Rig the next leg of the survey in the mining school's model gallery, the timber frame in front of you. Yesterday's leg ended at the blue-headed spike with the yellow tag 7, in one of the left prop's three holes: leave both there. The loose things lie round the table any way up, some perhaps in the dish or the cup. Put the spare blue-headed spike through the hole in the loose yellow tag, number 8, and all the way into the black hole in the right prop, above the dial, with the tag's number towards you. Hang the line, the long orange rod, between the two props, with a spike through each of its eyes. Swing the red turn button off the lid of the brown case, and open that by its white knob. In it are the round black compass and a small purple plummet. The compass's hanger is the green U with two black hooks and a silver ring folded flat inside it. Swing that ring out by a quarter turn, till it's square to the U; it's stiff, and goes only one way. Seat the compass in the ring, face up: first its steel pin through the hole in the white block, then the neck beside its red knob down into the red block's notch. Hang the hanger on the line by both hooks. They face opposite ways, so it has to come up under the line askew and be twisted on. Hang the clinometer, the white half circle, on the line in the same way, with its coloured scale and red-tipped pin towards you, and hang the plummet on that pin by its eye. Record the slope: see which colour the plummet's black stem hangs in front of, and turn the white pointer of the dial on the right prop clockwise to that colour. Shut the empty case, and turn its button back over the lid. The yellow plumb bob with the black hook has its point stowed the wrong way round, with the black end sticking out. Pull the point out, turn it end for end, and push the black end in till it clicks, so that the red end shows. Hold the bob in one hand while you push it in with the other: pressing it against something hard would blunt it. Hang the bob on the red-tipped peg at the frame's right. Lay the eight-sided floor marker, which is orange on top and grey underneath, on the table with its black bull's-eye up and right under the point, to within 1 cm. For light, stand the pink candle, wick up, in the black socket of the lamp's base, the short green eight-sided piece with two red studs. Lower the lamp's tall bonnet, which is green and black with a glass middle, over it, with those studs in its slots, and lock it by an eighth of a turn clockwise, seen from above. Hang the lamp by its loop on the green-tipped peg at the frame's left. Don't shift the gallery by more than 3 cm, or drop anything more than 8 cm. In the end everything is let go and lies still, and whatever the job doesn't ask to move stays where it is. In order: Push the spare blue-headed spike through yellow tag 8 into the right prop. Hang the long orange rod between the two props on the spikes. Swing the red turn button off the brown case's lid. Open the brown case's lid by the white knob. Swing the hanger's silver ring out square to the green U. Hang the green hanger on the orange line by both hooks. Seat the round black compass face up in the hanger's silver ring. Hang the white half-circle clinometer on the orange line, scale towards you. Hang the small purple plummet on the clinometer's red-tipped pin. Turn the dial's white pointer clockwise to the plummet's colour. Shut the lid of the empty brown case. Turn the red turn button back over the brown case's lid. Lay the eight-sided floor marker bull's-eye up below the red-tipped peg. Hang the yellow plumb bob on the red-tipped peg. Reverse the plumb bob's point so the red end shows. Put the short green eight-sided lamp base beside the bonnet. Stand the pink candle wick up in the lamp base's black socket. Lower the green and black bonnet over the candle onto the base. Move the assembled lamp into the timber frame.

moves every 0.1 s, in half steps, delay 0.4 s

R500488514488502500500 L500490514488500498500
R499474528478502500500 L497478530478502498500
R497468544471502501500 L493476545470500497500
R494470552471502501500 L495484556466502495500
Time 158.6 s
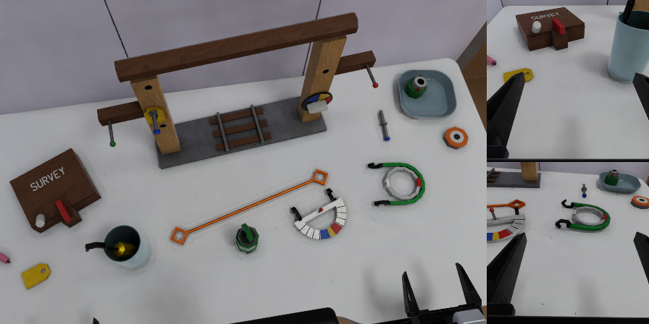C567 R588698284485504599599493515095 L425700260486510598599499514094

R496474562473504502500 L491498567464500496500
R501474567478508500500 L490504573464500496500
R498488573476506500500 L490518577462500496500
R490500575473500502500 L487522579464500496500
R491504553482500501500 L491524557474500496500
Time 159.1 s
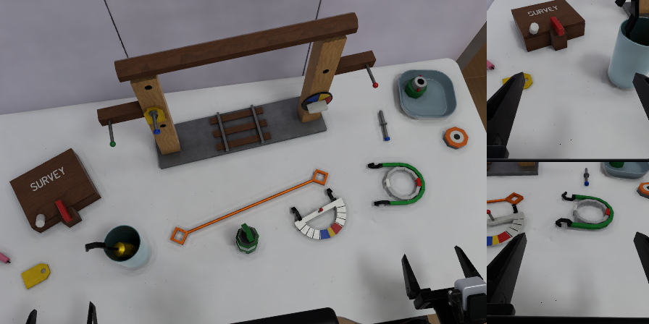C567 R587694293487524596599496515095 L424694268487526596599499514094

R499504544488502500460 L496526536475508504462
R499504544490502498460 L503524521472518510462
R497508554488502498460 L497520520472522512476
R497512554488502498464 L491522519472522512494
R499512555490502498477 L483526516472520510500
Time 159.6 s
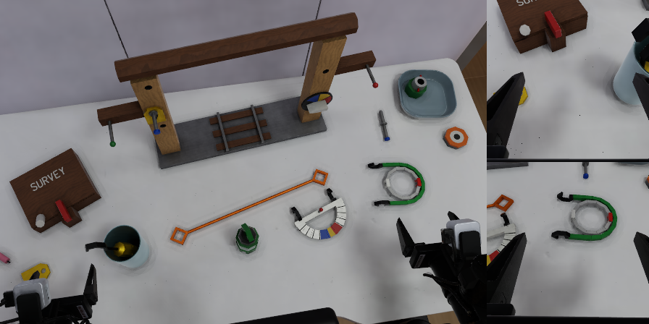C567 R586693308489542590599499512088 L423696283489547587599501512087

R499514557490500498490 L482528513472520510500
R501516557490500498500 L476530512472520510500
R501518557490502496500 L476530510470522509500
R501518557492502497500 L470532507470522507500
R499520559492500499500 L467532505472522508500
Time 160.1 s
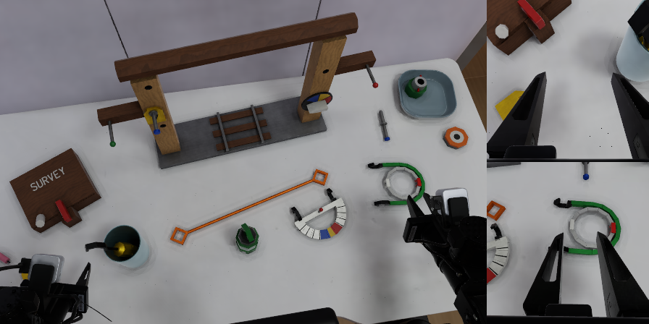C567 R585696319491551586599499511028 L423701286501565576598513488056

R501522559492500499500 L461534502472520508500
R503522557492500499500 L460534500472522508500
R501524557492500499500 L456532495472524508500
R501524559494500499500 L455532493470522507500
R503526559494500497500 L453530492472522508500
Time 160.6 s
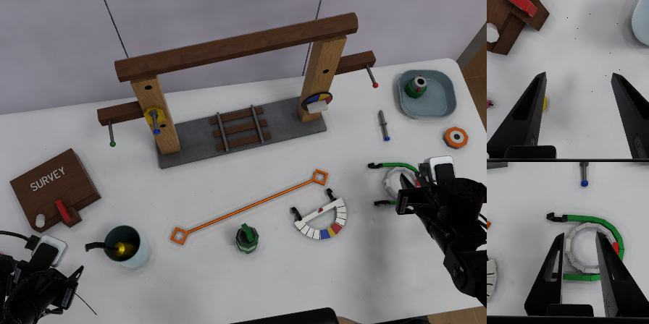C567 R585702332493558581599498510028 L418707287508581558591518462056

R503528557494500497500 L451528492473524506500
R503528557496500499500 L449526490473524506500
R503528559496500499500 L447526489473522506500
R503528555 L453524488475520506500
R503524547498500500500 L459520491479518505500
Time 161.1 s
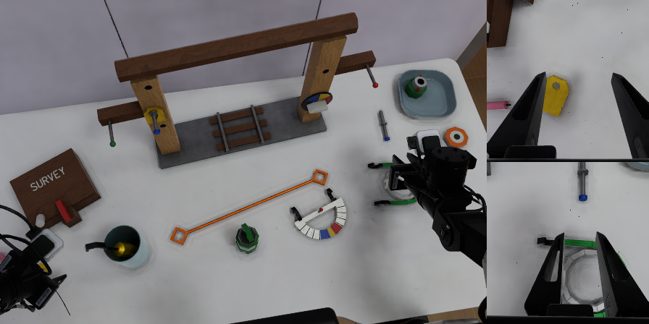C567 R585708345493564577599497511028 L408713285512592537577515437056

R502520537 L467514493483516503500
R500508522 L478508496490508500500
R501506518500500498500 L482508497492504501500
R501506520 L482506497491506503500
R501506520 L482506497493508503500
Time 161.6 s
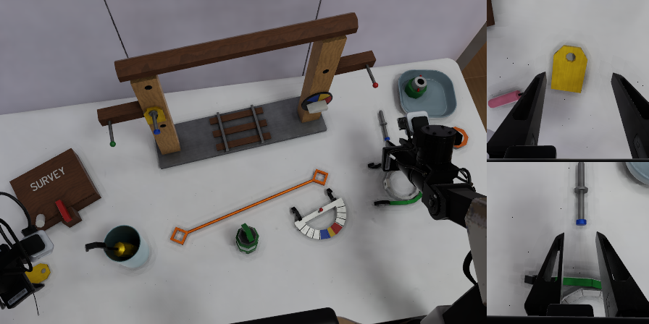C567 R586716357494566575599497511028 L398717282511598515561506421056

R501510516 L484504497494508501500
R501506516500500500500 L484504497494506501500
R501504518 L484504497494504501500
R501504518 L486504498493506503500
R502504512 L490504498
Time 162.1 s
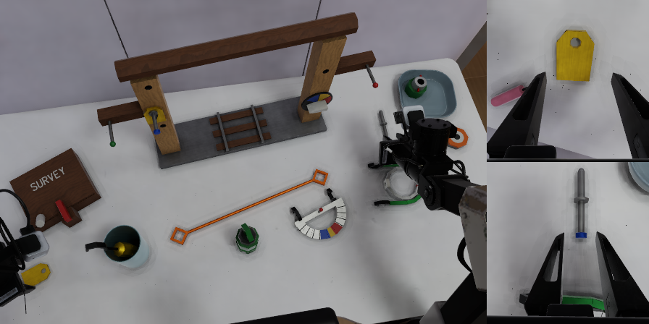C567 R585718361494567574599497511028 L394719282510599507555501416056

R503500507 L494502501
R501498504
R503496505
R501496504
R502496502
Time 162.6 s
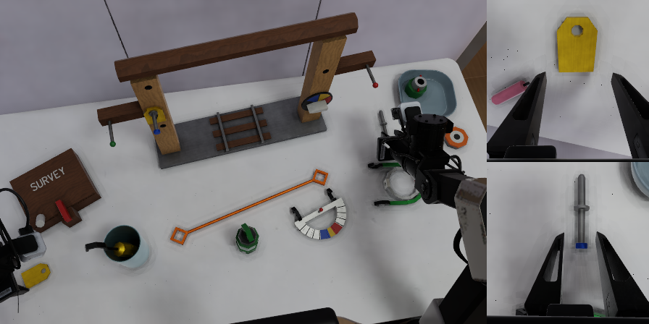C567 R585720364494567574599497511028 L392719281509600502551498414056

hold
hold
R500510512498500498500 L502518500
R500522522 L506538501500496500500
R498528524 L511544498
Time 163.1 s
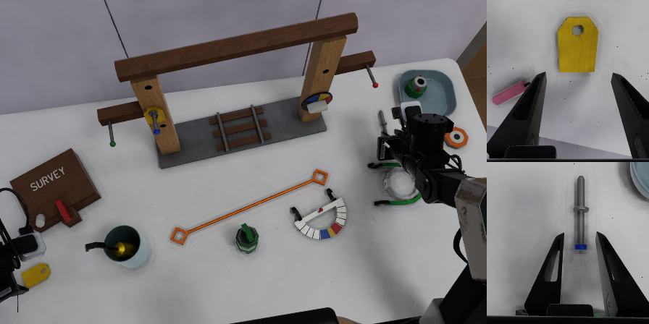C567 R585720364494567574599497511028 L391719281509600502551498414056

R497526520 L511540498
R497518518 L506524499
R497516518 L504510501
R498510512 L504506501
R499504506 L504506501
R498498502500500498473 L504506501498500498460
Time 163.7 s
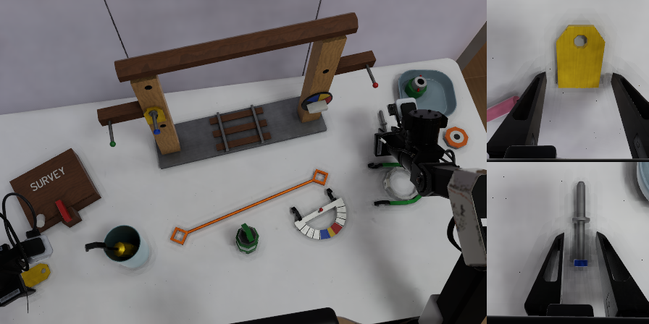C567 R585724368494568573599496511028 L392726281508600503552498415056

R498498500500500498473 L504506501498500498460
R498500500500500500486 L505506497498500498460
R498500500500500500494 L505504497498500498465
R498500498500500500494 L505504497498500498465
R498500500500500500494 L505504497498500498465
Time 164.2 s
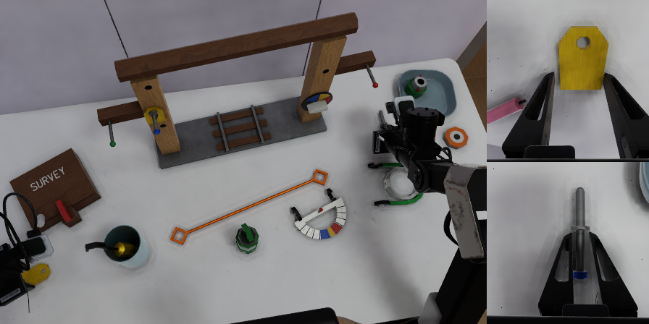C567 R586726370495568573599496511011 L391727282508600504552499415039

R500490500 L502492498
R500478498 L500482498500500500490
R500462498 L498462500
R500444502 L495448503
R499456504 L495458505
R499478504 L495478505
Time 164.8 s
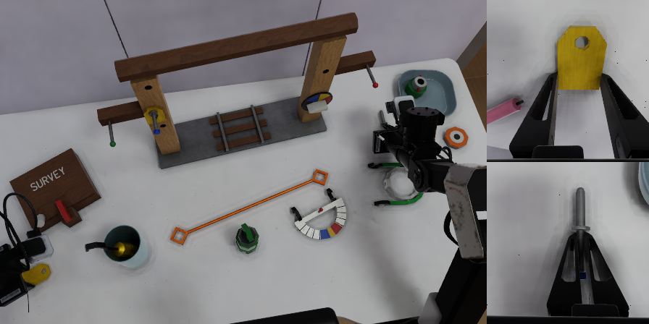C567 R586726370495568573599496510007 L392726281509600502552497415036

L498492502
L498494502
L498494502
L498494502
L498494502
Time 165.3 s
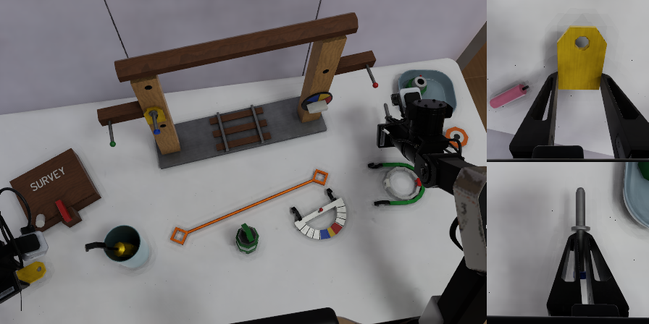C567 R586717370495567574599496510007 L392720281509600502552497415036

L498496500
hold
hold
hold
hold
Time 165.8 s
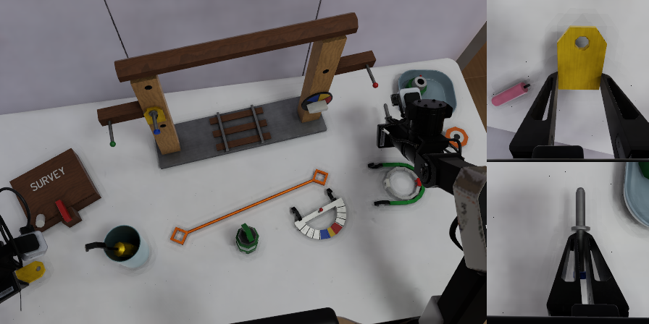C567 R586718370495567574599496510007 L392720281509600503552498415036

R484488485505496495494 L525492518501502492490
R466478472510492487494 L549484536503506484490
R453470462512488486494 L559482548503508480490
R464472472511490492494 L543490535500506486490
R466476470509492491494 L545490536500506486490
R465476468512492488494 L554486541503506482490
R454470460514488486494 L561482546503508480490
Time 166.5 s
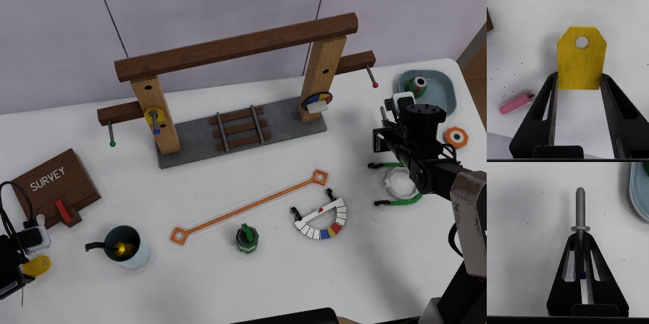C567 R582716367497565576599490513007 L397717285515599505551497414036

R468476473511492492494 L544490531500506486490
R468478471509490491494 L544490531500506486490
R465476466512490488494 L555486537501506482490
R456472458514488488494 L564482543501508480490
R468478471511490494494 L546490530500506486490
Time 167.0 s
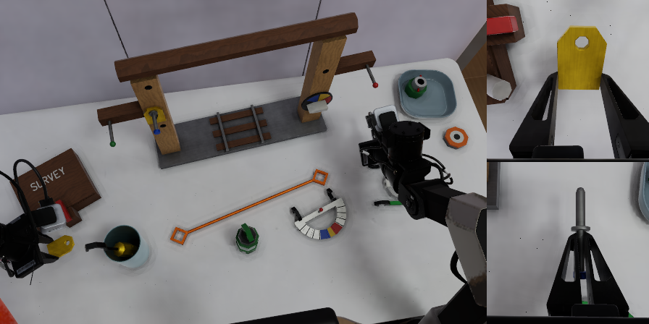C567 R574710360497558581596479519007 L409712294528596506546492412036

R473482469509490491494 L544490531500504486490
R470480463512490488494 L553484537501502484490
R458474457514488488494 L561480546503504482490
R471480469511492494494 L546490532502504486490
R473482467511490494494 L548490526500506486490
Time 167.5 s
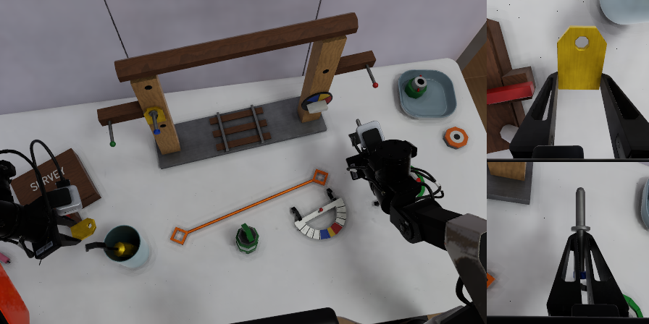C567 R566705353495551586592468524007 L421708302541591507542488410036

R470480463512488490494 L559484526501506482490
R463476455514486488494 L570480532501506480490
R473482469511490494494 L549488520500504488490
R473484467509490495494 L553490509498508488490
R472482463511490492494 L564484502495510483490
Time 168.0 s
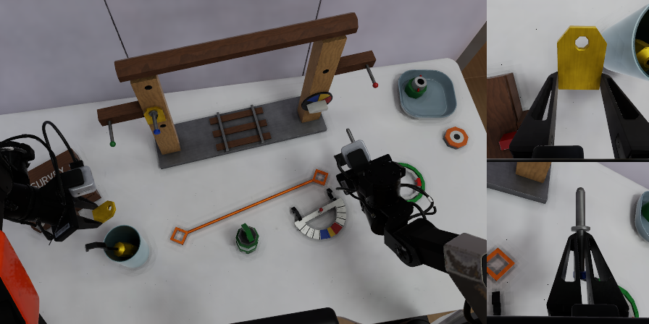C567 R559701345493544590586458527007 L433703309553584508538484409036

R465478456514486490494 L577478500495512481490
R475484470509490493494 L555488501496508487490
R477486468509490493494 L554488492496508487490
R474482463513488492494 L563482488495510483490
R467478456513486492494 L576476484495514481490
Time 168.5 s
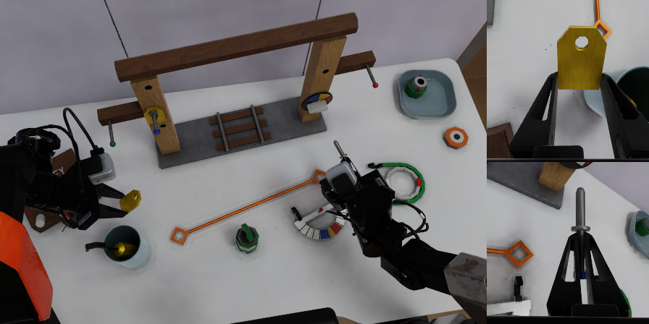C567 R552696336488536593580448530007 L447698313565576505531479407036

R477484468509490493494 L555484489496510489490
R477484468511490494494 L553484488496510489490
R474480461513488492494 L563480486495510483490
R467480454514484490494 L576476482493514481490
R477484468509490493494 L555486487496510487490
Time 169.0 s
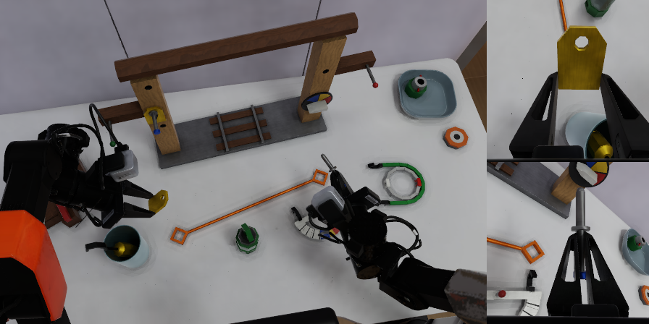C567 R546692328482528594572439532007 L462693310575567497521473406036

R477484466509490493494 L555486489496510487490
R474480459514488490494 L565482488495512483490
R467476452515484492494 L577480486495516479490
R477484466509488495494 L556490491496512485490
R477486466509490493494 L554490491494512487490
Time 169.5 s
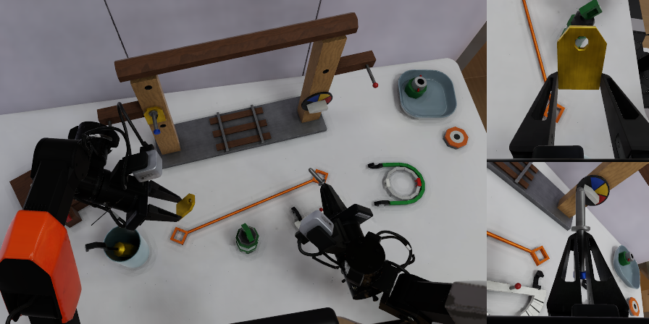C567 R539689320476521595564430532007 L475688307582556489510467406036

R474482459512490488494 L563482488493512483490
R467480454512486490494 L573482485493514483490
R475486466509488493494 L555490489496512487490
R479486468509490493494 L550496492498512488490
R479486466509492491494 L547500495494510487490
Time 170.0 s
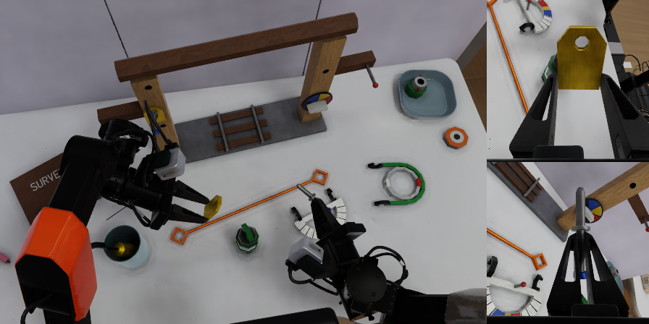C567 R533684311468513594555422529007 L489683305588543480497463407036

R479484466509490495494 L545504495494510487490
R482486473507492497494 L539504496496510489490
R487490478505494497494 L531504497495508491490
R489492482505496497494 L527504498495506493490
R492492487504496499494 L520506499496504497490
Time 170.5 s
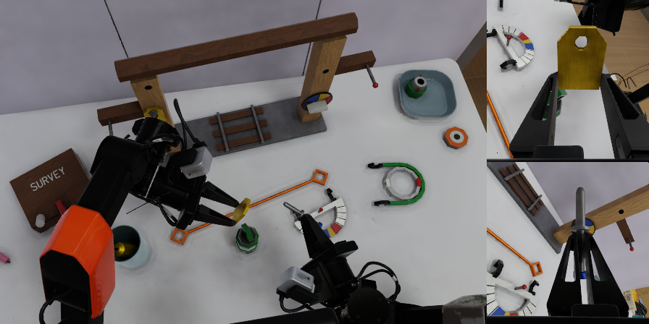C567 R528680303461508592546415526007 L501679302590531471484461409036

R495496493 L517506497
L515508494
L516508490
L516502488
L510498489
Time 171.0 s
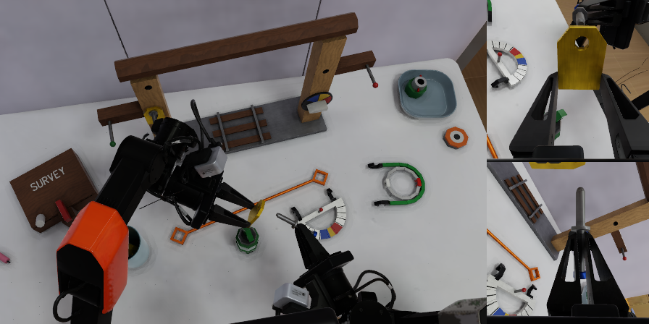C567 R525678298457505590542413525007 L507680302591525466478460411036

L505498493
hold
hold
hold
L505496497
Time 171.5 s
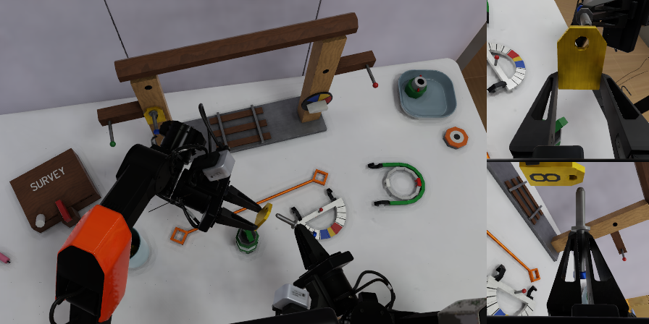C567 R525677298457505590542413525007 L510681301591525465477460411036

L507494497500504500490
L509492495
L511496498
L506502499
hold
hold
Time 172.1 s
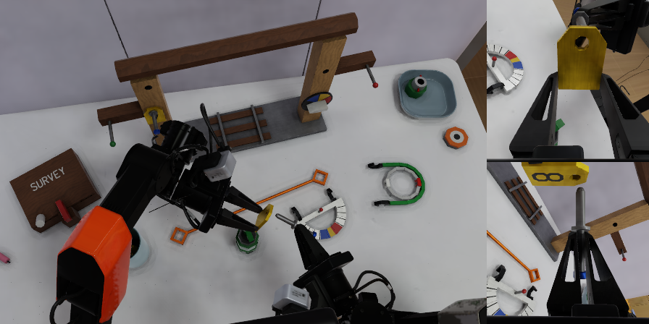C567 R525677298457505590542413525007 L510680300590525465476460412036

hold
L502504498
L504504499
L505502497502500500490
L505498497
L503496496
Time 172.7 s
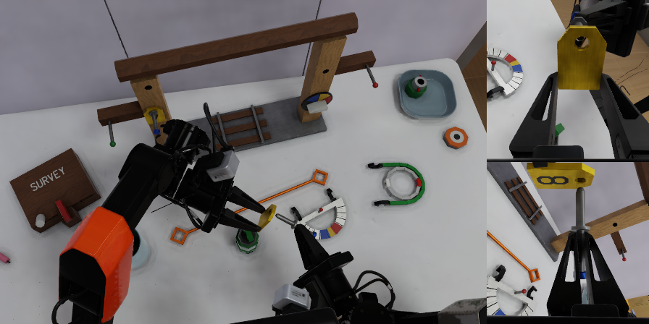C567 R525677298457505590542413525007 L511679300590525464476460412036

hold
L502500498
L505500497
L507500497
L507500495
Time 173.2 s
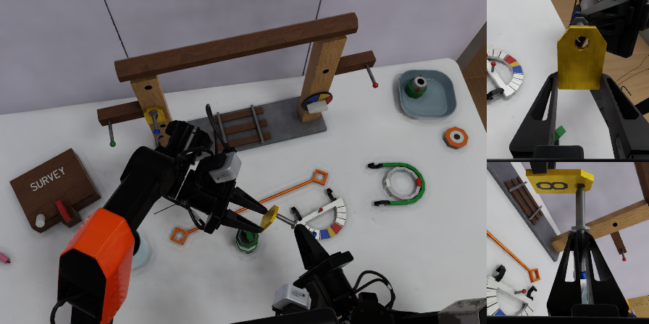C567 R525677298457505590542413525007 L512680299590525464476461411036

L507502495
L507502495
L509502495
L509502495
L509502495
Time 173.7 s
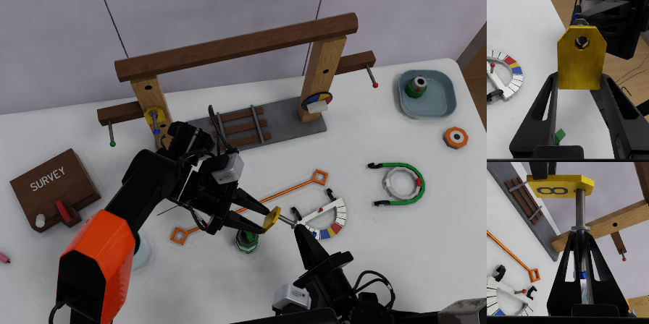C567 R525677298457505590542413525007 L513680299590525464476460411036

L509502495
L507502495
hold
hold
hold
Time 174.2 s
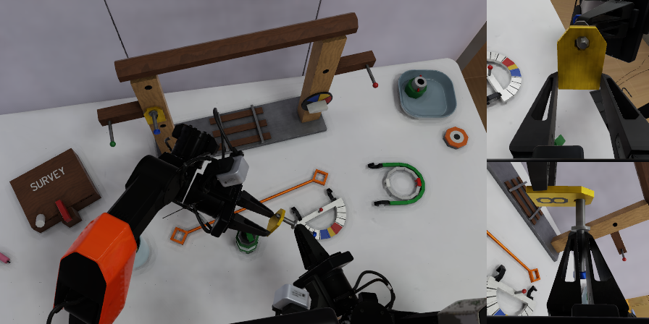C567 R525677298457505590542413525007 L515681298590525464476460411036

hold
L507502497
L513504494
L516506490
L518506491
L511504494500502498514
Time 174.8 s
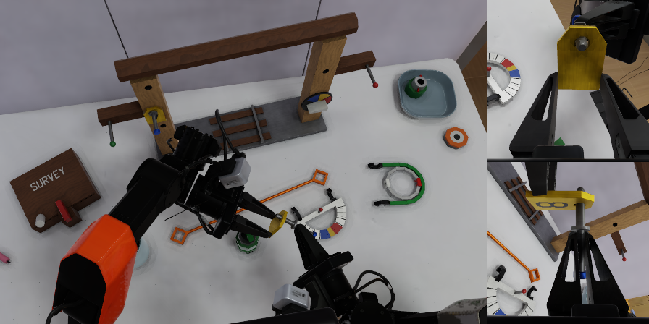C567 R525677298457505590542413525007 L516681298590525464476461411036

L505500497500502498514
L500500500500500500512
hold
hold
hold
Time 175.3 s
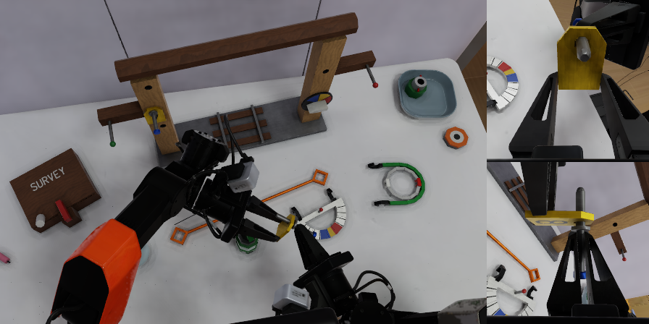C567 R525677298457505590542413525007 L519682296590525464475461411042

hold
L491500505
L480498511
L473496516
L468498521
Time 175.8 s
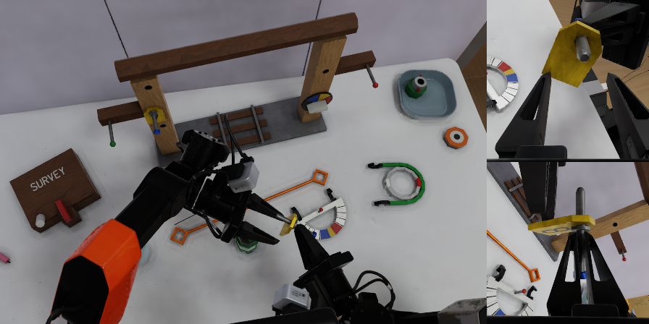C567 R525677298457505590542413525007 L519682296590525464475461411048

L466498521
L466498523
R505500517501508496494 L450492522497486508500
R511500534501516492494 L435488524498474514500
R510502536501518492494 L437480516502474512500
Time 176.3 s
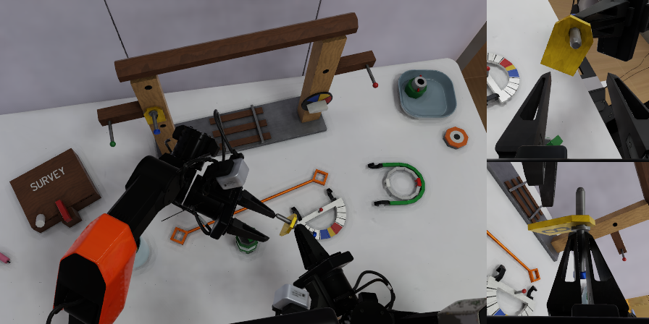C567 R525677298457505590542413525007 L514680297590525463474462411048

R510500538501518492494 L432466507507474509500
R512502540502518490494 L426468506504472511500
R511500534501516492494 L439476504502476511500
R511500534501516492494 L437476502505474509500
R512500540501518492494 L431480499504470511500
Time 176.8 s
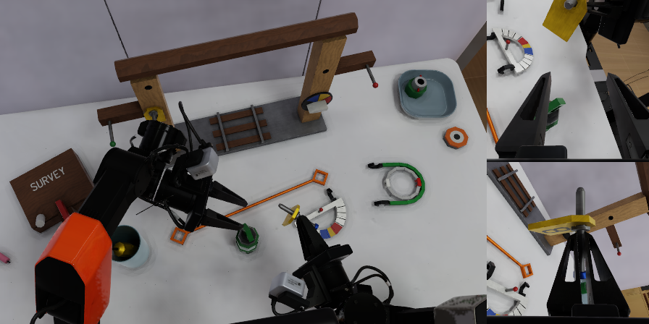C567 R526677303465506593540411521007 L502679302592531475490459410048

R511500534501514494494 L442480497505476509500
R511500534501516492494 L440478492507476509500
R514500539502518490494 L431484491506470511500
R511498532501514494494 L442488493505474509500
R511500534501516492494 L443484489507474507500
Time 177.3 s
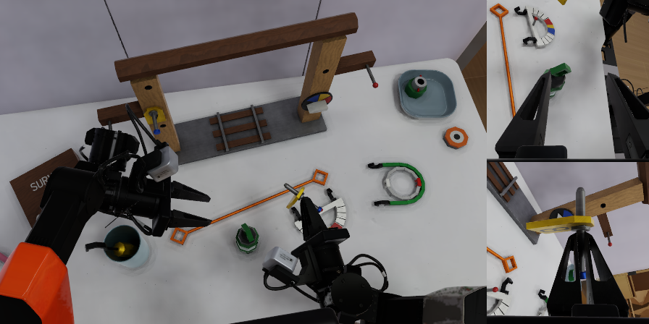C567 R529678311478506597537408514007 L487676303591541495514459410048

R514498541502520490494 L433488487506470511500
R511498532501514494494 L445490489503476509500
R511498532499514494494 L446488485505474507500
R514498539500518490494 L436494482505468509500
R513496531501514494494 L450496484505476507500
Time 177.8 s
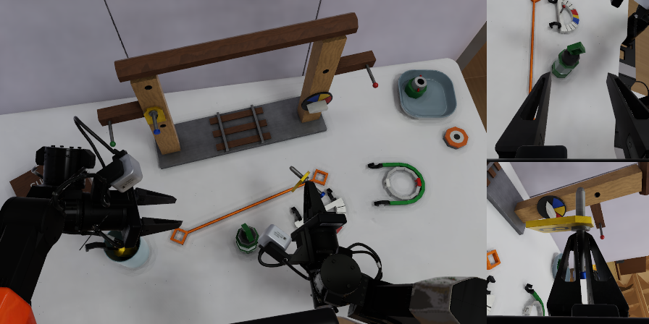C567 R531678319491506599531405509007 L474674302586548515535464414048

R511498532501514494494 L448490482507474507500
R516496541501518492494 L436498480506466511500
R513496532501514496494 L452498482505476509500
R513498532501516494494 L453494478507476507500
R514496539500520490494 L441500476507468509500
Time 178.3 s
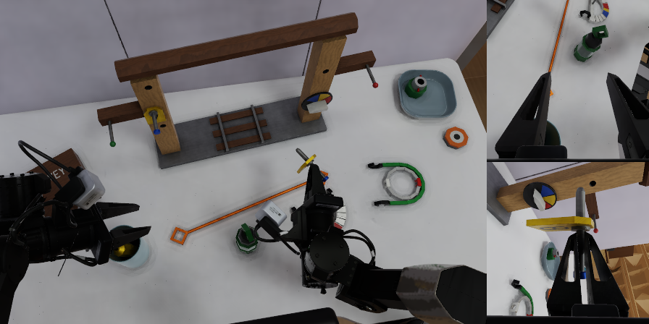C567 R534677326503506600526403505007 L461673299578553534555469423048

R519492548499522492494 L428506470506460513500
R519496548500522490494 L430502468508460513500
R521496548500522490494 L432502467508460513500
R521496548500522490494 L434504467508458513500
R523494548500522490494 L436506467508458511500
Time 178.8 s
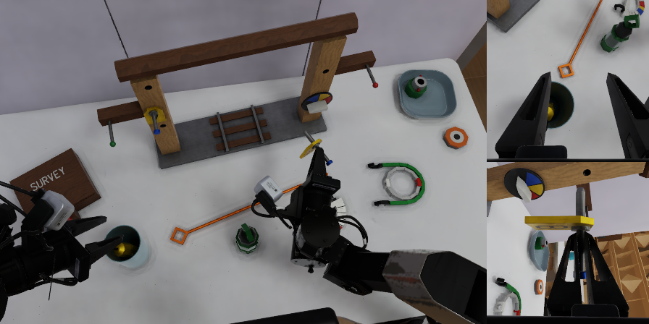C567 R537676335517505598520402502007 L447674295562558553575476438048

R523496546499522492494 L438506468508460513500
R523494546499520492494 L438508468508460513500
R520494542499518492494 L444508471508462511500
R516496529499514496494 L463506478505474509500
R514496525500512498494 L471504481503480509500
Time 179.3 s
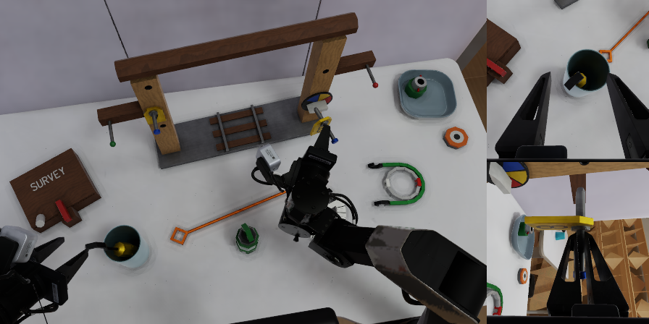C567 R541675346535503594509400500007 L432677288536560572593487465048

R513498522499512496494 L470502485503480507500
R515496521501512496494 L470504485503480507500
R511496518498508498494 L476504486503484505500
R510498516500506500494 L482504489501488504500
R506498515 L489502494502492502500
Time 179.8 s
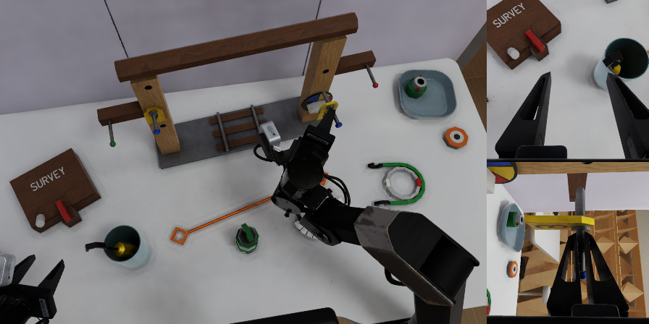C567 R544675354546502589503400501007 L421678283513559580599496487048

R502498514 L496500497
R499498516
R500500510
R503500507
R501500506
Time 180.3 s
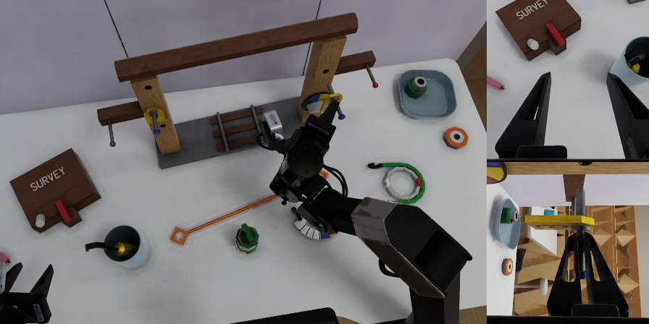C567 R546674357550502586502400501007 L417679281503558581600499497048

R500500510
R503500509
R503500505
R504500503
hold
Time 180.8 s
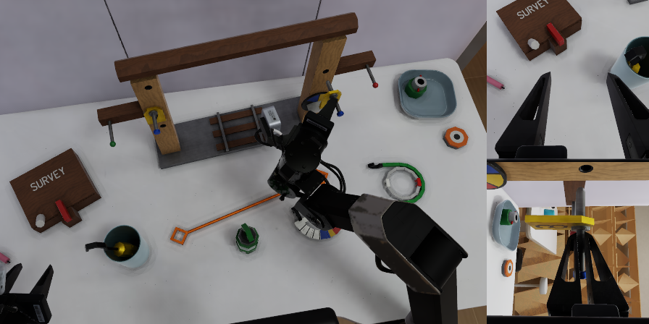C567 R545674359551502586501400501007 L417679281503558582600499497048

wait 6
R496498501
R491496503
R493496505
R495498507500502500494
R497500508
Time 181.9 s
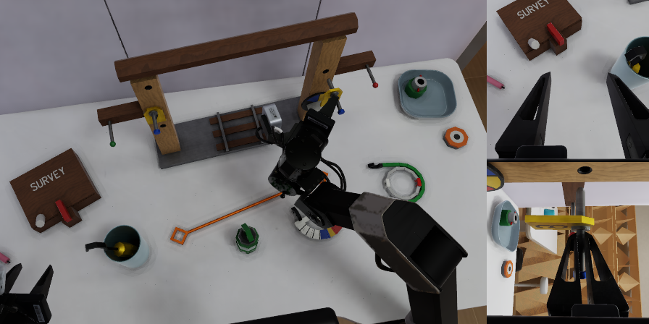C567 R546674360551502586502400501007 L417679281503558582600499498048

R496500510
R498500510
R499500508
R497500508
R496500510
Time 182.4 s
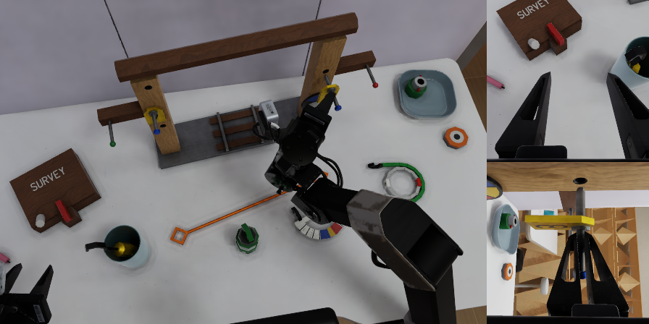C567 R544674361552502586502400501007 L417679281503558582600499498048

R496500510
R496500510
R494500509
R494502511
R494502515
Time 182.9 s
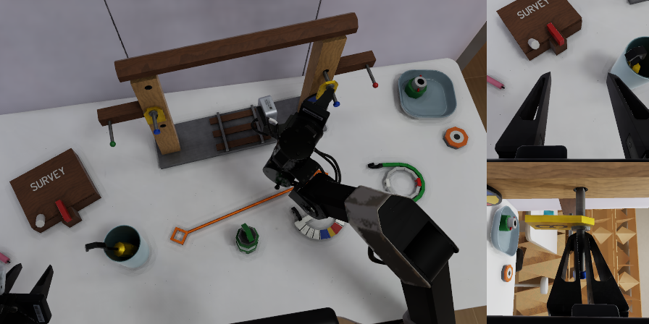C567 R544673363552502585502400501007 L417679281503558582600499498048

R494500515
R494500515
R494500515
R494502511
R494502511
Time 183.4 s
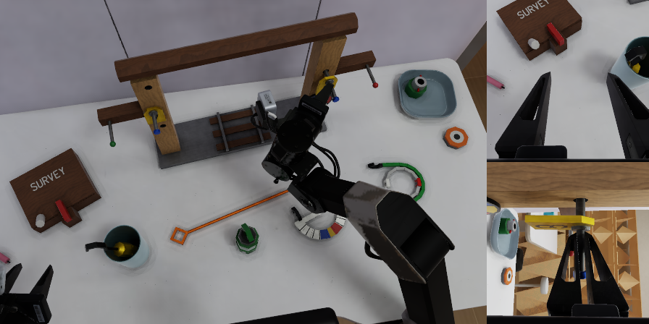C567 R544673366553502585502400501007 L417679281503558582600499498048

R494500513
R494500511
R495500505
hold
hold
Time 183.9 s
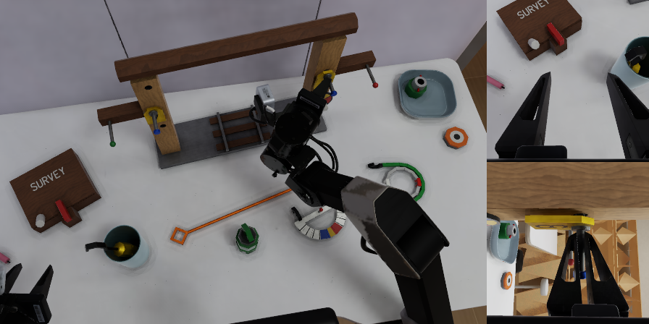C567 R543673369553502585502400501007 L417679281503558582600499498048

hold
R500500500
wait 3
R500500502500500500514
R500500500500500500514
R500500498500502500511
hold
hold
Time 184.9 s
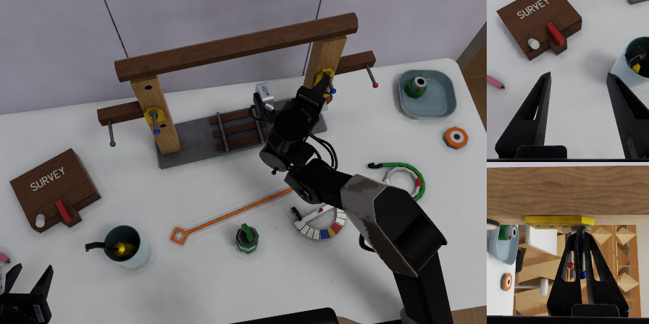C567 R543673370553502585502400501008 L417679281503558582600499498048

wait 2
R494500487
R486500473
R472498457
R464500448
R471528467492484501493
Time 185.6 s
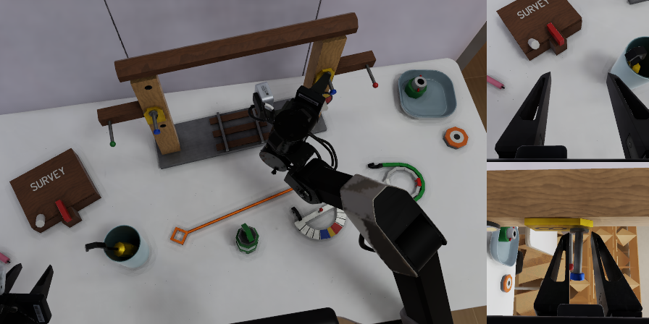C567 R543673370553501585502400500019 L417679281503558582600499498048

R481554491486470502493
R494564497474468498495
R497564495471472501500
R491554492471474503500
R487548492471476505500
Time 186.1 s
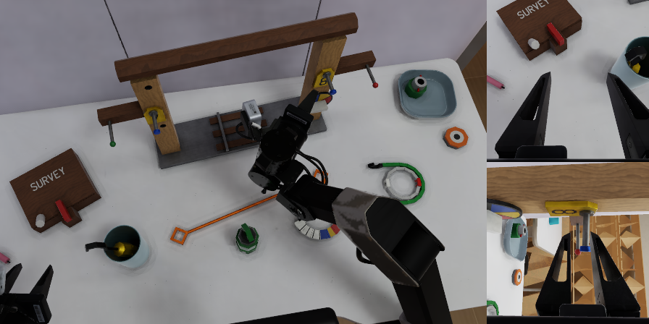C567 R536677363547504588504400503015 L417679281503558582600499498048

R482544489469476505500
R480540489468478507500
R476534486468480509500
R474532484466480507500
R473528481466480507500
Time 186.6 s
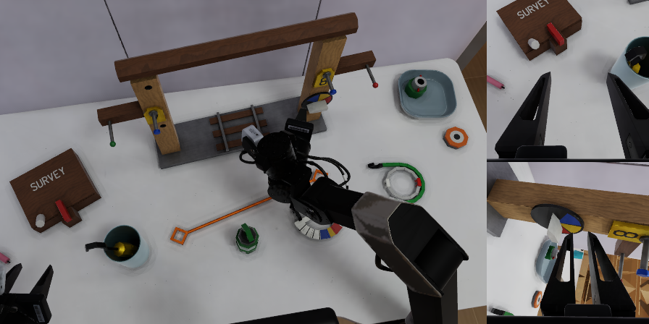C567 R532692361522528593504404528013 L417679281503558582600499498048

R471524479468482507500
R471522477468482507500
R472522475466482509500
R472522473466482507500
R474520474466482507500
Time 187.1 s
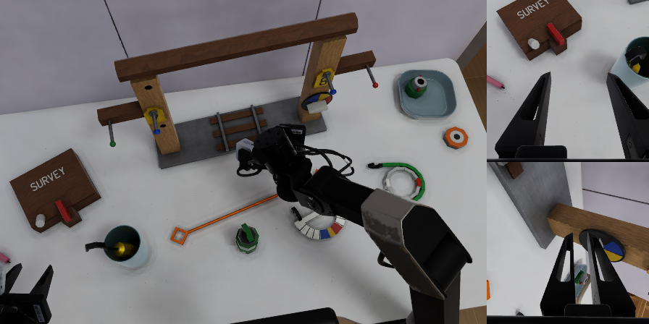C567 R525701357502555583503417555013 L417679281503558582600499498048

R472520471466482507500
R475520470466482507500
R475518466466482507500
R477518464466482507500
R477518464466482507500
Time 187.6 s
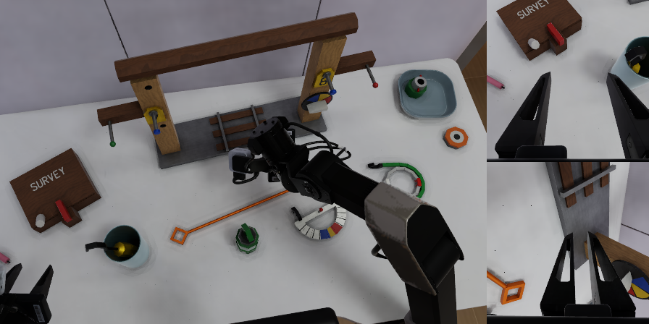C567 R516707349484577562497437577013 L417679281503558582600499498048

R480518462467482505500
R482518463467482505500
R482518461466482507500
R482518459466482507500
R484520459465482506500
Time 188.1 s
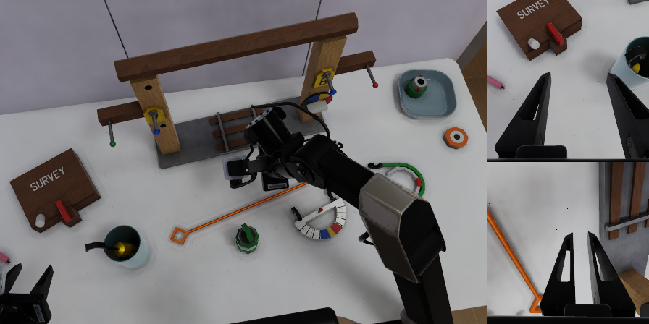C567 R510711340470589533486462591013 L417679281503558582600499498048

R486518461468484507500
R491518468473486506500
R494512473479488505500
R498506488489494502500
R500506488490496500500
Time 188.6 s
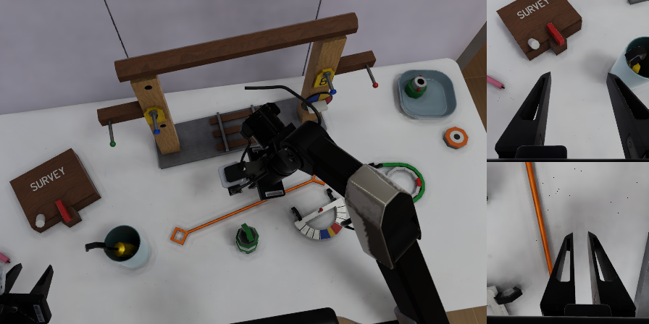C567 R504715329461592500472488595013 L417679281503558582600499498048

R499506484489494502500
R498508486489494502500
R500508486489496502500
R500508486488496500500
R500506486488494502500
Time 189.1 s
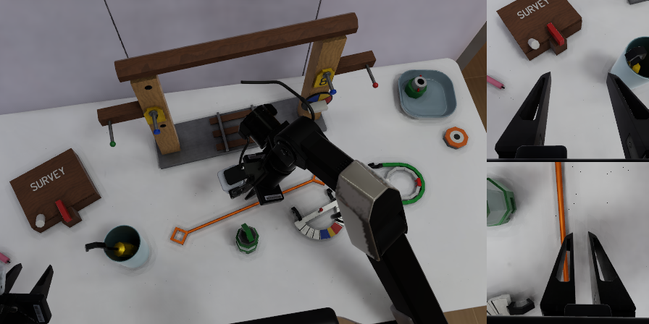C567 R502718323458590484465500594013 L417679281503558582600499498048

R498506489491494503500
R501504496
hold
hold
hold
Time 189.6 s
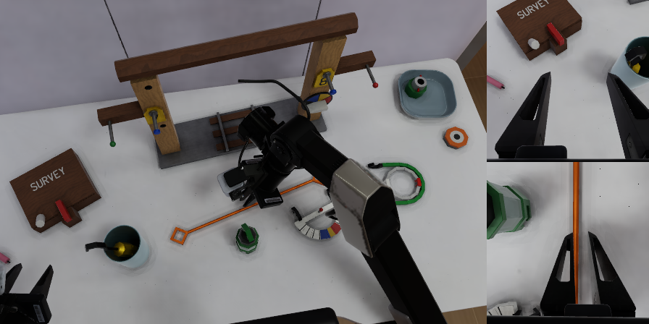C567 R502719320457587474460508591013 L417679281503558582600499498048

hold
hold
hold
hold
R497508495
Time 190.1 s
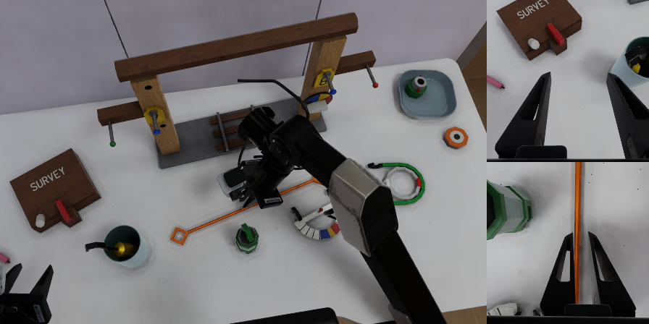C567 R502719320457586473460509591013 L417679281503558582600499498048

R491518491500502498500
R490522488
R490520488
R489514490
R489510492
R489512492
R491512492
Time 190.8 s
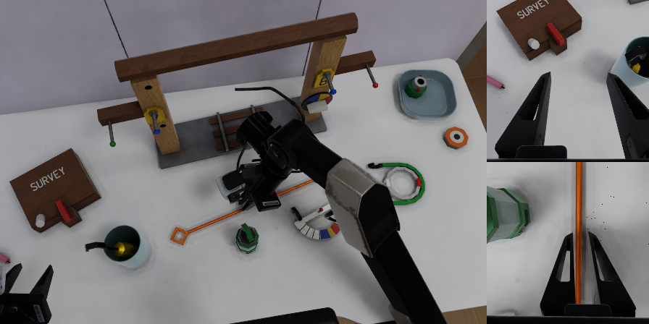C567 R501723319458586472461510591013 L417679281503558582600499498048

R495508495
R496502497
R498500498502500500487
R496500497502500500487
R498500498500500500495
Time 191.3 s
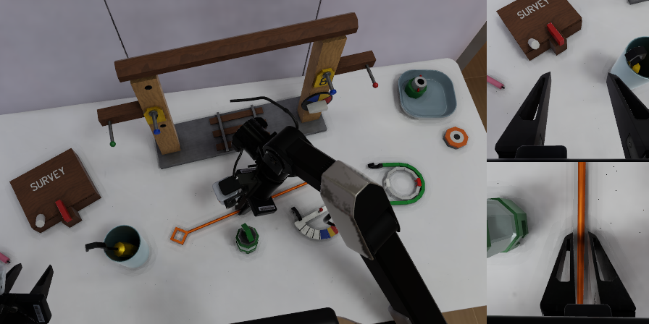C567 R499726317458586472461510591013 L417679281503558582600499498048

R498502498500500500495
R498500498500500500495
R504490503504500503495
R509480508505500507495
R518462515510500514495
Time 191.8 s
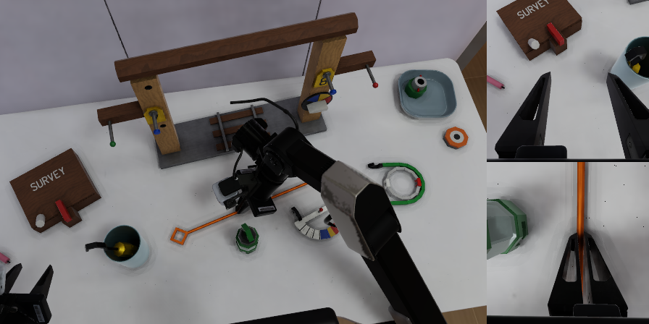C567 R499726317457586473461510591006 L417679281503558582600499498048

R523448520513500520495
R520460515510502514495
R511482508503502505495
R504498503
R502504502
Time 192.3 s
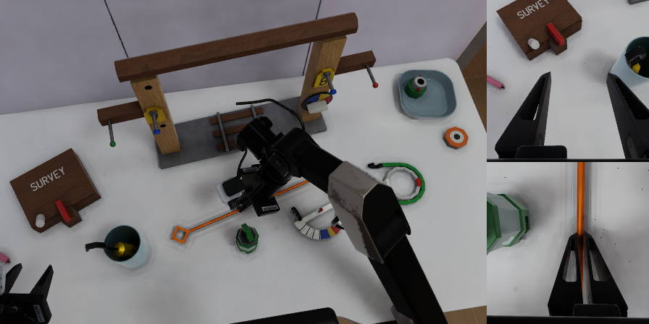C567 R500722318453585476459503591006 L417679281503558582600499498048

hold
hold
hold
hold
R492486511515502505495
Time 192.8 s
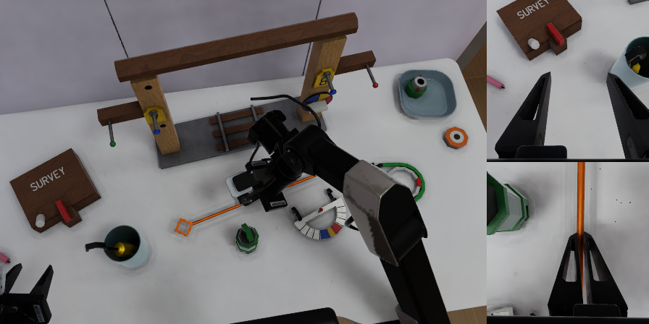C567 R502719320450584479460499592006 L417679281503558582600499498048

R486472522531504509495
R486460526539504512495
R484456524536504514495
R488460524536504514495
R490462525537504512495
R491460521537504512495
R491458521537504512495
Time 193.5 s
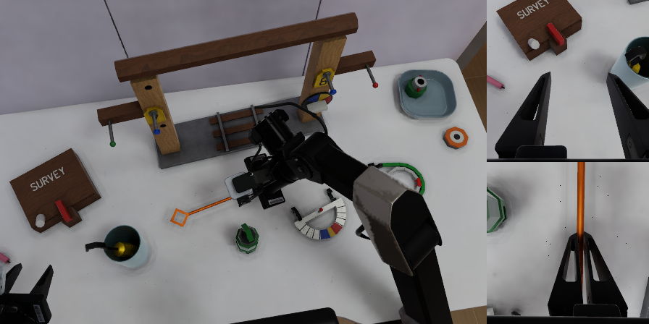C567 R500714325444583496463479590006 L417679281503558582600499498048

R493458519537504512495
R493458519536504514495
R495456517536504514495
R497456518537504512495
R495456515537504512495
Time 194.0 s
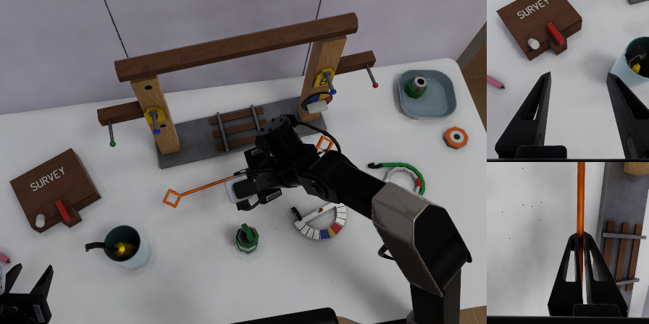C567 R498705331436573524470448580006 L417679281503558582600499498048

R496454514536504514495
R496454510537504512495
R498454510537506512495
R499452508536506514495
R499454506537504512495
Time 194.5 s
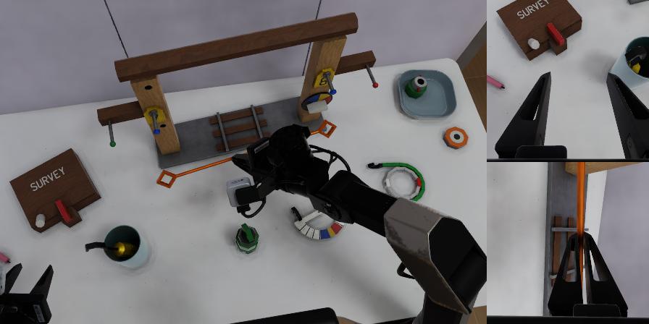C567 R496694337431555547479423560006 L417679281503558582600499498048

R501452506537504512495
R501452506536506514495
R504456511537506512495
R508460513535504510495
R505478517521504507495
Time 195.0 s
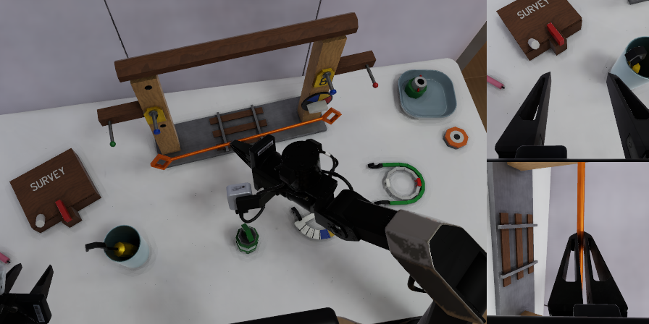C567 R496683340429530564490406533006 L417679281503558582600499498048

R499498516506502503495
R497506518
R497502518
R500498512
R501498506
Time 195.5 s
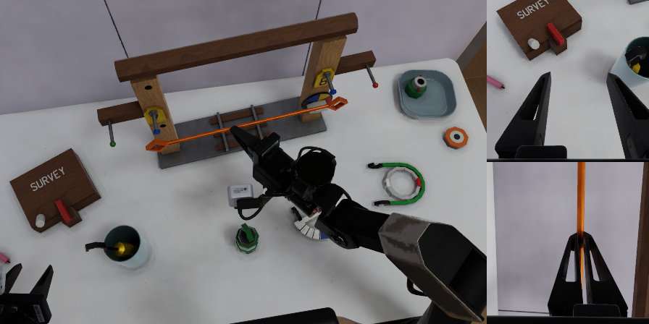C567 R496673342429507570499400508006 L417679281503558582600499498048

R502496502
hold
hold
hold
R501498506
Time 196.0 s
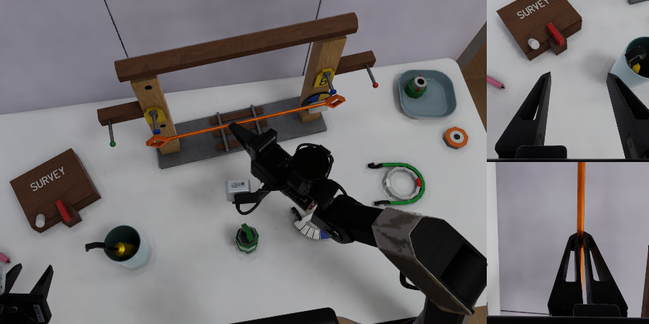C567 R496675345430508571498400509006 L417679281503558582600499498048

R500500510504500501495
R498500512
R498496510504502503495
R498498510
R498498510
R498498514
R498500514
R496502514
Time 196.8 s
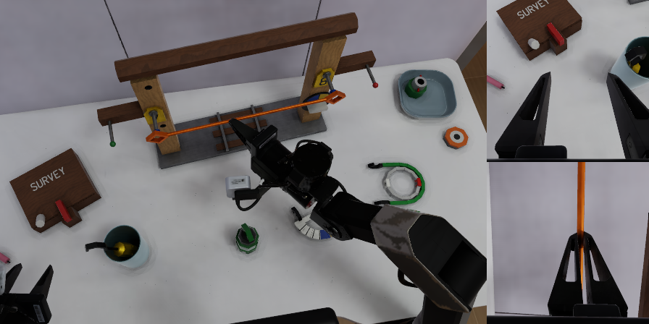C567 R496674347430506571498400506006 L417679281503558582600499498048

R498502514
R496502514
R497500516
R495500515
R498500512
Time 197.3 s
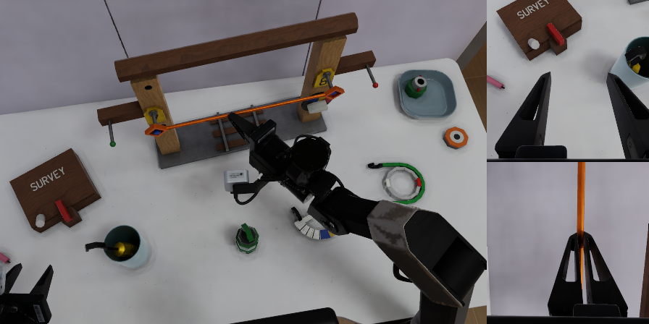C567 R495673349430504572499400505006 L417679281503558582600499498048

R496502512
R496502514
R497502516
R498502512
R499500506
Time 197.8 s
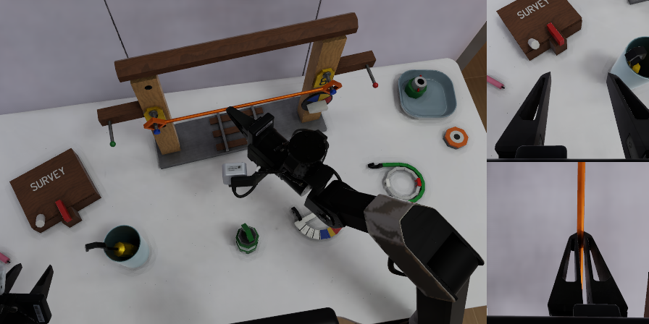C567 R494673353430504572499400505006 L417679281503558582600499498048

hold
hold
hold
R500508500
R502514500
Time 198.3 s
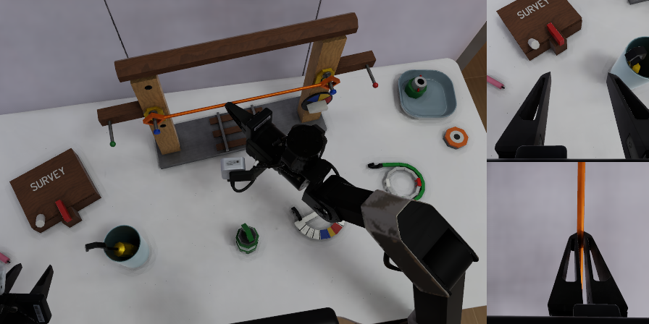C567 R494674355430505572499400506006 L417679281503558582600499498048

R502514500502500500495
R502514500
R502508500502500498514
R502504500502500500514
R500502500500502500511
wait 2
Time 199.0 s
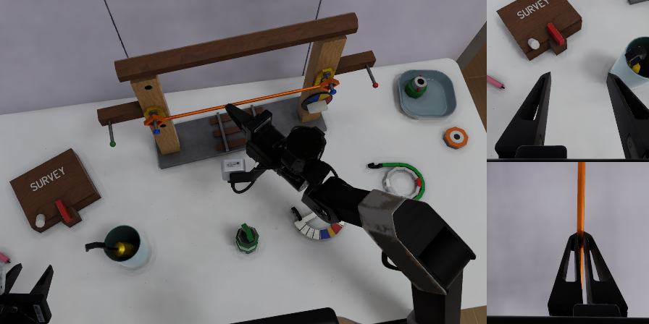C567 R494676355430504572499400505007 L417679281503558582600499498048

R500504498
hold
R510498489
R519496481500500502500
R534490467
R541490458
R558492465493500503500 L491502509492496497476
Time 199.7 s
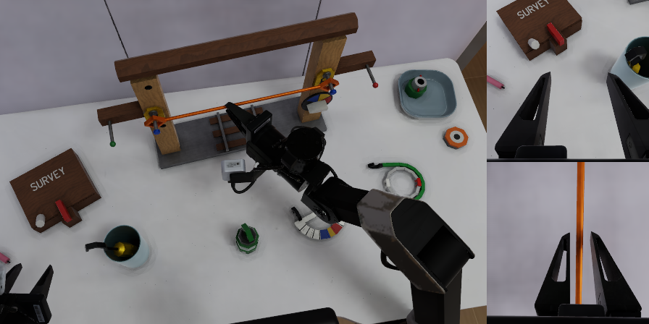C567 R494676355430504572499400504018 L417679281503558582600499498048

R571492477487500506500 L483506516487492494476
R577490488485500506500 L482506521483494493487
R577492488485502506500 L484512524481496491500
R577492486485502506500 L484514526483494491500
R576492484485502506500 L484516524483494491500
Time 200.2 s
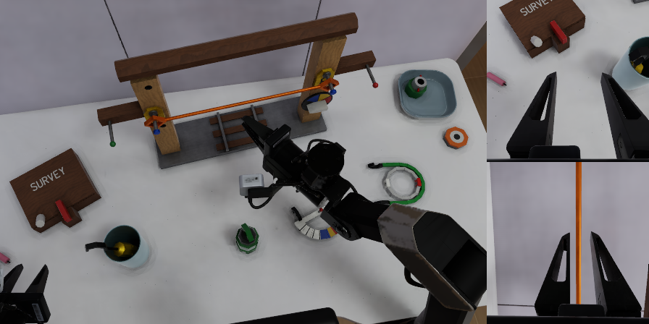C567 R503675348430505571500400508018 L415679281500560580600498501032

R576492484485504506500 L488516524481494491500
R578494482485504508500 L488516526481492493500
R576494482487504508500 L489518529483494493500
R576496482487506506500 L491520529483494493500
R574498480487506508500 L492522527481492493500
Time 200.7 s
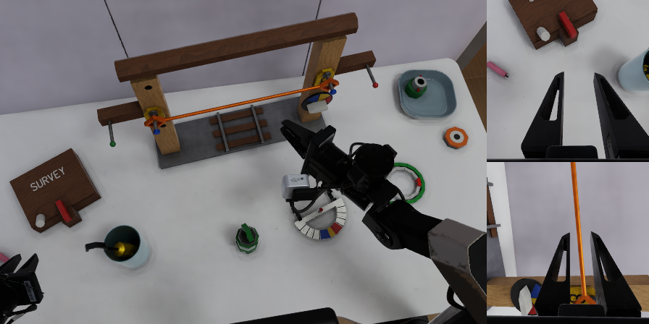C567 R521674344430511571506402521018 L411681286499570572599493508026

R575496478487506508500 L494520527481494493500
R575498476487508508500 L495522530481494491500
R575496474487508508500 L495524530481492493500
R573496473489508508500 L495526530481492493500
R571498473489510508500 L499528530481492493500
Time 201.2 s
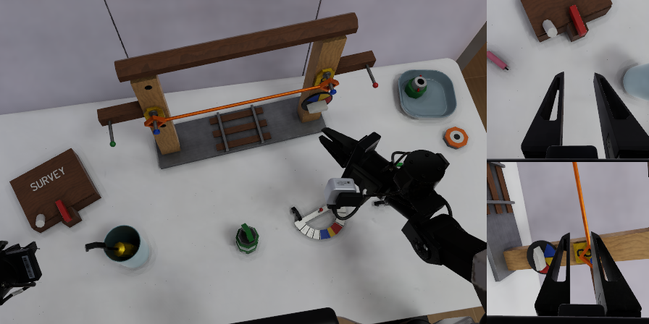C567 R539673339431515571513407533018 L409685291497579561598491518026

R572500469487512508500 L499530530481492495500
R570500469487512508500 L501530529481492495500
R568498466491514509500 L503530529481492493500
R569500462491516509500 L503532531479490493500
R567502460489514508500 L503534531479490495500
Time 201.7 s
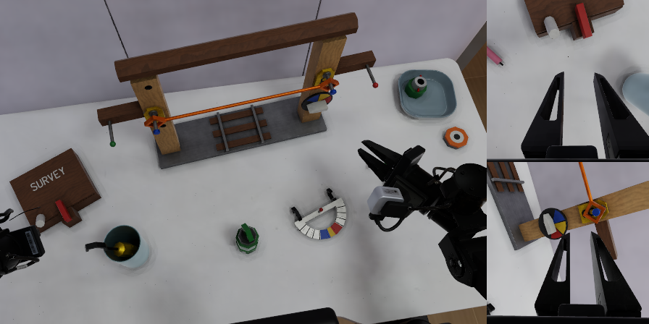C567 R556672333434519573522412543018 L407689297496587549595489528026

R566502458488516510500 L505538531479490495500
R566506458490520511500 L507542530477490494500
R553504462493518507500 L506536525481492495500
R546510465493520507500 L506538525481490495500
R540510466495518507500 L506536523480490497500
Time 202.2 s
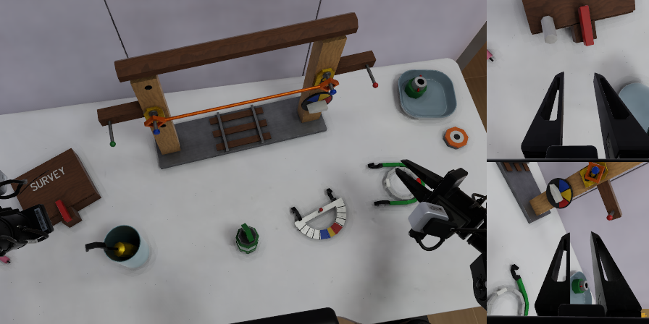C567 R571673324439522576533419549018 L408694303496593536592489539026

R536510467495516507500 L507534521482492497500
R526508478495512505500 L506528515488496496500
R521508483497512506500 L504524511490496496500
R517508484499510504500 L505520509490494498500
R515510484499508504500 L504518511490496498500
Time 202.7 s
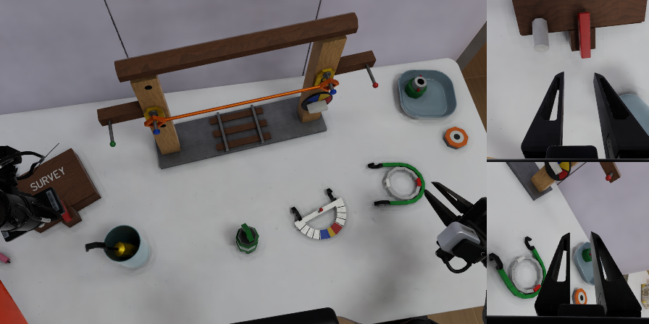C567 R583674315449523583546425549018 L409701308496598521587493549026

R512508488499508504500 L505518509492496499500
R510508489497508504500 L503516509492496499500
R508506487498506502500 L503514507492498499500
R510506487500506502500 L503514509494498499500
R509504491499506504500 L503516507494496499500
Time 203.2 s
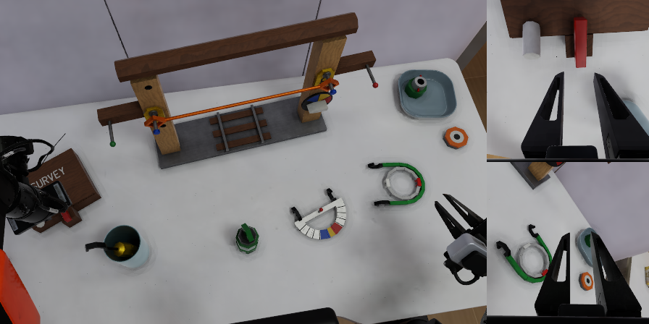C567 R587676310455522586552428546018 L410705310497599514585495553026

R505502495 L501510504
L502506502
hold
hold
hold
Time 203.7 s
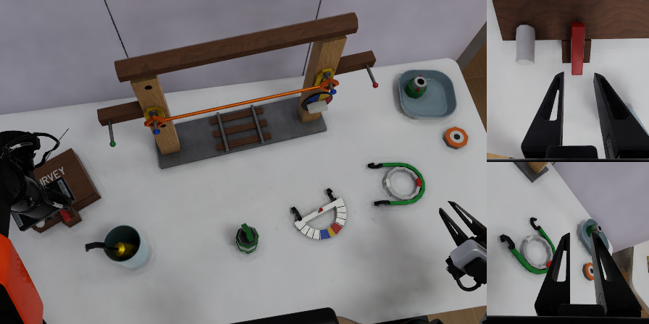C567 R590678308458522588556431545018 L410708312498599510583496556026

hold
L495516503
L491530505502498498500
L495534503
L500530500
L502526502
L500524502
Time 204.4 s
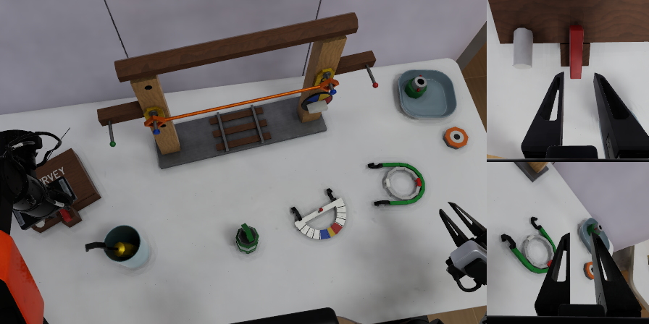C567 R590678308458522588557431545018 L410709313498599510583496556026

L500516500
L500508500
L500502500498500500482
L500500500498500500482
L502502502500500500491
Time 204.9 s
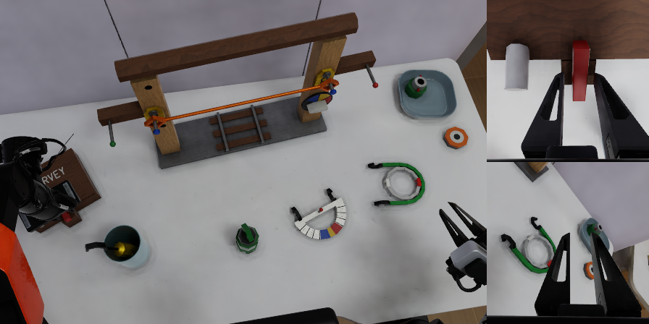C567 R590678308458522588557431545018 L410716313498599510582496556026

L500502502
hold
hold
L500500500500536502504
L500500500499572506500
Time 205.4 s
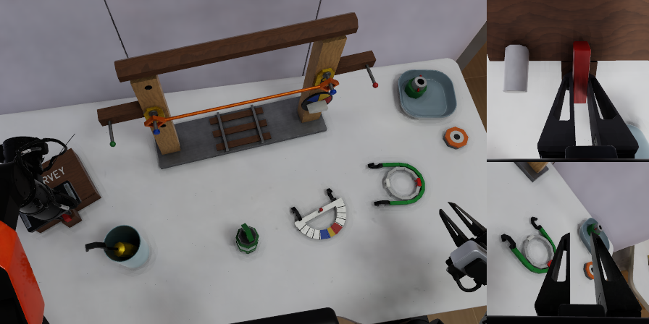C567 R590678308458522588557431545018 L410716313497600509582497557011

L500500500499584508500
L500500500499584508500
L500500500498582510500
L500500500498584510500
L500500500498584510500
L500500500498584510500
L498500500498584510490
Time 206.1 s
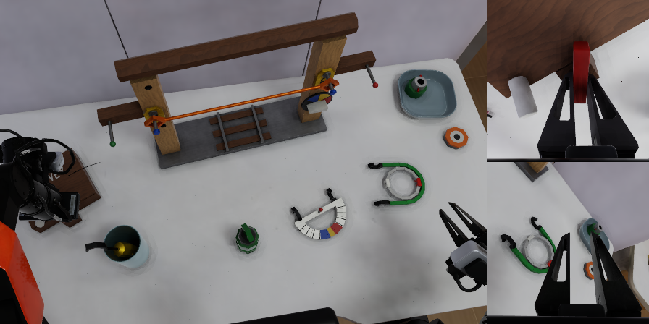C567 R590678308458522588557431545018 L410716313499600509600502495011

L498500500498584510490
L498502502499548506490
L498502502499512504490
L496500501500500502514
L498500502500500502511
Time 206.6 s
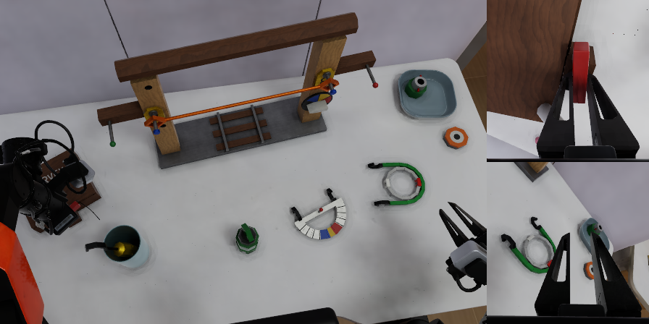C567 R590678308458522588557431545018 L410716313499600509567508426012

L498502502500500502509
hold
hold
hold
L500486498
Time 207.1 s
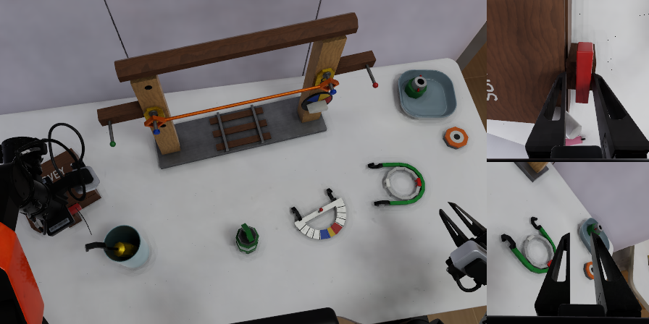C567 R590678308458522588557431545018 L410716313498599510556509418022

L501470496
L500462498
L500460500
L500462500
L498462500
L498476500
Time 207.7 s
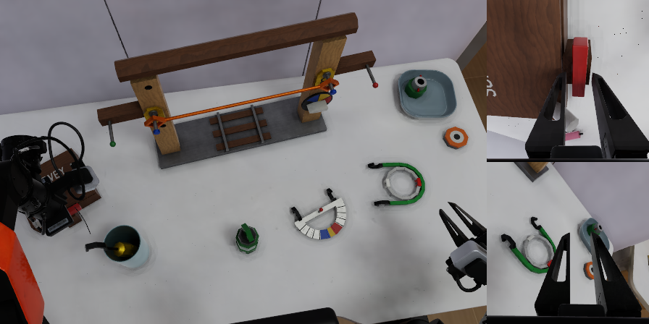C567 R590678308458522588557431545018 L410714312498600508556508417022

L500488502
L500494500
L500494500
L498494500
L498494500
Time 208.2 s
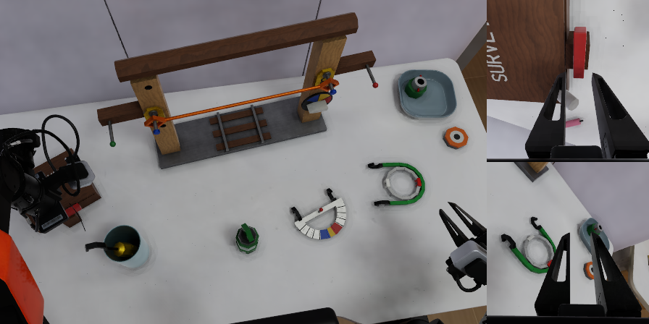C567 R590678308458522588557431545018 L410707312498600509556508417022

L500494500
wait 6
L503500505509486497509
L507498507519474495509
L511496506523472496505
L514492504525474496500
L512490504525474496500
L510490504525474494500
L508492503525472494500
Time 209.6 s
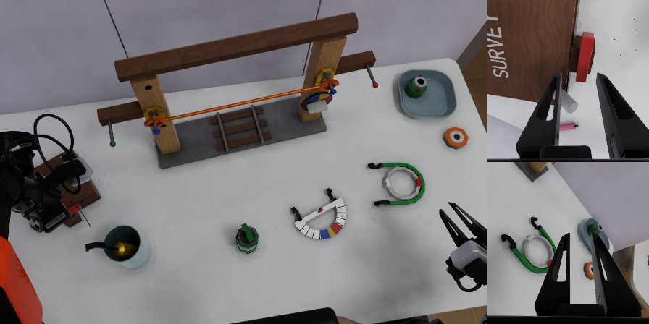C567 R590678308458522588557431545018 L410707314498599516566514426030

L504494501525472496500
L505494497525472496500
L503492496525472496500
L503492494525474496500
L501494492525474494500
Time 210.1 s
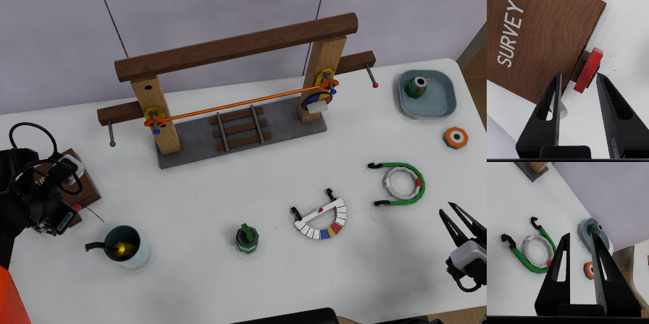C567 R590678308458522588557431545018 L412707316496593535583523450030

L500496488525474494500
L496496487525472496500
L496496485525472494500
L497496483525474494500
L495498481523474494500
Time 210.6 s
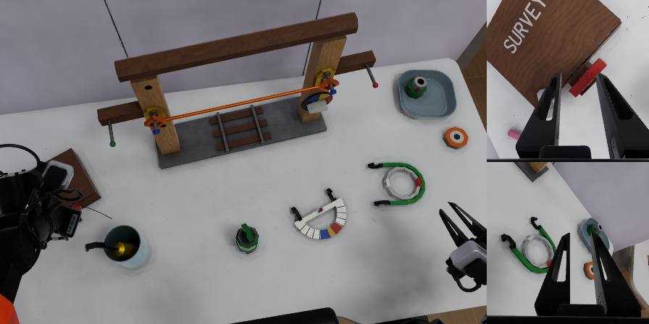C567 R590678308458522588557431545018 L411706315489585552594526478030

L495500481523472494500
L493502479525472494500
L494506477525474494500
L490508474523474494500
L490508474523474494500
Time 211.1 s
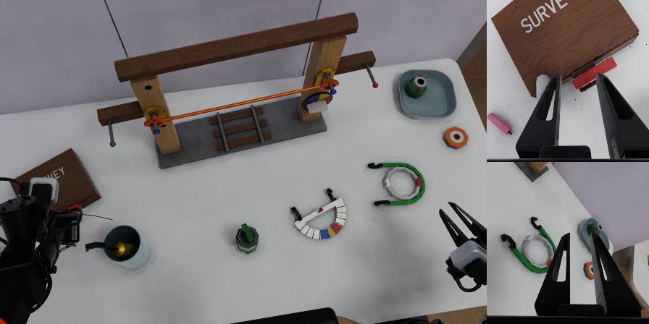C567 R590678308458522588557431545018 L409706312477573564597522509030

L490508476523474494500
L491510480519478493500
L492510487513486494500
L493512491511488498500
L491512492509488497500
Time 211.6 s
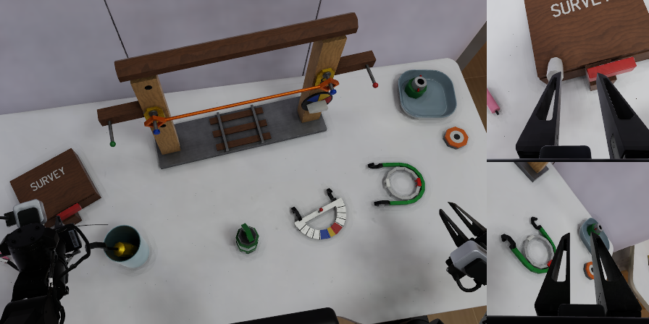C567 R590678308458522588557431545018 L405707307463560571592511538030

L493518493507488497500
L493518493507488497500
L495518495505492497500
L499514496
L500510498
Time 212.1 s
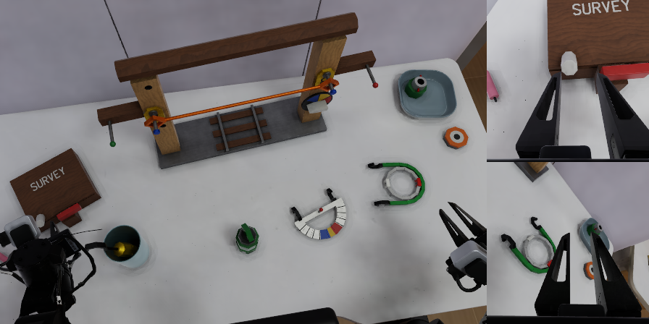C567 R590678308458522588557431545018 L403708305455552573586502551030

L500506500
L502504500
L502504500
hold
hold
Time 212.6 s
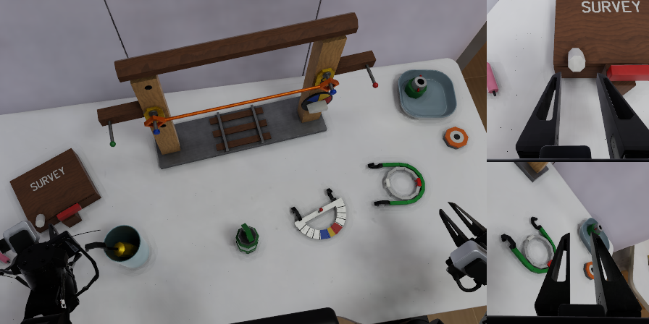C567 R590678308458522588557431545018 L402709304453550572583499555030

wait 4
L491506509
L481514519
L478518523
L481518519498498500500
L485514520
L487514518
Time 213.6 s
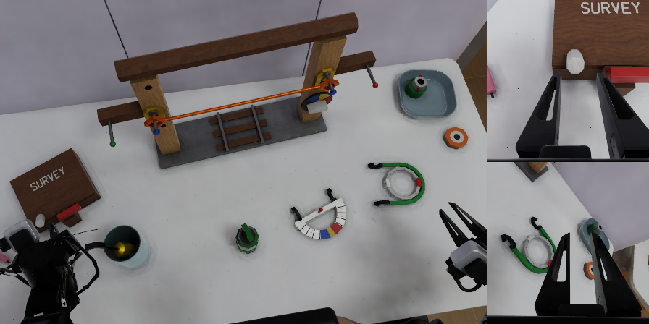C567 R590678308458522588557431545018 L401710305453550573583499555030

L490510511
L495506505
L497500504500500502495
L497498504502500502495
L498498502500502500494
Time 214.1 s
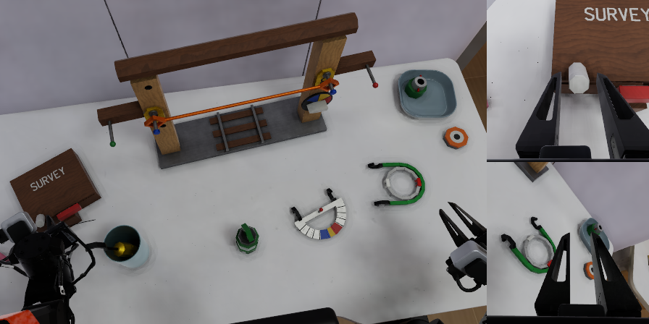C567 R590678308458522588557431545018 L398713309452550572583498556030

L498500500500502500494
L498498500500500500494
L500498500500500500494
L500498500500500500494
L500498500502500500494
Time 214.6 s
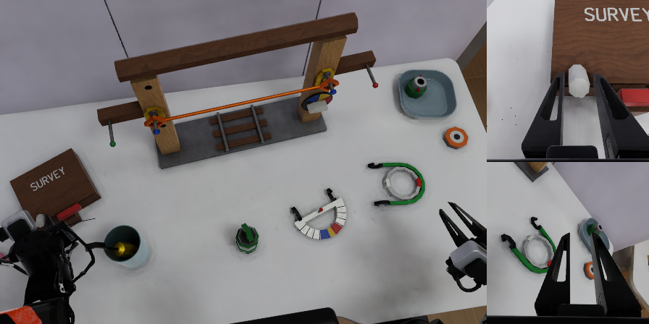C567 R590678308458522588557431545018 L397714310452550572583498556024

L500498500502500500494
L500498502500500500495
L500498502500500500495
L500488502500500500507
L498478502
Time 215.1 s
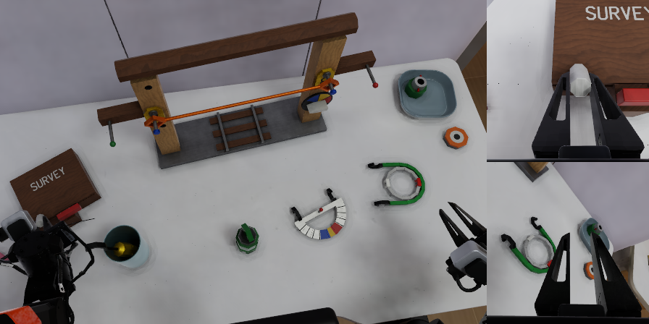C567 R590678308458522588557431545018 L397714310452550572583499556016

L495462507500500500500
L492452511500500498500
L486434522
L479422529502498500500
L474422538502498500500
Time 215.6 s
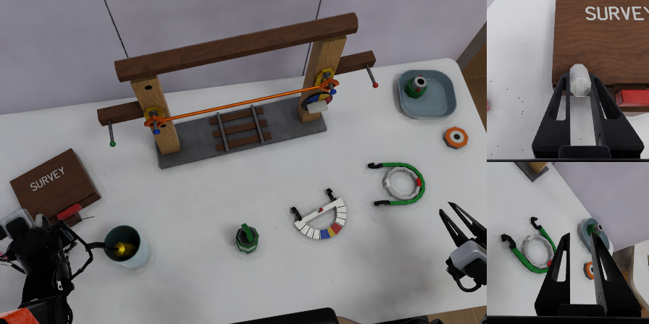C567 R590678308458522588557431545018 L397713310453552571583499556016

L473428542502500498500
L468438546500500498500
L466446549498498498500
L463456555496498497500
L461464556
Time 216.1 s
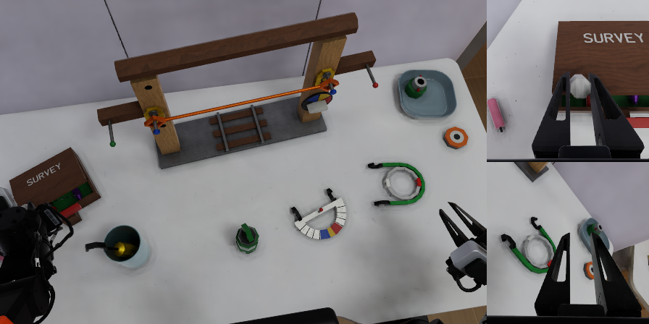C567 R590678308458522588557431545018 L394700315454556569583499556016

L460474560496500497500
L458484562495500495500
L457492566495498495500
L455500566494498497500
L455512566494500497500
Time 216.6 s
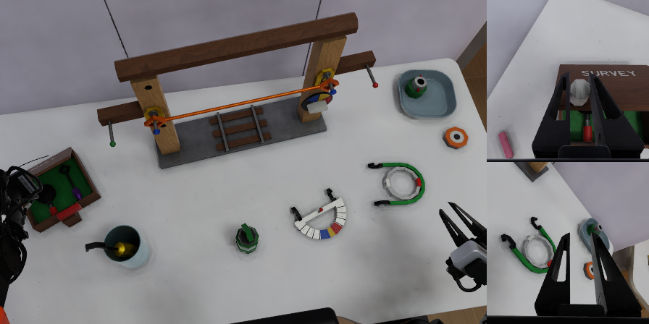C567 R590678308458522588557431545018 L386689326455559568583499556016

L457520566494500497500
L465528555494500497500
L471532544494500497500
L479532529495500495500
L484530524493500495500
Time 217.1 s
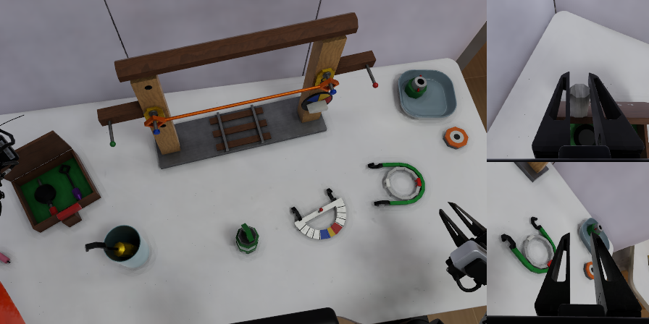C567 R590678308458522588557431545018 L377685340457561566583499556016

L487530518492500497500
L489530518494500497500
L494526511
L497522504494500497500
L500520500494500497516
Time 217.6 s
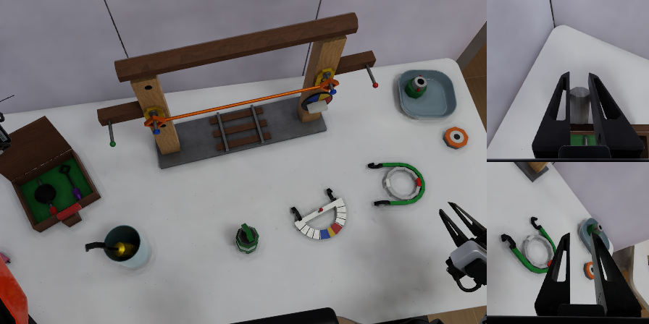C567 R590678308458522588557431545018 L372687349457563565583498556016

L502520498494500497516
L502516498496500497510
L500510498
L500506500
hold
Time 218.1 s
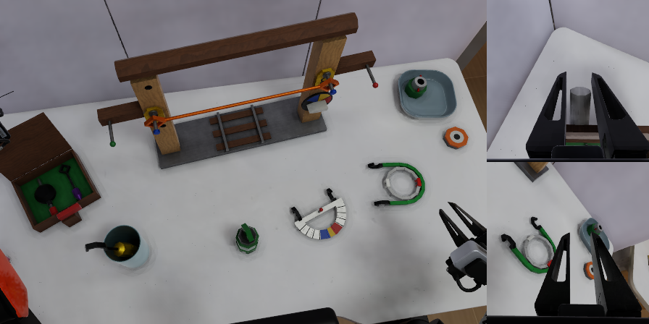C567 R590678308458522588557431545018 L370689350457563564583499556026

L510490487
L520474475
L525460468
L527450468
L518462479
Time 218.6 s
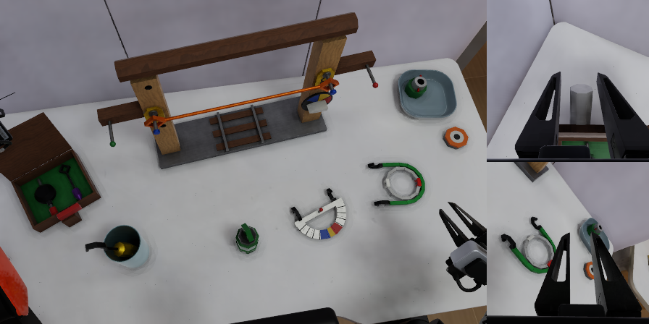C567 R590678308458522588557431545018 L371691350458565563583499556031

L510480489
L503492496
hold
hold
hold
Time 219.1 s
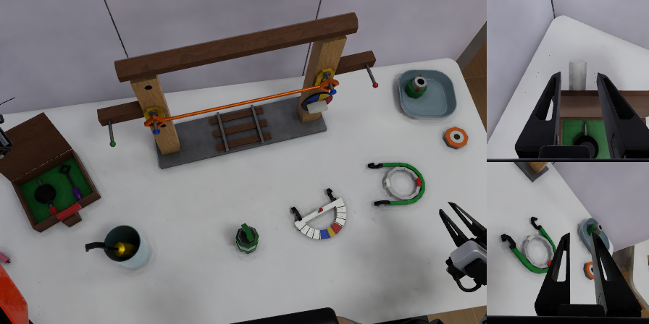C567 R590678308458522588557431545018 L375685344458565564583499555031

hold
R512508512486508502496
R522516524473516506500
R522518530466518509500
R520520529466516509500
R518520529466514509500
R518522529464516508500
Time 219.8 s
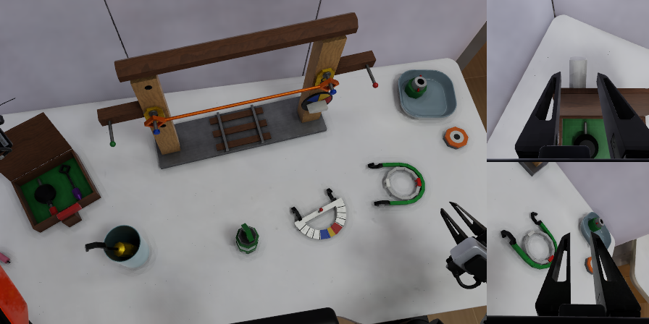C567 R591679309462527589559434546017 L375685344458565563583499556031

R513522531464518508500
R511522530466518507500
R507524532466516507500
R503528531465516506500
R499530532465516506500
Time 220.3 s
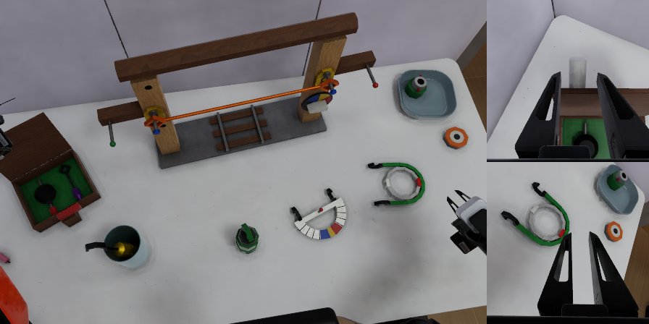C567 R597685316475552582573454551015 L375685344458565564583499556031

R495530534466518507500
R489532533467518505500
R485536530465518504500
R477538529465518504500
R475540528465518504500
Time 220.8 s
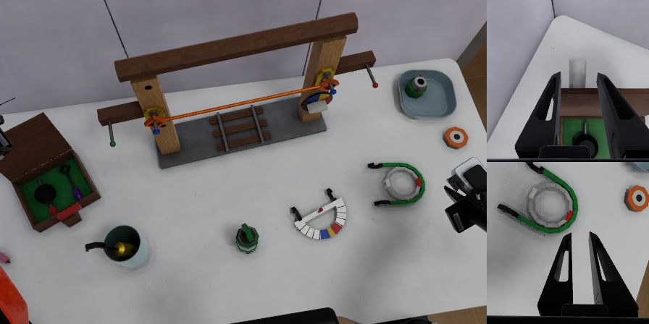C567 R600692322486573566584474547015 L375685344458565564583499556031

R470542525467518503500
R468544523467520503500
R465544519465520502500
R463546516465520501500
R463544514469518501500
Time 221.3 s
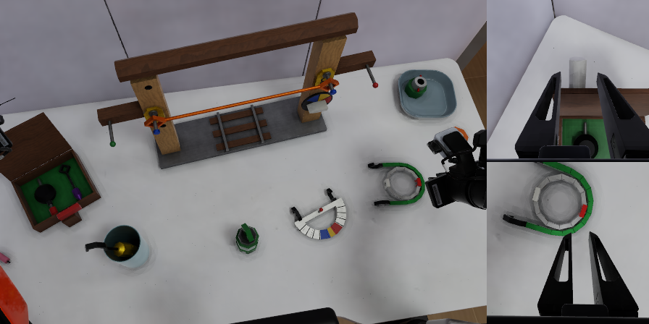C567 R596701329493589544593490535015 L375685344458565564583499556031

R468538511473514502500
R474530508478512500500
R485516506488506500500
R487514504490504500500
R488516500490508500500
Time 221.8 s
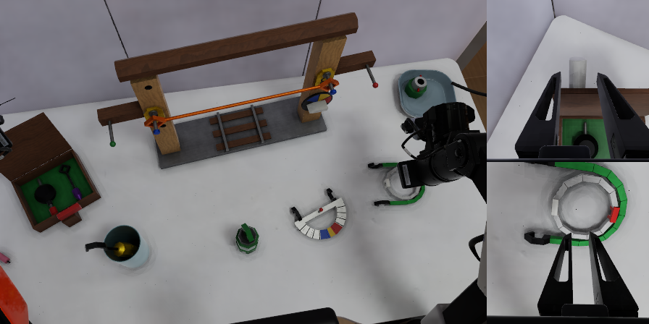C567 R589711332497598519598500517015 L375685344458565564583499556031

R486514502490506500500
R488516500490504500500
R488514502490506500500
R488514502490506500500
R488514502492504501500
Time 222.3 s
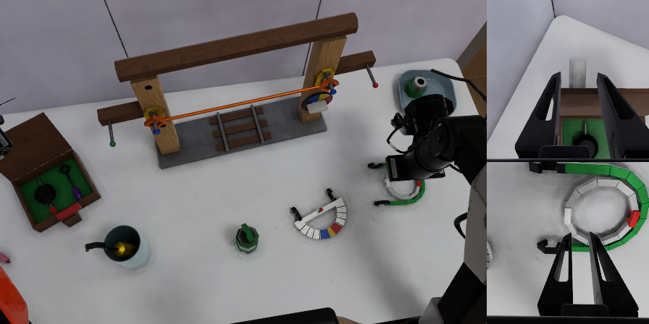C567 R585715333498600508600502510015 L375685344458565564583499556031

R492510501494502499500
R494504499
hold
hold
hold
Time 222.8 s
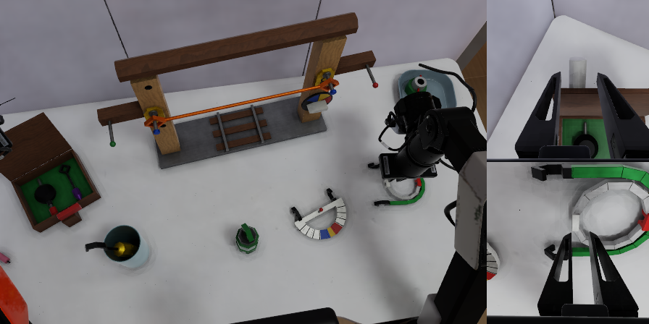C567 R583718334498600501600502505015 L375685344458565564583499556031

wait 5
R502518500
R502536500500500502500
R502536498
R501524496
R498516500
R500516500
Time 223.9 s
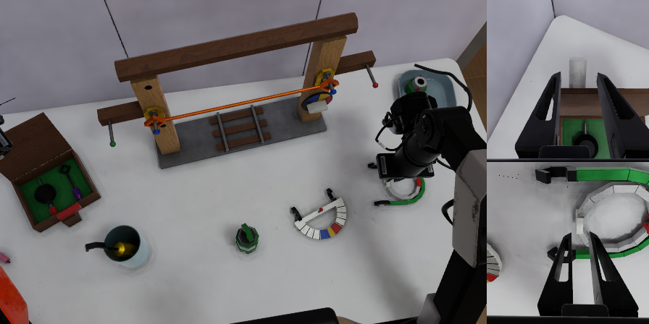C567 R582720334498600501600502505015 L375685344458565564583499556031

R500516500
R500516500
R500510500
R500506500
R500502502502500500485
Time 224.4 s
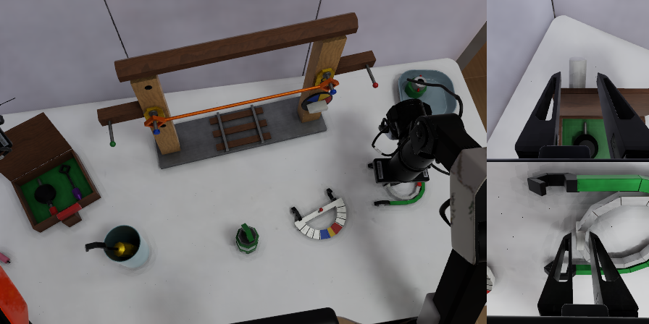C567 R582725333498600500600502505015 L375685344458565564583499556031

R502500502502500500485
R500500500500500502494
R500502500500500500494
R500502500500500500494
R502488502
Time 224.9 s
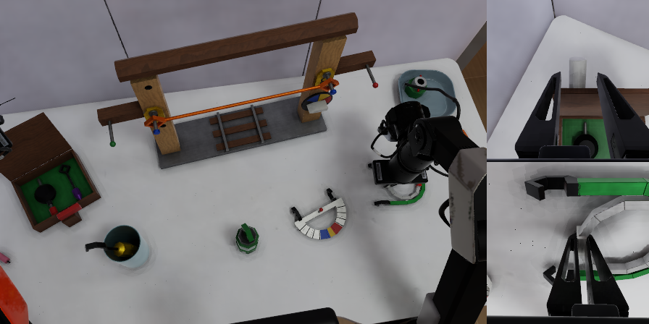C567 R582727333498600500600502505007 L375685344458565564583499556031

R501476504502500500494
R499458504
R500448502
R500460502
R500480502
R500494500
hold
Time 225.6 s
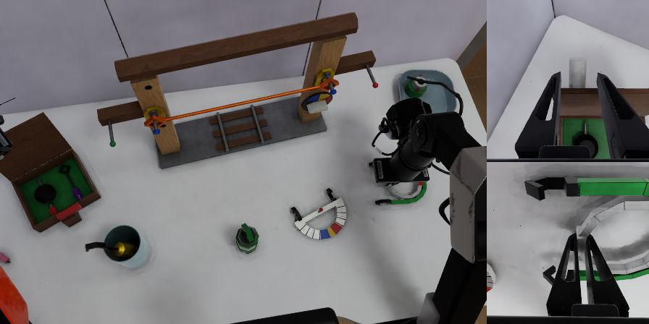C567 R582723333498600499600502505007 L375685344458565564583499556031

hold
hold
hold
R478488488499496506494 L530490493498512500485
R457478477498494510494 L557482483496524501485
R450472474498492512494 L568474479496528501491
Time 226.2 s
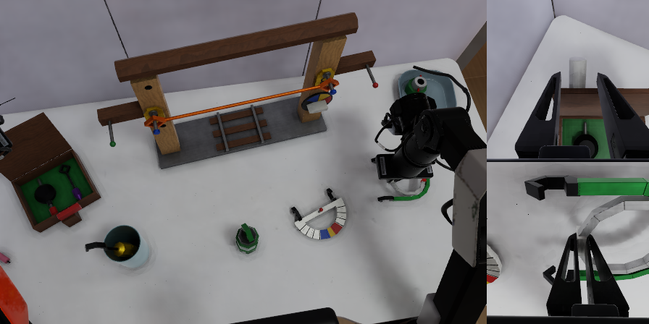C567 R582720334498600500600502505007 L375685344458565564583499556031

R448470473500492512494 L569470477498528502500
R446472471500494512494 L571472475498530502500
R448474471498492510494 L569478475498528500500
R448474469498492510494 L567478472498528500500
R446472471498492512494 L570478469498528502500
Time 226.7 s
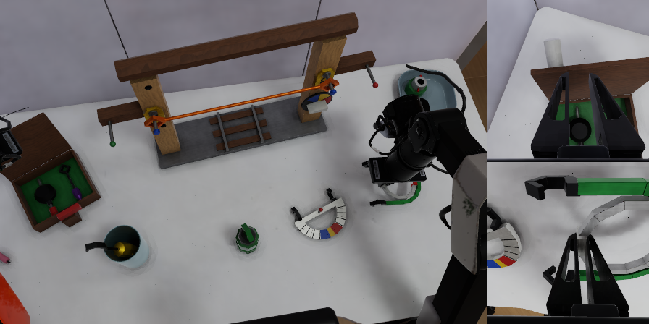C567 R575716330491600498599509508007 L384683341467567567590500544017

R450472472498492512494 L568480470498526502500
R450472472500492512494 L570480471500528502500
R446472469498494512494 L572480469500530502500
R448472471498494512494 L568484468498528502500
R448472471500492512494 L568482468498528502500
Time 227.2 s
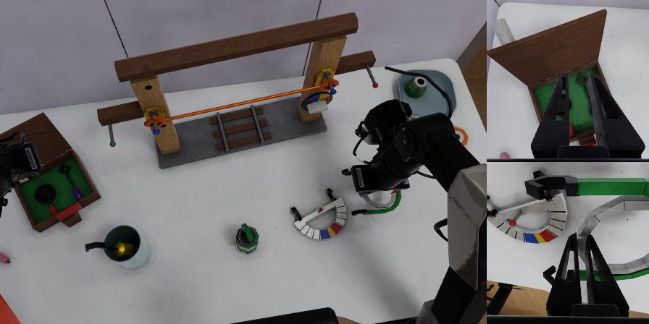C567 R562710323481598495597519513007 L400679336483569570598502521017

R446472469500492512494 L572484467498530500500
R448472469498492512494 L570486469500528500500
R448472469498492512494 L568486466500528502500
R446470469498492514494 L571488465500530502500
R450472470500492512494 L568488466500528500500
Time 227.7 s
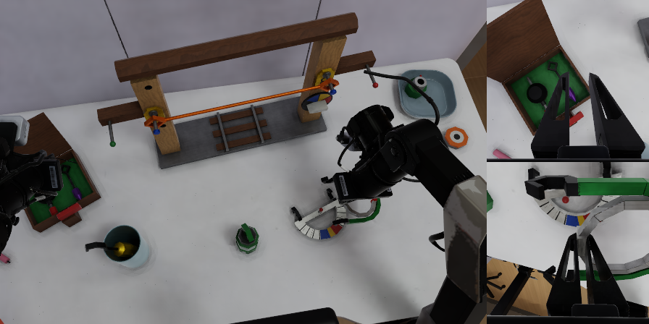C567 R549704316471596492594530517007 L416676329500570571600503497017

R450472472500494512494 L567488464500528500500
R444470469500494514494 L571490463500530502500
R448472471500492514494 L566490466500528502500
R446472473500492514494 L567490464500530500500
R444472473500492514494 L569488462500532500500
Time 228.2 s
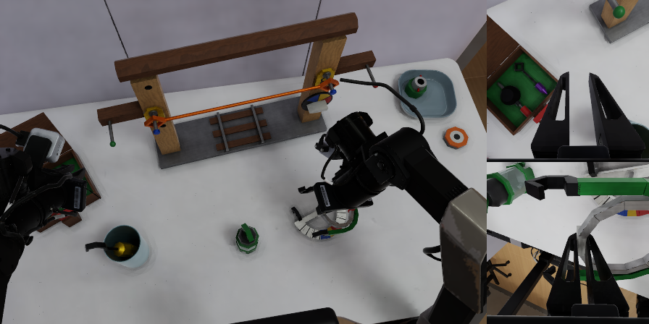C567 R537698309462592488589539522007 L432673321516571569597504474017

R446476473500492512494 L565488464500528500500
R446476471498492512494 L567488464500530500500
R442472468498492514494 L569488462500532500500
R446474471500494514494 L565490464500528500500
R448474471500494514494 L565492464500530500500
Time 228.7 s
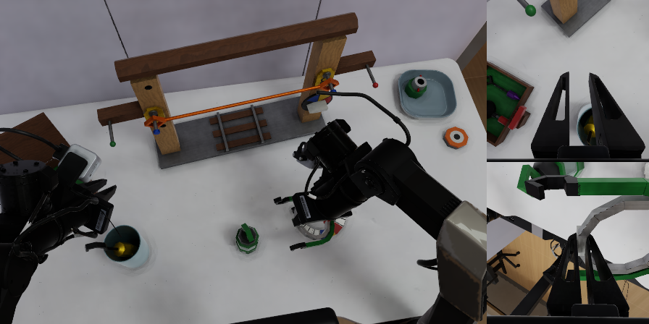C567 R525691301453587484583549525007 L447672313531572562588504452017

R444472469498492514494 L569492461500532502500
R448472471500492514494 L563492464500528500500
R446472471500492514494 L565494462500530500500
R446474471498494514494 L565496462500530500500
R448474471500494514494 L560496465500528500500
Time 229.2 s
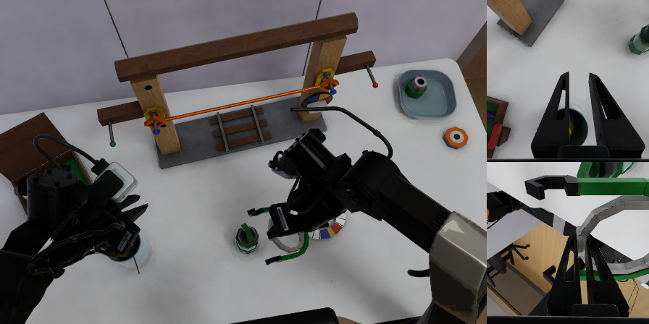C567 R512686294446582480577558528007 L462670305544573553574504433017

R468486483500496510494 L540500478500520500500
R474486484501496508494 L533502483500516500500
R474486484499496506494 L531502485498514502500
R475486482499496506494 L533502485498514502500
R480488485499498506494 L528502488500512500500
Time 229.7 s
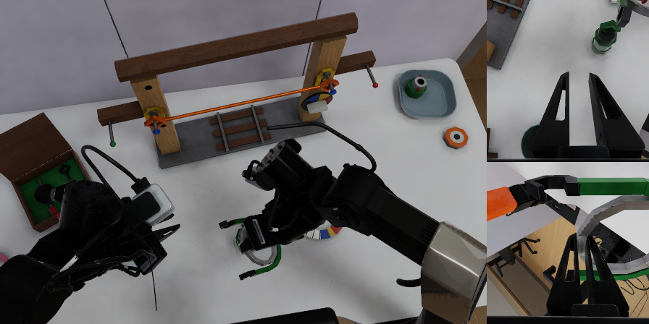C567 R500680287439575476569566531007 L476669297555572542558504418017

R484490487501498506494 L522504489500510500500
R484488489501498506494 L518502491500510500500
R487490490 L517504493500508502500
R487490490499498504494 L517504493500508502500
R485490492499496506494 L517502493498508500500
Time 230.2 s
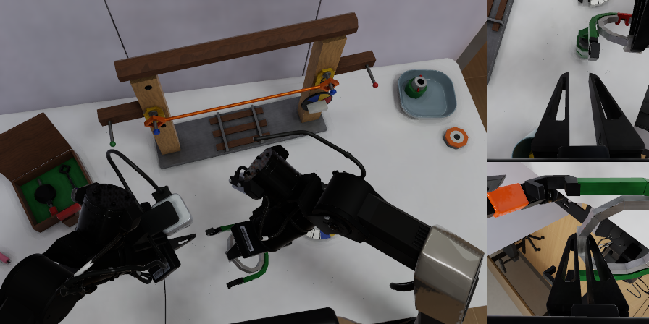C567 R495678284436573474566569531007 L482668293559572536549504413017

R485488492501496506494 L515504494498506500500
R492494497 L508504499
R496496499 L504502499
hold
hold
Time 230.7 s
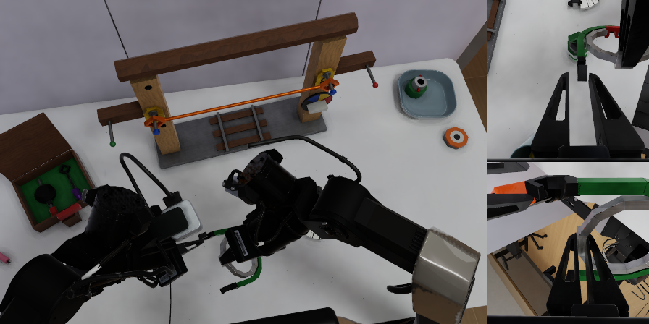C567 R493676282435571472563571532007 L486668291561572533544504410017

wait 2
L509514506
L515522506500502498500
L514526504
L509524506
L509518506
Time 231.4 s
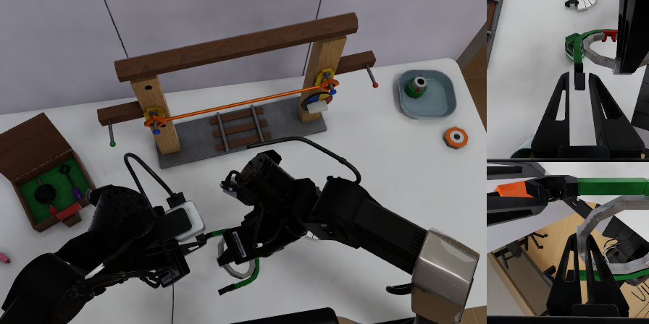C567 R492675282435570472562571532007 L487669291561572532543504410017

L509516506
L508512503
L508512503
L507514505
L509514506
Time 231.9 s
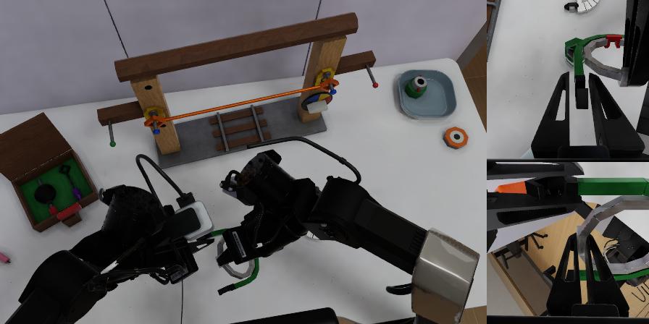C567 R492675282434570472562571532007 L490673293562572532542504409017

L506510503
L502506500
L500504498498498502483
L500504498498498502483
L500504500500500500492
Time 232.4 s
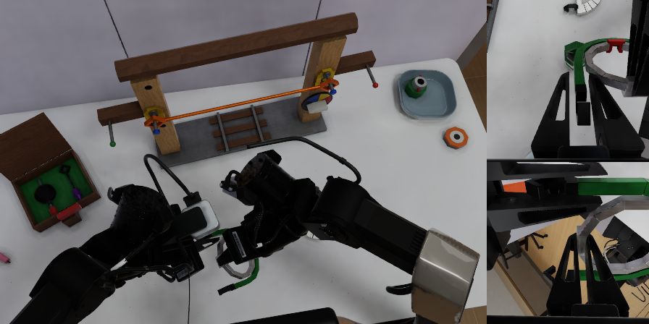C567 R492675282434570472562571532007 L491675294562571532542504409017

L500504500498500500492
L498504500498500500492
L500502500
hold
hold
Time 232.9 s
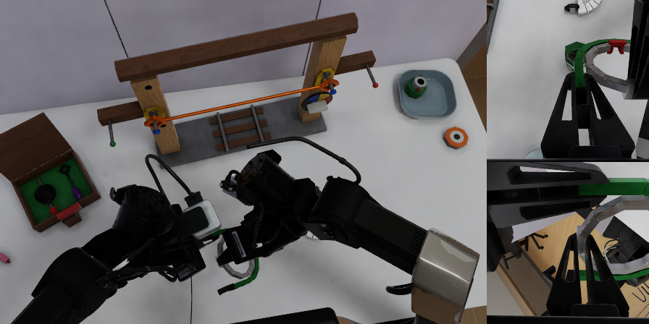C567 R492675282434570472562571532007 L492675294562572532542504409008

hold
R504500503494500511494 L496504499504500488492
R507498505489500520494 L494504497510500477492
R508490503487500530494 L492500497515500472492
R508486503489500531494 L490496496517498472492
R508486503489500531494 L490494496517500470492
R507490505489500531494 L490498496515500470492
R509492506489498531494 L490498498517500472492
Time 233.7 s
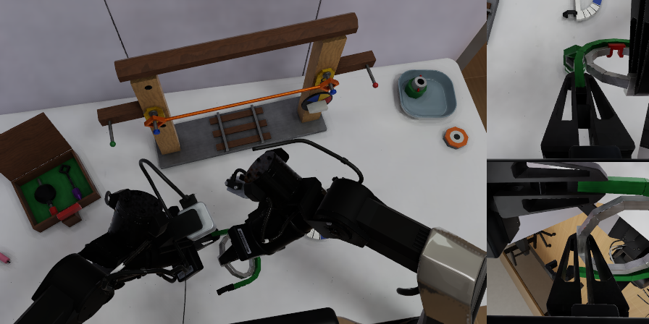C567 R493676282429563469557577528007 L492678294568565533542502409008

R509492506489498529494 L492498499517498472492
R509494506487500528494 L494502497515500472492
R510496504487500528494 L494504497515500472492
R511498506489500529494 L494506499514500474492
R511500506489500529494 L496506499514500474492
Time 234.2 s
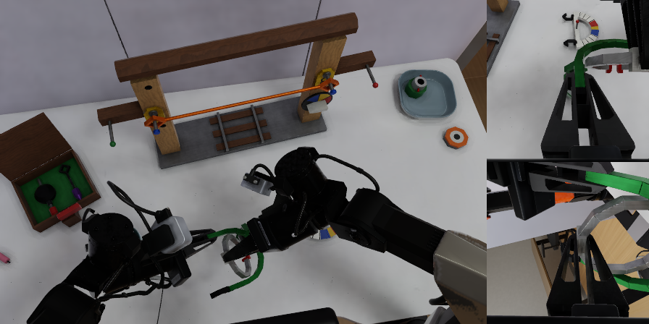C567 R494674283416540463535592519007 L491678294582542539542503409008

R511504506490500527494 L498508502514500474492
R509508506488500526494 L498512502514500474492
R509510506488498526494 L498516502512500474492
R509512506488498526494 L500522502512502476492
R507512505492500515494 L501520504506502487492
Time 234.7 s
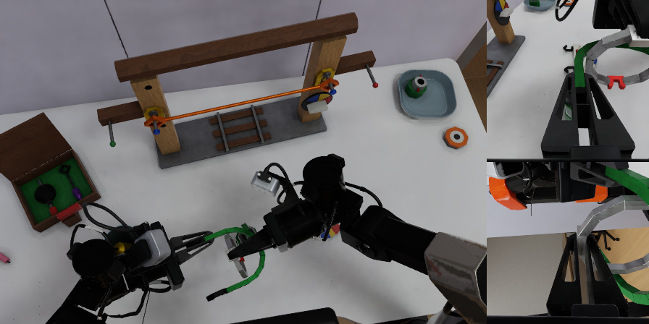C567 R496671283410513459510599508007 L490678293589516542542502409008

R505510505497502508494 L501518506
R504502503 L499506504
R504496501
R502496500
R502496500
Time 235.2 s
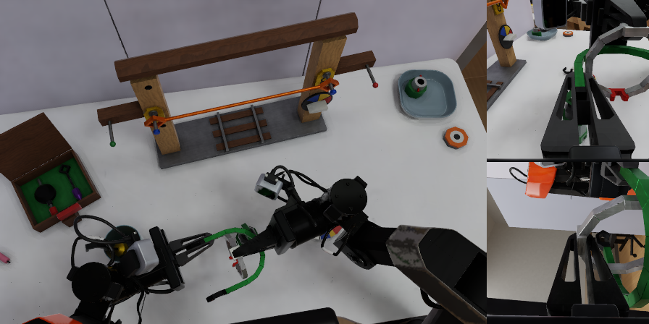C567 R498672284410493458493600499007 L490680293591497542542502409009

R502496500
hold
hold
hold
R500498500500500500514 L500500500500500500492
R500498500500500500513
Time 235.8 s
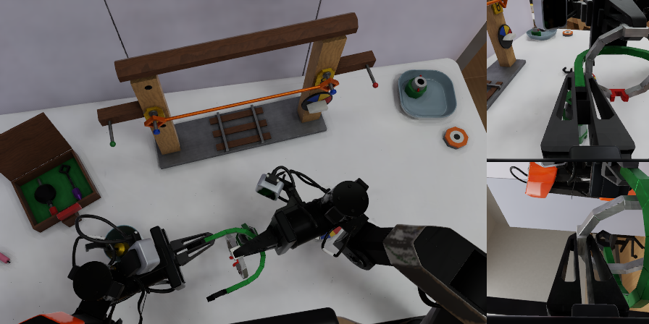C567 R498673284410492458492600499007 L490680293591497541541502409009

R500498500500500500510
R500506502
R500506502
R498506502
R516508511
R534510518
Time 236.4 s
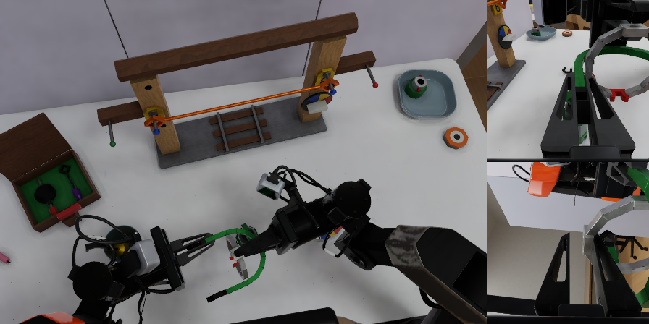C567 R498671284410491458491600500018 L490680293591497541541503409009

R543510525
R543510525
R528490492516504503509 L516508501503504509492
R510472461531506509509 L532518501504508515492
R505458432537502510506 L544524501499512516492
R502464427539502510500 L551528500497514518492
R498486427536500504500 L557532501495514517492
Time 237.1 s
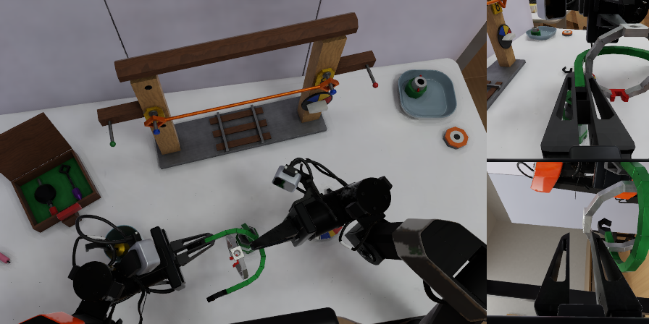C567 R506672288410492458490599502020 L491681293591498541541503409009

R498498427538498500500 L561528502495514517492
R494512436537498496500 L556522505499514516492
R493520442537498496500 L550516506501512516492
R491532454536496492500 L541512513502508514492
R492540460536496488500 L534506514504506513492
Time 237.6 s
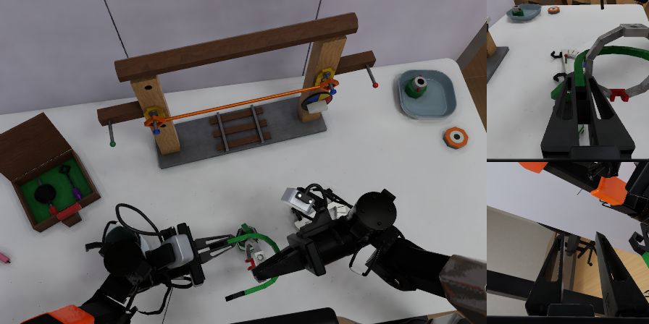C567 R506667274408500460484592536027 L501689294594513533532507406009

R495542471535496485500 L530502515504504513492
R499542471535496485500 L528502515504504515492
R504538478535498483500 L526500512504506513492
R509538481535496481500 L525498510504506513492
R514534488535496481500 L523500510504504515492
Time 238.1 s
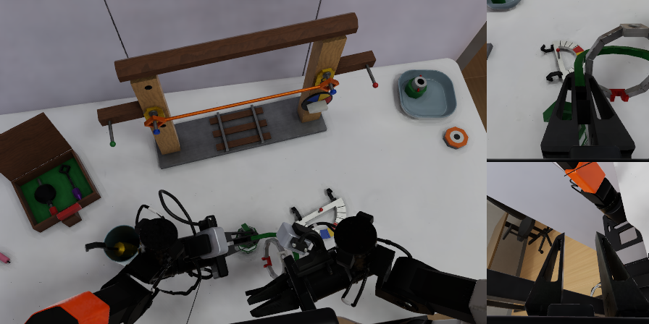C567 R504675264409519463488575566027 L510693296593526526524513404009

R517532493533498481500 L521498509504504515492
R520526499533498481500 L519496507504506513492
R522522504533496481500 L519494509504506513492
R525514508533498481500 L515496510506504515492
R529510509536498479500 L515494510506502515492
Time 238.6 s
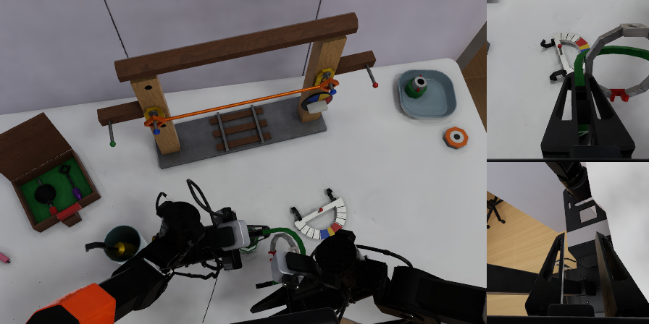C567 R506685261414543472497550586027 L515694299589538524519518403009

R531504511535496481500 L511494510504502515492
R532502515533496481500 L511492510506504515492
R535502520534498479500 L507490507506504515492
R535500520534498479500 L508488503504504515492
R531500521530496478500 L509486495502506514492
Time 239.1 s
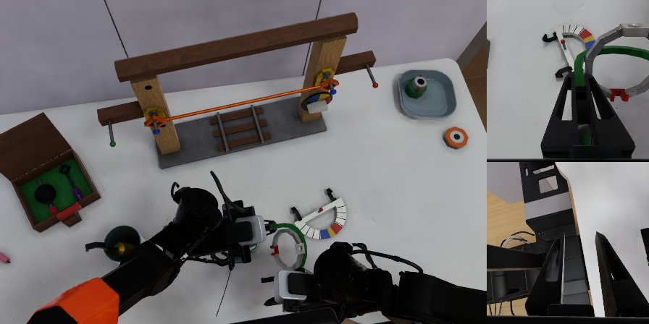C567 R512690263424564488502521598027 L518694302584549524513524404009

R525500518523496481500 L509484491502506511492
R519502517519498485500 L508486489503506509492
R513502508512498490500 L505490493
R507502509509500491500 L507490493500502502492
R502504512511500492500 L509492493500502502492
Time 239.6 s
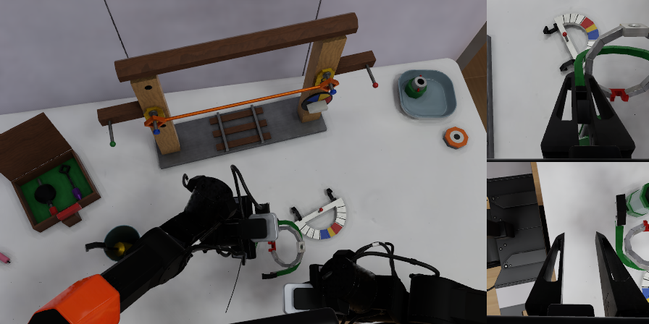C567 R520690269436577507501492600027 L519692302577560523507528404009

R500506512512498490500 L510490489499504504492
R502506511512498490500 L510490489
R502504512511500492500 L510490489499504504492
R502504511509498491500 L509492491
R501504504505498495500 L509494495
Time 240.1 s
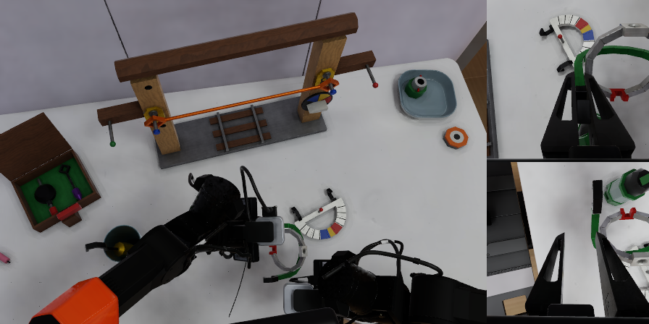C567 R522690273442580517501480598027 L520690300575563521503528404009

L505498497
hold
hold
hold
R495514503
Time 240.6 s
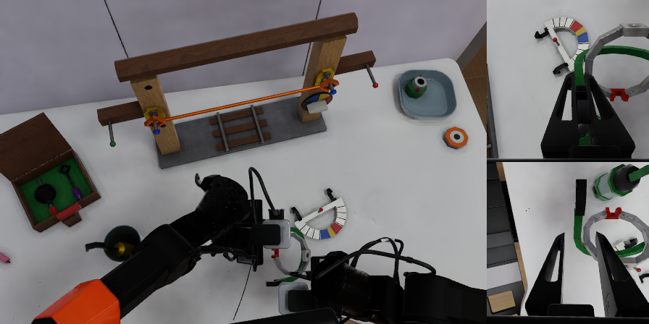C567 R523690276446581522500473596027 L521689299574565519501528404009

R491524507500500502500
R489528506
R493524507
R491518505
R491516505
R491514505
R493514505
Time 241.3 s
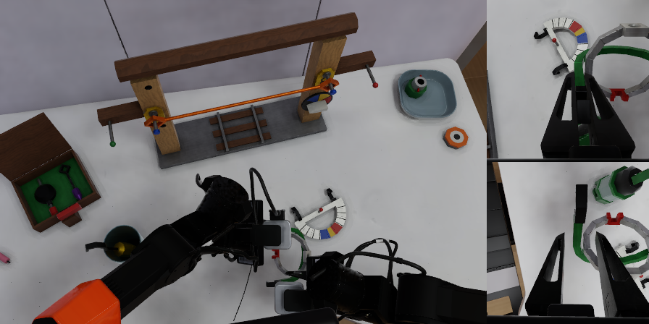C567 R521693277445580523500472596027 L521689298574565519500528404009

R493514505
R495510503
R498506502
hold
R500502502500500502473
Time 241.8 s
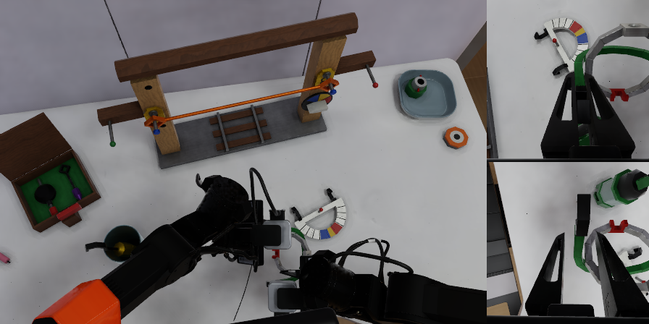C567 R519696278445580523500472596027 L521689298574565519500528404009

R500502502500500502473
R502502500500500500485
R502500500500502500493
R500500500500500500493
R500500500498500500493
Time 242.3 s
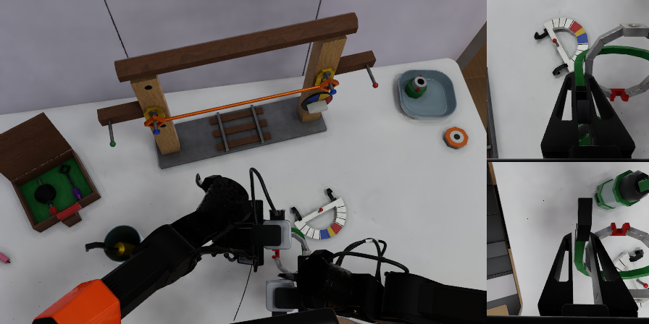C567 R518697278445580523499472596011 L521689299574565519500528404009

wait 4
L500498500500500500514
L500498500500500500513
L500498500500500500510
R496498499
R496498499
R496498499
L484488497
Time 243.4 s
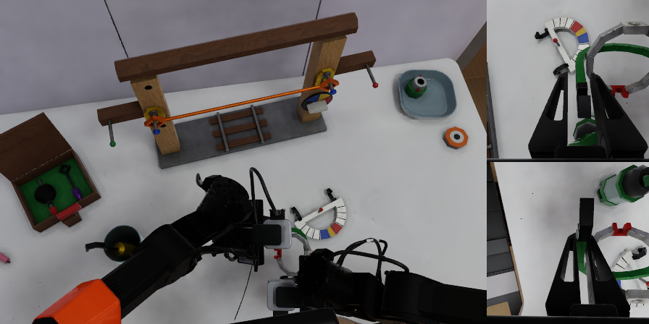C567 R519698278446581522499473596008 L521689299574565519501528404020

L468474495
L461464494
L460458496
R492482501498504512493 L446474508492486499507
R486466502494506523493 L432490521482474499507
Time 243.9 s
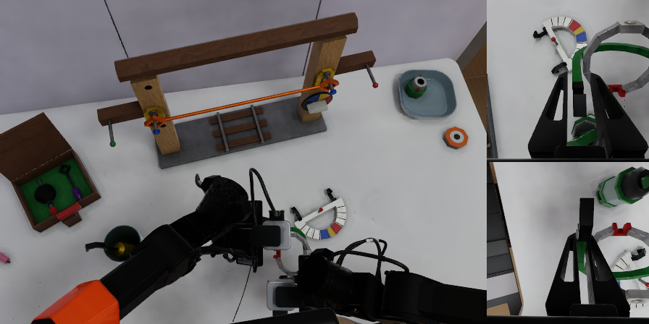C567 R519698278446581522500473596008 L520689298573566518500527404020

R488470502495504519493 L444498521486478502500
R489466504496506522493 L444500521486478502500
R482462501494506525493 L435502524482472501500
R488468500495504519493 L448500524488476500500
R488468500495504517493 L446500522488476500500
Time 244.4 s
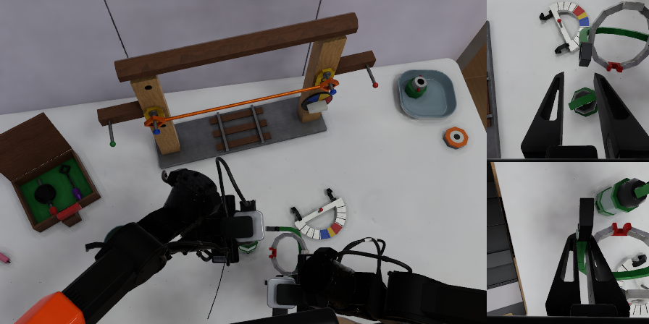C567 R517695278440577522504476597008 L509683299572567521508521403026

R484462501492504523493 L436504522482472501500
R486468502495502519493 L446504518486478502500
R487468506497504520493 L446504520486476500500
R483460505492506523493 L438506520482472499500
R489468504495504517493 L448506518488478502500
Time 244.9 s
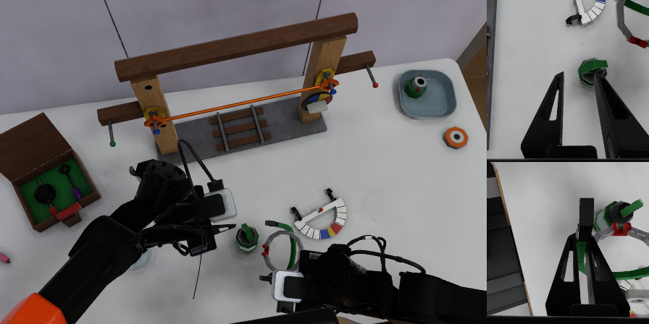C567 R513688278428567520511483598008 L496684303567570525527509404026

R489466504495504517493 L446508520488476502500
R485458506492504523493 L438514520482470501500
R489466504495502519493 L448512518486476500500
R489466506495504519493 L446512518486476500500
R485458506492504523493 L436516518482472501500
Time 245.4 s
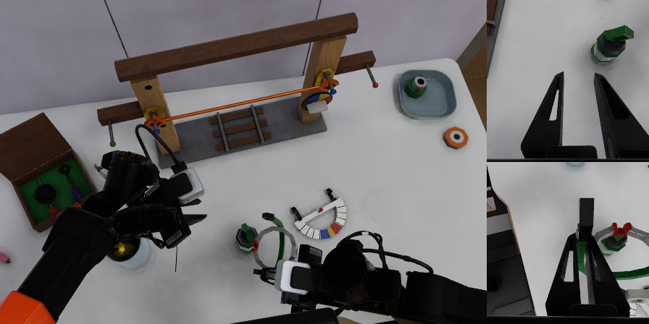C567 R509680278419555520517490598008 L484685307561574528545497411026

R489468504495502517493 L449514516486478502500
R489466506495504517493 L446516518486476500500
R485458508492504523493 L436520518480470499500
R487468506495502517493 L449516516486476500500
R488470510495504517493 L447518516486476500500
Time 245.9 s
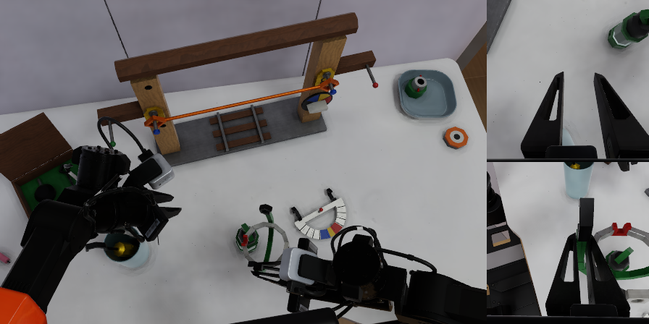C567 R505671279411542519521500598008 L471688310554578530563486423026

R488460512491504521493 L437520514482470501500
R490468511493502517493 L447518514486476502500
R490464513495504517493 L445518513486476500500
R488456514492506523493 L435522514482470499500
R490466511495504517493 L447518512486476500500
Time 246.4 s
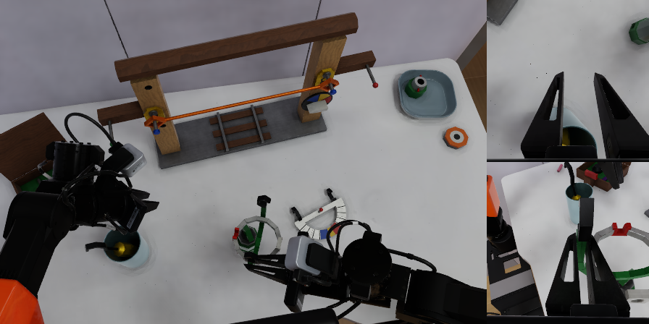C567 R502663281406528520523510597008 L459690313549582531576477439026

R492464513495504517493 L445522511484476499500
R489454518490504523493 L436524510482470499500
R492462513495504519493 L448520510486476500500
R492462515495504519493 L446524508486476500500
R489458516492504523493 L436526506482470499500
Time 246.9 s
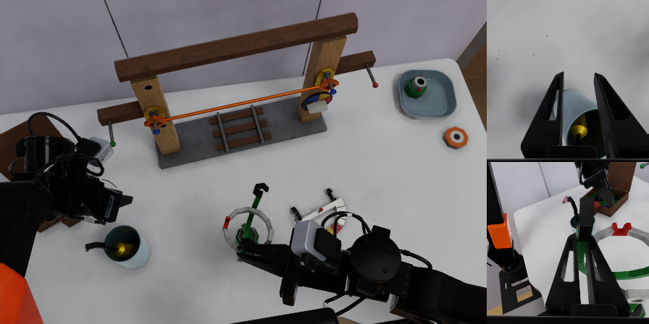C567 R499655283403514522524520595008 L447694315543585530586471459026

R492466513495504517493 L446522506486476500500
R492466513495504517493 L444524505486476500500
R491456517492504523493 L436526506482470499500
R494462513495504517493 L446522506486476500500
R494464515495504517493 L444526505486476500500
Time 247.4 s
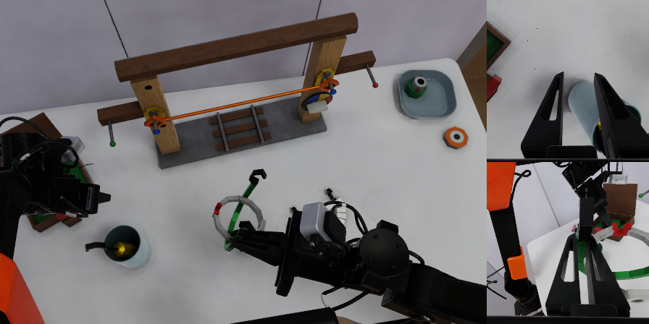C567 R497645286403498524522530593008 L434698317537588528593467482026

R493458517492504523493 L435530502482470499500
R496464514495504519493 L445524501486476500500
R496466514495502519493 L445532501484474499500
R493458517492502525493 L439538498480470499500
R496466514497504518493 L452530498486478500500
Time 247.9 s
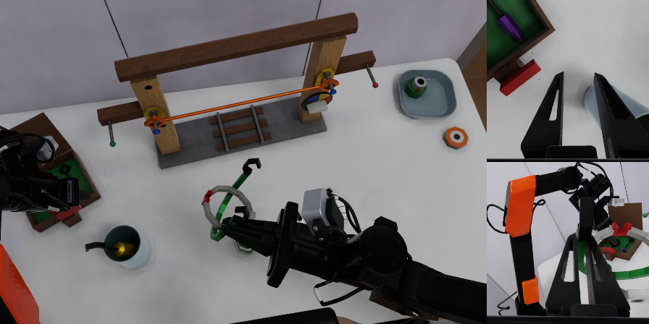C567 R494637289405486527519540590008 L422702318532591525594466505026

R498472514497504516493 L456536497486478498500
R496472514495502517493 L458536495484478497500
R498466514495502519493 L457534493484478499500
R498478510498502512493 L470526495488486498500
R501484508498502510493 L479522495490488498500
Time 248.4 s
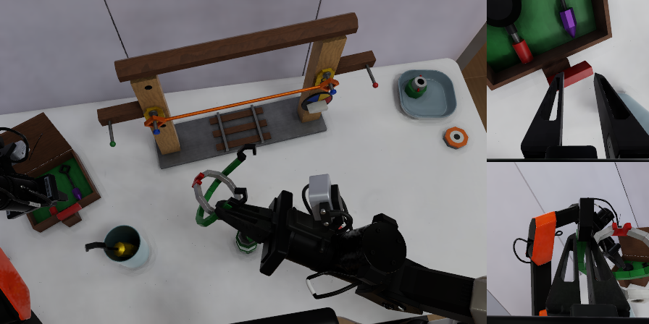C567 R493630293409472530514547587008 L410707318527594521590468528026

R501484508498502510493 L478522496492488499500
R501484508498502510493 L479522495492488499500
R501484508499502508493 L481518495492490499500
R503486507499502508493 L483516495494492499500
R503486507499502508493 L484516497494492499500
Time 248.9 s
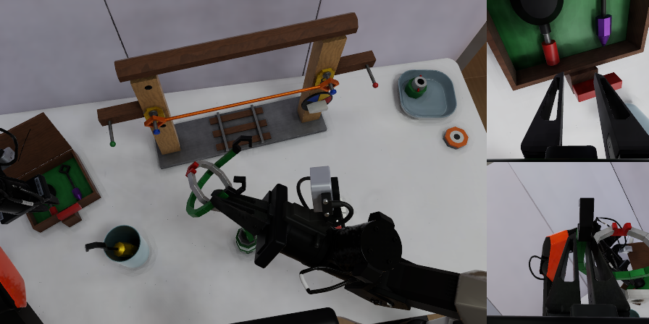C567 R492625295413463532509552585008 L403713317526595516586470542026

R501486506499500506493 L485516495494490501500
R501488506497500506493 L485516495494490501500
R501490504 L488510496496494499500
R502492502 L492508499
R502494500 L496506499
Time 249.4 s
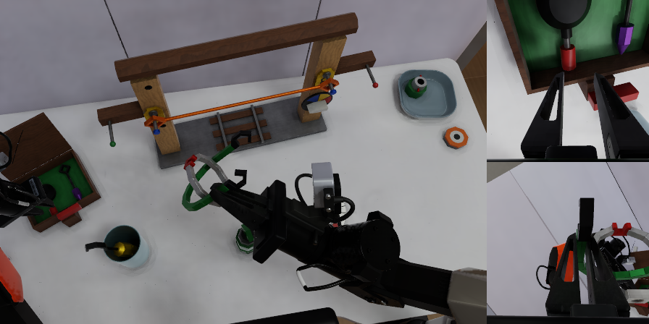C567 R492622296415459533507554584008 L400716316525596513582472549026

R502496500 L498504500
R502496500 L498504500
R502496500 L498504500
R502496500
R502496500
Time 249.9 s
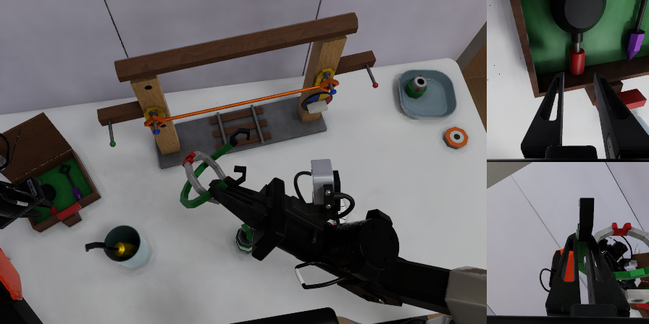C567 R492622297416458534506555583008 L398717316524596512581473552026

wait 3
L508514501500498498500
L517528505500494498500
L520536503
L518536503
L510518502
L506506499
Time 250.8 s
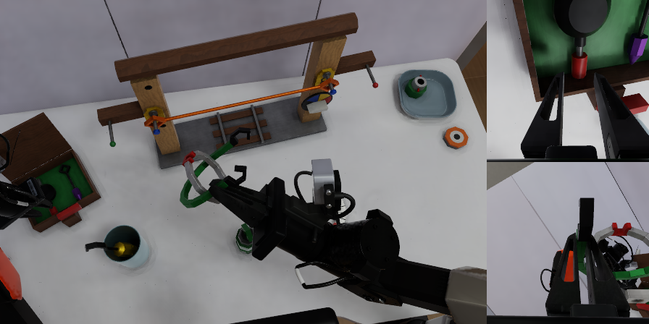C567 R492621297416458534506555583008 L398719316524596512579473555026

L506506501498502500474
L506506501498502500474
L504504501498502500486
L504504501498502498486
L504504499498502498486
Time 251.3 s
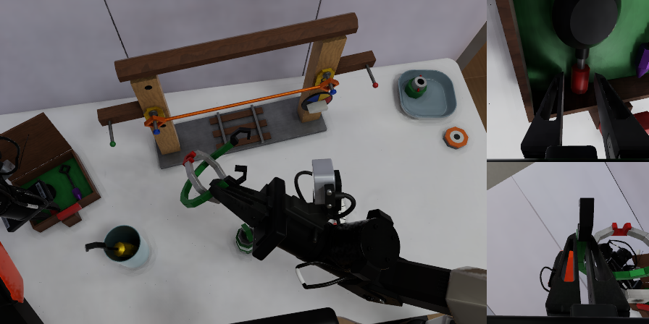C567 R492621297416457534506555583008 L400724316524596513579473556020

L502488500
L498470500502500500490
L498448500
L496428501502500502490
L496444501
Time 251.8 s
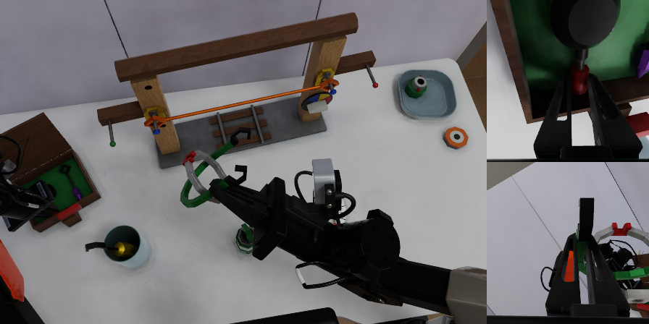C567 R492621297416457534506555583008 L400724316525596512579473556015

L495474503
L496494499
L496494499
L496492499
L496492499
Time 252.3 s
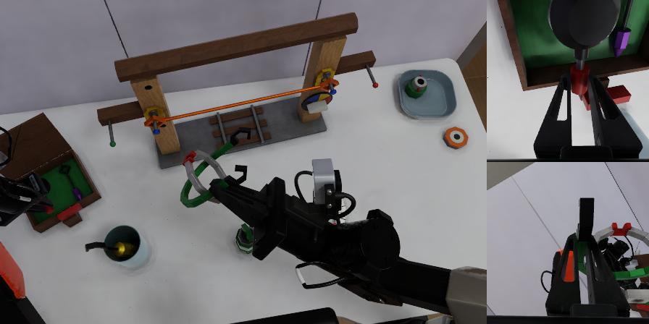C567 R492621297416457534506555583008 L401715316525596511579473555015

L498492500
L498492500
L498494500
hold
hold
hold
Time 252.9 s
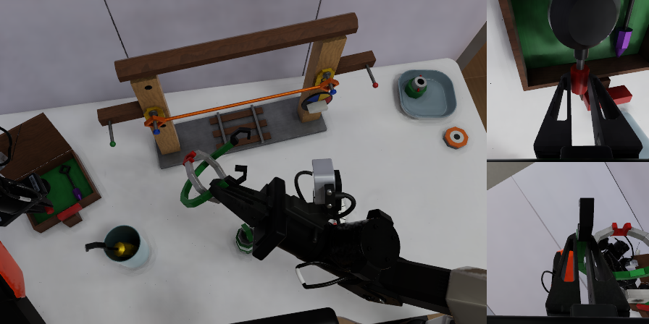C567 R492621297416457534506555583008 L401715316525596511579473556015

hold
L513480508509510509490
R498500498502500502493 L526458516517518521490
L535442522524522528490
R494506497500498500493 L537434522528524529490
R494508499 L532436517526524528490
R496504497 L528436515526524526490
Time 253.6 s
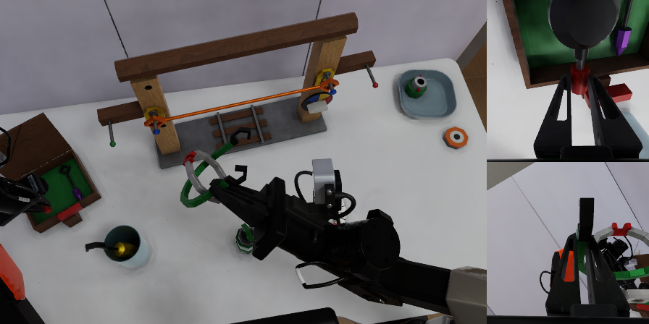C567 R492621297416457534506555584008 L400713317521597513581476553015

R496504497500498500493 L528438513526524526490
R496502497 L529438511526524526490
R496500497500496500493 L529438509526524526490
L529438509526522526490
L529438507526522526490
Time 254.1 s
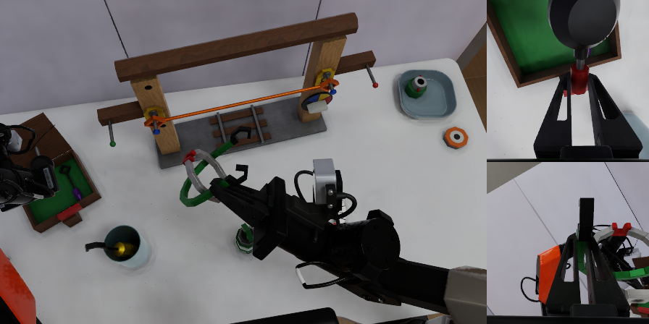C567 R492621297417456534505554584008 L406700321502596530594488532015

R500498498 L531436507526522526490
L532436503526522526490
R498498498502498500493 L532434503526524526490
R499496496 L530434501526524525490
R500498498500498502493 L530434501528522525490
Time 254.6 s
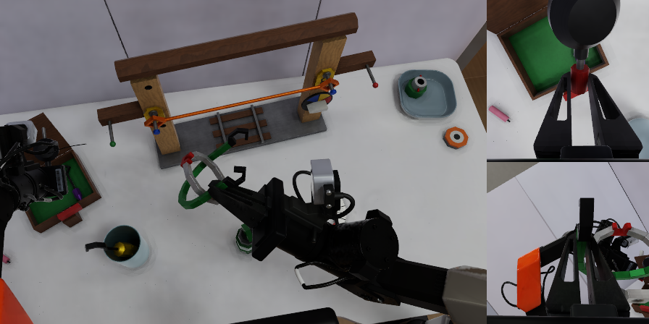C567 R492621296416456533504555584008 L411687324488587548599507512015

L529434499528520527490
R500498498 L531434497526522526490
R498500498500498500493 L529434497526522525490
L529434497526522525490
R498498498500498502493 L527436494526522525490
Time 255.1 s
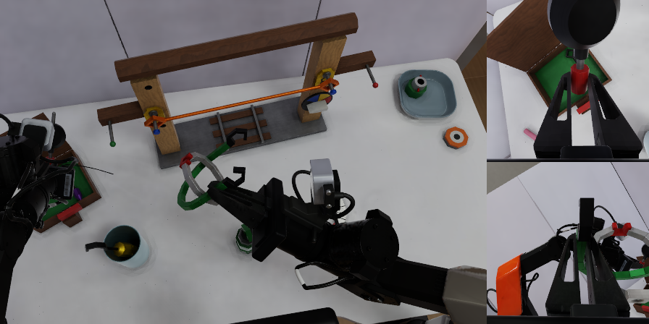C567 R491620296416456531503555584008 L417673325480571567595530497015

L530436493526522525490
R500498498502496502493 L528436490524520526490
R501498496 L530436491524520526490
R500498500 L532436491526522525490
R500498498 L532438491526522525490
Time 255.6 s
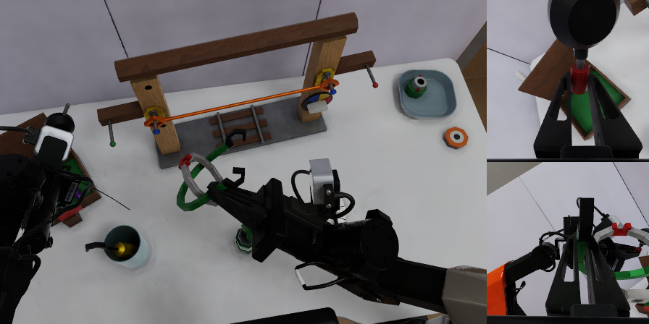C567 R491620295416455531502555584008 L423659325480551584584553487015

R499500496 L532440489526522525490
R497500495502498498493 L534442489526522525490
R499496494 L534442487526520525490
R501494492502496500493 L536444488524520524490
R502492490 L538444488524522524490
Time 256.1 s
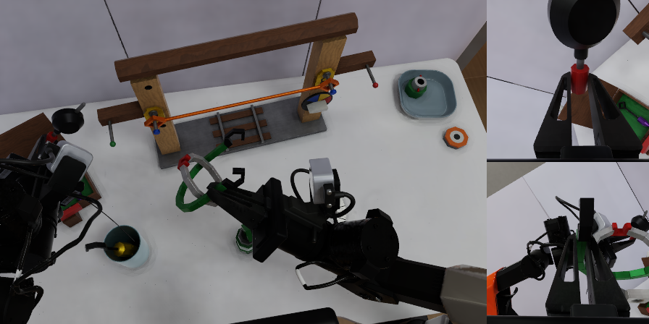C567 R491620295416454529500554584008 L429645324486530594565574486015

R503492492 L538446490524522524490
R501492492504498501493 L538450490526520525490
R502492490 L538452490526520525490
R502492490 L540456492524520524490
R501494492 L541460495522518524490
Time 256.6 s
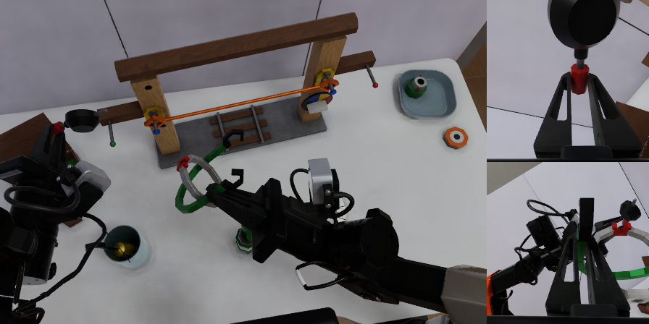C567 R491620295415455528500554584008 L437632322500509600543590492015

R501494492504498501493 L543460495524518524490
R499494492 L545460495524520526490
R501492492 L545464497524520526490
R501492492502496500493 L545466499522520524490
R501494492 L547470499522520524490
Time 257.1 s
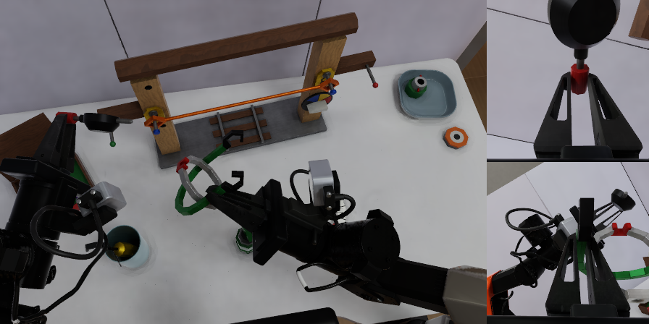C567 R491619294415455527499553585008 L446621320517490598521598507015

R503492494504498501493 L547472499524518526490
R503492494 L547476499524518526490
R501494494 L549478500522520524490
R501494492502498498493 L549480500522520524490
R501494492 L550482502524518524490
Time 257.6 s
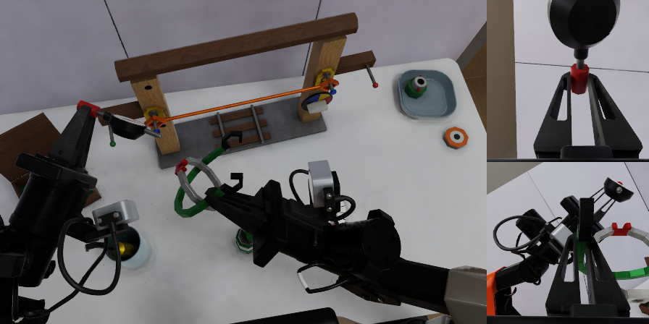C567 R491619293415454526498551586008 L457612318537476590499597526015

R499494492504496501493 L551486500524518524490
R495498491 L553488500522520524490
R495498493 L551490498522520524490
R495498493502498498493 L551492496522520524490
R501494494 L552498494522520524490
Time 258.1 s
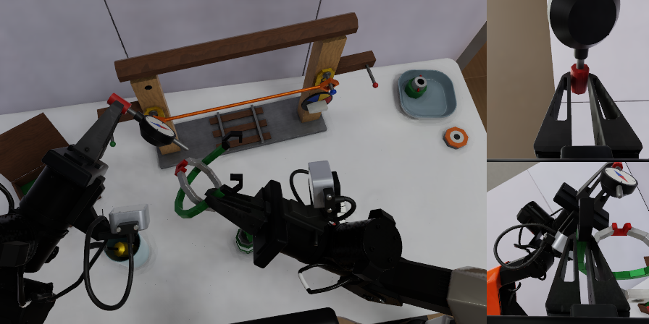C567 R491619292414455525499550586008 L469606316557469576483586547015

R507490497504500501493 L550500494522520524490
R512486498 L544502491522520524490
R514486500 L540504488522520524490
R510490500 L524514492512512512490
R506492499 L509520493
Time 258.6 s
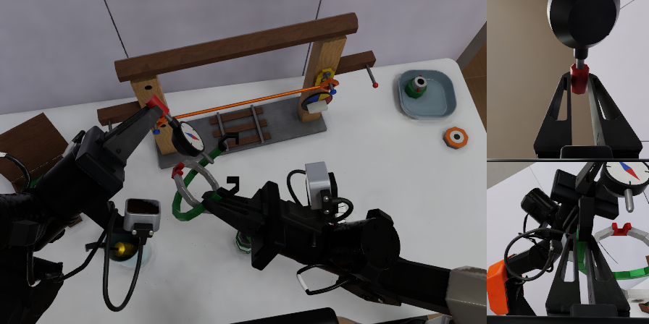C567 R490619292414455523498549587008 L480603313576470558476569569015

R502496498 L504526490
R502496498 L500518486
R502496498 L500512486
R502496498 L500510488
R502496498 L502510488
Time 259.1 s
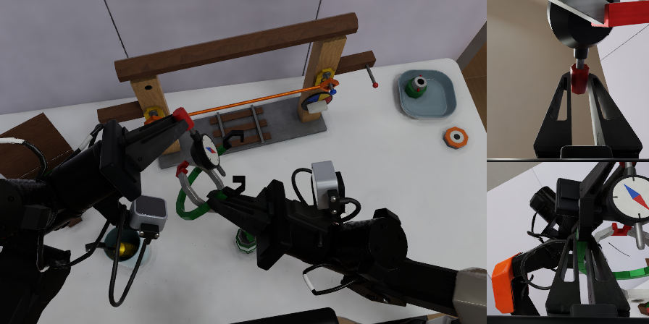C567 R492617291414455523498548588008 L487606310585474545475557579015

L502512490
L502512490
L501506492
L501500496
hold
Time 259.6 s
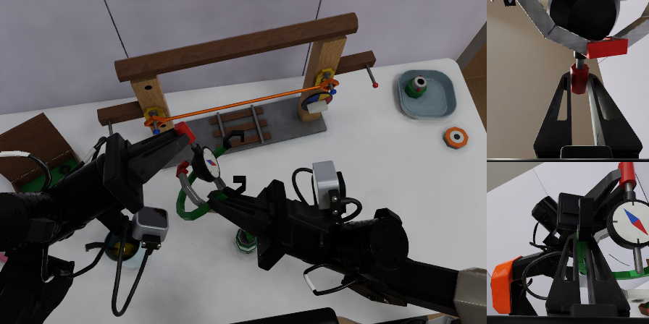C567 R492617291414454523497548588008 L486609308585474545476557579015

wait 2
L500500498
L500502498
L500504498500500498490
L498506498
L498506498500500498490
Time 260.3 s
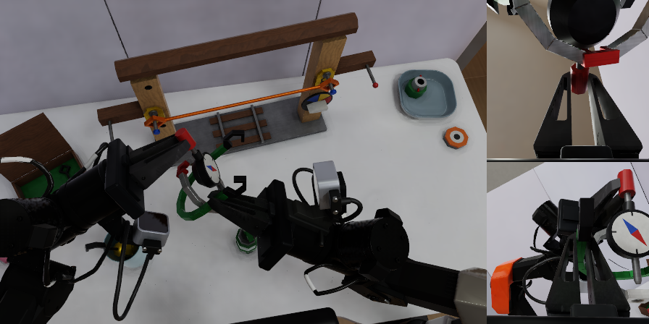C567 R492616291414454522497548588008 L486611307585474545476557579015

L498504498501500496490
hold
L500504500
L498506498500500498490
L498504498
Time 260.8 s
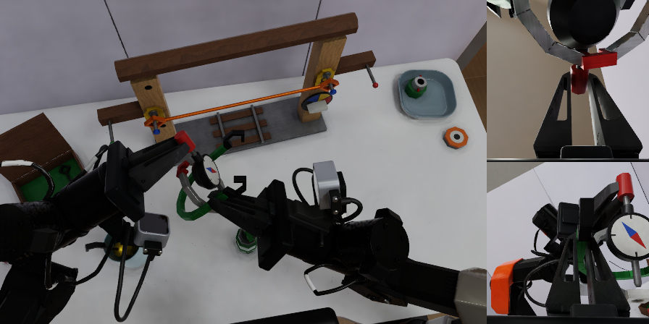C567 R492616291414454522497548588008 L486611306585472545476556580015

L498504498500498498490
L500504498
L501504496501500496490
L501504496
L500508498498500498490
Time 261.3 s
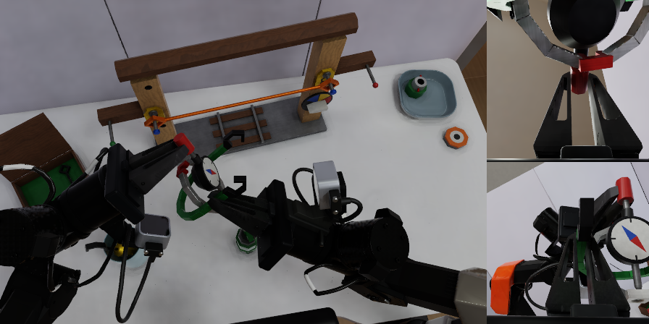C567 R492616291414454522497548588008 L486612306584470545477556580015

L502508498498498498490
L503508496
L505510497498500498490
L505510497
L505512497498502498490
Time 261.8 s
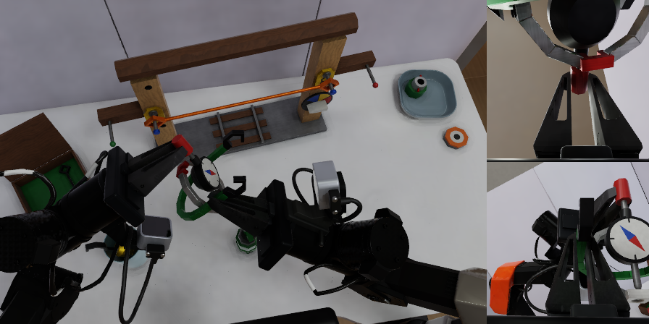C567 R492617291414455522498548588008 L485612305583468546477556580015

L505514497
L507516495496502497490
L507516495
L509516495496502499490
L511516496
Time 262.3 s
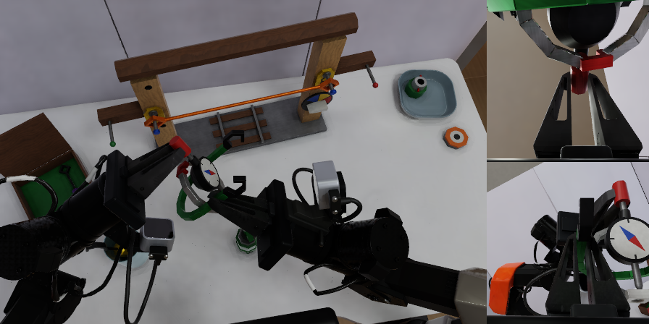C567 R492617291414455522498548588008 L485612305580465548476555580015

L511514496496506501490
L513514496496506501490
L512514498496506501490
L512514498496506501490
L511512498495506503490
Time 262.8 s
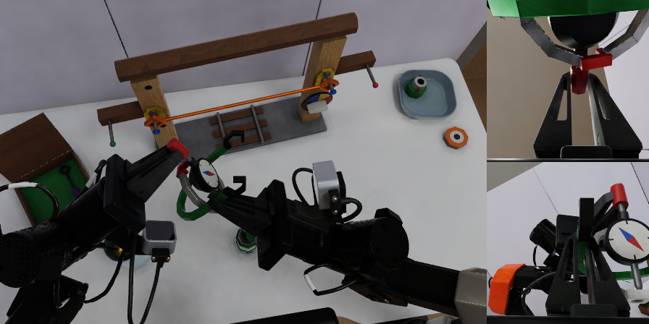C567 R492617291414455522498548588008 L484613305578463550476556579015

L511512498495506503490
L511512498498506502490
L511512496498506502490
L511514498495506503490
L510514500495506503490
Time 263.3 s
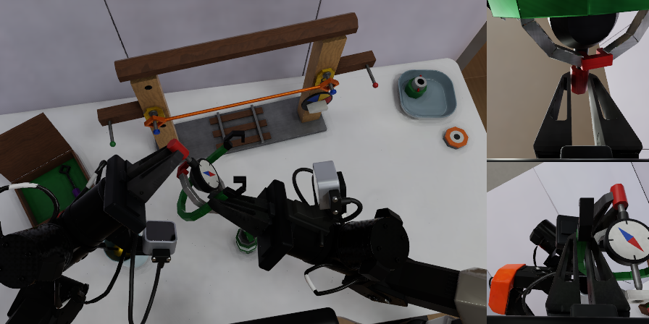C567 R492617291414455522497548588008 L484613305578462550476556579015

L509512497495506503490
L508512499496504501490
L508512499
L508512499
L510510504497506506490
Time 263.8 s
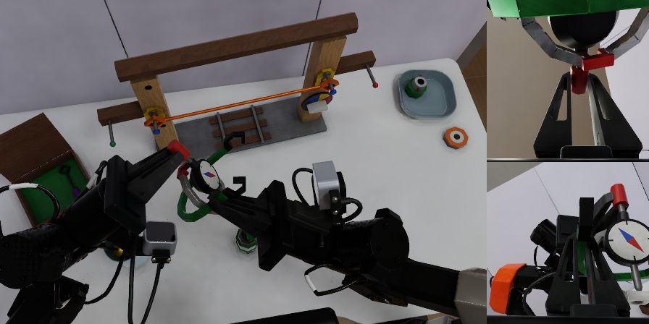C567 R492617291414455522497548588008 L484613304578462549476556580015

L509508508497506508490
L509506508494506509490
L507504509494504509490
L505504509497504508490
L503502509497504506490
L503500509497504506490
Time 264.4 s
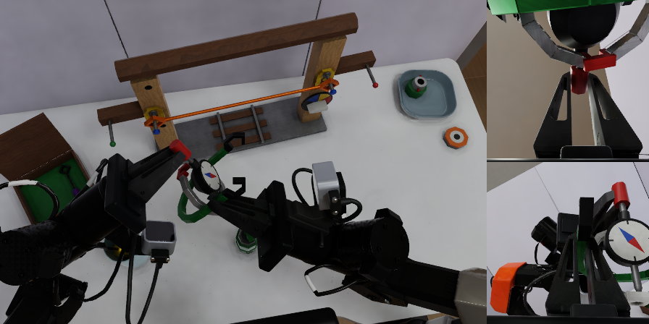C567 R492617291414455521497548588008 L485613304580464548477556580015

L502498511497502508490
L500498510497502506490
L498496510497502506490
L498496510
L496494512499500504490
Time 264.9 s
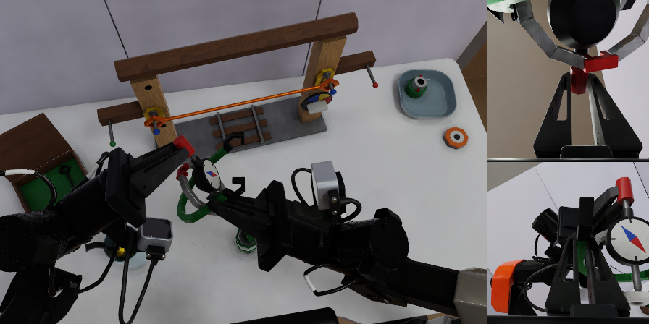C567 R492617291414455521497548588008 L486612305584470546477557579015

R498506500 L494490511501498504490
R498506500 L494488511501496504490
R498506500 L494488513501496504490
R498506502 L492488511
L492490511
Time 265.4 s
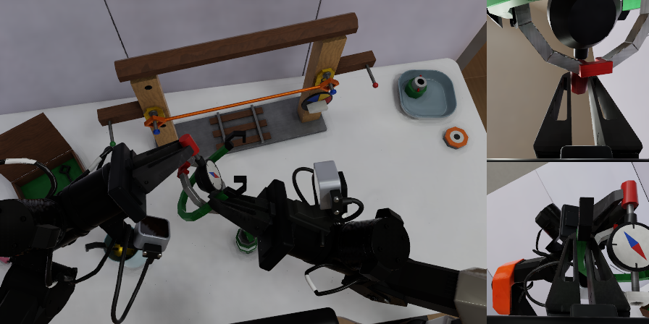C567 R492616291414453522497547588008 L487613306587476543478559578015

L492494509
L493494507
L491494503
L492494501503496496490
L494498501
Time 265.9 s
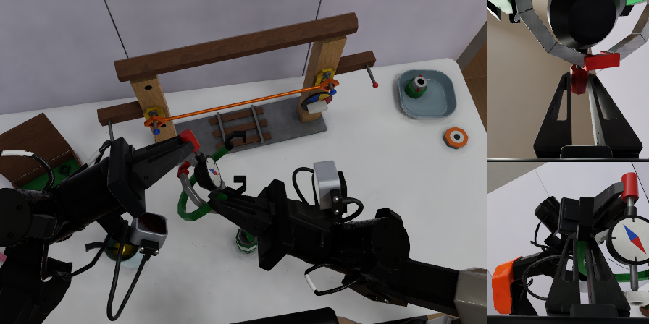C567 R492616291414454522497548588008 L488611306588479543477559578015

L494498501
L494498499
L494496499503496496490
L494496497501494496490
L494496499
L496494497
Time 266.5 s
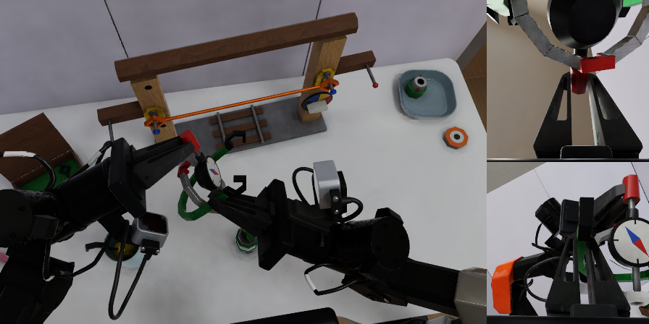C567 R492616291414454522497548588008 L488612307588478543477558578015

L496494499
L496494499
L496494499
L496496499
hold
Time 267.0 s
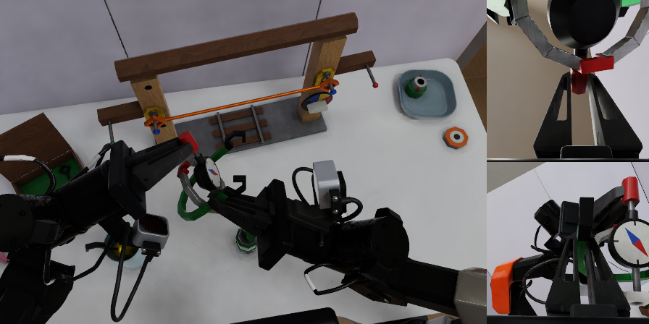C567 R492616291414454522497548588008 L487613307587477544476559577015

hold
hold
hold
hold
L500502500500498498490
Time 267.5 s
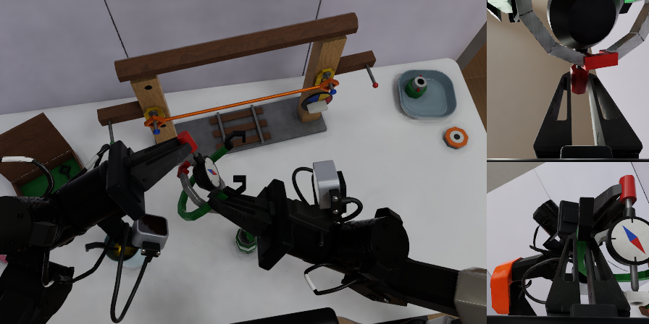C567 R492616291414454522497548588008 L487612306586477545476558578015

L498502500
L498504498501500496490
L498502500501498496490
L498502500
L498502498499498496490
L496500497501498496490
L499502496501498496490
L498504498
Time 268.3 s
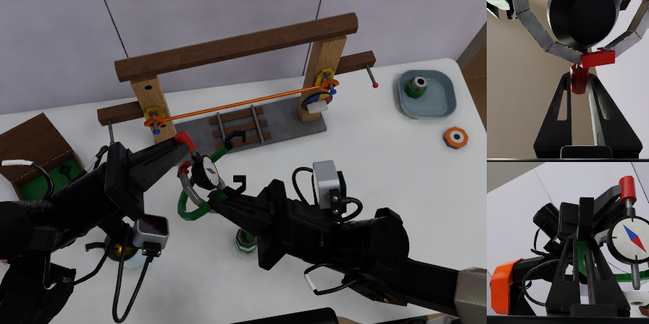C567 R492616291414454522497548588008 L486612307585474546476559577015

L500504498501498496490
L500504498
L501506496
L501504496498498498490
L500504498
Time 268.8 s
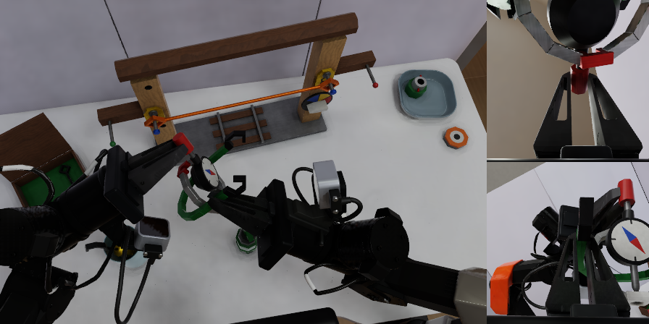C567 R492616291414454522497548588008 L486612306584472547476559577015

L501504496501498496490
L500504498
L501506496499498496490
L501506496
L503506494499498496490
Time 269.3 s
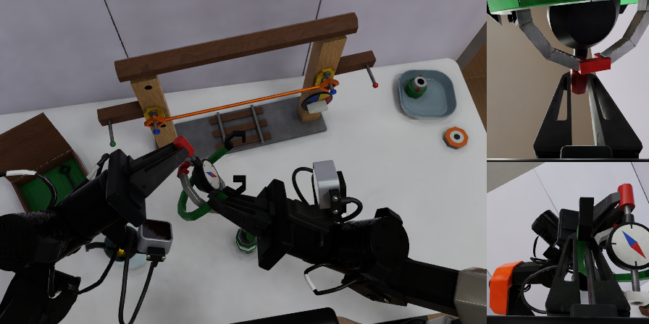C567 R492616291414454522497548588008 L486613306583471548476559577015

L503506496
L503506496501500496490
L500504498
hold
hold
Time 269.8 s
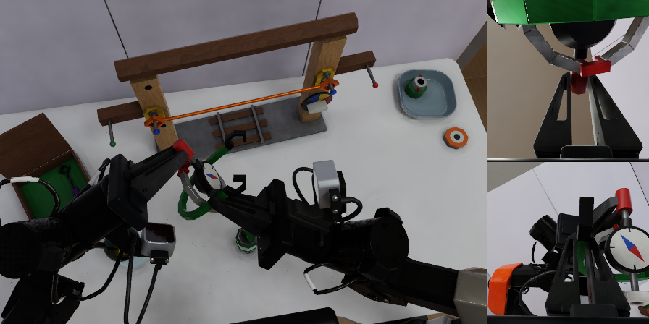C567 R492617291414454523498548588008 L486615305581469550476560576015

hold
hold
L500502500498498498490
hold
L500502498501498496490
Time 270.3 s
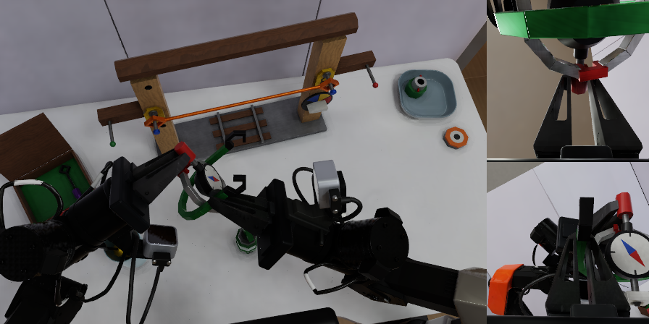C567 R492617291414454523498548588008 L486615305581468550477560576015

hold
L498502500501498496490
hold
L500502500499498496490
hold
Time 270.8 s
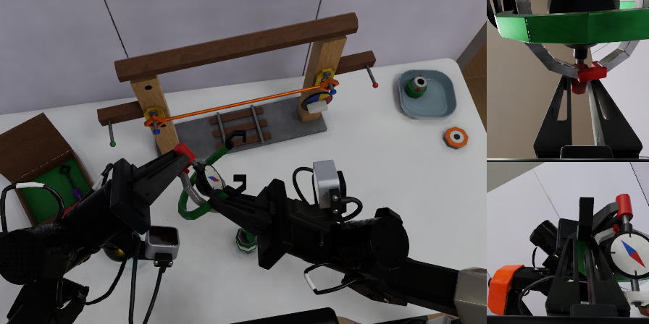C567 R492617291414454523498548588008 L486616305579467551477561576015

L500502498501498496490
hold
L498502500501498496490
hold
L498502500499498494490
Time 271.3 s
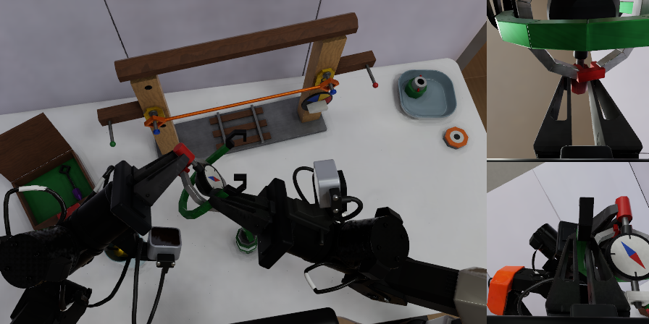C567 R492617292414454523498548588008 L485616305578465552477561576015

L498502500499498494490
L498502500
L498502498499498496490
L496502499499496496490
L496502497501496494490
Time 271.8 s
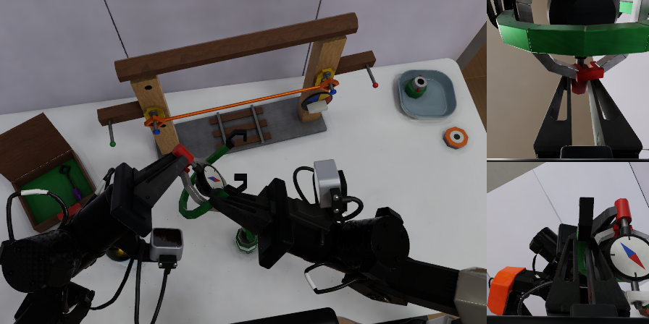C567 R492616292414454523498548588008 L485616304576462553478562576015

L496502497501498494490
L496502499
L496502499499498496490
L496502499499496494490
L496502499499496494490
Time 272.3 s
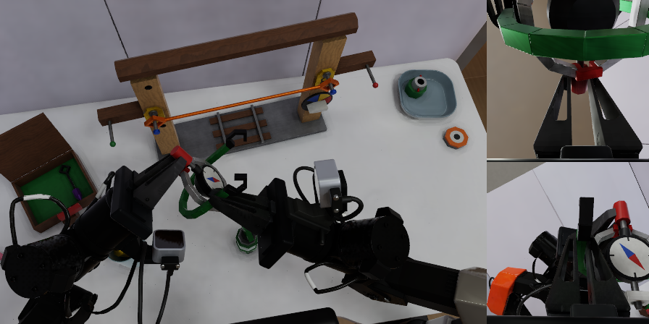C567 R492616292414454523498548588008 L484617304574460554479562575015

L496502499
L496502499501498496490
L496504497501496494490
L496504497499496494490
L498504498499498494490
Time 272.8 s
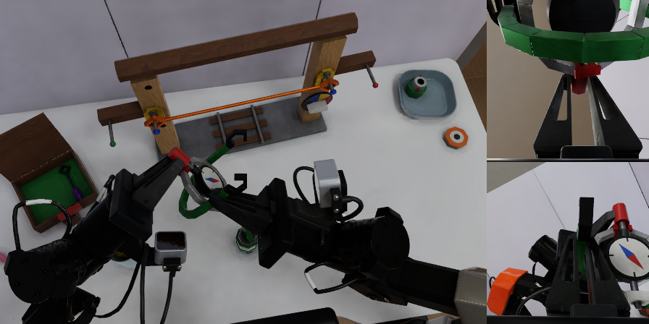C567 R492616292414454523498548588008 L484617304572457555480563575015

L496502497499496494490
L496502499499496494490
hold
hold
hold
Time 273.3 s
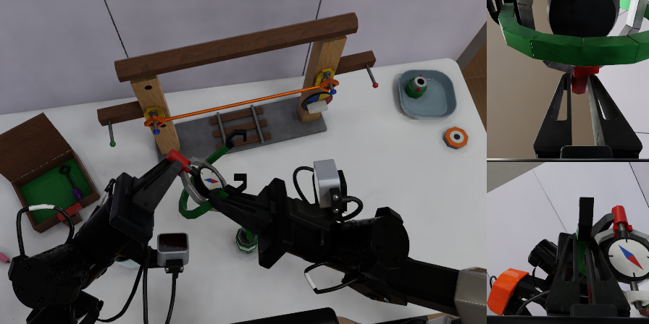C567 R492616292414454523498548588008 L483618304568455557480564574015

hold
L498500500500500500514
L498500500500500500510
L498500500500500500507
R504496499
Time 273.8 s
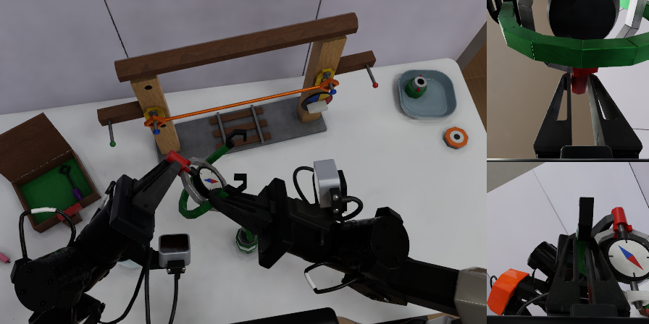C567 R492616292414454523498548588008 L483618303567454558480564574015

R504494499
R504494499
R502494498 L491510492
R502494498 L482516485
R502496498 L468522475
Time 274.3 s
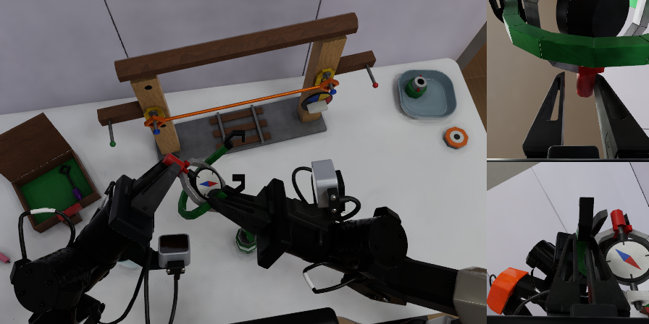C567 R492617292414455523498548588008 L483618303567453558481564574024

R502496498 L459526467
R508522515501506492493 L473538492488500500500
R511548534503512484493 L491546517476504500500
R508554538501514482493 L502542527474504500500
R508560540501514480493 L505548533471504501500
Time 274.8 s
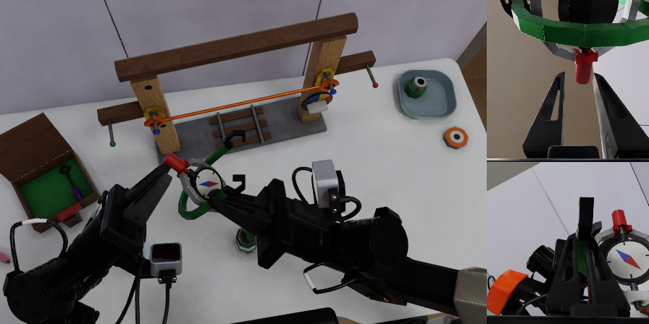C567 R492617292414455523498548588008 L479621300567453558482565574024

R514562541502516478493 L506552535467506501500
R512550536501514482493 L505544531474504500500
R513550534501514482493 L505544529474504500500
R516558541503516480493 L507552532469506501500
R514554537501514482493 L505546529473504502500
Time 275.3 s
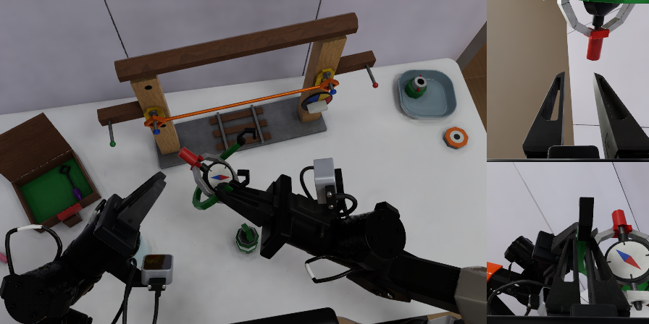C567 R494627298411465529511546588008 L477630302569463563485578561024

R512556538501514482493 L505546529474504500500
R512560540501514480493 L508550528470506499500
R510558540499512482493 L506548527474504500500
R510564540499514480493 L506550527472504499500
R515566543502516478493 L507556530467506501500
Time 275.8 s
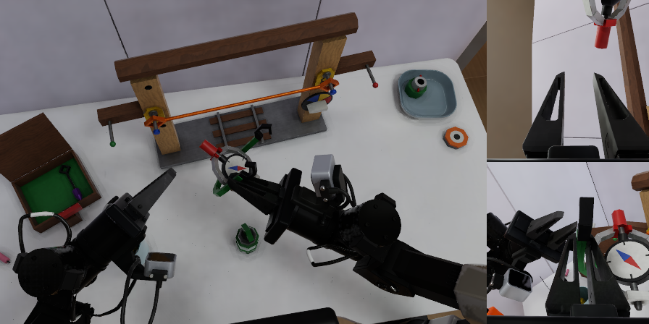C567 R497639306410478538527541587008 L478639308572477566488589543024

R514558537501512482493 L508550528473506502500
R512558538501512482493 L506550527474504500500
R515562545501516480493 L507556530468506499500
R514556539499514482493 L506552525472504499500
R514560539499512480493 L506554527472504499500
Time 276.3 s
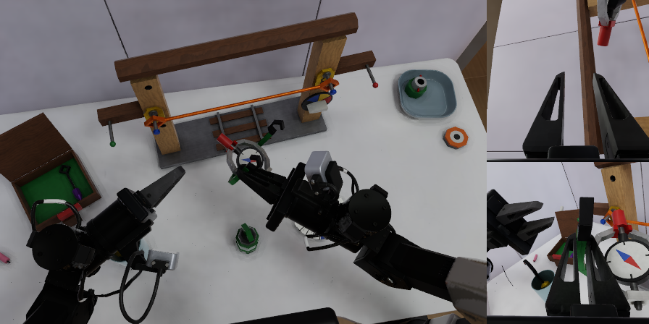C567 R500652314413491548542534584008 L480650313575492566491597522024

R515560543502514478493 L508558526468506499500
R514556541501514482493 L506552525472504499500
R514560539499512482493 L506554525472504499500
R520562542501514480493 L508560526468506499500
R518554539501514482493 L506556523472504499500
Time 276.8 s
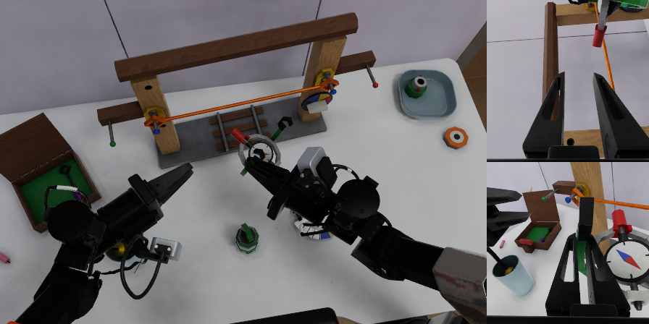C567 R503664323417502556555525580008 L482660318578505562494600500024

R518556539501512480493 L506560523472504499500
R520556540501512480493 L507560521470506499500
R520554538499514482493 L505556521472504499500
R517550531499512484493 L505552521476504500500
R514540527500510486493 L505546517478504498500
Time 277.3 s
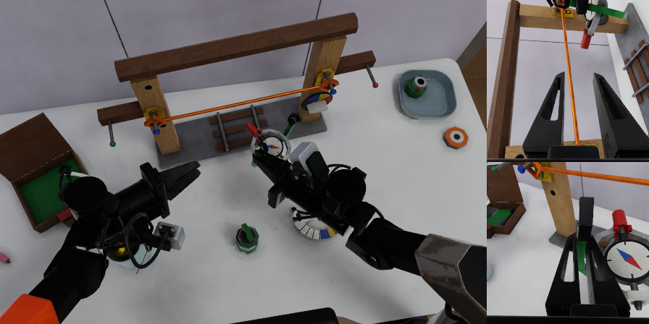C567 R506677332425514565566515574008 L484671322581517556495597478024

R514534527502508488493 L504542515480502499500
R511528522502506490493 L502536512484502499500
R511522520501506492493 L502530511486502500500
R510518516501506494493 L501524508488502500500
R506512511 L501518506492502501500
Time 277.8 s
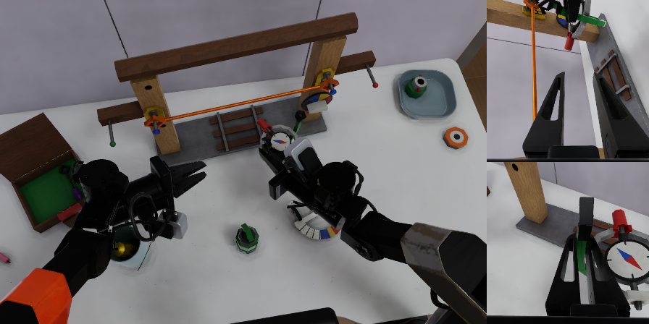C567 R510687339433522571574505568008 L485681325583526549495591460024

R502506512 L499512504
R499504516 L500508502
R499504520 L500506502
R499506518498500498493 L498506502
R500506512 L498506502
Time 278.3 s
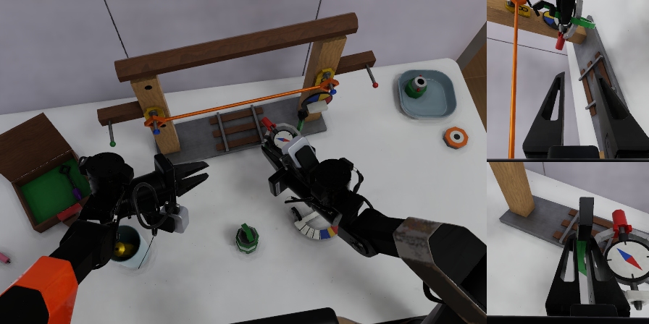C567 R511690342437525573576501565008 L486685327584529545495588453024

R503504507 L500506500
R503504505 L500502500
R503504505
R502504502
R502504502
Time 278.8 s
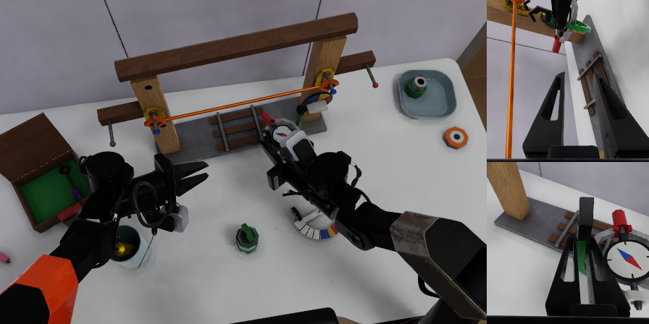C567 R511691345437525574576501565008 L486686327584530545495588452024

R502504502
R502504502
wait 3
R498500510
R497500520500500498493
R495498530
R493496531
R491496533
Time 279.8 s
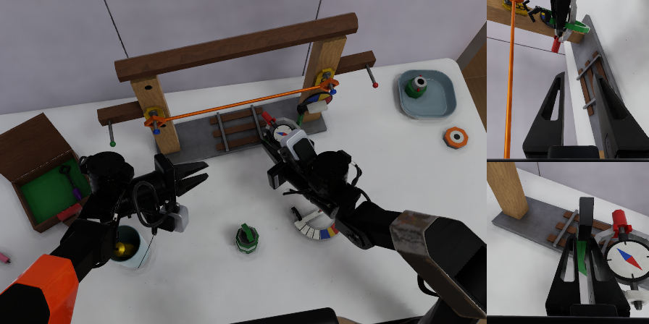C567 R511691346437526574576501565008 L486686327584530545495587452024

R490498535
R493494531
R496488526
R496474514504502501493
R497464504
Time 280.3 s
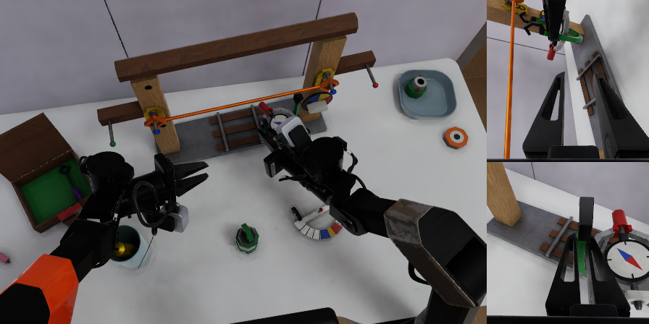C567 R510691352438526574576500565008 L486686327584530545495587452024

R498464498
R500462498
R498478502502508502493
R495492505500514502493
R489500502498516502493
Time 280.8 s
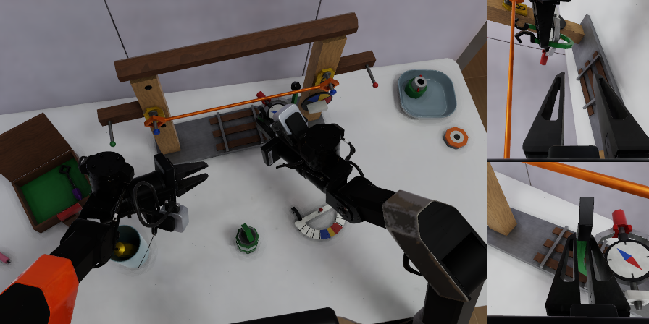C567 R509688356438527574576499564008 L486686327584530545495587452024

R489502502500516500493
R491498503500516500493
R491498503500516502493
R491496505500518502493
R491498505500518500493
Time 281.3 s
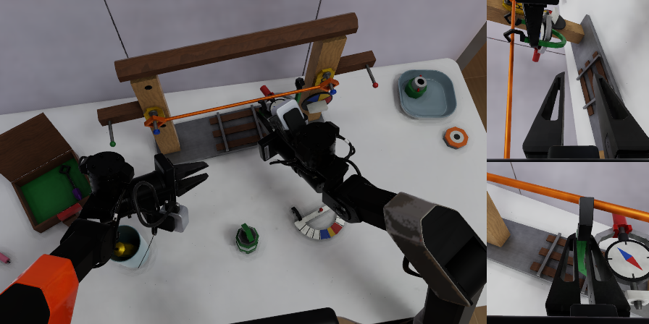C567 R509685358446526580583499556008 L486686327584530545495587452024

R491500503500516500493
R493500503500516502493
R493500503500514502493
R491500503500514500493
R493500503500514500493
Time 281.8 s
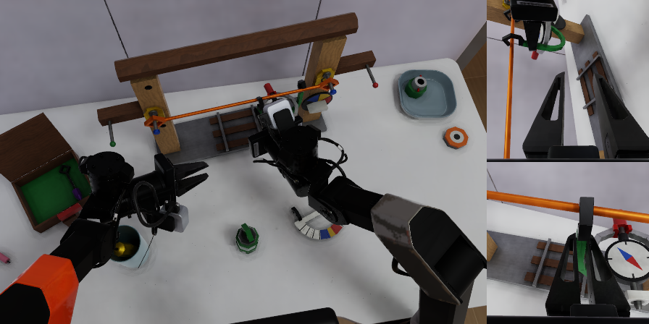C567 R508685360460526588591499542008 L486686327584530545495587452024

R494500501500512502493
R496498499500506502493
R494498497
R496498497
R496498497
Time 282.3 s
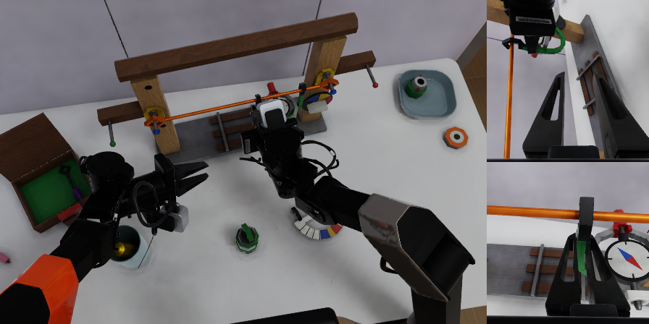C567 R508685361472525592596498530008 L486686327584530545495587452024

hold
hold
hold
hold
hold
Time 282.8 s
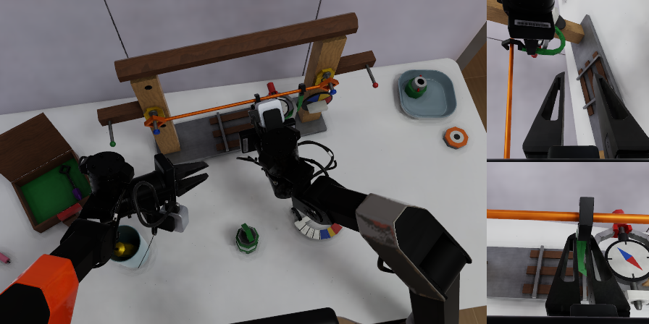C567 R507685361473525593596499528008 L486686327584530545495587452024

R500510500
R500522502500502500493
R500520502500502500514
R500512500500500498514
R500510498498500498511
R500510498
R500510498
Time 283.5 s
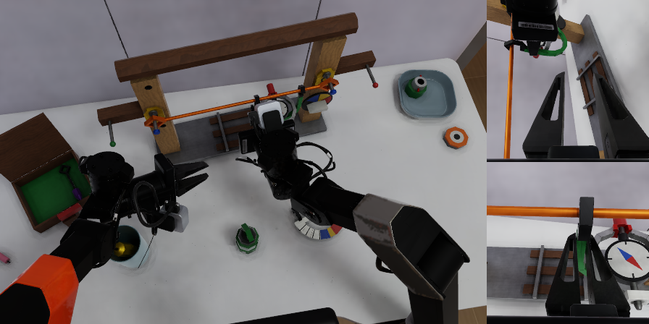C567 R507686361474525593596500527009 L486686327584530545495587452024

R500512498
R500510500
R504502486
R508492475
R513484456
R515480444
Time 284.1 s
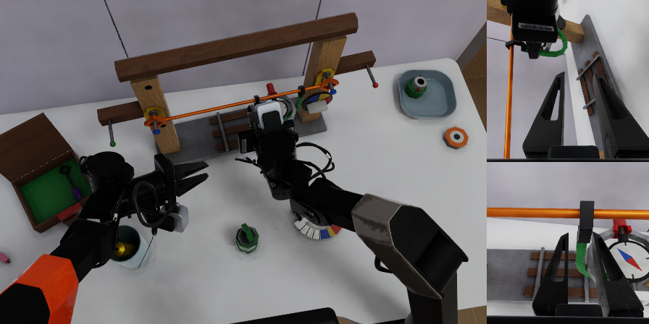C567 R507685361474524594596500527020 L486686327584530545495587452024

R518490454499486492519 L481492493492490497500
R517498470497474481519 L462482484485480494500
R523502481496472475511 L447474477485474492500
R527504482494474475500 L445468475487474490500
R528506480494474477500 L446470473487476490500
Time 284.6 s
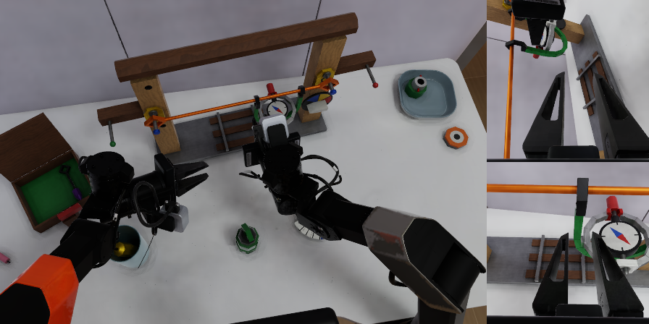C567 R509684353473526593596498529024 L485686327584530545495587451024

R528506478496472477500 L446470473487476490500
R530508478496472477500 L446472471485474490500
R530510478496472477500 L446474471487474490500
R530514478496472475500 L448476469487476490500
R530516477496472477500 L448478469487474490500
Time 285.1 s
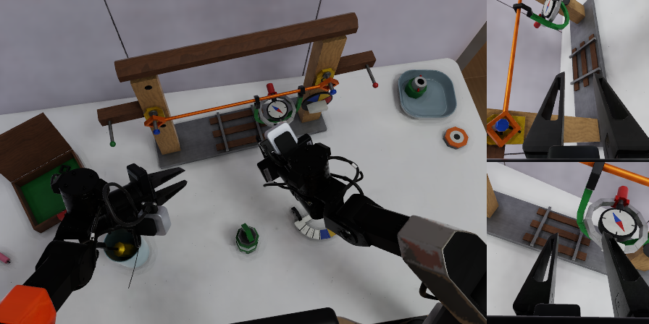C567 R513685346456536582583481553038 L474683322577531556513578438024

R530516478496472477500 L448478469488474488500
R532516479498474477500 L449480467488474488500
R532518479495472479500 L447482467488474488500
R532518479495472479500 L449484465488474488500
R533520481497472479500 L449486465488474488500
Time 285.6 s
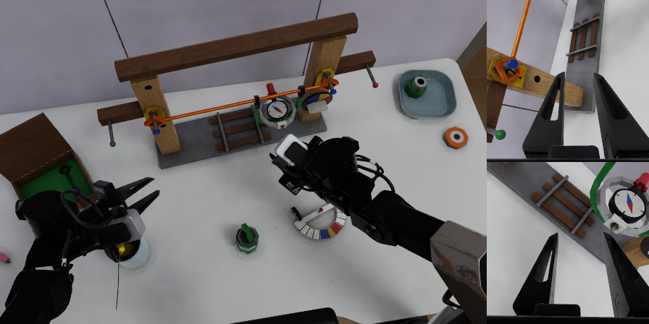C567 R519688339444550566559468574038 L462679316567534566534566433024

R532522479497470479500 L451488466487474490500
R534528479495472479500 L451488468489472490500
R534530479496472477500 L452490468490472488500
R534530479496470477500 L452490468490472488500
R532528479495470479500 L453494466490472488500
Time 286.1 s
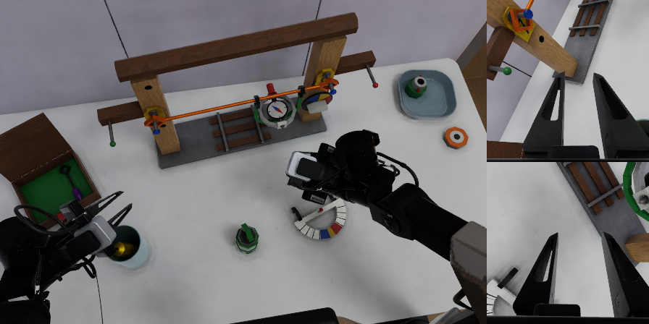C567 R526694333439563548529461587038 L451676309556537574554552434024

R531530481495472481500 L455494466490472488500
R531532481493472479500 L459494467490474488500
R533532481493472479500 L461496467490474488500
R532530479495470479500 L459496467490472488500
R534528479495470479500 L461498467490470488500
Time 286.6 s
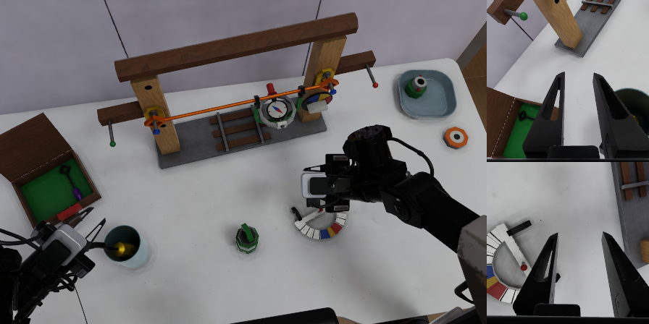C567 R533701326442576530495461592038 L440676302542541581573537443024

R536526479495472479500 L461498467490470488500
R535524481493472479500 L465500468489472490500
R535522481493470479500 L464500470489472490500
R535520483493470479500 L464502470490472488500
R535520483495472479500 L466504470490472488500
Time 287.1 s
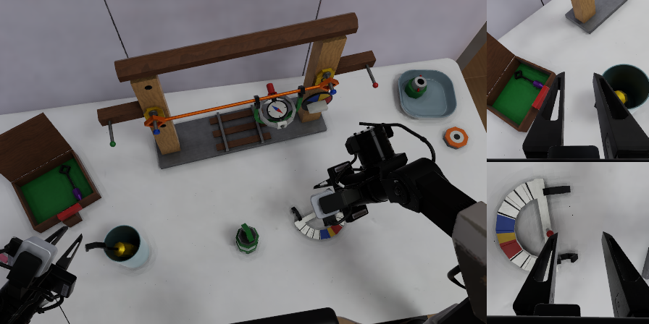C567 R541708320451587511463468587038 L431676294529546584588522458024

R522512491496484487500 L477502482493480493500
R518510491496486489500 L480500485495484495500
R520510491498482488500 L481502483493482495500
R518512491496482487500 L479504482493482493500
R511508496497488491500 L488500488496488497500
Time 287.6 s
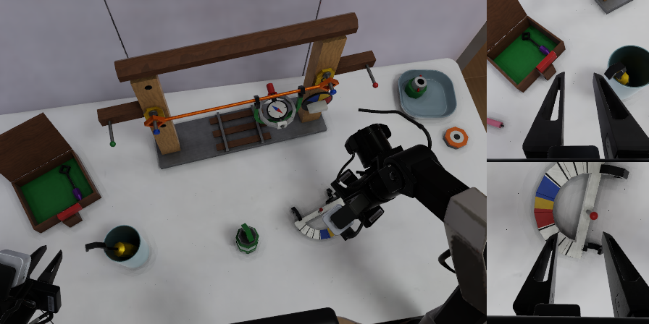C567 R549713314466594496437480575038 L423677287515552584597509477024

R507508497497490493500 L487502490496490497500
R507508497497488493500 L489502490497490495500
R505510495497488491500 L485502490497488495500
R505512495497488491500 L485502490495488495500
R505510493497486491500 L485504490495488495500
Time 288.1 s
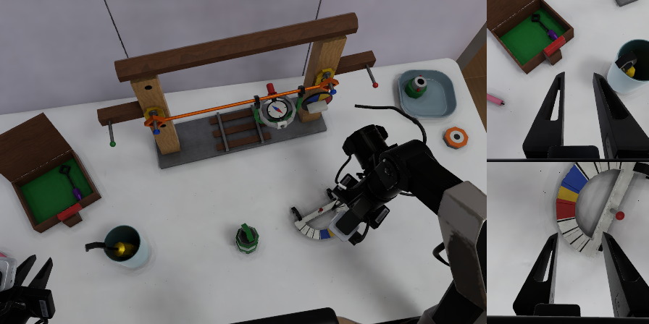C567 R553715312476597491426488566038 L419678284508556582599504488024

R503508496499492496500 L491502494497492495500
L494502497
hold
hold
hold
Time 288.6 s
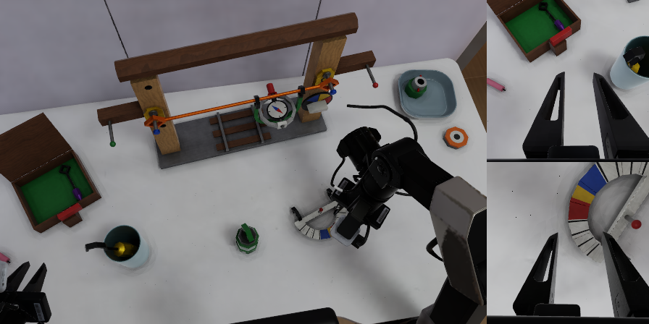C567 R554718311483598487419494559038 L417679281503559581600500496024

hold
R498514500
R496528497500500498500
R497532493
R497530493
R497528495
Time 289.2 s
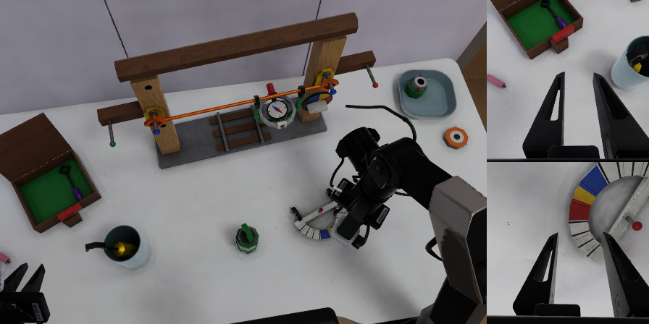C567 R554718311483598487419494558038 L416679281502559581600499498024

R497526495
R499518496
R501508496
R502502498498502500462
R500500500498502500462
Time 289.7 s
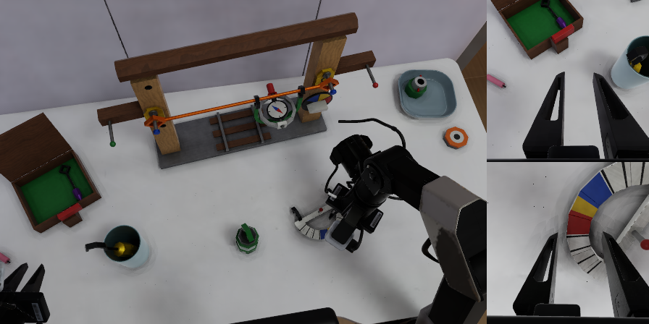C567 R553724311484598487419494558038 L416679281502559581600499498024

R500500500500502498475
R502502500500500498480
R502502498498500500480
R502502500500500500480
R500490500
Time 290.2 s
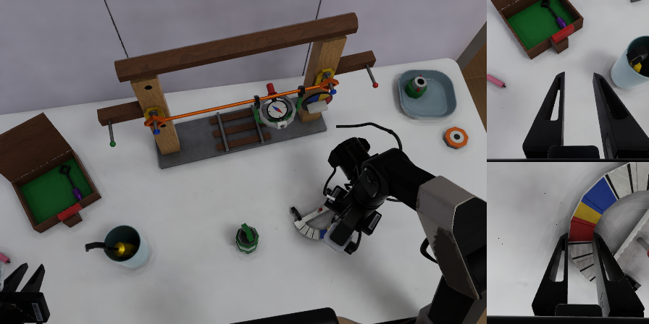C567 R553726310484598486419495558021 L416679281502559581600499498024

R500476500
R500460500
R497448504
R497460504
R497480504
R500494500
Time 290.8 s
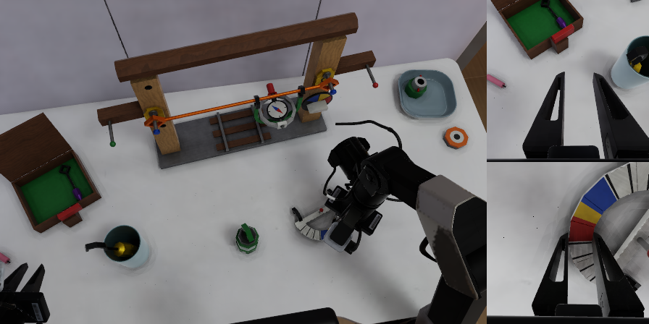C567 R553724309485598485419497558021 L416679281502559581600499498024

R500496500
R500496500
R500496500
R500496500
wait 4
R476500512513498510490
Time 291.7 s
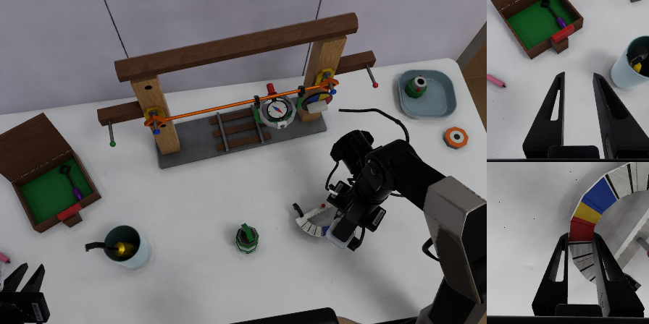C567 R553719310485598486419496558021 L416679281502559581600499498024

R451500527527498521490
R438496533532498525490
R439496529530496525490
R438494531533496524490
R438492533533496524490
R438486533533494524490
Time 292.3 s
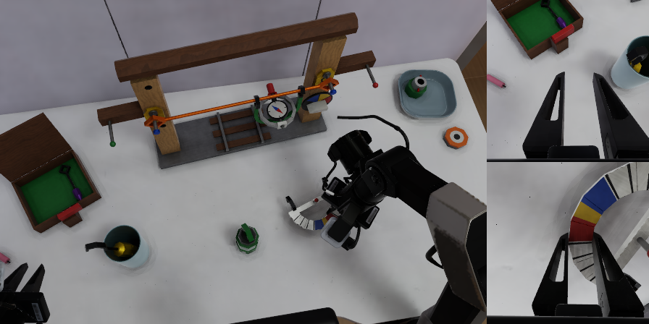C567 R548718314477597498419482556021 L416679281502559581600499498024

R440484535531496523490
R440484533531496523490
R440486535531496523490
R440482533531496523490
R440480533533496524490
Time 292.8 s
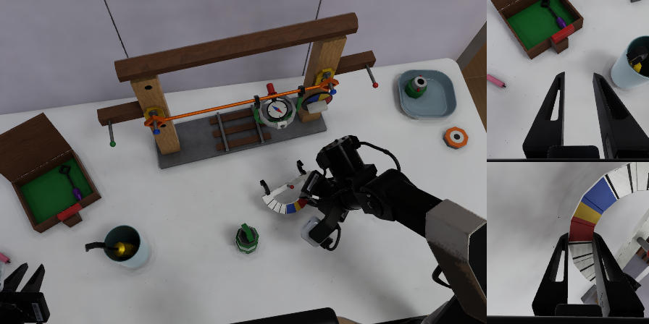C567 R532716323457587522425452544021 L416679281502559581600499498024

R440476533533496524490
R442476531531494523490
R442476531531494523490
R442474531533496524490
R463486516520496513490
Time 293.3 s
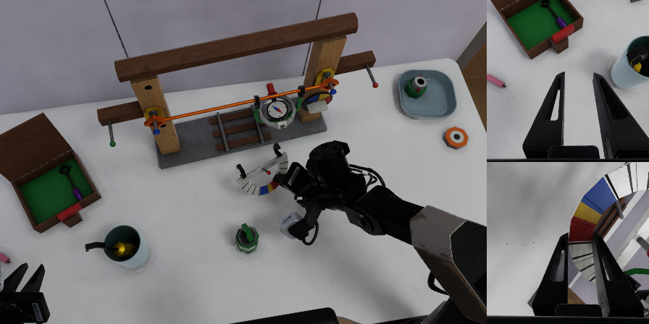C567 R518711332440568542436428525021 L416679281502559581600499498024

R468488513516496511490
R467480517520498515490
R463478518522498516490
R478492509513498508490
R481494505509498508490
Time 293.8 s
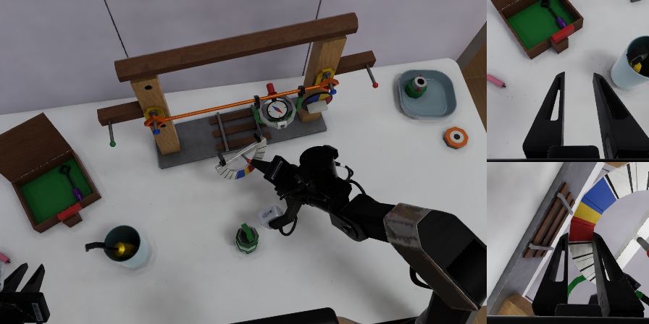C567 R506705338429546553448415505021 L416679281502559581600499498024

R481488507511498508490
R481488507511498508490
R483488505511498508490
R483488505511500508490
R485490506509500508490
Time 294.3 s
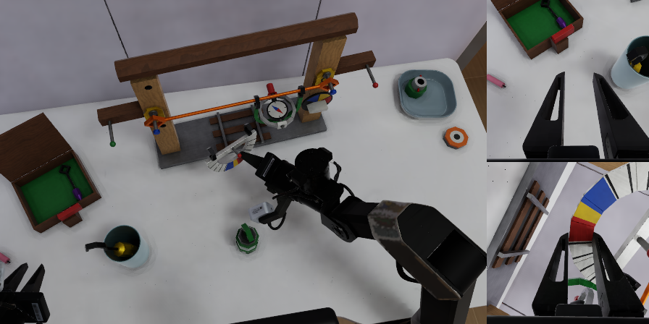C567 R501702341425533557456410494021 L416679281502559581600499498024

R485492506507498505490
R487490504507498505490
R491490503505500505490
R494494499
R496496499
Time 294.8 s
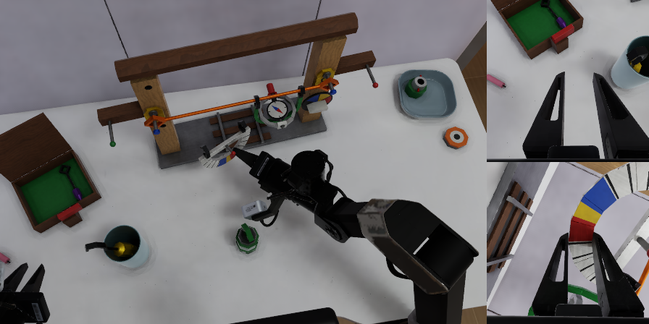C567 R497700343423525558461409487021 L416679281502559581600499498024

R496496499
R498496500
R498496500
hold
hold
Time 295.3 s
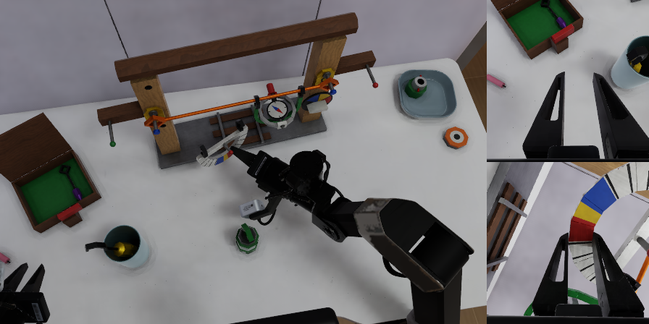C567 R496699343422523559462409485021 L416679281502559581600499498024

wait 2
R498502510
R499504520
R498504528
R497502532
R497498534
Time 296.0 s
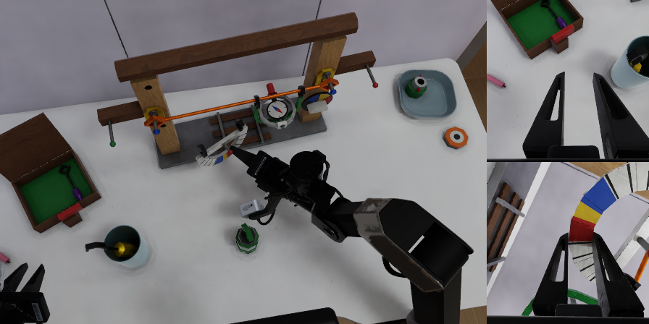C567 R496699343422522559463408484021 L416679281502559581600499498024

R494498536
R496498536
R497498534
R498484524
R500474514
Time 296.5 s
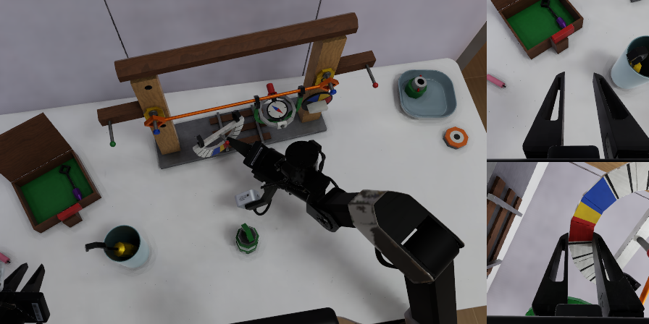C567 R494699349422522559463408485021 L416679281502559581600499498024

R501466506
R503464507
R503472505502504502490
R502480502502506500490
R502490500502510500490
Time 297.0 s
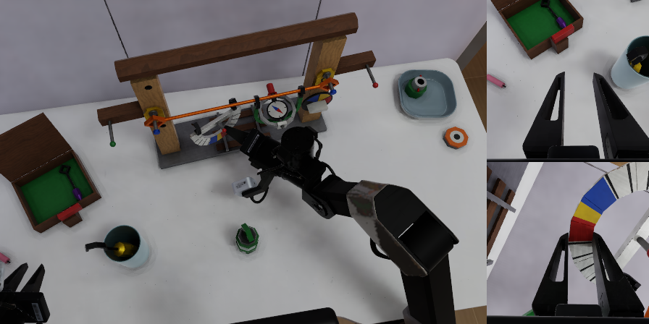C567 R492697354422522559462409485021 L416679281502559581600499498024

R500494498502514498490
R499496494504514501490
R499496494504514501490
R501500496502514500490
R501504496500514498490
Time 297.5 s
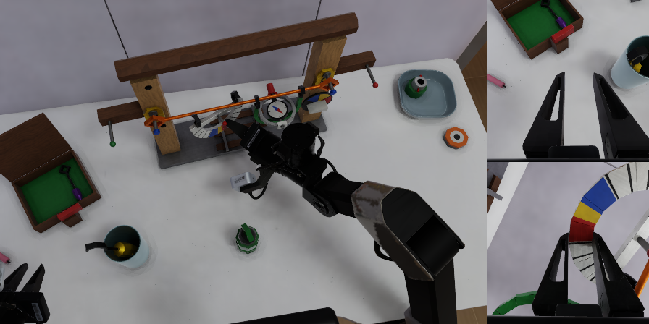C567 R493693356426521564461409486021 L416679281502559581600499498024

R501502496502514498490
R499502496502514498490
R498500498502514500490
R496498497502514500490
R498500498502514500490
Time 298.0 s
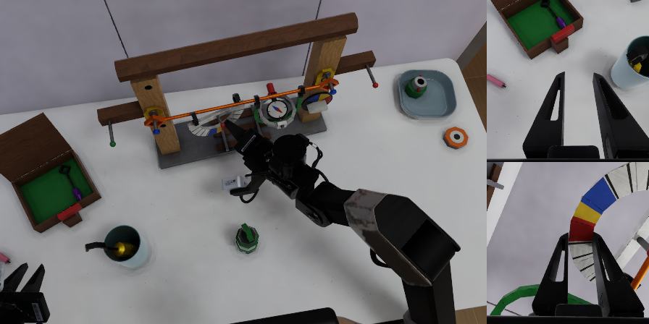C567 R493693355436520574459410488021 L416679281502559581600499498024

R499502496502514500490
R499500496502516500490
R497500495502516500490
R496498497502508500490
R496496499
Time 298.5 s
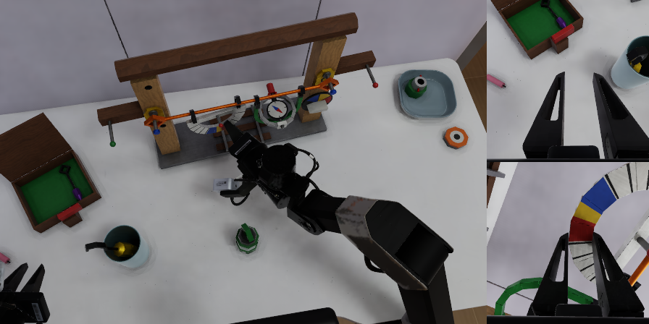C567 R494693355446518582457410492021 L416679281502559581600499498024

R500496502
R500496502
hold
hold
hold
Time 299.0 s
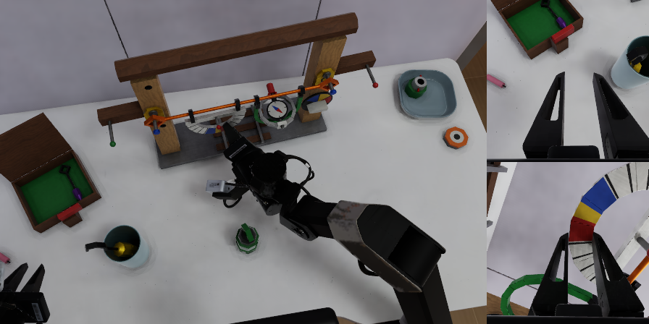C567 R493693354453517587456411494021 L416679281502559581600499498024

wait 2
R502506500
R502514500
R502518498
R502518498
R502510500498500498514
R502508500498500498513
R502508498498500498511
R502510498
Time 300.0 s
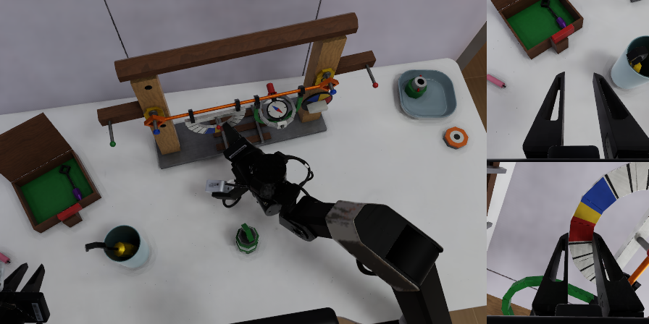C567 R493693354453516587457410493021 L416679281502559581600499498024

R502508498
R500508498
R500508500
R508502489
R514496476
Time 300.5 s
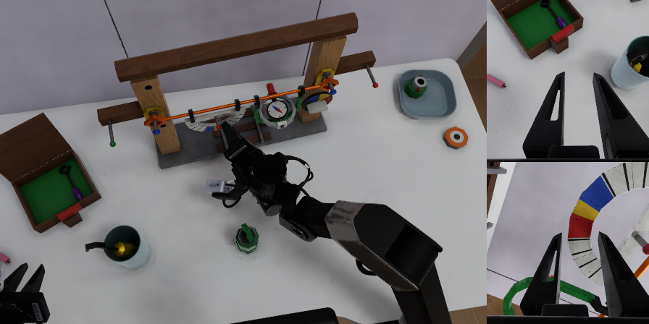C567 R493694354453516587457410493032 L416679281502559581600499498024

R523488459
R523482445
R542480464495500507500 L492504511494498499500
R561480488488500512500 L482508521488494496500
R576476504486500512500 L481512529485494494500
R552486504493502505500 L488510522489498494500
R551488498493502505500 L490510525489498494500
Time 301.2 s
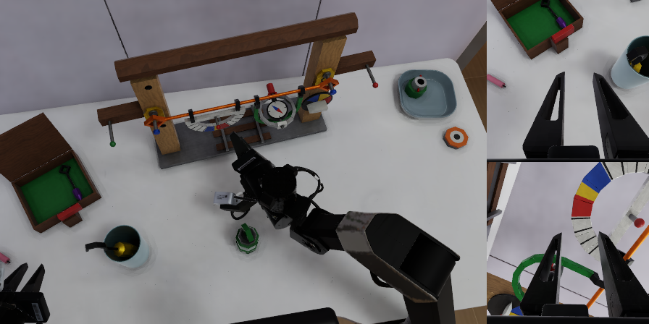C567 R498692347454517587456410495032 L416679281502560580600499498024

R558492491489500508500 L485514528487494494500
R579492490485500508500 L486516534485494494500
R579480488488502512500 L488520537483494493500
R579484488488502512500 L490522537483494493500
R577490488486502510500 L492524537483494493500
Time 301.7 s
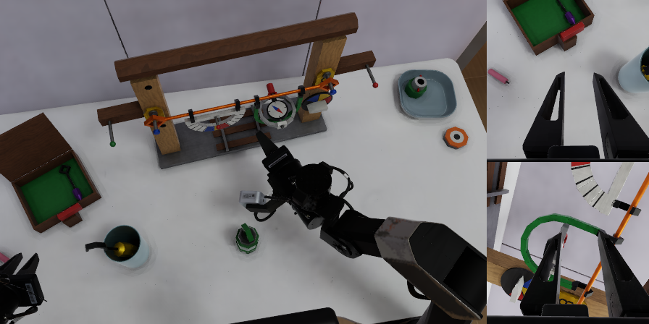C567 R512688346452521585464407503032 L412681286500567574600496504024

R579490486486504510500 L494526539483494493500
R578488482488504510500 L496526540483494493500
R578488482490504511500 L496528538483492493500
R578490480490506511500 L498528538483492495500
R578490478488506512500 L500530538483492495500
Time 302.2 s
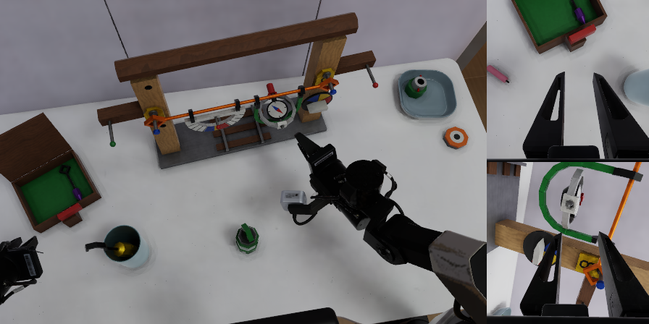C567 R530685343450526582473405514032 L409684294497576565599492513024

R577490476488506512500 L502532541483492495500
R577490476490508513500 L502534539483492495500
R575492472492510513500 L504536539483492495500
R574492471490510511500 L504536537482490497500
R572492467490512511500 L506538537480490497500
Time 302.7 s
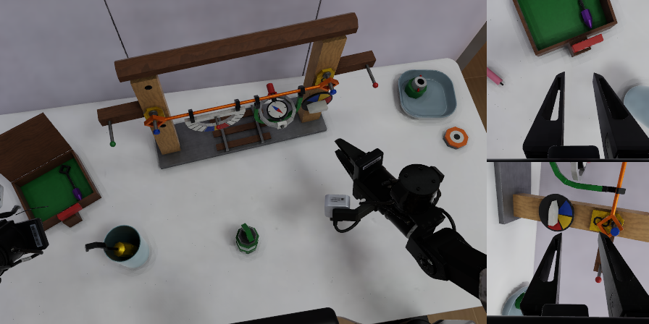C567 R548682338449529581484404525032 L407689302495583555597491523024

R572490465492514513500 L508540538482490497500
R571490463494514513500 L508542540482490497500
R569492459492516513500 L510546538480490497500
R566494456492518511500 L510548538480488497500
R559492459494518511500 L511550534482488497500
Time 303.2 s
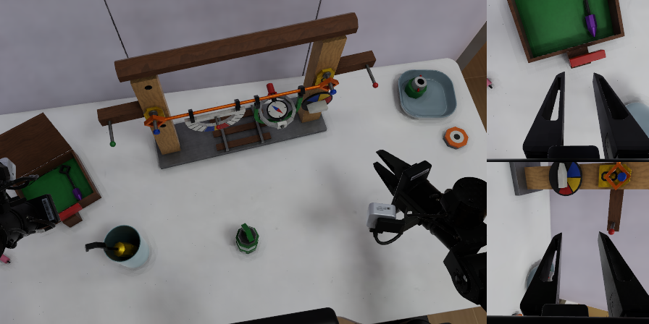C567 R565680331451531582496406533032 L408696311492590543594492533024

R553494458496518512500 L511550532482490499500
R547496459496518510500 L510546528484490499500
R538496464497518508500 L508542526486492500500
R528496476499514504500 L507534517488494498500
R520498479499510504500 L506530513490494498500
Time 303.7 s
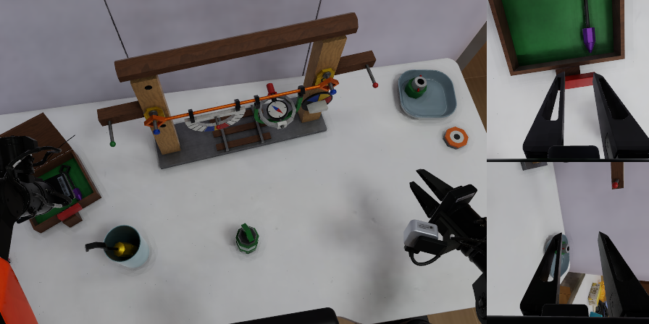C567 R580678320458531585510408538032 L409704319490595530589495545024

R515500480499510506500 L504526513492494499500
R513502482499510504500 L504524511492496501500
R511502484499508504500 L505520509494496501500
R508502485497506504500 L505518509494496499500
R510502485500506502500 L505516507494496499500
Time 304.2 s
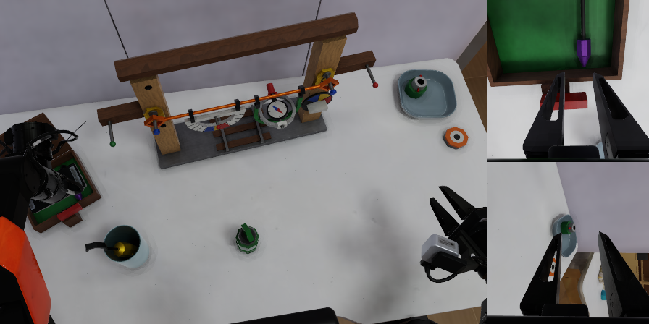C567 R587677313466530589520410538032 L411711323489597521586499551024

R508500487500506502500 L503516509496496499500
R508500489500508502500 L503516507496496501500
R503500492 L504510503
R501498496 L504506501
hold
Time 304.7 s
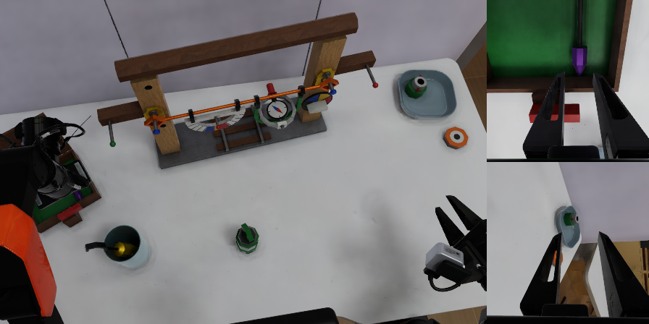C567 R589678309470530591525411538032 L411715325488598517584501555024

hold
hold
L498516502
L493530503
L494534501
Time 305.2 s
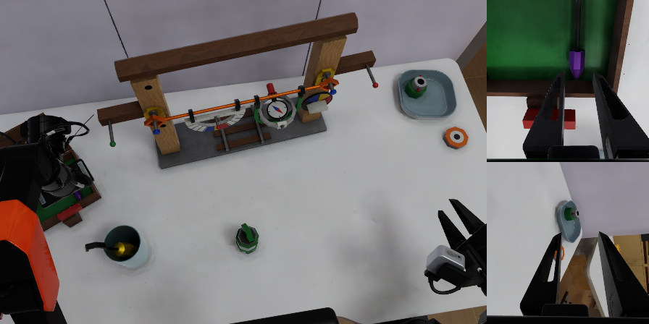C567 R590678308472530591527411538032 L412716326487598515583502556024

L496530501
L496526501
L497526504498502498500
L498516500
L496508499
L498502500500500500476
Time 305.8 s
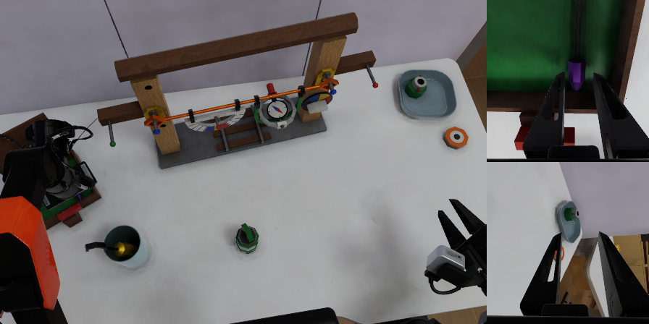C567 R590678308472530591527411537032 L411722327487598515583502556024

L498500500500500500476
L500500500500500500486
L498502500500500500486
L498502500500500500486
L500484500
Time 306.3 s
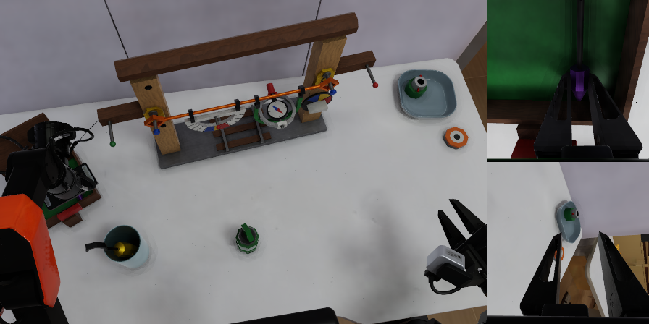C567 R590678308472530591527411537032 L411724327487598515583502556015

L500468500
L499446504
L497434504
L497454504
L499480504
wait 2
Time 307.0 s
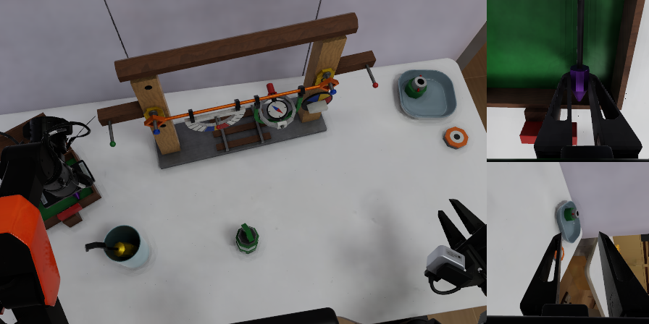C567 R590678308472530591527411537032 L411718327488598513583503556014

hold
hold
R492506509492494511493 L518474501511508494490
R481512517486490522493 L536450500522516487490
R483512518487490518495 L529448499522514489490
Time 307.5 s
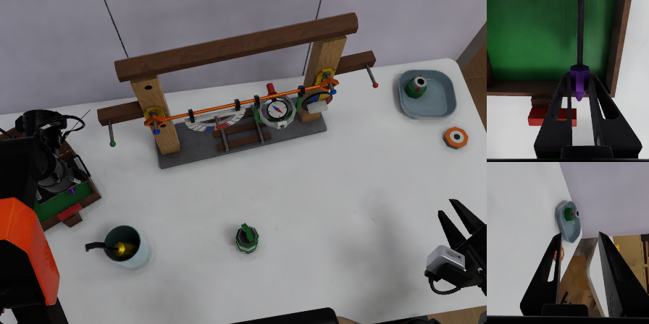C567 R590678308472530591527411537032 L411714327487598515583502556014

R479510517489488516500 L531436495526514490490
R472510520484488522500 L539434494529518486490
R479508515489490516500 L530448493520512491490
R475506516487488516500 L528440490524512490490
R469508519482488521500 L536436488529516486490
R475506514487490516500 L524450488522512491490
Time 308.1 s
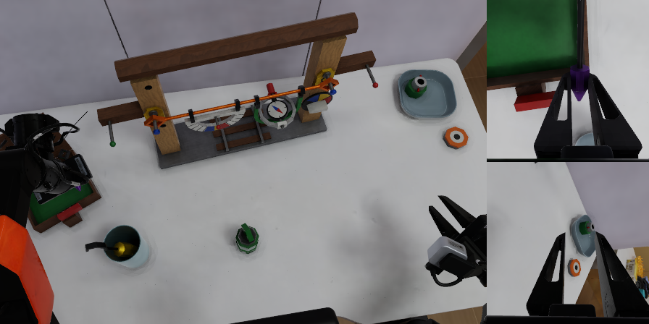C567 R586680311461533586537420548026 L417706327500596529588486545014

R473506514487490516500 L527442486524512492490
R463504516484488522500 L537438486529516486490
R469502513490490515500 L527452486520512491490
R469506513488490514500 L527448484522512491490
R463502516483490519500 L541442486529516486490
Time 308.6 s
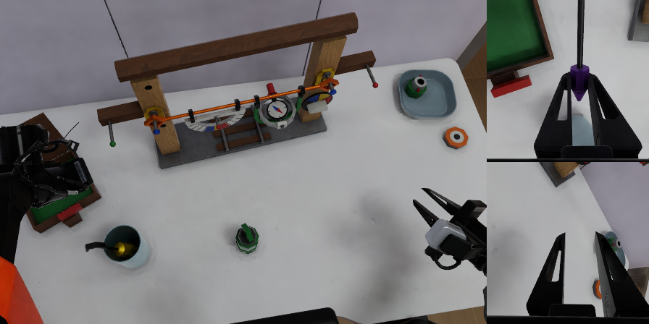C567 R580682314449536578544433560026 L425695326514588545590471531014

R469500513490490515500 L531456487522512491490
R468500513488490514500 L536454488522514491490
R457496515483488519500 L552450490527520486490
R468496511490490513500 L540464490518514489490
R466498513488490512500 L546470493518516489490
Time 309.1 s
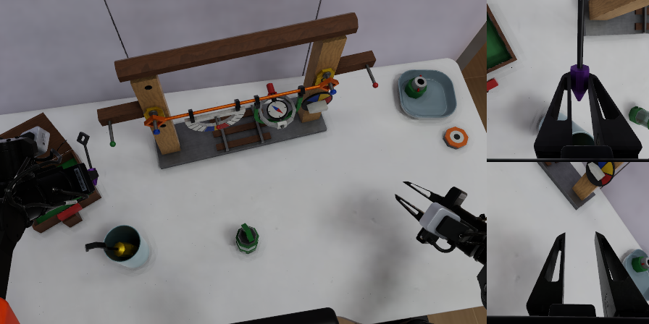C567 R572682317437536569548448571026 L433684324529577557589457513014

R455496513481490519500 L561472500521524485490
R466494513490492515500 L547482497514518490490
R466498511488492512500 L550492502511516492490
R458496511481490517500 L565496509514522488490
R462494510486490514500 L560502508510522487490
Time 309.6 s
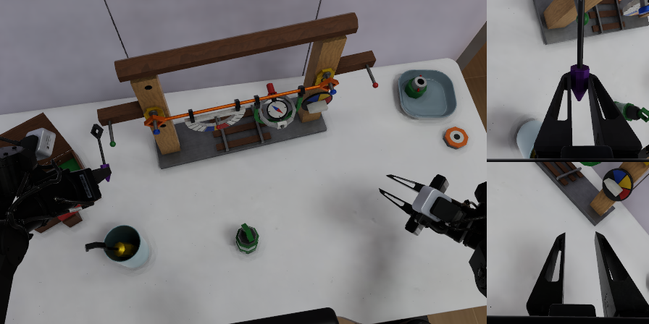C567 R564681320428535560549464579026 L444675323545563564584447492014

R460496512486490514500 L562504506508522487490
R454492511481490517500 L570506507510524487490
R460492510486490514500 L562508506508522489490
R456490509486490514500 L562506504510524487490
R448486510481488519500 L572500504513528484490
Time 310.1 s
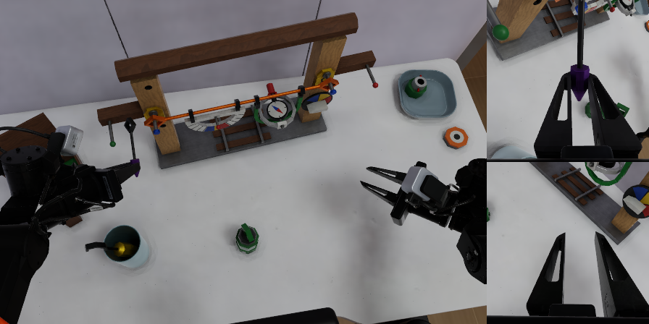C567 R555680322420533551547482586026 L457673324561550561576441472014

R459490505488490514500 L555502501508520489490
R458490507484490512500 L557504501508522489490
R446484508477488517500 L566498503513528484490
R459484505488490512500 L550502502510520489490
R459490505486490512500 L552512504508520491490
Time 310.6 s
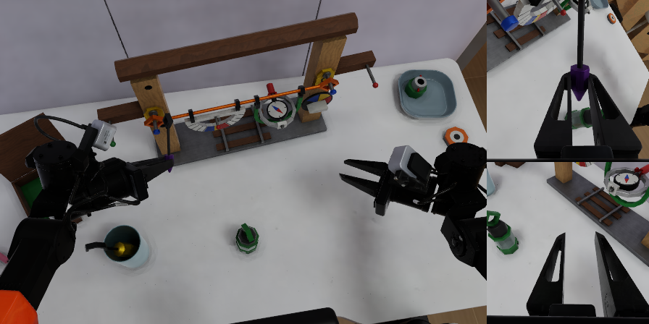C567 R545677325412527540542502591026 L472672325578536552561438452014

R449484504477488517500 L566504505510528485490
R461486504488490512500 L550506504508520489490
R461488504486490510500 L550512504506520491490
R453482503477488515500 L561504502510526487490
R461484502488490512500 L548502502510520489490
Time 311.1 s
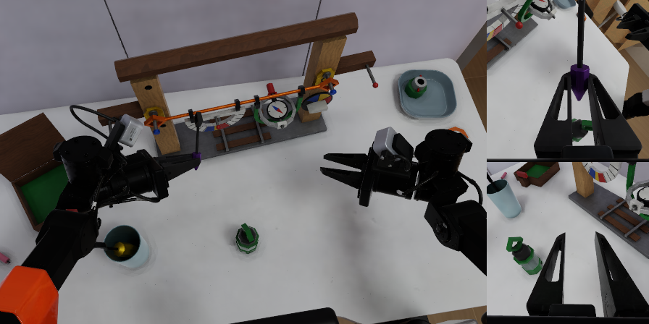C567 R535673326407522529534521592026 L485670326589522539544438435014

R465490502489490508500 L542510501508520491490
R464486500484490510500 L541504497508522491490
R461482502486490510500 L543504499509520491490
R476490500493494507500 L530506501505512495490
R480492501495494505500 L525506498503510494490
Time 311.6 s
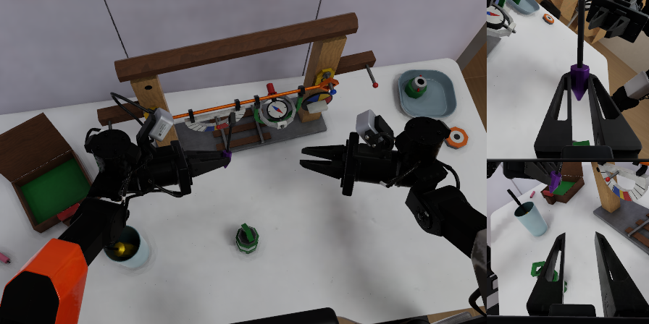C567 R526670327403515519524537590026 L497670326597510523525441423014

R480492499493494505500 L521502493505512495490
R480494501491494505500 L521502493507512495490
R482494499493494503500 L519504495505510497490
R484494499495496503500 L519502495503508496490
R484494499493496505500 L519500495503508496490
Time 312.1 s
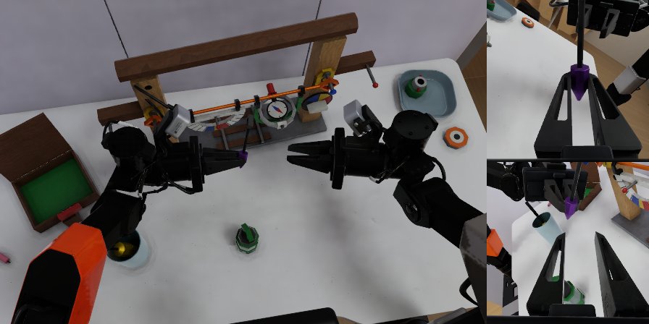C567 R520666327401510513516546587026 L504670325599503511511445417014

R484494499493496505500 L517500495505510497490
R486496500495496503500 L513502496502506498490
R492498499 L508502499
R496500499 L504500499
R496502499
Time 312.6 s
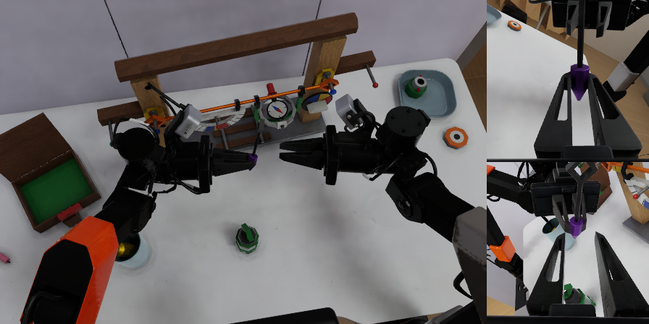C567 R517664327401508509512552585026 L508669324600500503503448415014

R496502499
hold
hold
hold
hold
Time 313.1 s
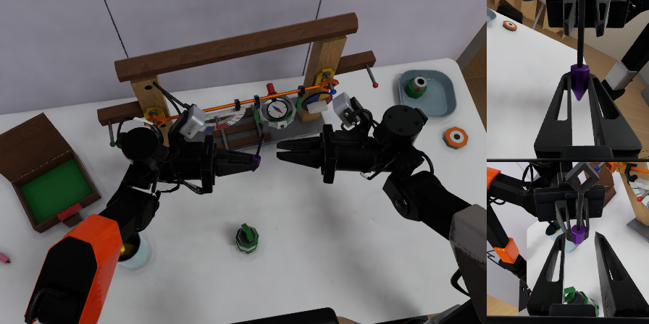C567 R516664327401507508510553584026 L509670324600499501501448414014

hold
R488504502499500496500
R477504502499498492500
R477504502499498494500
R481500503
R484502501
R486502500
R486502502
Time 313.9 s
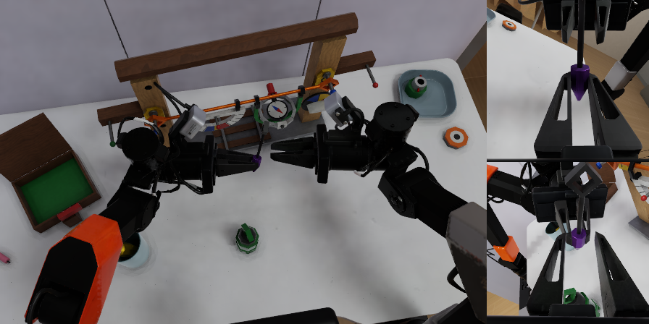C567 R513664327401509506510553584026 L509670323600499501500448414014

R486500502
R486502502
R492500501
R496500501
R500498502500500500474
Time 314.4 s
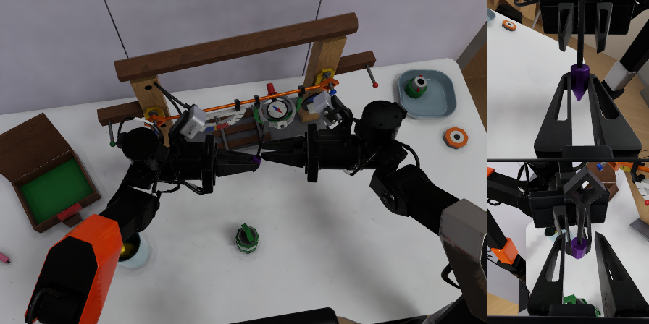C567 R509665327401510506510553584026 L509670323600499501500448414014

R500498500500500500474
R500500500500500500487
hold
hold
hold
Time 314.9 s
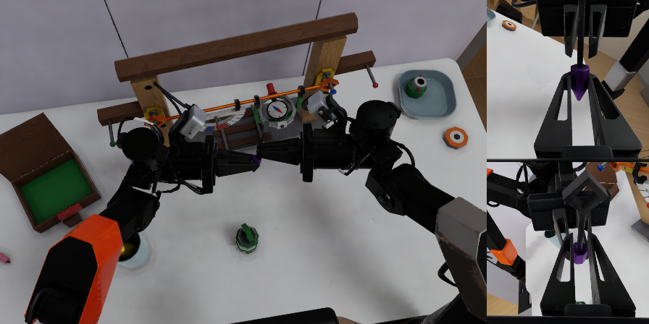C567 R507665327401510506510553584009 L509670323600499501500448414014

hold
hold
hold
hold
L500500500500500500514
L500500500500500500514
L500500500500500500511
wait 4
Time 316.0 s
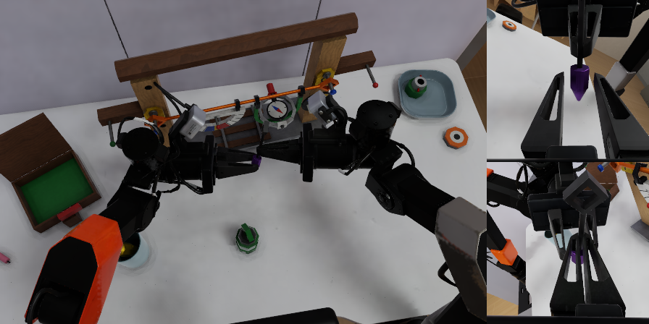C567 R507665327401510506510553584004 L509670323600499501500448414026

L480502501
L460502500
L445504503
L443500503
R491510509505514495497 L454502507494484501500
R479522515508528487497 L464504512488472502500
R474526512510532485497 L467502505485468504500
R474524510510532487497 L466498499485468504500
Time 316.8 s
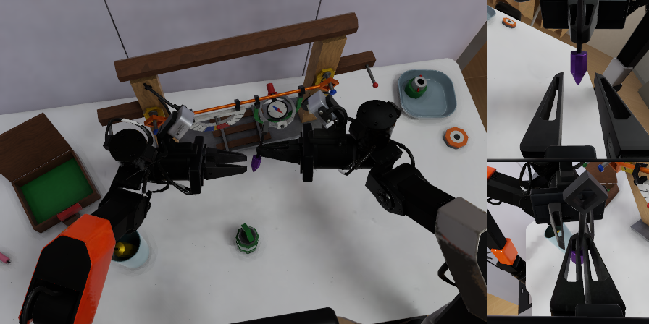C567 R507665327401510506510553584004 L503670323600499500500448415027

R478526513510530487497 L464496494485468504500
R477530515508530485497 L465494492485468504500
R477530517508532485497 L465496490484468501500
R478530513510530485497 L463496488486470502500
R476532512510530485497 L464500486486470502500
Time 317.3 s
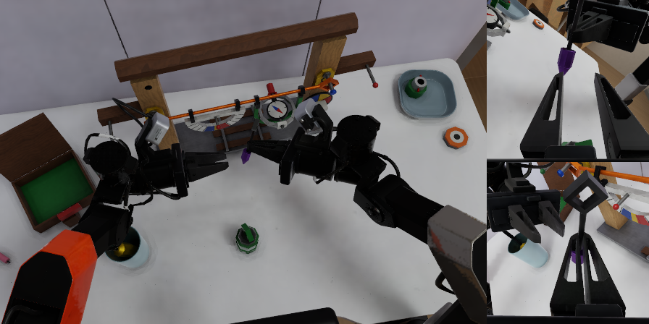C567 R503671333407519533538545581004 L495672326597503523520439424027

R477530515510532487497 L466502484486470502500
R476528512510532487497 L466504482486470502500
R476530510510530485497 L464504482486470502500
R474530508510530485497 L465504480486470502500
R474530508510532487497 L465506478486470502500
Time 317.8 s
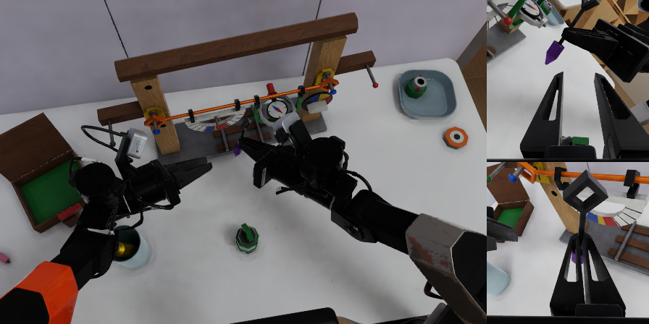C567 R499678338425525561566532568004 L487674325587511548541430442027

R475532504510532487497 L465508478486470500500
R475532502510530485497 L465510478486470500500
R478532500510530485497 L467514478486472500500
R480532499510530487497 L469514477486472500500
R485520495505518493497 L481508483492484501500
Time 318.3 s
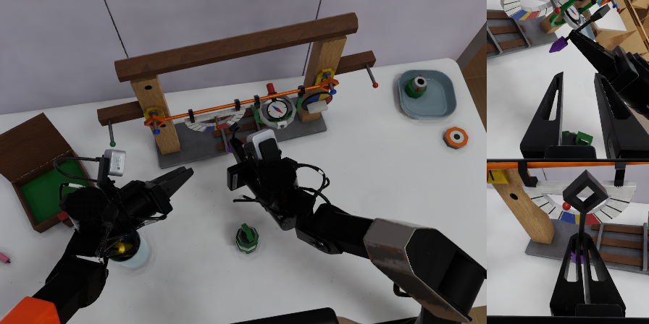C567 R495685342451527583587517545004 L477677323570521569555424466027

R485518495505514495497 L484506483494488501500
R492516499507518493497 L480510487492484501500
R490514496507516495497 L480514487490484500500
R488518496505512495497 L488508488494488499500
R491510505503506496497 L493504493498494500500
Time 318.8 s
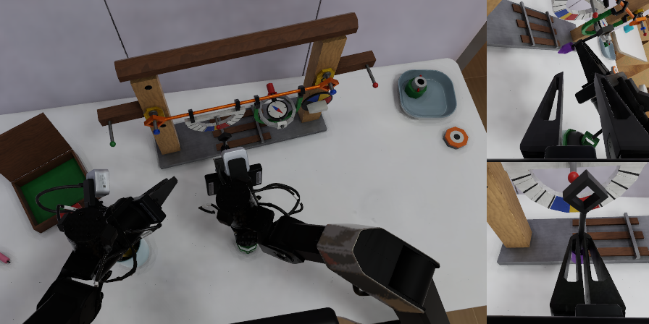C567 R492693343476525594597504524004 L470680320553529580561421488027

R494500511 L499502494
R497498516
R500498512
R501498508
hold
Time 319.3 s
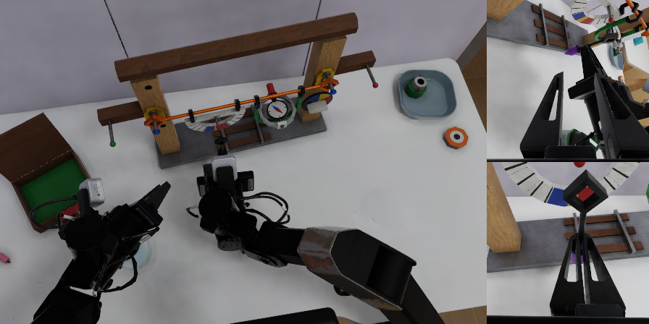C567 R491696343487522597599500513004 L467682318545533583561421498027

R499498506
R498500510
R501500508
R501502504
hold
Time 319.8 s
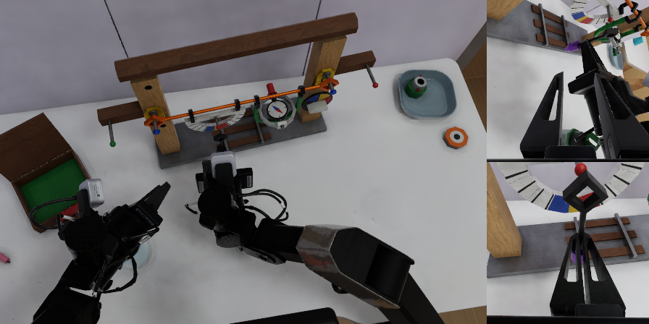C567 R490695344487521597599500513004 L467682318545533583561421498027

hold
R501500504
R499498508
R498498510
R499496508500498498497
R499498504
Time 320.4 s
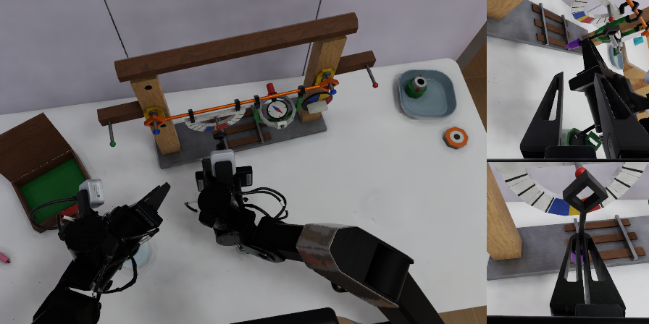C567 R490695345487521597599500513004 L467682318545533583561421498027

hold
R499500504
R499500508
R498500510
R498500510
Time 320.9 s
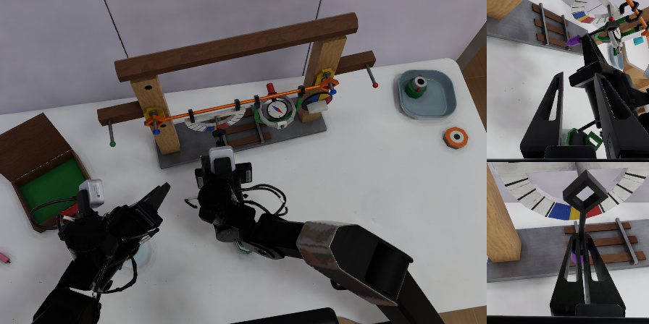C567 R490695346487521597599499514004 L467682318545533583561421498027

R498500510
R499500508
R499500508
R498500510
R498500512
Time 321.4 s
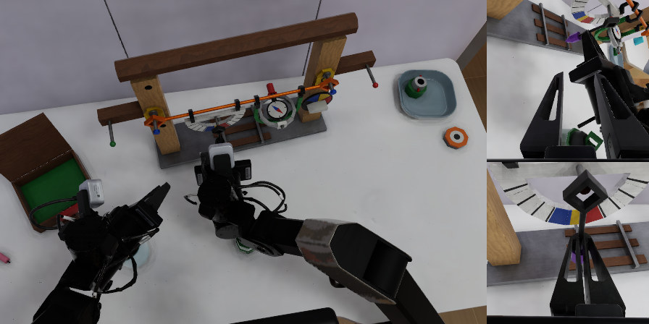C567 R490695348487521597599499514004 L467682318545533583561421498027

R498500512
R496500514
R496500514
R498500510
R499500504
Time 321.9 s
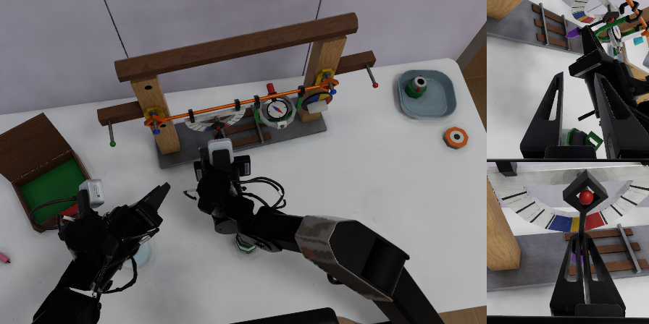C567 R489694350487521597599499514004 L467682318545533583561421498027

hold
hold
hold
R500506500
R500512500
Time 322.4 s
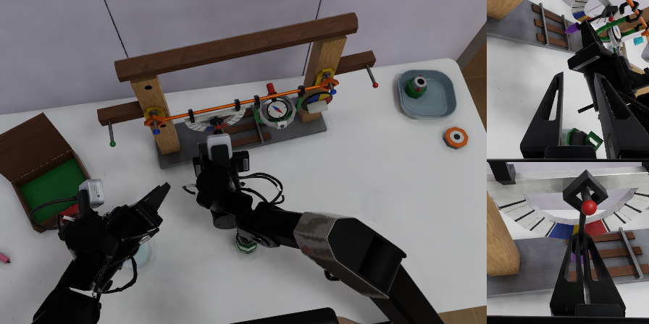C567 R489694352487521597599499514004 L467682318545533583561421498027

R500510500500498500514
R502506500500498500507
hold
hold
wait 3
R500494486
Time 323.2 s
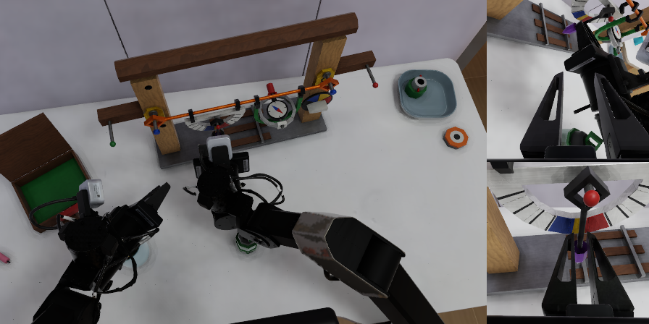C567 R489696352486521597599499515011 L467682318545533583561421498027

R502488474502502502500
R502490476
R498488475
R500492478
R500494476
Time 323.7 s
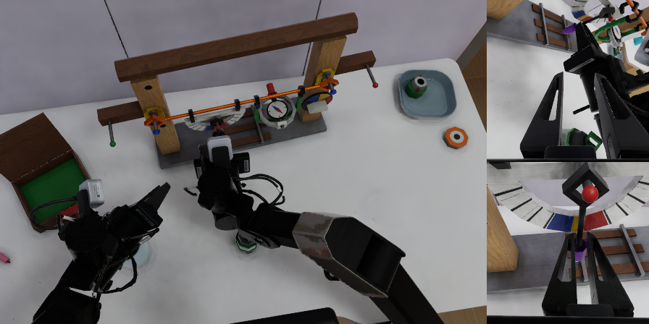C567 R489697351486521597599498514011 L467682318545533583561421498027

R500494478
R501494480
R501494482
R499494482
R498496486
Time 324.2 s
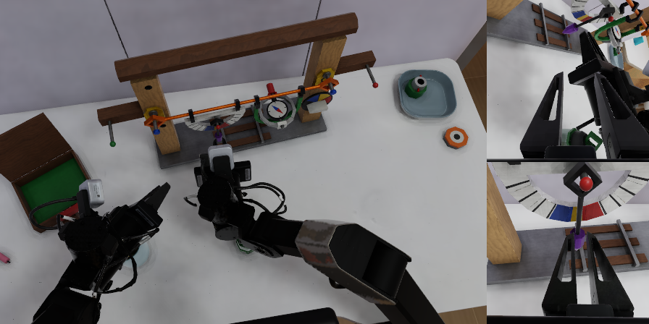C567 R490695347486521597599499514011 L467682318545533583561421498027

R498496489
R499498494
R499498496
R499498496
R499498496
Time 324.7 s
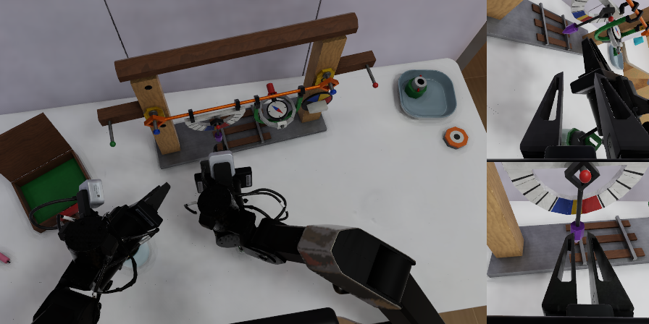C567 R490694344486521597599499514011 L467682318545533583561421498027

R498498498
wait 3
R519498507501494484513 L473504514497494508505
R538498516503490470513 L445508528493488517505
R534498516503494480508 L455500525496490512500
R540502519503496480500 L451500527496488512500
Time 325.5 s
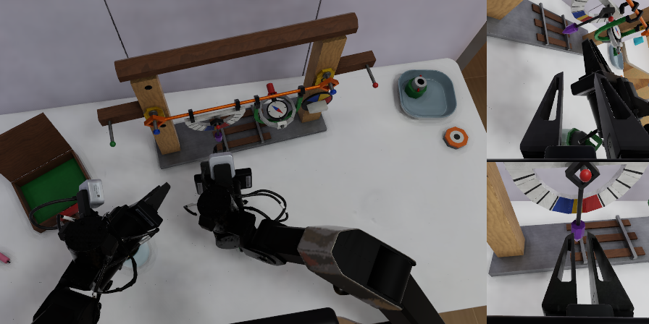C567 R490694343486521597599499514011 L467682318545533583561421498027

R542506515503492468500 L439506529495486517500
R533508511502496478500 L452502523496488512500
R534508514501496480500 L448502522496488512500
R539514512503490470500 L435504524493486517500
R535514512502494478500 L450502520494488511500
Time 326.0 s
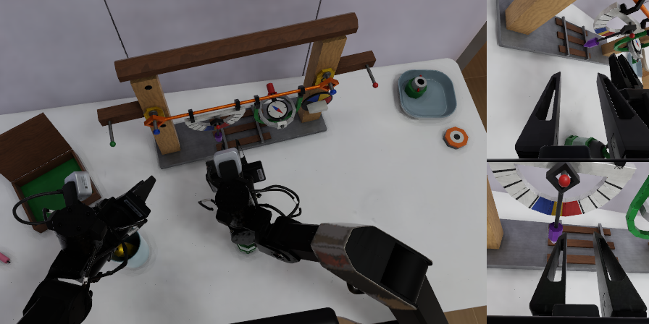C567 R496693345484521596596479521023 L458684322536540584569428505031

R535516510502496478500 L448500520494488511500
R537520508503492468500 L436502522493488517500
R531516507501496480500 L448500520496490512500
R535516508501496480500 L448502520494490511500
R539518508505490470500 L436504522491488517500
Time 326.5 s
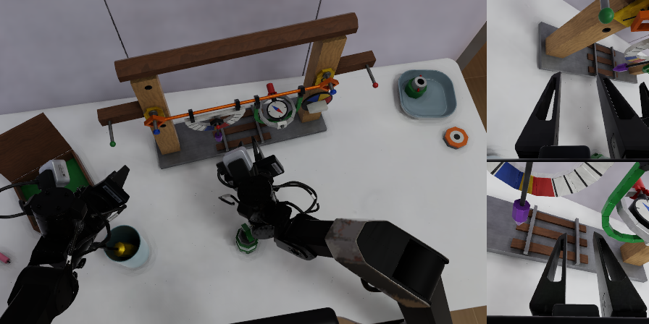C567 R504696347483522596588460525023 L445684326523547585576437515031

R535514508504496478500 L448500518494488511500
R537516508502496478500 L446504518494490511500
R541514509503492468500 L436504520492488515500
R535510510501496480500 L448502518494490509500
R537508510503496480500 L448504518492490511500
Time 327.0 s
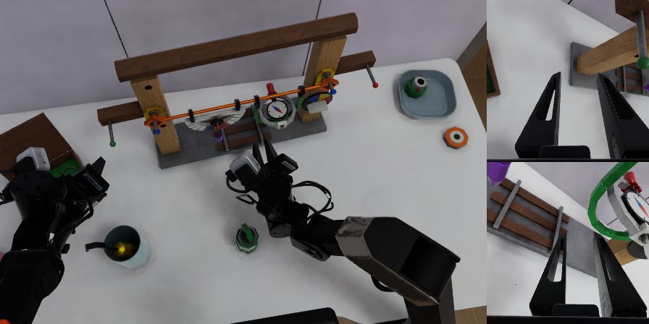C567 R511700349481524595575440529023 L432684330509553584581447524031

R542504513507492471500 L434504518489490516500
R537504512504496478500 L447502516494490511500
R536498514505496481500 L445504515494490511500
R540492515509490471500 L435506516490490515500
R538494514505496479500 L445502515492490511500
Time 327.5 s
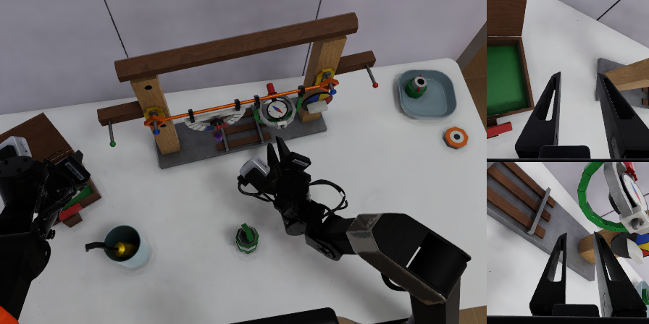C567 R519702350480524595558425531023 L421684334497558581585458533031

R538492516505496481500 L441504515492490511500
R540492517509492471500 L431506515490490515500
R536494514507496481500 L443504513494492511500
R536498516507496481500 L443506513492492511500
R539498521509492471500 L433506513490490515500
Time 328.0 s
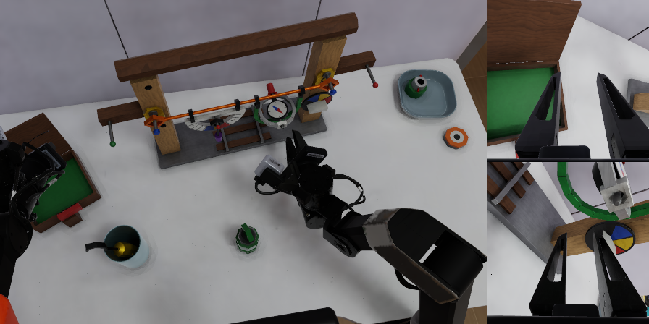C567 R527701353480523595540413530023 L408683337485562577586469541031

R534500518505496479500 L445502513494492511500
R530500517505496481500 L447508512492494509500
R527504519506494477500 L446508509490494511500
R533506522505496479500 L444504511492492513500
R520506513502498488500 L466508507495494507500
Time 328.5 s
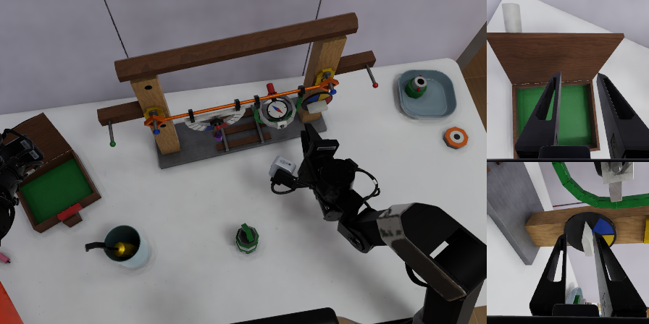C567 R535699357478521595519405525023 L394682339473564572586482548031

R516504511502498490500 L472510508495496503500
R514504512504496488500 L472506508495498505500
R518502513504498490500 L468504507497496506500
R515504510502498490500 L475508506497496504500
R511506510501498492500 L477506504497498504500
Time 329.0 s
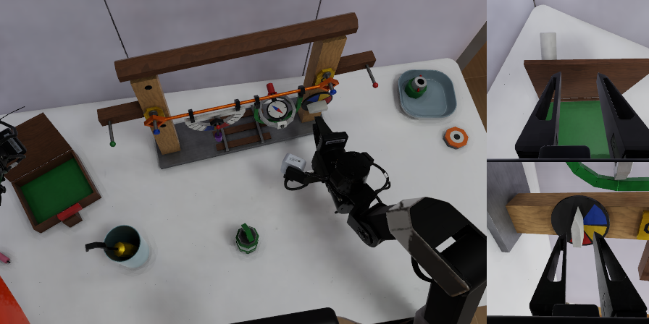C567 R540699360477520595503402521023 L384683341465565567585492552031

R511504510501498492500 L479504505497498504500
R511506510501498492500 L479504503497498504500
R511504508501498492500 L481504505497498504500
R509504508501498494500 L485504504
R507504505 L489504502
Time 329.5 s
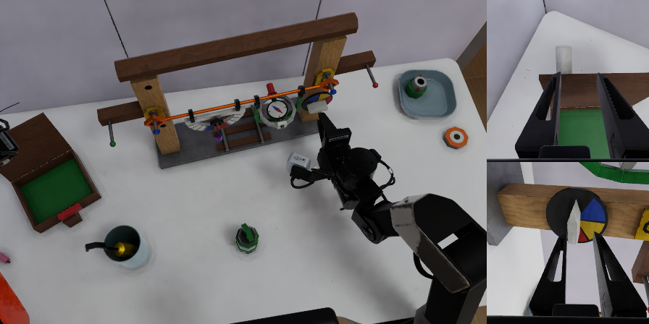C567 R542699363476519595496402518023 L379683342461565566584496554031

R504504503 L494504501
R502504502 L496502501
R502504502
R502504502
hold
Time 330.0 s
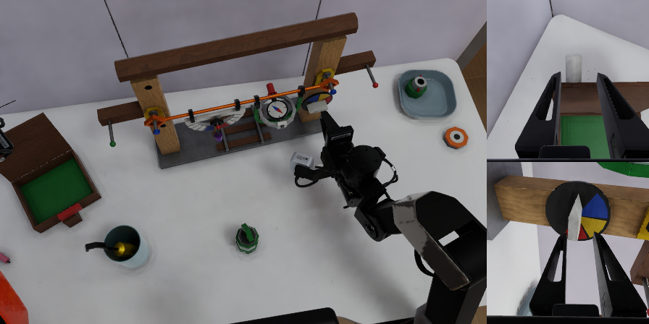C567 R544699364475519595492402517023 L376684343459565564584498555031

hold
hold
hold
R496506514
R494510525499502504500
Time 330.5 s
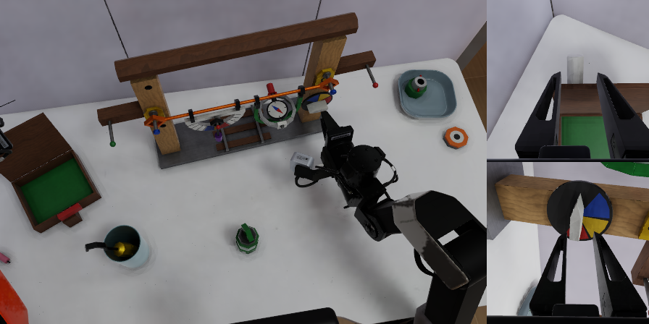C567 R544699364475519595491402517023 L376684343459565564584498555031

R493510529
R494506525
R495502521
R495502521
R496504514
R499502506
R500500502500500500484
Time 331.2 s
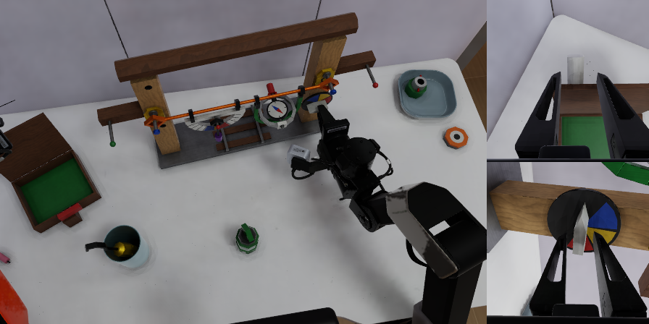C567 R543701369476519595492402517023 L376684343459565564583498555031

R500500500500500500484
R500500500500500500491
R500500500500500500494
R500500500500500500494
R500500500500500500494
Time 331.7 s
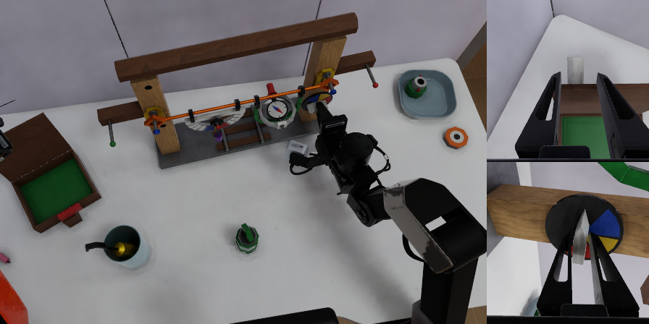C567 R542701371476519595492402517015 L376684343459565564583498555031

R500500500491506533490
R500500500483512566490
R500500500480514574490
R500500500480516576490
R500500500480516576490
R500500500480514574490
R498500500480514574490
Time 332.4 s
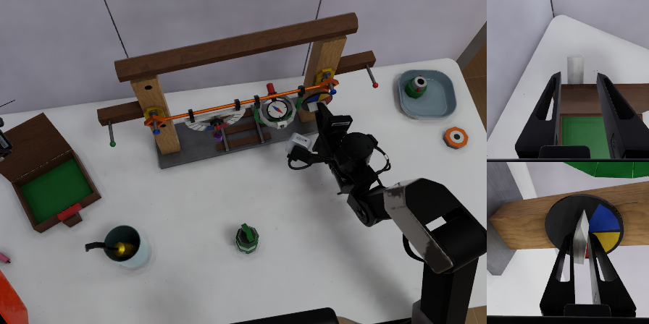C567 R542701371475519595524406525013 L376684343459565564583498555031

R500500500480516576490
R500502500480516576490
R498502500482514576490
R498500500482514574504
R500502500480514574500
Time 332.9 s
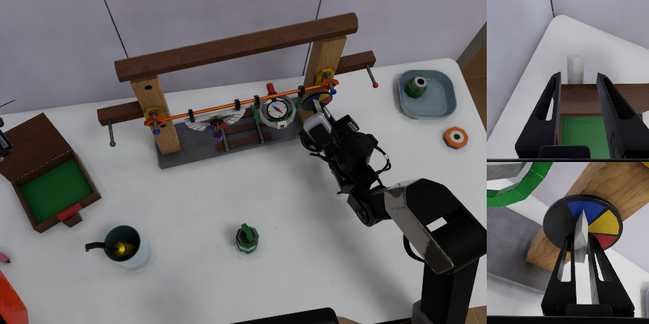C567 R542701371475519595582452531012 L376684343459565564583498555031

R500502500480516576500
R498500500480516576500
R498500500489508543500
R498500500496502510490
R498500500500500500514
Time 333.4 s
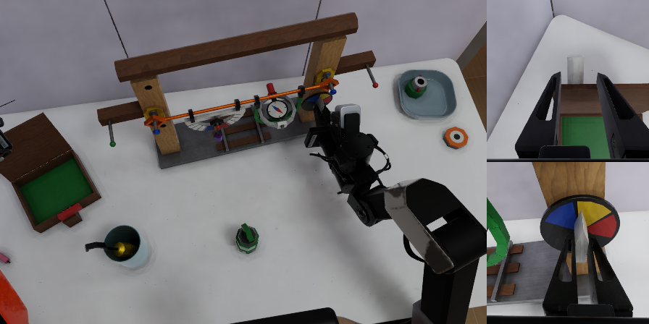C567 R542701371475519595595523520011 L376684343459565564583498555031

R498500500500500500511
R498500500500500500509
hold
hold
hold
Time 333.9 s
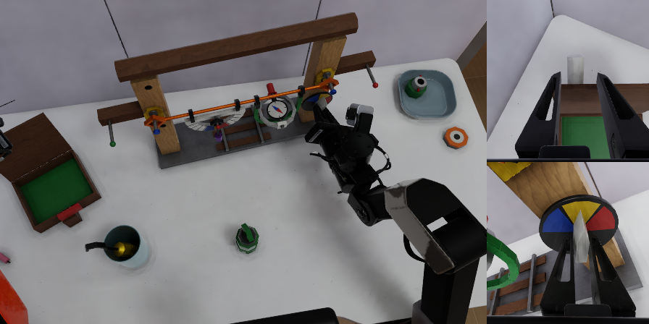C567 R542701371475519595587548513017 L376684343459565564583498555031

R502494488
R504488476
R504492478
R504490478
R504494478
R504496478
R502492486
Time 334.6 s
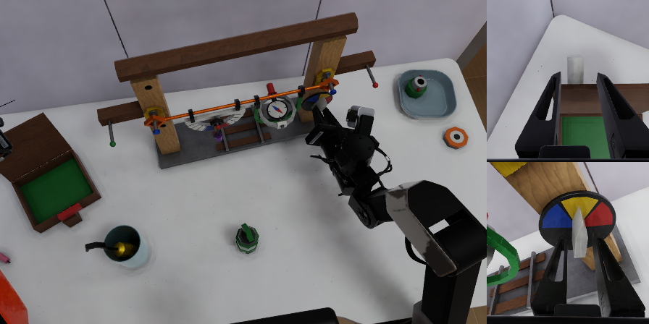C567 R543701369476519595587548512021 L376684343459565564583498555031

R502492488
R501494484
R501492482
R503492482
R502494486
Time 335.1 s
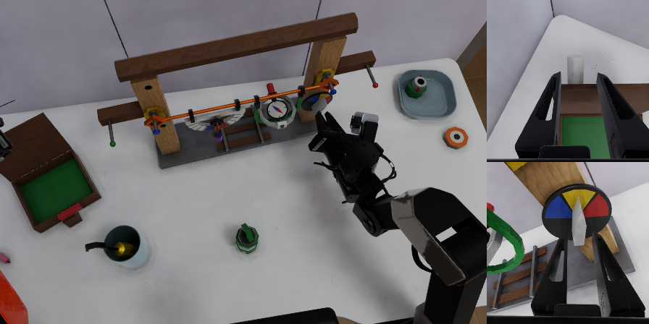C567 R544700366476520595587548512021 L376684343459565564583498555031

R499496492
R499496496
R498496498
R498496498
R498496498
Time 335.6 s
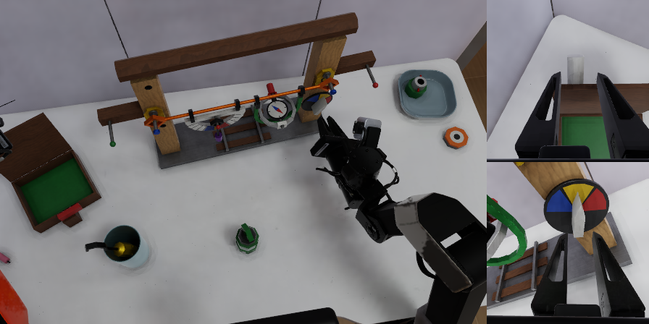C567 R544699363476520595587548512021 L376684343459565564584498555031

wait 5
L495510507
L487520516500498498500
L485524520
L485524518
L487520516
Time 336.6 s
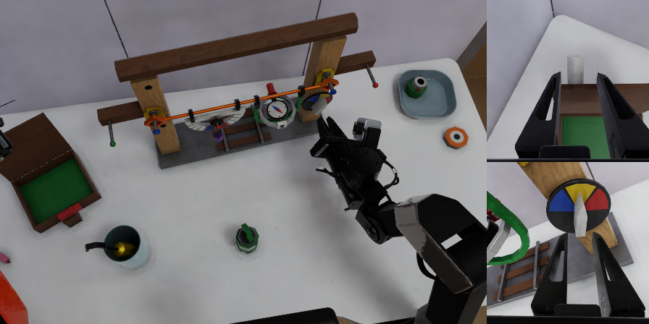C567 R544699362476519595587548513021 L376684343459565564583498555031

L489516516
L494512511
L497506506
L500502502500500502495
L500500502500500502495
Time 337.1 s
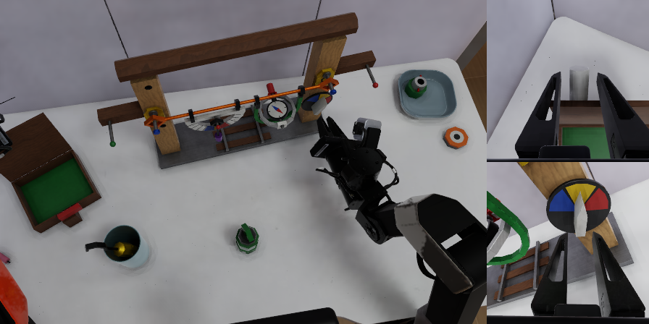C567 R544699362476519595587548513021 L373688346458565564583499556031

L500500502500500500494
L500500500500500500494
L500500500500500500494
L502500500500500500494
L500498500500500500494
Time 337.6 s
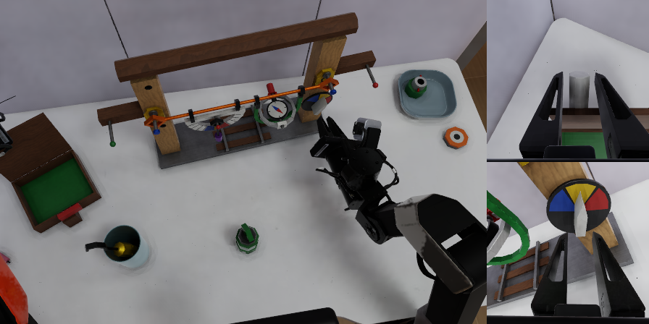C567 R544699362476519595587548513021 L372689348458565564583499556027

L500500500500500500494
L500500500500500500494
L500500500500500500494
L500500500500500500495
L500500500500500500495
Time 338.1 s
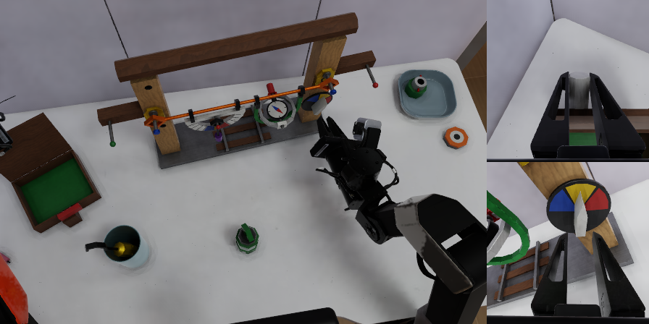C567 R544699362476519595587548513021 L372689348458565563583499556017

L508494491502500500507
L513490484
L521486469504500503500
L529484460
L539484444504500503500
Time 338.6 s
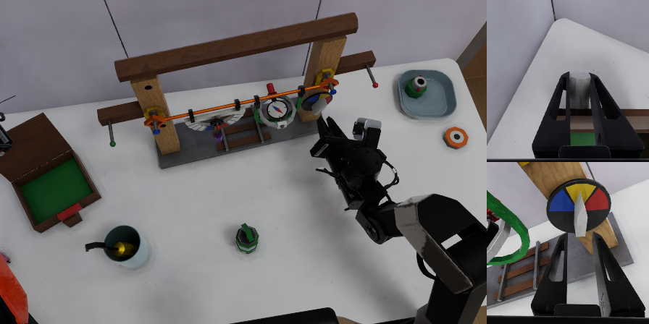C567 R544699362476519595587548513021 L372689347458565564583499556016

L547488435
L550496429506502501500
L550500429506502503500
L548510429506500503500
L547518433506500503500
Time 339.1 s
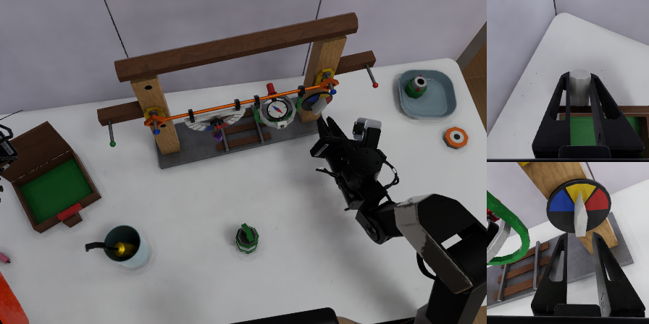C567 R544699362476519595587548513021 L377687340456562565583499556016

L545528436506500503500
L542534438506500503500
L539544444506502501500
L537552447506502501500
L530560454
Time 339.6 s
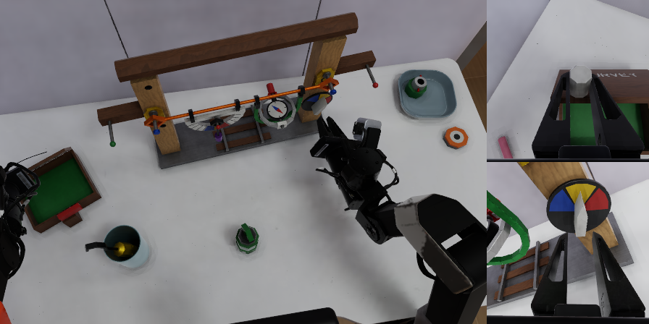C567 R544699362476519595587548513021 L387690325455558568583499556016

L527568460502500502500
L516548474
L513546482
L510542487500500500500
L510544487
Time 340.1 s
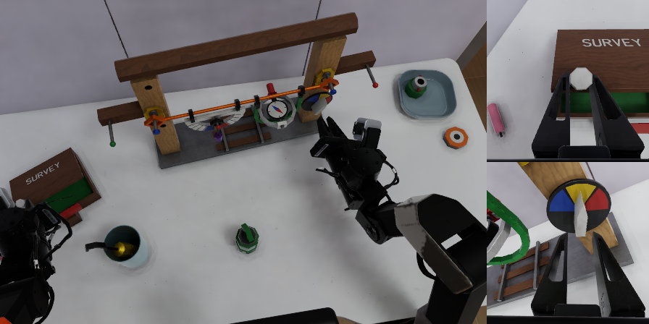C567 R544699362476519595587548513021 L394701314453552571583498555016

L508546487
L505538493498500500500
L505534493
L503528494
L503518496
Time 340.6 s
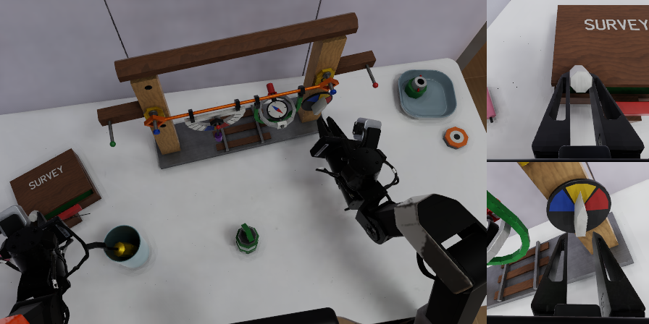C567 R544699362476519595587548513021 L397709310452550572583499556016

L502510498498500498516
L502508498498500500516
L500506498498500500510
hold
hold
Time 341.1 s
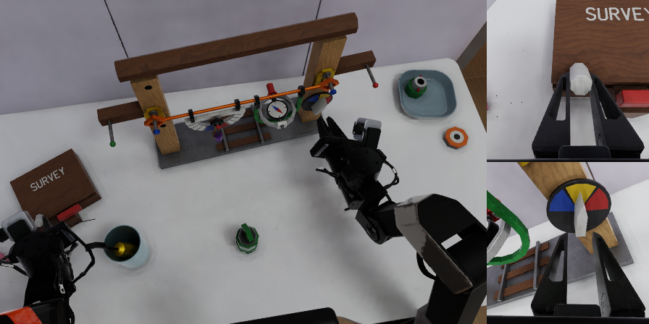C567 R544699362476519595587548513021 L397714310452550572583499556019

hold
L508490485
L519478473
L521472473
L515472484506502501500
L510480487
L508486487
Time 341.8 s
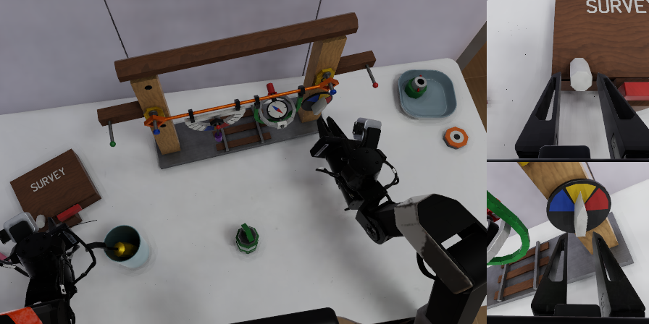C567 R544699362476519595587548513021 L398715308452552571583500556031

L510486487
L510486487
L507490493
L503492496
L500496498
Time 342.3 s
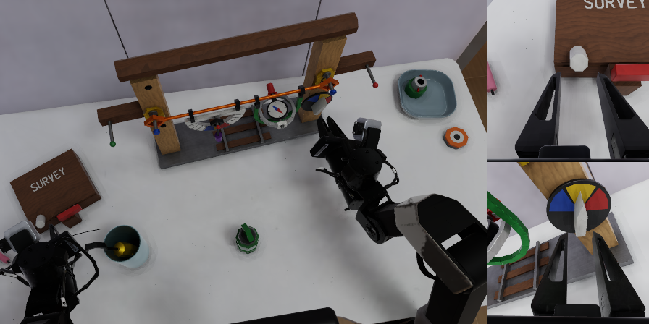C567 R544699362476519595587548513021 L401711304453551571583500556031

hold
hold
hold
hold
hold
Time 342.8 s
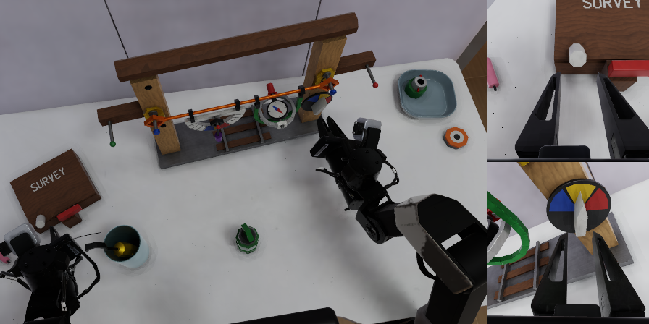C567 R544699362476519595587548513021 L402710303453551572583499555031

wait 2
R527508498494504497540 L511494506491512503494
R553516496489506492540 L520488513483526505494
R569518499487510490535 L522478524481530507500
R571518501487510490516 L516478525481526507500
R567520501487510490506 L516484527479528507500
R569520501487510490500 L514486527479528507500
R566518503487510490500 L510488526479526507500
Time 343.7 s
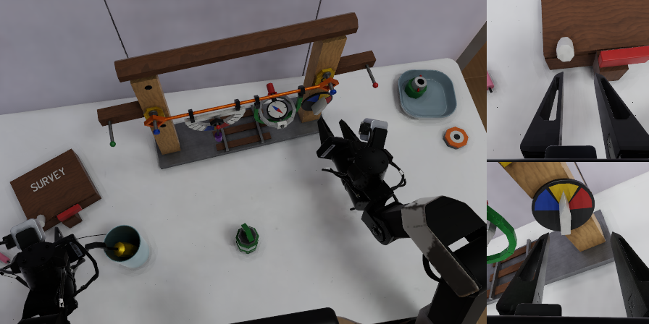C567 R550700362479524595588546508059 L405710303460557572589505545026

R568516503487512490500 L510494526476528508500
R566516503487512490500 L508496524476528508500
R564516502489510490500 L509498522477528506500
R565516500489510490500 L507500519477528506500
R567516499487510490500 L505500519477526506500
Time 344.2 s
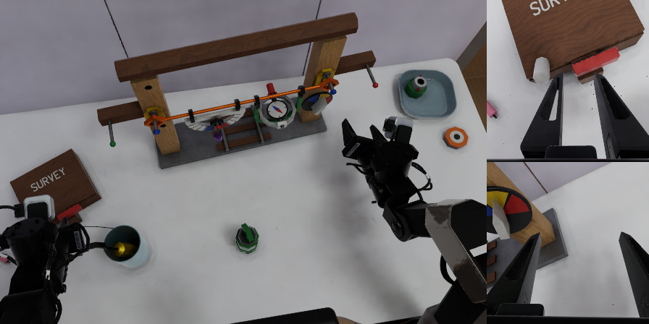C567 R565705362489535593592539496069 L410707309474568568597518519026

R567514499487512490500 L504502515475526506500
R567512499489512490500 L502504514475528506500
R565514498489510490500 L500506512477528506500
R567516497489510492500 L498508510477528506500
R567516497487512492500 L499508508475528506500
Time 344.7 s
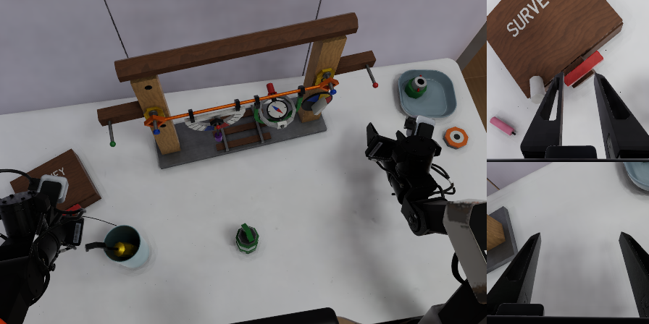C567 R581710361500545589594529485069 L412706312485580558596525490026

R568520495485512490500 L497508508475528506500
R568518495487510490500 L495510505475528506500
R568516495487510492500 L493510503475526506500
R568516495487512492500 L491510503475528506500
R568516495487510490500 L489510502475528506500
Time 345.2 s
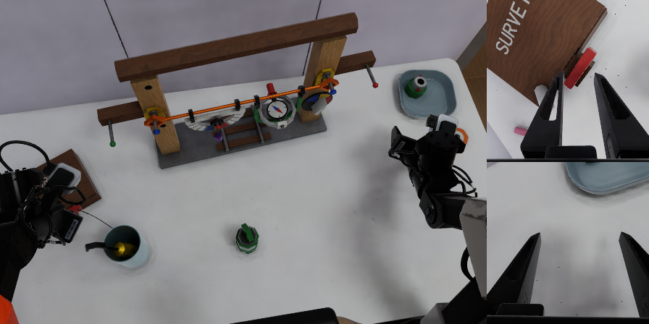C567 R596713360511553584595520474069 L413706313493590543588526460026

R564514494489510490500 L488512502477524504500
R556512493491510492500 L489512502481522505500
R546510493491506494500 L490512500483518503500
R527506496494504497500 L494510501489510502500
R522508500496504497500 L493508503492508501500
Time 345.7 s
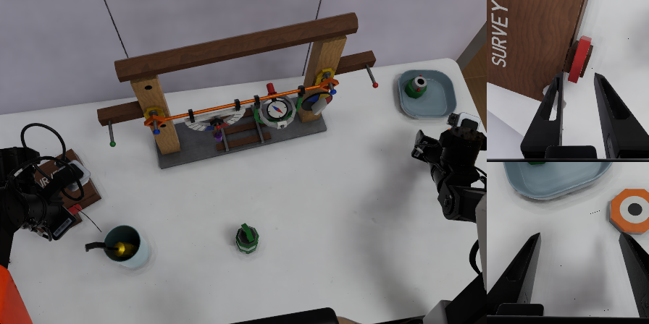C567 R611716359523559577593509466069 L412706312497597525573520434026

R520510499494502497500 L494506501492510501500
R523512498494502497500 L493504503494508501500
R520510499494504499500 L496506501494506501500
R520510499494504499500 L496504501493506503500
R518508499 L496504501493508503500
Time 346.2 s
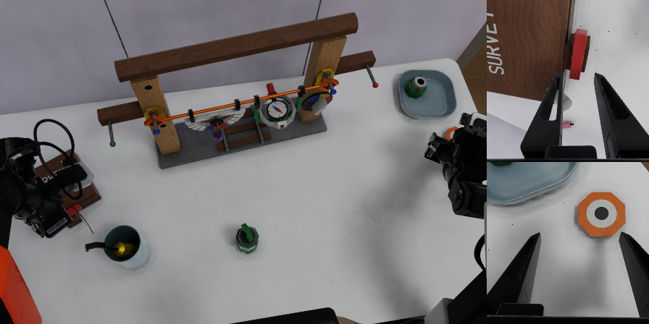C567 R619718358528562573592504462069 L411707312497599516563514424026

R518508499496502497500 L495504503494508501500
R516508499 L496504501496506501500
R510506500 L497504504
R506504499 L498504502
R504502501 L498504502
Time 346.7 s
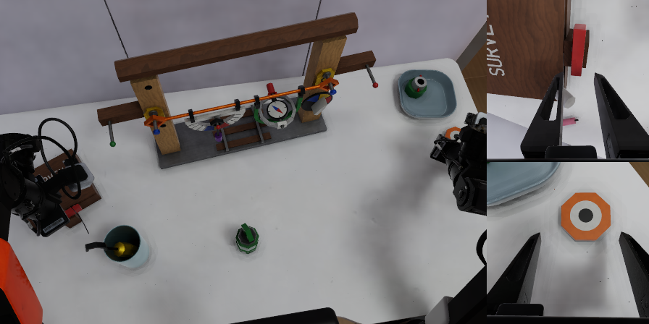C567 R623719358530564571591501460069 L410707311497599511559511420026

R504502501
R504502499
R504502499
hold
hold
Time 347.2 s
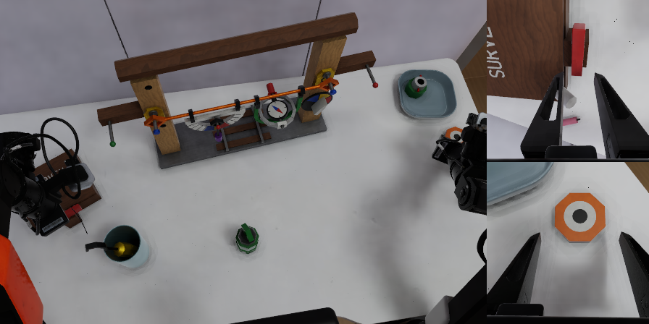C567 R624720358531564570591500459069 L410708311497599510557510419026

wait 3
L502512502
L502526502500502498500
L504532501
L504530499
L504526501
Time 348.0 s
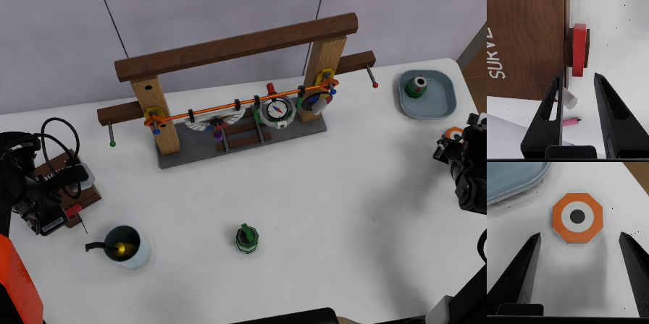C567 R625720358531564570591500459069 L410708312497599510557510418026

L504524501
L504514501
L504506499
L502502500500500498481
L502502500500500498481
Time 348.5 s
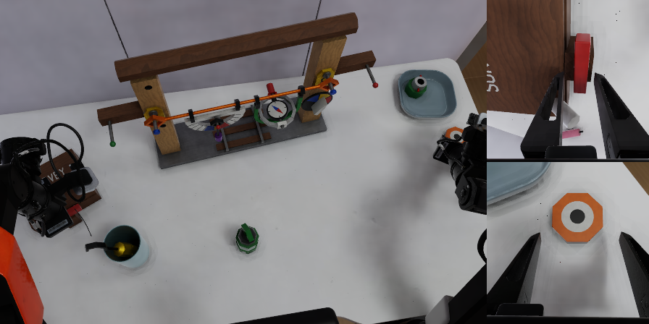C567 R625720358531564570591500459069 L409715312496599510556510418026

L502502498498498498491
hold
hold
hold
L502500500501464496490
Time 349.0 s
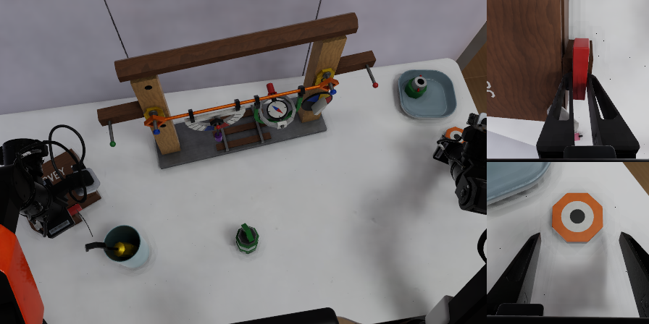C567 R625720358531564570591500459069 L410716312497600510556510418012

L502500500501430492490
L500500500501418492490
L500500500502418490490
L500500500502418490490
L502500500502418490504
L502500500499418492500
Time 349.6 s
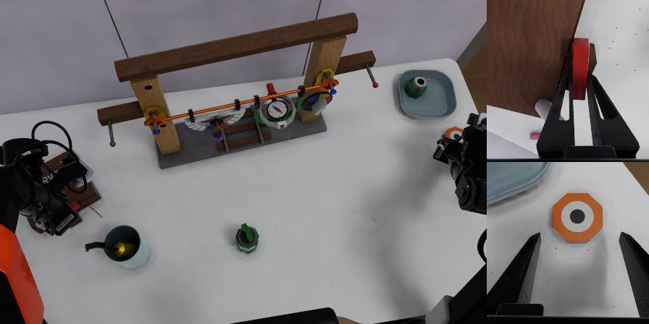C567 R625720358531564570591500459069 L410716312497600509581508441012

L500500500499418492500
L500502500502420490500
L500502500502420490500
L502500500501452494500
L502500500500488498500
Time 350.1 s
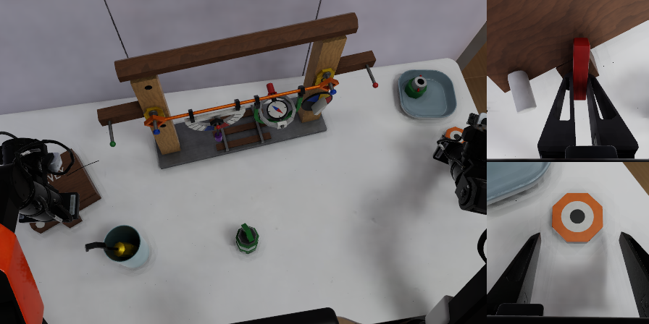C567 R625720358531564570591500459069 L410716312498600509599500515011

L502500500500500498514
L502500500500500498512
L500500500500500500507
hold
hold
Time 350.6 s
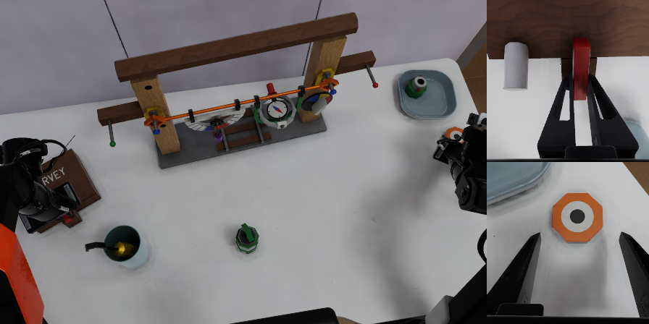C567 R625720358531564570591500459069 L410716312499600509583496555013

hold
L500484498
L498470498502500502500
L498462500
L498460498
L498464498
L498466498
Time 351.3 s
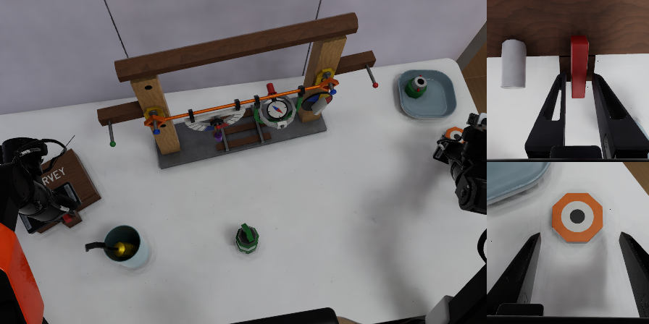C567 R625720358531564570591500459069 L411715312500600509583495555022

L498478500
L498490500
hold
hold
hold
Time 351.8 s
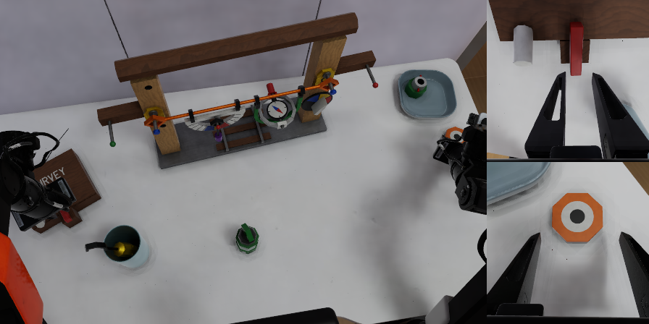C567 R625720358531564570591500459069 L411707312499600510583495555022

R502510511
R504518523
R506524523
R507520521
R507516519
R507514519
R504508511
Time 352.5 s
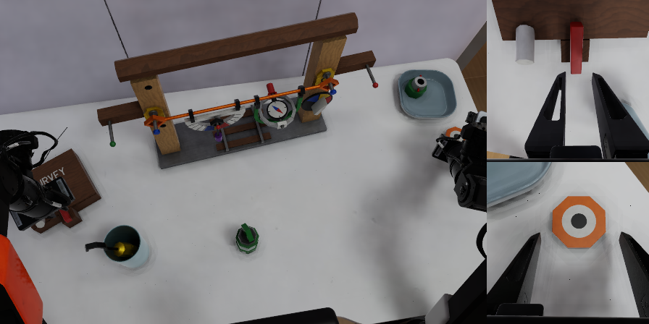C567 R625722360531565569591500459069 L411707312499599510583495555022

R501502506
R500500502502500500460
R500498502502500500460
R500500502500500500460
R500500500500500500460
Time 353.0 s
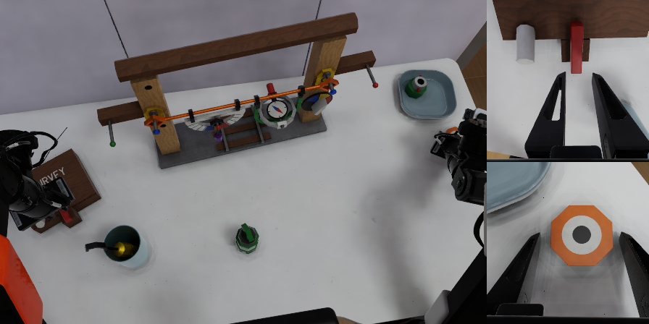C567 R627726363531565569591500459069 L411707312499599510583495555022

R500500500500500500460
R500500500500500500460
R500488500
R498476500
R498462500
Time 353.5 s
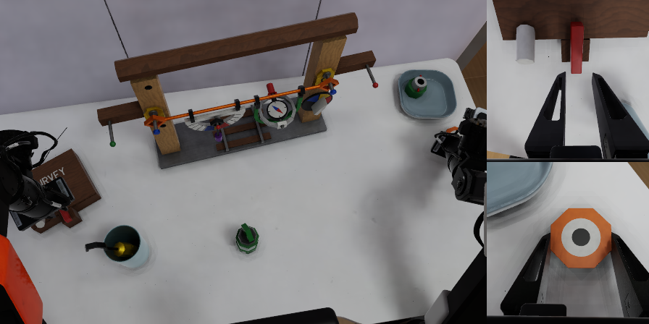C567 R627726364532565570591500459050 L411707312499599510583495555022

R500444502
R501458504
R501478504
hold
hold
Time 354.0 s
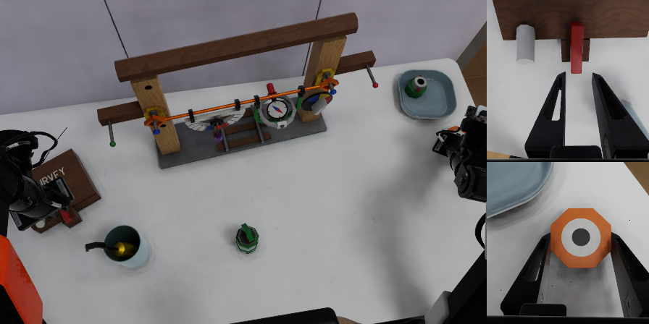C567 R627722363531566568591499459050 L411707312499599510583495555022

hold
hold
R474500500498498502490 L526486500507502507500
R446500497 L551472500516504517500
R429498499496496501490 L571460501521510518500
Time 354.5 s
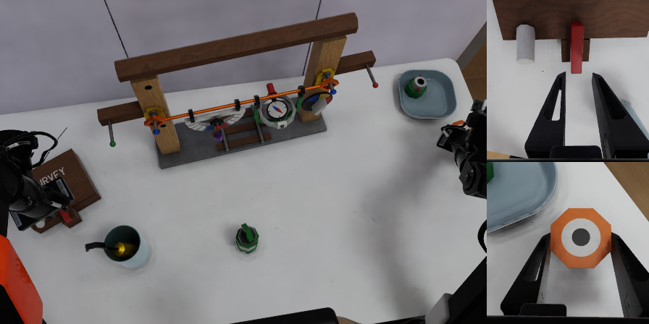C567 R627717364532564570591500459050 L411707312499599510583495555022

R425498500496496501490 L578456496525512518500
R425500498494496501490 L577458490527512519500
R435500502496496499490 L569464487522512514500
R432498507498496500490 L568464483524512512500
R427502511498496500490 L568466481528512515500
R436504510 L562474480522512512500
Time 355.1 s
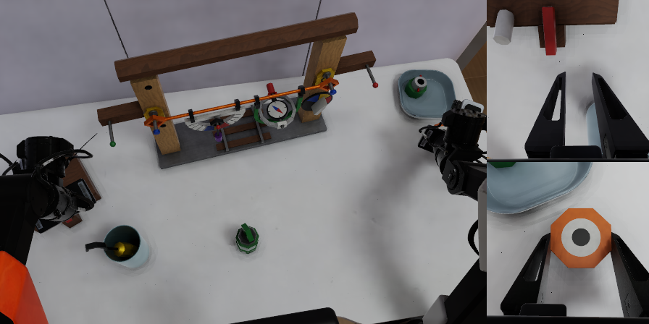C567 R615719363530568567591500459050 L421701311485596522585501553022

R435506512 L563476476523514510500
R431506515500498500490 L561480473526514512500
R433504515 L557484473523514510500
R435504516502496498490 L550488464521514507500
R430506517 L544492456525512510500
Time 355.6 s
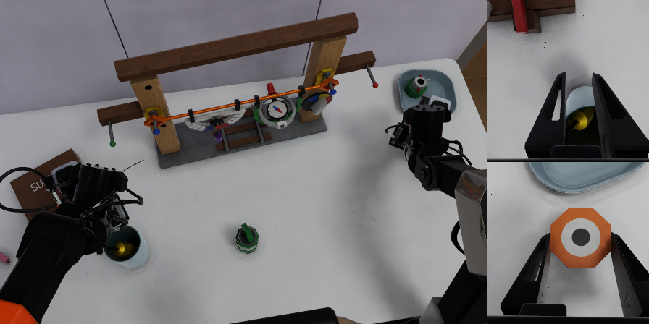C567 R600719364529569566592499461050 L434695308474587541588503548022

R433506515502496500490 L538496455521514509500
R435508516504496499490 L526498450521514509500
R439508514 L512500449521512509500
R439508512 L508502451519512509500
R458506507502498500490 L507500467513510506500
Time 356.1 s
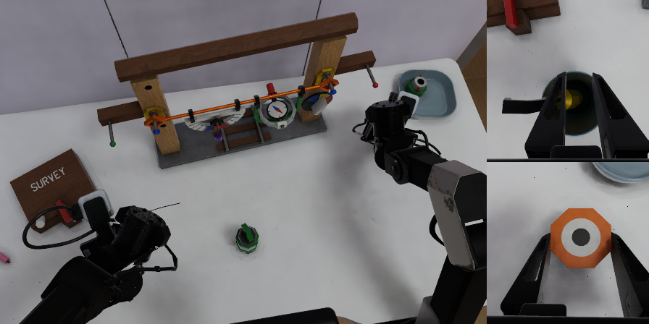C567 R584720368528568568593499462050 L444692300468574559590505542022

R468496507504498499490 L499502480509506506500
R472492508 L490504488509500506500
R470490509504498501490 L485506490509498506500
R475490506504500501490 L489504490507500505500
R479492505 L491504492508500503500
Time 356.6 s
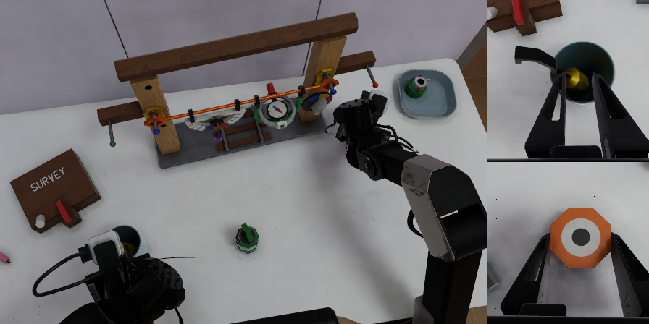C567 R572722371528567569593499463050 L446692291467562571593508537022

R481496503502498498490 L493502493506500503500
R483496503 L491502492506500503500
R483494503504498499490 L493502495506500503500
R483494503 L493504495506500503500
R488496502 L499502496
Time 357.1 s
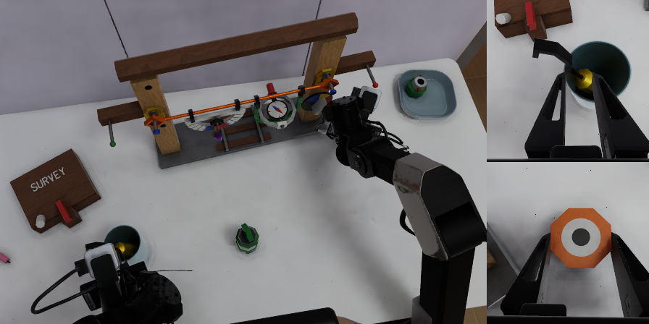C567 R567720373528565571593500463050 L442693289463555575592510539022

R494498501
R498498502
hold
hold
R498512500
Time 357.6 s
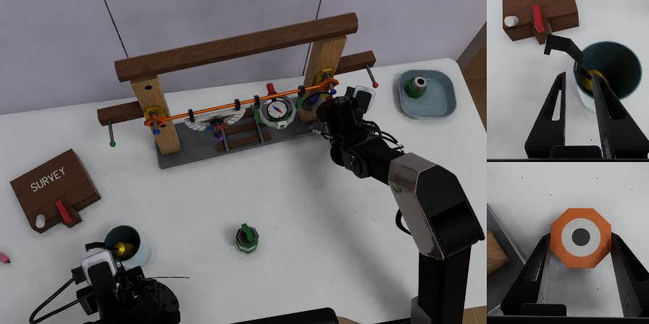C567 R565719373527563572593500464050 L440693288461551577591511540022

R500528500
R502532498500500498490
R505530497
R504518499
R502514500
R500506500
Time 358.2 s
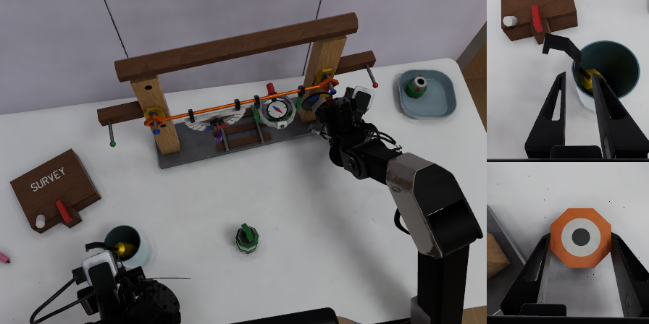C567 R565721374527562573593501464050 L441693288461551577591510539022

hold
R502500500500500498514
R502500500500500498514
R500500500500500500512
hold
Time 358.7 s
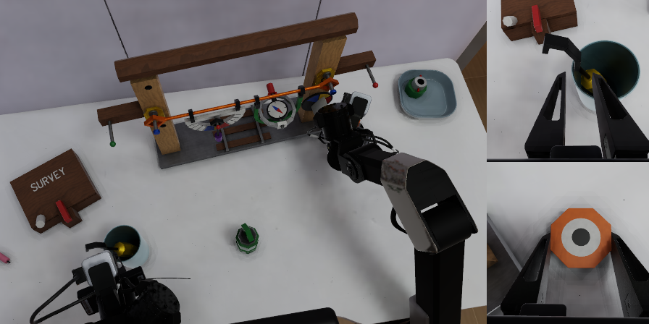C567 R565725374528563573593500464050 L441693288461551577591510539022

hold
hold
hold
R494490489
R489478478
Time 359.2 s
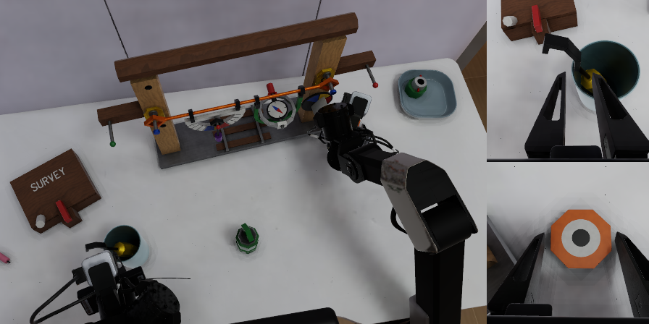C567 R565725374528562573593500464062 L441693288461551577591510539022

R484468463
R481456456
R486472471
R494490489
hold
R500504498
hold
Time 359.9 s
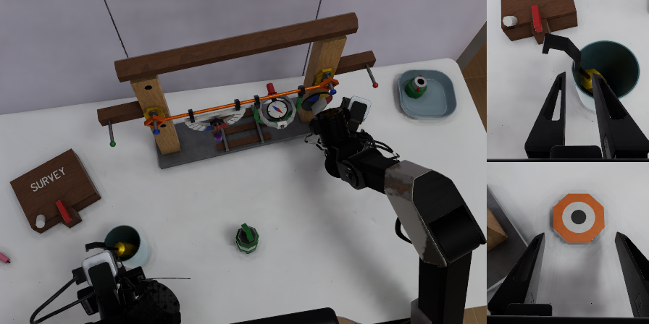C567 R562720368528563573593500464062 L441693288461551577591510539022

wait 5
L494508511
L491514521498502500500
L486516524
L484514522
L485514520
L485514518
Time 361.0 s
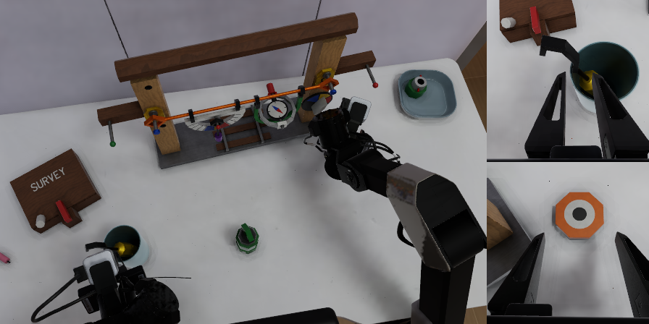C567 R562719367528562573593500464062 L441694289462551577592511538022

L490508513
L493504505
L500502502500498502477
L500502502500500502477
L502502502498500502490
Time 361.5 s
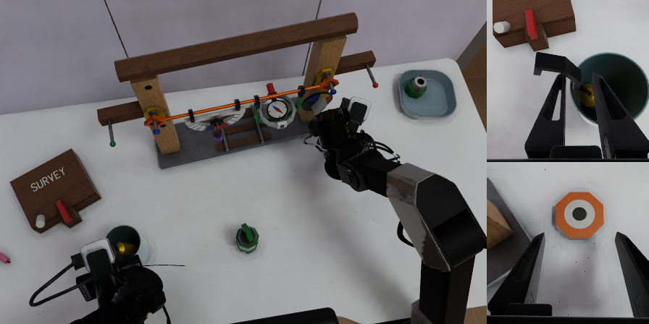C567 R562719367528562573593500464062 L438697294462551577592510538022

L500502502498500500495
L502502500500500502495
L502502500500500500495
L502484500
L502466500502500498495
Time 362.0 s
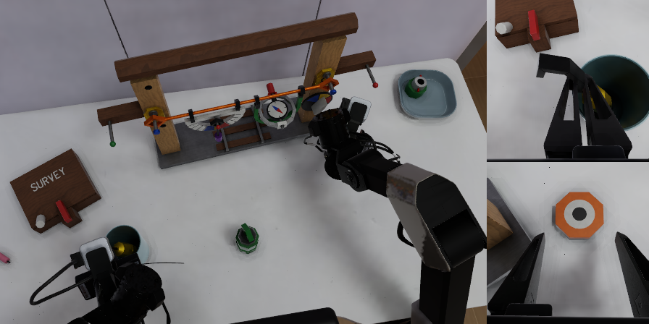C567 R562719367528562573593500464062 L438698294461551577591511539006

L502454502
L504450503505500497495
L504440503
L504430503
L505416505507498497495
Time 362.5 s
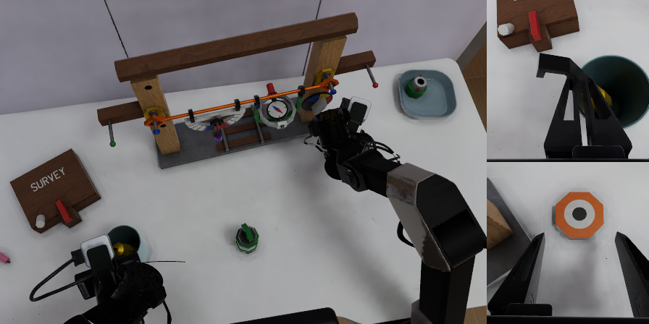C567 R562719367528562573593500464062 L438696294461552576591513538006

L507410505
L509408506
L509410506
L505444505
L503476505
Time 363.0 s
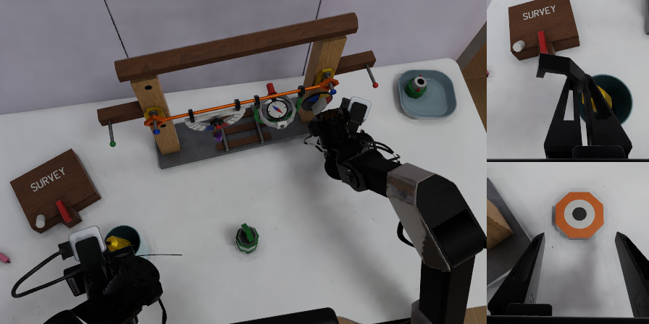C567 R562719367528562573593500464062 L438681294461552576591512539006

hold
L500496502
L500494500
L500494500
L500496500
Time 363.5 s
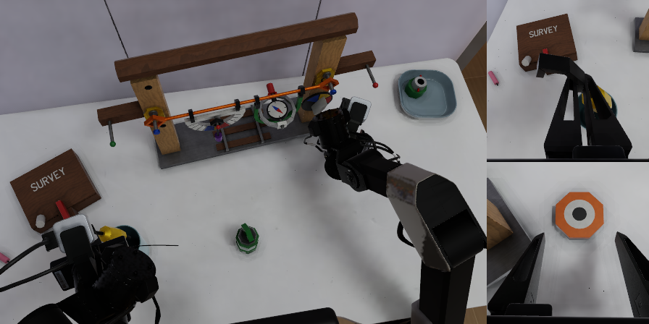C567 R562719367528562573593500464062 L440668295461552576592511539006

hold
hold
R491490491502492500484 L521490509500516502495
R481480481500482500484 L540482517500534502495
R476476472500476498490 L547476520502540500495
R476470474502478498500 L542472517506538499495
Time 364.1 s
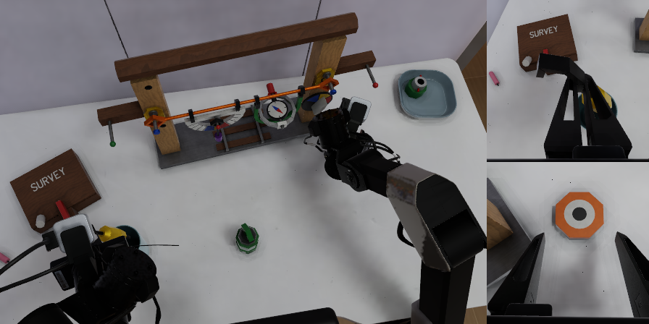C567 R562719367528562573593500464062 L440668295461551577591511539006

R478478472500478498500 L542474519506536499495
R478480472498478498500 L543476519506536499495
R478480470498478498500 L543480521508536503495
R477478470500478498500 L545484523508536503495
R477478470500478500500 L545486523506536503495
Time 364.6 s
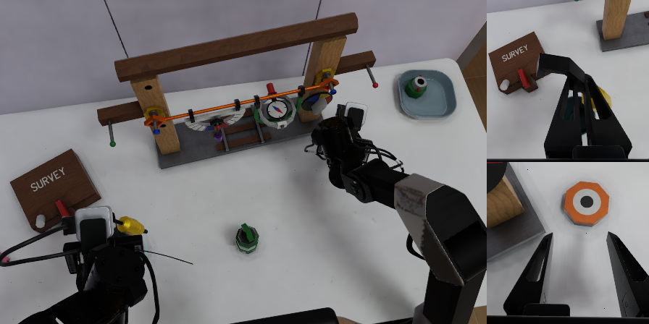C567 R558715362519563576597497478047 L450664300484550585599513511006

R477478470500476500500 L545486523506536503495
R479478468498476498500 L547486524508536503495
R479478466498478498500 L548488526508536503495
R479480466500478500500 L550490526508536503495
R479482464500476500500 L550494526508534503495
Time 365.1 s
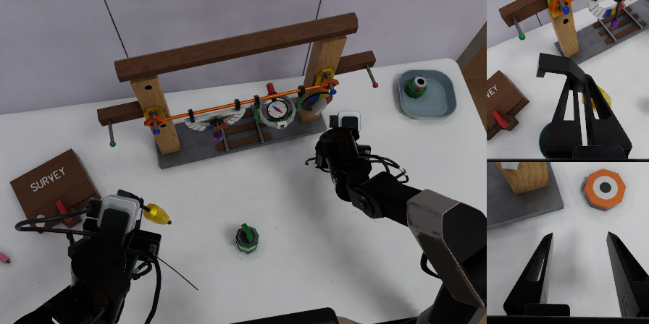C567 R553712355506564577600494497047 L463659304513546588596516477006

R481482465500476498500 L552498527508536503495
R479478466500478498500 L552500527508536503495
R479480466500478500500 L550504526508536503495
R479482464500476500500 L552506527508536503495
R484484463500476498500 L550510526508536503495
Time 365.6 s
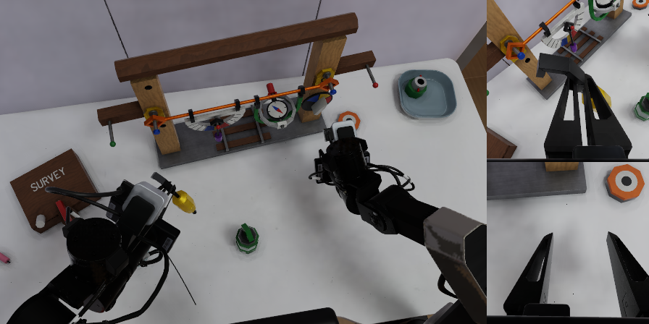C567 R549707347493565576598492516047 L476656309541541581583521448006

R482484463500478498500 L550512526508536503495
R481486465500478500500 L549516524506536503495
R481486465498476500500 L549516524506536501495
R484486463500476498500 L547520522508536501495
R484486463500476498500 L547524522508536501495
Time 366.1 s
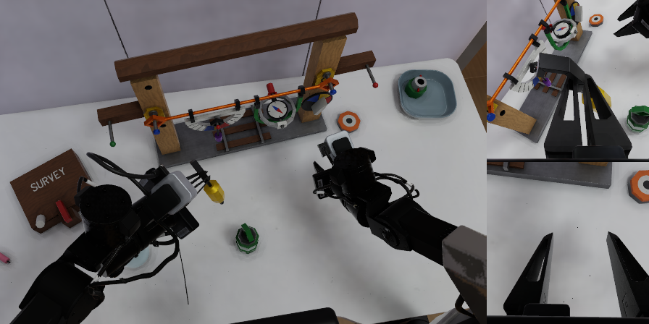C567 R544703339479565573593491535047 L490656313566536566560527425006

R484486463500476500500 L545530519508538501495
R484488463500478500500 L543532519508538501495
R484488463502478498500 L542538517506536501495
R482488463500476498500 L542544513506536501495
R484488463500476500500 L543548507506538501495
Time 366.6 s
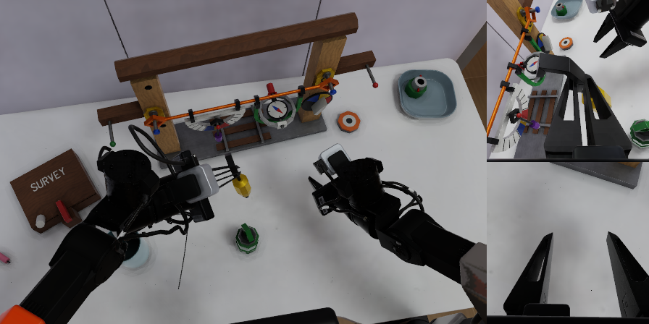C567 R540700331466566567585490552047 L502659316584532543532534412006

R484488463502476500500 L544550505506538501495
R484486463502476500500 L540554500506538499495
R484490461500476498500 L539556496506538499495
R483488465502478500500 L538556490506536499495
R483486469502480502500 L534550487505530497495
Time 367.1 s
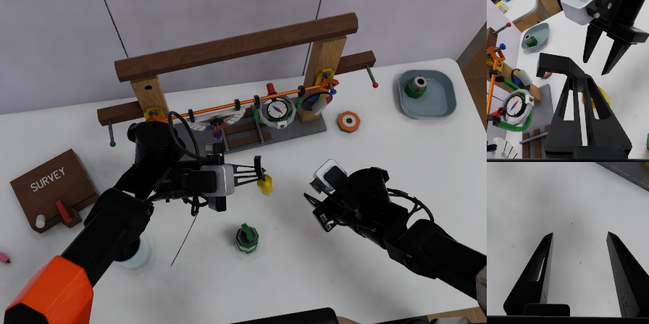C567 R536698322454566559573490568047 L513665317594529515501543410006

R488486476502484500500 L526542488502524498495
R491490482502488500500 L520534489500518498495
R490490486502490502500 L518524491501516496495
R491490491502492502500 L514522488501514496495
R493492491502494500500 L512518490500510498495
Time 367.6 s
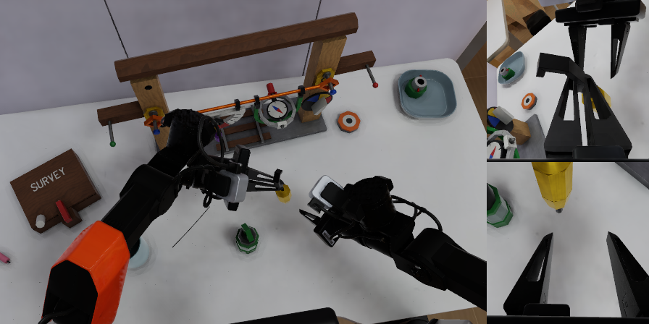C567 R532696314445566551560489580047 L521676314596528490476550417006

R495492491502494500500 L509514491500510498495
R495492491502494500500 L509510491503510496495
R495492493502494502500 L509512491502510498495
R493492493502492502500 L508514489500510498495
R495494495 L505508493498506498495
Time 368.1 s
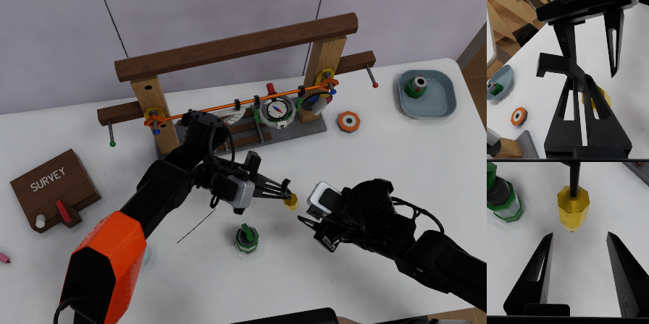C567 R531695312442566547555489583047 L524681312594526480469552421006

R498494498 L503504496
R498496500
R498496500
R498496500
R498496500
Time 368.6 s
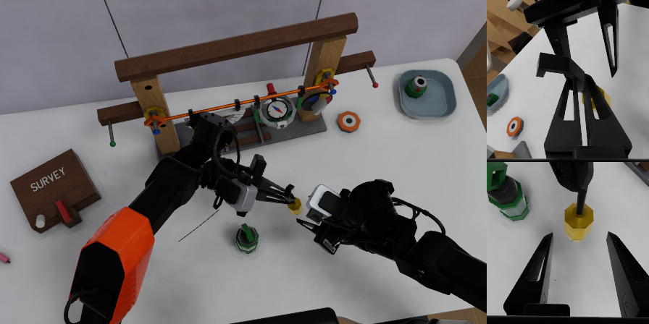C567 R530694310440566545552489585047 L526684311593525475465554423006

R500496500
hold
hold
hold
hold
R493512505
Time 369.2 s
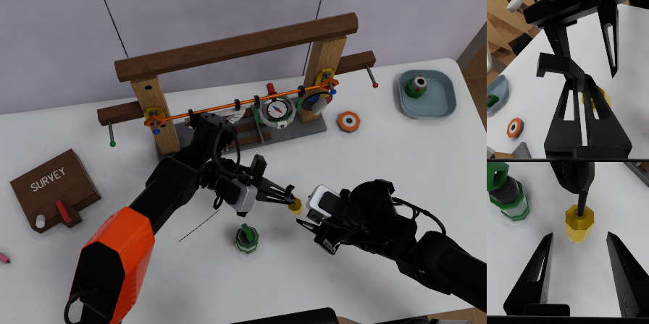C567 R530694310440566545551488585047 L526683311593525474465554424006

R488522512
R488526512
R495524507
R493516505
R491512507
R491514507
R495514503
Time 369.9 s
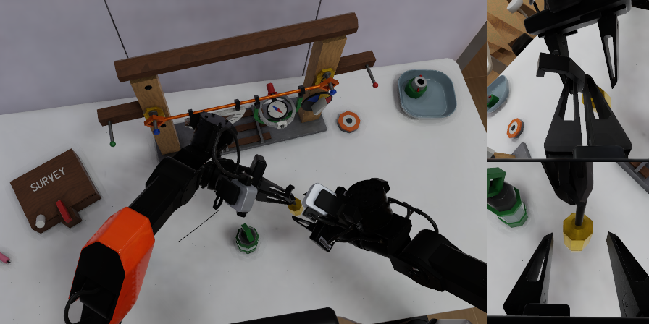C567 R528696312439565546551488585047 L526683310593525474465554424006

R493512503
R491512505
R491516505
R493514503
R498510500
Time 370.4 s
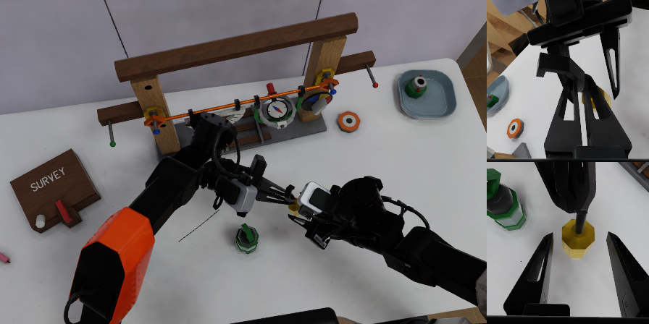C567 R527698313438564546551488585047 L526683310593525474465554424006

R498506500
R500504500500502500460
R500504500500502500460
R500504498498500500467
R502504500498500500475
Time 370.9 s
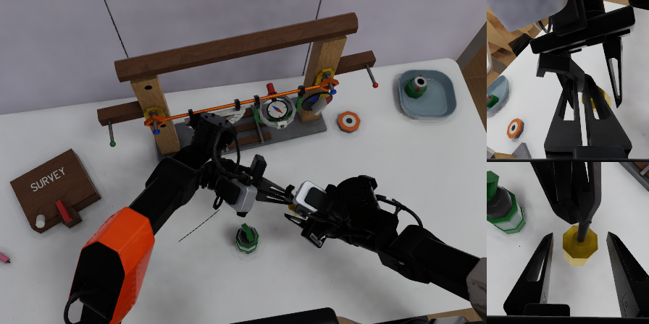C567 R525699314438564545550488586047 L526683310593525474465554424006

R500502500500500500475
R500502500500500500475
hold
hold
hold
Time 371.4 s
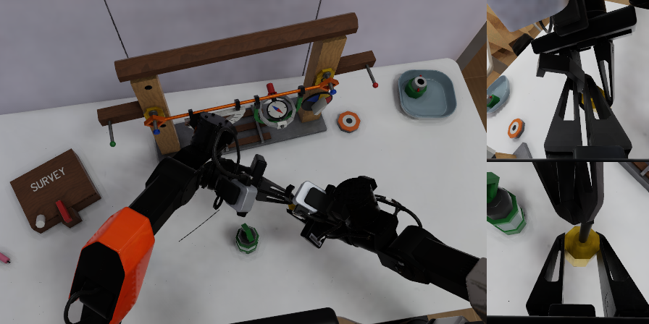C567 R525699314438564545551488585026 L526683311593525474465554424006

hold
L500500500500500500514
L500500500500500500512
L500500502500500500509
R500494502
R500494502 L502504502
R500494500 L502504502
R500494500 L482500509
R500496500 L463498516
L450496522
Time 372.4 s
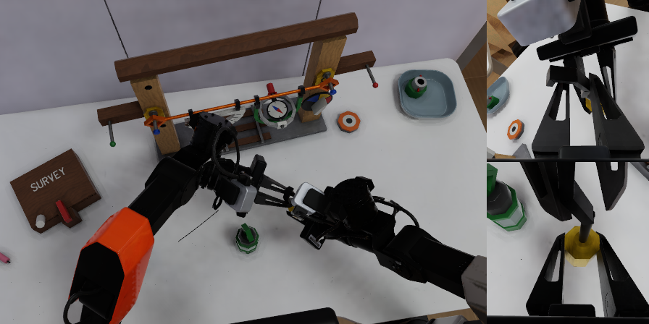C567 R525701314439566544550489586026 L526683310593524474465554424016

L450496522
R499498496484504501490 L463496506506498501500
R498496489467510505490 L475496492518500499500
R494494489461512506490 L483494477522502500500
R490494488463510504490 L489484470523504498500
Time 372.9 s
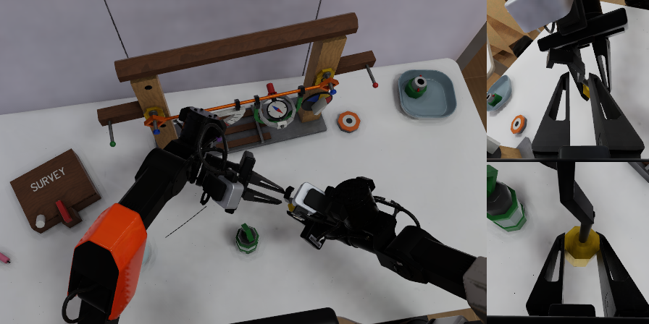C567 R525701314439565544550489586026 L519681312593524473464555425016

R486492486463510504490 L489478468525504496500
R482492483461510504490 L489480468525504496500
R481488481461510504490 L487480466525504496500
R481486481461510504490 L487480466525504496500
R481484479461510502490 L487480468525504496500
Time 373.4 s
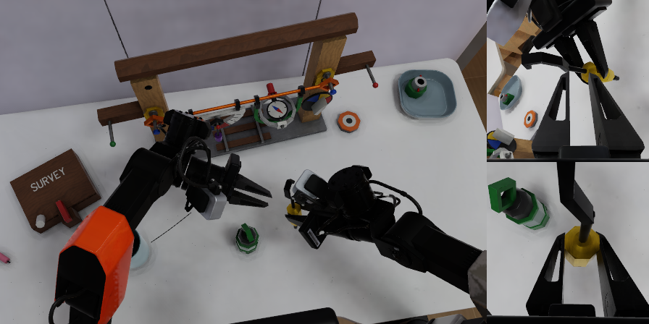C567 R524699310439573530557514581026 L514681309593527475464566435016

R481482479459510502490 L487482468525504496500
R481480479459510503490 L485484467525504496500
R481478479461510504490 L485484465525504496500
R481478479461510502490 L485482465525504496500
R481476479461510502490 L485482465525504496500
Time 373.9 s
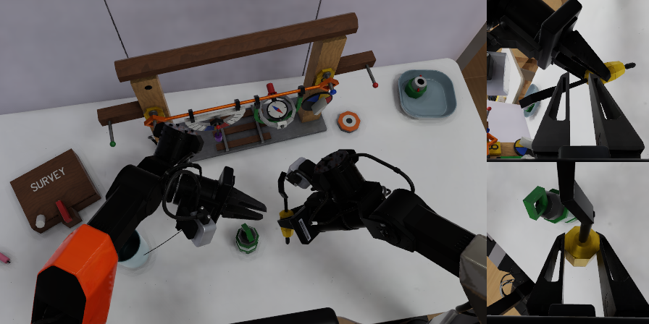C567 R520696305438578510564542565026 L512678302593529478464580451016

R481474481461510502490 L485484465525504496500
R481474483459512502490 L483486465525504496500
R480472485459512502490 L484486463525504496500
R482472485461510502490 L484486463525504496500
R484472485464508500490 L485486465523504496500
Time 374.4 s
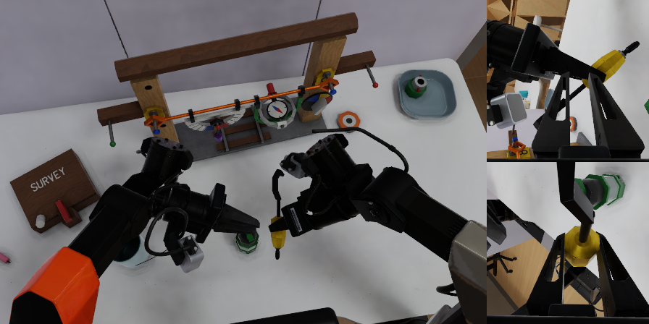C567 R515690300436576490567562540026 L508675295593530481465589470016

R485476490467506501490 L486488471519502495500
R487480492474506500490 L490490476515502496500
R494492497486504500490 L492494485508502499500
R496492497488504500490 L494496487508502499500
R495490495486504500490 L494498487508500499500
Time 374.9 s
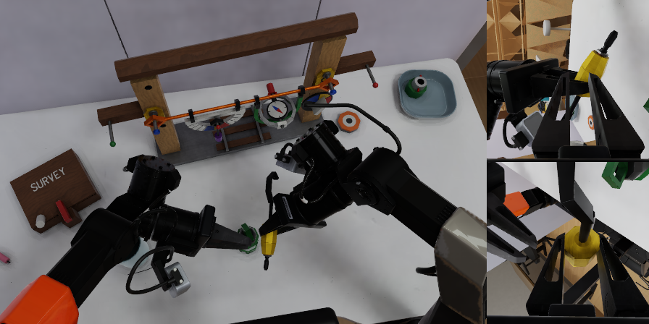C567 R510682295433568471568572511026 L505673288594530483468594490017

R495488495484504499490 L494498487508500499500
R495488495482504499490 L494496485511502498500
R494488497482504499490 L494496487511502498500
R496492499488504500490 L496498489506500499500
R498500500494502499490 L497498493
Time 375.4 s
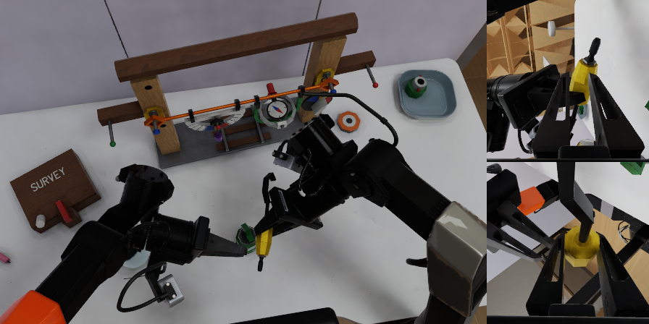C567 R509679294431563465568573499026 L503673285594530485469595498017

L499500496
hold
hold
hold
L511508498504498499500
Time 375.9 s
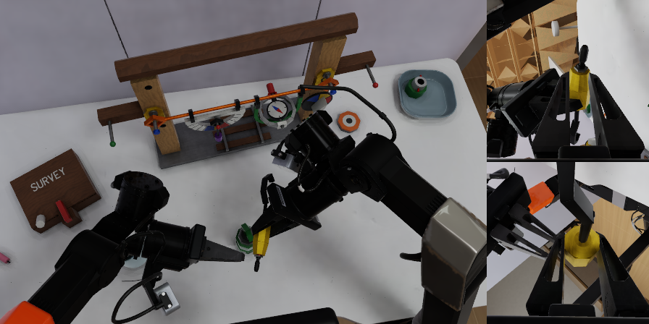C567 R507677293430560461568573491026 L503672283594530486470595504017

L523514496507496497500
L528518490
L528516490
L525512494
L525510496
L517510497
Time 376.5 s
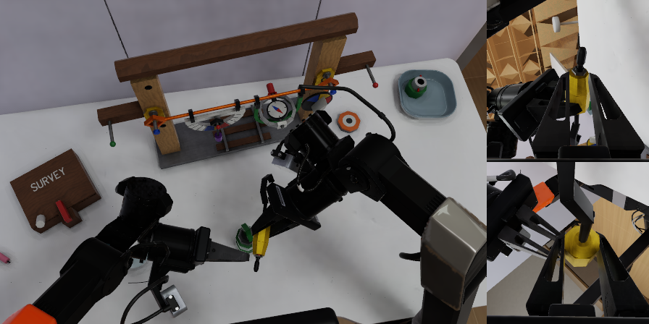C567 R507677293430560461568573491026 L505674283595529489471596506017

L509508497
L502506500498500502483
L502504502498500502483
L502504502498500500493
L500504502498500500493
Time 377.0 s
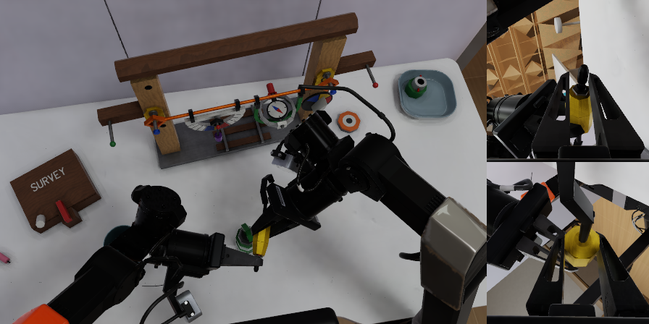C567 R507677293430560461568573491026 L510675282595529489472596507017

L500502500500500502493
L499502494
L496500485
L495498479
L496498475
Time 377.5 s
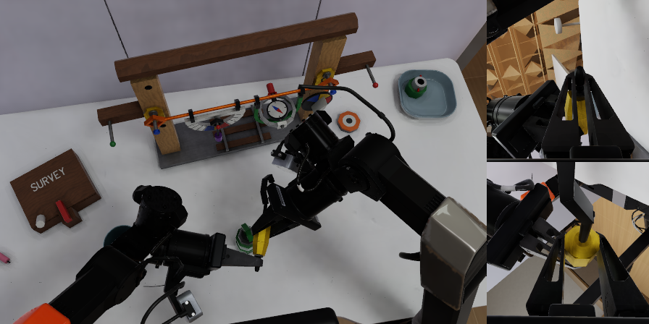C567 R507677293430560461568573491026 L510675282595529488472596507008

L495500479
L498500489
L499500504
L500500510
L500500512500500498493
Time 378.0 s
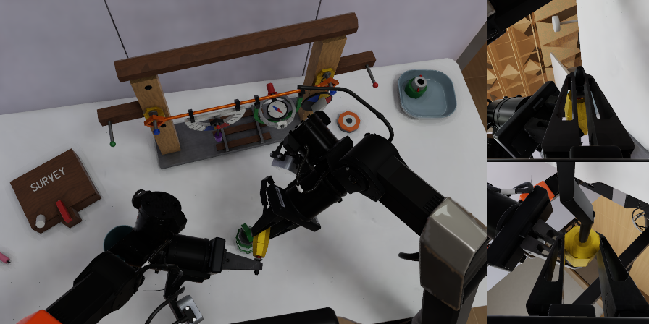C567 R507677293431560460568572490026 L510676280595530490471595507008

L500500510
L499500506
hold
hold
hold
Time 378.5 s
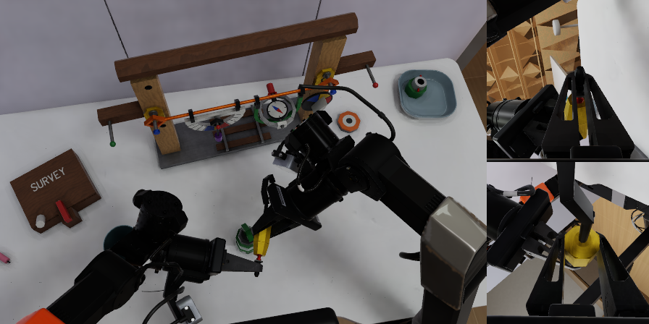C567 R508677293431560461568572490026 L510676280595529488471596506008

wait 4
L500498500500500500516
L500498500500500500516
L500500500500500500512
hold
hold
hold
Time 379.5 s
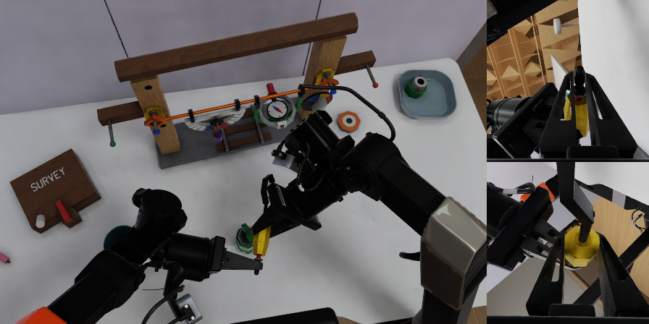C567 R508677293430560461568573490026 L510676280595529488472596506016

hold
L501500504
L503500507498502502500
L502500511
L502502512495500503500
L501502508496500501495
L501500504498500500495
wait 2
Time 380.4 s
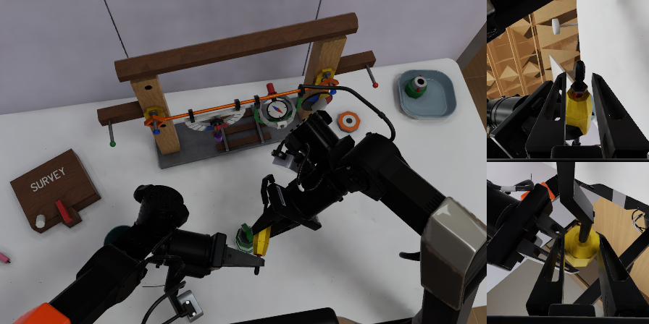C567 R508677293430560461568573490026 L510676282595530488470595506022

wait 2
L501500504
L500500510
L500500510500500500482
L501500506500500500482
L499500504502500500486
L500500502502500500486
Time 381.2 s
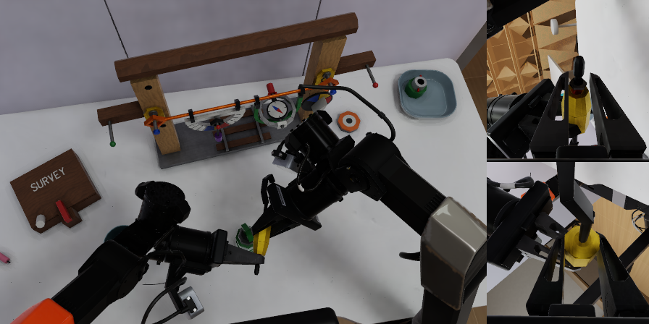C567 R508677293430560461568572490026 L511676283595530487470595505018

L500500502500498500486
L499498496
L498496489
L499498484
L497498479
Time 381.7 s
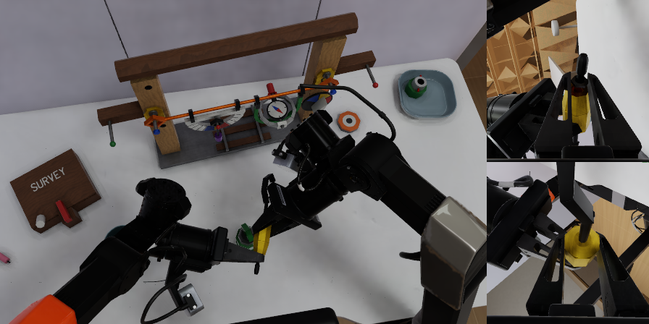C567 R508677294430560461568572490026 L511676283594530486471595505014

L497500471
L495500467
L496498473
L498498477
L497498479
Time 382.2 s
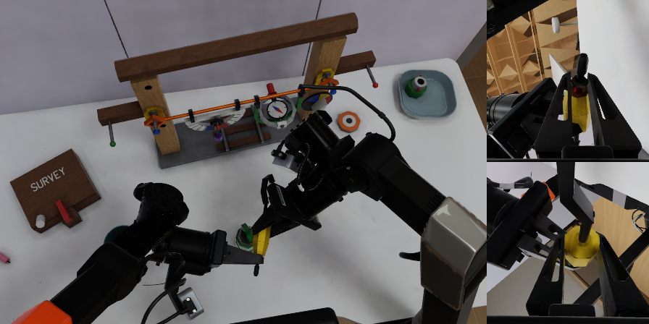C567 R508677293430560461568573490026 L510676282595530489471595505014

L498498477
L497496479
L498496486
L500496490
L501498494463490506490
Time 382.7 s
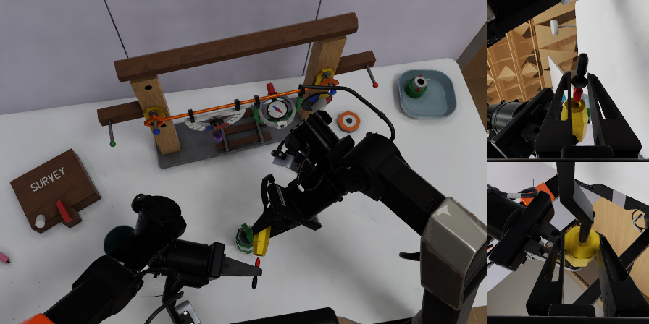C567 R508677293430560461568573490026 L510676277595530488470595505014

L501498494423478510490
L501498496413474512490
L501498496413474512490
L501498494413474512490
L501500494413474512490
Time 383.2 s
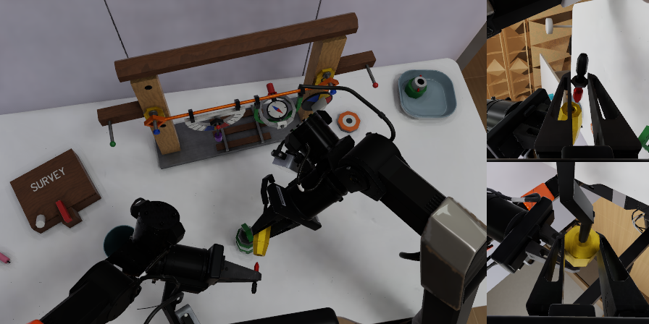C567 R508677293430560461568573490026 L509676276594530488468593484014

L501500496413474512490
L499498496413474512490
L501498496413474512490
L501498496413474512490
L501500496413474512490
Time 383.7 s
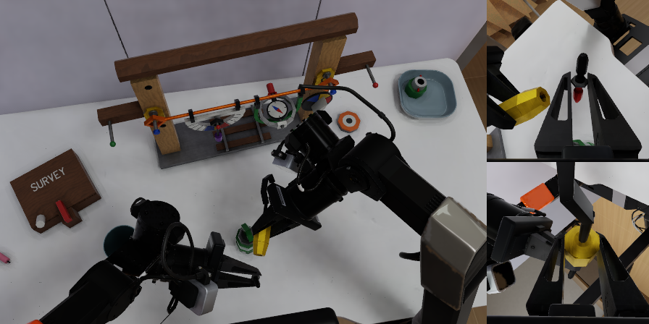C567 R508677293430560461568573490026 L509676275594531487473545415014

L500500498413472512490
L500500498413472512490
L499500496413474512490
L499500496413474512490
L501500496411474512490
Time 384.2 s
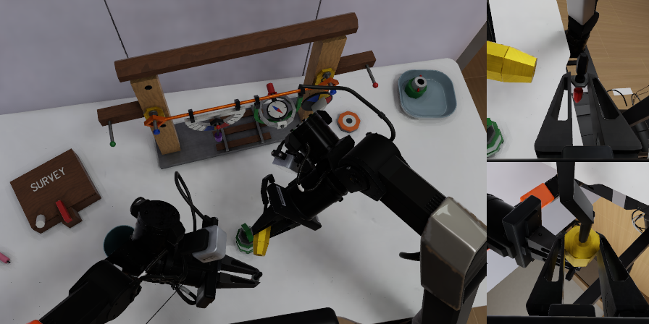C567 R508677293430560461568573490026 L509676275594530486497465406014

L501500496411474512490
L500500498413474512490
L502502502450486508490
L501502506488498502490
L501500504
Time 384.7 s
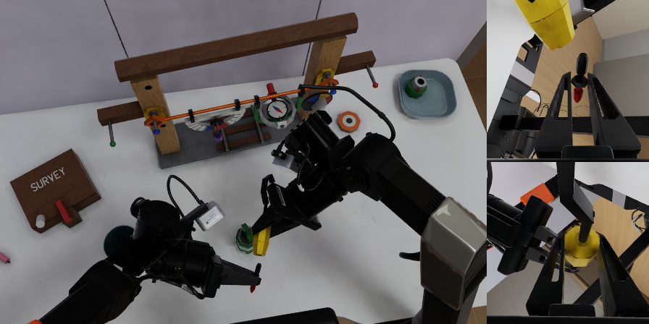C567 R508677293430560461568573490026 L509675275594530486523410464014

hold
hold
hold
L500500502496500501490
L501500504492498501490
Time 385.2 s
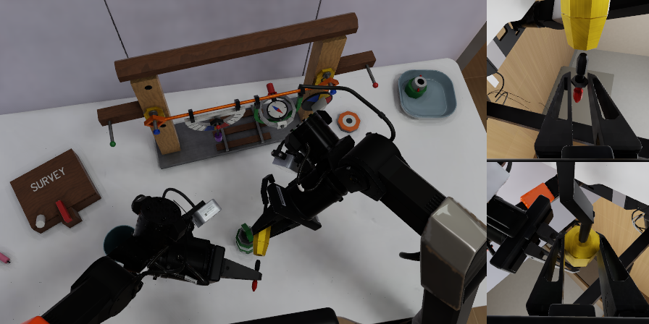C567 R508677293430560461568573490026 L510675276594530486529404495014

L501500508492498501490
L501500506494500501490
L503500509
L503500509496500501490
L501502508
L501502508
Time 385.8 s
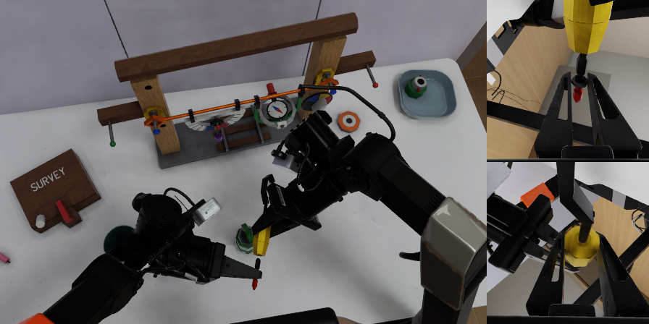C567 R508677293430560461568573490026 L510675277594529485530404498014

L502502511
L502500514
L501502516
L503502517
L504502515
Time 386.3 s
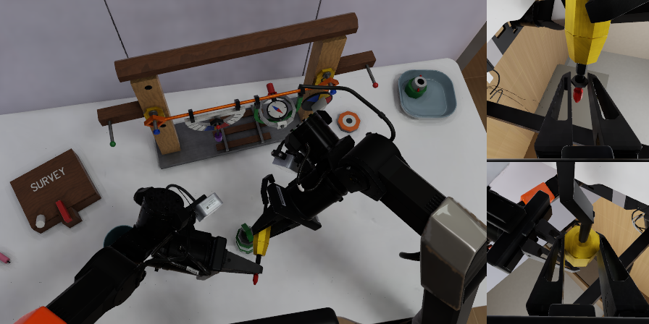C567 R508677293430560461568573490026 L510675279594530484530405501014

L501502516
L503500519
L502500514
L501502508
L499502504
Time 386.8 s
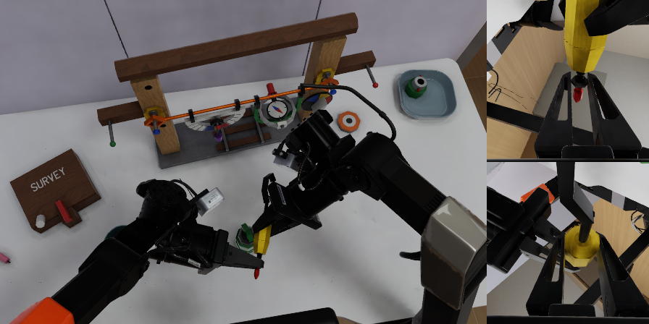C567 R508677294430561461568572490026 L511675281594529483530405502014

hold
hold
hold
hold
hold
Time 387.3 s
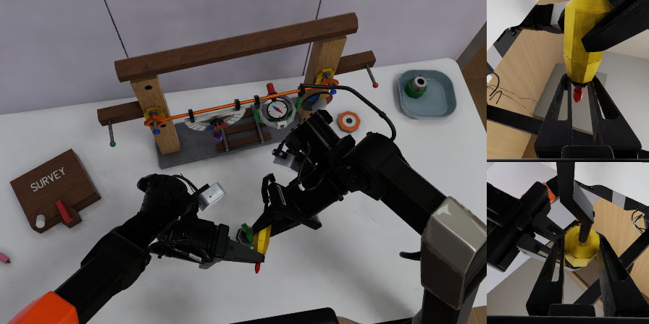C567 R508677294430560461568573490026 L511675283594529483530405502014

hold
L500500502500500500514
L500500502500500500509
L502500502500500500507
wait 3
L499500492504500501500
L498500486508500499500
L497498481508502499500
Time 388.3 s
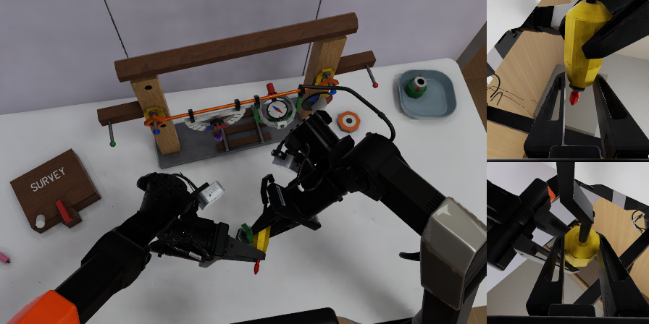C567 R507677293430560461568573491026 L511675283594529484530405501023

L496496477506502499500
L499496484504502499477
L500494490502502498477
L499496494502502498487
L499496494502502498487
L499496494502500498487
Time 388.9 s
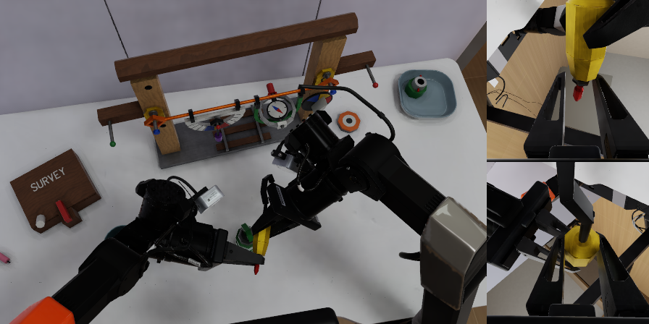C567 R507677293430560461568573490026 L510676282594530485530405497019

L500496502
L500498510500502500490
L503498517
L505498521
L504500523
L504498525
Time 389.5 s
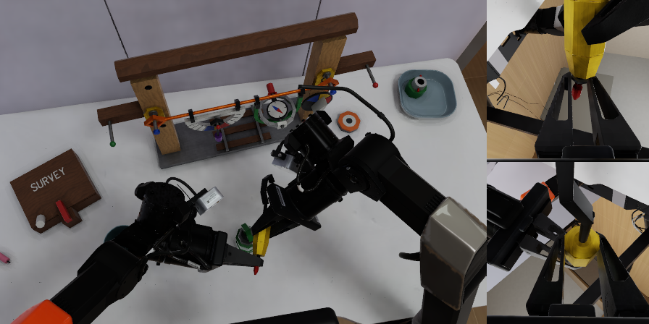C567 R507677293430560461568573491026 L510676281594530486530405496014

L503498519
R497498495 L503498517
R497498493 L501496508
R497498493 L500496502
R497498493 L500496500
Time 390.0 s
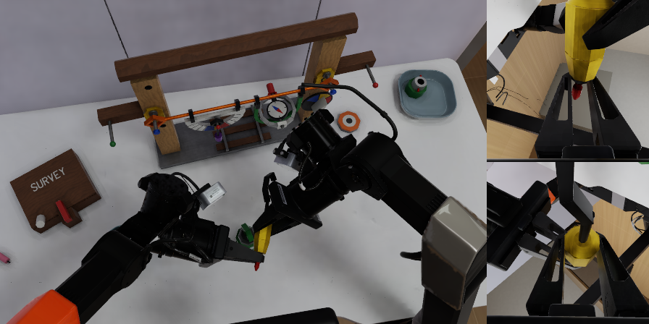C567 R508677294430561462568572490026 L511676283594530483530405497014

R497498493 L501496496
R499498496 L499496494
L501496494
L500496498502498498514
L502498500502498498510
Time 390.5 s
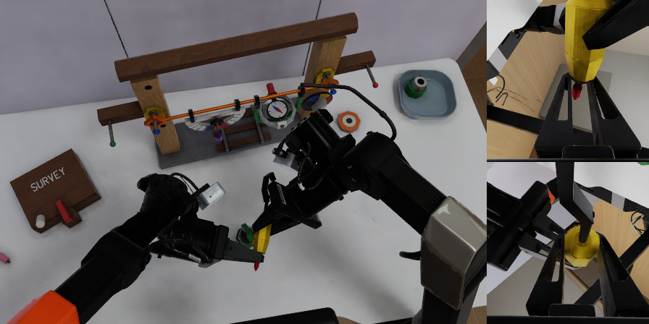C567 R508677294430561462568572490026 L511676283594530483530405497014

R501502504 L502498502502500498507
R503502507
R503502507
R501502504
L498500498
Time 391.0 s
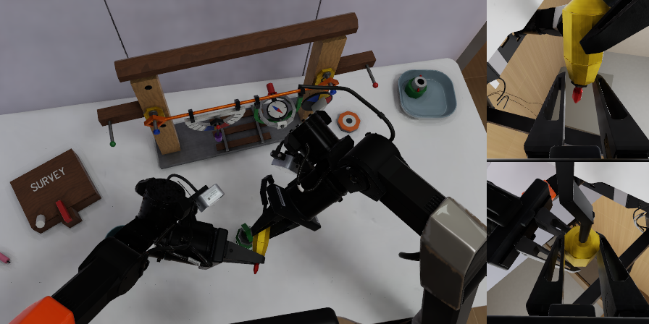C567 R507677293430559460568573490026 L511675282594530485529405495023

L499500494
L499500496
L501498496
hold
hold
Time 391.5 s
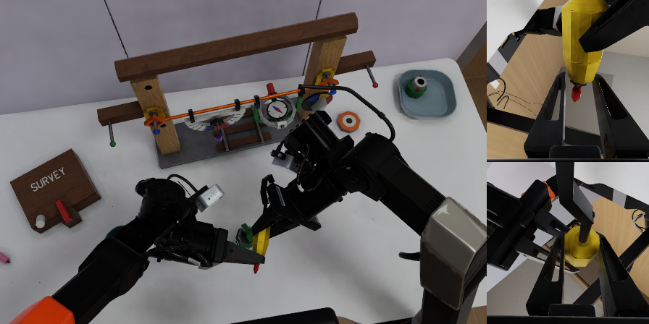C567 R507677293430560460568573491026 L511675282594530485529405495023

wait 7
L499500494500498502500
L498500489
L498498489500500502477
L499498496500500500477
L498500500500500500490
L498500500500500500493
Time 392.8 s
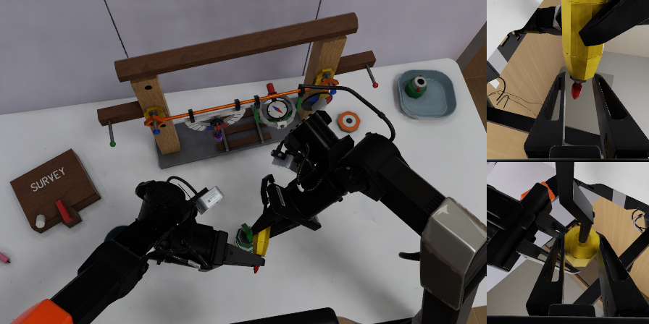C567 R507677293431560461568573491026 L511675281594530485530405496023

L500500500500500500493
L500500500500500500493
L501500508
L501500516
L503502521
L502502525
L502502525
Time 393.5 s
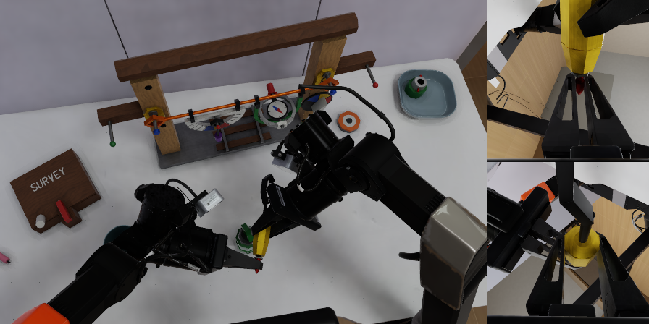C567 R507677293431560461568573491026 L510675280594530486530405496008

L504502527
R499500496 L502500523
R499498494 L503500521504496501493
R497498491 L500498510506496501493
R497498491 L499498504506496499493
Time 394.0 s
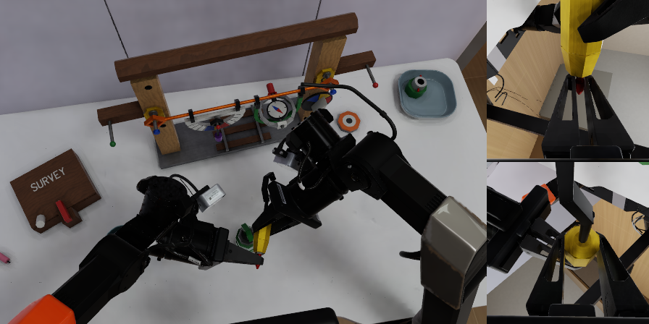C567 R508677295430560462568573490026 L511675282594530483530405497008

R497496491 L500498500506496499493
R497496491 L499498496
R497498493 L497498491
L499498494
L501500496502498500516
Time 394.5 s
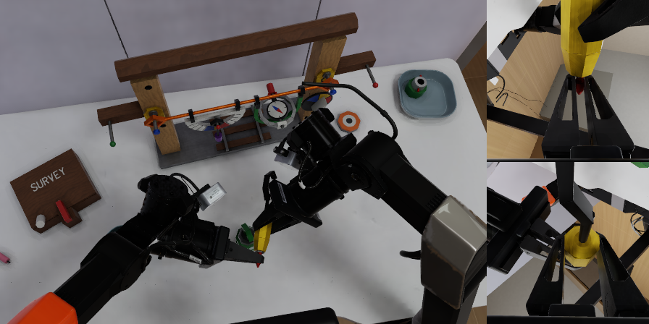C567 R508677295430561462568572490026 L511675282594530484530405496008

L500500500500498500516
L500500500500500500512
hold
hold
hold
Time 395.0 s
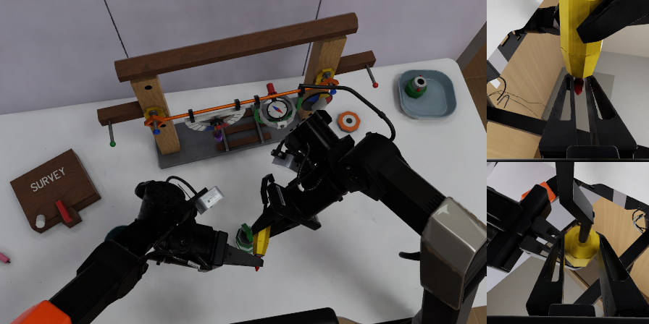C567 R507677293430560461568573490026 L510675281594530486530405495016

hold
L500502498
L499500496
L499500496
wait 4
L482492501
L463486506
L451480512
L451478514
R517516521513504496490 L444496511511488508500
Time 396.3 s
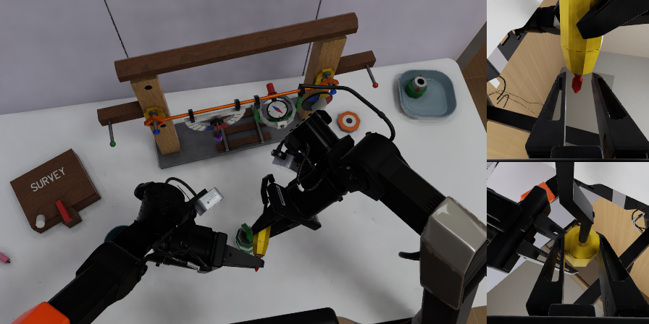C567 R507677293431560461568572490026 L510675280594531485530405496022

R531532544526508492490 L436512510518482517500
R529524535521508495490 L453508503514486512500
R531520535521506495490 L451504500514486512500
R537526547530508493490 L437510500519482519500
R528518537521508495490 L451504500512486514500
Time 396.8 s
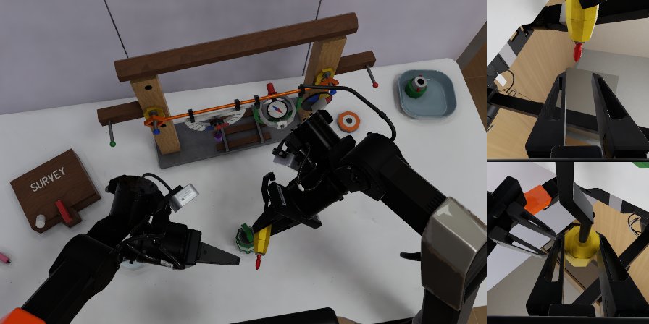C567 R509679296431563465569572494026 L499674282593535489534406492022

R529516535521506495490 L452500498514486512500
R535522546530506493490 L439508500521484518500
R529516535521508495490 L451504500514488512500
R531516535519508495490 L450500498514488514500
R537520547528508490490 L437506500519484521500
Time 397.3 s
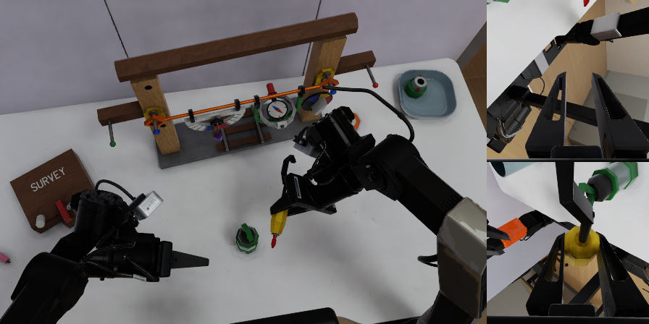C567 R516685306433573483573568504026 L487677282588547505548413486022

R530514537521506493490 L451502500514486512500
R531512535521506495490 L450498498514486512500
R539516549530508493490 L436506498519484521500
R531512535521506493490 L452502498514486514500
R531510533521506493490 L452500496514486512500
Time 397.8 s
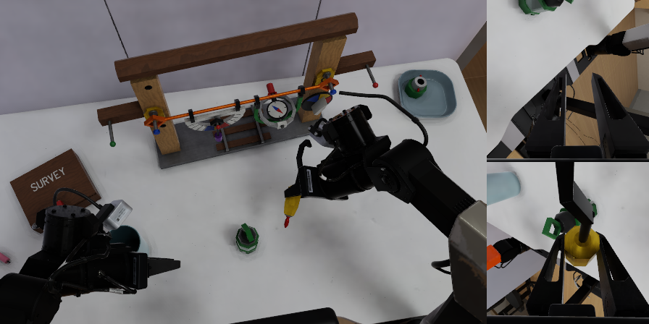C567 R524690316438579503578561514026 L474679282579558520561424480022

R539514549530508491490 L438504498519484519500
R532508538521508493490 L452502498512486514500
R533510536519506493490 L452500496514486516500
R539512549528506490490 L439502498519484523500
R533508536521506493490 L454500497512486514500
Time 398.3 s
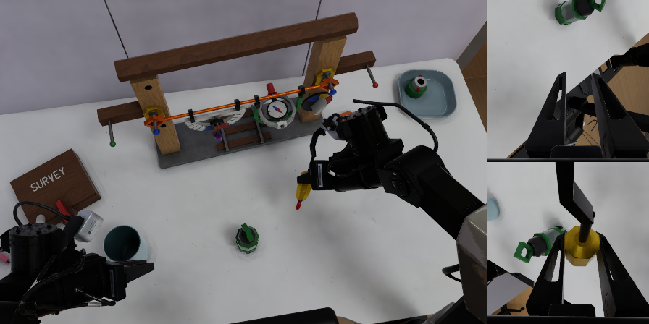C567 R531693326443580521582552522026 L462680282568564535573436477022

R533508536519506493490 L452498496514486514500
R541506547528508488490 L439502498519484521500
R534504538522508491490 L454502499514486516500
R533504534521506493490 L454498499514484516500
R543504549528506488490 L443498501517484523500
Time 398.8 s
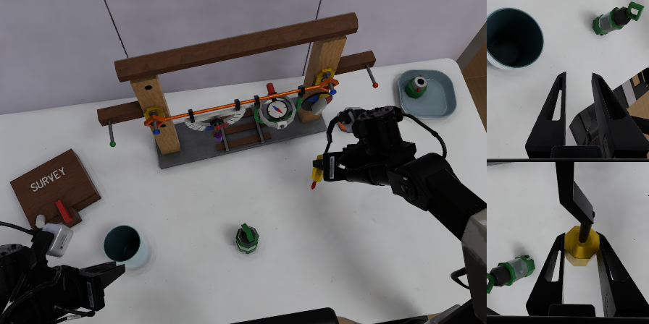C567 R539696335451578539587541527026 L450681281554568550584450478022

R534502538522508491490 L453498501514486516500
R535506536520508491490 L454496499514484516500
R543508547526508488490 L443496499517484521500
R536506538520508491490 L458494499514486514500
R533506532515506492490 L458494499512486514500
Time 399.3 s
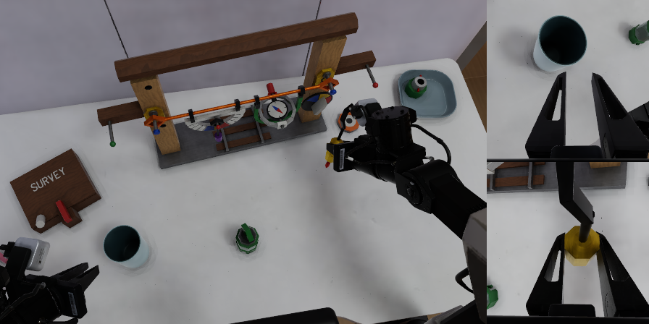C567 R548697346460571558591528530026 L439682281537569563592467482022

R533502534520506489490 L456494499513488518500
R538500539522508489490 L454494499514486516500
R523500522513504496490 L472496499509490509500
R519500517509504495490 L476498498507490509500
R519498517511504494490 L478496498507492509500
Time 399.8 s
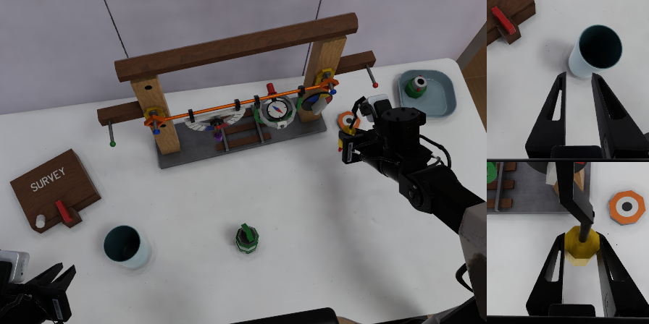C567 R556699355468563571594515529026 L428681281521565573598482488022

R519498519511504494490 L478496498507494509500
R516498517509502495490 L480496499505494509500
R514500514507502497490 L482498499503494507500
R514498512509502497490 L484496499505496507500
R514498512509502497490 L484498499505496507500
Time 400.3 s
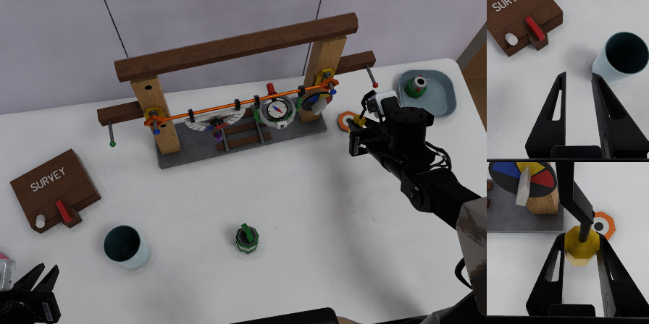C567 R561698361474556578596506527026 L422680281510561579599492493022

R514498512507504497490 L484498499505494505500
R511500510505504497490 L488498498
R507498505 L494498499
R504498503
R504498501
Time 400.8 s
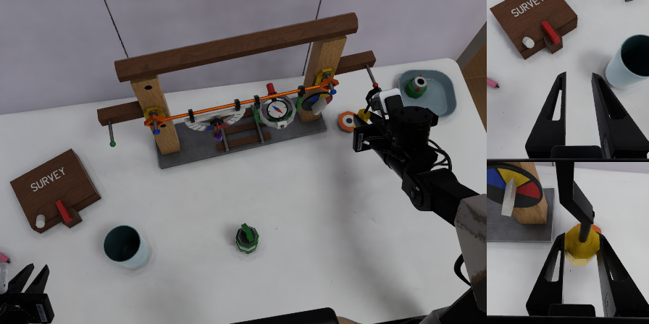C567 R564698364476552582596502526026 L418680281504559581600498497022

R502496500
R502496500
hold
hold
hold
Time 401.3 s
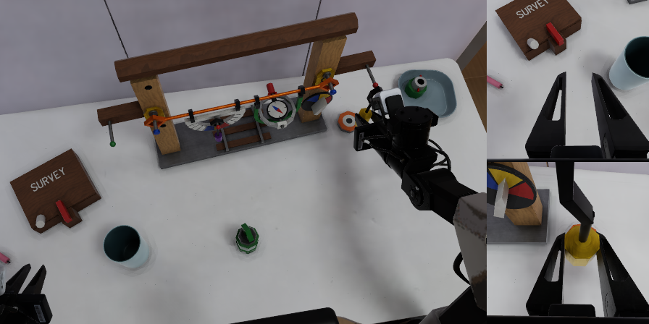C567 R565699365478552583597501525026 L417679281503558582600498498022

hold
hold
hold
hold
R499500508
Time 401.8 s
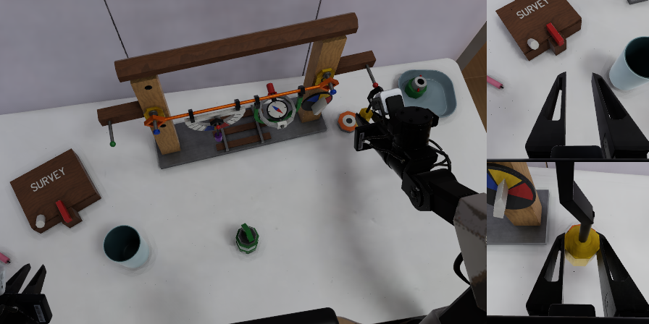C567 R565698364478551583597501525026 L417679281503558582600498498022

R498498514
R496498522
R496500524
R494502525
R494504527
R494504527
R494504525
R495504517
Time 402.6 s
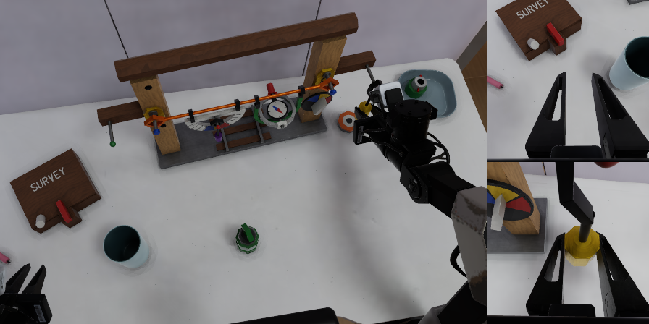C567 R564697368478551583597501525026 L417679281503558582600498498022

R496506514
R496508514
R496508514
R499512508
R504516503
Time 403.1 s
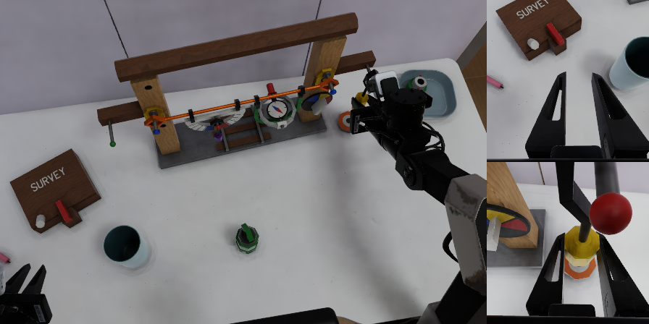C567 R563697374478551583597501525026 L417679281503558582600498498022

R504514501
R502510500
R498508500
R498506500
hold
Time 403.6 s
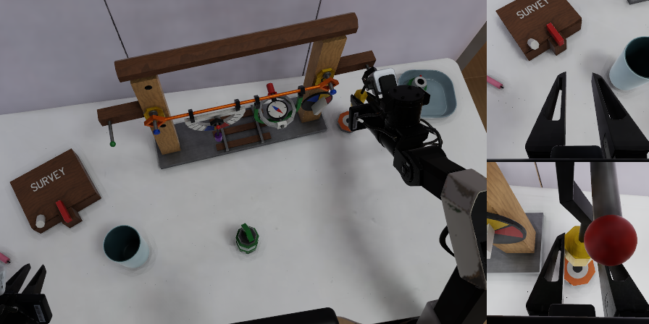C567 R564699376479550584597500524026 L417679281503558582600498498022

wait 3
R496508499498498502490 L479512503490488496510
R494514499 L460524508483478491510
R496510499 L451530512480474487505
R498506498 L451532514480474487500
R500504498498502502514 L453534515480474487500
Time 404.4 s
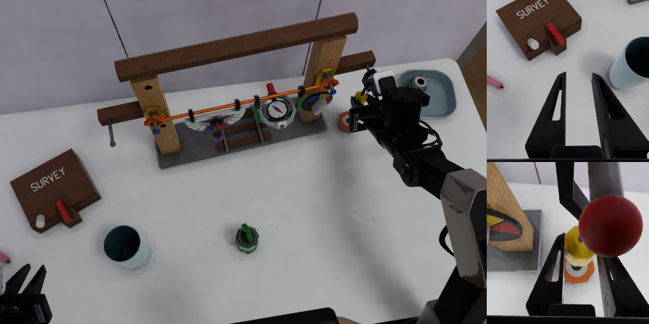C567 R564700376479551583597501525026 L416680281501558581600498500024

R500506498498502502514 L455536515480474487500
R506496487498502502512 L455538517480474487500
R512488476 L457540517480474487500
R515474460 L459542518478474488500
R516468450 L459544518478476488500
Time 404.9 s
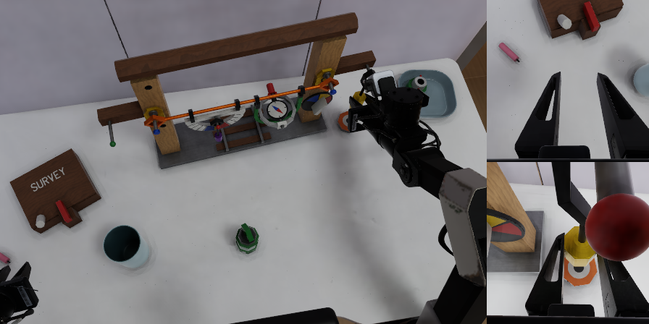C567 R563700376478550583597501525032 L405686282489570570597491524031

R533482461496496497514 L469538515484482489500
R550498478492494497514 L478534513485484490500
R565514498488496496508 L482528509487486492500
R563526510486496496500 L482526511489488494500
R560528530488496496500 L480530509487486492500
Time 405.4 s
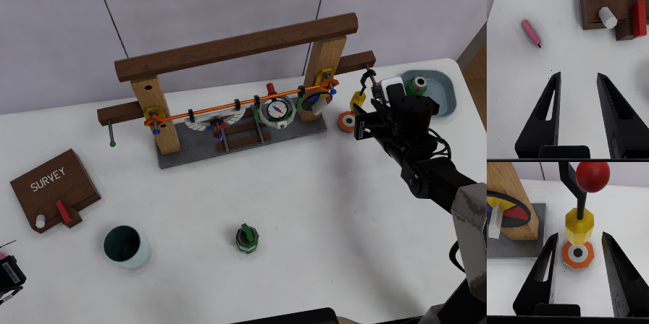C567 R565696369477550583597502526041 L395694285480582554587489548031

R558532540488494496500 L480532511487484492500
R560536544490494498500 L478534511487482492500
R544524529494498499500 L487526508489488494500
R544526527494498499500 L487526508489490494500
R548530532494492499500 L484530510489486494500
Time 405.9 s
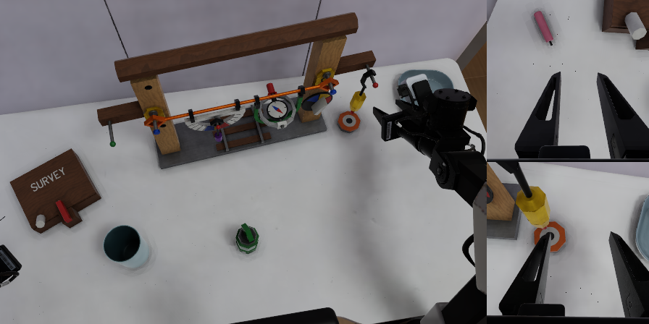C567 R578699370473557577595500533051 L390700287478587544579490561031

R560530540494494499500 L482536509487482492500
R545532525492498501500 L489528508489490494500
R543530523496496501500 L489528506489490494500
R550532526496492499500 L485532508489484494500
R562532532498494500500 L485536508487482494500
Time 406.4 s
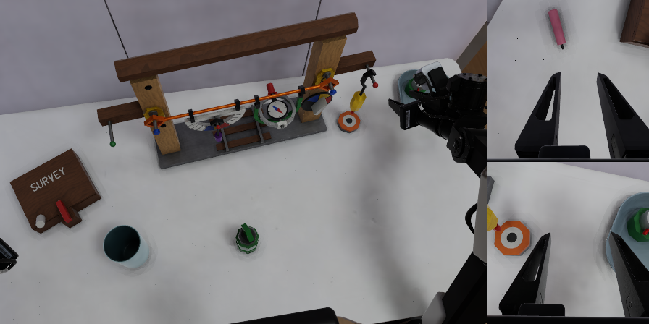C567 R589704379469561573592500539051 L385706288476591534569492572031

R545532523 L489530506489490494500
R534530518496498501500 L493526505491492494500
R528524517498496500500 L491524505493490495500
R525520518500496500500 L493522505492492497500
R524518514 L495520503492494497500
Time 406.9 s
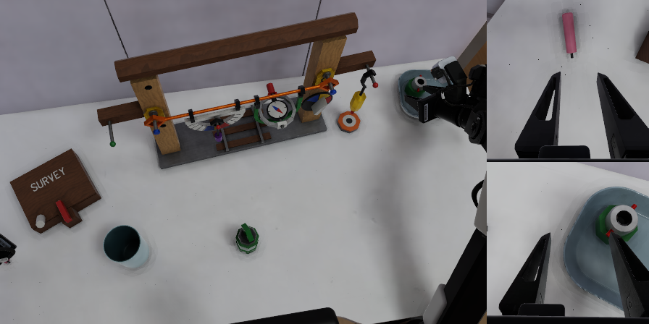C567 R601712386465562570590501544051 L382712289476594523559495580031

R519520509498498502500 L497516504494494497500
R515516506 L497512504496496497500
R513512506 L498510502496496497500
R511512506500498500500 L498510502
R511512506 L496510501496496497500
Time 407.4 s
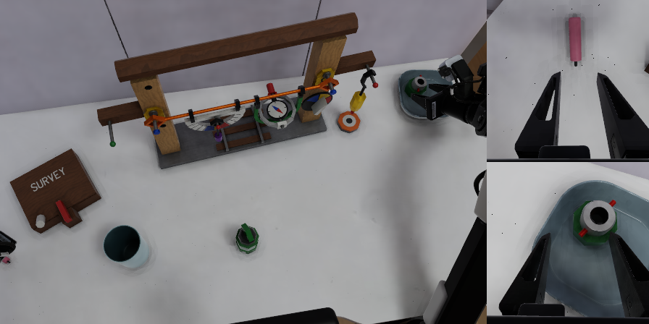C567 R606716390463562569588501547051 L380716290477596517553498585031

R513514506 L496510501496496497500
R510510504 L498508502
R504506501 L500506500
R502502498
hold
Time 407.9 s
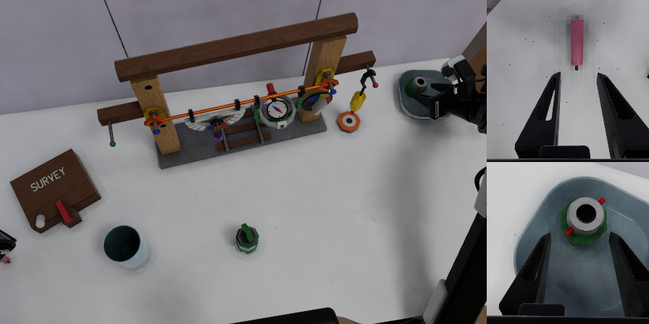C567 R609718392462562569588501548051 L379718290478596514550499586031

hold
hold
hold
hold
hold
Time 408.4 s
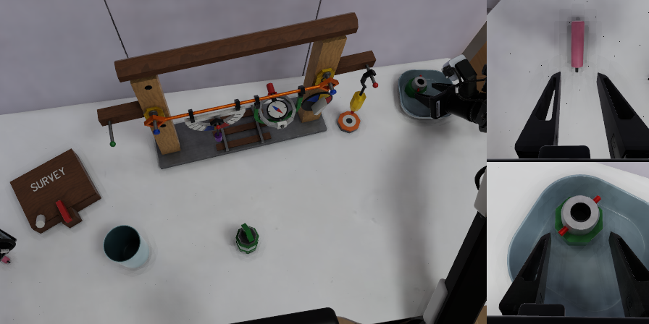C567 R610719392462562568588501548051 L379718290478597514550499587031

hold
R492512509 L495514503
R485524518500502500500 L493528505
R482526521 L493534503
R481518519 L496532499
R487510518 L496526501
R491508519 L496526501
R492506513 L498516500
R493502507 L500510498
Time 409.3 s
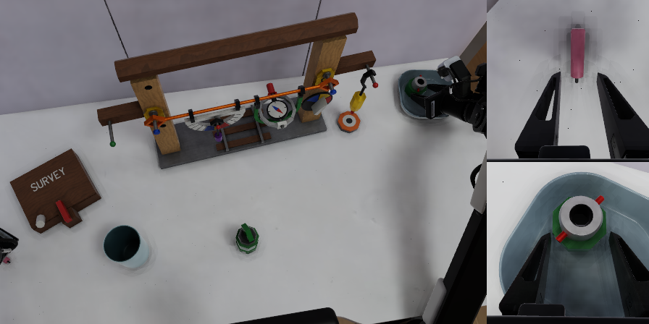C567 R608723394462562568588502547051 L378722291478597514550499587031

R495498503502500500460 L500502498500500500469
R496496501502500500460 L500502500500502500469
R496496501500500500460 L500502500500502500483
R498498502500500500460 L500500500500500500489
R496500501500500500460 L500500498500500500489
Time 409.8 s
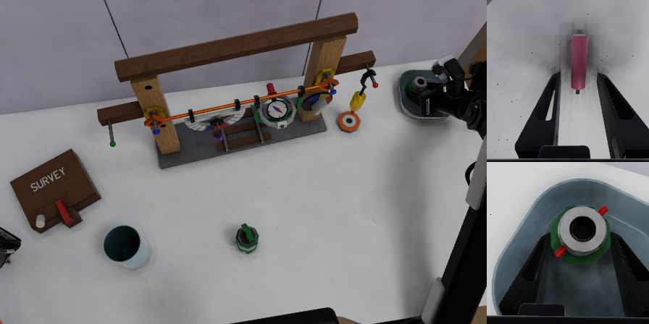C567 R607725397462562568588502548048 L377726292478597513550499587024

L500500498500500500489
R498488500 L500488500
R498474500 L498476500
R502460500 L498458502
R504442501 L497446504
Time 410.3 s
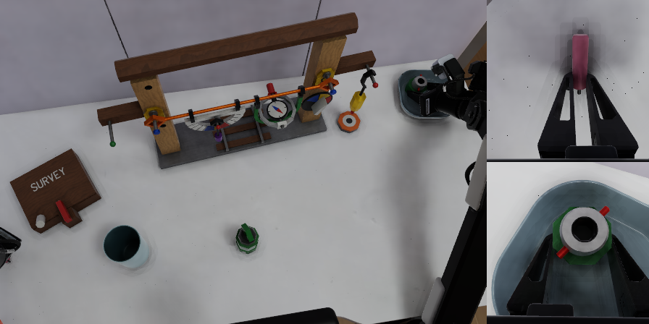C567 R607725397462562568588502547044 L377726292478597513550499587011

R506452503 L497460506
R506474503 L497480504
R504494501 L500492500
L500496500
hold
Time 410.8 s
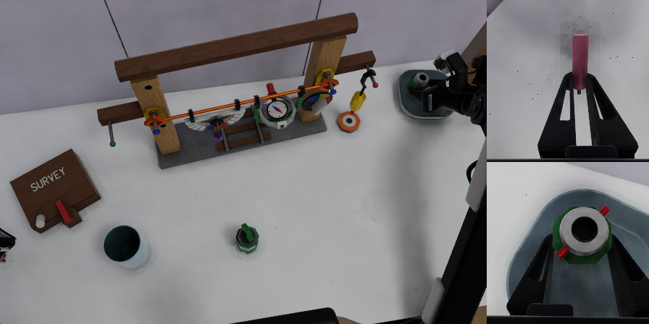C567 R607719397462563567588503547044 L377720291479597512549500587011

R504498501
hold
hold
hold
hold
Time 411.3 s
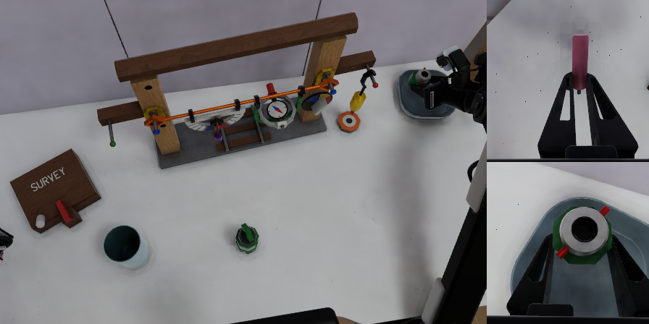C567 R607718397462563568588502548044 L377719292478597513549499587011

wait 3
R486490486498502500490 L530490503503498492490
R470480473494506499490 L558480507507494483490
R461468465492506499490 L573472512509494479490
R463474478 L553478511506498487490
R466480474494502499490 L553478509504498486490
R463488466490504498490 L565476509505494483490
R454484460490504498490 L575472510507494479490
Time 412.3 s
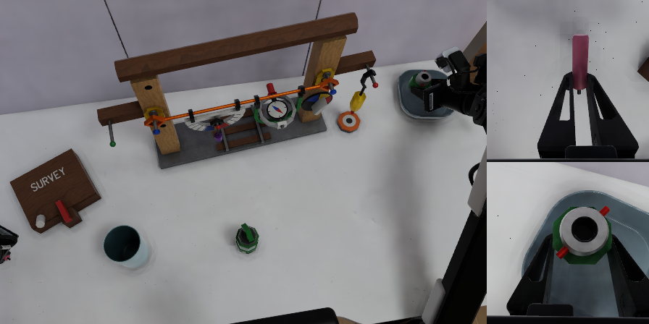C567 R605716394465565567590503544044 L383717292485598514546494589011

R464484474 L552480506506498487490
R468486473496502497490 L549480508504498486490
R465490464492504497490 L563478512503494482490
R458486457492504499490 L574474516504496478490
R466486470 L551484512504500486490
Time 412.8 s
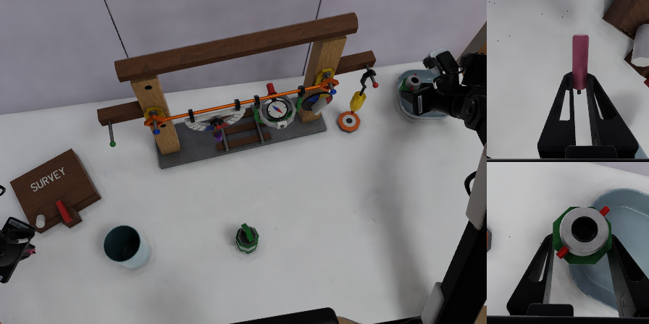C567 R596710387467569565591503542044 L398711294499598518540484590011

R471486469496502497490 L548484514504498486490
R468490462492504497490 L562480520503494480490
R457486455492502497490 L573474524504496476490
R469488469 L548484516502500486490
R471488469498502498490 L546484518502500486490
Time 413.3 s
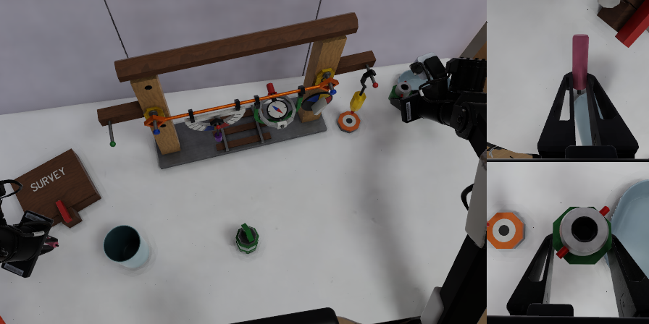C567 R589707380471572563592503539044 L411707296512597522533476591011

R466492460496504497490 L559480524503496480490
R455488452496502497490 L572476530504496476490
R468488471 L548488518502498486490
R468490473 L548488516500500486490
R463494464498502498490 L560482520499498480490
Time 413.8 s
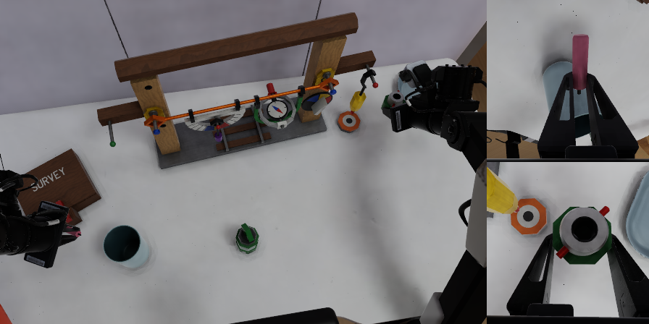C567 R583705371475576560593502536044 L424701301526593526523468592011

R450490456499502496490 L573478524500500478490
R464488470 L548488516500502486490
R462492472 L553494511496502485490
R457496467 L565492509493500481490
R444496461 L582490509492504476490
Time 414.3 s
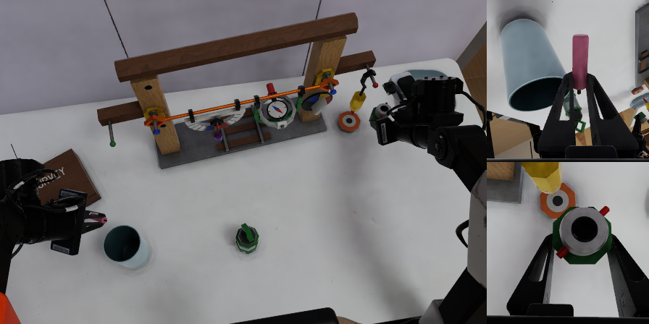C567 R574703362478578559594500534044 L438696306540587529514463592011

R460494473 L554496507494504485490
R461496476502498498490 L554498505494504487490
R454498470 L566496505489502482490
R439498462502496500490 L583494503487506478490
R457496475 L554500505492506487490
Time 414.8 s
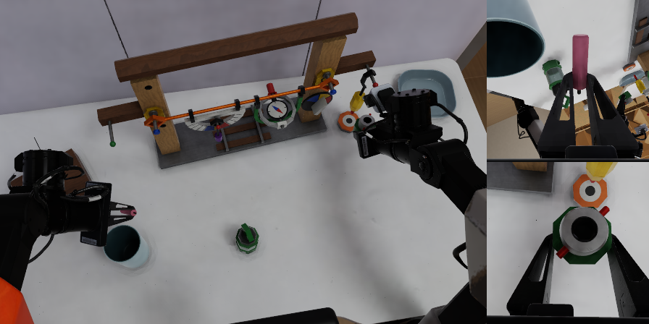C567 R564700355479578559594499534044 L452692308553581526508465593011

R461498476504496503490 L554500505492504487490
R454502470 L568494507489502480490
R442502460 L582492507487506478490
R459502475 L552500504492504487490
R461500476504496501490 L552500506490504486490
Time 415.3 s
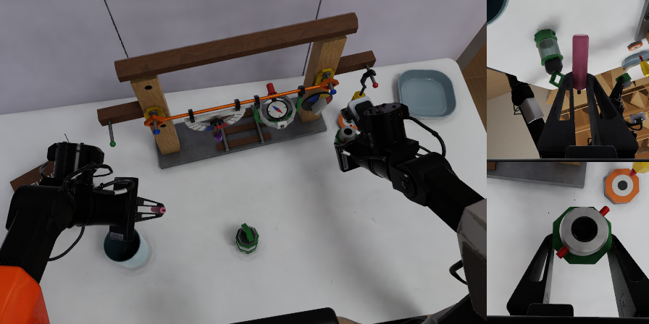C567 R554700349479577560594498535044 L466691309564574519505471596011

R456500469506498503490 L564494508487504482490
R442500458506496503490 L579492513485506477490
R444500457504496503490 L581492513485506477490
R443502454504494503490 L579492513485508479490
R447502455505494505490 L577492512485508479490
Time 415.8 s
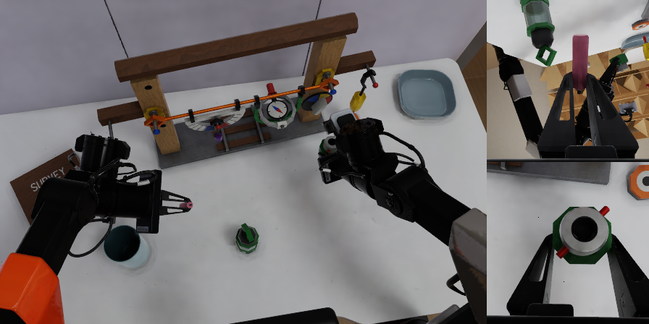C567 R545700342479576562594498535044 L480688310575565513502478598011

R447502453505494505490 L576490516485508477490
R449502449505494505490 L576490516485508477490
R449502449505494505490 L572490516487508480490
R455502454505496505490 L565492512489510482490
R459500463505496505490 L555496511490508486490
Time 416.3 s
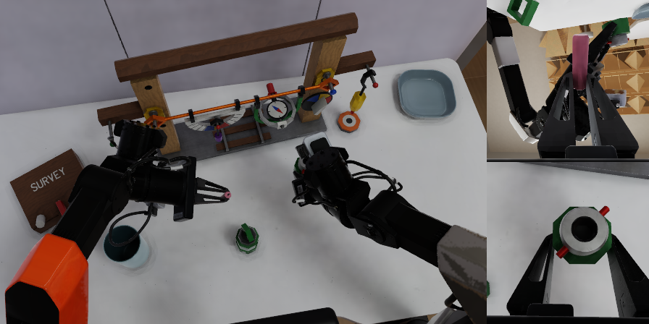C567 R532700332475573564593499538044 L498682313587549503502490599011

R466502470504496503490 L545502509490506488490
R471504477 L538502506491506491490
R477504480502498502490 L532502505493506493490
R482504485 L526502504495504495490
R486502488 L522504504497504495490
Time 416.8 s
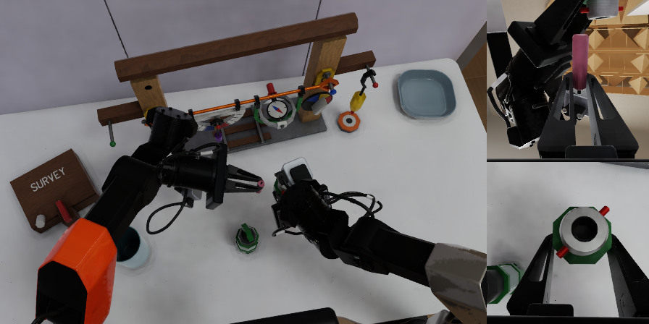C567 R522700322470568567591500541044 L512678316594534494507498600011

R491502492502500502490 L516504503
R495504495 L510510500
L504518499
L503522496
L503516496
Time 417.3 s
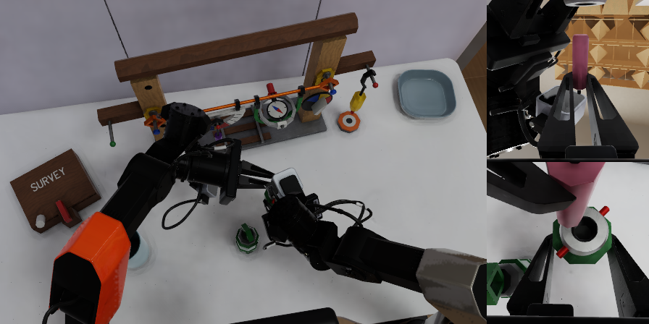C567 R517700318469567567591501542044 L518677318595528490510501600011

L503510496
L503504496
L503502496
hold
hold
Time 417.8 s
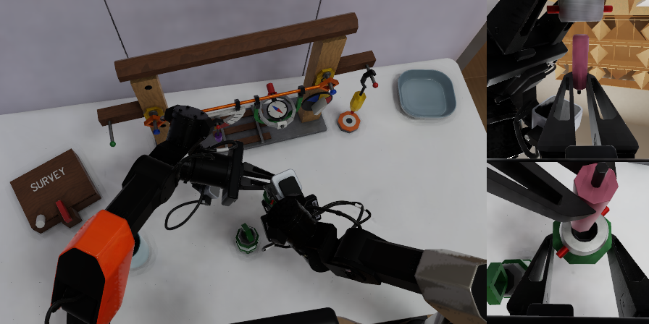C567 R517700318468567567591501542044 L518680318595528490510502599011

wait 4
L500500502
L497502504498498498490
L497504504
L498506502
L498502500500500498490
L498500500499500496490
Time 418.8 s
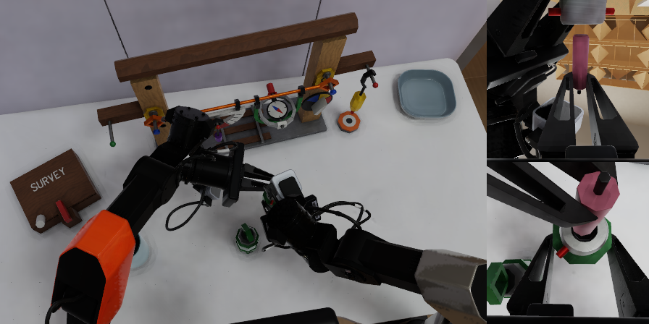C567 R517700318468567567591501542044 L519680317596528490510502599011

L498502502
hold
L498502502500498498490
L498504502
L498504502498498498490
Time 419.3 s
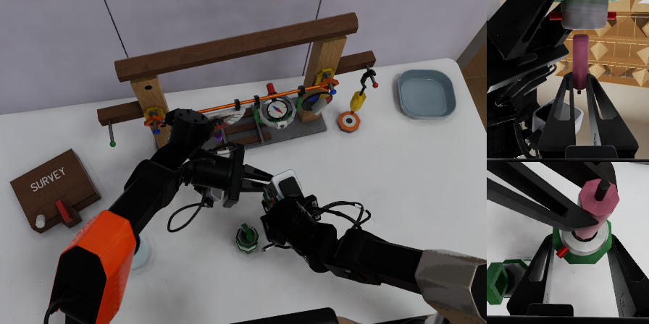C567 R517700318468567567591501542044 L519681317596525489510503599011

hold
hold
hold
L498502500
L500506500
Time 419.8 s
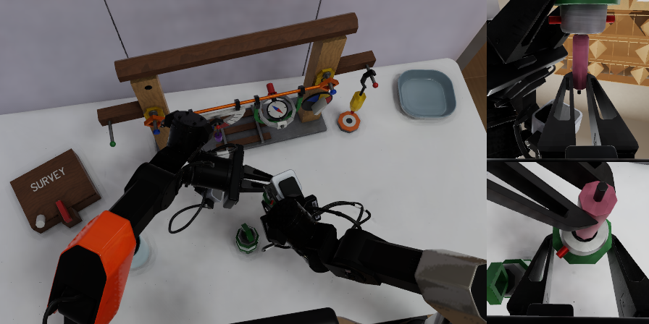C567 R517700318468567567591501542044 L519681317597524490509503600011

L502510498
L503510496500502498490
L502512498
L500514500
L500518502
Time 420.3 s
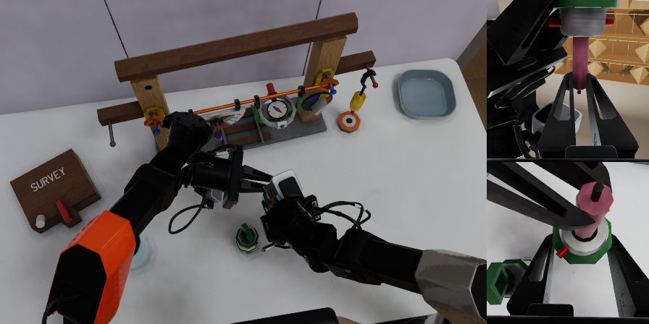C567 R517700318468567567591501542044 L519682318597524490509503600011

L500516502
L500512502
L502508502
L502506502
L500504500
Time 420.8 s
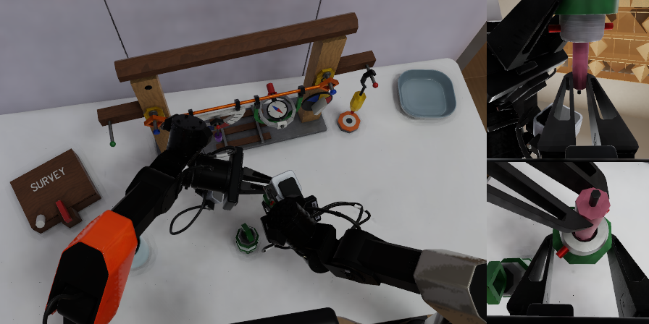C567 R517701318469567567591501542044 L519684317597523490510503599011

hold
hold
hold
hold
L500502500
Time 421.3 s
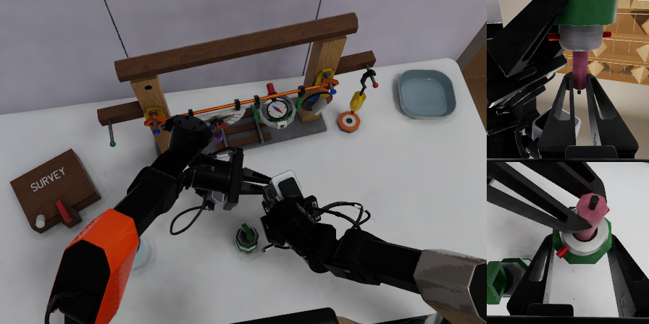C567 R517701318469567567591501542044 L519685318597523490510504599011

L500506500
L500508500
L500508500
L500506500500498502514
L500506500500498502513
L500502500500500500510
hold
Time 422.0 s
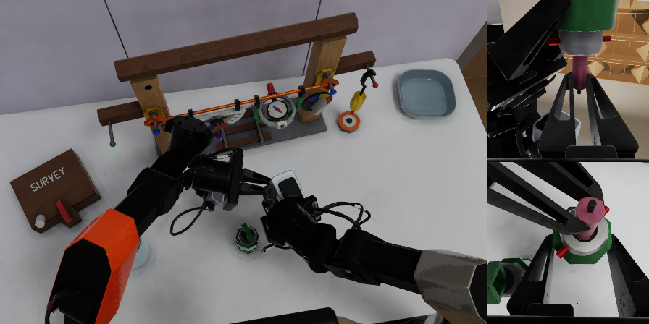C567 R517701318469567567591501542044 L519686317597523490510503599011

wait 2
L488494500
L475486502
L455482505
L442478507
R494498499500502498490 L449492490515498508500
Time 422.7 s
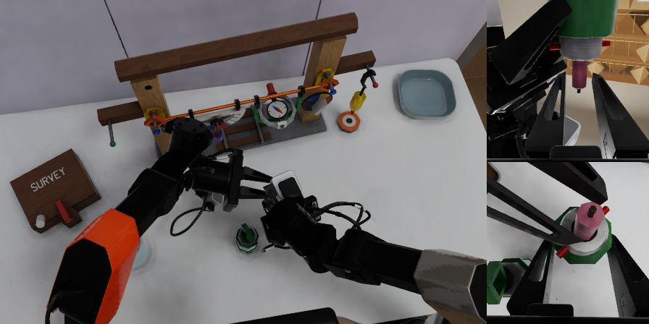C567 R517701318469567567591501542044 L518686317597523490510504599023

R486496498 L462508470528496517500
R479496495 L465512454531500521500
R479496495500502498490 L460510449533504522500
R476496496500504498490 L453508454533504522500
R474494496 L450510456531506523500
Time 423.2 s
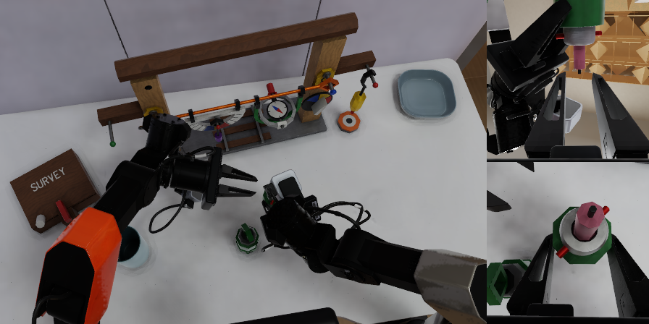C567 R516700318469567568591501541044 L508686317596528492509497600023

R472490496502502502490 L444510459531506523500
R474490496 L444508461531506521500
R473492494502502500490 L439506462529506523500
R471490493502502502490 L437504463529508523500
R469494489502502502490 L434500467531508523500
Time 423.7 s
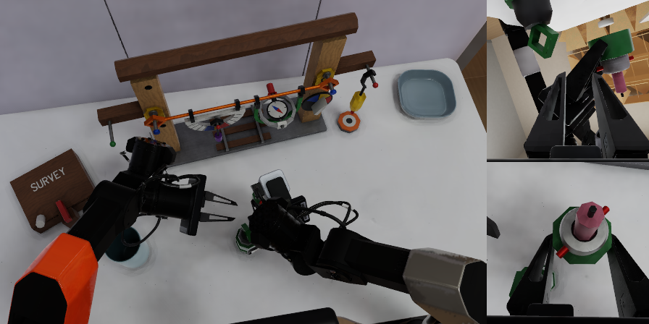C567 R511698317471566569592501538044 L498692307588548499517471594023

R471496489 L432498469531508523500
R470498485502500500490 L432492471531508521500
R468500485 L431490475531508521500
R467504480 L429488474531508523500
R467504480500500500490 L429488476531506523500
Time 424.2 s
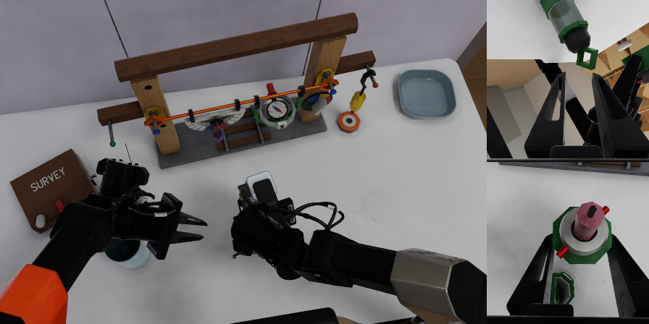C567 R505694316470564571593503536044 L483695299576565507533452581023

R467506478 L429486474531506523500
R467508478500502498490 L429486474531508523500
R469510479 L431486477531508523500
R469510479502500500490 L433490477530508525500
R471514479 L434492479530508525500
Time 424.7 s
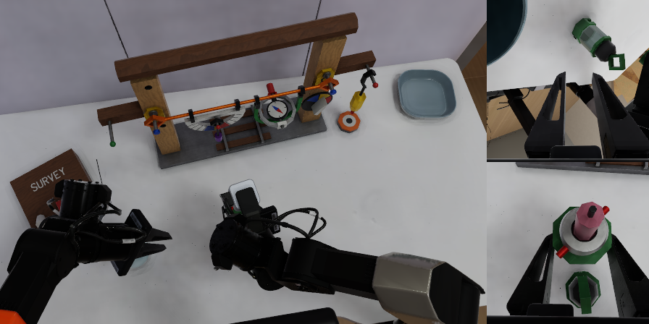C567 R497694312470563572594505535044 L466695294563575519551441563023

R473516479500502498490 L436490482528506525500
R475520482500504498490 L435490486528506527500
R479524482 L437490486530506527500
R482528485501504496490 L441490486528506527500
R484530487501506496490 L441488486528506529500
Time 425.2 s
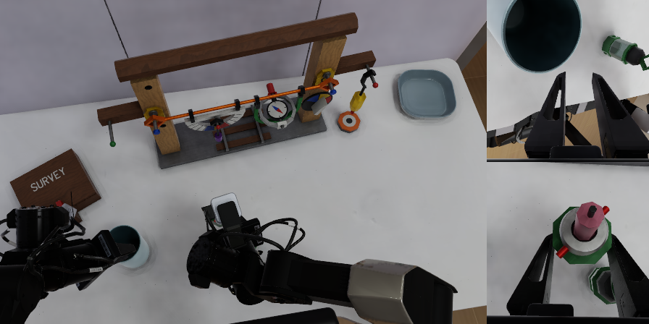C567 R490696308471562573594505533044 L450694289549580534570441541023

R483534491499506494490 L443484489528506529500
R487538492499506494490 L445480487528504527500
R488538496501508494490 L450476486528504527500
R491542494499508494490 L452474484530502529500
R491542494499506496490 L456472485529502531500
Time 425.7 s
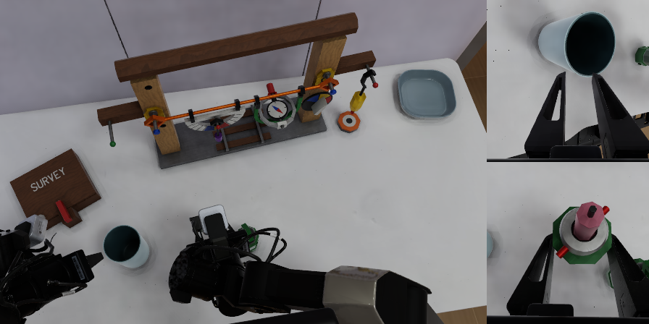C567 R486701305475562574596505529044 L436692287533580550586452520023

R493542495499506496490 L460472483527502531500
R497528495501504496490 L476480488518500517500
R496522497501504496490 L480482489516500515500
R496522497 L479480491517502519500
R495526495499504496490 L479480491515500519500
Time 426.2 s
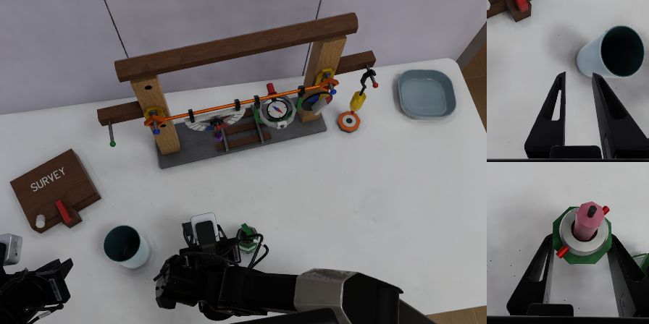C567 R483710304482563575598502522044 L424687284517573566596473505023

R499518496 L487486494510500512500
R499518496 L491488494509500509500
R500518498501502496490 L493490495509500509500
R500516498 L493486495510502512500
R498518498500504498490 L493486495510502512500
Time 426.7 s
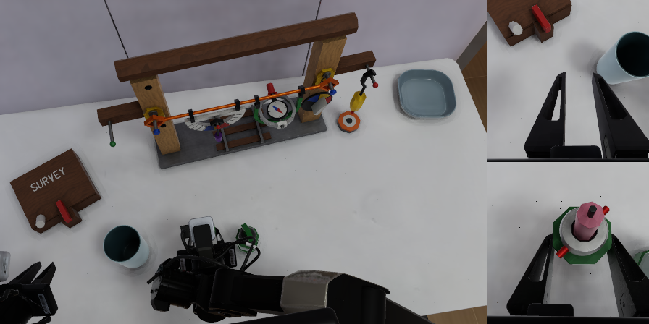C567 R482714304485564575598502518044 L419683282508565575599487500023

R500520498 L491486494510500512500
R500516498 L493490495509500509500
R502512498 L497494495505500505500
R500506498
hold
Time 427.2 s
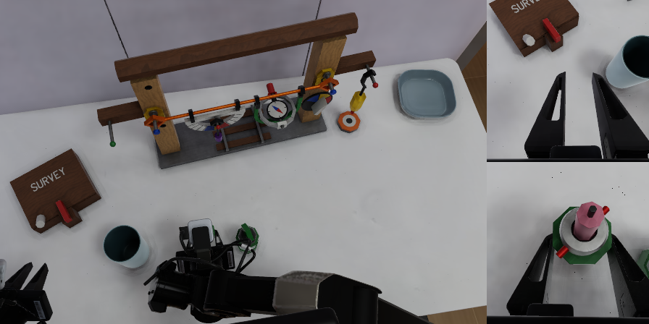C567 R482717304487564576599502516044 L417680282504560580600496498023

hold
R502504498
R502504498
hold
hold
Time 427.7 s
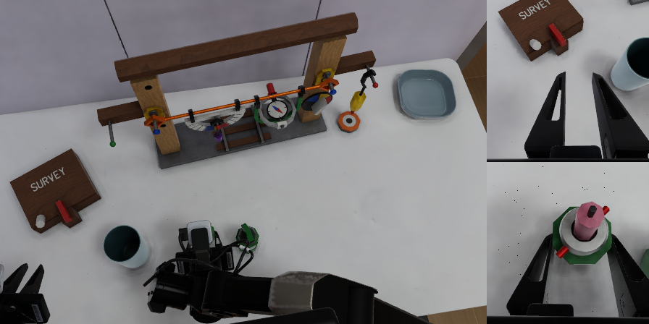C567 R482719303488564576599500515044 L416679281502558582600499498023

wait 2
R500516500498500498490
R502530502
R502532502
R504530503
R502520502
R500514500
R500506502
hold
R500502502498500500514
R500502502498500500514
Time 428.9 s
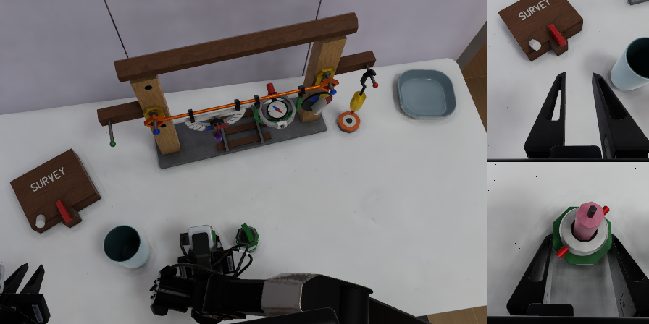C567 R482726303488565575599499516044 L416679281502558582600499498023

R502502502498502500512
hold
hold
hold
hold
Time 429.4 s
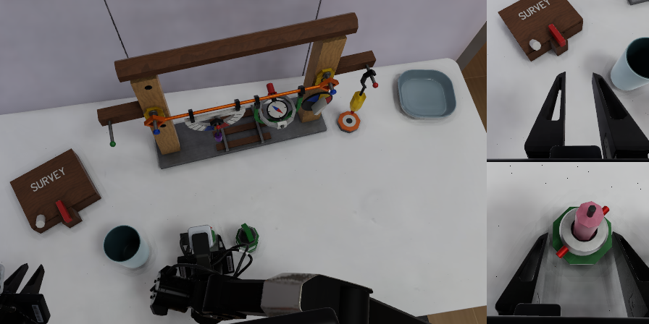C567 R482726303488565575599500516055 L416679281502558582600499498023

R502488490
R502476478502500502500
R502464462
R502456450
R502440476498492502500 L509506506496502499540
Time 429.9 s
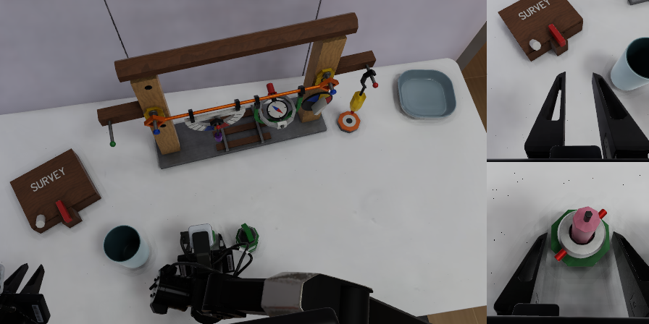C567 R482725303489565575599500515056 L416679281502558582600499498023

R501430506497486504500 L520510511492506497540
R504422527497488508500 L530512515491510494527
R504444523497494508500 L522508512494508497507
R513452522497492504500 L524510514494510497500
R522452526496488501500 L530512517493510495500
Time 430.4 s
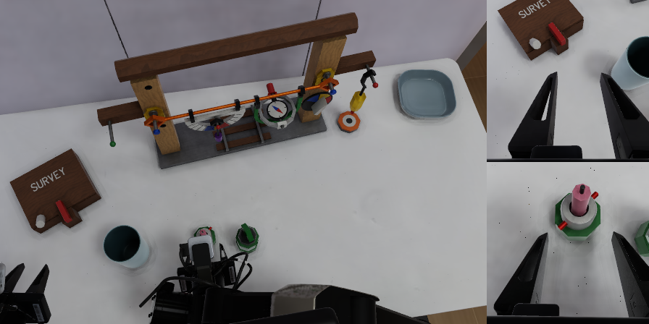C567 R483717297487565575598499518056 L417679281503559581600499498047

R531442533495490503500 L536514518491512494500
R522450526497494506500 L526510512492510497500
R533468522495496505500 L528510515494510497500
R551478522492494501500 L532512517492510497500
R566476531490494498500 L540514519492512497500
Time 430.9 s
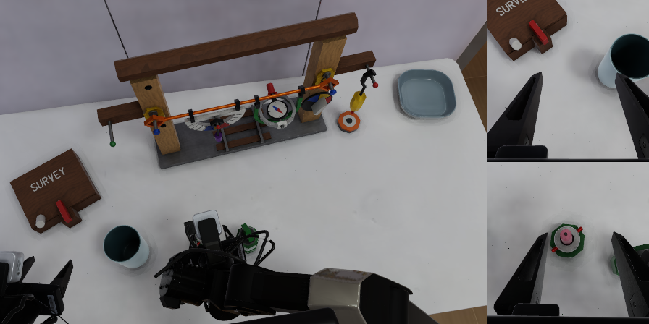C567 R486703303478568570596502528056 L423682284509563577600496492063

R545472521494498501500 L528510513494510497500
R548478518495498503500 L530508513494510497500
R558488515492494501500 L534510516492508497500
R573488522490496498500 L543512519492512499500
R552482518 L532508513496510499500
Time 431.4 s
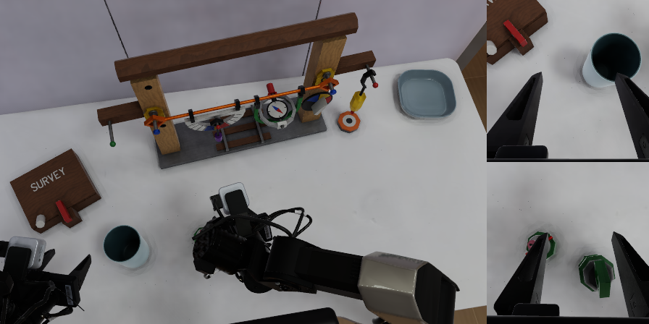C567 R496694309474571565595506532056 L430684287516567573599493485063

R552484517496498501500 L534510514494508497500
R561486514494492501500 L538512514492508499500
R574486520494494501500 L550516516492512499500
R552482515 L539510512494508499500
R551484512499498504500 L539512510494508499500
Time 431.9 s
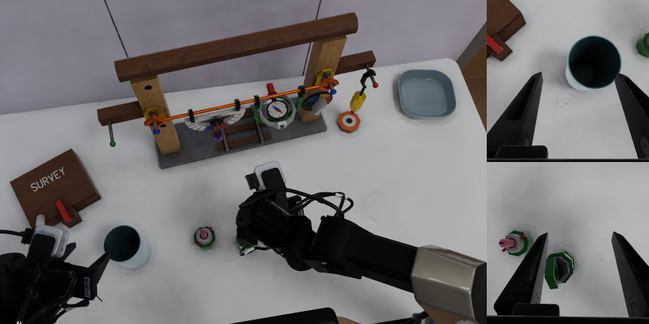C567 R509690313470574560593509535056 L437686290521570568598491480063

R561488510497494504500 L544514513494508499500
R577488514497496504500 L554516515492510499500
R555484511 L541512511494508501500
R553486509501498504500 L543512509496508501500
R562490504501496504500 L551514510496506501500
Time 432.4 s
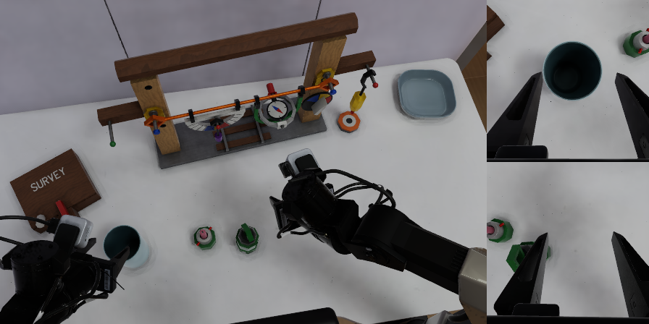C567 R523688316467577554591511540056 L445689292524573564596489476063

R578492507501498504500 L561518510494508501500
R554488505 L545514507494508501500
R554490503506502503500 L548516506496508501500
R563490498506500503500 L554518507496504501500
R577492498506502501500 L566522505493508503500
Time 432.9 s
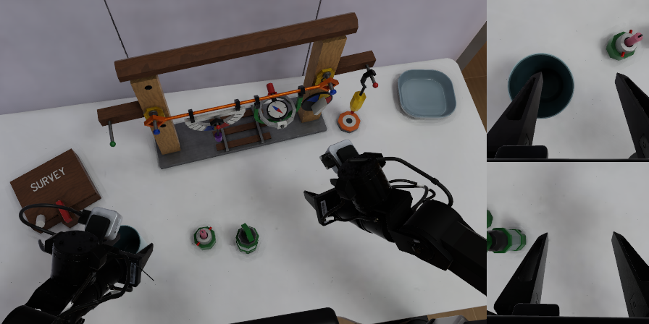C567 R538685318462577552589514544056 L455692294527576560595488472063

R555488499506504503500 L548516502495506503500
R555492497506504501500 L552518502497506504500
R564492492510502500500 L561520502
R577494490510508500500 L571522501497506504500
R552492490508506501500 L551520498497504504500
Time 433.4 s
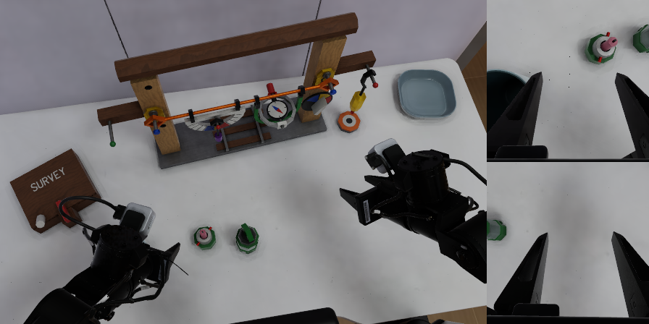C567 R553682319459573555588515545056 L467695295528578556594489469063

R553494488508508499500 L555522499499504504500
R564496482511508498500 L565524496499502506500
R568498483511510498500 L572524495499504506500
R564496478512512498500 L574530494501502506500
R558500477511512498500 L568530493
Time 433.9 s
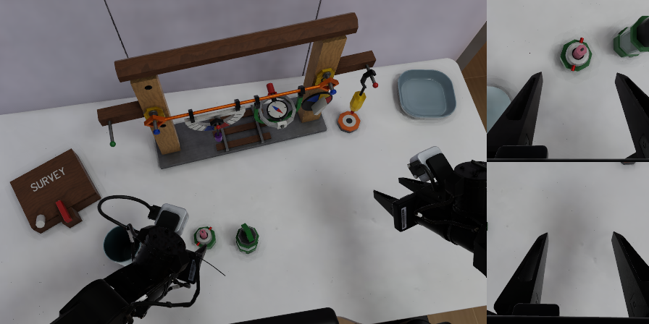C567 R567680317461568561589512544056 L478699296527579555594491467063

R550500478511512498500 L562530490501502504500
R532500487506508499500 L542522493
R524502488505506497500 L535518499501500504500
R520502487505506497500 L531514507504498503500
R518504487504506499500 L531514509504498503500
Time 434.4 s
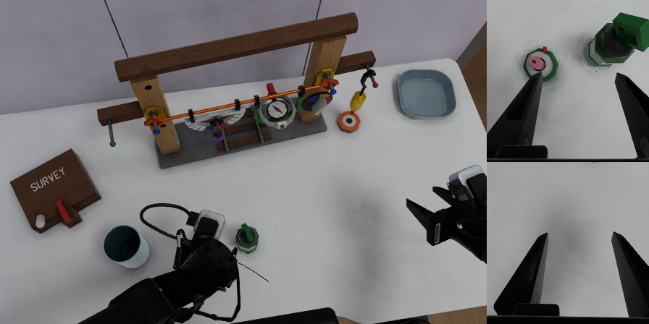C567 R581679312466563570592506539056 L492703295524578557595494468063

R516502490504504499500 L525514506
R513502492502504498500 L521512505
R511502492502504498500 L519510505502500502500
R509500491504504499500 L517508505504498503500
R511502492 L519508505
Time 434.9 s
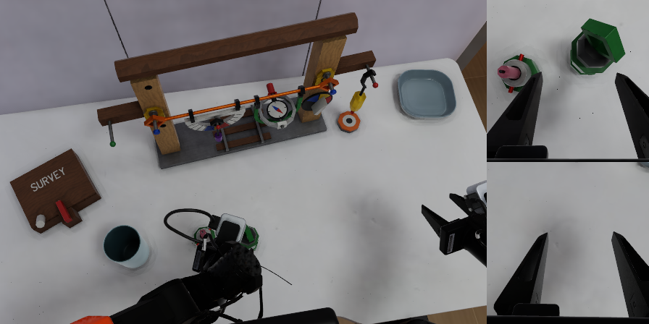C567 R587679310471559575594502535056 L499706296522578559595497469063

R509502493502502498500 L517508505
R507502497 L512506504
L506502501
L504500501
L504500501
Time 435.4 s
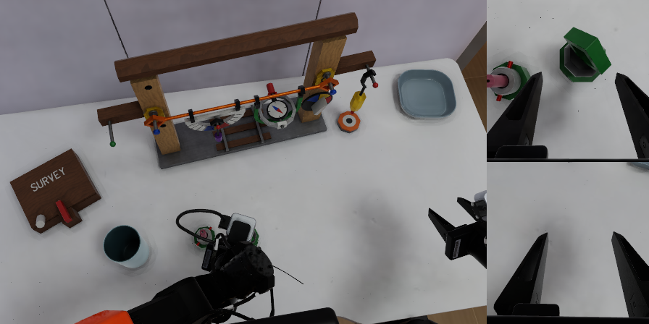C567 R589679308473558577595500532056 L503708297520577560595499469063

hold
hold
hold
hold
hold
L503510509
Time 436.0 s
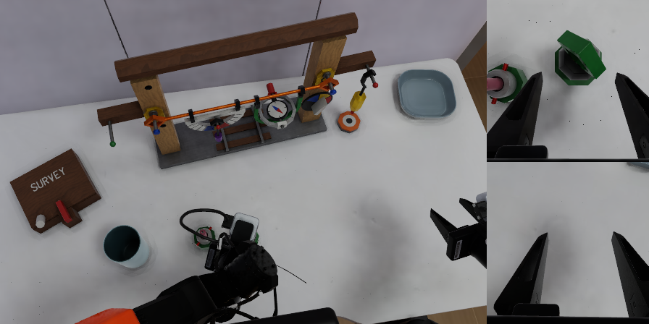C567 R590679308474558578595500532056 L504709297520577561595499469063

L503524519
L503530521
L497532516
L500526514
L500524514
L498518510
L497512504
L496506499500500502460
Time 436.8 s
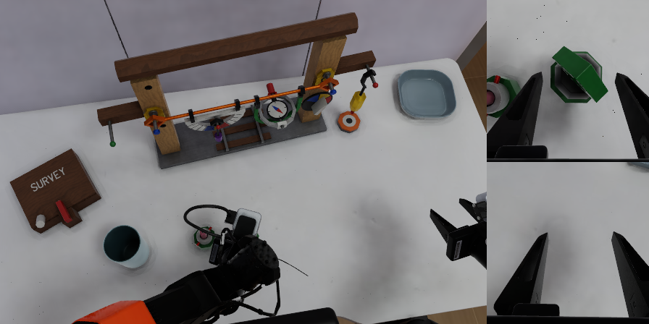C567 R590679308474558578595500532056 L505712301521576562595498470063

L496502499500500502460
L498502500500500502460
L498502500500502500460
L498502500498502500460
L498502500498500500460
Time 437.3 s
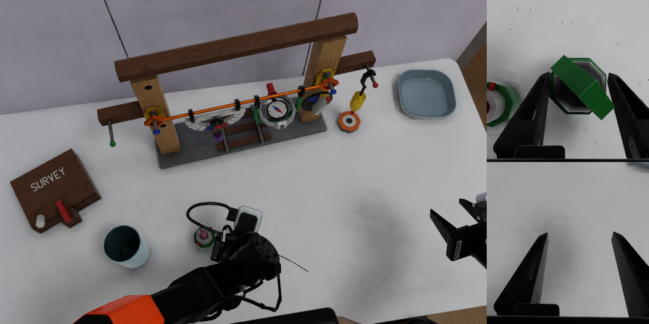C567 R590679308474558577595500532056 L506714302520576561595499470047

L498488500
L498476500502498500490
L500458500
L504442501
L508450503503500494490
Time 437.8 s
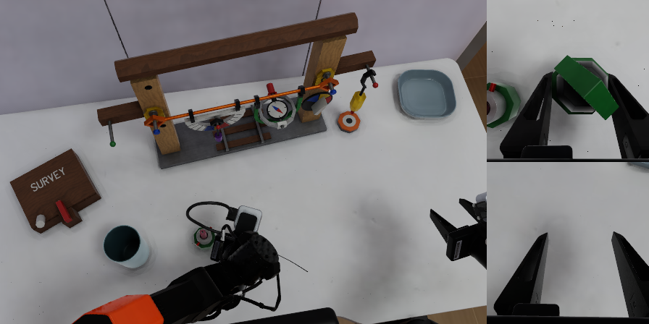C567 R590679308474558577595500532056 L505714302520577561595499470044

L508470503503500494490
L504488501
L502494500
L504492501
L504494501
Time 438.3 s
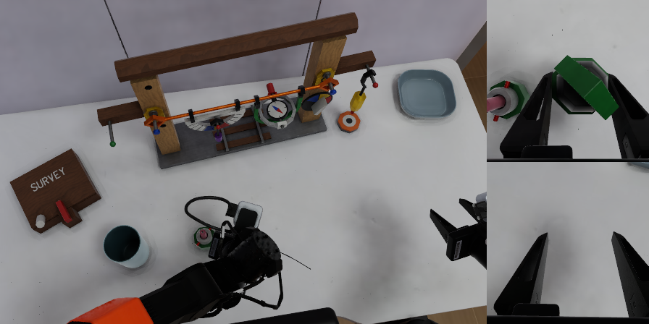C567 R590679308474558577595500532056 L505708302519577561595500470044

L502494500
L502496500
hold
hold
hold
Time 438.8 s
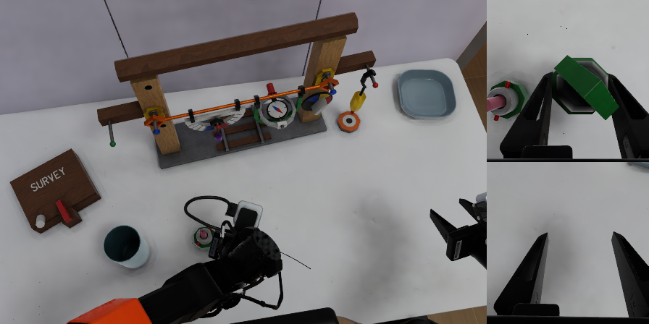C567 R590679308474558577595500532056 L505707302519577561595500470044

L474468500498514498490
L447436500498526498490
L422412504503526496490
L416404503503524494490
L426432504505518495490
L434456510507512497490
L441492513504510501490
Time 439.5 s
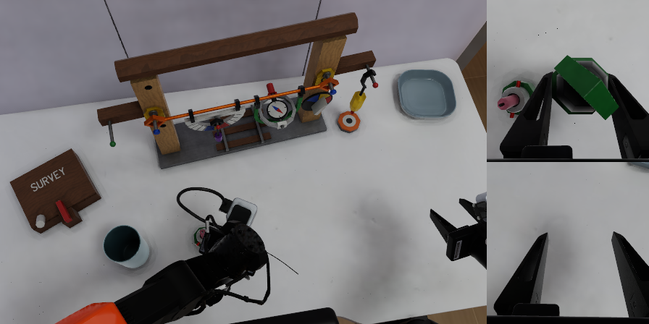C567 R590679308474558577595500532056 L501702301528578556590499457044

L446514518502510502490
L464532512
L481538507
L494536501
L498526500497502504490
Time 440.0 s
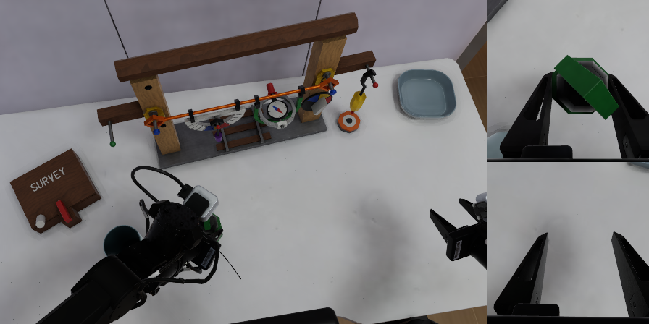C567 R590679308474558577595500532056 L487691302539576552581498442044

L498522500
L498524500
L498524500
L496524499
L498524500
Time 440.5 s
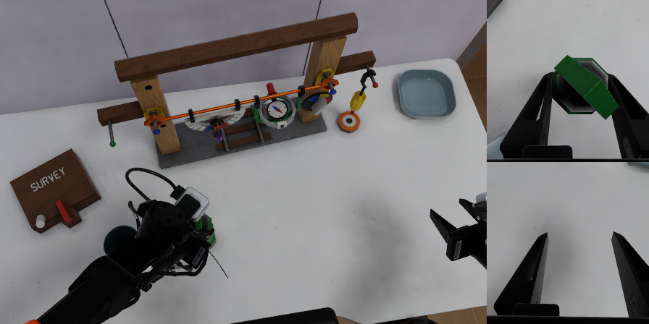C567 R590679308474558577595500532056 L484697304539576552581499441044

L498524500
L498518500
L498512500
L498506500
L498506500
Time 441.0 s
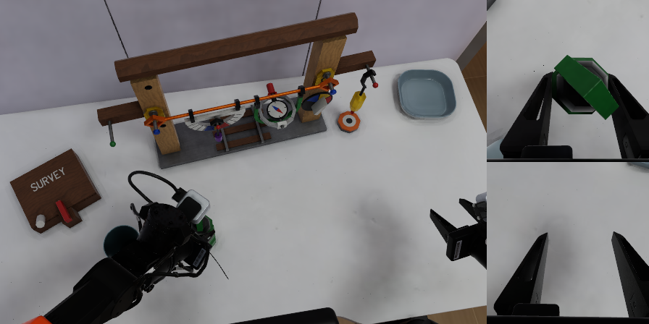C567 R590679308474558577595500532056 L484700304539576552581499441044

L498506500
L498506500
L498506500
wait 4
L500504500
L500508500500498500490
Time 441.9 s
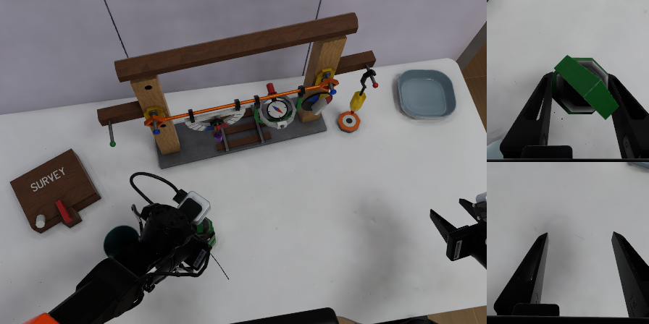C567 R590679308474558577595500532056 L483702304538577551581499441044

L500508500
L500504500
L500504500
L500506500
L500510500
L498512500
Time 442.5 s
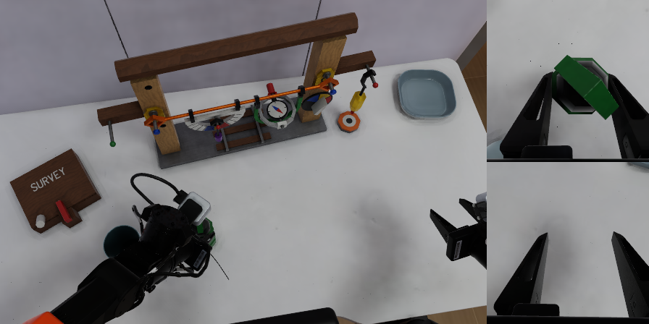C567 R590679308474558577595500532056 L483703304538577551581499441044

L498512500
L500510500
L500512500
L500514500
L500516498
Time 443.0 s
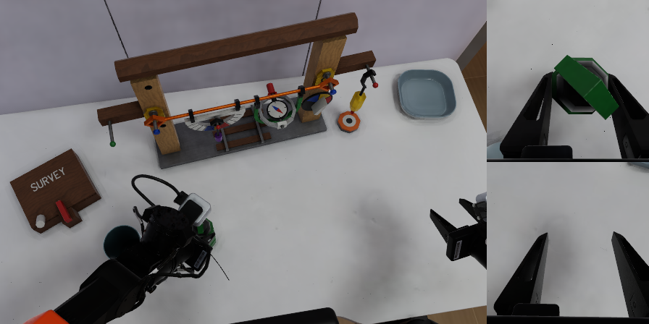C567 R590679308474558577595500532056 L483705304538577551581499441044

L500516500
L500510500
L500506500
L498504498
L498504498
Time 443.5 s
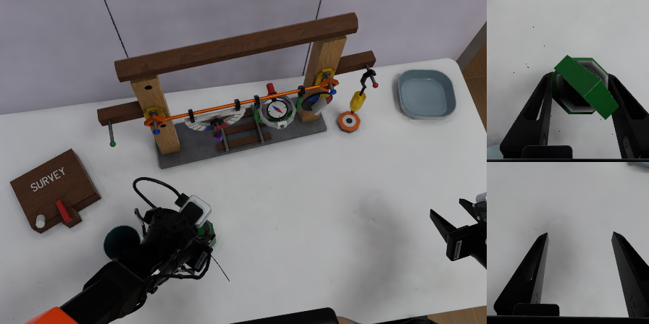C567 R590679308474558577595500532056 L483708304538577552581499441044

L498504498
hold
hold
L498504498
L500502498500514500490
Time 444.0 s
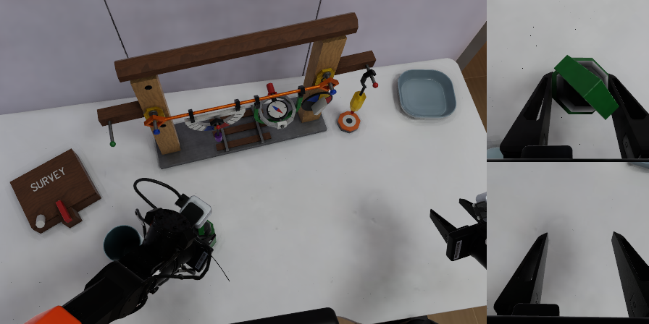C567 R590679308474558577595500532056 L484708304539576552581499441044

L502502498500530500490
L498502500498534500490
L496502501498532502490
L493502503498530502490
L495504503498530502490
L495504505500530502490
L495504505500530502490
L495504505498530502490
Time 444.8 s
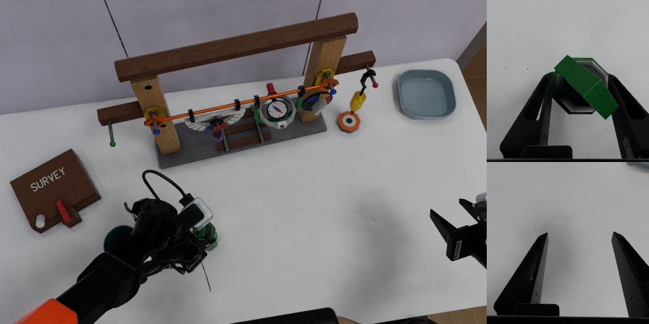C567 R590679308474558577595500532056 L485708303551576539562499421044

L495504507498530500490
L497504508498532500490
L497504508500532502490
L497504508498530502490
L497504506498530502490
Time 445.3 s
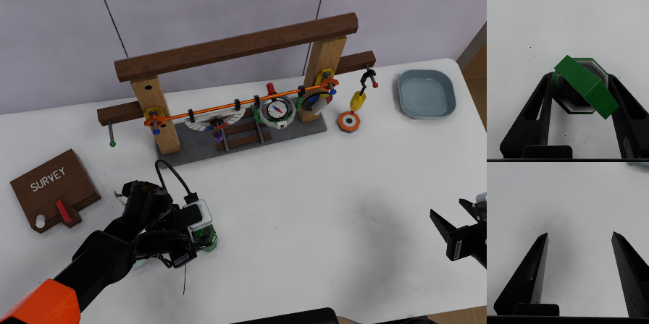C567 R590679308474558577595500532056 L485708302561576522535499406044

L497504506498532502490
L499504506498532502490
L499506508498518500490
L501506508
L499502506
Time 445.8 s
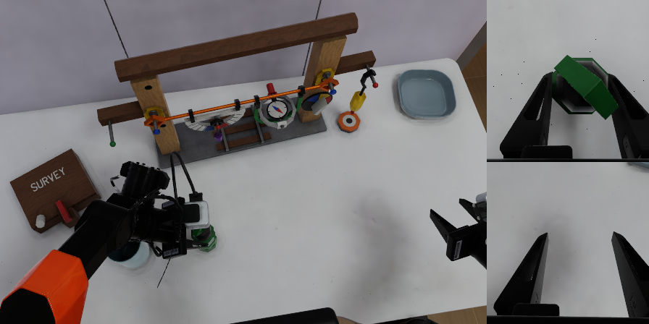C567 R590679308474558577595500532056 L484708301564577503505500400044

L499502504
L499504504
L499504504
L499502504
hold
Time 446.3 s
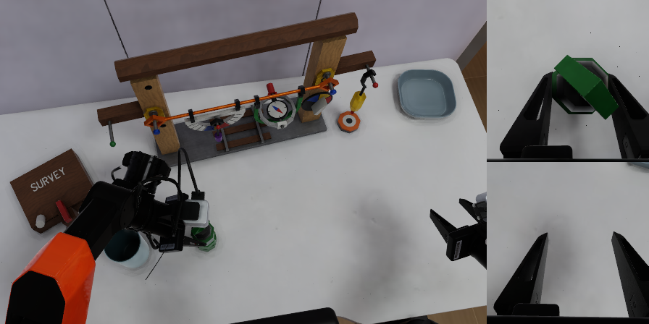C567 R590679308474558577595500532056 L484708301565576495494499400044

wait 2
L500500502500504502490
L498500502500508502490
L498500500500516502490
L500500500500522500490
L500500500498524500490
L500500500498524500490
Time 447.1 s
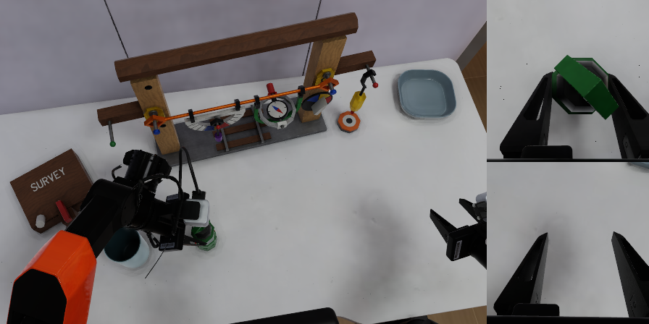C567 R590679308474558577595500532056 L484708302564576494492499400044

L502500500496514499490
hold
hold
hold
hold
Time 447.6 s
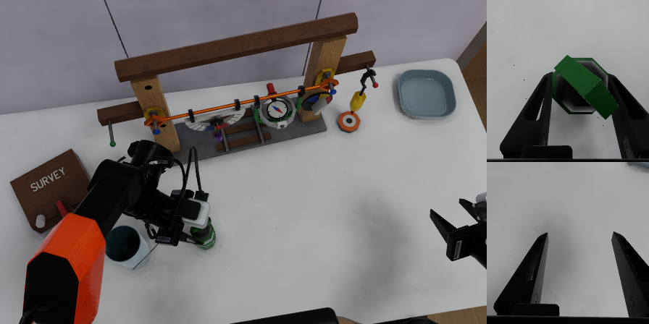C567 R590679308474558577595500532056 L484708302562577483474499404044

L502500498500500500514
L502500498500500500514
L500500498500500500512
L501496496
L500494498
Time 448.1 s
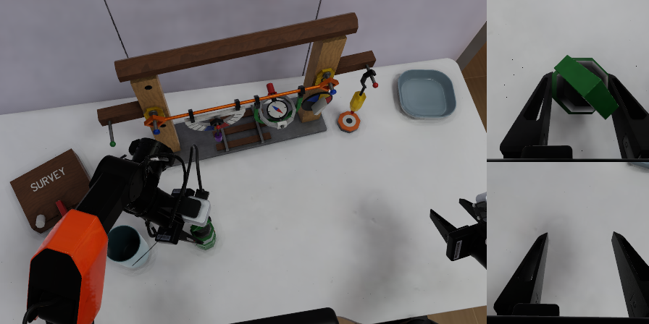C567 R590679308474558577595500532056 L484708302562576481473498404044

L500494498
L500496500
L492488501
L483478503
L472464512
L463454516
L476454510502480500508
L492460501502464502508
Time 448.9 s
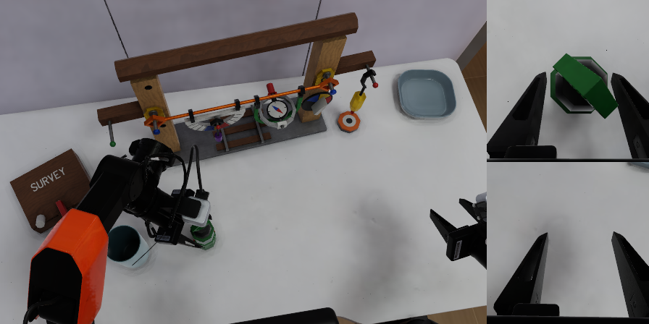C567 R590679308474558577595500532056 L483708301561577480472497404056

L500458490504462501500
L504450488508464499500
L505456495510462500500
L509462497511462498500
L509466495511464498500
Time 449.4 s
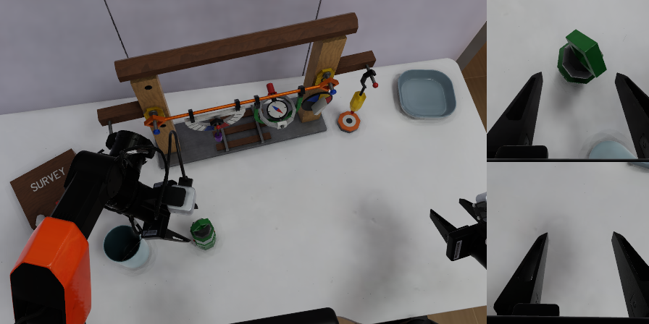C567 R590679308474558577595500532056 L478699303563577489489496401063

L507468493511464498500
L508472489509464497500
L508476485509464495500
L509480483509464495500
L509484483509464495500
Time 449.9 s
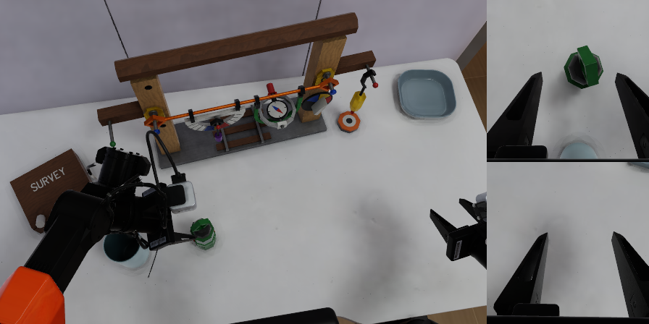C567 R590679308474558577595500532056 L479693304561578515525499403063

L507492483509464493500
L507498483507466493500
L505506483507466495500
L504510486507464493500
L505518485507466493500
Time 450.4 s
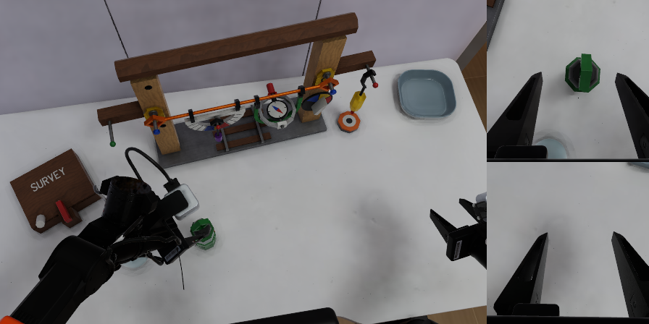C567 R590679308474558577595500532056 L480690303553575540558502418063

L503524484507466493500
L505530485505468493500
L508530487503474494500
L510528489503480496500
L509524493503486496500
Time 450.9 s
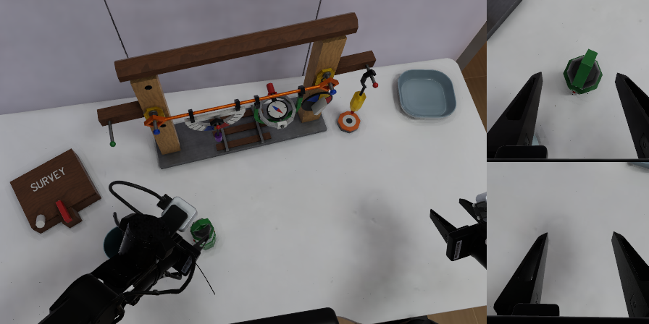C567 R590679308474558577595500532056 L480694301538570560583503444063

L509524493500488498500
L507520495502488498500
L509518495502490498500
L507520495500490498500
L507518495500490498500
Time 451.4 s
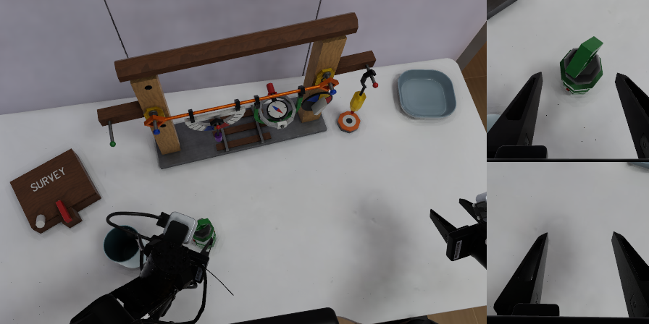C567 R590679308474558577595500532056 L480699300527566570593500464063

L505514497
L505508497
L502504500
hold
hold
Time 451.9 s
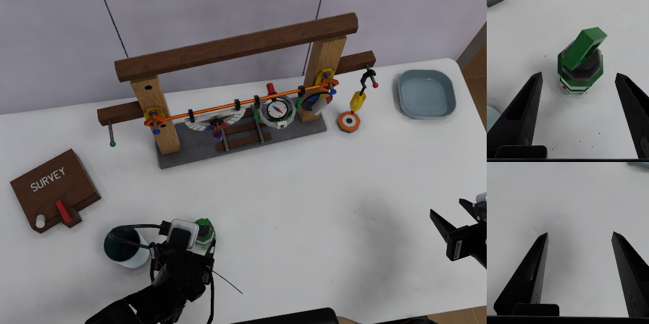C567 R590679308474558577595500532056 L481702299521564573596499473063

L504512511
L507522521500502500500
L506526523
L503526521
L503520519
L503520519
L500514512
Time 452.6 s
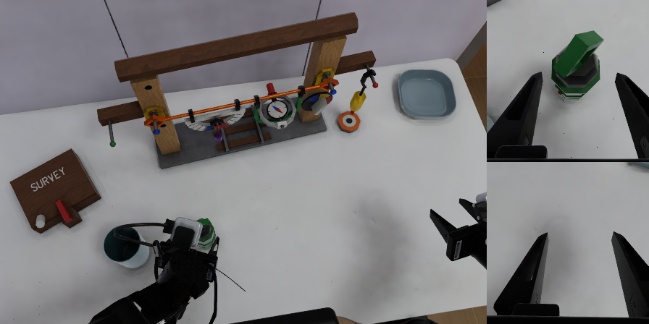C567 R590679308474558577595500532056 L482704301522564574596498473063

L499510506
L500504502500500502460
L500502502502500502460
L500500500500500500460
L500500500500502500460
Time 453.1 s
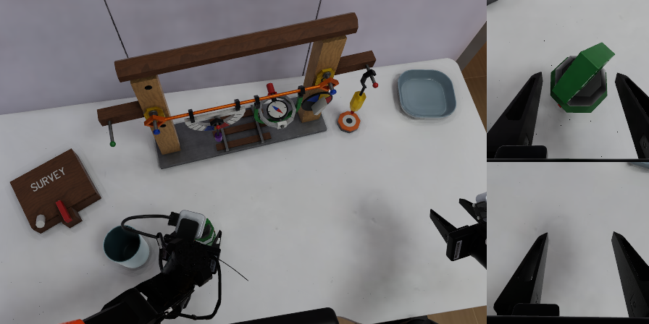C567 R590679308474558577595500532056 L483708305522564573596498473063

L500500500500500500460
L500500500500500500460
L500488500
L500474500502500498490
L500458500
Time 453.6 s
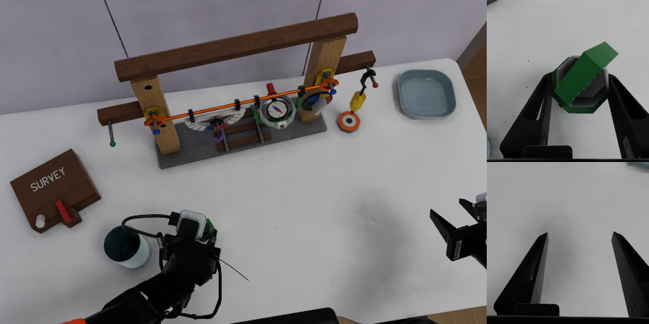C567 R590679308474558577595500532056 L483708305522564574596499473044

L502440500
L505448505505498495490
L505466505505498495490
L504486503
L502488502
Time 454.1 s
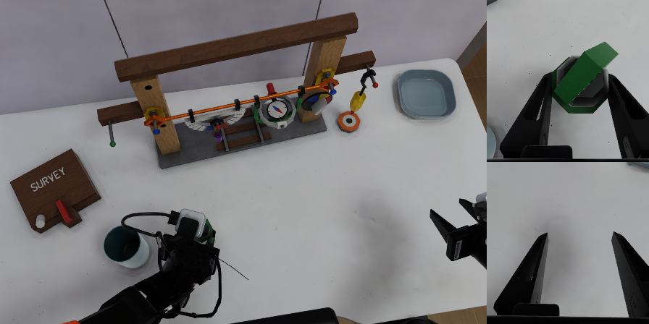C567 R590679308474558577595500532056 L482706304521566572596500472044

L504488503
L504488503
L502490502
L502492502
L500494502
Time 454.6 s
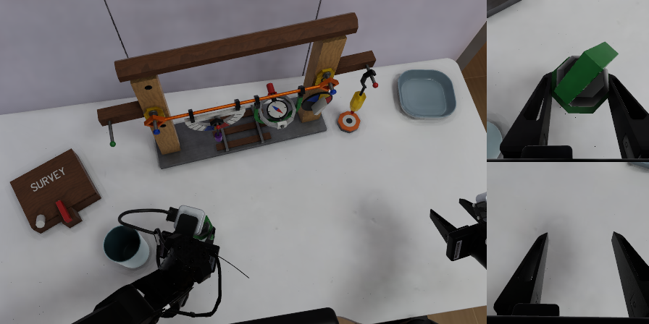C567 R590679308474558577595500532056 L483702304521566573596500473044

hold
hold
hold
hold
L477490517498506502490
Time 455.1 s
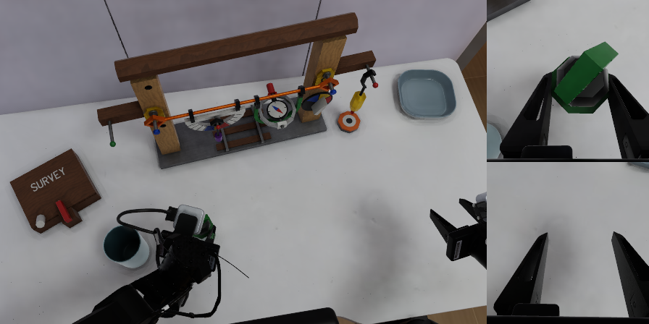C567 R590679308474558577595500532056 L483701305521564573596499473044

L456480533498510502490
L436470546498506502490
L448476534
L448480534498500502490
L443484537497508504490
L432482548498506502490
L448490534
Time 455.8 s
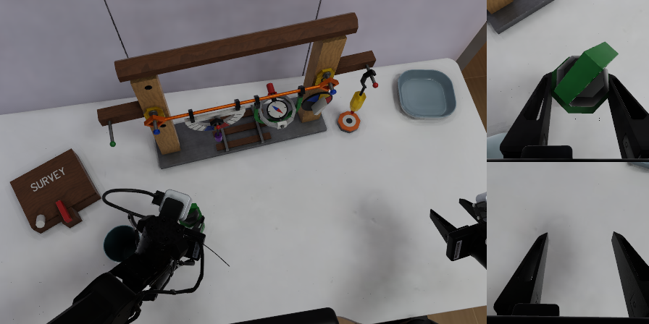C567 R590679308474558577595500532056 L476697310526566570594499467044

L448494532498502502490
L446492534498510500490
L430486545500506500490
L444494532
L451498527498502500490
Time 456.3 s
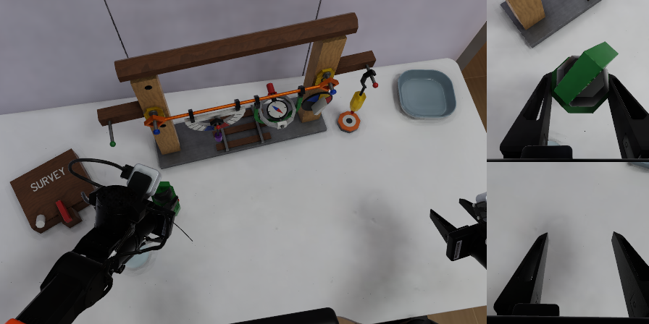C567 R590679308474558577595500532056 L465693318530567568592499460044

L458502522498508498490
L453498527500504498490
L458502522498502498490
L467504517498502498490
L473504514
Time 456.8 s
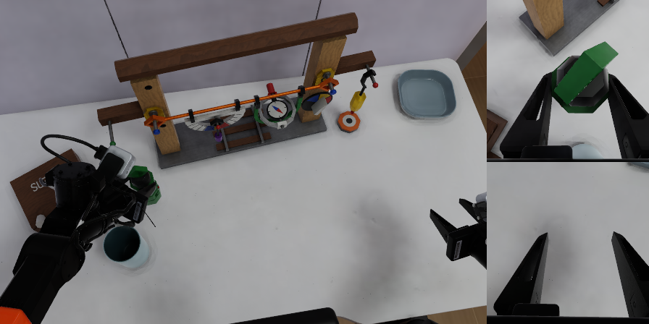C567 R590679308474558577595500532056 L455689324536566566588499453044

L480504511498502500490
L489504506
L492506509
L496506512
L495506515
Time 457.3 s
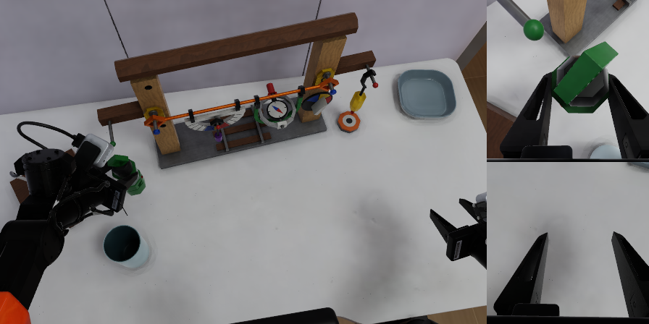C567 R590679308474558577595500532056 L447688329539565566587498451044

L496508514
L496508510
L499508504
L500506500
L500504500
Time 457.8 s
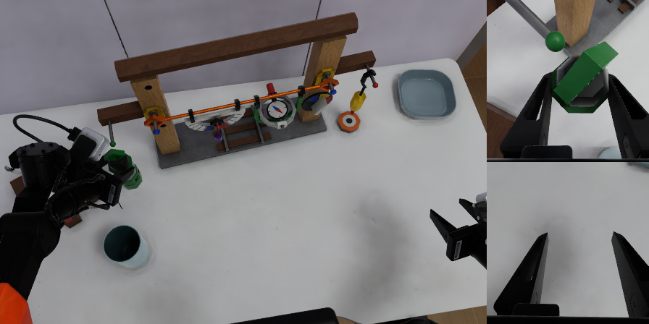C567 R590679308474558577595500532056 L445688331539565566587498450044

L500504498
L500504498
L500504500
L500504500
hold
hold
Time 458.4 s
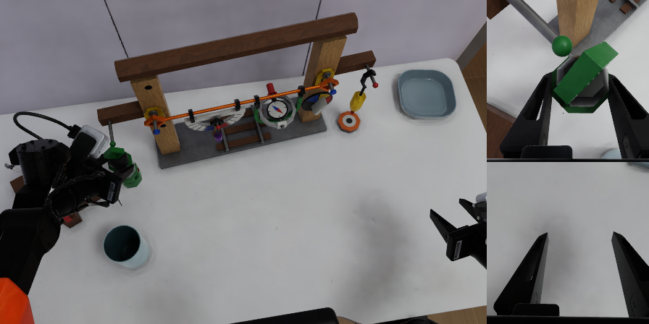C567 R590679308474558577595500532056 L445688332539565565587498450044

hold
L500502502
L497506506
L496504510
L496498510
L499496508
L499496504
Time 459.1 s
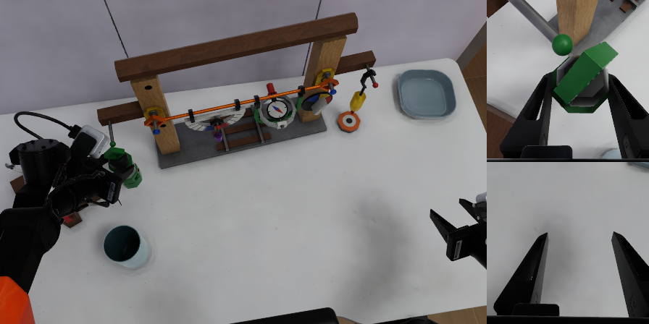C567 R590679308474558577595500532056 L445689332539565565587498450044

L499498506
L500498510
L498498514
L498500514
L498500514
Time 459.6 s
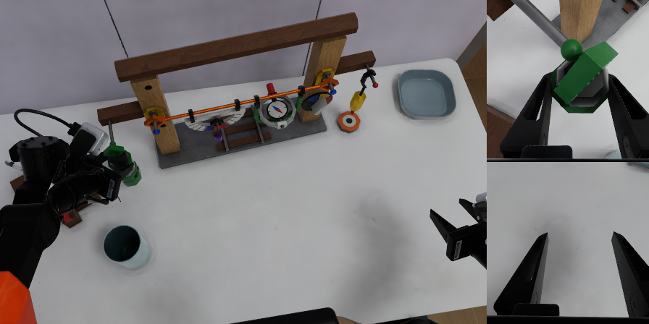C567 R590679308474558577595500532056 L444689334539566565587498450044

L498500514
L495498515
L495500517
L495500517
L498502514
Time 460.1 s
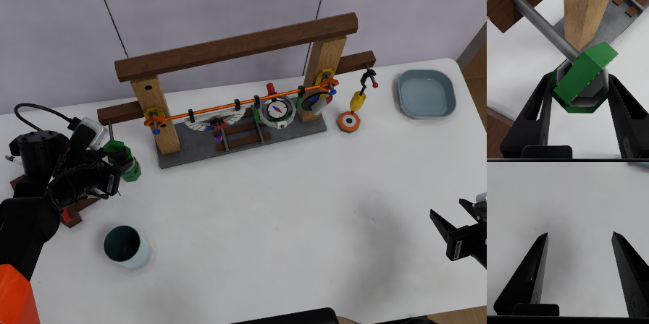C567 R590679308474558577595500532056 L444689336539565565587498450044

L498500512
L496500514
L495500517
L496500514
L499500508
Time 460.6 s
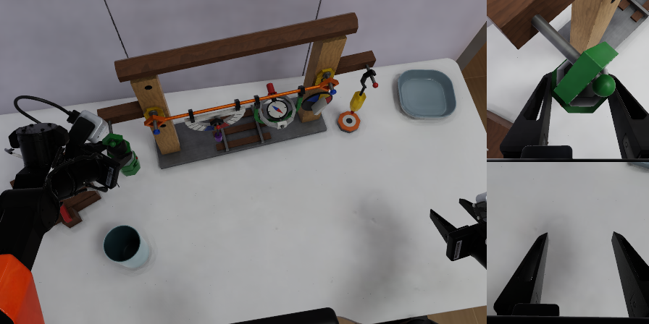C567 R590679308474558577595500532056 L443689339539565565587498450044

hold
hold
hold
hold
hold
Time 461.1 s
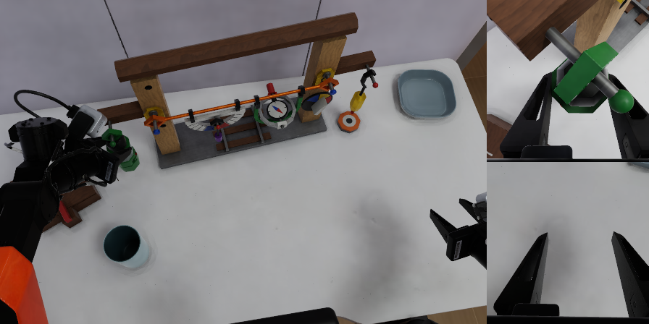C567 R590679308474558577595500532056 L443689342539566565587497450044

hold
hold
L500504498
L500508498
L500508498
L500504498502502500490
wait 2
L500502498500500500514
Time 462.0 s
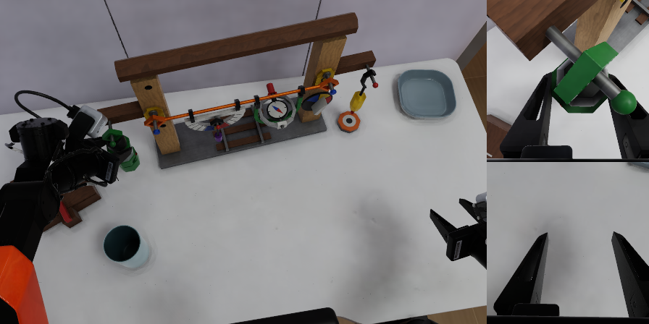C567 R590679308474558577595500532056 L443690342539566565587498450044

L500502498500500500514
L500500498500500500512
L500504498
L500506498
L500506500
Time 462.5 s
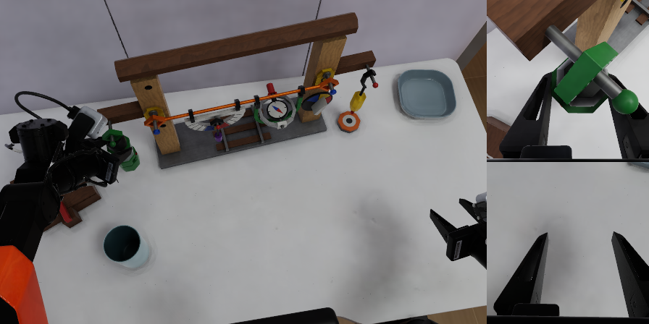C567 R590679308474558577595500532056 L443690342540564565586498449050

hold
L495494493
L492486487
L484472475
L479460468
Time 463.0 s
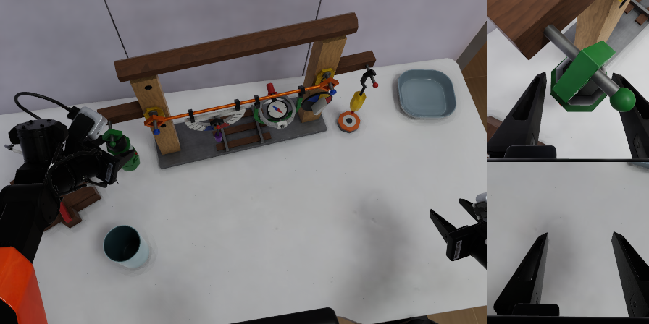C567 R590679308474558577595500532056 L443690342540564565586498449056

L475454466
L475452464
L475454464
L474454463
L483468477
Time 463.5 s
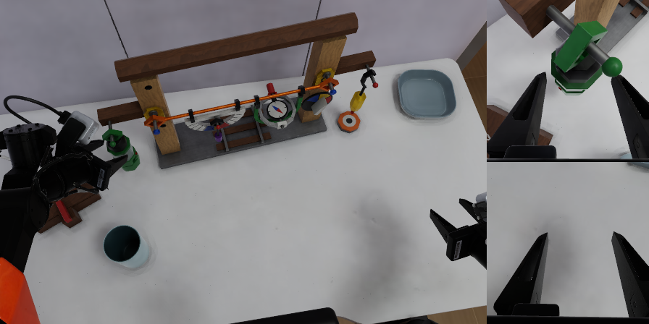C567 R590679308474558577595500532056 L440686337540566564586497449056

L491482492
L498494498
hold
hold
hold
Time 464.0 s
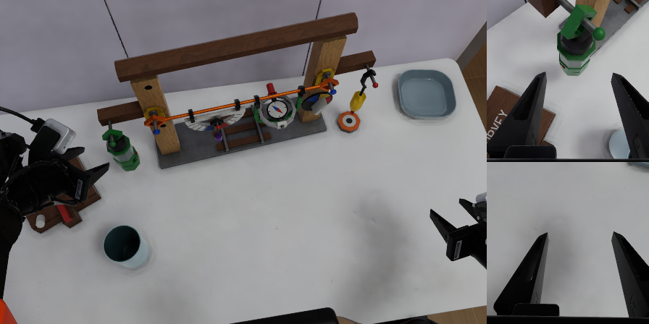C567 R590679308474558577595500532056 L435678330540565565586498449056

hold
hold
hold
hold
hold
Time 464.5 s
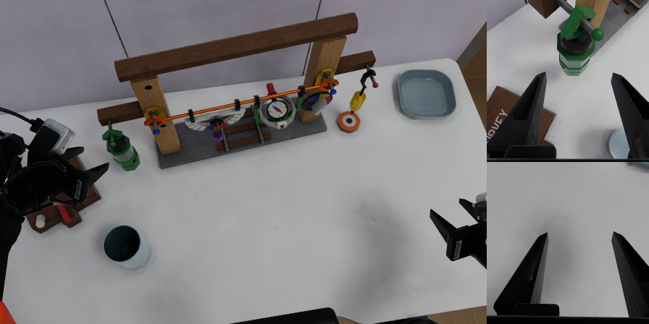C567 R590679308474558577595500532056 L435678329540565565586498449056

hold
hold
hold
hold
hold
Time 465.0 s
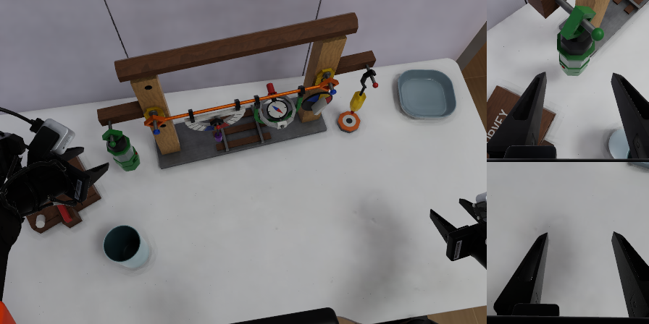C567 R590679308474558577595500532056 L435678329540565565586498449056

done
